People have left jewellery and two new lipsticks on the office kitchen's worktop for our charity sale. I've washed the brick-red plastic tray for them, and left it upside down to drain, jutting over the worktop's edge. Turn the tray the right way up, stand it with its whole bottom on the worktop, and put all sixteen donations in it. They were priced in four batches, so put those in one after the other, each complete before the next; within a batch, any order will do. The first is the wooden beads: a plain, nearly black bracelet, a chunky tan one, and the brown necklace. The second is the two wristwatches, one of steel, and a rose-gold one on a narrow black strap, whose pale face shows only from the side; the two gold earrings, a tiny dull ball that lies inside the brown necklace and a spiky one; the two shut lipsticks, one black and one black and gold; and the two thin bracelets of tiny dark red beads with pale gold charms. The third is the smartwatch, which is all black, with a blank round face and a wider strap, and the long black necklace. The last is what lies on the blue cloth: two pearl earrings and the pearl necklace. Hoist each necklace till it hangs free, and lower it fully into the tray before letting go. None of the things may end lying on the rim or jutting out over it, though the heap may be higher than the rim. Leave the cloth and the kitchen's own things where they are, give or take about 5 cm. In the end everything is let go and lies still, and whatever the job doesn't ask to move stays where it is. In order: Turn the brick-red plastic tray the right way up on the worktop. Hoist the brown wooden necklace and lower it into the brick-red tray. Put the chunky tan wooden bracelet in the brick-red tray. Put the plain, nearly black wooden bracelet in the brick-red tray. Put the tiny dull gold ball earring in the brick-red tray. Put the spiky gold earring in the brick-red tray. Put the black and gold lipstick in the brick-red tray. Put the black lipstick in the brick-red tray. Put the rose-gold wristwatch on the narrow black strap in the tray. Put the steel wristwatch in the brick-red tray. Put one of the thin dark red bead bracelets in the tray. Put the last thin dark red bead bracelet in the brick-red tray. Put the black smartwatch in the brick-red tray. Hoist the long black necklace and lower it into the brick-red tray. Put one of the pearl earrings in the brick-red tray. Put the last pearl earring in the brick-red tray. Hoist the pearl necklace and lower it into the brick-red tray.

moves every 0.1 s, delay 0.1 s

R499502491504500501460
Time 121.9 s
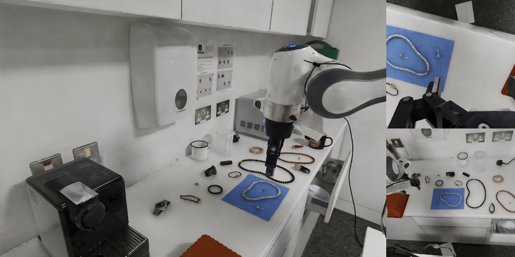C519 R561584405502599512458512410088e673507356

R498505483507500501460
R497511464516499503460
R497515449523499504460
R499521435530498504460
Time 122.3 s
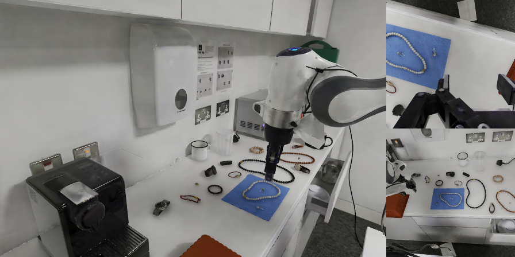C519 R558587397501598521459520411057e673507354

R501524429534498505469
R500528431536497505478
R497530435536496505488
R493532441536494504500
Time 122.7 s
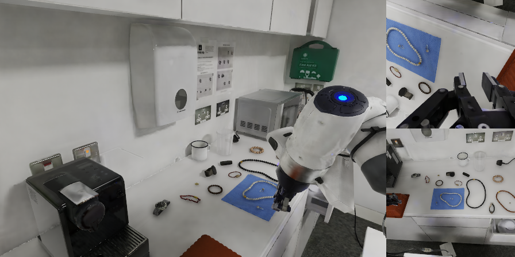C519 R558596373497585553461548421025e673509348

R488535445534494502500
R484537450532493500500
R481527466520496500500
R476527467515496500500
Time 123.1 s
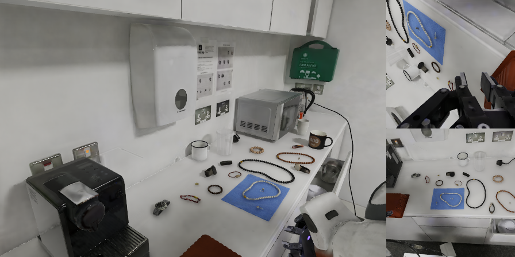C519 R559604358489561579466572439026e664509348

R477521478509499500500
R477528471514496499500
R478536462520493498500
R478542456525489498500
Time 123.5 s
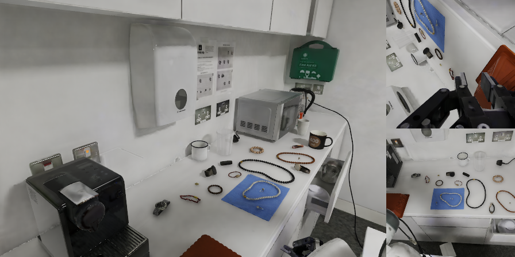C519 R554609351484547587469581450026e640514358

R478547455527487498500
R478547461528486498500
R477543467529486499500
R476537474529485501500
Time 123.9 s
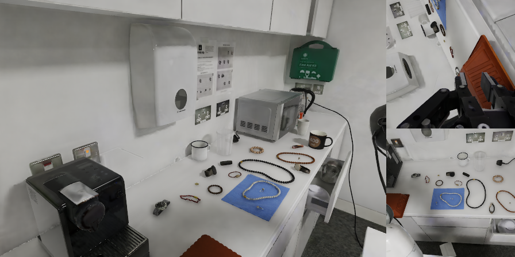C519 R549622338469523592478593469026e616530353

R476533478529484502500
R476529483529483502500
R476526487529482502500
R476523492529481503500
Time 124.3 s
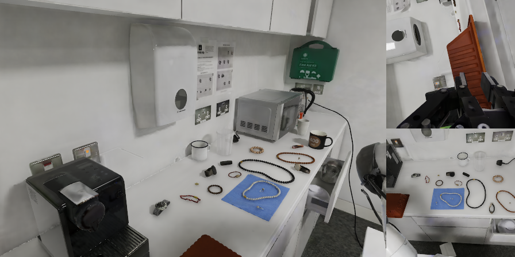C519 R543634332452497588480598492026e606546341

R476521495529480503500
R479516499526482503500
R482513501524483503500
R487506501519487503500
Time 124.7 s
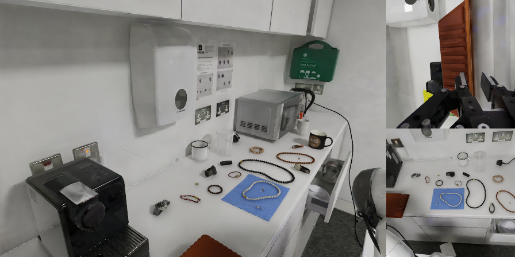C519 R536642332436474573476596513026e602558334

R491501500515489503500
R495496498510493502500
R498494496506496501500
R499492495504498501500
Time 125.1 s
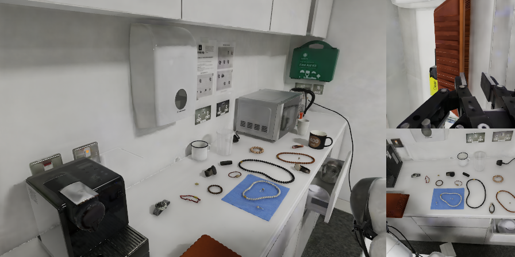C519 R533645333431465563472594522026e601563332

R499492495504498501500
R499492496504498501500
R499493497503499500500
R499494499
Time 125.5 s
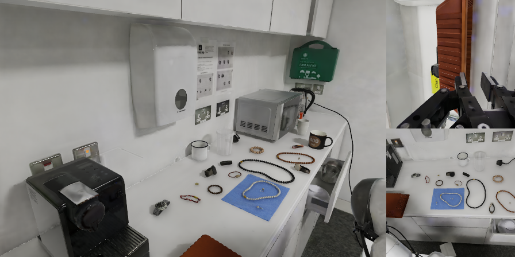C519 R533644332430463561472593524026e601563332

R500496499
R500496500
R500497500
R500497500
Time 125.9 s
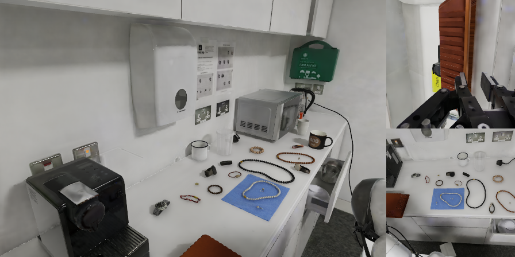C519 R533644332430462561472593525026e602563332

R500498500
hold
hold
hold
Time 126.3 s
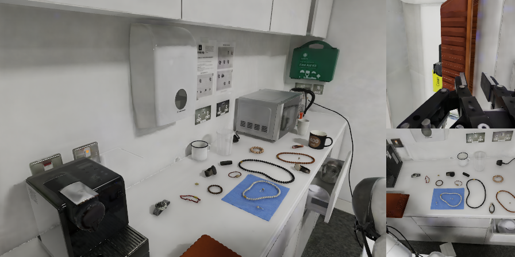C519 R533643332430462561472593525026e602562332

hold
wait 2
R494497505502500502500
R489494510503500504500
R484490513505500505500
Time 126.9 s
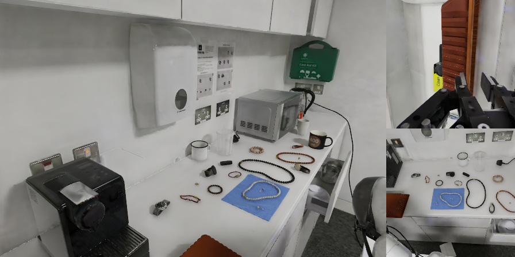C519 R532643332430461560471592526026e602562332

R482489514505500506500
R484489512504500506500
R486491508503500505500
R490493505502501503500
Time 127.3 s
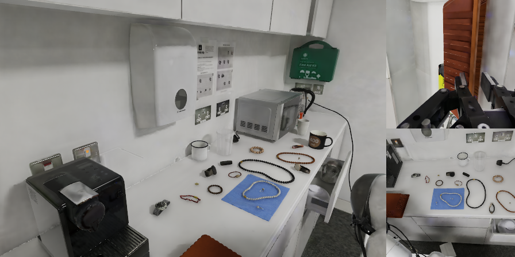C519 R527639338432455557466589530026e601562333

R492495503
R494497501
R495499499
R496500499
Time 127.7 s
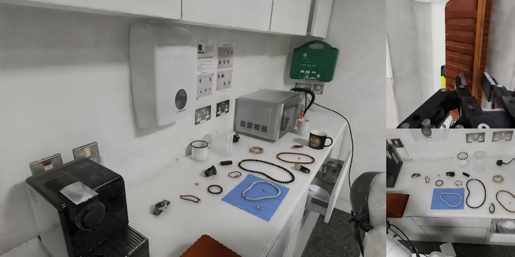C519 R526638339432454557465589531026e601562333

R497501499
R497501499
R497501499
R497502499
R498502499
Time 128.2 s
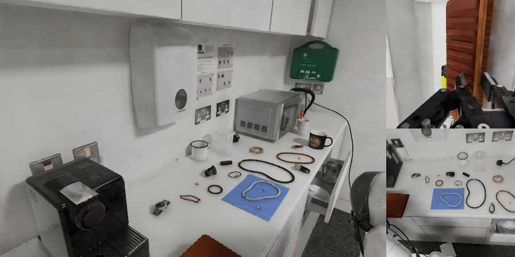C519 R526637338433453557465588531026e601562333

R499503500
R500504500
R500504500
R500504500
R500504500
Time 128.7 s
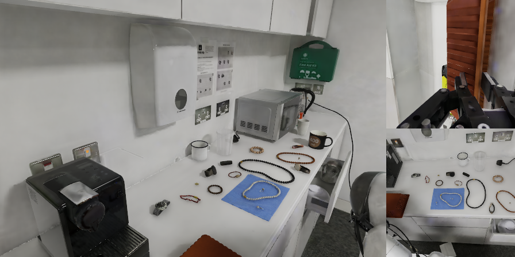C519 R525637338433453557465588531026e601562333

R500503500
hold
hold
hold
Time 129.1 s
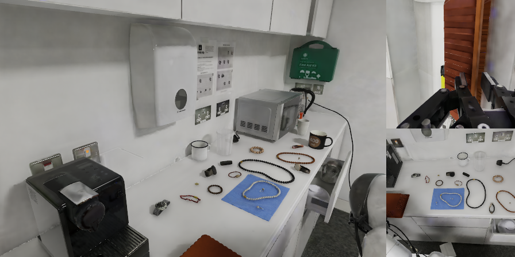C519 R525638338433453558465588531026e601563333

hold
R500499500500500501475
R500499500500500501475
R500499500500500501478
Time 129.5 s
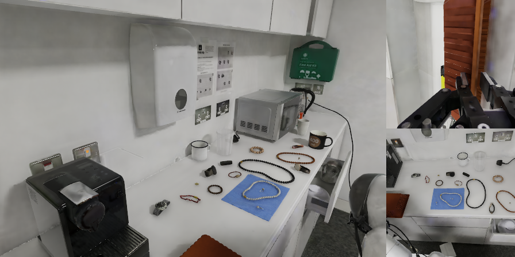C519 R525638338433453558465588531018e601563333

R501499501500500501487
R501500501500500500490
R502500501500500500490
R502500501500500500490
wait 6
R501492501
R501485501
R501467501
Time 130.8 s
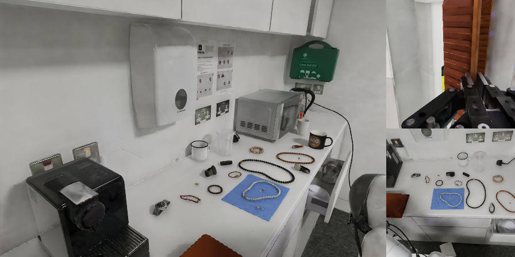C519 R525637338433453557465588531011e601561333

R501451501501500499490
R503430504507505493490
R506415508512509486490
R510417513518514478490
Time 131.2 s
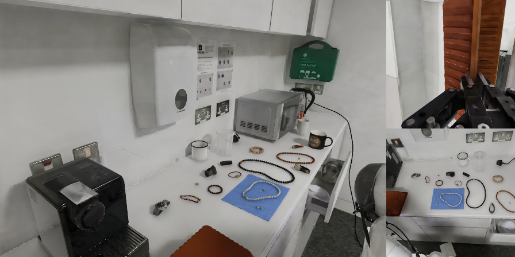C519 R525627338434450557466587536010e604555334

R514425518521516472490
R517439520522517468490
R519450522522518466490
R519460522522517464490
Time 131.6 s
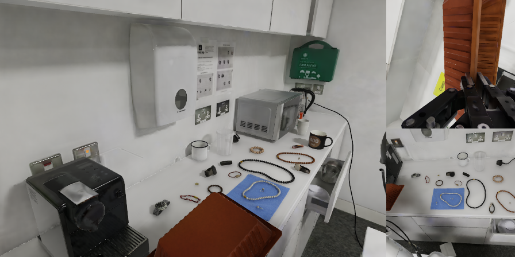C519 R527607342432455558499580561010e617534339

R519465522521517463490
R519470521520515462490
R520472521519514462490
R521474520518512461490
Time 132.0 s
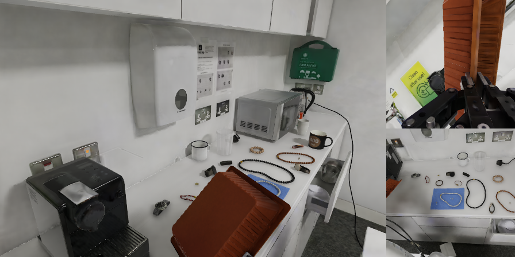C519 R530601346428466560532561572010e628523344

R521476520517511460490
R521478520516508460490
R522480520516506460490
R522482520515503460490
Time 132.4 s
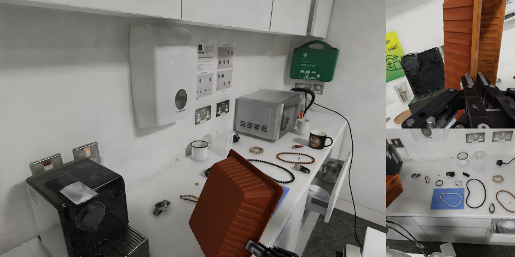C519 R534597352425484564559528576010e644513350

R523484520515502459490
R522486520515499460490
R521488520515497460490
R519491521515494461490
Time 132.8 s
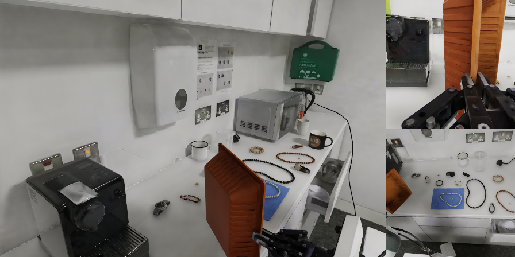C519 R539596358424507565563483576010e663508356

R518493521515492461490
R516495521516490462490
R514497521517488463490
R512500521518486464490
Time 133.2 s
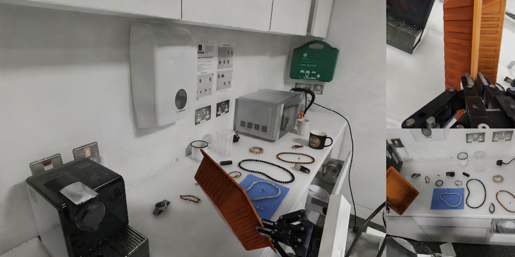C519 R542597364426526562543447573010e675507360

R511502521518485465490
R509506521520484466490
R507508520521483467490
R505513520522482469490
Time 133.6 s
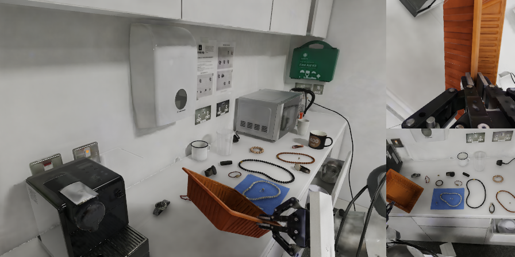C519 R545601372429539559509422562010e680507363

R504518520522481470490
R501526519522482473490
R498533519522482476490
R495540513516486482490
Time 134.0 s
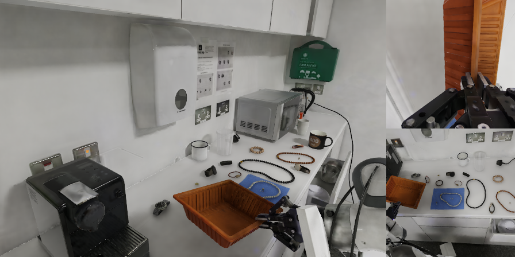C519 R546607378432545558480412544010e679507363

R493544508511489487490
R492539502505493493490
R491532500502496496490
R490523499
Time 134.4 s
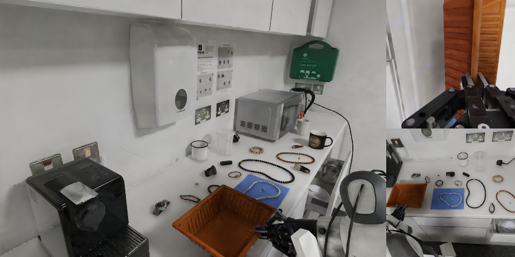C519 R548621381433547557463412530010e670507362

R488516499
R488507498
R488501497
R491500496
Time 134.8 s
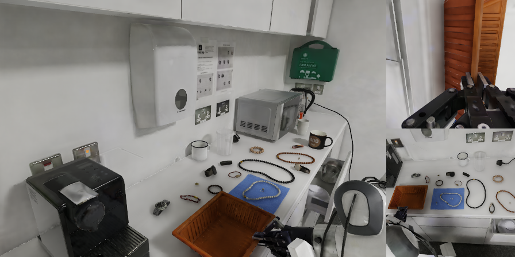C519 R547626382433548557462412529010e664507362

R492500496
R492500496
R492500496
R493500496
R494500497
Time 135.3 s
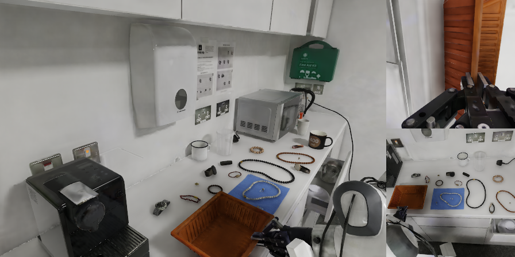C519 R546626381432547557463412529010e663507362

R497500498
hold
hold
hold
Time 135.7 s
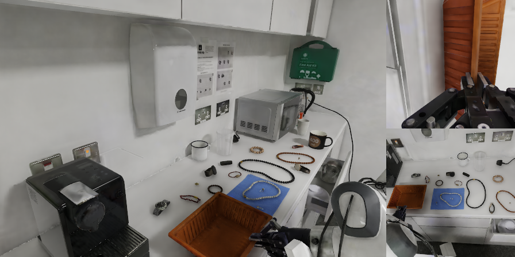C519 R545626381432547556463412529010e662507362

hold
R501500500500500500520
R501500500500500500520
R501500500500500500520
R501499500500500500511
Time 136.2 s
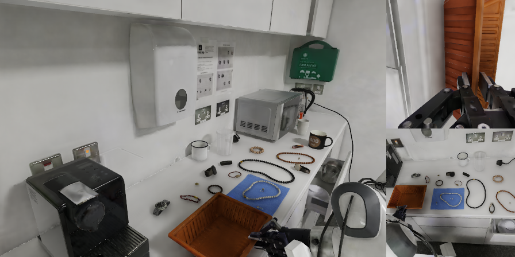C519 R545627380432547556463412529028e661507362

R508493495
R514488489
R530474483497502502500
R546460480494504503500
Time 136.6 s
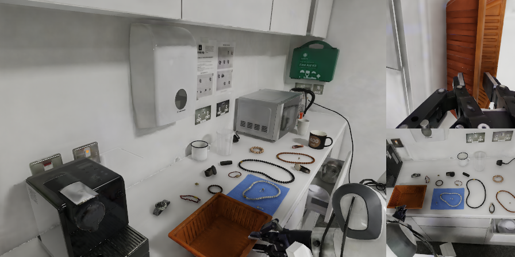C519 R545627379432548556463412530031e664507362

R550445501483511509500
R549435524473517515500
R545442545466523519500
R543455557462527521500
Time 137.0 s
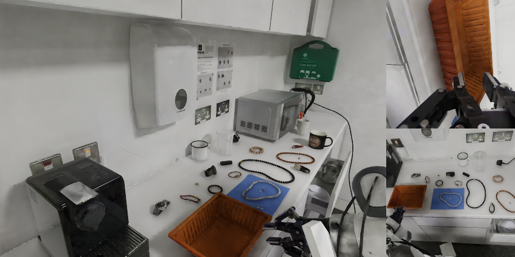C519 R554615379434552555475417549031e682508362

R540473556460529521500
R537487551459531521500
R532497546459532520500
R529503543459533520500
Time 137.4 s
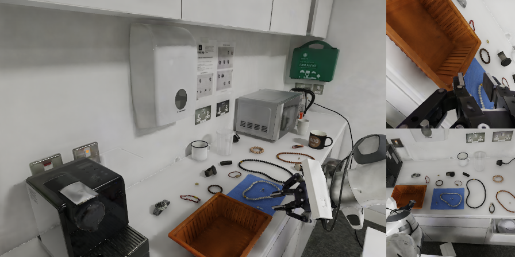C519 R563606398439559552510440579031e701512364

R526505541460534520500
R524507540460535519500
R522507538461537518500
R520507537461537518500
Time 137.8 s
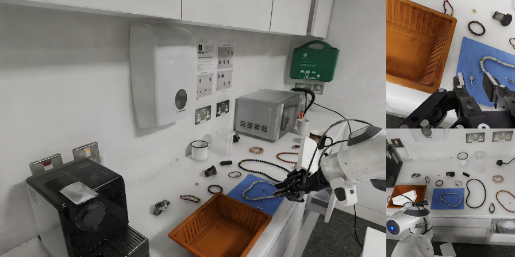C519 R571607414445568548552483584031e705514365

R518506536462538517500
R517507537463539517500
R516507537464540516500
R514507538465541515500
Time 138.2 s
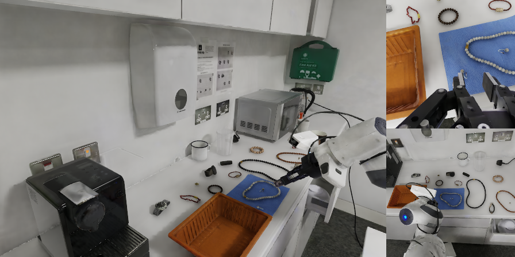C519 R577608425450575543577517561031e706514367

R513508538467542514500
R513508538467543513500
R513510538468544511500e491498519
R513510538469544509500
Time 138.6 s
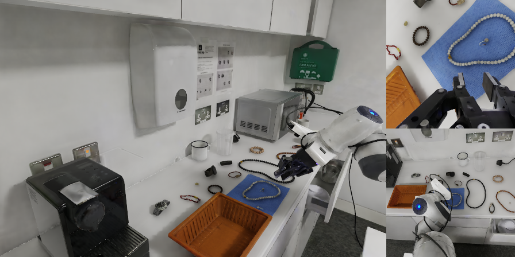C519 R583609439455581537589545507031e705514370

R512510537470545508500
R511510536470545508500
R511511536471546507500
R511511536471547506500
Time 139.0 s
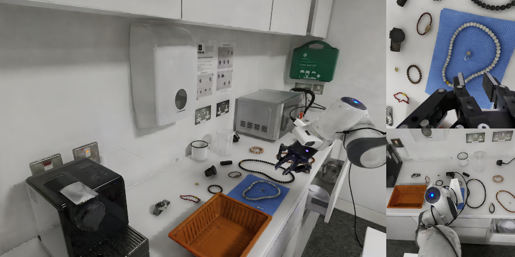C519 R588611451462587532574549454031e701513373

R511511536473547505500
R510511537474548504500
R510511537475548503500
R510511538476549503500
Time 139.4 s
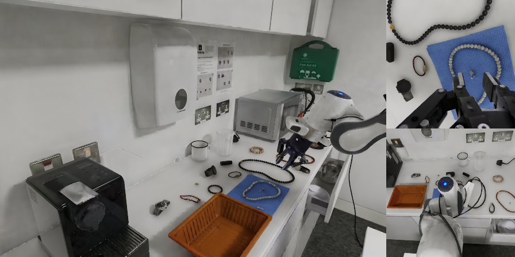C519 R592612462469591527543539419031e695511375

R510511540477549502500
R510510541478550501500
R511510542479550500500
R510509543480550498500
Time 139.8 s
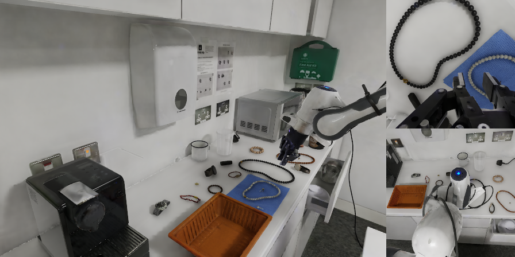C519 R598615476477595520487517402031e681509379

R511509545481550497500
R511509548482551496500
R511509551484551495500
R511509554486551494500
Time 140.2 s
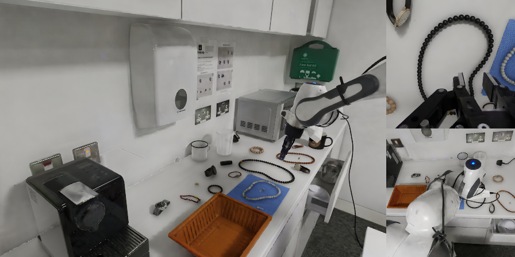C519 R604617488484598512445501417031e665509382

R513509560487551492500
R515510564488552492500
R518511572489549492500e425556556
R518513578490546492500e441565569
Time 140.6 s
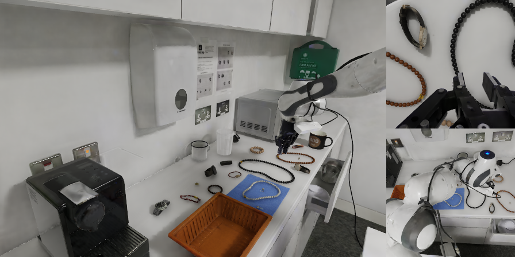C519 R611618505493600507409496458031e642517390

R515513575492530494500
R511512570494516497500
R502509554496506499500
R495504539497502500500
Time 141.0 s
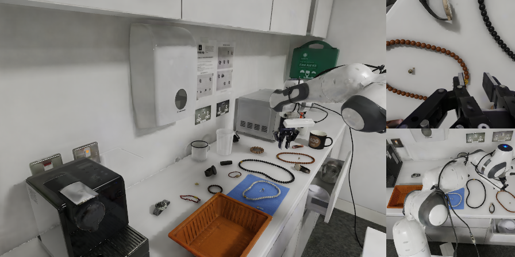C519 R621622527501600502401501489031e631532407

R487499521497499501500
R482495509497498502500
R480494501498498503500
R480493497498499504500
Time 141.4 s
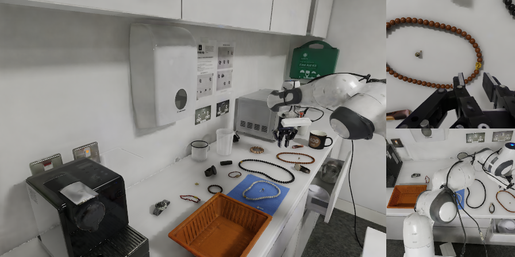C519 R623625535503600502400504491031e631539415

R482494495498499504500
R483494495497499504500
R486495496498499503500
R491497498
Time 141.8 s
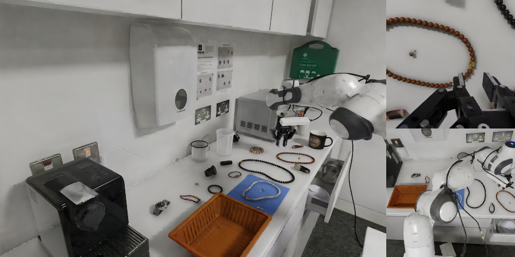C519 R620623534501600500400501490031e630540416

R496500499
hold
R501502500
hold
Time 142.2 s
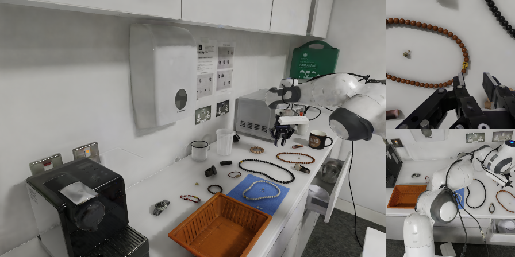C519 R618623534500600500400500490031e630540416

hold
hold
hold
R501507497500497500530
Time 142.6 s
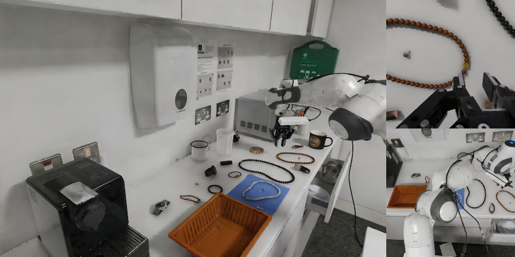C519 R618623534500600500400500490031e630540416

R501516494500495500530
R502529491500491500528
R502539490501489500518
R502540492501491500509
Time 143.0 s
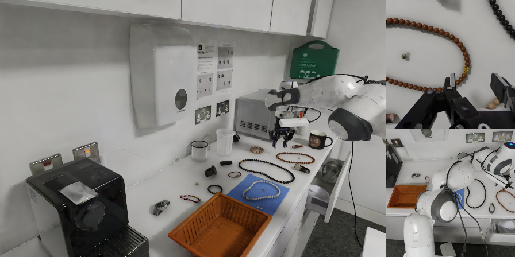C519 R619627533500600499401500485056e630541416

R501536493502494500500
R500528495502496500500
R500521497502498500500
R500514497
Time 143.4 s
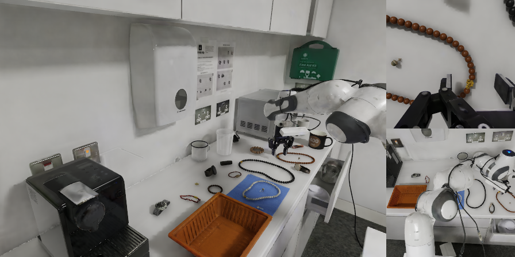C519 R619638532501600498402500480060e628543417

R500509498
R500507498
R500506498
R500505498
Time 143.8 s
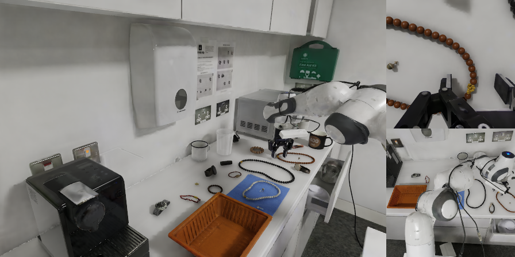C519 R619640532501600498402500480060e628544417

R500504498
R500503498
R500503499
R500502498
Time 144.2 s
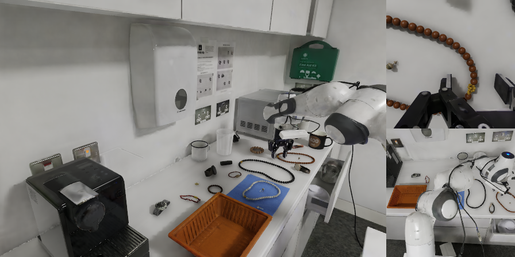C519 R619640532501600499402500480060e628544417

R499501497
R499499497
R499497497
R500497497
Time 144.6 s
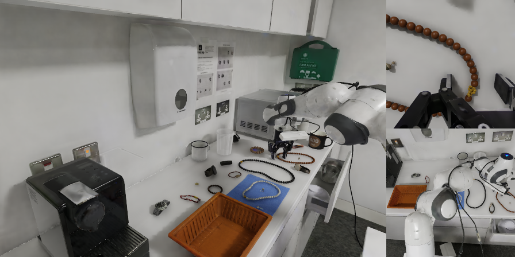C519 R619642532501600500402501479060e627544416

R500497498
R500497499
R500497499
R500499500
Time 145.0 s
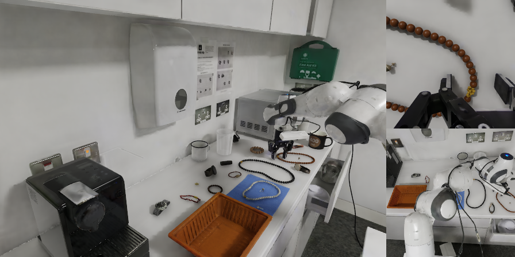C519 R619641531500600500402500479060e627543416

R500500500
hold
hold
R500501500500499500460
R500501500500499500460
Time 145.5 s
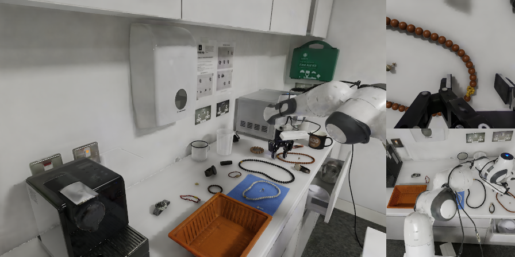C519 R619641531500600500402500479059e627543416

R500501500500500500460
R500501500500500500460
R500500500500500500462
R501501500500500500472
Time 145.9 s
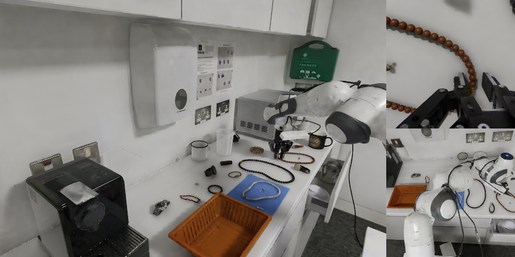C519 R619641531500600500402500478024e627543416

R501502500500500500481
R501502500500500500490
R501502500500500500491
R501502500500500500491
R501502500
R501502500
R501502500
R501502500
R501502500
R505493501
R509484501
R518465502
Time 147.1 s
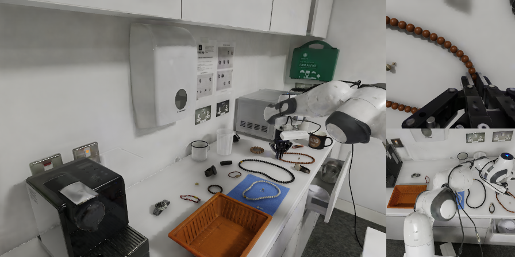C519 R619640531500600500402500478010e628542415

R525446502
R530430501
R531421498
R532417498
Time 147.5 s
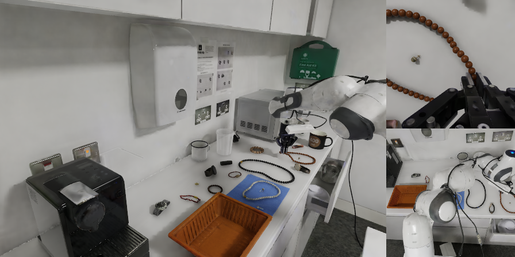C519 R626630533500600502402500479010e631539414

R533417499
R535419500
R536420501
R535419499498500497491e528487502
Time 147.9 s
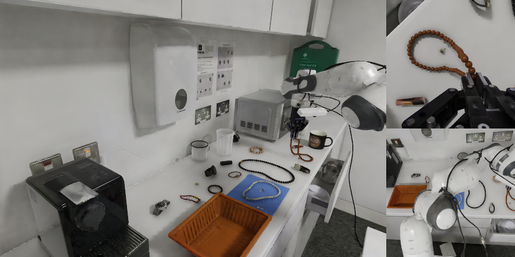C519 R638606533497600501402498479010e639531412

R534418496498500497491e527488502
R511429478499500497491
R488441460499500497491
R463460443499500497491
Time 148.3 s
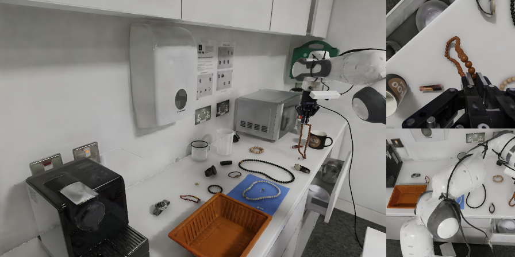C519 R645587530498600501403498478010e645525408

R448475432498501497491
R444485426498500498491
R446490426499499499491
R450491427500497500491
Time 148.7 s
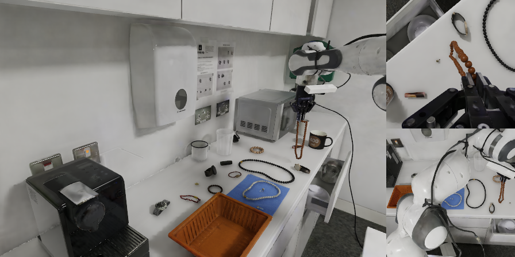C519 R627582512501600499403501475010e648517395

R452490428501495501491
R453489429501493502491
R452488430501491503491
R452487431501489503491
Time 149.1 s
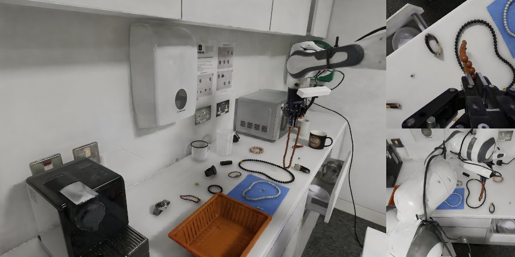C519 R610581491502600498406501465009e659510384

R453487434502489502491
R454487436502488502491
R454487438502488501491
R455488440502488500491e517497487
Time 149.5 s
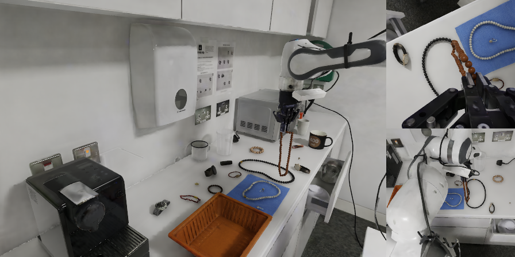C519 R594580472500600498412499452009e667508379

R455489442503488500491
R456489444503488499491
R457490447503489499492
R456489448503489499492
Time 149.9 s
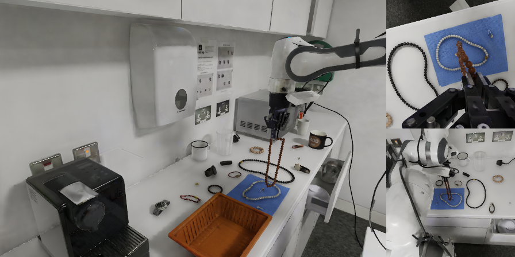C519 R577579451499600498422498437009e670507376

R454489448503490499492
R452489447502491500492
R450489447502492500492
R448489448501494500492
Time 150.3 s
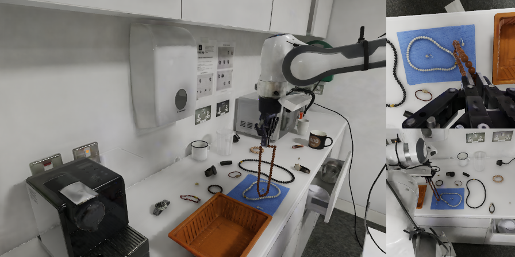C519 R563578431500600499433499425009e668507374

R444489449501496499492
R441489450
R439489450501503499492
R440496453501505498492
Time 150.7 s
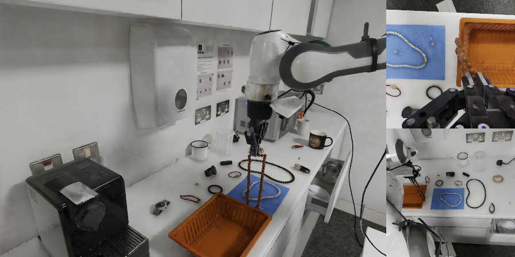C519 R548576412498600500441499419009e662508372

R442503455501505498492
R455519470500505497492
R466534483500506498492
R478543498501506498492
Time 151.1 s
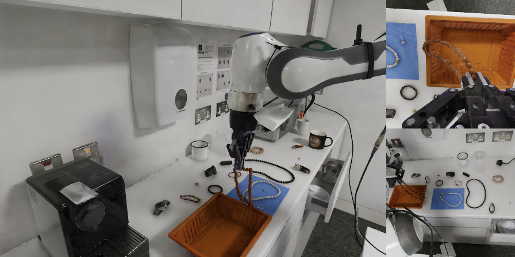C519 R533582395499600499441499419009e651509369

R487547506501506499492
R491550504500505499492
R492552501500505500492
R489554496500505500492
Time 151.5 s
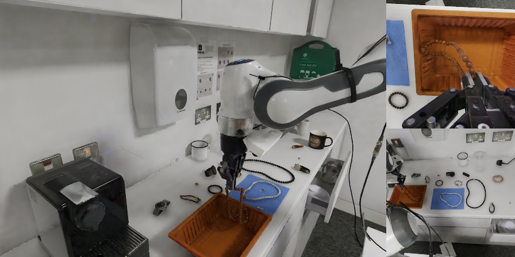C519 R530598394500600500441500420009e645511368

R486555491500505500492
R483556487500505500492
R481557486500505500492
R480555487500505500492e467515499
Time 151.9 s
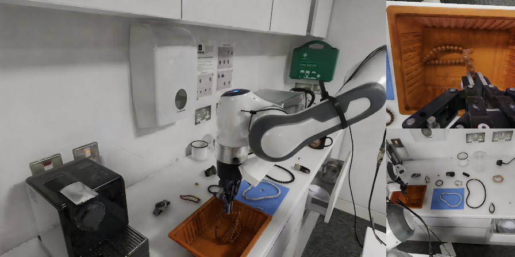C519 R527615389500600500441499420009e639514366

R479553488501505499492e466517500
R479544489500505499492
R479536493501505500492
R480526495501505500492
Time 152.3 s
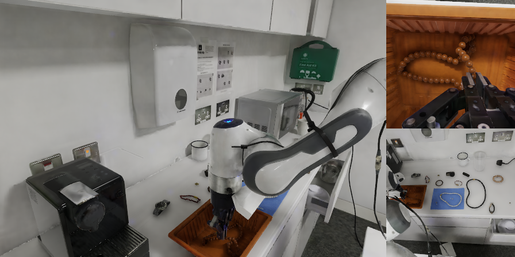C519 R524629383500600500441500419009e633517365

R480518496500505500492
R482512498500505499492
R483510499500505499492
R484508501500505499492
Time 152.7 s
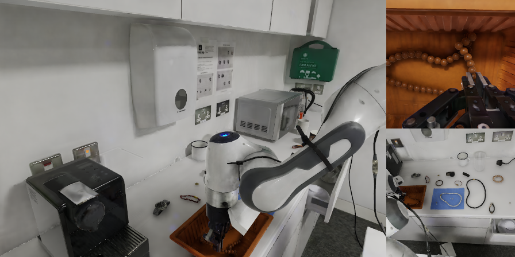C519 R521635380500600500441500419009e628519365

R484506502500505500492
R486503503500505500492
R487501505500505499492
R489500506500505499492
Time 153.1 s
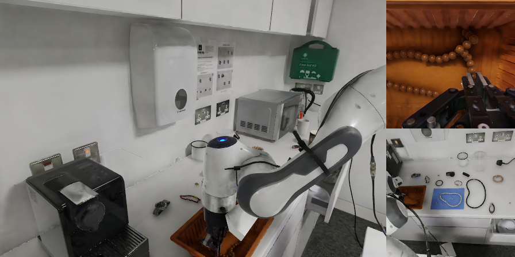C519 R519638378500600500441500420009e626520364

R489499506500505499492
R490499506500505499492
R490499506500504499492
R492499506500504499492
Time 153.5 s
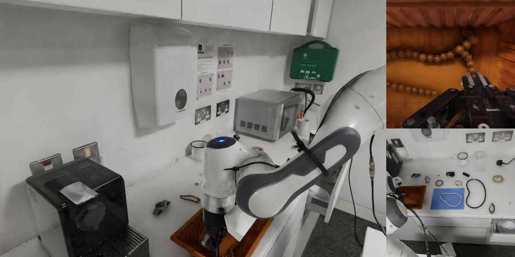C519 R518638378499600500439499420009e626521364

R495499506
R498499505
R500498503
R501498501
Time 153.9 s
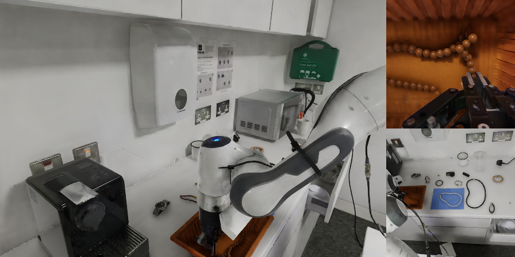C519 R516638380500600500437500422009e624522364

R502499499
R502499499
R502500499
R502500499
R502500499
R502500499
R502500499
R502500499
R502500499
R502499499500499500528
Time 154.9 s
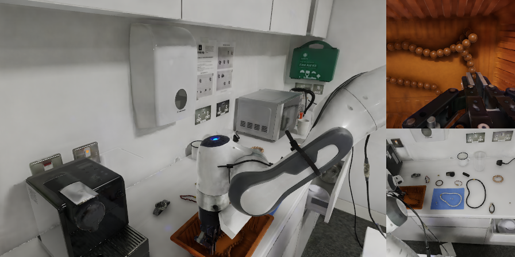C519 R516638380500600500437500422009e624522364

R502499499500499500528
R502489499500499500527
R502479499500499500517
R502457499500499500509
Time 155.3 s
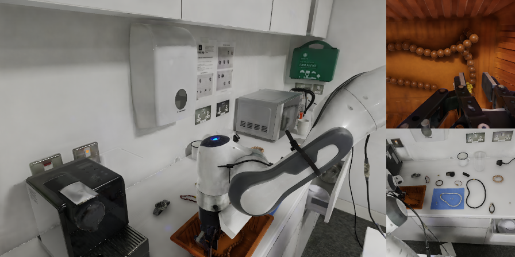C519 R517637380501600500437500422037e625521365

R501437500
R506426515
R512423531502500501500
R523447556503499501500
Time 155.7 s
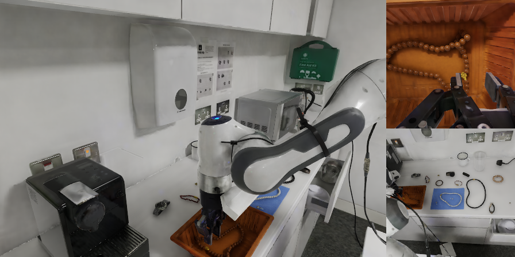C519 R517622380500600498437499423037e630518365

R531471574504499501500
R536492585504498501500
R540505588504498501500
R540508586504498501500
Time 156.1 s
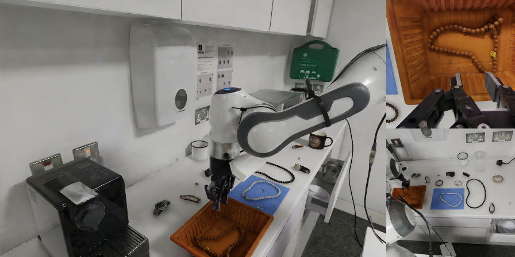C519 R527612403500600499436499423037e638514370

R538507584504498503500
R536505583504497503500
R536503583504497503500
R535502583504497504500
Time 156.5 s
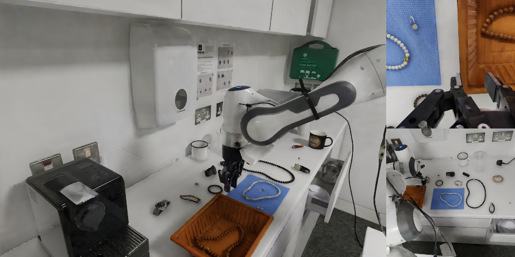C519 R538614429499600501436500424037e641514375

R534503583504498504500
R533504582504498504500
R531505582504498504500
R529507583504498504500
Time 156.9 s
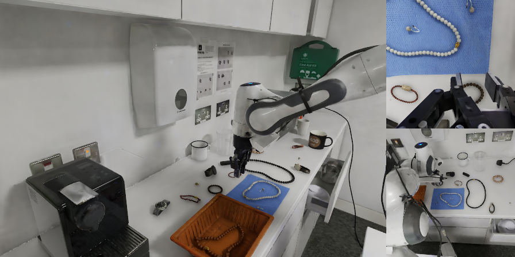C519 R551614453497600503436500423037e642514379

R528508586504498503500
R526508588504498503500
R524507591504498502500
R523507593504498502500
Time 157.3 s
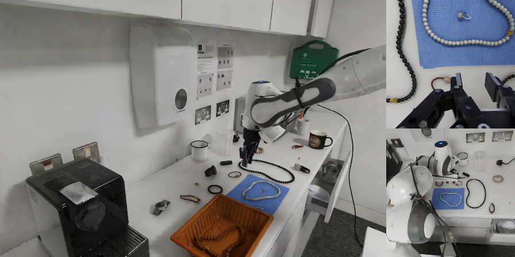C519 R563616476494600504436499424037e641516386

R523508595504498502500e479527544
R524508595504498501500e480531548
R524509595504498501500
R524509594503498501500
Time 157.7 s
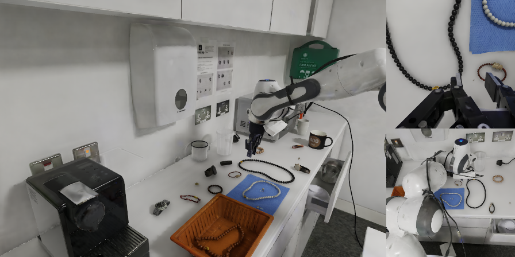C519 R574618501492599508435500424037e637522396

R523509592
R523509592
R523510593
R520510587501497500500
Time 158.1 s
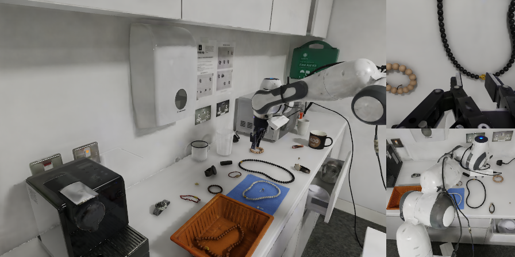C519 R584619525491599509435501424037e635532410

R517510580501497500500
R510510563501497500500
R504508550501497500500
R497506533501497500500
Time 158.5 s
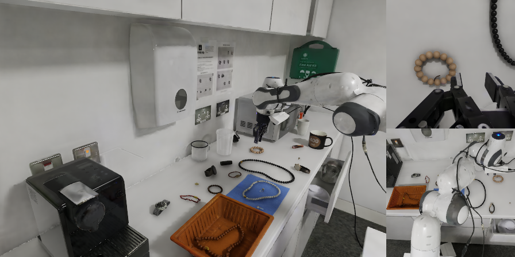C519 R591621543491599508435500424037e635544423

R494504522501497500500
R493503514
R494502510
R496502508
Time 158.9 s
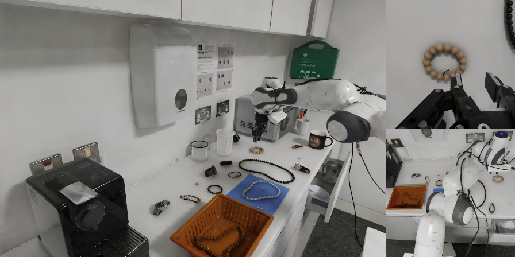C519 R590621546491599509436501423037e636550427

R498503508
R499503507
R499502505
R499500503
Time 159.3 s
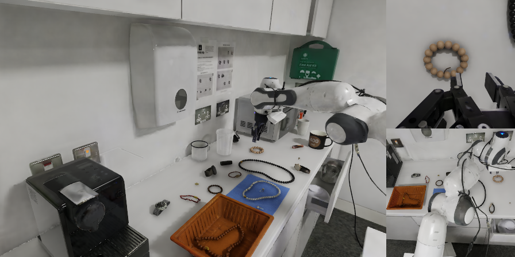C519 R590622548491599509436501423037e636552428

R498499501
R499498499
R499499498
R500499498
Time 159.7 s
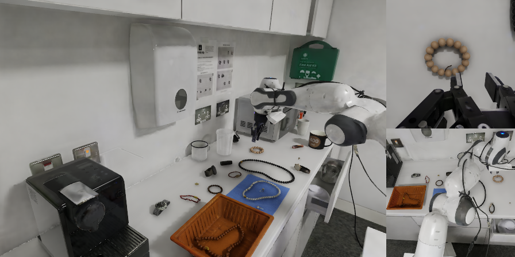C519 R590622549491599509437501422037e636554429

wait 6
R503509499
R505517499
R505530500501500501500
R504539503502500502500
R502539504503500502500
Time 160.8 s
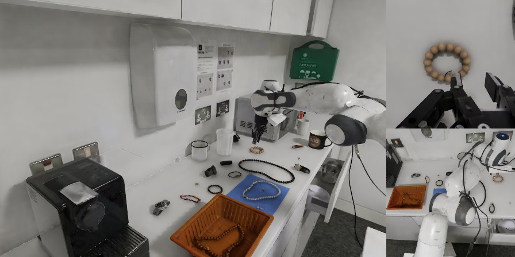C519 R591628548490599508437500422037e636554429

R500535504
R498527505
R497521505
R497515505
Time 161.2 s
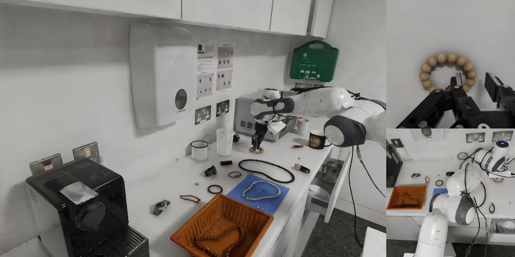C519 R591636548489599508437500422037e635555429

R497511506
R498508506
R498507506
R498506506
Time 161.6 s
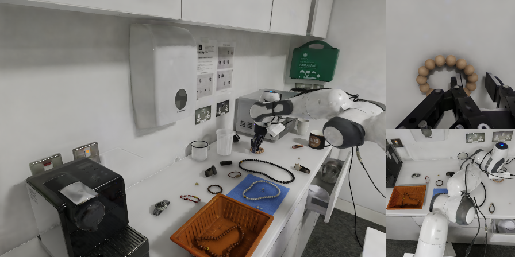C519 R591639548489599508437500422037e635556430

R498505506
R498505505
R498504505
R499504504
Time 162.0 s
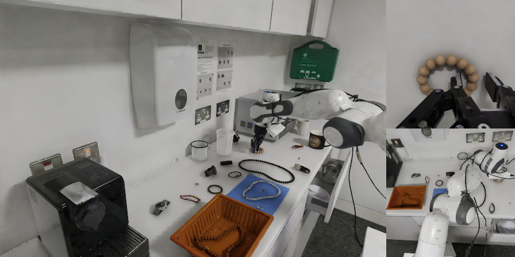C519 R591639549489599509437500422037e635556430

R499503502
hold
hold
hold
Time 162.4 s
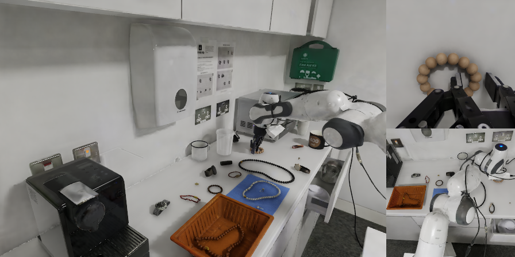C519 R590640550489599511437501422037e635557430

hold
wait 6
R501499500500500500464
R501499500500500500464
R501499500500500500467
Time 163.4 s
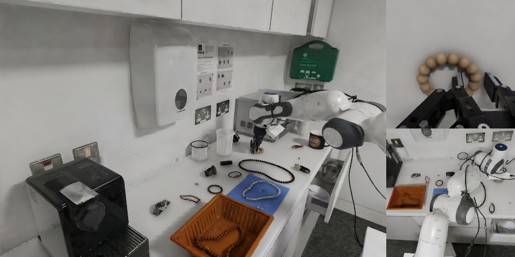C519 R590640550489599511437501422024e635557430

R501499500500500499476
R501499500500500499486
R501499500500500499488
R501500500500500500488
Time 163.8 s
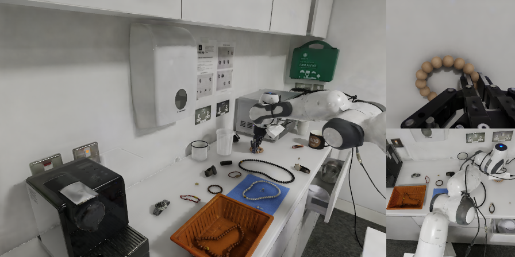C519 R590640550489599511437501422013e635556430

R500500499500500500488
R501490498
R502481497
R503460492
R504443485
R496439463
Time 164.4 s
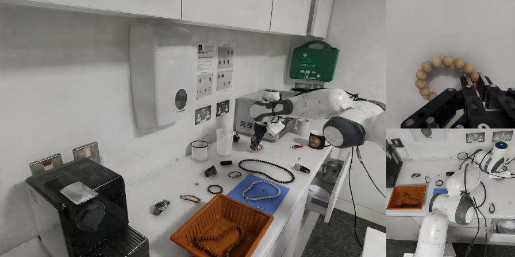C519 R590635551489599512437502422013e635554428

R489442443
R480462422497500498490
R474481409497501497490
R472494404498501498490
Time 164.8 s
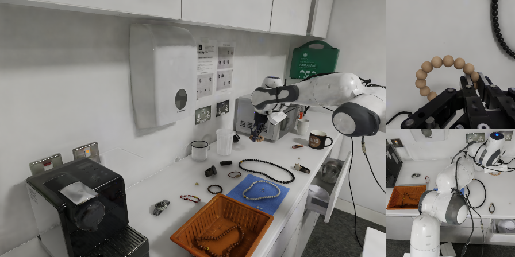C519 R583617536488599511438501421013e634539417

R473501404
R475502405
R476500407
R476497409
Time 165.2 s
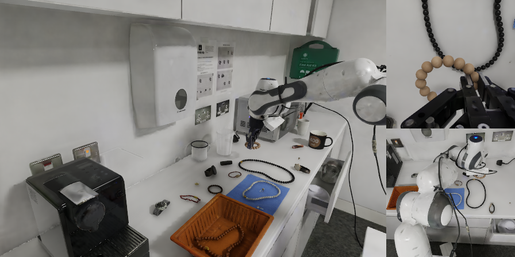C519 R573618512488599510438501421013e634527402

R475495411501501499490
R474494413
R473493415
R471493416502500500490
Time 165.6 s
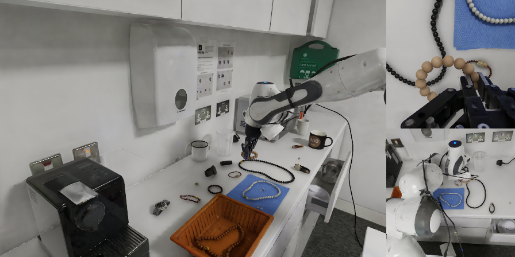C519 R562618483490599509439500421013e639517389

R470493418
R469492419
R469492421
R468492422503501501490
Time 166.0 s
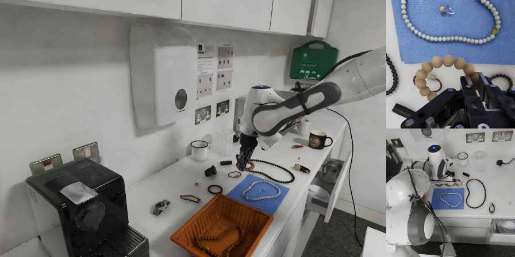C519 R552618460490599508440500420013e644513381

R468492423503501501490
R467492424503501501490
R466492425503501501490
R466492426503501501490
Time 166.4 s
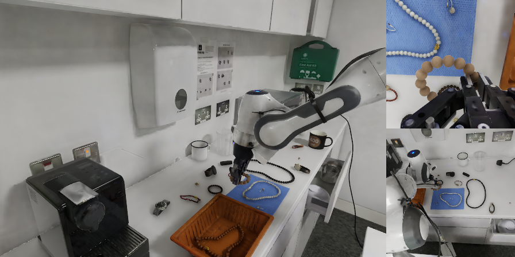C519 R541618431490599507441500420013e646511375

R465492427503501501490
R465496429503502500490
R466499432503502500490
R471512448503502500490
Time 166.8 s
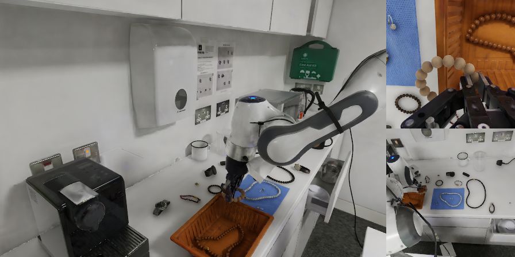C519 R532618410489599507441499419013e645511371

R475525464503502500490
R481533485503502500490
R485537499504502500490
R489533505503502500490
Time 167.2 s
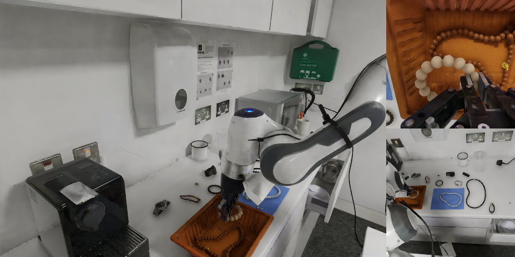C519 R527624396489599507441500419013e642512369

R490527506503502501490
R491519505503502501490
R491514505503502501490e489506507
R492510504503502501490e491505507
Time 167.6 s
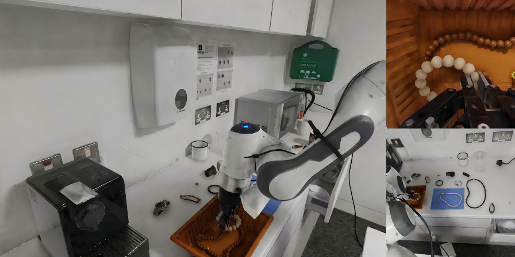C519 R527632396490599508441501419013e637515369

R492508505502502501490
R492505505
R492503505
R491501505
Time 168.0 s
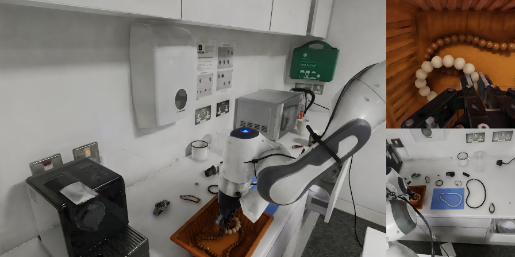C519 R527635396490599508440501420013e636515370

R491500504
R491500505
R492500504
R493500504
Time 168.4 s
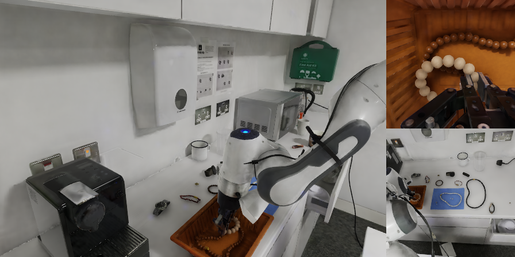C519 R526635396490599509440501420013e636515370

R494500503
R496500501
R498500500
hold
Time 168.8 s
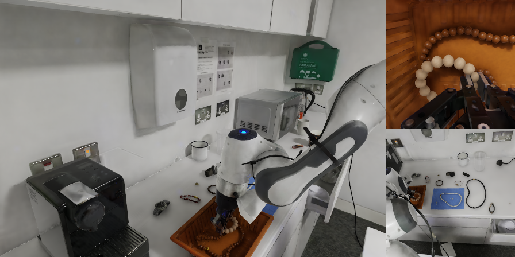C519 R525635397489599510439502421013e635516371

hold
hold
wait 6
R502499500500499500524
R502498500500499500524
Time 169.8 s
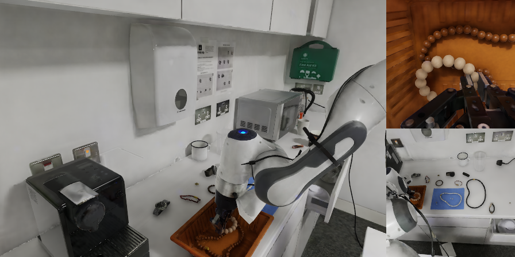C519 R524635397489599510439502421013e634516371

R502489500500499500524
R502480500500499500514
R502460500500500500506
R503442500
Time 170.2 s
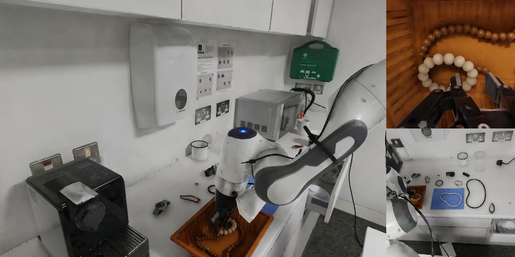C519 R524632398489599510439502421036e636515371

R502435517499500498500
R502436534497500497500
R501461557495500496500
R498488572493500496500
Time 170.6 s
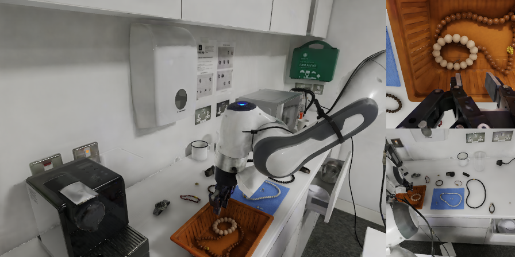C519 R524614405491599511438503422037e640514372

R494510579492500495500
R489523581492500494500
R484527579492500494500
R481526578492500495500
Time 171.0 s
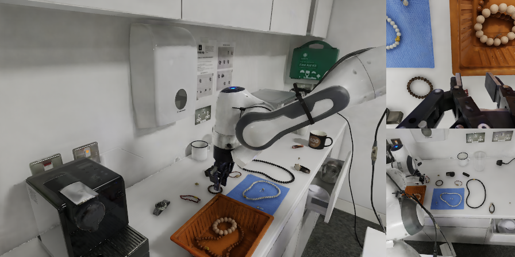C519 R527615431497600506437503423037e634518379

R481522570493500497500
R481519562494499498500
R482514545496499499500
R483510532496498500500
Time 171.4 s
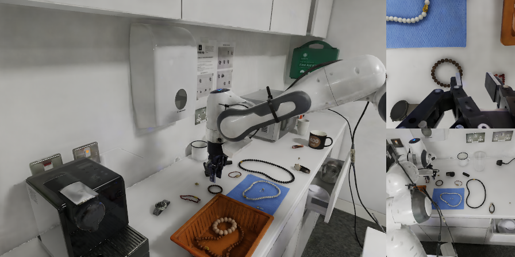C519 R525621452501600503435503424037e624526387

R485506516497498501500
R488503506497498501500
R490501500497498501500
R492501498497498501500
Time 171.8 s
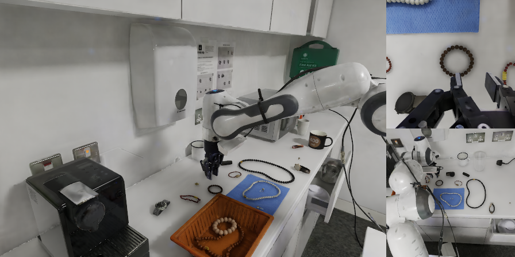C519 R523622456501600503436503423037e621530391

R493501498497498501500
R494502497497499502500
R495502498
R497502500
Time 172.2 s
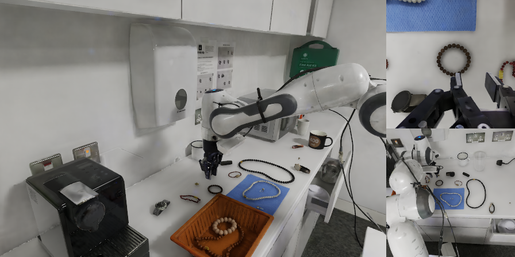C519 R521622455500600500436500423037e620531391

hold
hold
hold
hold
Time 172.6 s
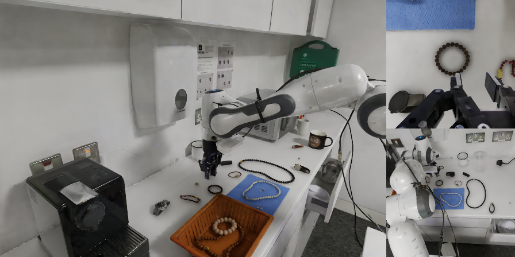C519 R521623456500600500437500423037e620532392

hold
R503508497
R504517496
R506530495
R506540495
R505540497
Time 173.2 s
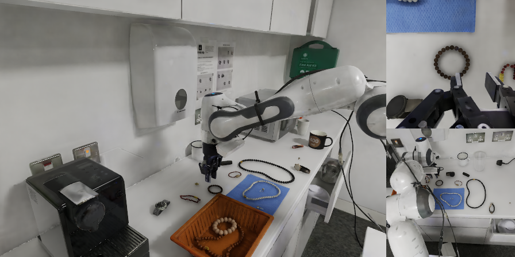C519 R522628455501600499437500423037e619533392

R503536498
R502527499
R501520499
R501513498
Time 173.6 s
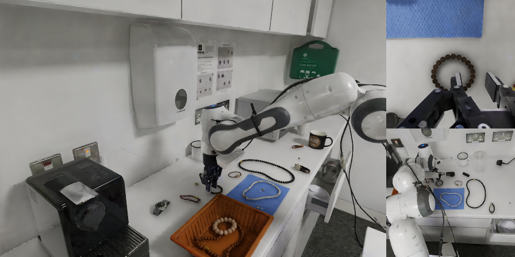C519 R522637455502600499436500423037e617534392

R501509498
R501506498
R501505498
R501504498
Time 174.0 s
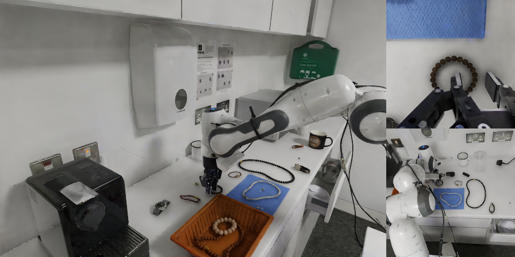C519 R523640455502600499436500423037e617535393

R501504498
R500504498
R500503498
R501503497
R502501497
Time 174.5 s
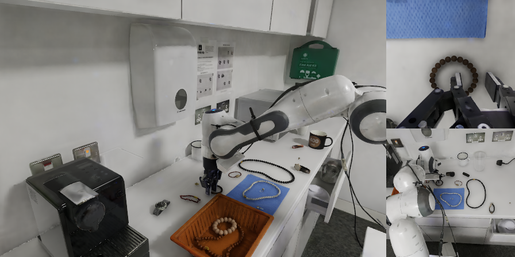C519 R522640455500600500436500423037e617535393

R502500497
R503500497
R503500497
R503500497
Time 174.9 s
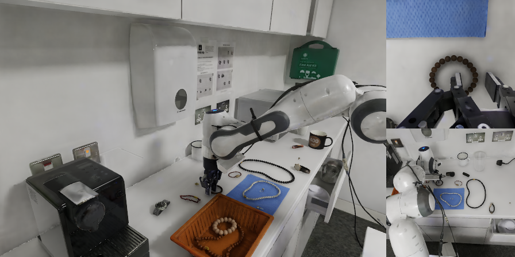C519 R522641455499600501436500423037e617535392

R502500497
R501500498
hold
hold
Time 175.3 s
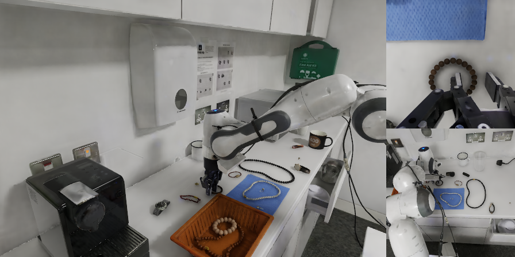C519 R523641454499600500436500423037e617534392

hold
R501500500500500499464
R501501500500500499464
R501501501500500499466
R502501503500500499476
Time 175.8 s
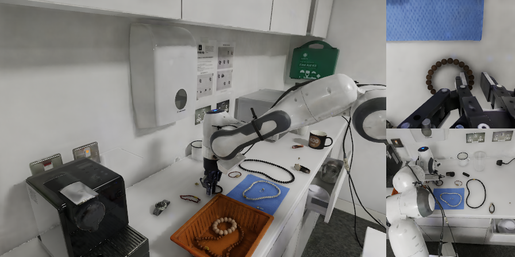C519 R522640453499600500437499423020e617534392

R502502503500500499485
R501502502500500499492
R501502502500500499492
R501502502500500499492
R501502502
R501502502
R500502502
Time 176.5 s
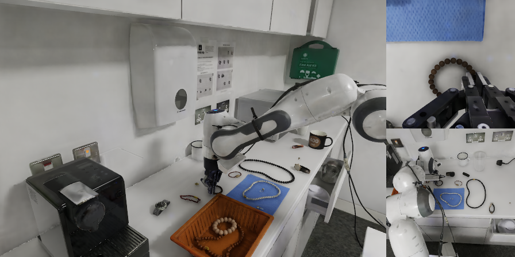C519 R523640454500600500437500423008e618534392

R500502502
R500502502
R499502502
R499502502
R499492502
R499482502
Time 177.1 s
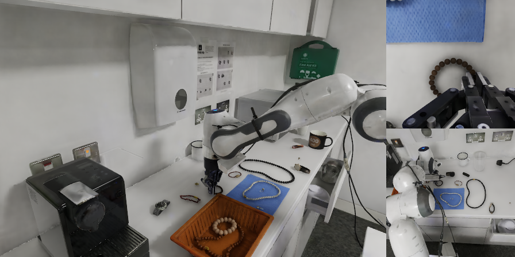C519 R523640454500600499436500423008e618534392

R498459502
R496437503
R497415496
R501402487502499502492
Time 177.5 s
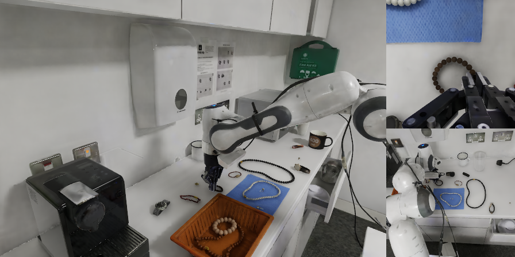C519 R524634454502600498437500423008e619533392

R510415463502499502492
R518432441502499502492
R524457421503499502492
R531475410503499502492
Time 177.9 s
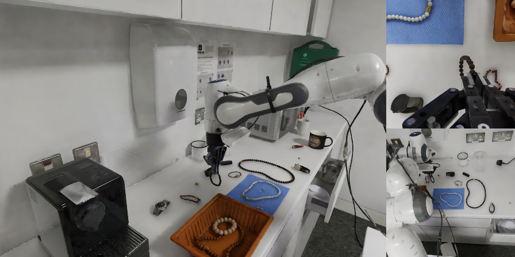C519 R526610442502600498438499421008e628523385

R536485406502499502492
R537488407503500503492
R538490410503500504492
R538492412503501505492
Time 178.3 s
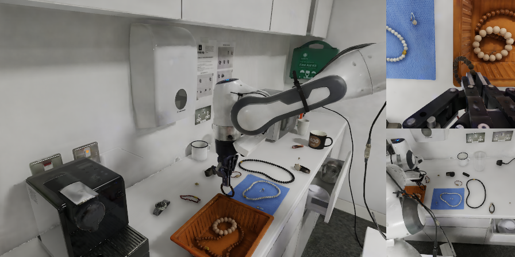C519 R534609415505600497440501420008e639514375

R531516431503501506492
R524538450503501506492
R514552472503502506492
R506557486503502505492
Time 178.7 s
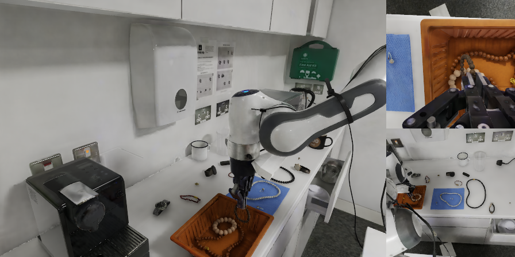C519 R541615397504600498441501419008e648511370

R495545489503502505492
R487533487502502505492
R482521485502501505492
R480514485502501505492
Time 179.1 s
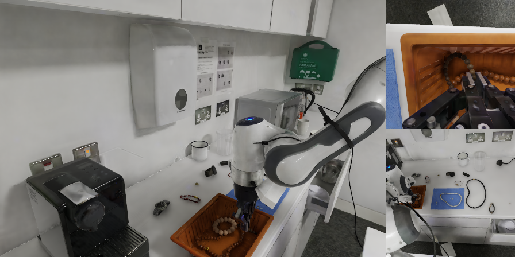C519 R543631394504600498440501420008e644512370

R482508487502501505492
R483505490502502505492
R484502492502502505492
R485500494502502504492
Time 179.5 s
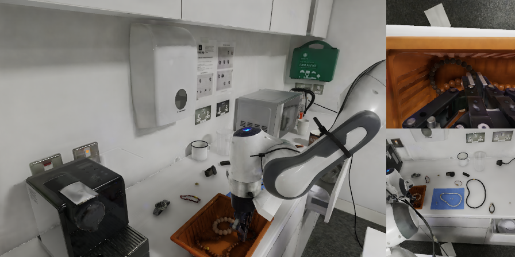C519 R541636390504600498441501420008e641513370

R486497496502502504492
R486495497502501504492
R487495497502501504492
R487495497502501504492
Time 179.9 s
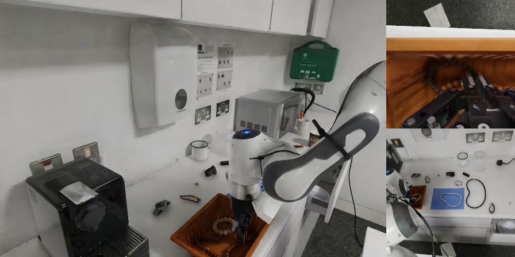C519 R540637389504600498440501420008e640513370

R487495497502501504492
R487495497502501504492
R489495498502501504492
R492496499501501503492
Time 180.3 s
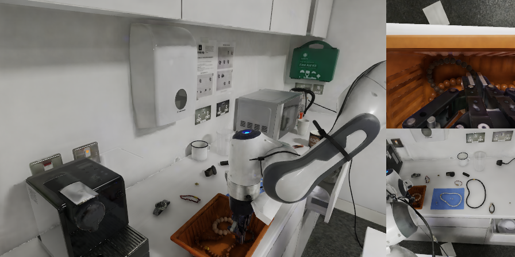C519 R538637388502600500440501420008e640513370

R496497501
R499498502
hold
R501499501
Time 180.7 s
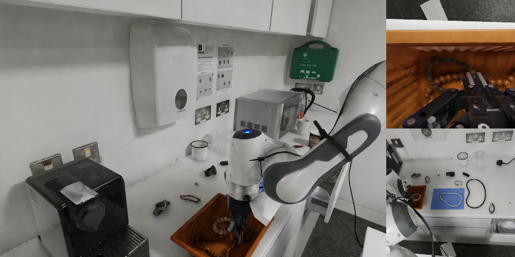C519 R537636388500600500440500420008e640513370

R502499501
R502499501
R502499501
R502499501
R502499501
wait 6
R501499500500500500522
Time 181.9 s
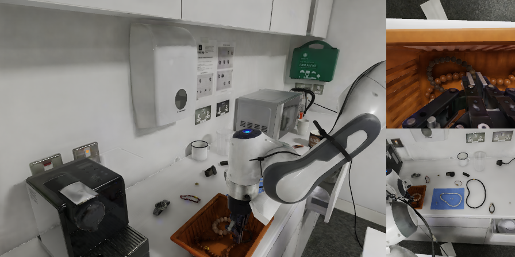C519 R537636389500600500439500420008e640513370

R501499500500500500522
R501490500500500500521
R501481500500500500512
R502460500
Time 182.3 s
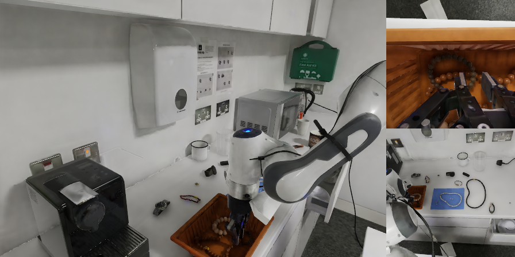C519 R536635389499600500439500421030e641513369

R503443500
R513433513
R522431526
R537453545
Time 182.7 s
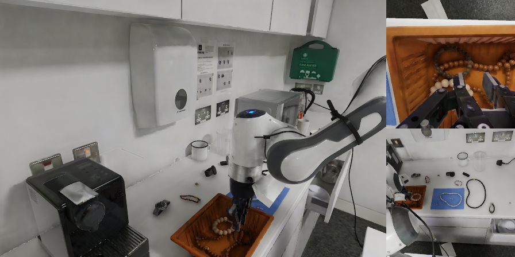C519 R538618391499600501438500421030e649510369

R547476559
R553496566
R557508567
R557510565
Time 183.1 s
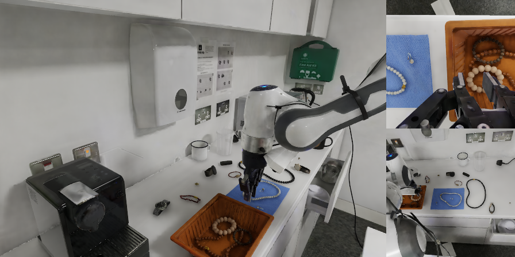C519 R550611409499600501438500422030e658508369

R555509563
R553507563500498500500
R551506564
R550506565
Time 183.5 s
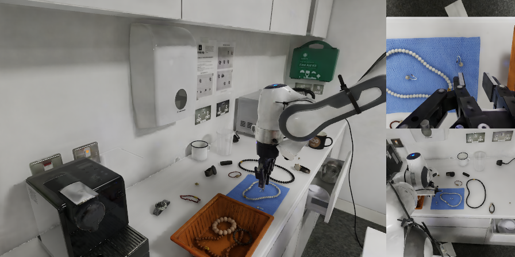C519 R567613430501600499437500422030e663507371

R550507566501499501500
R549507567
R548507567
R547508569
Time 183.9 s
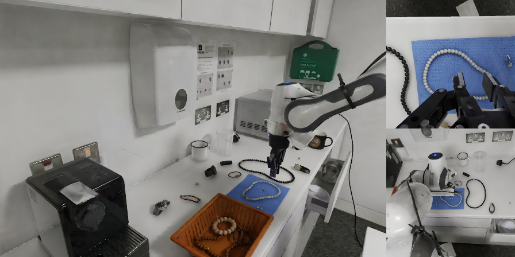C519 R584614450500600499436499423030e666507373

R546510571
R545510574
R543510577
R541510578
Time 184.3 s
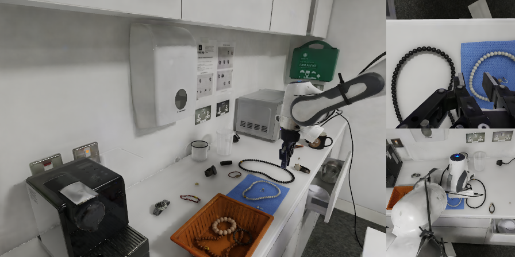C519 R604616472500600500437500423030e665508378

R539510579500499500500
R538511581
R539511582
R540511582
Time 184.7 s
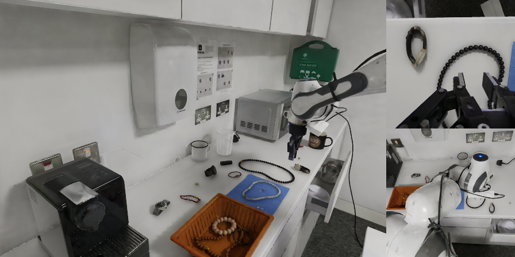C519 R617617490499600501436500423030e660510385

R540512582
R540512581
R540512581498499498500e477539564
R535511574498498498500e483540562
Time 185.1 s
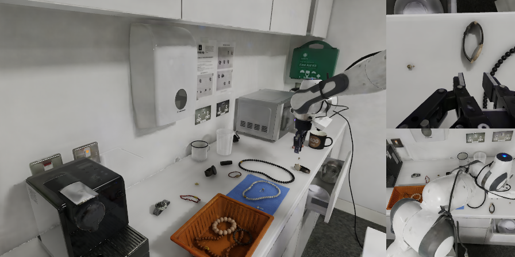C519 R635619513499600502435501424030e654517399

R529511567498498499500
R516511553498497500500
R507510541498497501500
R496509527498497501500
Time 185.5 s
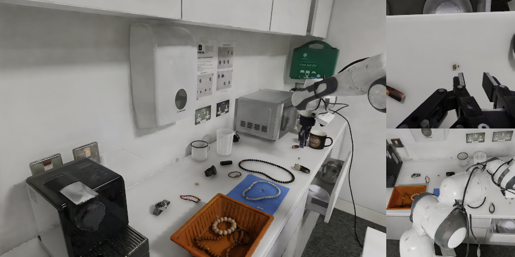C519 R646620527501600502435502424030e652523410

R491507518498497501500
R488506511498498501500
R487505508498498502500
R488505506498498502500
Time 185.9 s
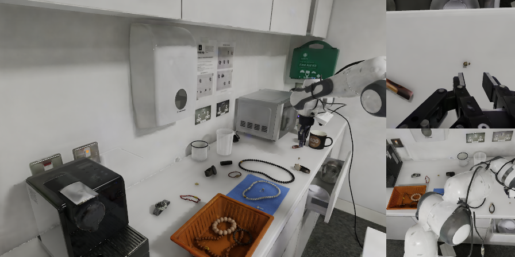C519 R647621532502600501436502424030e651527414

R489505506498498502500
R492505506
R495504505
R498503503
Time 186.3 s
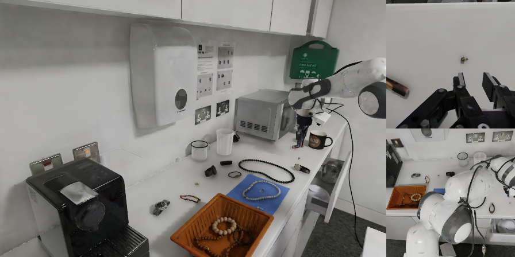C519 R644622532500600500436500423030e650528415

hold
hold
R500498499
R500498498
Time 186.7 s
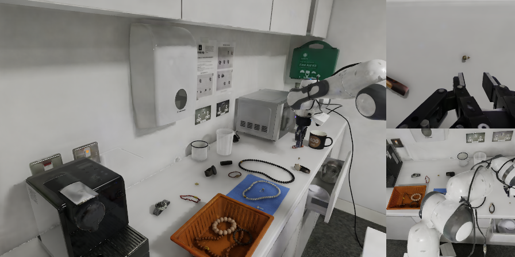C519 R644623534500600500437500422030e650529417

R500498498
R500499498
R500499498
R500499498
R500499498
R500499498
R503507497
R507516496
R509529496
R510539498
R508541501
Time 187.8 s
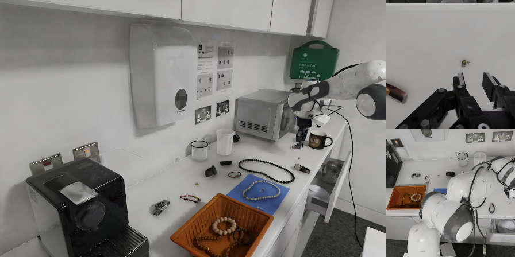C519 R646626532500600498437498423030e650530417

R505539503
R502532504
R501525505
R501518505
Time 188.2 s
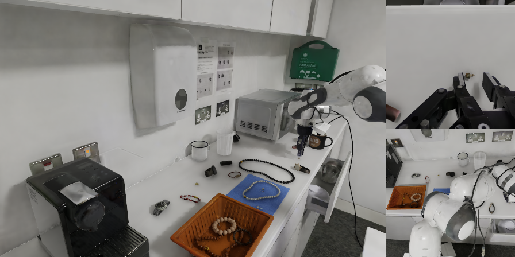C519 R647636531500600497437498423030e649532419

R501513505
R501511505
R501510505
R502509505
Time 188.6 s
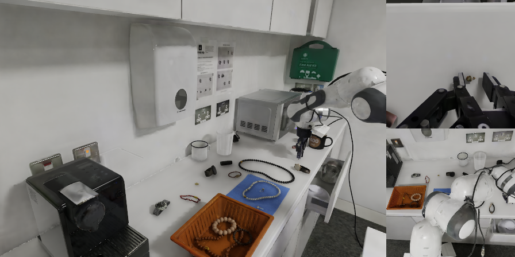C519 R647638531500600498437498423030e649532420

R502508505
R502507505
R502507505
R501507505
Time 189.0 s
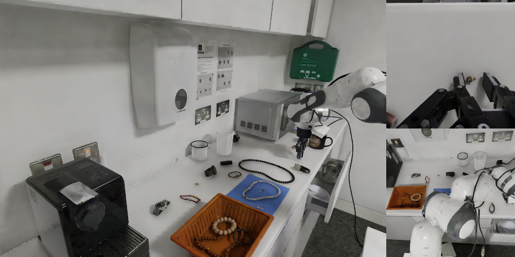C519 R647639532500600498437498423030e649533420

R501506504
R501504502
R500502501
hold
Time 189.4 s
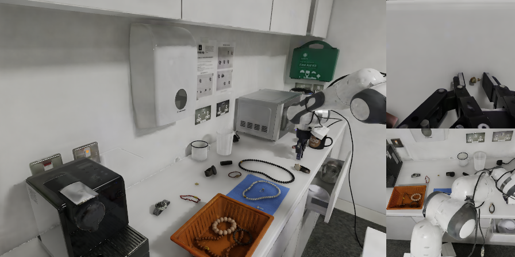C519 R647641532500600500437500423030e649533420

hold
hold
R500499500500500500470
R500499500500500500470
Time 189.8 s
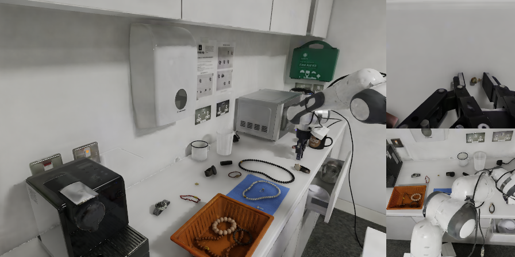C519 R647641533500600500437500422029e649533420

R500499500500500500473
R500499499500500500483
R500499499500500500487
R500499499500500500487
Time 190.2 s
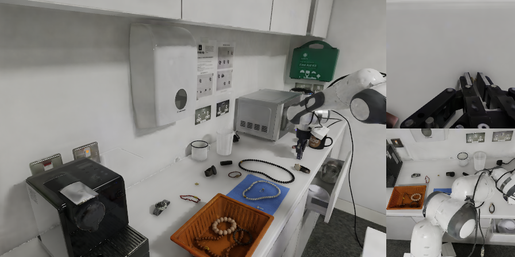C519 R647641533500600500437500422014e649533420

R500490499500500500487
R500480499
R498458496
R496437492
R483433472
R472436453
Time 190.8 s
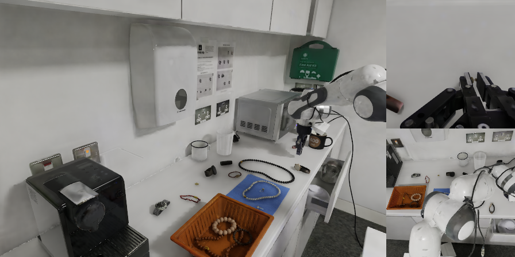C519 R645629533498600502438500422014e650529415

R459457433498501497490
R453477419498501497490
R452491411498501497490
R454498411499501497490
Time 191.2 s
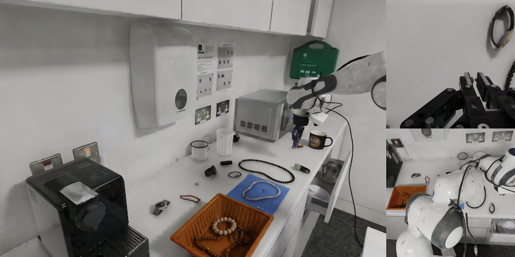C519 R629618516498600500438499421014e652519402

R456499413
R456497414
R455496416
R455495417
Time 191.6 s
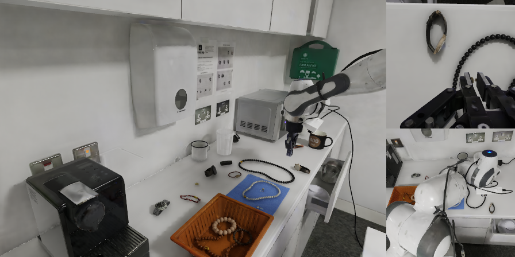C519 R615618495500600499439499421014e655513390

R456495419502501500490
R457495421
R458495423
R458495424
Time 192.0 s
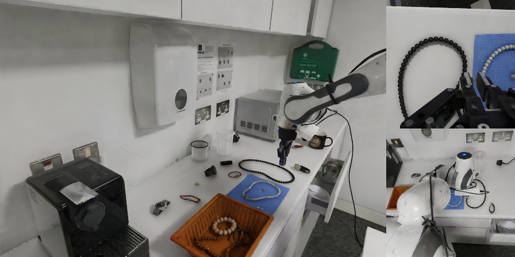C519 R596618468499600498440498420014e661509379

R457496426502501498490
R456496427
R456497429502501498490
R456497430502502498490
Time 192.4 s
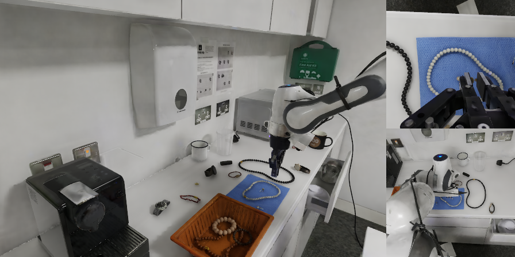C519 R579617445499600498441498420014e664508373

R456497431502502499490
R455497432502502499490
R454497432502502499490
R452497431501503499490
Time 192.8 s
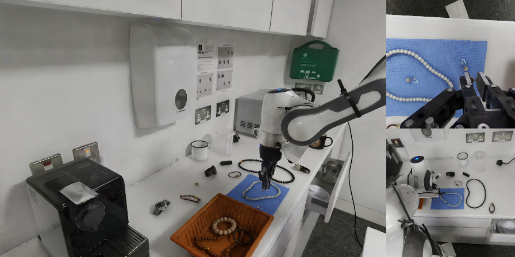C519 R565617423500600499442499419014e662507369

R450499433501503499490
R448502435500503499490
R455516449500504499490
R462530462499504499490
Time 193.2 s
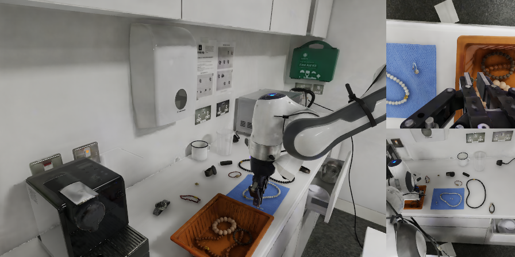C519 R551616401499600501442500418014e658508368

R474539481499504499490
R483542493499504498490
R489536500499503498490
R493530502500503499490
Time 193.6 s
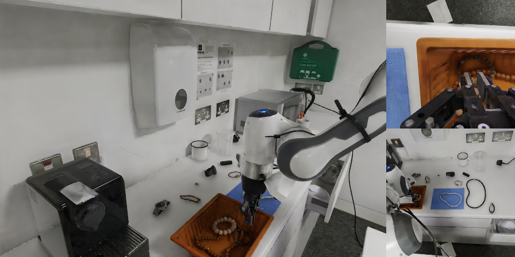C519 R546626395499600500442499419014e652509369

R495523501500503499490
R497518501
R498514501
R499512500
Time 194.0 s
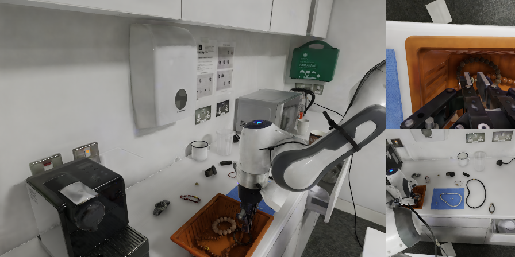C519 R545633396499600500441499419014e647511370

R499509500
R500506500
R500504500
R500503500
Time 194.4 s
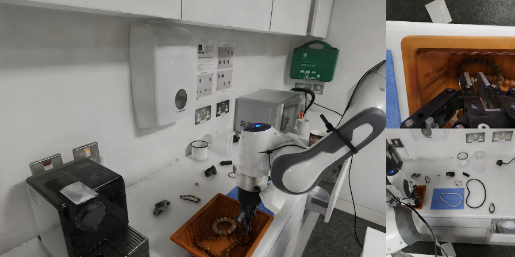C519 R545635396499600499441499419014e646511371

R500503500
R500503500
R500503500
R500503501
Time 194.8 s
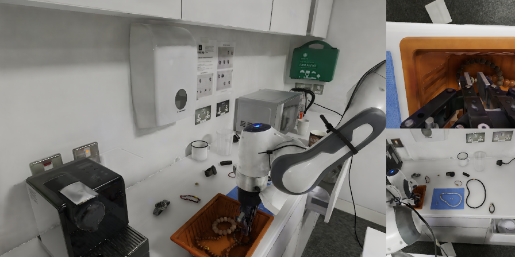C519 R545635395500600499440499420014e646511371

R500502502
R500501503
R500500503
R499499502
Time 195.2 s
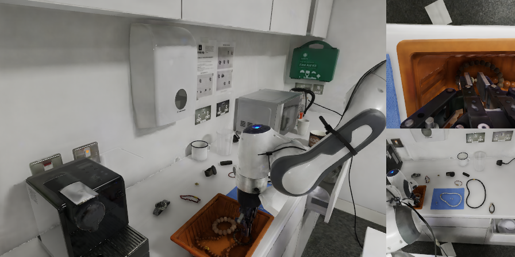C519 R545636395500600499439500421014e645511371

R499499502
hold
hold
hold
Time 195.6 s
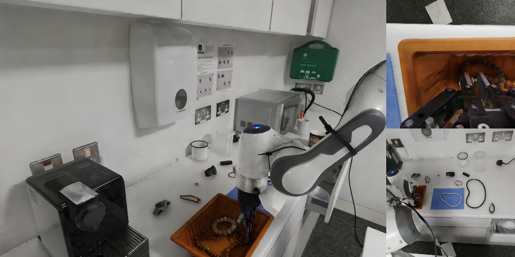C519 R545636396500600500439500421014e645511371

hold
hold
R499499500500500500535
R500498500500500500535
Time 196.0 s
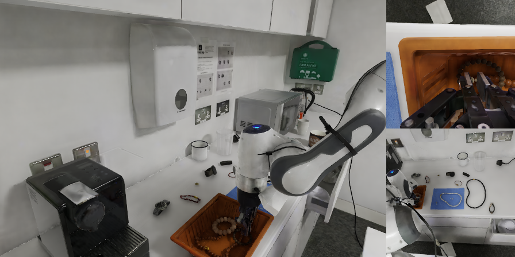C519 R545635396500600500439500420014e645511371

R500490500500500500534
R501482500500500500525
R502462500500500499516
R505444499500500499507
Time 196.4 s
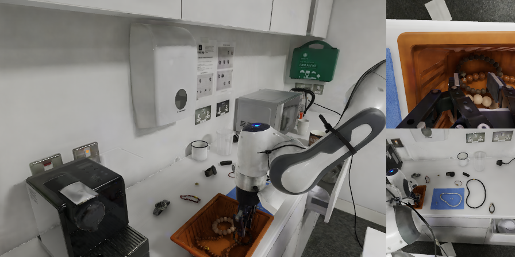C519 R543633396499600500439500420049e646511370

R499433513
R494430526
R485453547500501499500
R477479563
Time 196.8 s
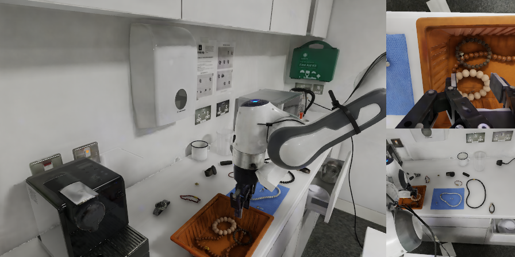C519 R540616400498600501438500421049e649510370

R471502573499499499500
R464516577499499498500
R460521577
R457520575499499498500
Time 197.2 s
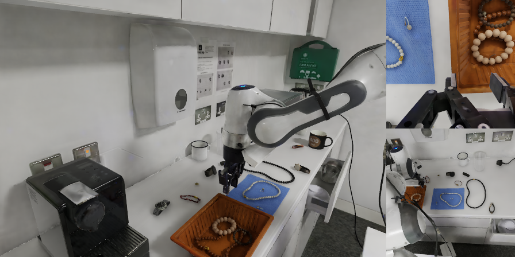C519 R533613422496600503436500423049e642513376

R456518574
R455516574498498499500
R455514574498498500500
R455514574497498500500
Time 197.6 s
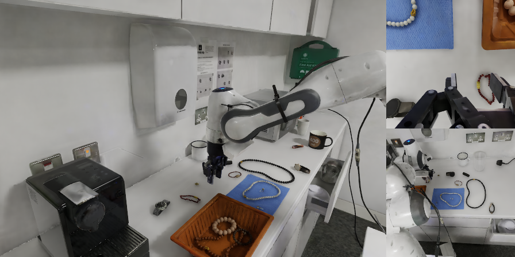C519 R522618444497600506436502423049e627524385

R459514565496498500500
R461513557495498500500
R467511542495498501500
R473508530495498501500
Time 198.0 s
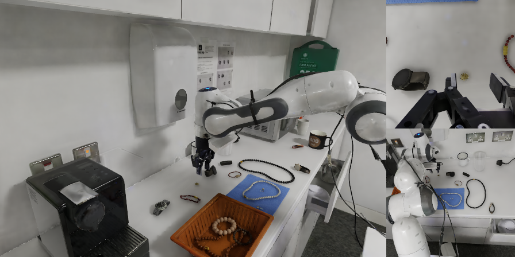C519 R512622466498600507435504424049e615540396

R481505516495498501500
R487501507495497502500
R492499501495497502500
R496498499495497502500
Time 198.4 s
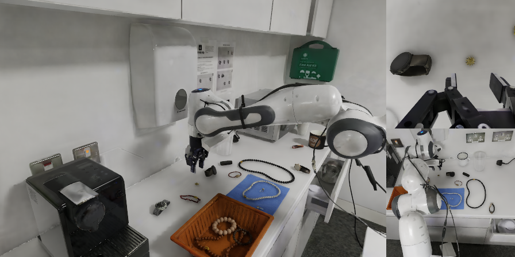C519 R507623471498600507435504424049e610550401

R499498498495498501500
R500499497495498501500
R501500498496498501500
R500501499497499501500
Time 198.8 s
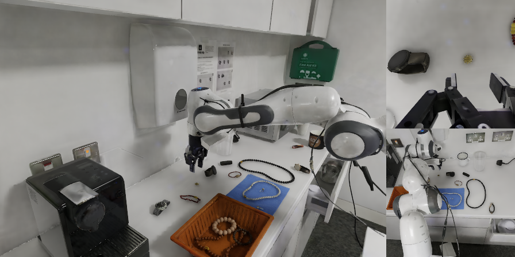C519 R507622470497600504436501423049e609551402

R500502499
R499501498
R499501498
R499500498
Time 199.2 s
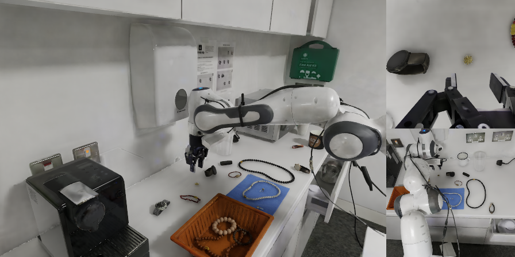C519 R507623470497600503437500423049e609552402

hold
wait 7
R502508499
R503517498
R504530497501500501500
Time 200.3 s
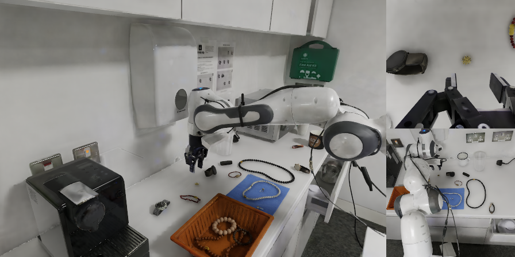C519 R507624470497600502437500422049e609552402

R504540498
R503540498
R503535498
R502526498
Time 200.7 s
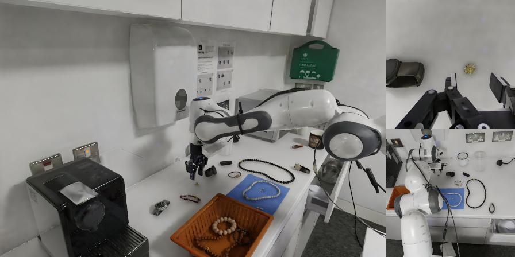C519 R508633470497600502437499423049e609552402

R500520499
R500513499
R499510500
R499507500
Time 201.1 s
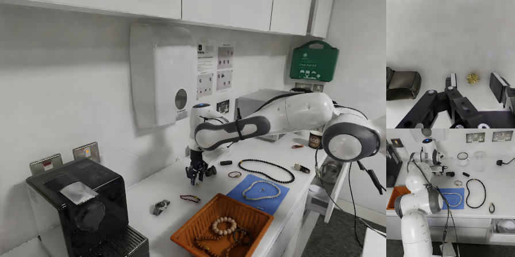C519 R508639470497600502437499423049e609553403

R499506500
R499506500
R499505500
R499504500
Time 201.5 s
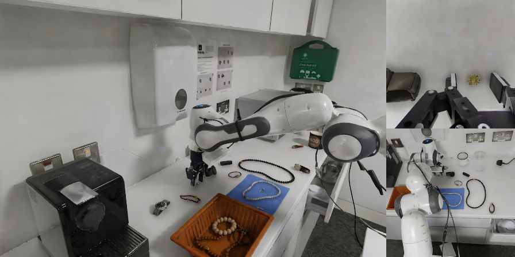C519 R508640470497600502437499423049e609553403

R499504500
R499504500
R500503499
R501502499
R501500499
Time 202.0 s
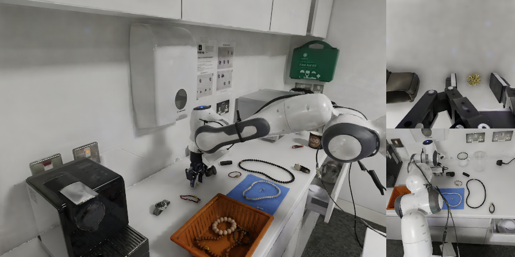C519 R507641470496600503437499423049e609553403

R502500498
R502500498
R502500498
R503500499
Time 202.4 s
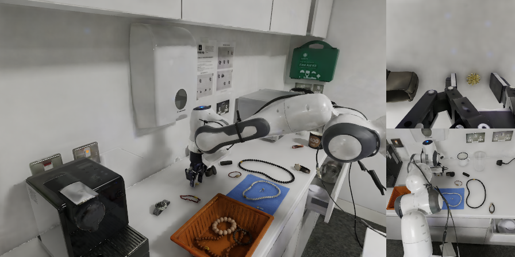C519 R507641470495600503437499423049e609553402

R503500499
R503500499
R503500499
R502500499
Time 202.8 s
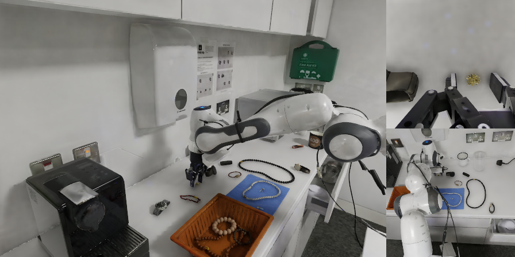C519 R507641470495600503437500423049e609552402

hold
hold
hold
hold
R500500500500500500460
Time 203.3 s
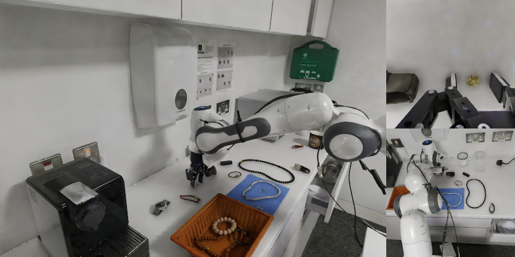C519 R508641469495600503437500422049e609552402

R500500500500500500460
R501501501500500499460
R501502501500500499464
R501503501500500499474
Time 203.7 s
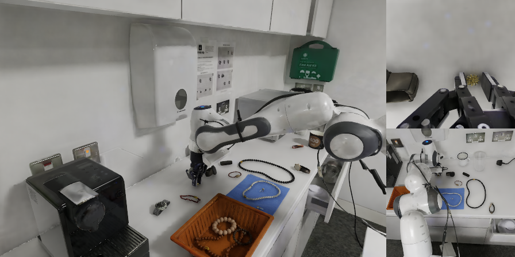C519 R508640469495600503437499422022e609552402

R500503500500500499483
R500503500500500500485
R500503500500500500485
R500503500500500500485
R500503500
R500503500
R500503500
R500503500
R500503500
R500503500
R500494499
R501484499
R503463495
R505442492
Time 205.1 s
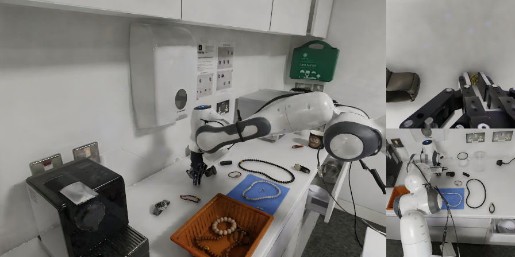C519 R508640469496600503437500422016e610550401

R513429473
R521424456
R532440436
R542458422501500499490
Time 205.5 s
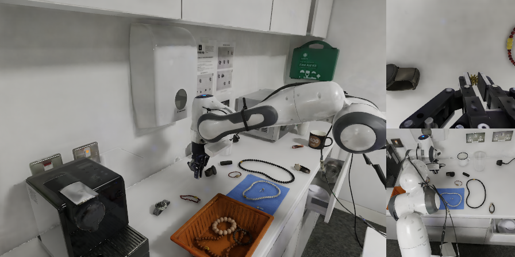C519 R510625460495600502438499421016e615540396

R548473417
R550482417
R551485418503501502490
R551484419503500503490
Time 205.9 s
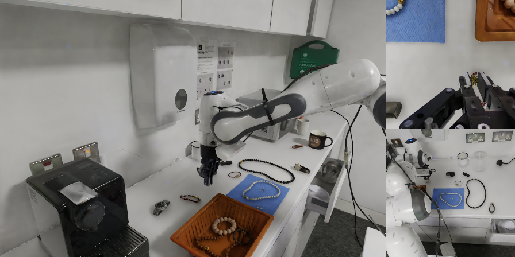C519 R519621438498600500439499421016e624526385

R549482420504500504490
R547480420504501504490
R544483423504501504490
R541486426504501504490
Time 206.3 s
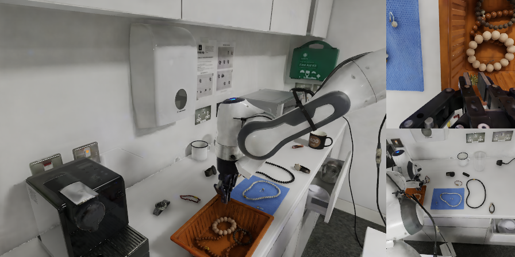C519 R534621410500600500440500420016e640514374

R532499443504501505490
R524511459504501505490
R513518479503502505490
R504520493503502505490
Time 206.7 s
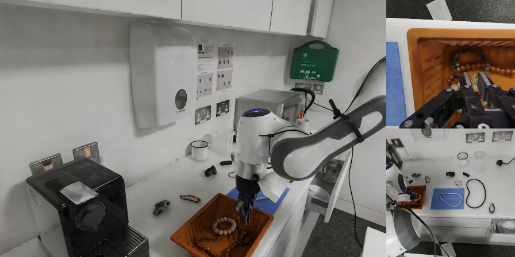C519 R543625394500600501441500419016e649510369

R497515501503502505490
R491511504503502505490
R488507505503502504490
R486504505503502504490
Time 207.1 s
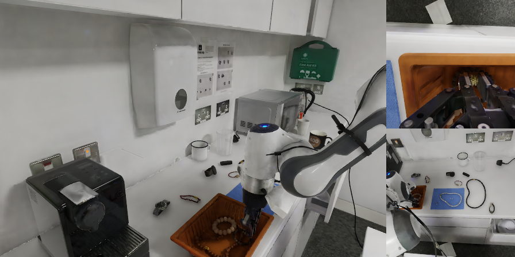C519 R547634392499600501441500420016e649510369

R485501505503502504490
R484498505503501504490
R484495505502501504490
R484492504502501504490
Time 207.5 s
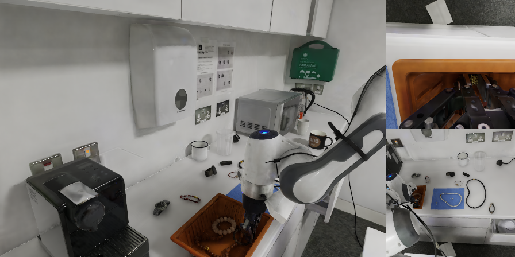C519 R547637392499600501440501420016e647511369

R485490504502501504490
R485490504502501504490
R485490504502501504490
R485490504502501504490
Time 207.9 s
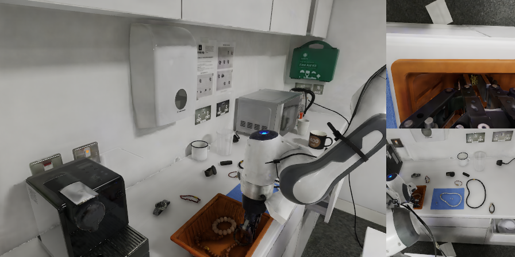C519 R547638392499600501440500420016e647511369

R487491504502501503490
R490492503502501502490
R493494502
R496497502
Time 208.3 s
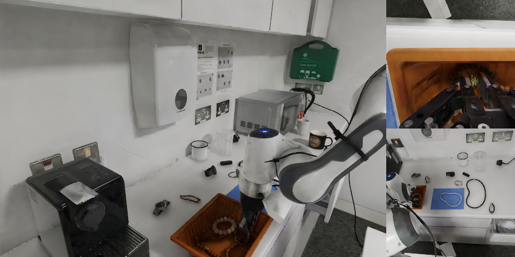C519 R544635393495600503440500420016e647511369

hold
hold
R501501501
hold
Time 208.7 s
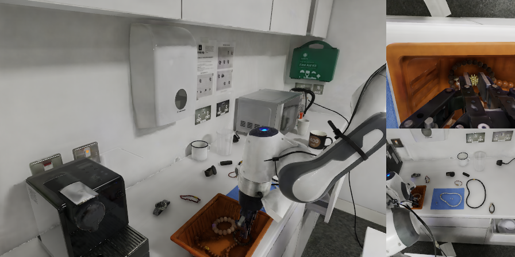C519 R543635393495600504440500420016e647511369

hold
hold
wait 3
R501499500500500500527
R501499500500500500527
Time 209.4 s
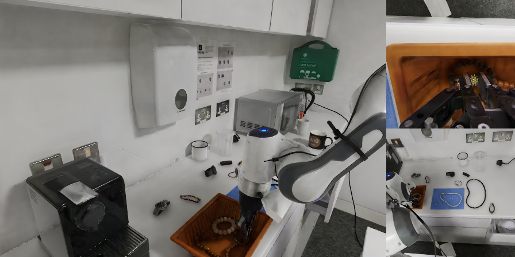C519 R543635393495600504440500420016e647511369

R501489500500500500526
R501479500500500500517
R502457501500500500508
R504437501
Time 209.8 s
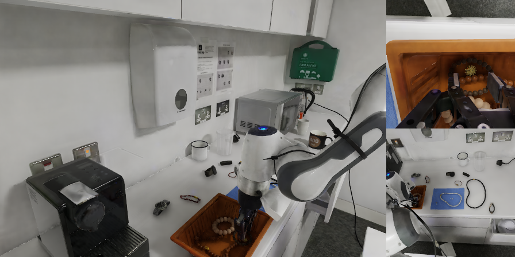C519 R542633393495600504439500420042e648510369

R517430517500497499500
R529430532501494499500
R543454552501491499500
R552476565502489498500
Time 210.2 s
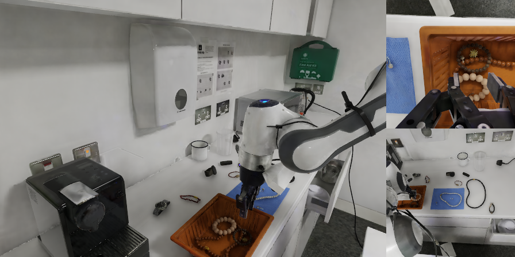C519 R546613401497600505442502419042e656508368

R557495571502488498500
R560506570501487497500
R559508568501486497500
R557507566501484498500
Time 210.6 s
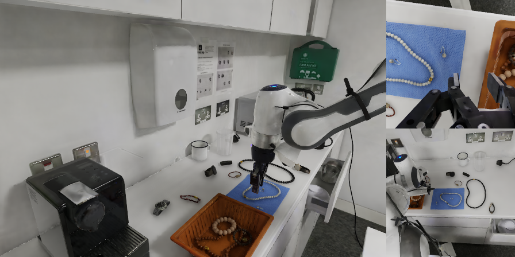C519 R560612423500600507449506414042e662507369

R555505566502483498500
R553504566502483499500
R552504566502483499500
R550505567503482499500
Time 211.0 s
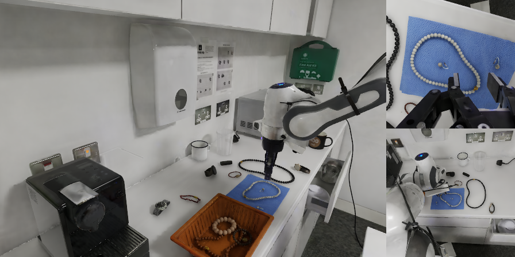C519 R579613448504599509463510408042e665507372

R549507569503482498500
R547509570503482498500
R545510572502482497500
R543509575502482497500
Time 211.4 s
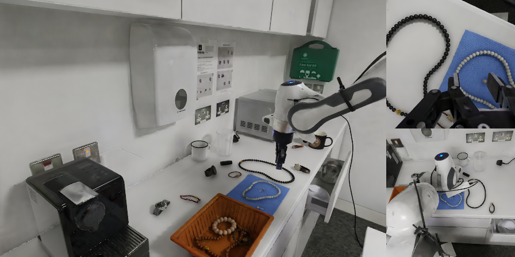C519 R595614469505599512478513403042e664508376

R542508578503482496500
R541508580503482496500
R541508580503482496500
R540509581502483497500
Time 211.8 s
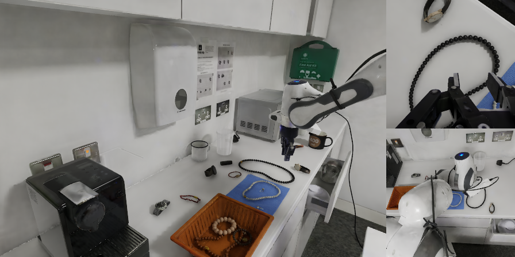C519 R611616491509598516495517402042e660510383

R540509581501484497500
R539508582501485497500
R539508584502486497500
R539508585502486498500
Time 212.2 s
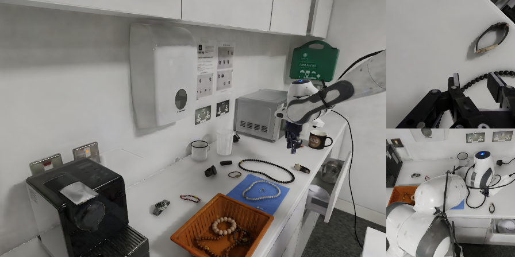C519 R626618513511598518509517402042e654515394

R539508586502487498500
R540508587502488498500
R540508587502490499500
R538508586501491499500
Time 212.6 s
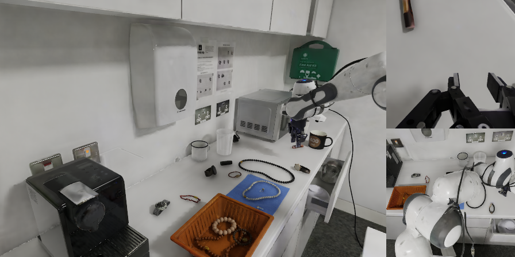C519 R640619533513597520519518403042e650522407

R533507578500493500500
R527505571500495501500
R516504557500496502500
R507502545500497502500
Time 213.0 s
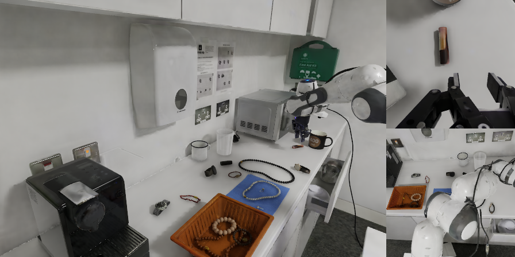C519 R655622555514597521523517404042e651535423

R497500530500497502500
R491498519501497502500e505516513
R488497511501496503500e503508507
R489496506501497503500
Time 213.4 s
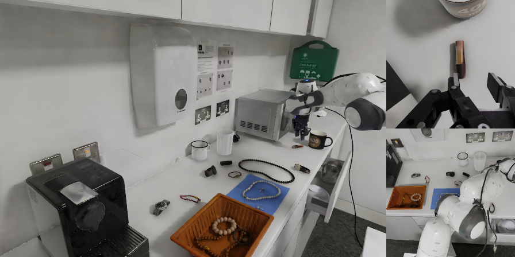C519 R656623562514597521523517404042e652542429

R493495504500497502500
R494496503500497501500
R494497503
R496499502
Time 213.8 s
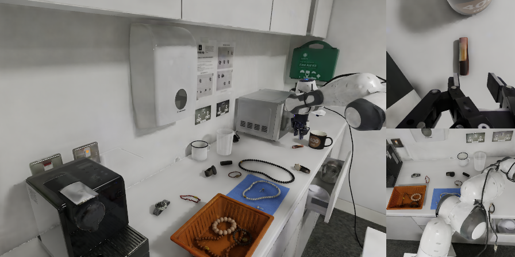C519 R655622563513597521525518405042e653543429

R497501501
R498502500
hold
hold
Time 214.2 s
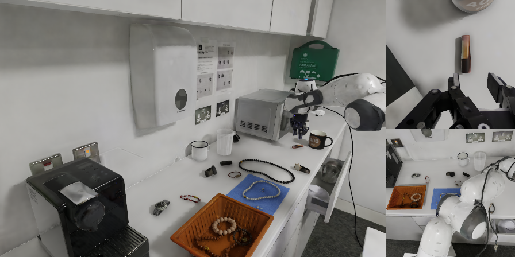C519 R654622563512597521526518405042e653543430

hold
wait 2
R505506504
R510513508501500500500
R514525514502500499500
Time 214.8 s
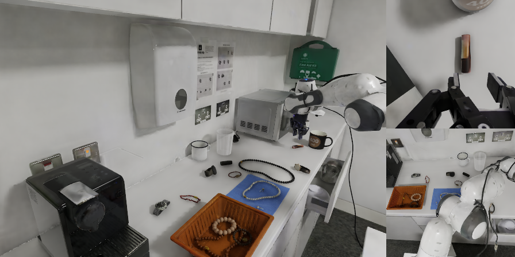C519 R655622563512597521525518405042e653544430

R516534519503500498500
R512536520503500498500
R508534518503500499500
R503526515503500500500
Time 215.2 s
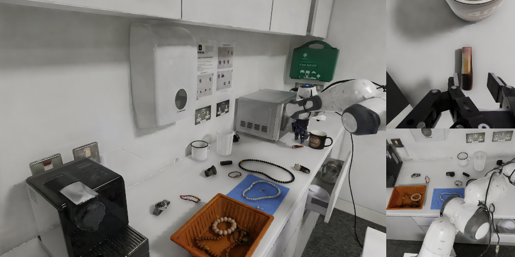C519 R659631566513597521525517405042e654548433

R501518513503499500500
R500511511503499500500
R499507509
R499504508
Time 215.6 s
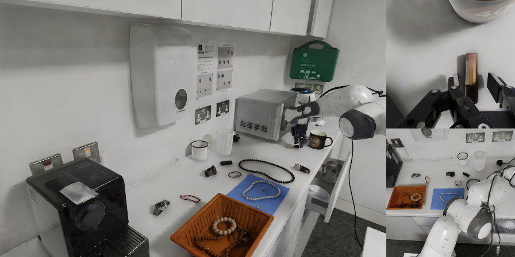C519 R660638568513597521525517405042e654553436

R498502507
R498501506
R498500506
R499500505
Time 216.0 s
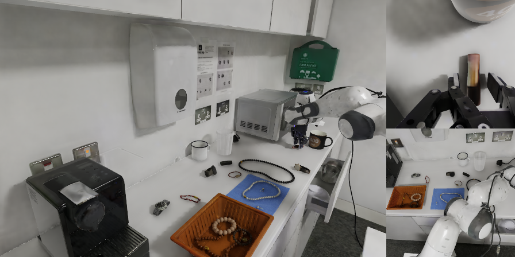C519 R660638568514597522525518405042e654553436

R499500505
R499501504
R499501502
hold
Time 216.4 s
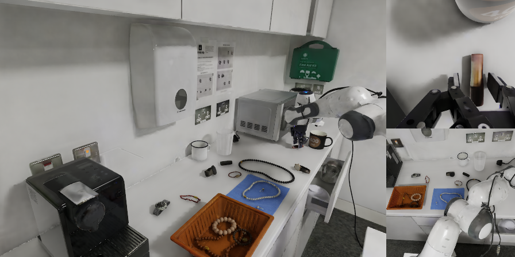C519 R660638570513596523526520405042e654554436

hold
hold
hold
hold
R500500499500500500460
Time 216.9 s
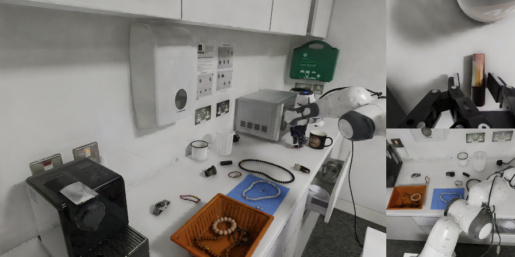C519 R660639570513596524526520405042e654554436

R501500499500500500460
R501500499500500500461
R501500499500500500471
R500500499500500500480
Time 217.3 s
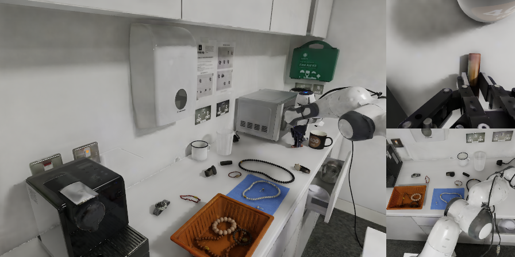C519 R660639570513596524526520405018e654554436

R500500499500500500483
R500500499500500500483
R499491496500500500483
R498482494
R494461487
R490441480
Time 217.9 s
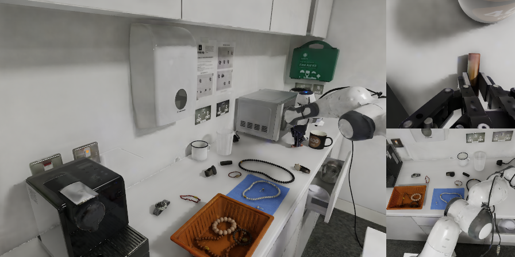C519 R660636571513596525526521406018e654551435

R480432461498501500490
R473431443497502499490
R464450424496505498490
R458469411495508498490
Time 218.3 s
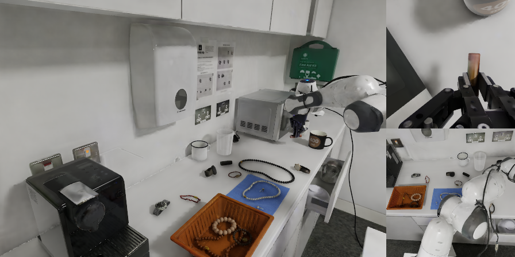C519 R653619566511596527526524407018e652543429

R455487403495511499490
R456496402496513499490
R459498404497514500490
R461498406498515500490
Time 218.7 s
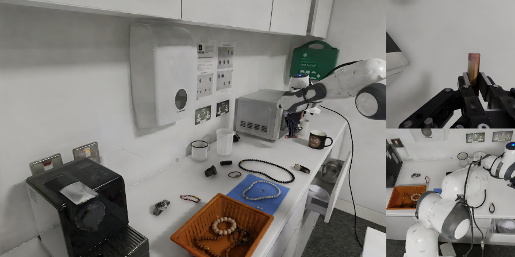C519 R634614540514597522517519403018e648526411

R462496408499515500490
R462494410500516500490
R462493412501517500490
R463493413500517500490
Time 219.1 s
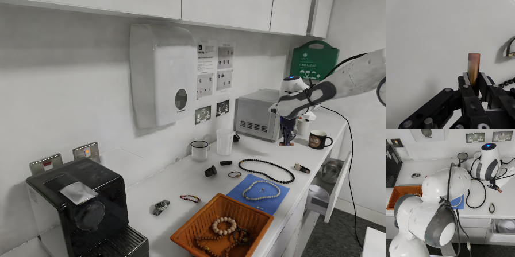C519 R620615519516597519506518402018e648518399

R464493413500518500490
R464493414500519499490
R464492416500519499490
R464492418500519498490
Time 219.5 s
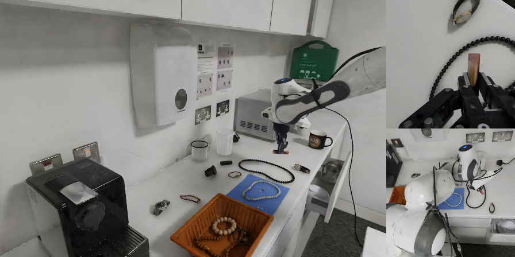C519 R604615495517597516491518402018e652513388

R465491420500519498490
R466491422501519497490
R466491424501519497490
R466492425502519496490
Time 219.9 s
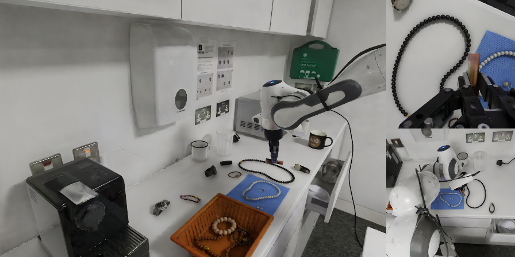C519 R587614468519598511473516405018e654510380

R465492426502519496490
R464492427502518497490
R463493427501518497490
R461492427501517497490
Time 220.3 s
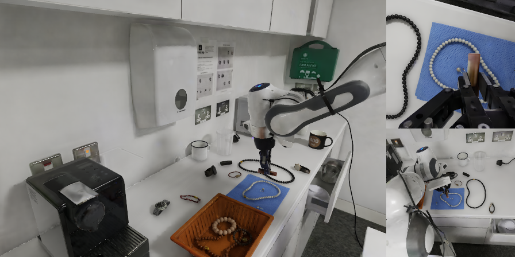C519 R575614448522597509462518409018e653510376

R459491428501517497490
R457491430501516497490
R455492432501515497490
R453494433500514496490
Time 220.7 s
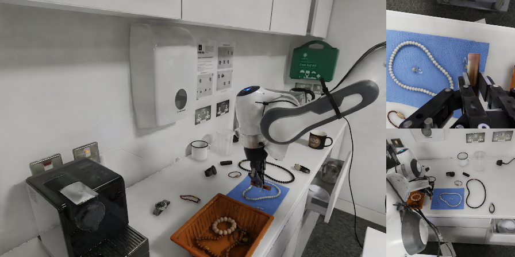C519 R559612421523597507450518415018e649510373

R451496434500511496490
R450497434500509496490
R450504437501507496490
R452509439501506496490
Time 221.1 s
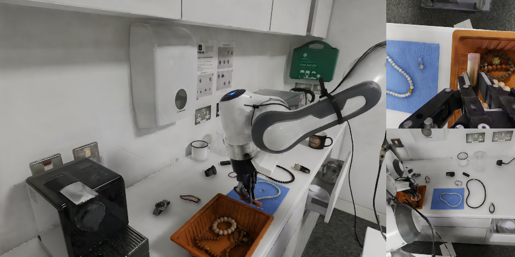C519 R545612399523597505445517418018e642513370

R463524456501505496490
R474537471501505496490
R486541489501505496490
R491540500501505497490e476514508
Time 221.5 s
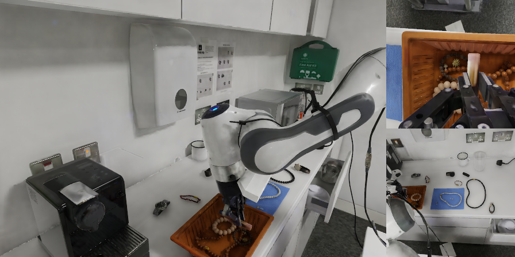C519 R536620385525597505445518418018e633517369

R494532504501504498490e482511508
R496525506501504499490
R498518508502504499490
R500514508503504499490
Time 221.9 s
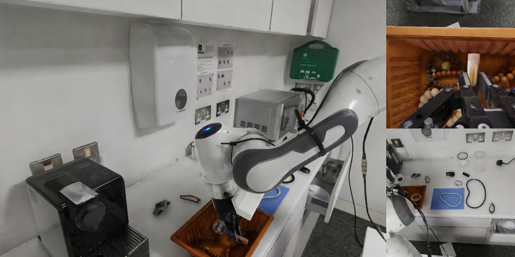C519 R535629385526596503445518419018e628520371

R501511507503503499490
R501510506503503499490
R502507506503503499490
R502504507503503499490
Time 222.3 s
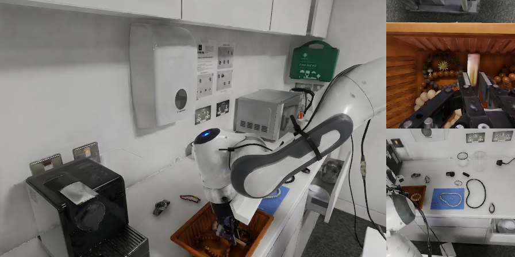C519 R534632385526596503444517419018e626521371

R503502507503503499490
R503501508503503499490
R503501508503503499490
R503501508503503499490
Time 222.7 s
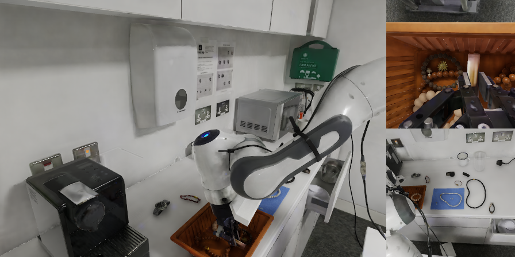C519 R534633385526596503444517419018e626521371

R503501507503502499490
R502501505
R501501502
hold
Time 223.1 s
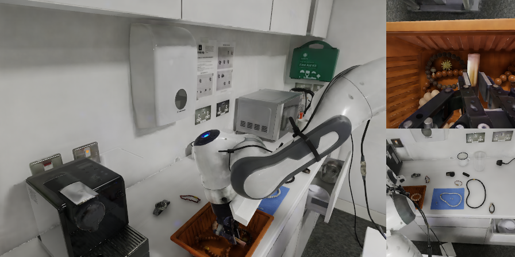C519 R534633387527596504442520421018e626521371

hold
hold
hold
hold
R500499500500500500529
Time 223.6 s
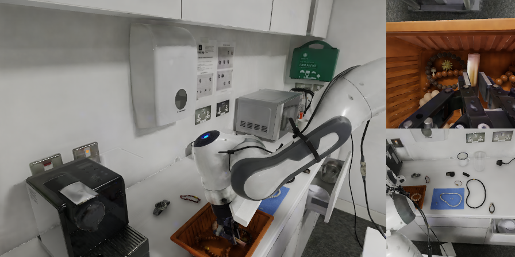C519 R534633386527596505442520421018e626521371

R500498500500500500529
R500489500500500500528
R500480500500500500519
R501459501500500500510
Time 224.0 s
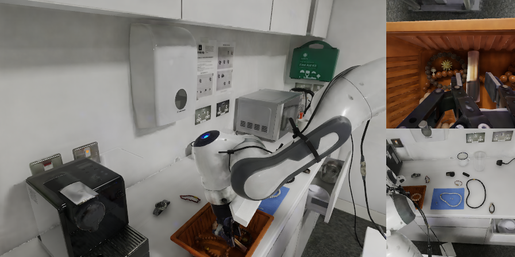C519 R534633386527596505442520421040e626521371

R502440502
R504434522499495503500
R506436541497491505500
R510459564496486506500
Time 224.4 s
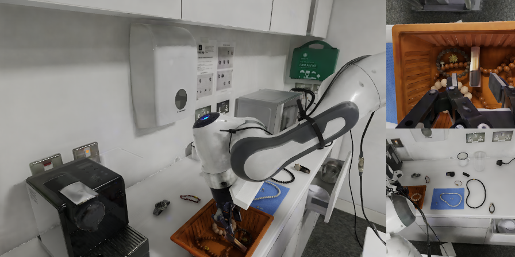C519 R533617391525597506444519419046e630518372

R513480578495484507500
R514497585495481507500
R512507585495479509500
R511510582496477511500
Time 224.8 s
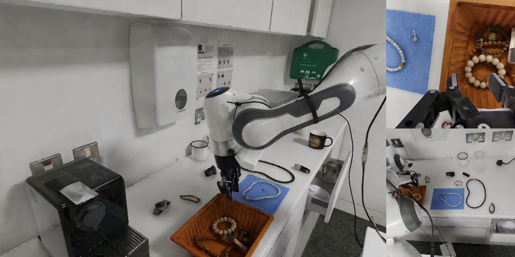C519 R536612413519598505454513412046e635516376

R509509580496476512500
R508508578496475513500
R506508577496475513500
R505508578497475513500
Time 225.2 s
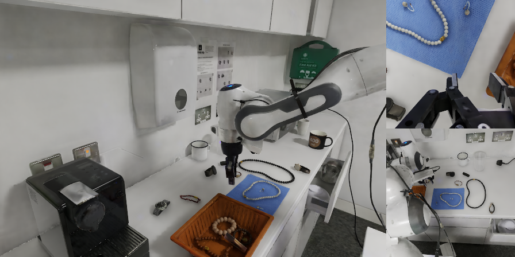C519 R540614440508600506474508404046e637516382

R503509580497475513500
R501510581498476513500
R498509584499476513500
R496508586500478512500
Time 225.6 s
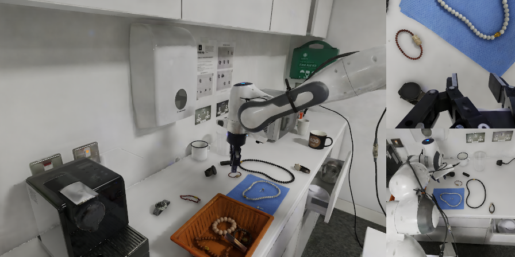C519 R545617467495600504500504400046e637519391

R495507588501479512500
R494507589502482511500
R493507589502484510500
R491507581501488508500
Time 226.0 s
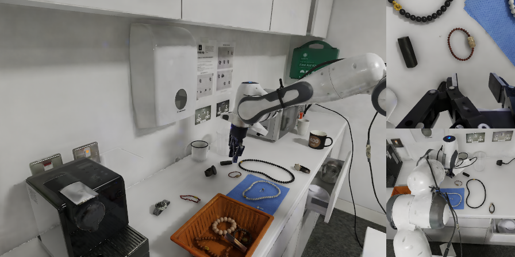C519 R548619489487599504515506401046e635525400

R489507572500492506500
R487505554499495504500
R485503540499496504500
R485500523499497503500
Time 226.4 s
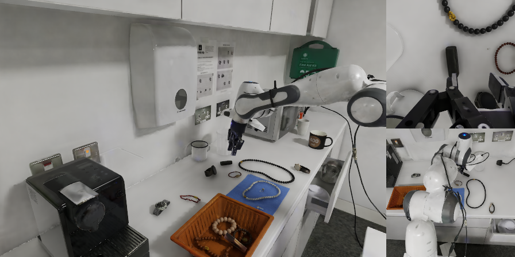C519 R550621511483598505521508403046e632535412

R486498511498497503500
R487497504498497503500
R489496501498497503500
R491497501499497503500
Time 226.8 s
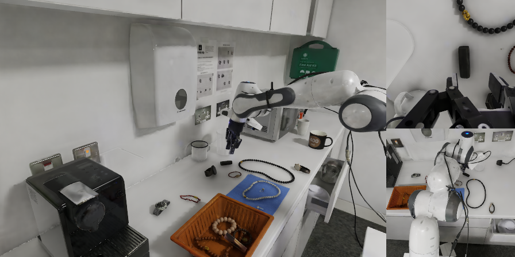C519 R548622513483598504521508403046e631539415

R492497500499497503500
R494499501499498502500
R497500501
R498500501
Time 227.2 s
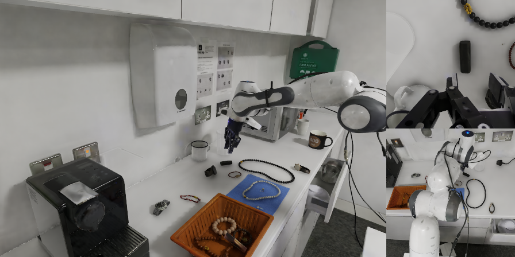C519 R546621513481598503523507403046e630540416

hold
hold
hold
hold
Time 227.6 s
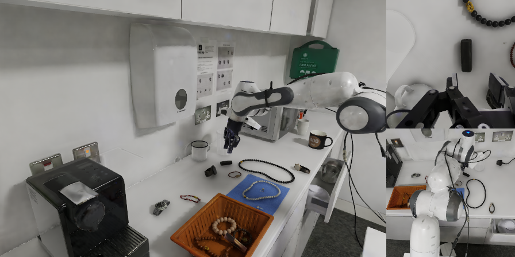C519 R546621514480598503524507403046e630541416

hold
R501509500503499497500
R501518500506498495500
R501531502511496491500
R501540505516495487500
R500540505514496489500
R500535504511498492500
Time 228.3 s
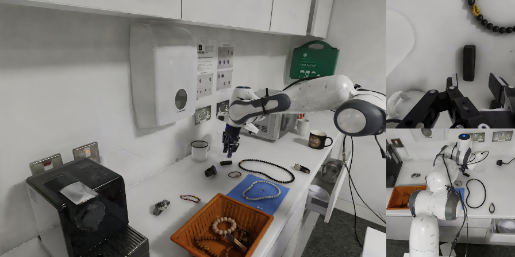C519 R545629514487599509529512405046e628543416

R502525505507500495500
R505518508506501497500
R505512508505502498500
R503509506505502499500
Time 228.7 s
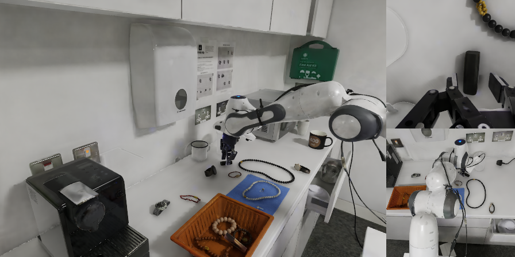C519 R545637514491599512531515406046e625546416

R502505504505501499500
R502503503504501499500
R502501503504501499500
R502501502504501499500
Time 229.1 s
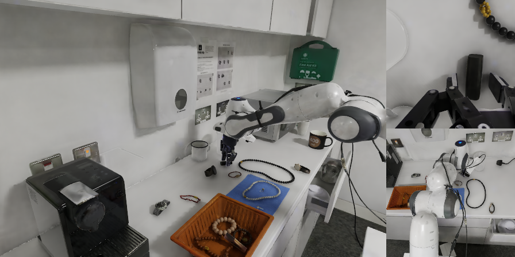C519 R545639515491599513531515406046e624546416

R502501502504501499500
R502501502504501499500
R502501501503501499500
R502500499
R502499498
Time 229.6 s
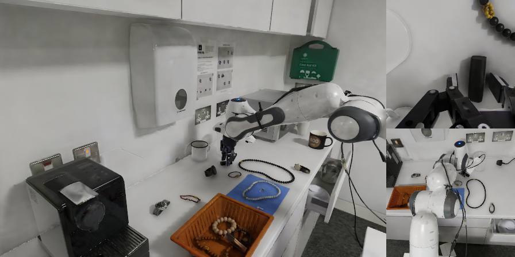C519 R545640516491598516531518407046e624546416

R502498498
R503498498
R503498498
R502498498
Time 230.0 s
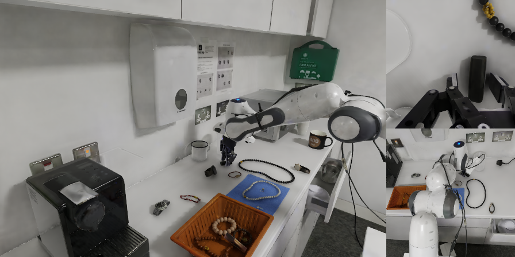C519 R545640516492598517530518407046e624546415

R501498499
R500498499
hold
hold
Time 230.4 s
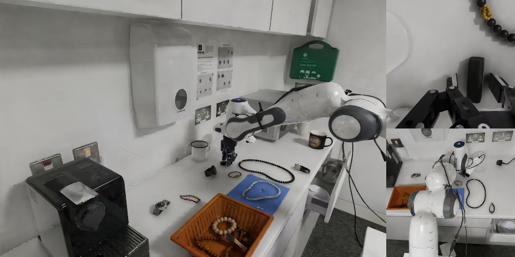C519 R545639516492598517530518407046e624545415

hold
hold
hold
R500501500500500500460
R500501500500500500460
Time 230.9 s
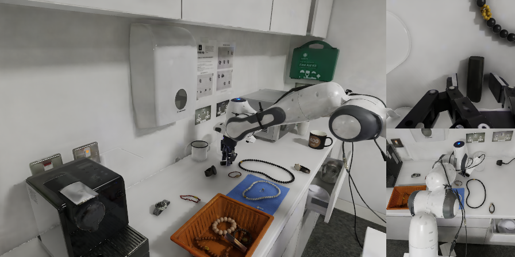C519 R545639516492598517530518407043e624545415

R500501500500500500460
R500500500500500500467
R500500500500500500476
R500500500500500500481
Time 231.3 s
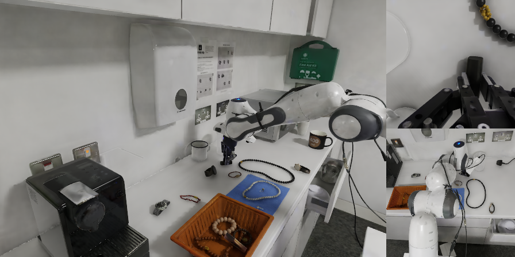C519 R545639516492598517530518407020e624545415

R500500500500500500481
R501491499500500500481
R501482497
R503461491
R505443485
R502435465499505499490
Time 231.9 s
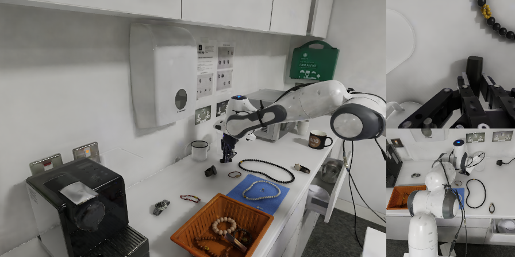C519 R545632515491598518531519407020e626541412

R499435447498510499490
R494454427497515498490
R490474414497518498490
R489490409498521498490
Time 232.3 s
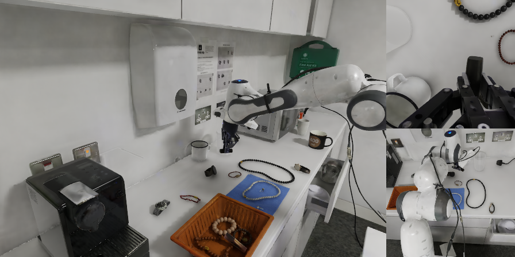C519 R542616502492598517521519404020e628532405

R489499408498524498490
R490500410499526498490
R490498413499527499490
R490496415500528499490
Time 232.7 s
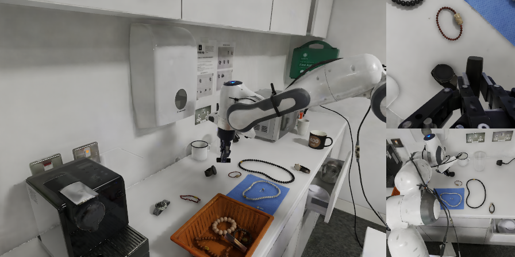C519 R535615474498599516498516401020e630524392

R489494416500529499490
R488493417500529499490
R487493418501528499490
R486493418501526499490
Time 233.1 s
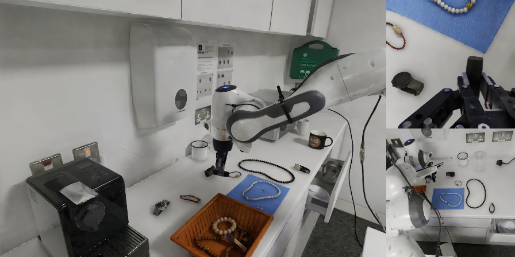C519 R530615447503599516470516406020e631520382

R485494418502525499490
R483494418502522499490
R482494418502520499490
R482498421501515499490
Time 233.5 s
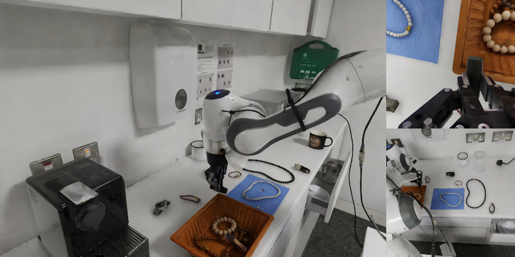C519 R524614417507598516447517417020e630519374

R481502425501511499490
R484516444501506499490
R487528461501504499490
R490537482
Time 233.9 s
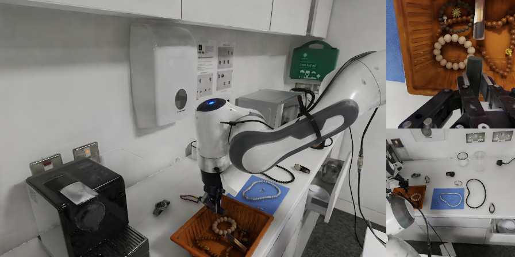C519 R521617396509598516440518422020e629519370

R491541495
R490536502
R490530503
R490522503
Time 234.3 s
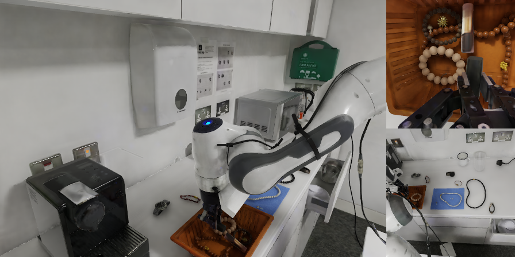C519 R521628394511598516439519423020e626521369

R491517503
R491513503
R491511503
R491508503
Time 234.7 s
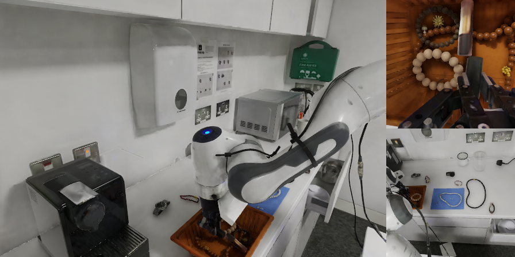C519 R520632393511598516439519423020e624522369

R491506504
R491504504
R491503504
R491503504
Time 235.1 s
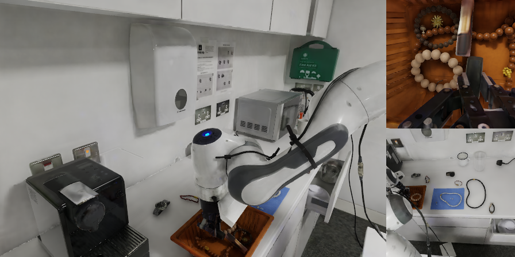C519 R520633393511598516439519423020e624522369

R491503504
R492503503
R493502502
R494500501
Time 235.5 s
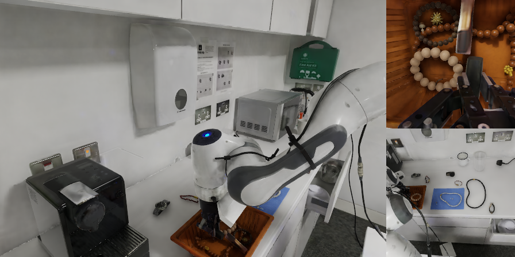C519 R520633394510598516439519423020e623523369

R495499500
R497499499
hold
hold
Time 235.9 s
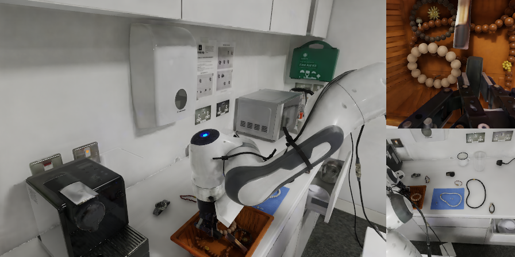C519 R518634395509598516439518423020e622524370

R502499499
R502499500
R502499500
R502499500
R502499500
R502499500
hold
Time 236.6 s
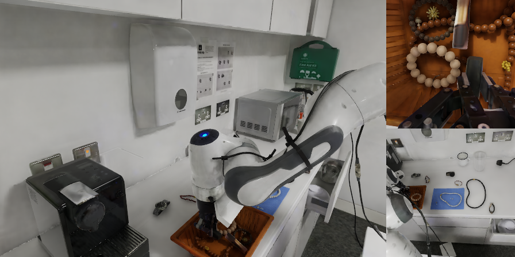C519 R518634394510598516439518423020e622524370

hold
hold
R501499500500499500540
R501499500500499500540
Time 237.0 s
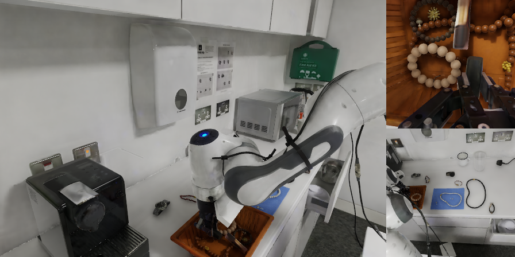C519 R518633394510598516439519423020e622524370

R501489500500499500540
R501480499500500500531
R502459500499500500523
R504441501499500500514
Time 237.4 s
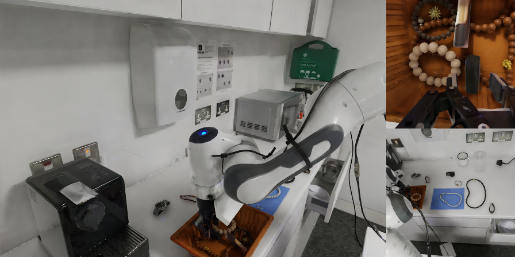C519 R518631395510598516439519423051e623523370

R521437516499500501505
R536442529498500502500
R555465544497500502500
R568486553496500502500
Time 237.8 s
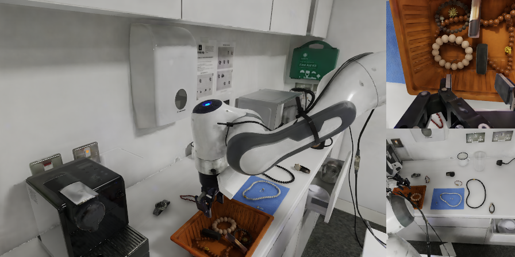C519 R521614400510598517437519424061e630519370

R576503555495501502500
R576511553495501504500
R574512550494501505500
R573511547494501506500
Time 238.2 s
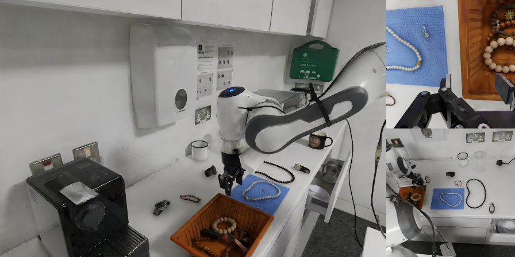C519 R541612420511598515435519426061e642513373

R571510546494501507500
R570509546494502508500
R569509546494502508500
R567508547494502508500
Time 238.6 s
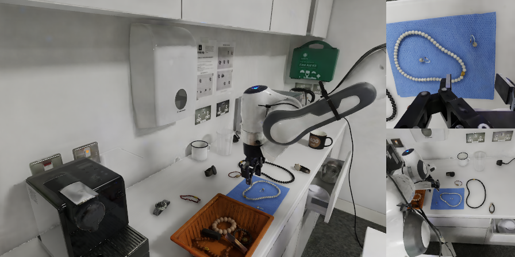C519 R562614439511599512433516428061e653510374

R566508547494502508500
R564508547494502508500
R562509548495502508500
R561509549495502508500
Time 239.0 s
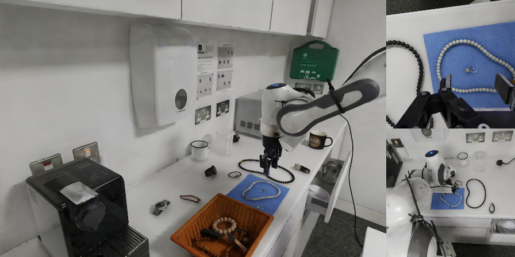C519 R583616456509599507430511430061e660508376

R560509550496502508500
R559509551496502508500
R557510554497502507500
R556512557498501506500
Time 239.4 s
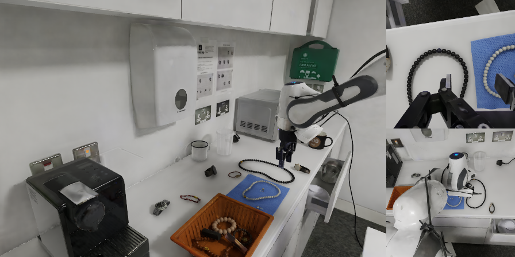C519 R606617474505600502427505432061e663509379

R555512561499501505500
R554512564499501505500
R548511561500500504500
R543510557
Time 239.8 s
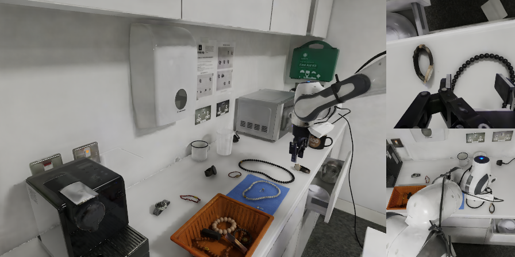C519 R625619490502600499425501434061e661510385

R530509545
R520507535
R508505523
R501503515
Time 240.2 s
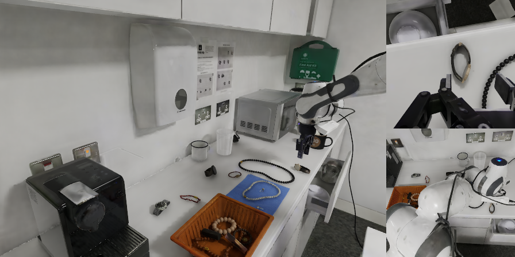C519 R634621500502600500425501433061e658512391

R498501509
R497500507
R499500505
R500501503
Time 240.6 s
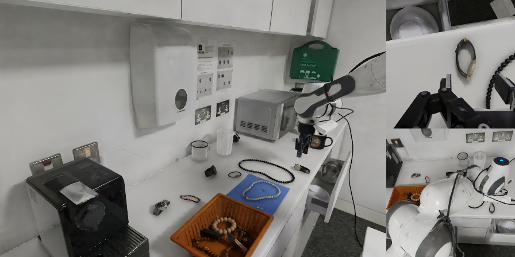C519 R634621502500600500426500433061e657513392

hold
hold
hold
hold
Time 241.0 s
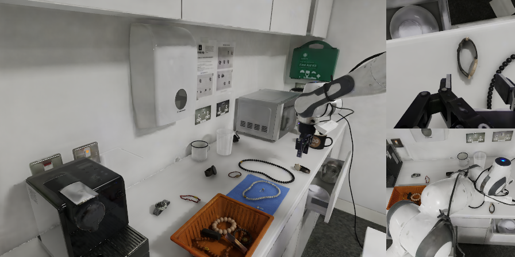C519 R634622503500600500426500433061e656513393

hold
hold
hold
hold
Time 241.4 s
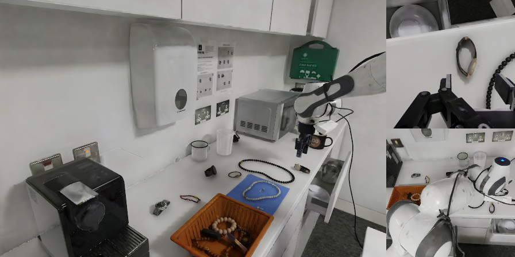C519 R634622503500600500426500433061e656513393

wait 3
R503509496
R506517494500499500500
R508529493500498500500
R508538492499496500500
R506537494499497500500
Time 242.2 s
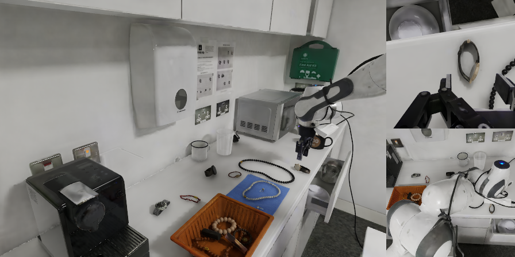C519 R635628502500600500427500432061e655514394

R504534497
R502526499
R501520500
R500514500
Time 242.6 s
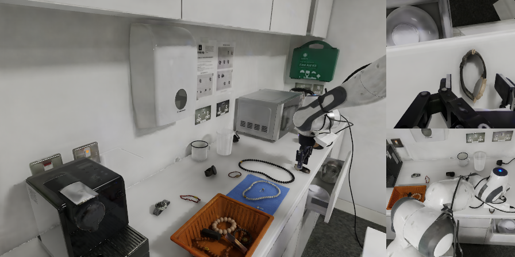C519 R636636501501600500427501431061e652516396

R500510499
R499506499
R499503499
R499502498
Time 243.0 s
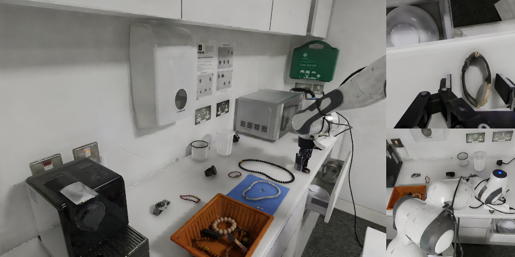C519 R636639501501600500427501431061e651517398

R499501498
R499501498
hold
hold
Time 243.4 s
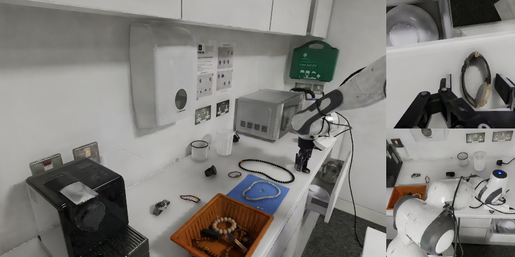C519 R636640501501600500428501431061e651517398

hold
hold
R499498499
R500498499
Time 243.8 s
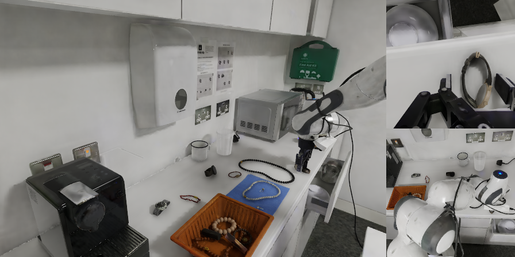C519 R636640501501600500428500431061e651517398

R500498499
R500498499
R500498499500500500460
R500499499500500500460
R500500499500500500460
R500500499500500500460
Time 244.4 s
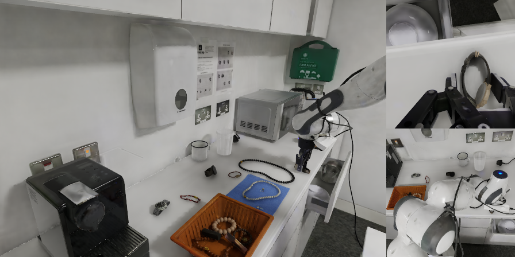C519 R636640501500600500428500431044e651517398

R500500499500500500461
R500500499500500500464
R500500500500500500464
R500500500500500500465
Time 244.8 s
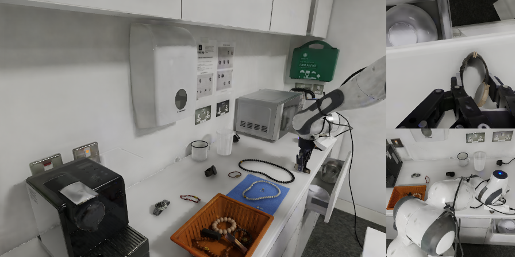C519 R636640501500600500428500431036e652516397

R500491500
R500481500
R499459498
R498439496
R486431480
R473431465499500498490
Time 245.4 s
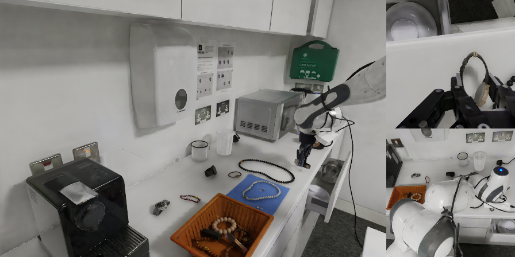C519 R634628500498600501429499430036e657513392

R459451446
R450472434499500497490
R446490426499499497490
R447498425499499497490
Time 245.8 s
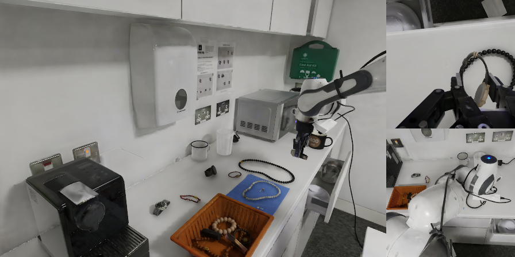C519 R619615485497600501430499428036e665509381

R449500426499499497490
R450499429
R450498431501499497490
R450498433501499497490
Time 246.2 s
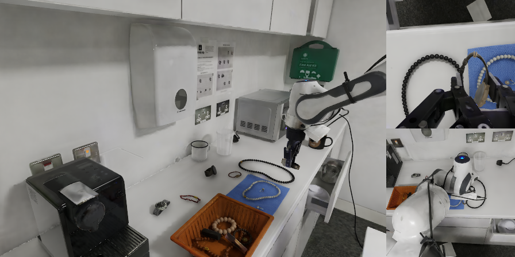C519 R602615465498600499432498426036e669507375

R449498434501499498490
R449498435501499498490
R448498436501499498490
R446499436
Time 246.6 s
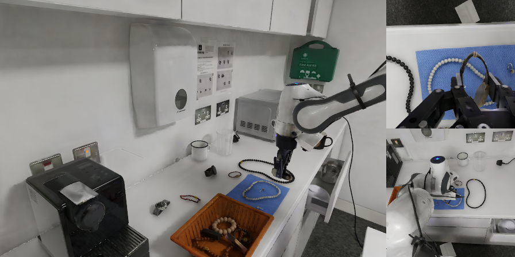C519 R583614441499600499436499423036e670507370

R445499436501500498490
R443500435500500499490
R441500436500500499490
R437500438
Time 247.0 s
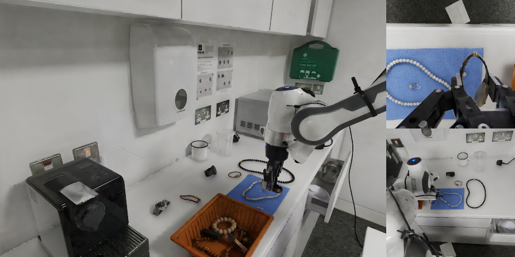C519 R569614422499600501438500421036e669507368

R434501440499501498490
R432503440499501498490
R430504439499501497490
R430505438499501497490
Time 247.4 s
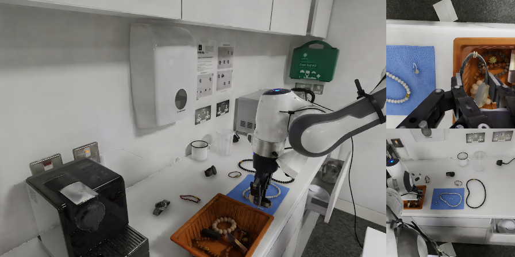C519 R550612399497600502441499419036e661508367

R431509439498502496490
R433512440498503496490
R445527454498503495490
R457540466498503495490
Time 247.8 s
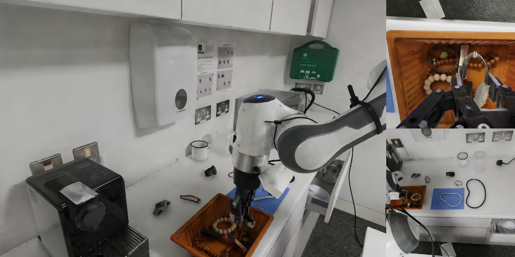C519 R533613380496600501442498419036e649510367

R472547483499503495490
R480548494500504496490
R485541500500503497490
R489534502501503498490
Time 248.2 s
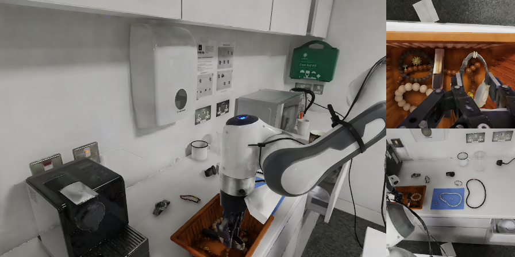C519 R528626375499600499441499419036e640513367

R490526502501503499490
R492522502501503499490
R494519502501502499490
R496517502501502498490
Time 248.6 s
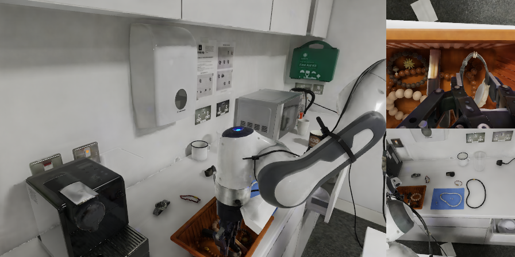C519 R527630375499600499441498419036e636515368

R497515502501502498490
R497512502501502498490
R497510502501502498490
R497509502
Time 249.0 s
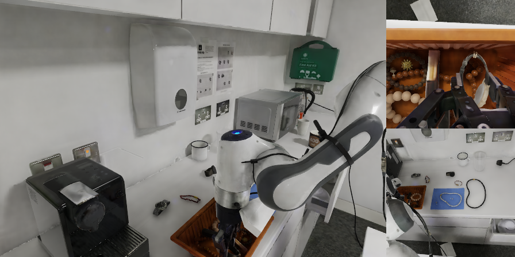C519 R527632375499600499441498419036e635515368

R497509502
R497509502
R496508502
R496506502
R495503502
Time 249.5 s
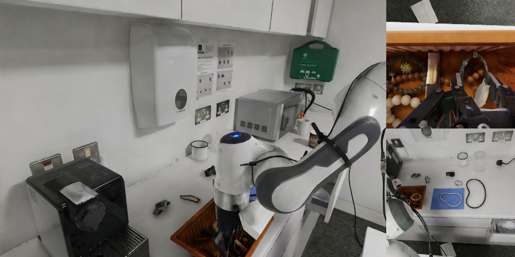C519 R527634375500600499440499420036e634516368

R496500502
R498498502
R500498501
R502498501
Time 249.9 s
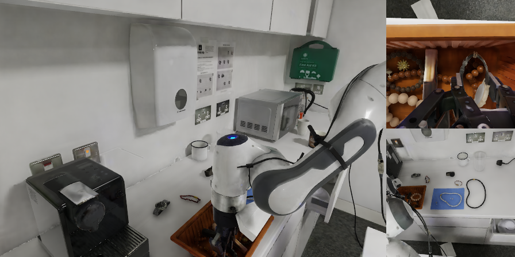C519 R525635375500600500439500420036e632517368

R503499500
R503499500
R503499500
R503499500
R503499500
R502499500
R502499500
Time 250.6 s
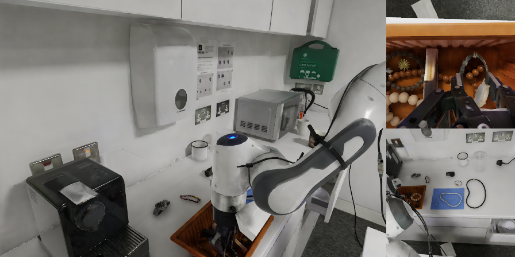C519 R526635375500600500439500420036e632517368

hold
hold
R501498500500500500533
R501498500500500501533
R501489500500500501533
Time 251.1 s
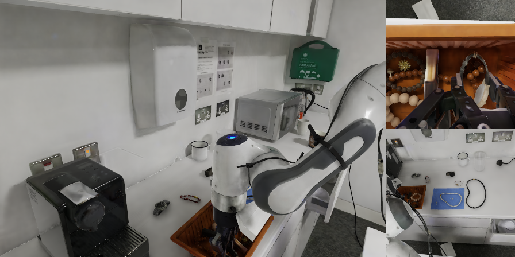C519 R526635375501600500439500420043e633517368

R501481500500500501525
R501463500500501500516
R501447500500501500507
R490440513499512503500
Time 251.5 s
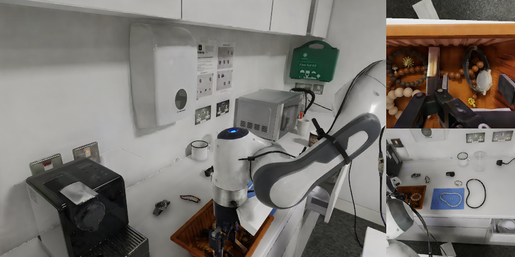C519 R526627376501600500439500420068e636515368

R481440526498523505500
R469463543496534507500
R461487553494541508500
R456507556491545508500
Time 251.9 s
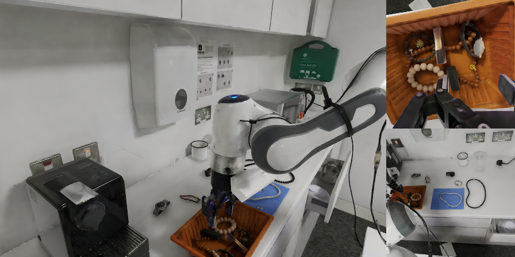C519 R521611384495600501423497436069e639514369

R450519555490547509500
R445523553489548510500
R443523552488548510500
R442521554487548510500
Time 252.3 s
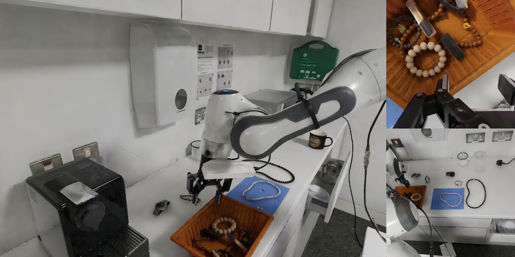C519 R511613402487599499403487478069e632518373

R441519557486548510500
R439519561486545510500
R437520564486542509500
R441520559488531507500
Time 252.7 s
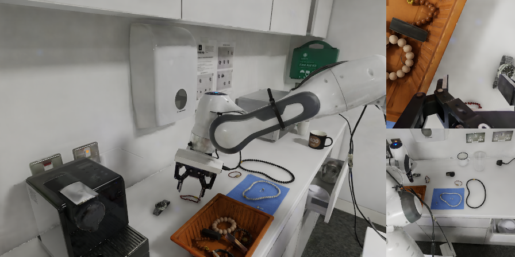C519 R497616421476597496408479532068e621527380

R444520554491521506500
R455518540494512504500
R463515529495506502500
R473511516496503502500
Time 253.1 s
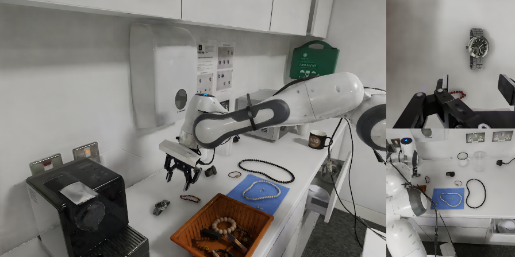C519 R487619434472596496415477547068e612536385

R480508508496502502500
R486507503496502502500
R491507502496502502500
R493507501496502501500
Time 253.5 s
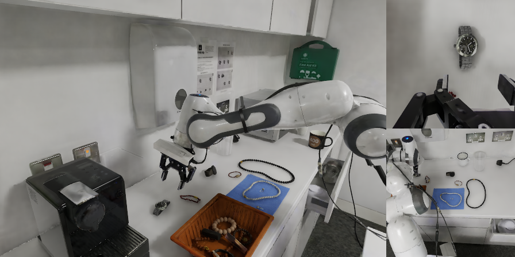C519 R483620436472596496415477548068e609542388

R494508501496501501500
R495508502497501501500
R496506502
R497504501
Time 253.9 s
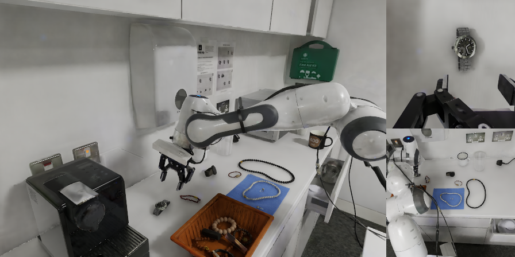C519 R481622437471596494416478550068e608544389

R498500499
R499498498
R500498498
R501498499
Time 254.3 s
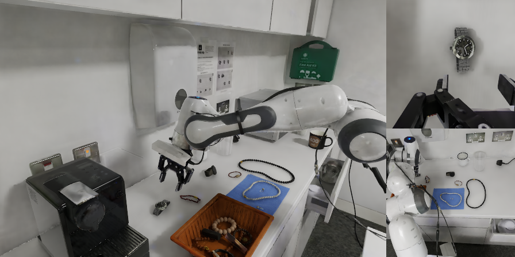C519 R480622437470595494416477550068e607545389

R502499499
R503500500
R503500500
R503500499
R502500499
R502500499
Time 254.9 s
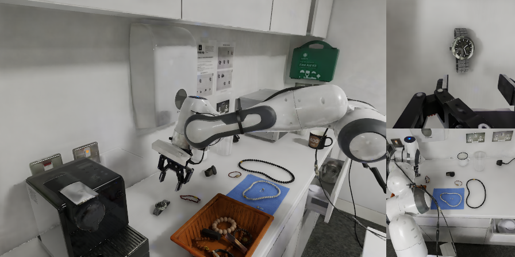C519 R480622437470595493416477550068e607545389

R502500499
R503500499
R503500499
R498504494
R494508489499500500500
R486515481498500501500
R479523475497501502500
R476530478497502502500
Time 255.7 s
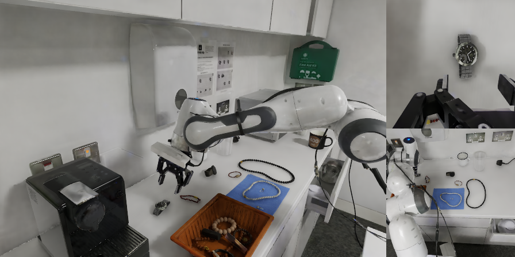C519 R479624432471595490415479548068e606546389

R474534483498502502500
R476531492500503502500
R477527498501503503500
R479520501501503503500
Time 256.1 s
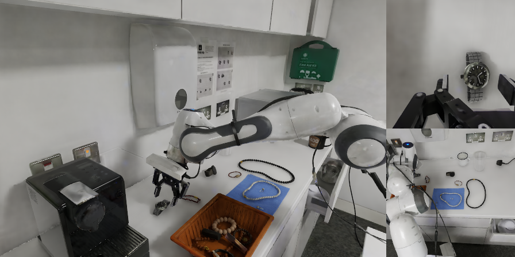C519 R476633427471595488415480548068e604549388

R480516502501503503500
R482512502501503502500
R483510502501503502500
R484507502501503502500
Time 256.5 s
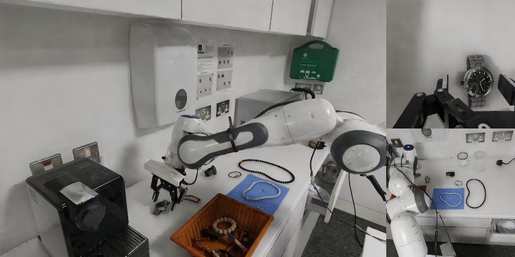C519 R475636426471595488415480548068e603552389

R485505502501503502500
R486504502501503502500
R487503502501503502500
R487503501501503502500
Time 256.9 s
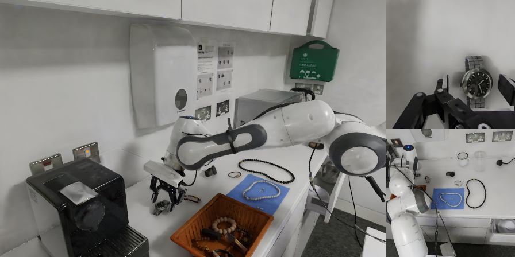C519 R474637427471595488415480548068e602554389

R488503501501503502500
R489504501501503502500
R492503502
R495502503
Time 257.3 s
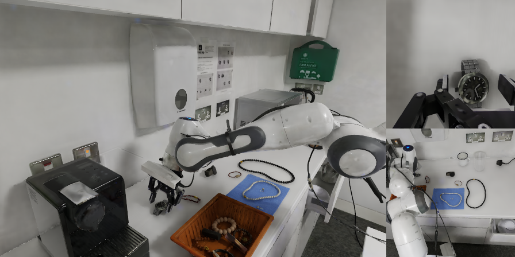C519 R471638426469594489416478550068e601555389

R498500503
R500498502
R502498501
R502499500
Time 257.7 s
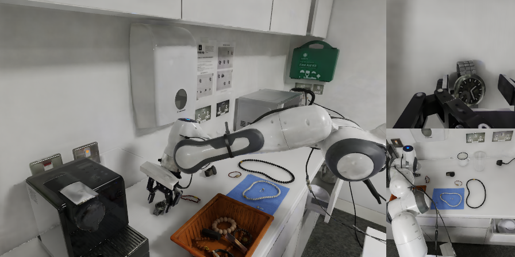C519 R470638427468594490417477551068e600557389

R503500499
R503500499
R503500499
R503500499
R503500499
R503500499
R503500499500499499460
R503500499500499499460
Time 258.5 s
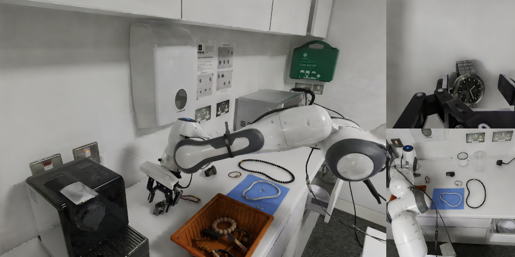C519 R470638427468594490417477551066e600557388

R502500499500499499460
R502500499500499499460
R502499499500499500460
R502499500500499500463
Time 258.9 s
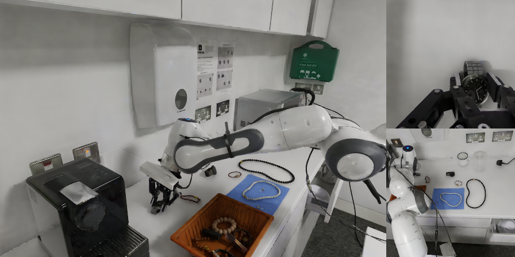C519 R470638427468594490417477551038e600557388

R502499500500499500463
R502499500500499500463
R502499500
R502499500
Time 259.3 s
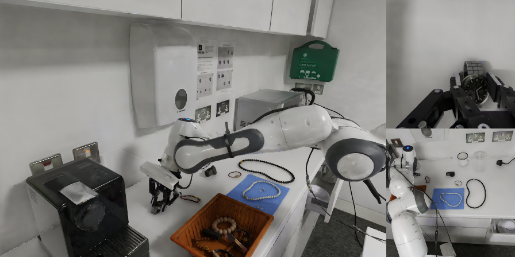C519 R471638427468594490417477550038e600557388

hold
hold
R503490501
R506481502
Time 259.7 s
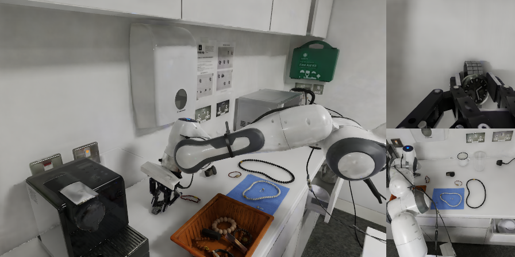C519 R471638427469594490416478550038e601556388

R514461504500496499490
R522443504501490498490
R540437497502476496490
R554437490504465495490
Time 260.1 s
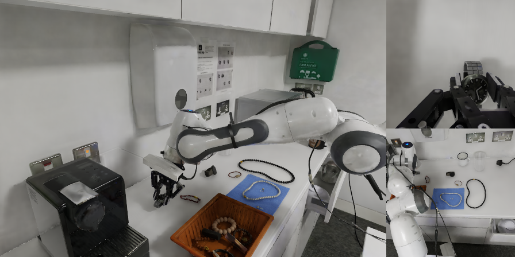C519 R475626427471595488412478542038e605548388

R565455480504456495490
R569472471503451495490
R570487466502448496490
R570495465501447497490
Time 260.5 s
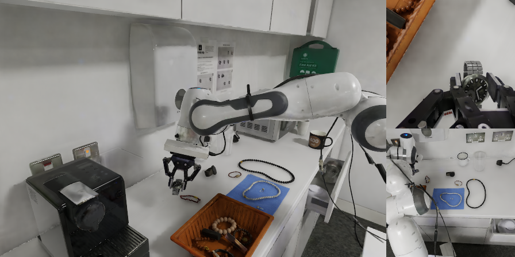C519 R494614421483596478402482496038e614535387

R570497466500447499490
R571496467498448500490
R574496467497450501490
R577496467496453502490
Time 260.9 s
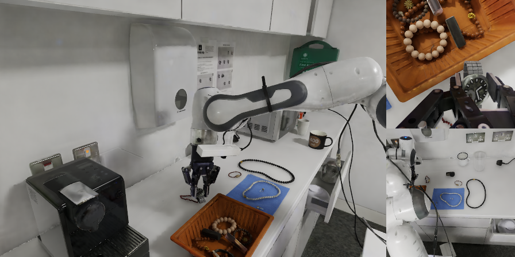C519 R511614410496595470414481452038e623527385

R566508473498466502490
R554520479499478502490
R534529489501488502490
R516533497502495503490
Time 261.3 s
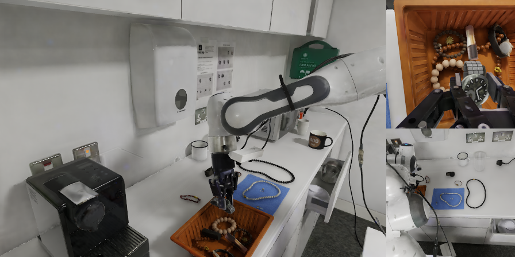C519 R533618400508593465437478426038e632519382

R502530503503498503490
R494524506503500503490
R490517507502500503490
R487513508502501504490
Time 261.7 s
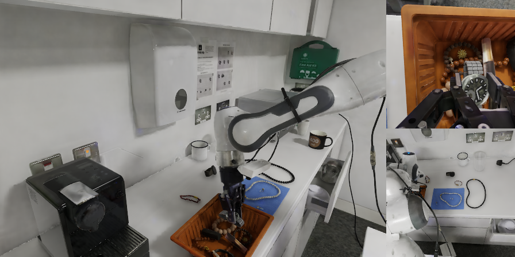C519 R537627399509593466438478424038e634518381

R485510509502501504490
R483509509502501503490
R483506508502501503490
R482504508502501503490
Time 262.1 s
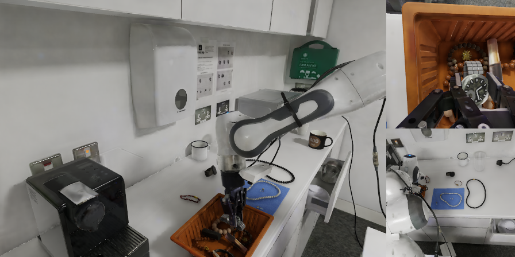C519 R538630399509594466439478424038e634518381

R482502508502501503490
R482501508502501503490
R482501508501501503490
R484500508
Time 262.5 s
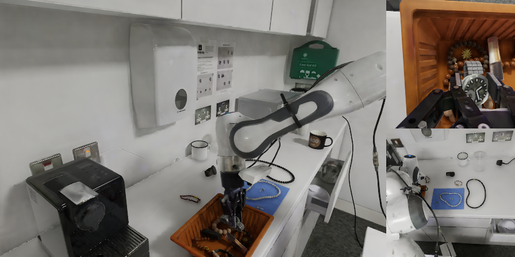C519 R537631399508594467439478424038e633518381

R488500507
R491500505
R495500503
hold
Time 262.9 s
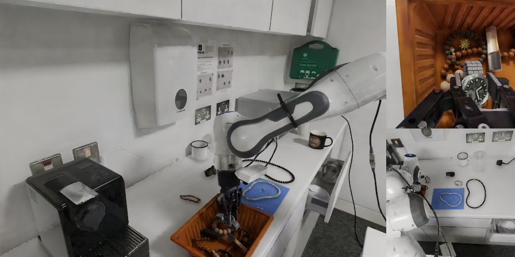C519 R533631401505594467439477425038e632519382

hold
R502499499
R503499499
R503499499
R503499500
R503499500
R503499499
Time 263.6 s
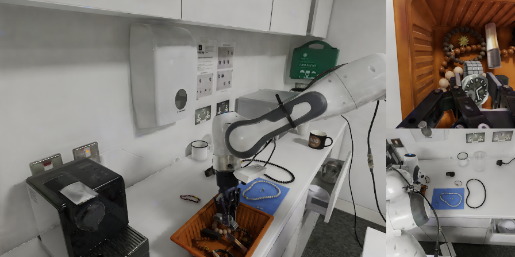C519 R533631401505594467439477424038e631520383

R503499499
R503499499
R502499499
R502498499
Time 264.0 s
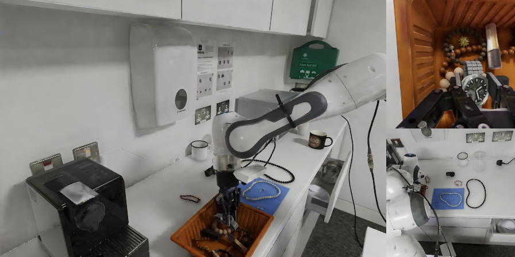C519 R533631401506594467438477425038e631520383

R502498499
R501498500501500500514
R501497500501500500514
R501487500501500500514
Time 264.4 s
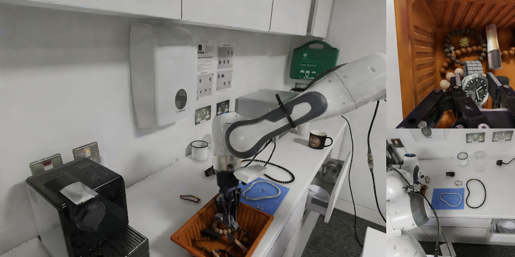C519 R533631401506594467438477425041e632520383

R501478499500500500508
R502459504500498501500
R502443510501497502500
R508450536503488505500
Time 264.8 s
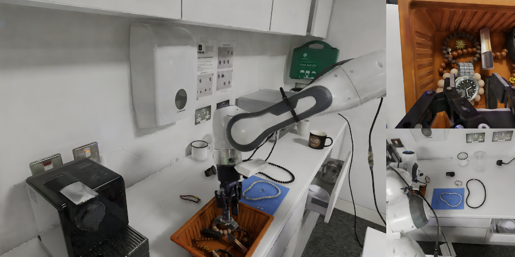C519 R533624401506594467439478424052e634518382

R514463561506481508500
R519488580507471510500
R521506589508465510500
R521517591509459510500
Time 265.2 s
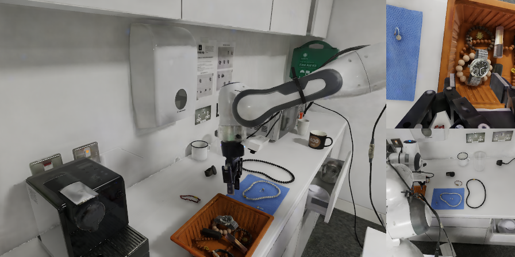C519 R538611417505597475456480413052e639516382

R516521591510456511500
R512523591511455510500
R510524591511455509500
R509523591511458507500
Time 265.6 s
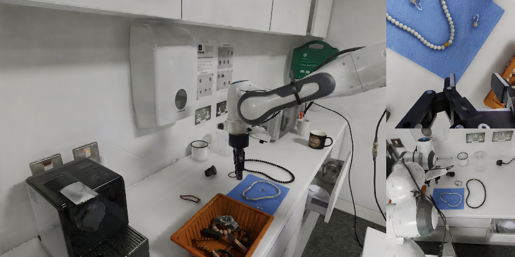C519 R547614444504599487497488401052e640517387

R509522592510461506500
R507521585508470505500
R505520578505478503500
R500518561503486502500
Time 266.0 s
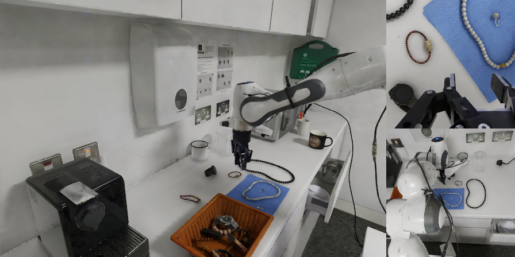C519 R554618471502600498533498405052e639520394

R496515548502491502500
R491513531501494502500
R490511519501496502500
R490509511501496501500
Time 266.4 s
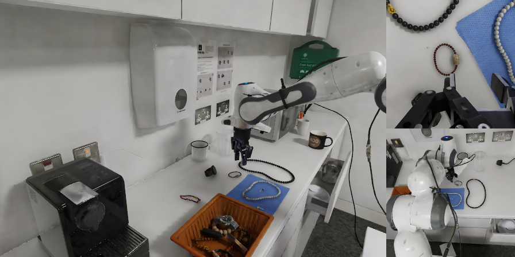C519 R555620481501600499537499407052e637523399

R491508508501497501500
R492508507500497501500
R492509507500497501500
R493509506500497501500
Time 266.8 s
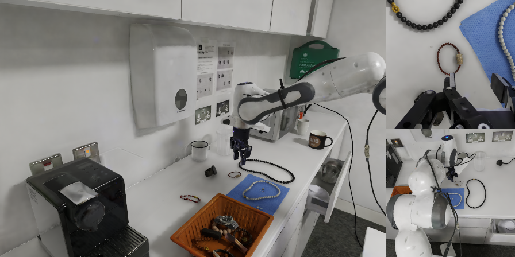C519 R555620482501600500538499408052e636524400

R494507505
R495504503
R497500501
R499498500
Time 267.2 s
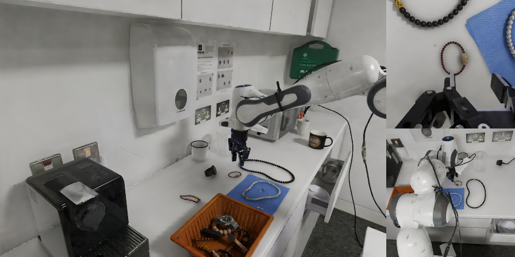C519 R553623484501600500540499408052e635526402

R500497498
R501498498
R501499498
R501499498
R501499497
R501499497
R501499498
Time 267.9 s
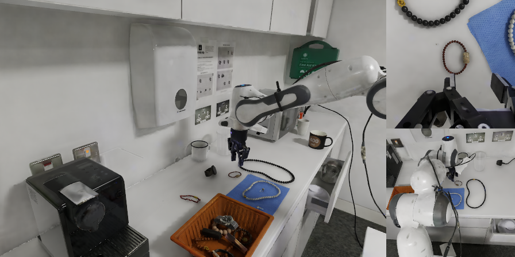C519 R553622484500600500540500408052e635526402

R502499498
R502499498
R502499498
R504507501500499500479
R507516504500497500479
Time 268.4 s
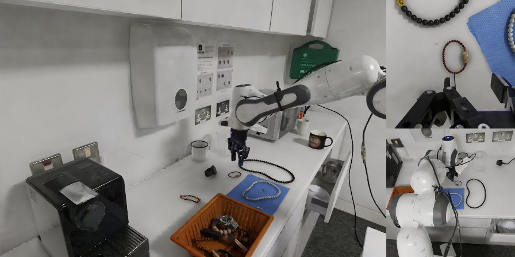C519 R553622484500600500540500408050e635526402

R508529507500495500482
R509539508500493500491
R506541507500495500500
R503539506499497500500
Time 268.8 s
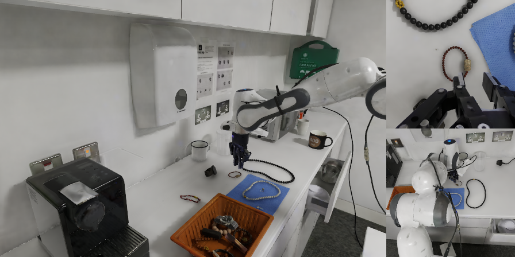C519 R555630485500600500545500411031e634526403

R500532505
R499525505
R498518504
R498513504
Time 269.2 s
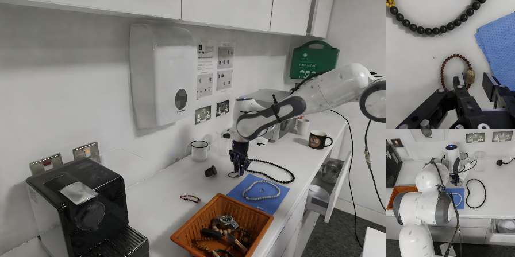C519 R556637485501600500546500411030e633528404

R499511504
R499509503
R499509503
R499508503
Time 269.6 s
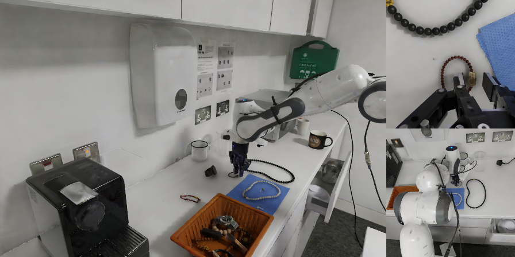C519 R556638485500600500546500411030e633529405

R499507503
R499507503
R499507503
R498506503
R498505502
R497502501
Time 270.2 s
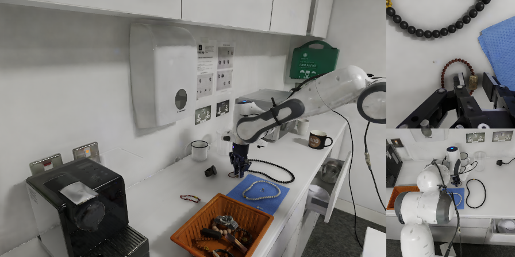C519 R556640486500600500546500411030e633529405

R497500501
R497498501
R498498502
R499499502
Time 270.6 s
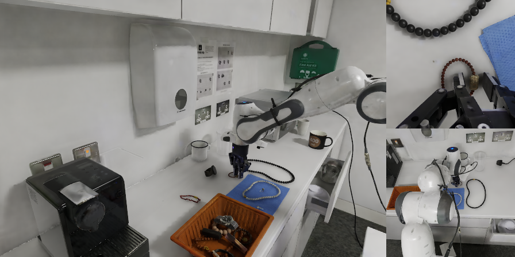C519 R555640486500600499546500411030e633530406

hold
hold
hold
hold
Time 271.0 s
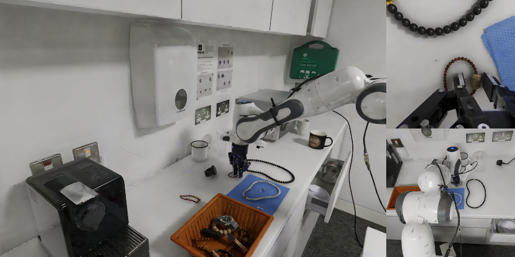C519 R555640486499600500546500411030e632530406

hold
hold
R501499499500500499470
R501500499500500499470
R501500499500500499473
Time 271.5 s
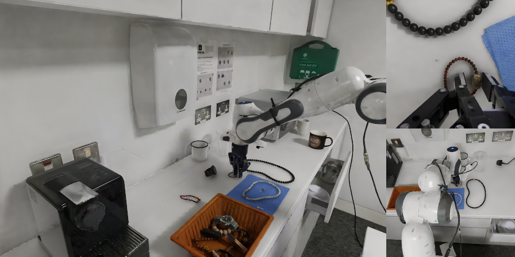C519 R555640486500600500546500411018e632530406

R501500499500500499483
R501500500500500500490
R501500500501500500490
R501500500501500500490
R501490500
R500481500
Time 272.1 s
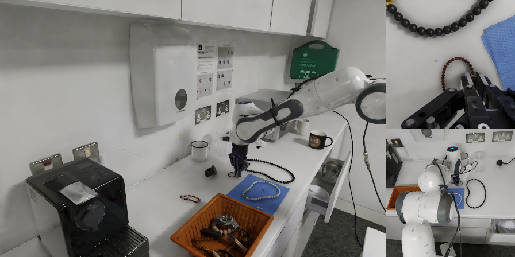C519 R555640486500600499546500411011e633530406

R500460499
R501441498
R500425485500507500490
R498418473500513500490
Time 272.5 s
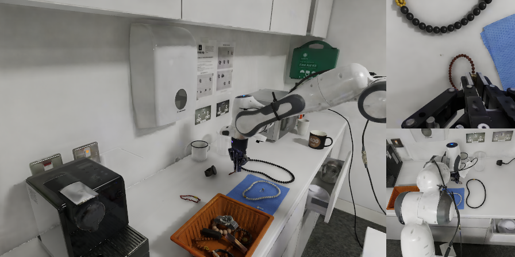C519 R554628487500600500545500411011e634527403

R492435448500521500490
R487454428500526500490
R485477413500530500490
R487492406500532500490
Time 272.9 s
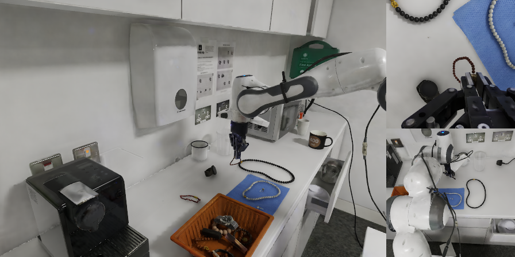C519 R550612475500600500528500404011e637521396

R491499405500535500490
R492499408501536500490
R492498411502537501490
R492497412502537502490
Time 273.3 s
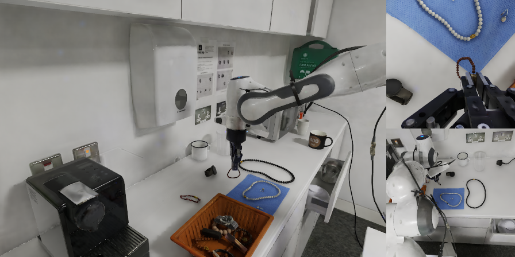C519 R542610444502600498491498400011e640516384

R492497413502536502490
R492497414502535502490
R491498415502532502490
R490498415502529502490
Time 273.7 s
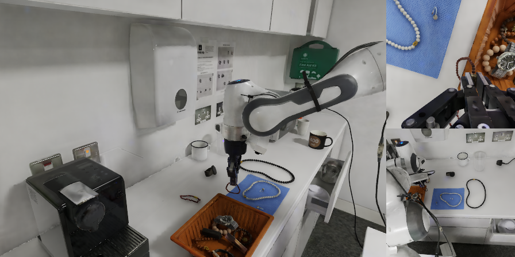C519 R537609418502600498458500409011e643513376

R490503419502522503490
R490508423502517503490
R494521442502511502490
R498533459502507502490
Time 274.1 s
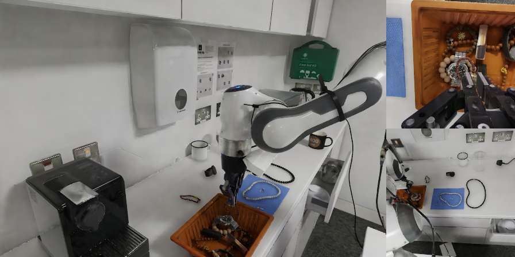C519 R532610395502600499444500417011e644512372

R501538480501504502490
R502540493501503502490
R501535500500503502490
R501530501501503502490
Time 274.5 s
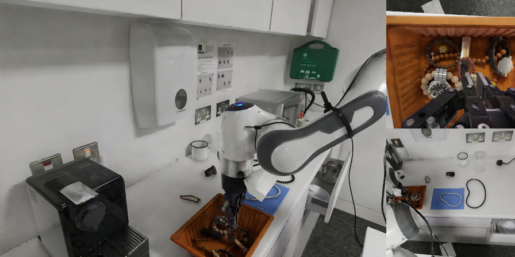C519 R532620387502600499441500419011e642512371

R501523501
R501519502
R501514501
R501512501
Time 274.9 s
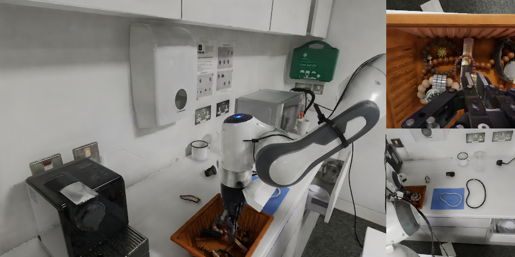C519 R532627388502600499441500419011e640514372

R502509501
R502506501
R502505501
R502504501
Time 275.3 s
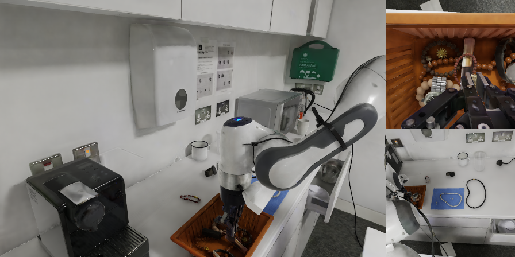C519 R532628388501600499441500419011e639514372

R502504501
R502504501
R502503500
R502501500
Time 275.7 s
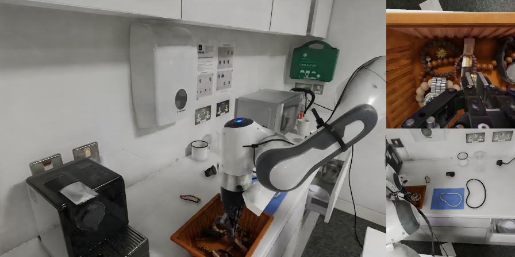C519 R532629388500600500440500420011e639514372

R502499500
R502498500
R502497500
R502497500
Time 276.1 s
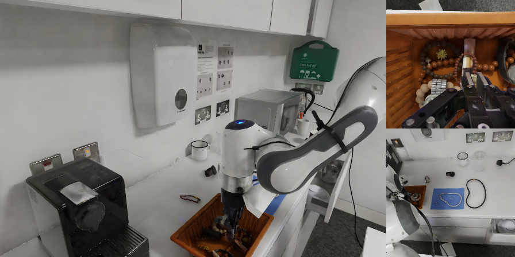C519 R532630388500600500439500421011e639514372

R502497500
R501498500
hold
hold
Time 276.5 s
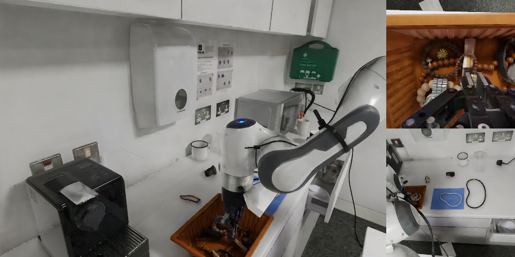C519 R532629388500600500439500421011e640514371

hold
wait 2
R500500500499499499514
R500499500499499499514
R500490500499499499514
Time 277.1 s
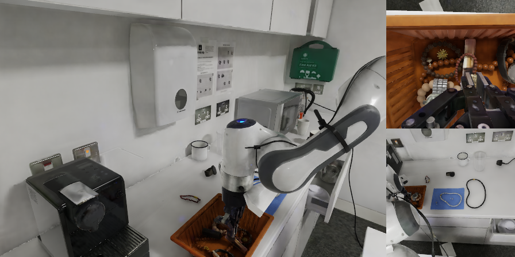C519 R532629388500600500439500421019e640513371

R500482500499499499505
R497462504
R494445508
R481450528499494500500
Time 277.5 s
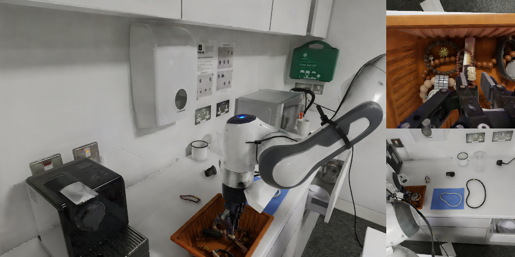C519 R532624388500600501439501421025e641513371

R469463545499489500500
R459487561498484499500
R451507570498480498500
R445521574498478497500
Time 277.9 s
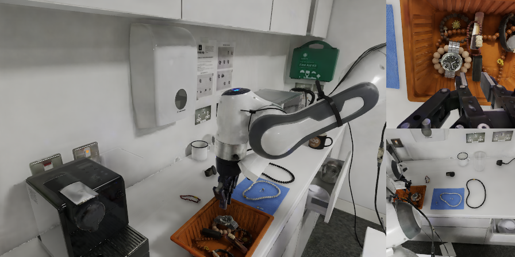C519 R525611403498600502449501414025e638515374

R441527575498477497500
R439527573497478497500
R439524573497479498500
R444521566497483498500
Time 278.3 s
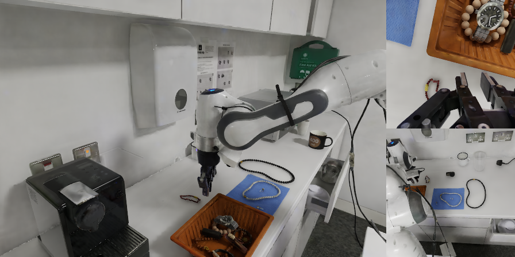C519 R511617424499600502468502405025e624526384

R449518560498488499500
R459516546498492499500
R466513535498495499500
R477510522498497499500
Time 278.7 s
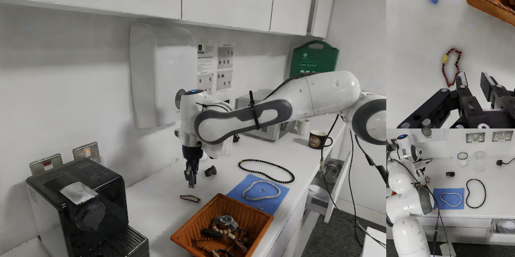C519 R501620438500600501477501403025e613539392

R484507514
R490506508
R493505505
R495505504
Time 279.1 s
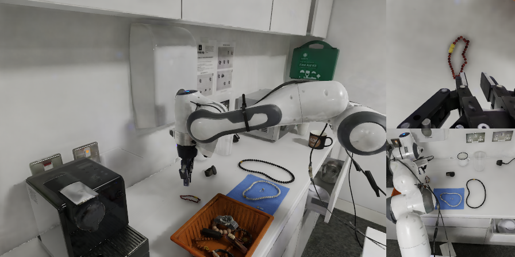C519 R498620441500600501477501403025e609546395

R496505503
R496505503
R496503502
R497501501
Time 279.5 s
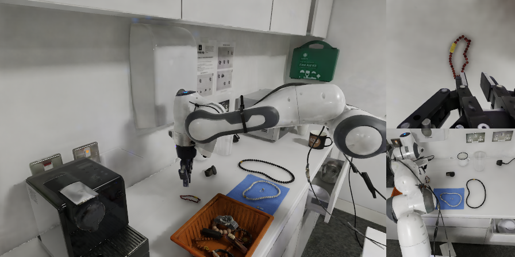C519 R497622442501600500478501402025e608548395

hold
R500498500
R501498500
R502499500
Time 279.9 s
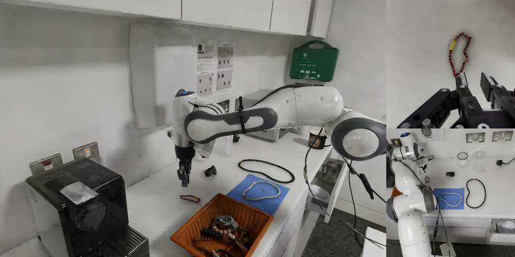C519 R496622442500600500479500402025e607550396

R502500500
R502500500
R502500499
R502500499
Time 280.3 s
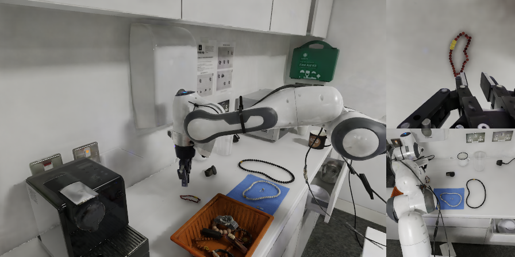C519 R496622442500600500479500402025e607550396

R502500499
R502500499
R505509499
R508517498
R510529498
R510536498
R508533499
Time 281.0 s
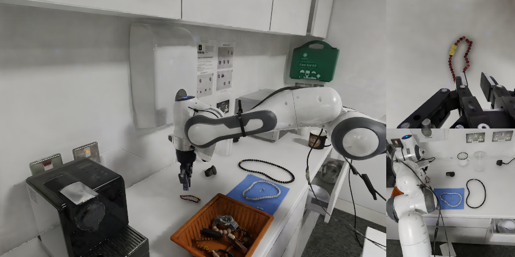C519 R498628442502600499479500402025e607550396

R507528499
R504520499
R502514500
R501509500
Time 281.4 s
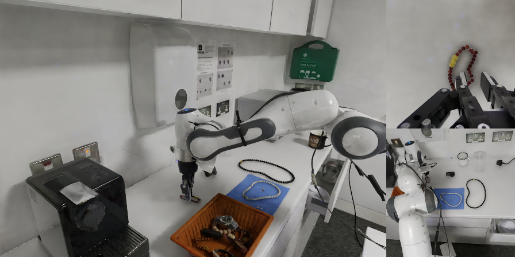C519 R499637441502600499479499402025e607549397

R500505501
R500503502
R499502502
R499501502
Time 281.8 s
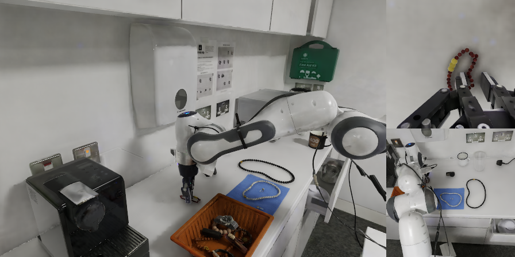C519 R500640441502600499479499402025e607549397

R499500502
R499500503
R499499503
R499499503
R500499502
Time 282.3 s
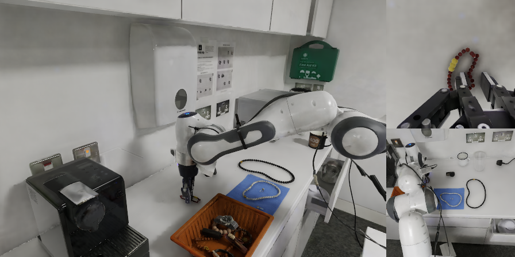C519 R499640441501600499479499402025e608549397

R501498501
R502498500
R502498500
hold
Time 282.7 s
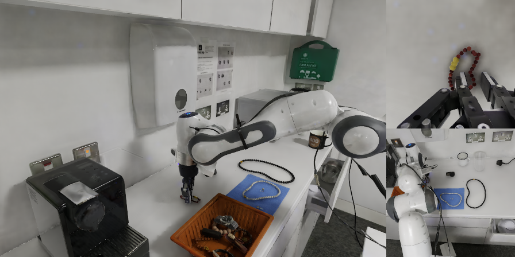C519 R499640441500600500479500402025e608549397

hold
hold
hold
hold
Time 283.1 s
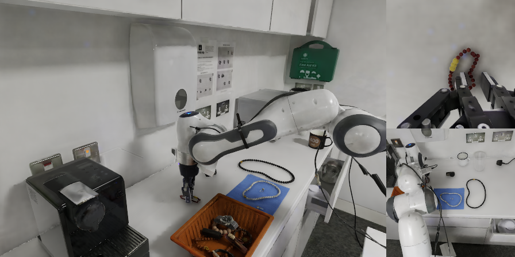C519 R500640441500600500479500402025e608548396

R499501501500501500476
R499501500500501500476
R499501500500501500479
R499501500500500500488
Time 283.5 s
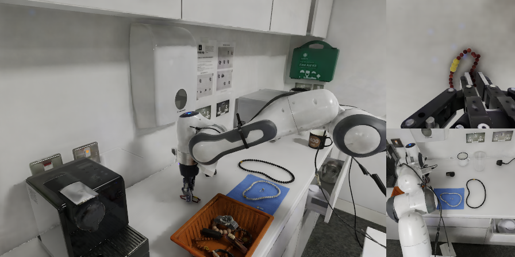C519 R500640441500600500478500402007e608548396

R499501500500500500494
R499501500500500500495
R499501499500500500495
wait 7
R499491500
R499482501
R500459500500502500495
R501438498500503500495
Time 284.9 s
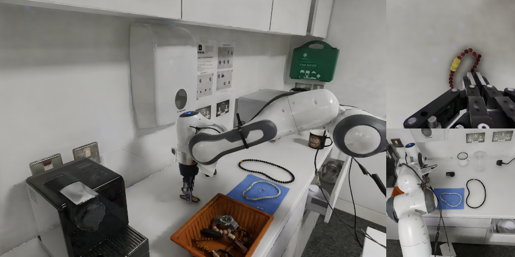C519 R499638441500600500478500403006e609547396

R510424481499508499495
R518420465499512499495
R529440441498516499495
R539461424498519499495
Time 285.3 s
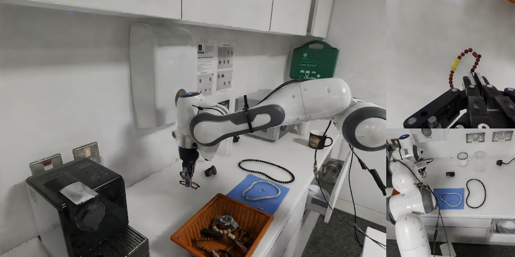C519 R499617436498600502468501405006e613539391

R549481414497520498495
R553492411498521498495
R555497413498519499495
R555500416499518500495
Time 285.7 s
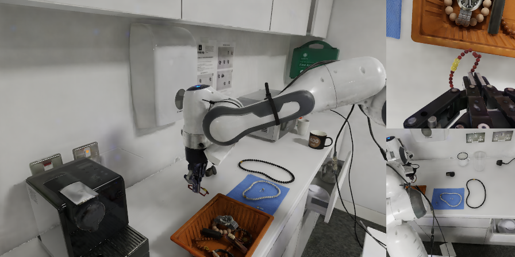C519 R509613411501600501449501414006e623525381

R547512431499513500495
R540523446499509501495
R528531466498505501495
R519534481498502501495
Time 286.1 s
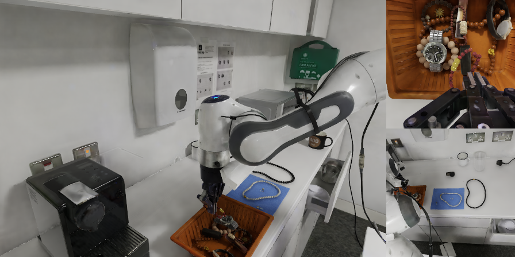C519 R519618393501600502440502420006e632518374

R511529491
R505523494
R501516496
R499513496
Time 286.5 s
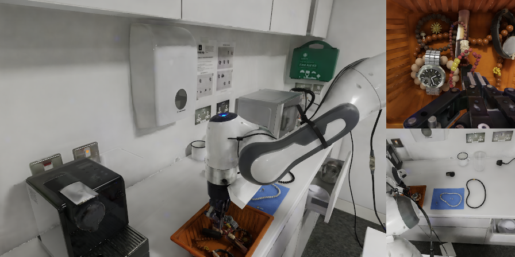C519 R523627392501600501440502420006e632517373

R497510497
R497509497
R496505498
R496503498
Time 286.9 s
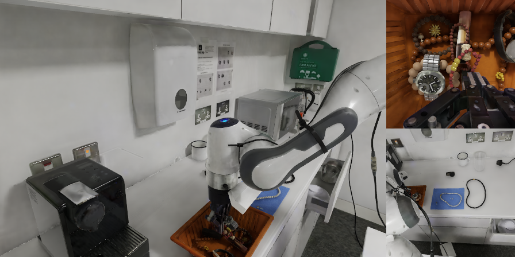C519 R523630391500600501440501420006e632518374

R497503498
R497503498
R497503498
R497503498
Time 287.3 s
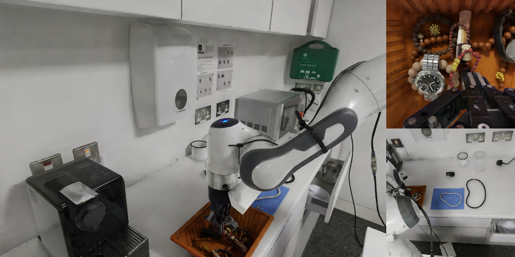C519 R523630391500600501440501420006e632518374

R498502498
R498500498
R498497498
R498496499
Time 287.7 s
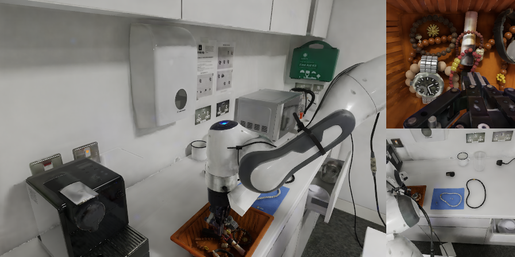C519 R523631391500600500439500420006e631518374

R498496499
R498496500
R499497500
R500498500
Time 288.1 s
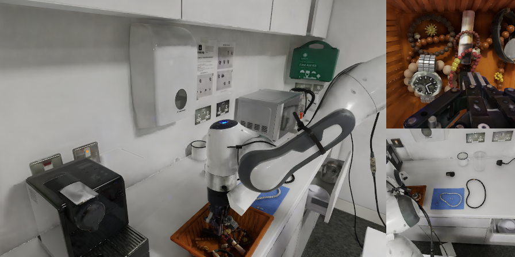C519 R522631391500600500439500420006e631518374

hold
hold
R502500500
R502499500500500499540
R502499500500500499540
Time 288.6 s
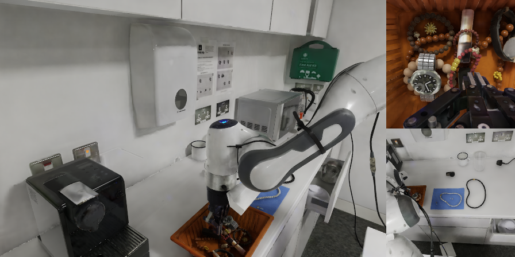C519 R522630391499600500440500420007e631518374

R502489500500500499540
R502479500500500499540
R501458506500499500539
R502440511500497501530
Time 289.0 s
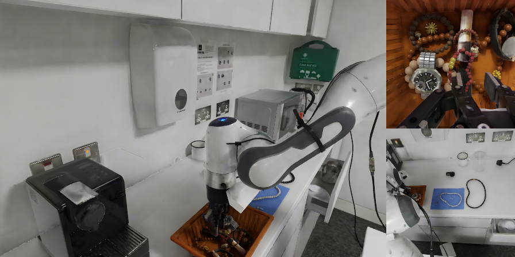C519 R522628391500600500440500420039e632518374

R504445536501488502521
R505458559501480503512
R506482579501471503500
R505500589501466504500
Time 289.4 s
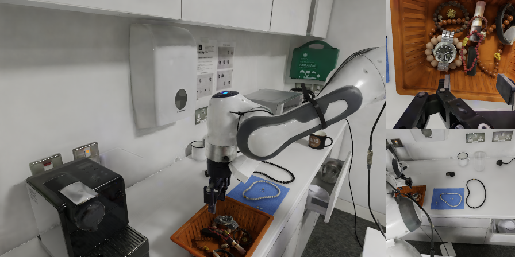C519 R522611405497600500455499411065e636516376

R503511591502460504500
R498515590503457506500
R493516590504455507500
R491516590505454507500
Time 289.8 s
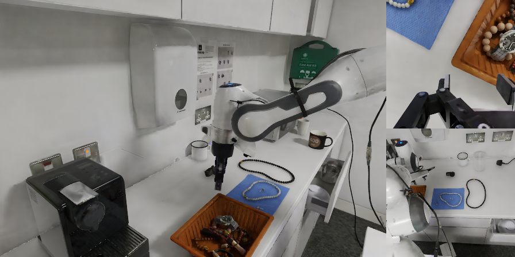C519 R526613432493600500495499400065e636518384

R490515591506455507500
R489514592507456507500
R488514592507461506500
R487514592506464506500
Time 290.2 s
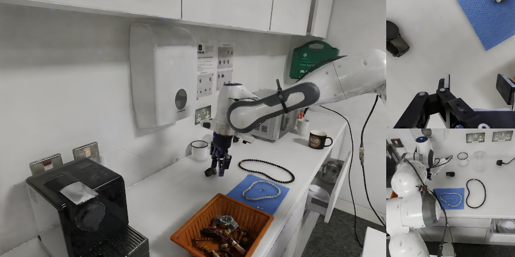C519 R527616456488599500535505406065e633523393

R485514583505474505500
R485514575503483504500
R486512556501490502500
R486509541500495501500
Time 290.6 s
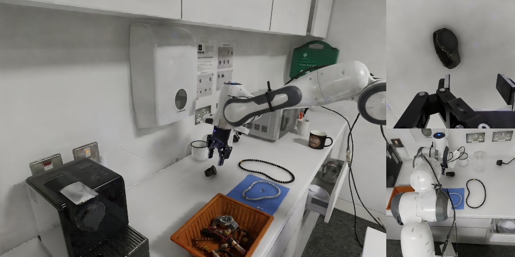C519 R527619481484599502557511419065e629531404

R486506523
R487504511
R490503504
R492503502
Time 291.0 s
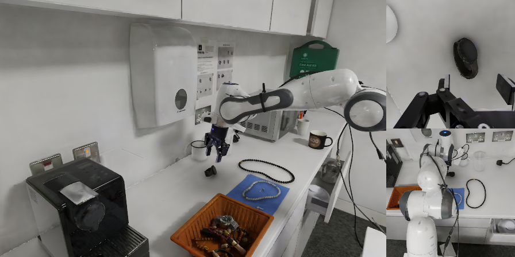C519 R525620488483599501559511420065e626538410

R495503501
R498503501
R499502501
hold
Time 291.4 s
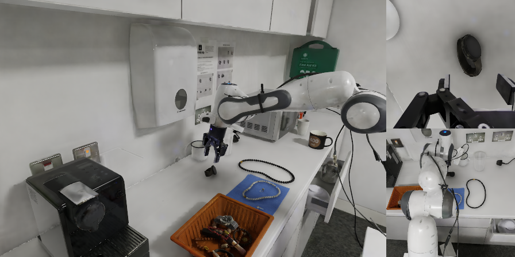C519 R523620489482598500559511420065e625539411

hold
hold
R503500500
R503500501
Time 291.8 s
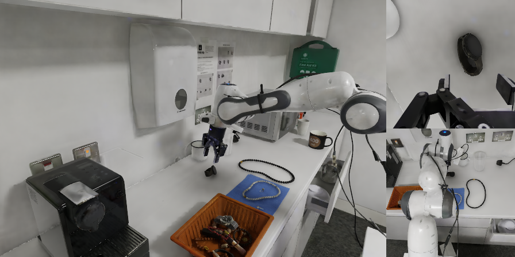C519 R523621489482598501560511420065e625540411

R503500501
R503500501
R502500500
R502500500
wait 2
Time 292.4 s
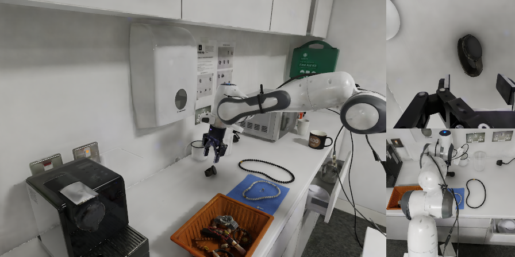C519 R523621489483599501560511421065e625540411

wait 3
R504508500503496498500
R507516501505491497500
R507528502507485494500
R504536503510480493500
R499537505508483495500
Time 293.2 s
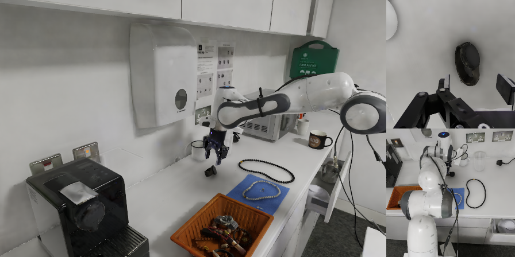C519 R526625489488599504567511427065e624540410

R494537505506488497500
R493531505503493500500
R493525507502496501500
R494518506502498502500
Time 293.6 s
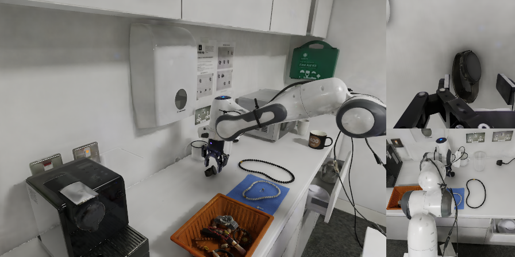C519 R526635489493599508576510436065e622543411

R494513506502499502500
R494509505501499502500
R494506504
R494505504
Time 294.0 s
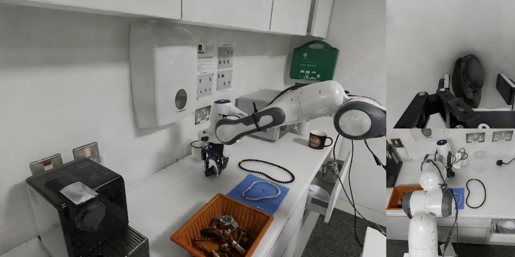C519 R526638490493599508576510436065e622544411

R493504504501499503500
R493504504501499503500
R494504504
R495504502
R497503501
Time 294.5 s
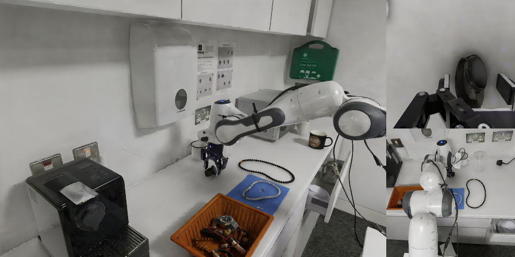C519 R525638490492599509577512437065e622544412

R498502501
hold
hold
hold
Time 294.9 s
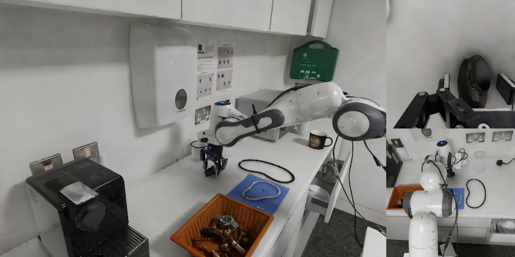C519 R525639491491599509577513437065e621545412

hold
R500499499499500500460
R500499499499500500460
R499499498499500500460
R499499498499500500460
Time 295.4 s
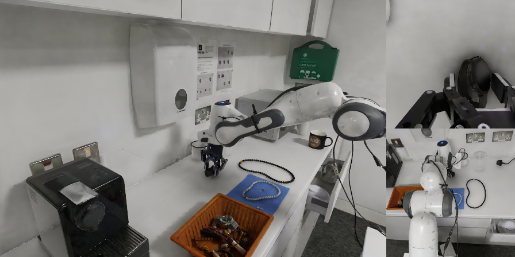C519 R525639491491599509577513437048e621545412

R499499498499500500460
R499499498499500500460
R500499498500500500460
hold
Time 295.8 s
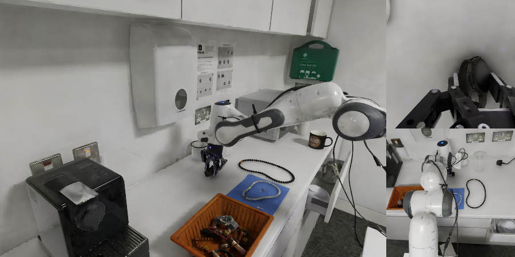C519 R524639491491599509577513437043e621545412

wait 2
R502490499
R503480498
R505458492500502500490
R507439486499504499490
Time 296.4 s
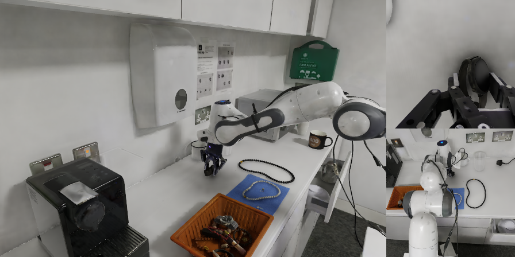C519 R524636491490599509577514437043e622543411

R506435463498513499490
R504438442498523499490
R501459421498533498490
R500479407498540497490
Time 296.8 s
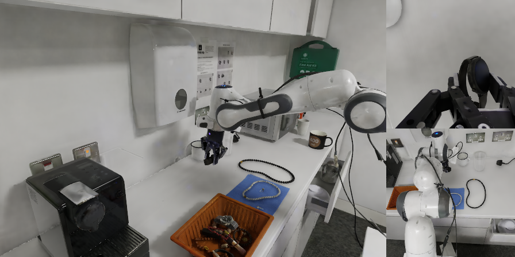C519 R522618480490599508565513425043e624535404

R502494402498546496490
R506500405499550496490
R509500410501553496490
R510497414502555496490
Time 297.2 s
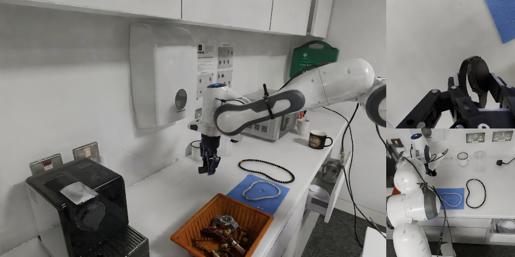C519 R518617452496600506531507405043e625528393

R509495416504554496490
R508494417505553496490
R507494418506549496490
R506494420507546497490
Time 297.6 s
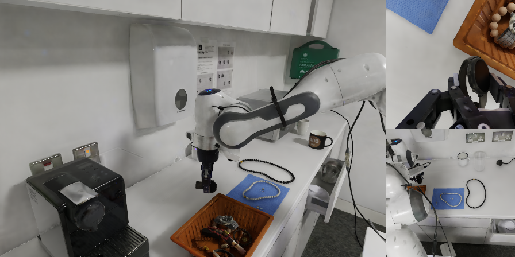C519 R515616420503600505474506404043e625524381

R505495423507538497490
R504496425507531497490
R504506438507521498490
R504516451506513499490
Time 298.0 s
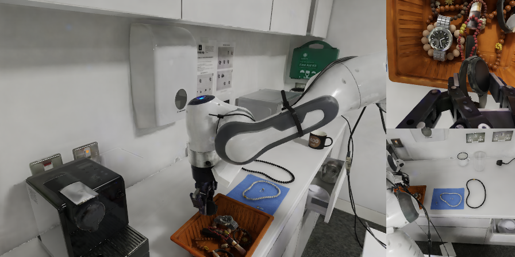C519 R513616393507600505445509417043e624523374

R506525472505507499490
R505531488505504500490
R503531500505503500490
R501530505505502501490
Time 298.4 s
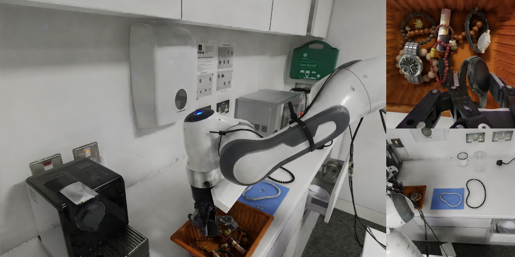C519 R514622384509599506442510419043e623523371

R500525506504502501490
R499520506504502501490
R499515506504502501490
R499512506504502502490
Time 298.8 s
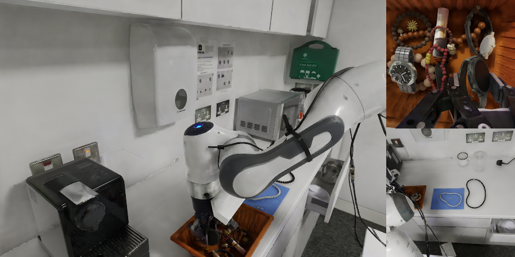C519 R515629384510599506442511420043e622524371

R499508507505502502490
R500506507505502501490
R500504507505501501490
R500503506504501501490
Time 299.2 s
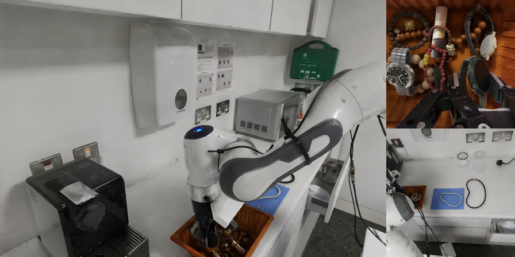C519 R515631384510599506441511420043e621525371

R500503506504501501490
R500503506504501501490
R500503505504501501490
R500502503
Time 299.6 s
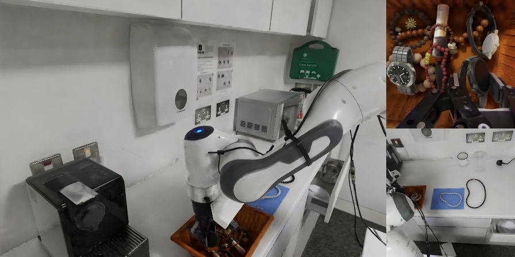C519 R515631385509599508441512420043e621525371

hold
hold
hold
hold
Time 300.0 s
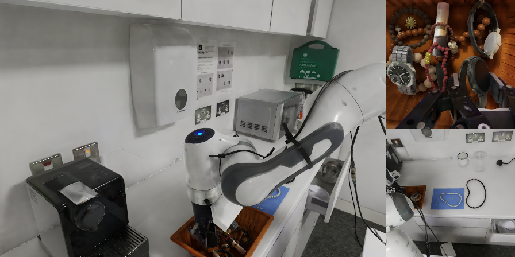C519 R515632385509599510440513421043e621525371

hold
hold
R500498500499500500514
R500498499499500500514
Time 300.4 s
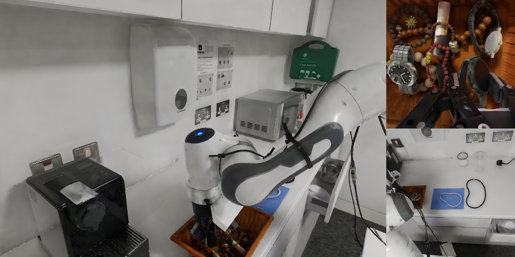C519 R515632385509599510440513421043e621525371

R500488499499500500514
R500478499499500500508
R503456502
R508438505499499499500
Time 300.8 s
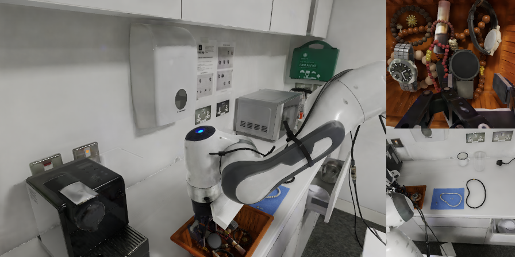C519 R514628386508599511440513421056e623523371

R527441522498495499500
R545452537497491499500
R562475552495487498500
R574495558494484498500
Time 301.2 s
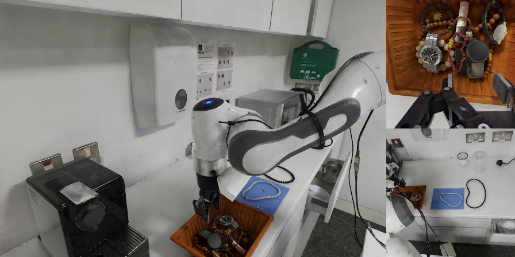C519 R521612395506599512445514418056e632518371

R578507557493482498500
R577511555493480500500
R575511552492479501500
R573509551492478502500
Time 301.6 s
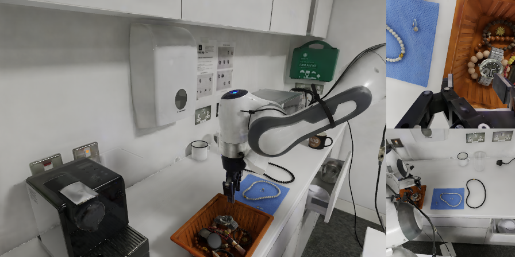C519 R539614414508599510458512410056e643512373

R572508551493478503500
R570507551493478504500
R569507551494478504500
R567506552494478504500
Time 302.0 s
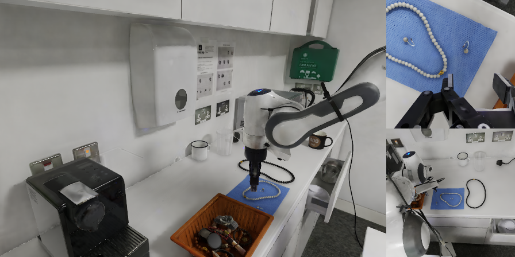C519 R561617433506600506478507403056e654509374

R565506552495479505500
R564506553495480505500
R562506554496483505500
R561506555496484504500
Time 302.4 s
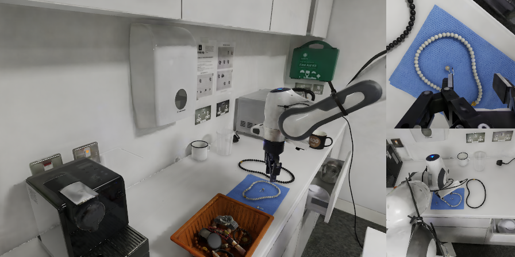C519 R585620454504600502499502400056e661508375

R553505550497489504500
R546505545498492504500
R532504535499495503500
R520505526499497502500
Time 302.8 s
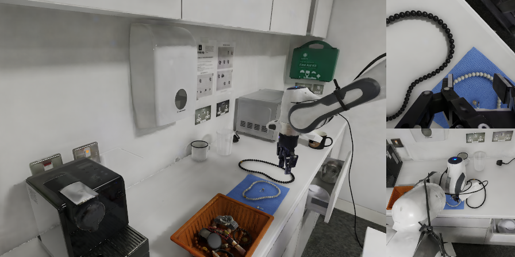C519 R601621467502600501507501400056e664508377

R507504516499498502500
R499503510
R495502507
R494501506
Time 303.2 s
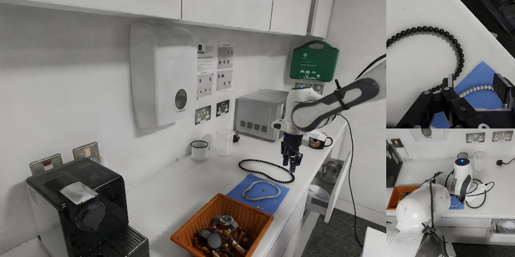C519 R605622470502600501509501400056e664508378

R494501506
R496500506
R497500506
R498500504
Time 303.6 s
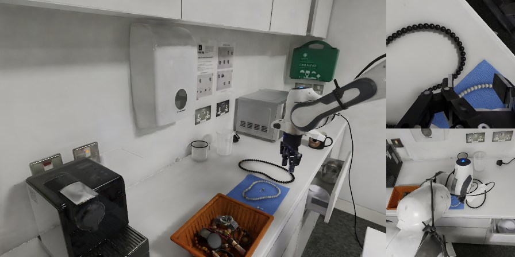C519 R605622471500600500509500400056e664508379

R498500502
hold
hold
R500499498
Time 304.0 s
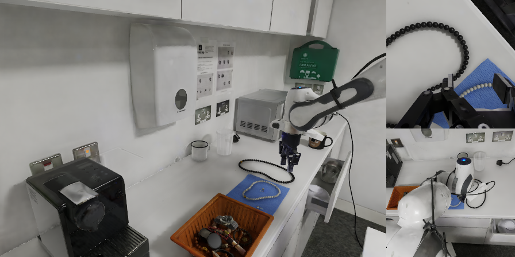C519 R604622473500600500510500400056e662509380

R501499498
R501499498
R501499498
R501499498
R501499498
R501499498
R504507500500500500478
R508516501500500500478
R510529502500500500481
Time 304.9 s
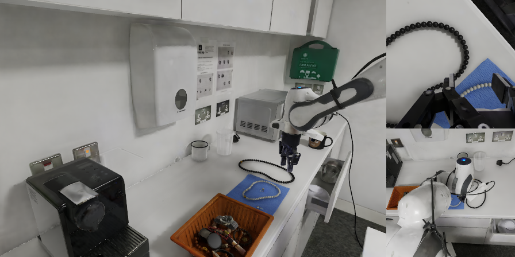C519 R604622472500600500510500400049e662509380

R511540504500500500491
R508542504
R505539504
R503531503
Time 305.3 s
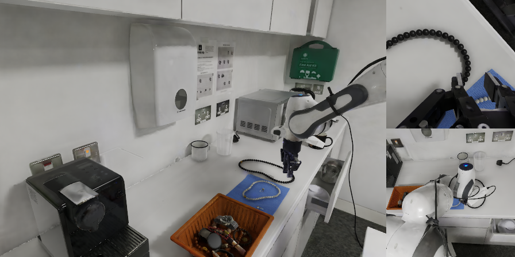C519 R607631473500600499509499400034e660510382

R501524503
R501517502
R501512502
R501509502
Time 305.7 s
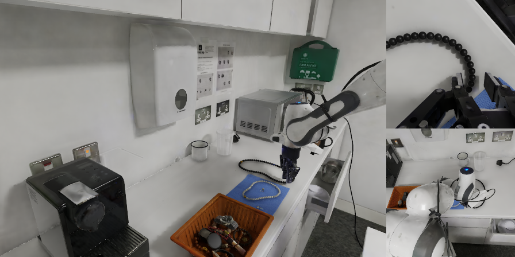C519 R607638473501600499509499400034e656511385

R501507501
R501506501
R501505501
R501505501
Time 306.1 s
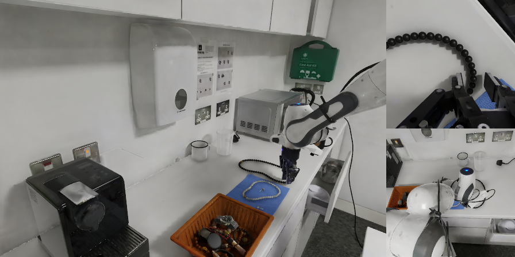C519 R607639473501600499509499400034e656511385

R501505501
R501505501
R502504501
R502503500
hold
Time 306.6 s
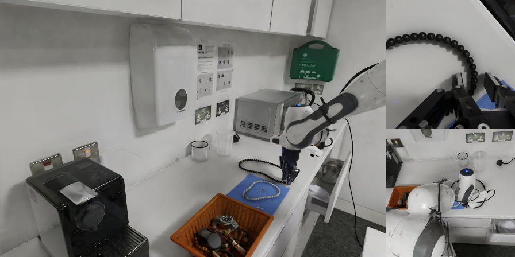C519 R607640473500600500509500400034e655511386

hold
hold
R498499499
R498499499
hold
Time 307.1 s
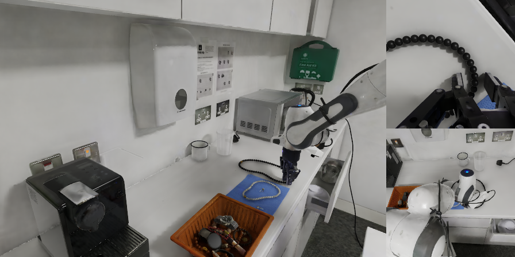C519 R607640473500600500510500400034e655511386

hold
hold
hold
hold
R500499500500501500466
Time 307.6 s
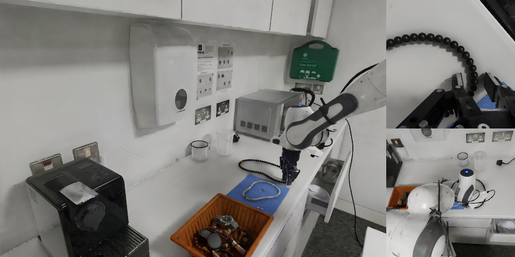C519 R607640473500600500510500400034e655511386

R500499500500501500466
R500499500500501500469
R500499500500500500479
R500499500500500500488
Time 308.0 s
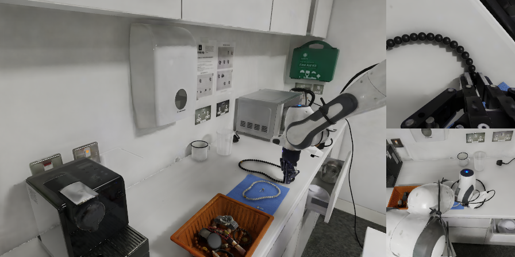C519 R607640473500600500510500400010e655511386

R500499500500500500490
R500499500500500500490
R500490500500500500490
R500480500
R500460500
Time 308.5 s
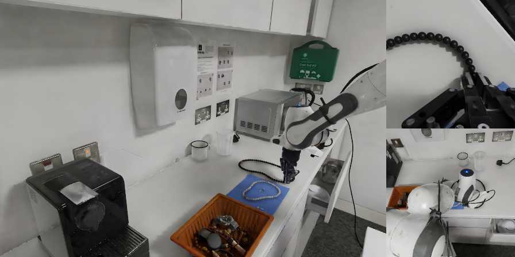C519 R607639474500600500510500400010e657511385

R501442499
R503428498
R505422497
R507421497
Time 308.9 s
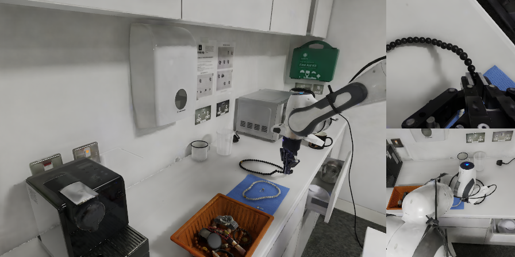C519 R605622474498600500509500400010e662509380

R508422497
R507423498500501497490
R507423499500501496490
R506422500500500496490
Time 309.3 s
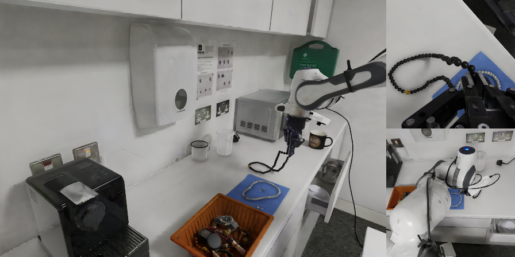C519 R606599473496600499509500400010e670507374

R506421500501500495490
R504420501501500495490
R503420500501501495490
R492427489501502495490
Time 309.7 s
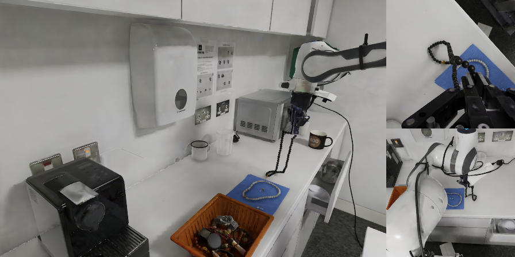C519 R606576473496600499510500400010e673507372

R480434479501504495490
R464455463501507495490
R453472452500511495490
R448486445500515495490
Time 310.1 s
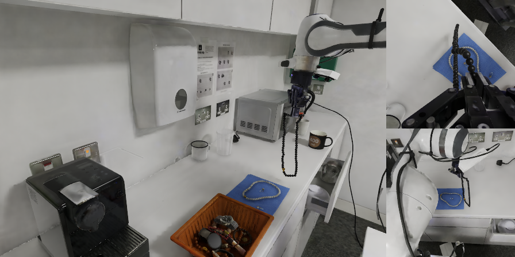C519 R599560465496600500506500400010e673507370

R447492443500517496490
R447493443500519496490
R447493442500521497490
R447492442500522497490
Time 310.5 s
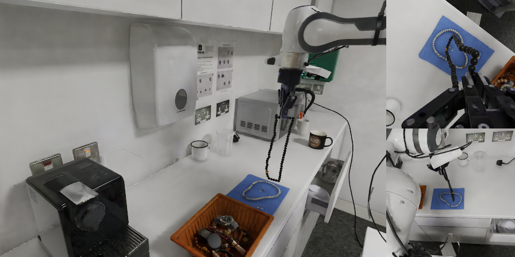C519 R579557445498600500488500401010e670507368

R446492443499523498490
R444493444499523498490
R443494446499523497490
R441495446499522497490
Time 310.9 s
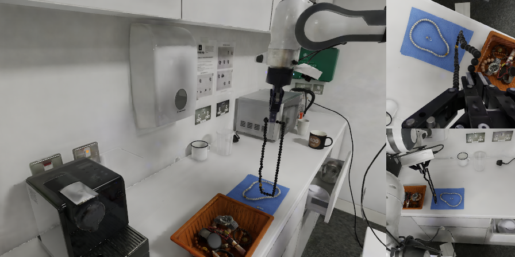C519 R565555428497600501469500405010e668507367

R439496446499522497490
R438496447498520497490
R438496447498519496490
R440500449498516496490
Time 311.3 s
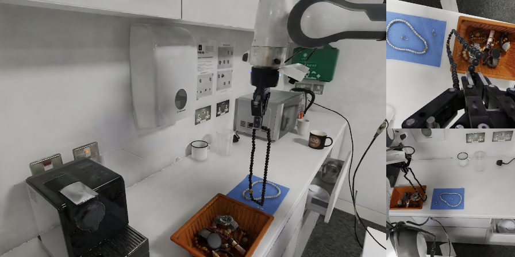C519 R547553410497600501451499413010e659508368

R441505451499513497490
R449519459499509497490
R458532467500506496490
R470543480500504497490
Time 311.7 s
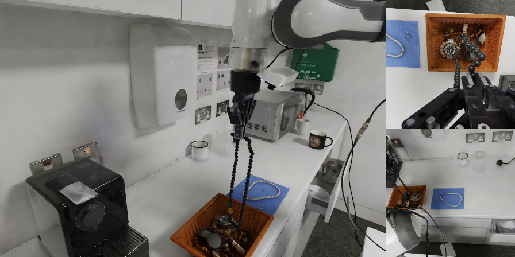C519 R531556391498600499441498419010e648510369

R476549489501503498490
R487555499
R496560504
R506563512
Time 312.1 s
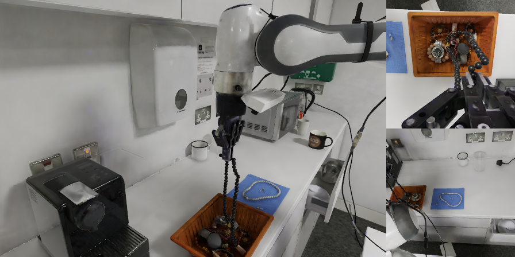C519 R525568387499600498440498420010e643512369

R514564519
R518565522
R521565524
R518565516
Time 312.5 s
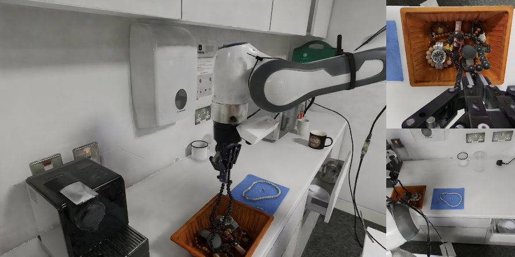C519 R525587390500600498439498421010e643512370

R514565508
R507562498
R500560492
R495553490
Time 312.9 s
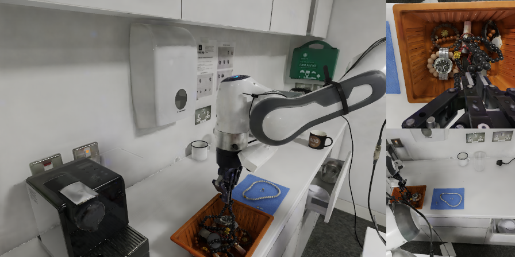C519 R527607392499600498438498421010e642512370

R493547489
R493538492
R494532494
R495525497
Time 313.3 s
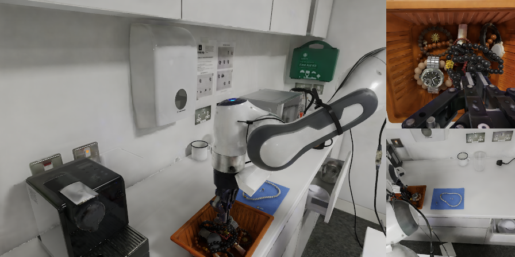C519 R525618388499600498439498421010e638514371

R497521499
R498518500503500499490
R499516501503500499490
R499512501
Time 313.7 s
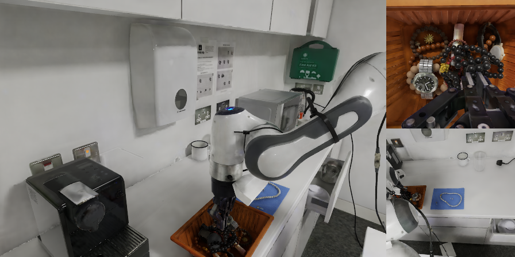C519 R524622386499600498439498421010e636515371

R500510502
R501508503
R501508503
R501508503
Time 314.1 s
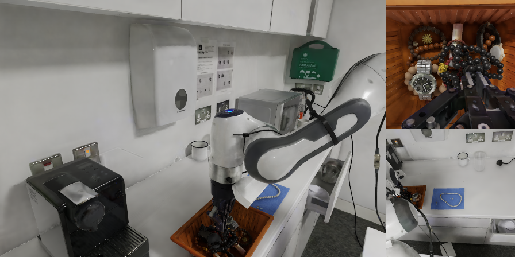C519 R524623386499600499439498421010e636515371

R501507502
R501506502
R501504502
R501501502
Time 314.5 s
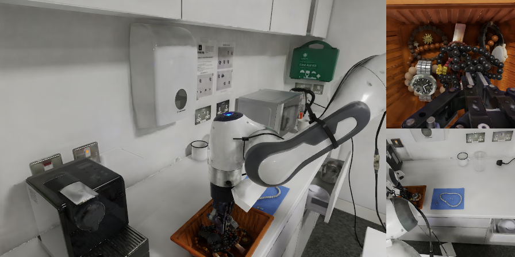C519 R524624386500600500439500421010e635516371

R501499502
R500498501
R500498501
R500498500
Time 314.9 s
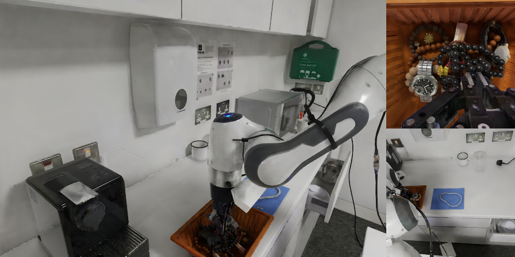C519 R524625387500600500439500421010e635516372

R500498500
R500498500
R500498500
R500498500
R500498500
R500497500500499500520
R500497500500499500520
R501488500500499500520
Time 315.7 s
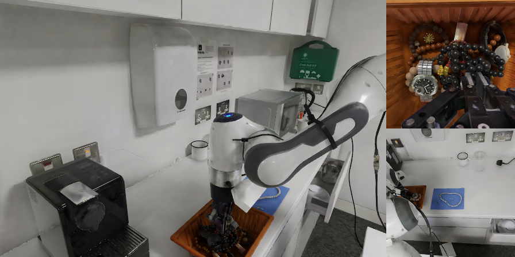C519 R524625387500600500439500421020e635516371

R501479500500499500511
R510465509500498499500
R520455518499496498500
R537467536499486498500
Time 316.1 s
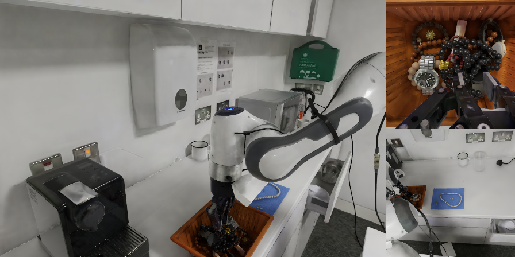C519 R524619388499600501440500420031e637515371

R550483550499476498500
R561503558498466498500
R567516559498460498500
R566521556497458499500
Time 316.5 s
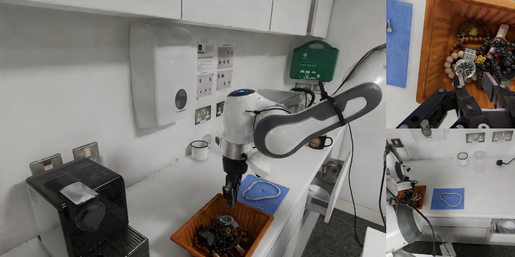C519 R538614407501600503466503406031e646511372

R563521553497458501500
R556518545497466502500
R549515539497475502500
R536510526497485502500
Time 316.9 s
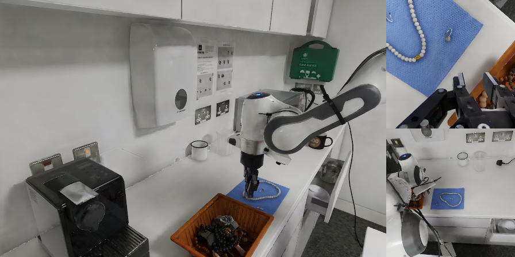C519 R556620426502600502502502400031e653509373

R525507516497492502500
R513503505497496503500
R505502499498498503500
R501500496498499503500
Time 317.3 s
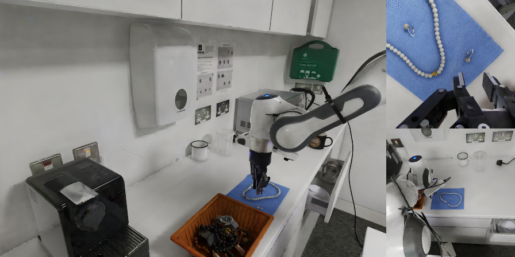C519 R562621431503600502508502400031e655509373

R500500495498499503500
R500500495498499503500
R500500495498500503500
R501500496
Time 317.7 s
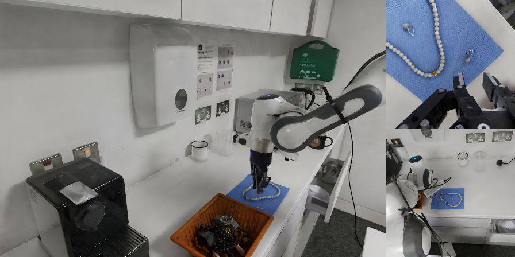C519 R562622430501600501509501400031e656509373

R501500498
hold
hold
R498500499
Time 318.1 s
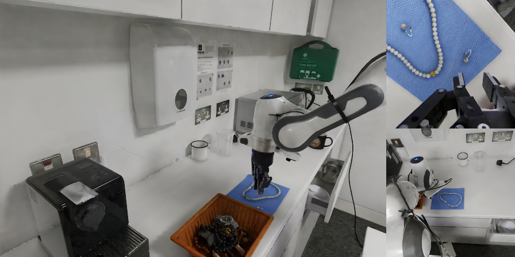C519 R562621430500600500508500400031e657509373

hold
hold
hold
hold
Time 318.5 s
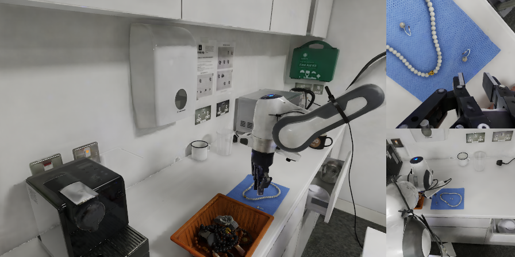C519 R562622430499600500508500400031e656509373

hold
R503509501
R506517502500499499500
R508530503
R509539503
R507541503
R504538503
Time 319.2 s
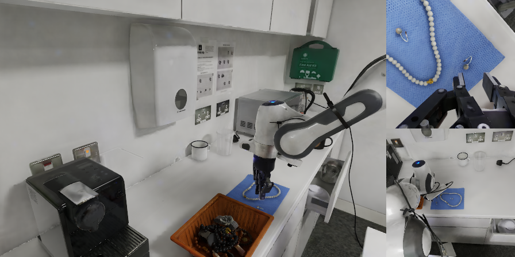C519 R565629430500600500509500400031e655509374

R501530503
R499524503
R498517502
R498513502
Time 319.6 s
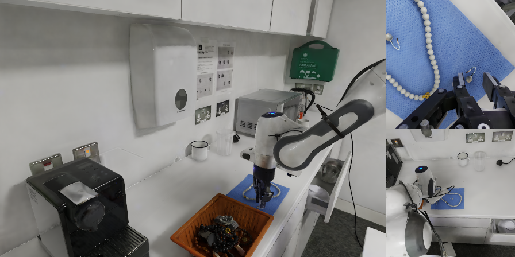C519 R565636430500600500509500400031e652510375

R499509502
R499508502
R499507501
R499506501
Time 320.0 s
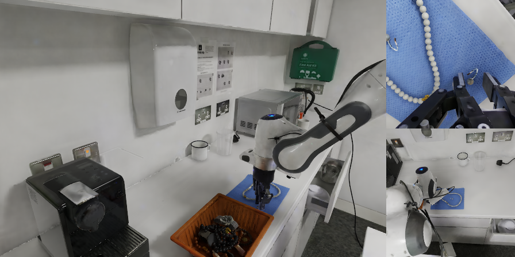C519 R565638430500600500509500400031e651510376

R499506501
R499505501
R499505501
R499505501
R499503501
R499502501
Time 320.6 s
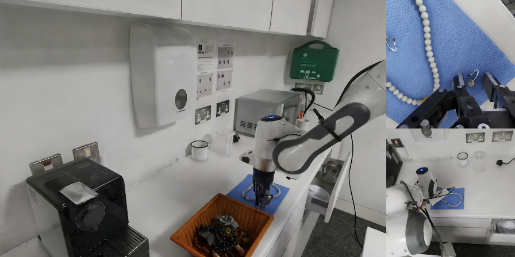C519 R565639430500600500509500400031e650510376

hold
R499499501
R499498501
R499498501
R499498501
R499499501
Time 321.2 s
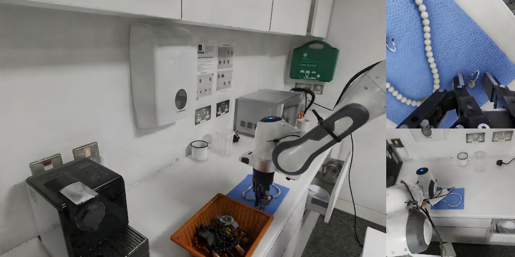C519 R565640430500600500509500400031e650511377

hold
hold
hold
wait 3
R500500499500499500470
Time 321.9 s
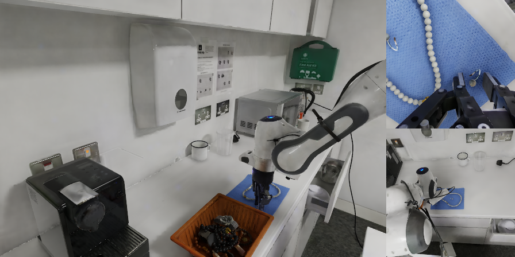C519 R565639431500600500509500400031e650511377

R500500500500499500470
R500500500500499500473
R500500500500500500483
R500500500500500500488
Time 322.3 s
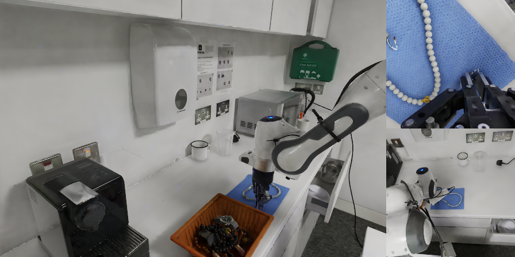C519 R565639430500600500510500401012e650511377

R500500500500500500488
R500491500500500500488
R500483500
R500463497499505500490
R500446494499510500490
R493436476500522500490
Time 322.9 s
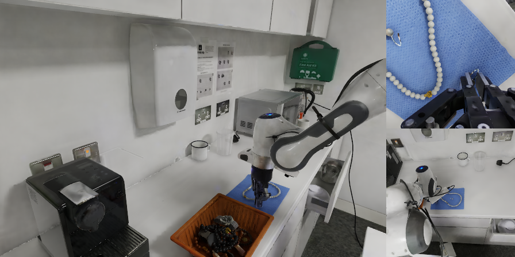C519 R564636431500600500509500400012e651510376

R486434459501531500490
R478451438501539500490
R472469426501544499490
R472489425500542499490
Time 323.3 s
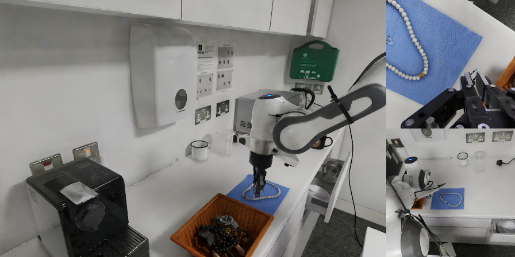C519 R556618417499600500474500403012e657508370

R473501430500539499490
R480516448500530499490
R485527464500522499490
R490533482500514499490
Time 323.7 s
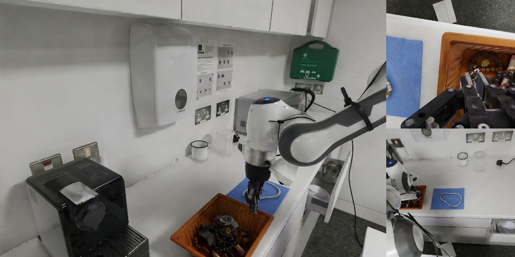C519 R549619399500600500448500415012e656508368

R494536493500509500490
R498532498501506500490
R500527499501504500490
R501521499502503501490
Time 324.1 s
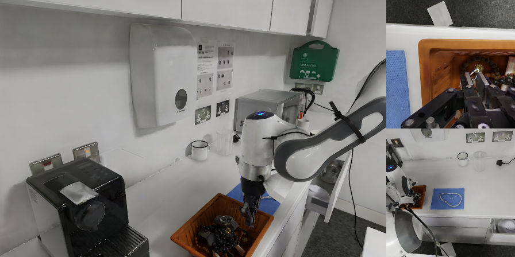C519 R547628396501600498441499419012e650510369

R502516499502502501490
R503513499502502501490
R503511499
R503507499502502501490
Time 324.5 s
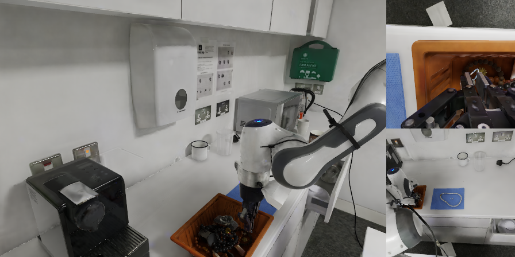C519 R547632396501600498441499419012e648510370

R503505499502502501490
R503503499502502501490
R503503499502502501490
R503503499502502501490
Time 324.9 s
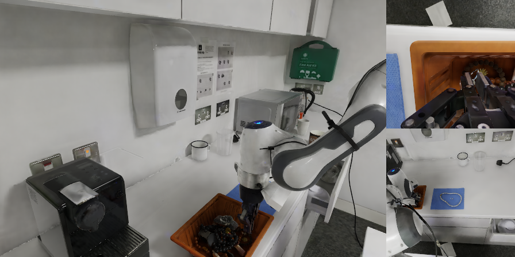C519 R547633396500600498441499420012e647511371

R504502499
R504501500
R503499502
R503497503
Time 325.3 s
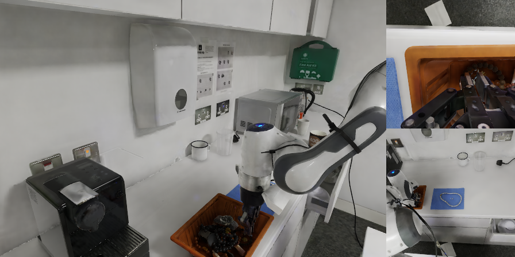C519 R547635395500600498439499421012e647511370

R502496503
R502496501
R502497500
R502499499
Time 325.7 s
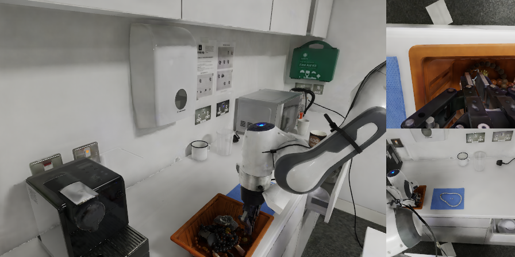C519 R547634396499600500439499421012e648510370

hold
hold
hold
hold
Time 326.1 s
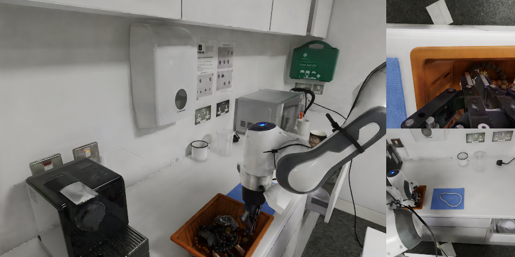C519 R548634396500600500439500421012e649510370

hold
R499500500500500499518
R499499500500500499518
R499489500500500499518
R499479500500500499510
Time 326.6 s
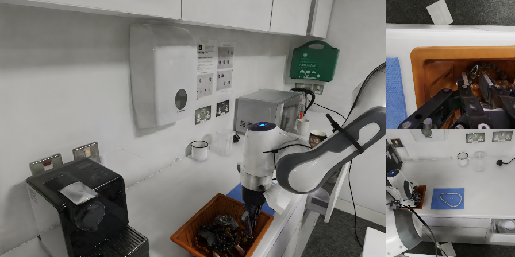C519 R548634396500600500439500421029e649510370

R500456502500498499500
R500437503500495499500
R510436524500483500500
R520444545499472500500
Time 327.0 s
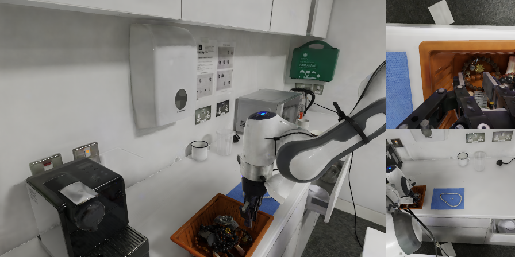C519 R548621397500600501443501418030e654509368

R531471566499461500500
R536494578499454499500
R537510581499449498500
R538518580499446498500
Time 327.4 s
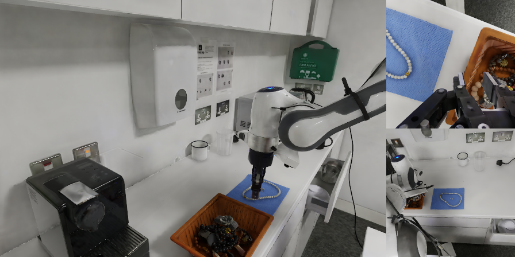C519 R556613415499600501474501403030e660508369

R535520579499448499500
R532521581499450500500
R526520576500461500500
R521518570500471501500
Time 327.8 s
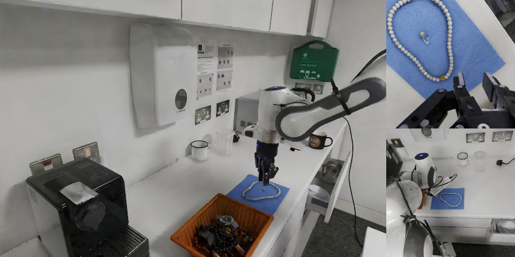C519 R569617439501600500523500403030e660508373

R511514555500482501500
R504510542500489501500
R496507526500494501500
R491504516500496501500
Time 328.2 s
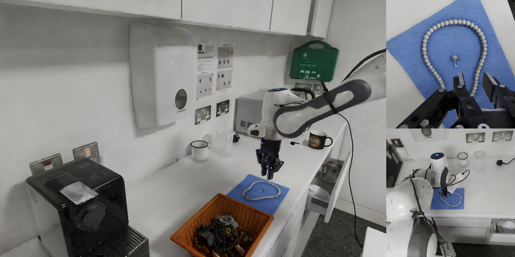C519 R577621454501600500540500408030e657509377

R490503510500497502500
R490502509500497502500
R491503508
R491503508
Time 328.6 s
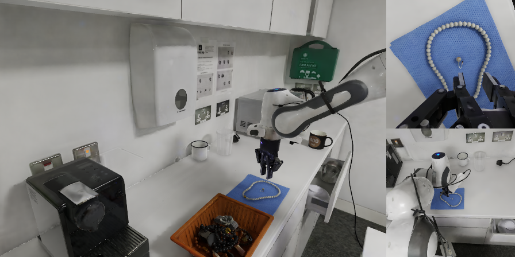C519 R576621455501600501541500409030e656509378

R492503507
R494503505
R496502502
R497500500
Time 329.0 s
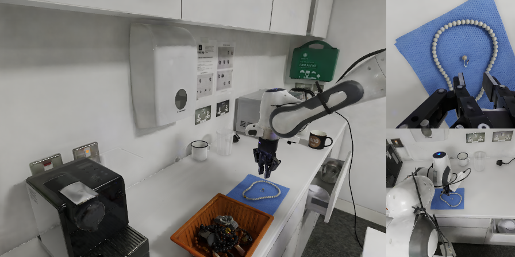C519 R575622457500600501543501410030e654510379

R499499498
R500498498
R501499498
R502499498
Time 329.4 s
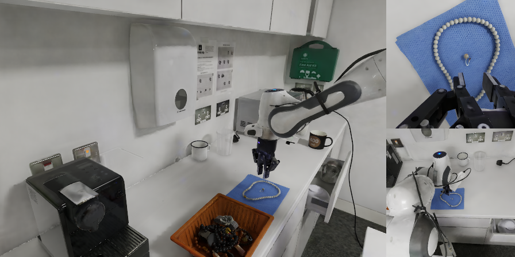C519 R574622457500600500543500410030e653510380

R502499499
R502499499
R502499498
R501499498
R501499498
R504507500500502500500
R507516502500503500500
R509529503500505500500
R510540505500507500500
R507542505500506499500
R504539504500505499500
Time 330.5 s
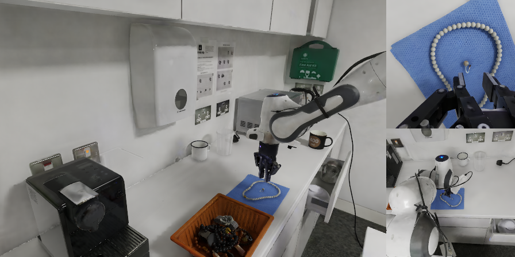C519 R577628458499600500540500408030e653511381

R501531503500504499500
R500524503
R500517502
R500513502
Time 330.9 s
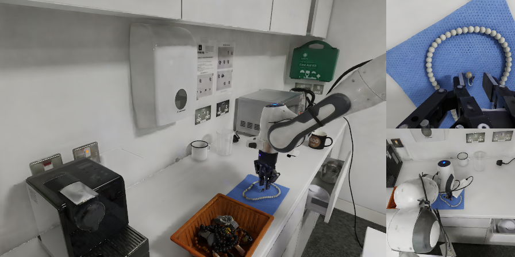C519 R577637458500600499538499408030e649512384

R500510502
R500508502
R500507502
R500506501
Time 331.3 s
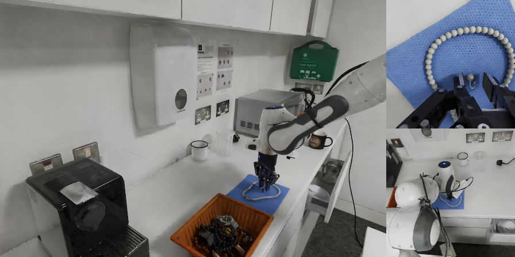C519 R577638458500600499538499407030e648513384

R500506501
R501505501
R500504501
R500502501
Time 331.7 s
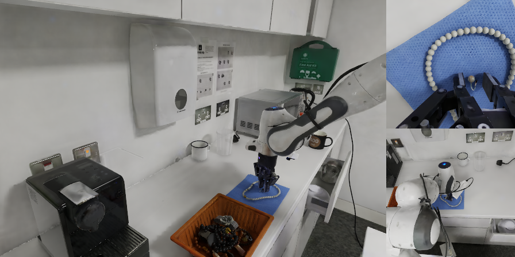C519 R577639458500600500536499407030e648513385

hold
hold
hold
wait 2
R499499499500499500470
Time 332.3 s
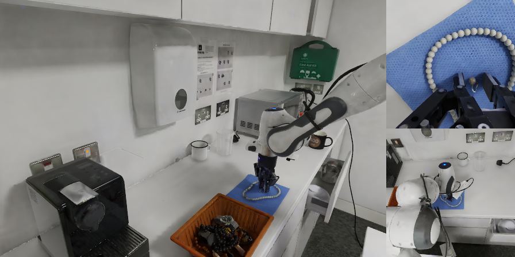C519 R577640459500600500536500407030e647513385

R500499500500499500470
R500499500500500500473
R501499500500500500483
R500499500500500500488
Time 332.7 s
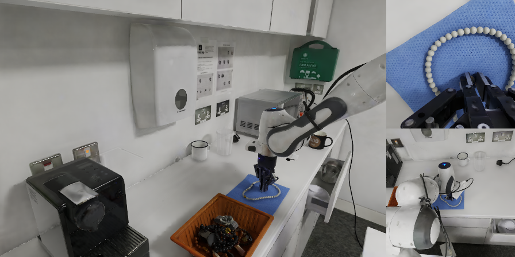C519 R577640459500600500536500407013e647513384

R500499500500500500488
R500499500500500500488
R500490500
R500481500
R499460497500502500490
R499442492500505500490
R492436472500515499490
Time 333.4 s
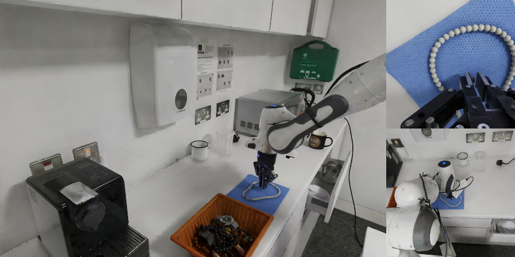C519 R576635459499600500535500406013e649512383

R485438454500523498490
R478457435500531498490
R473474424500537497490
R473489419500541497490
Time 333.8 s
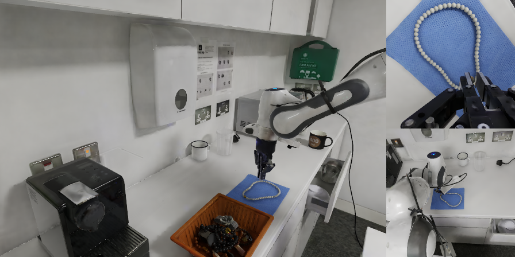C519 R568618447497600500512500401013e656509376

R475497419500543497490
R476499421500543497490
R476498423501542497490
R477499426501536497490
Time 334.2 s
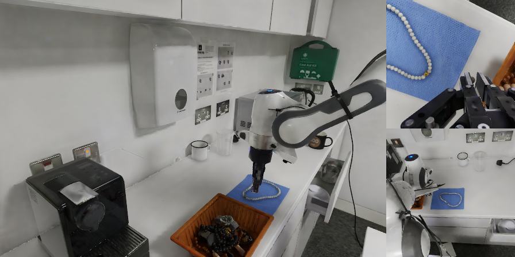C519 R557617422498600499469498405013e657508371

R477501428501532497490
R483512443501521497490
R488522457501513497490
R494531477501506497490
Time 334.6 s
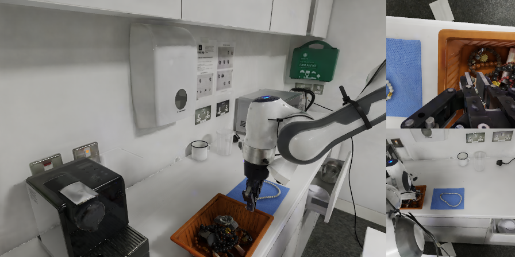C519 R548618397498600499442498419013e655508368

R497537491501503498490
R499536499
R500532502
R501525502
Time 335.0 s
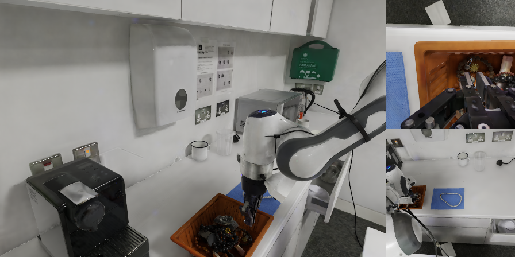C519 R547627395499600499440498420013e651509369

R501520502
R502515502
R502513502
R502509502
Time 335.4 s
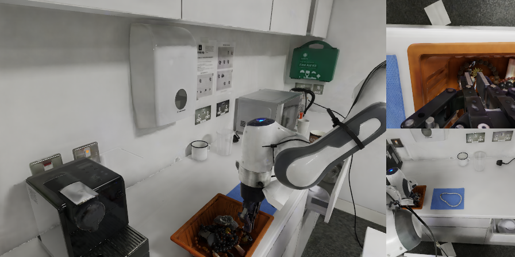C519 R546631395499600498439498420013e649510370

R502507502
R502505502
R502505502
R502505502
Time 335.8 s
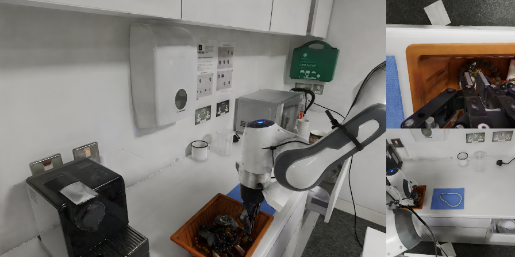C519 R546632395499600499439499420013e648510370

R502504501
R501503500
hold
hold
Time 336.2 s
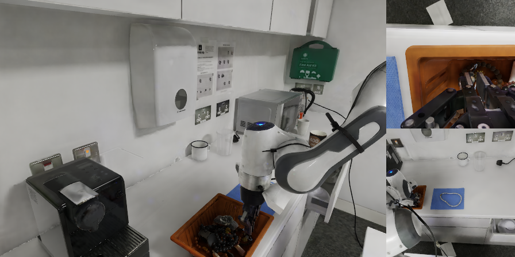C519 R547633395500600500440500420013e648510370

R501499502
R501499502
hold
hold
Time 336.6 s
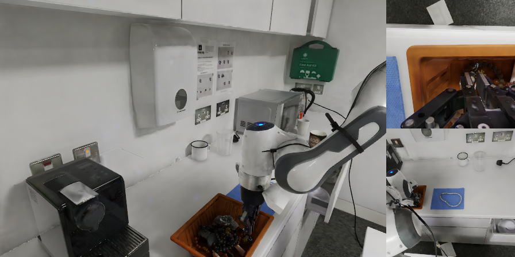C519 R547633395500600500439500421013e648510370

hold
hold
R500499500500500500516
R500498500500500500516
R500489500500500500516
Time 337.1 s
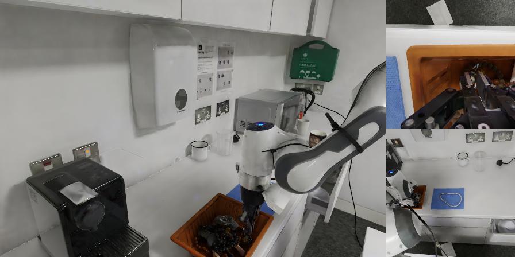C519 R547633395500600500439500420017e648510370

R500479500500500500507
R501457502
R502438503
R508437525
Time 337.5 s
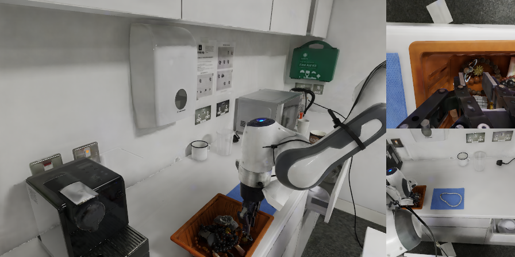C519 R546627396499600501439500421028e651510369

R512445546499501499500
R517472568499502499500
R519496581498502498500
R519512584498502498500
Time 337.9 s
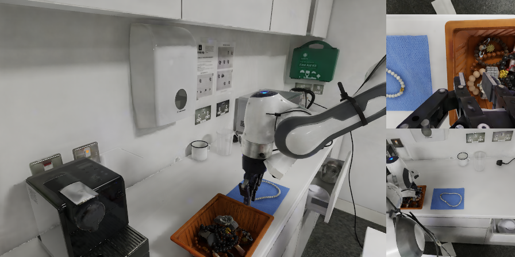C519 R550614412498600502437500423028e655509370

R515520583498502497500
R509520575
R503519568
R498514551
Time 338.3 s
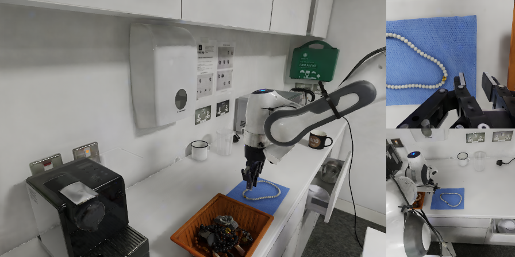C519 R557619436500600501434501425028e652510375

R495510538
R493505522
R492502511
R492500505
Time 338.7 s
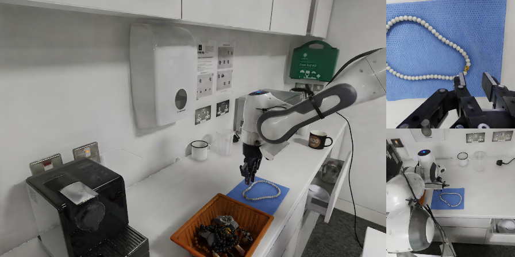C519 R557622445501600501434501425028e648512379

R493500503
R495500502
R497501501
R498501499
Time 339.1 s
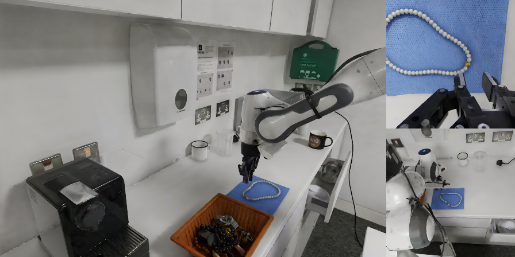C519 R556621446500600501435501424028e647512380

R499501497
R500500496
R501499497
R502499498
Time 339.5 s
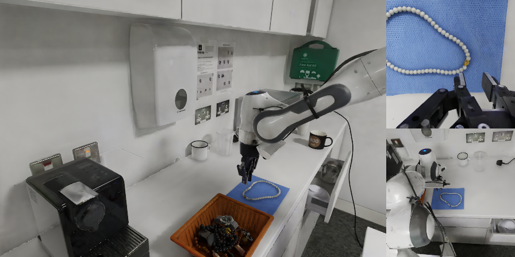C519 R555622446500600500436500424028e646513381

R502499499
R502499499
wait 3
R504507497500496500500
R507515494500492500500
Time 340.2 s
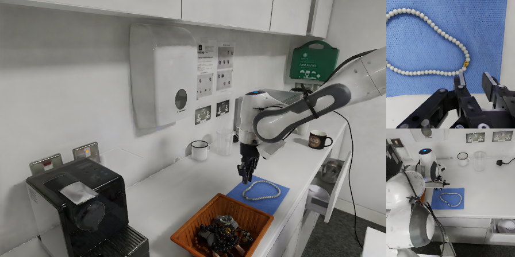C519 R556622446501600500436500423028e646513381

R510528492500486500500
R511539491500481501500
R507541494501485502500
R504539496501490502500
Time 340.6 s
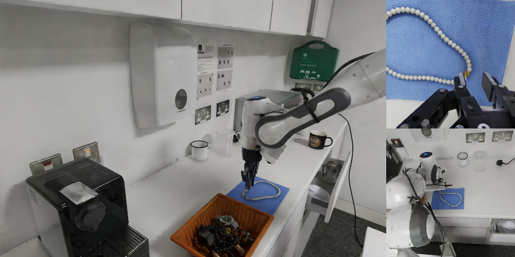C519 R559629444502600499448500414028e645513381

R501531498501495502500
R498524499501498502500
R497517500
R497513500
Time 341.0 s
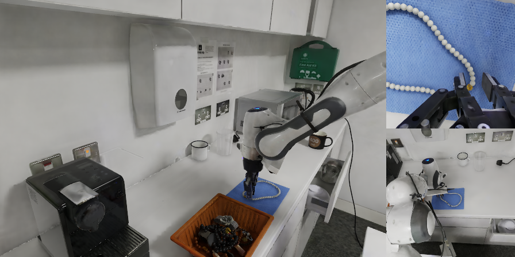C519 R560637443502600499451500413028e643514382

R497510500502499502500
R498509500502499502500
R498507499
R498506499
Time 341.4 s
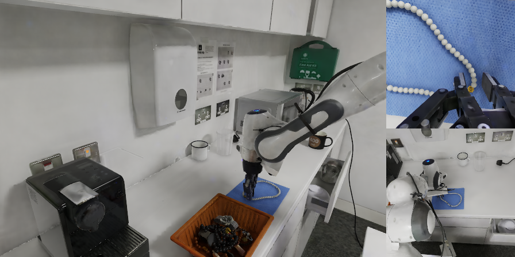C519 R559638443502600499451500413028e642514383

R498506499
R498505500
R499505499
R500503500
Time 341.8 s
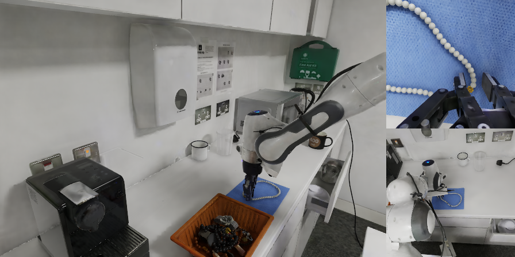C519 R559639443501600500452500412028e642514383

hold
hold
R501499502
R501499502
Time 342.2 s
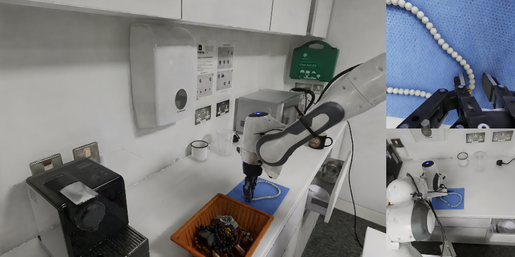C519 R559640443500600500452500412028e642514383

R501499502
R501499502
hold
hold
hold
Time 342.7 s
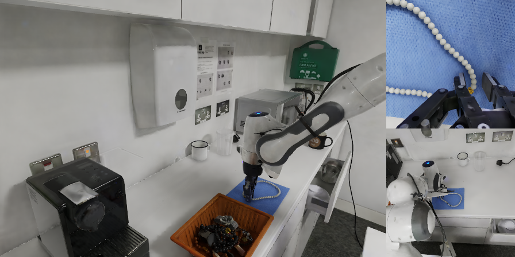C519 R559640443500600500452500412028e642514383

hold
hold
R500499500500501500472
R500500500500501500472
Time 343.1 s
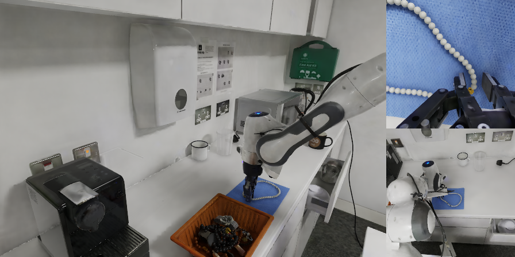C519 R559640443500600500452501412027e642514383

R500500500500501500475
R500500500500501500485
R500500500500501500493
R500500500500501500493
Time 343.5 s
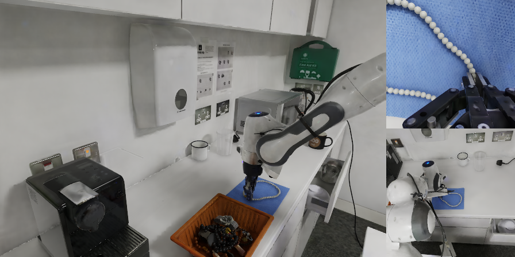C519 R559640443500600500452501412008e642514383

R499500500500501500493
R499490500
R499481500
R500462499
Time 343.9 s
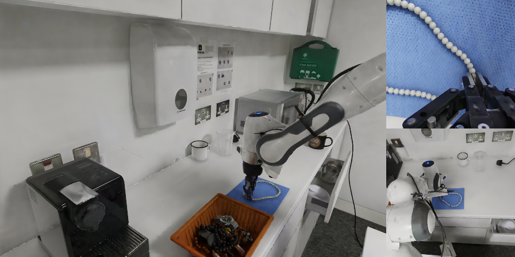C519 R559639444500600501452501412008e643514382

R502445498
R504431497
R505424497
R506422496
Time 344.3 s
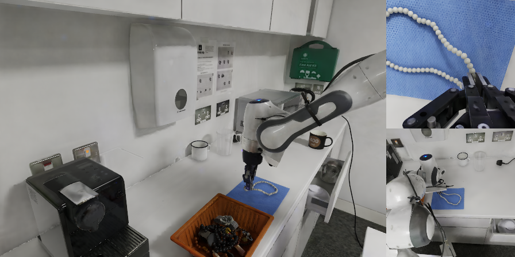C519 R557625444499600501451501413008e647512380

R506423496
R505424497
R504425497
R499427490
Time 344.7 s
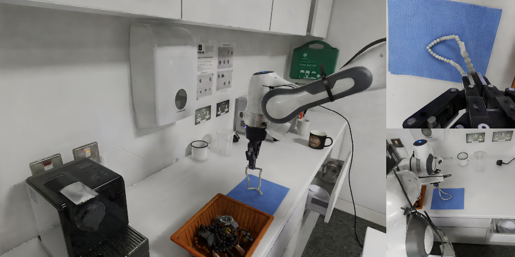C519 R558602444499600501451501413008e654509375

R493429482498501499493
R482444463498503499493
R471459446499504499493
R463475432498505498493
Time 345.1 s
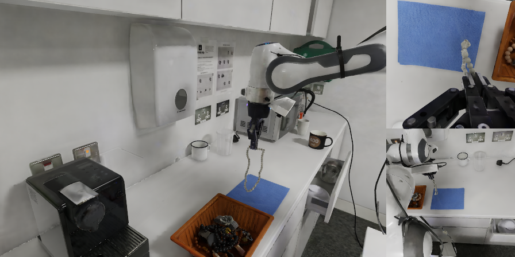C519 R555580437498600502449500414008e657508372

R460485426498505498493
R460489426498505498493
R460490428498506498493
R460492431498506498493
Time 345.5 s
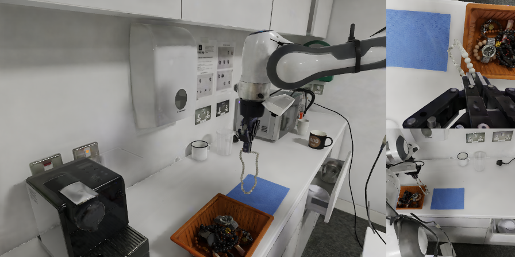C519 R543575414498600502444500417008e656508370

R459494432498505498493
R464510444498504498493
R470524455498503497493
R481540475498501497493
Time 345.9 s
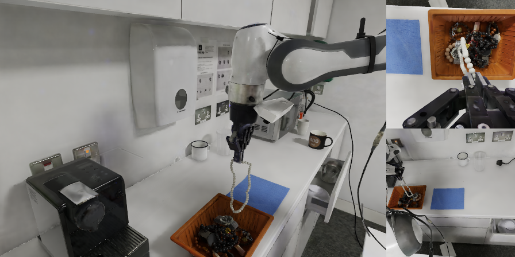C519 R533576395499600501440500420008e652509368

R488550490
R495557500
R501562503
R505564505
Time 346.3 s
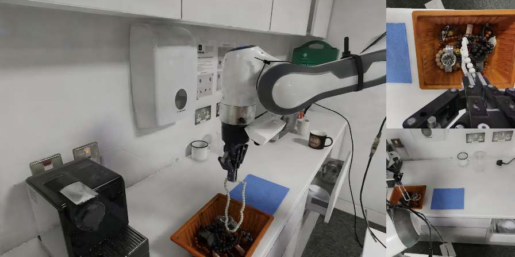C519 R530588393500600500439500421008e648510369

R507565507
R508562507
R508559507
R507550506
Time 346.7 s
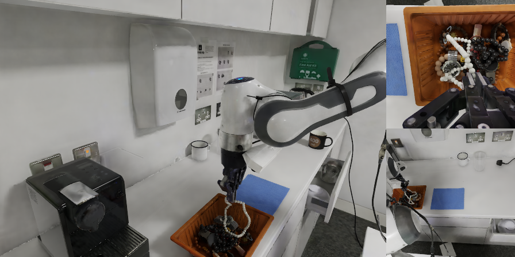C519 R531606395500600500439500421008e645511370

R507543505
R505534505
R505528504
R504522504
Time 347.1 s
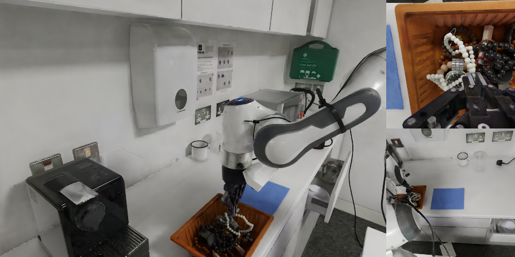C519 R533618396500600500438500422008e643512371

R503519504
R502516503
R502514503
R502510502
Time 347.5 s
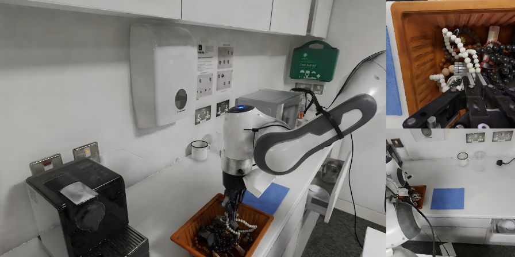C519 R533623397500600500438500422008e642513372

R502508502
R501506502
R501505502
R501505502
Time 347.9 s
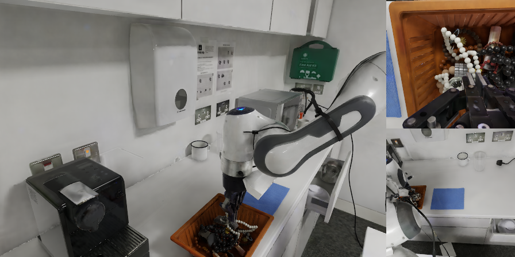C519 R534624397500600500438500422008e642513372

R501505502
R501505502
R501504501
R500502499
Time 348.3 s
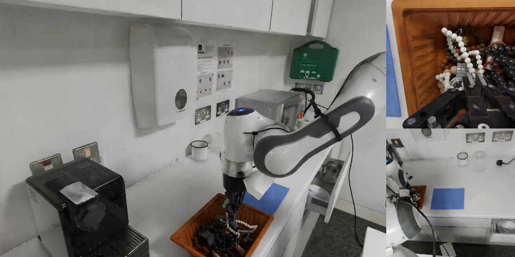C519 R534625398500600500440500420008e641513372

R499500498
R499499497
R499499498
hold
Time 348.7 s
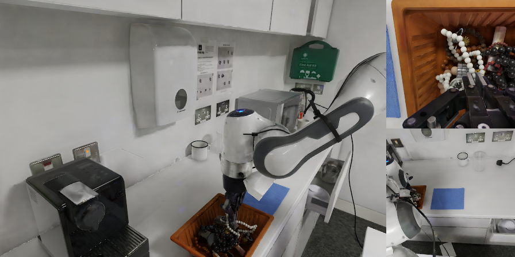C519 R534625398500600500440500420008e641513372

hold
hold
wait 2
R500498499500501500540
R500498499500501500540
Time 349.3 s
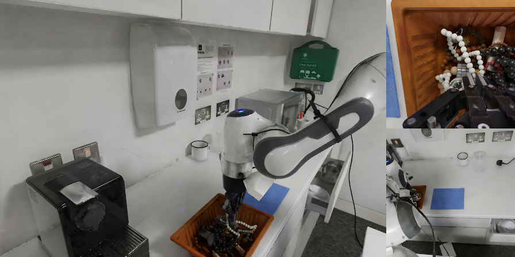C519 R534625398500600500440500420009e641513372

R500490499500501500540
R500481499500501500540
R499463497500501500540
R500447495500501499540
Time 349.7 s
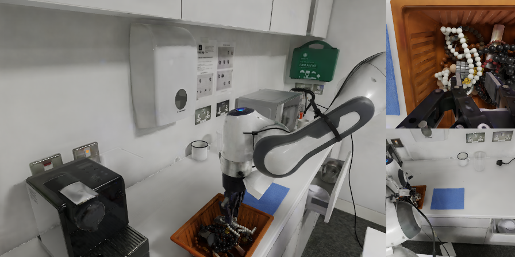C519 R533622398499600500440500420045e642513372

R498431489500501499540
R495422484499501499534
R493428481499501499525
R492437479499501498516
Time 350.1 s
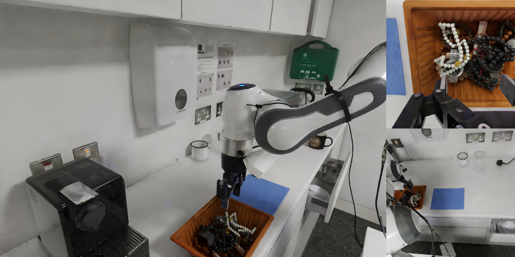C519 R531605396498600501440500420077e646511370

R494456482498502498507
R495470485498502497500
R498484491498502497500
R499493494498501497500
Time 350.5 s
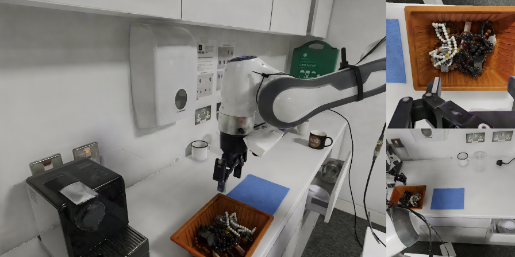C519 R528591392498600501440500420088e647510369

R500498496498501497500
R500501496498501497500
R500501496498501497500
R500501496498501498500
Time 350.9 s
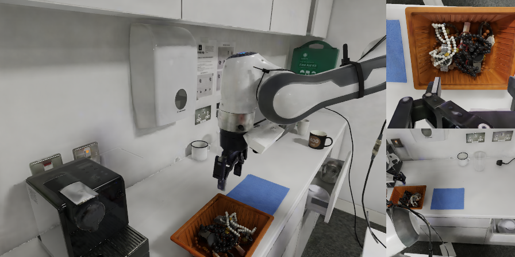C519 R529589391499600501440500420088e647511369

R499501497
R499500498
hold
hold
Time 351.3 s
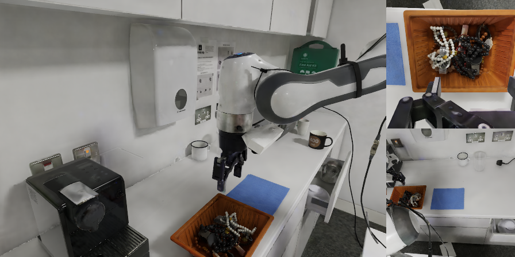C519 R528590390500600500440500420088e646511369

hold
hold
hold
hold
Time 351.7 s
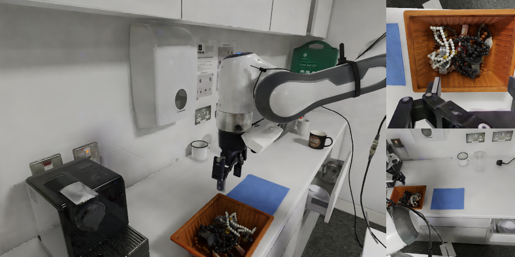C519 R528589390500600500439500420088e646511369

hold
hold
hold
hold
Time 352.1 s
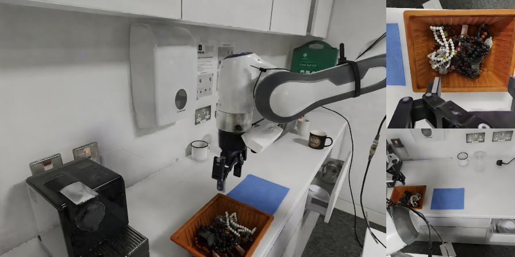C519 R528589390500600500440500420088e646511369

hold
hold
hold
hold
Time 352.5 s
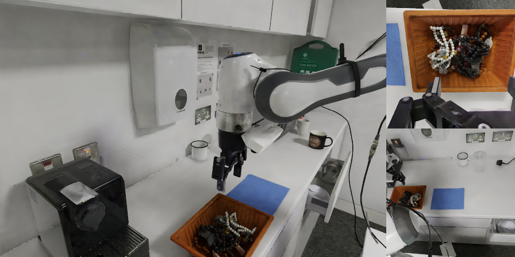C519 R528589390500600500440500420088e646511369

hold
hold
hold
hold
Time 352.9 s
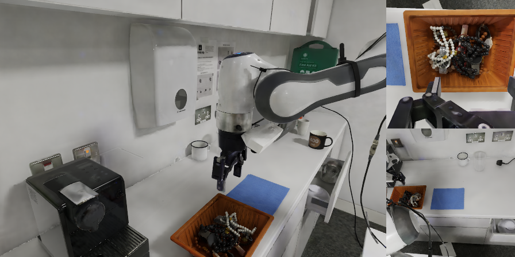C519 R528589390500600500440500420088e646511369

done
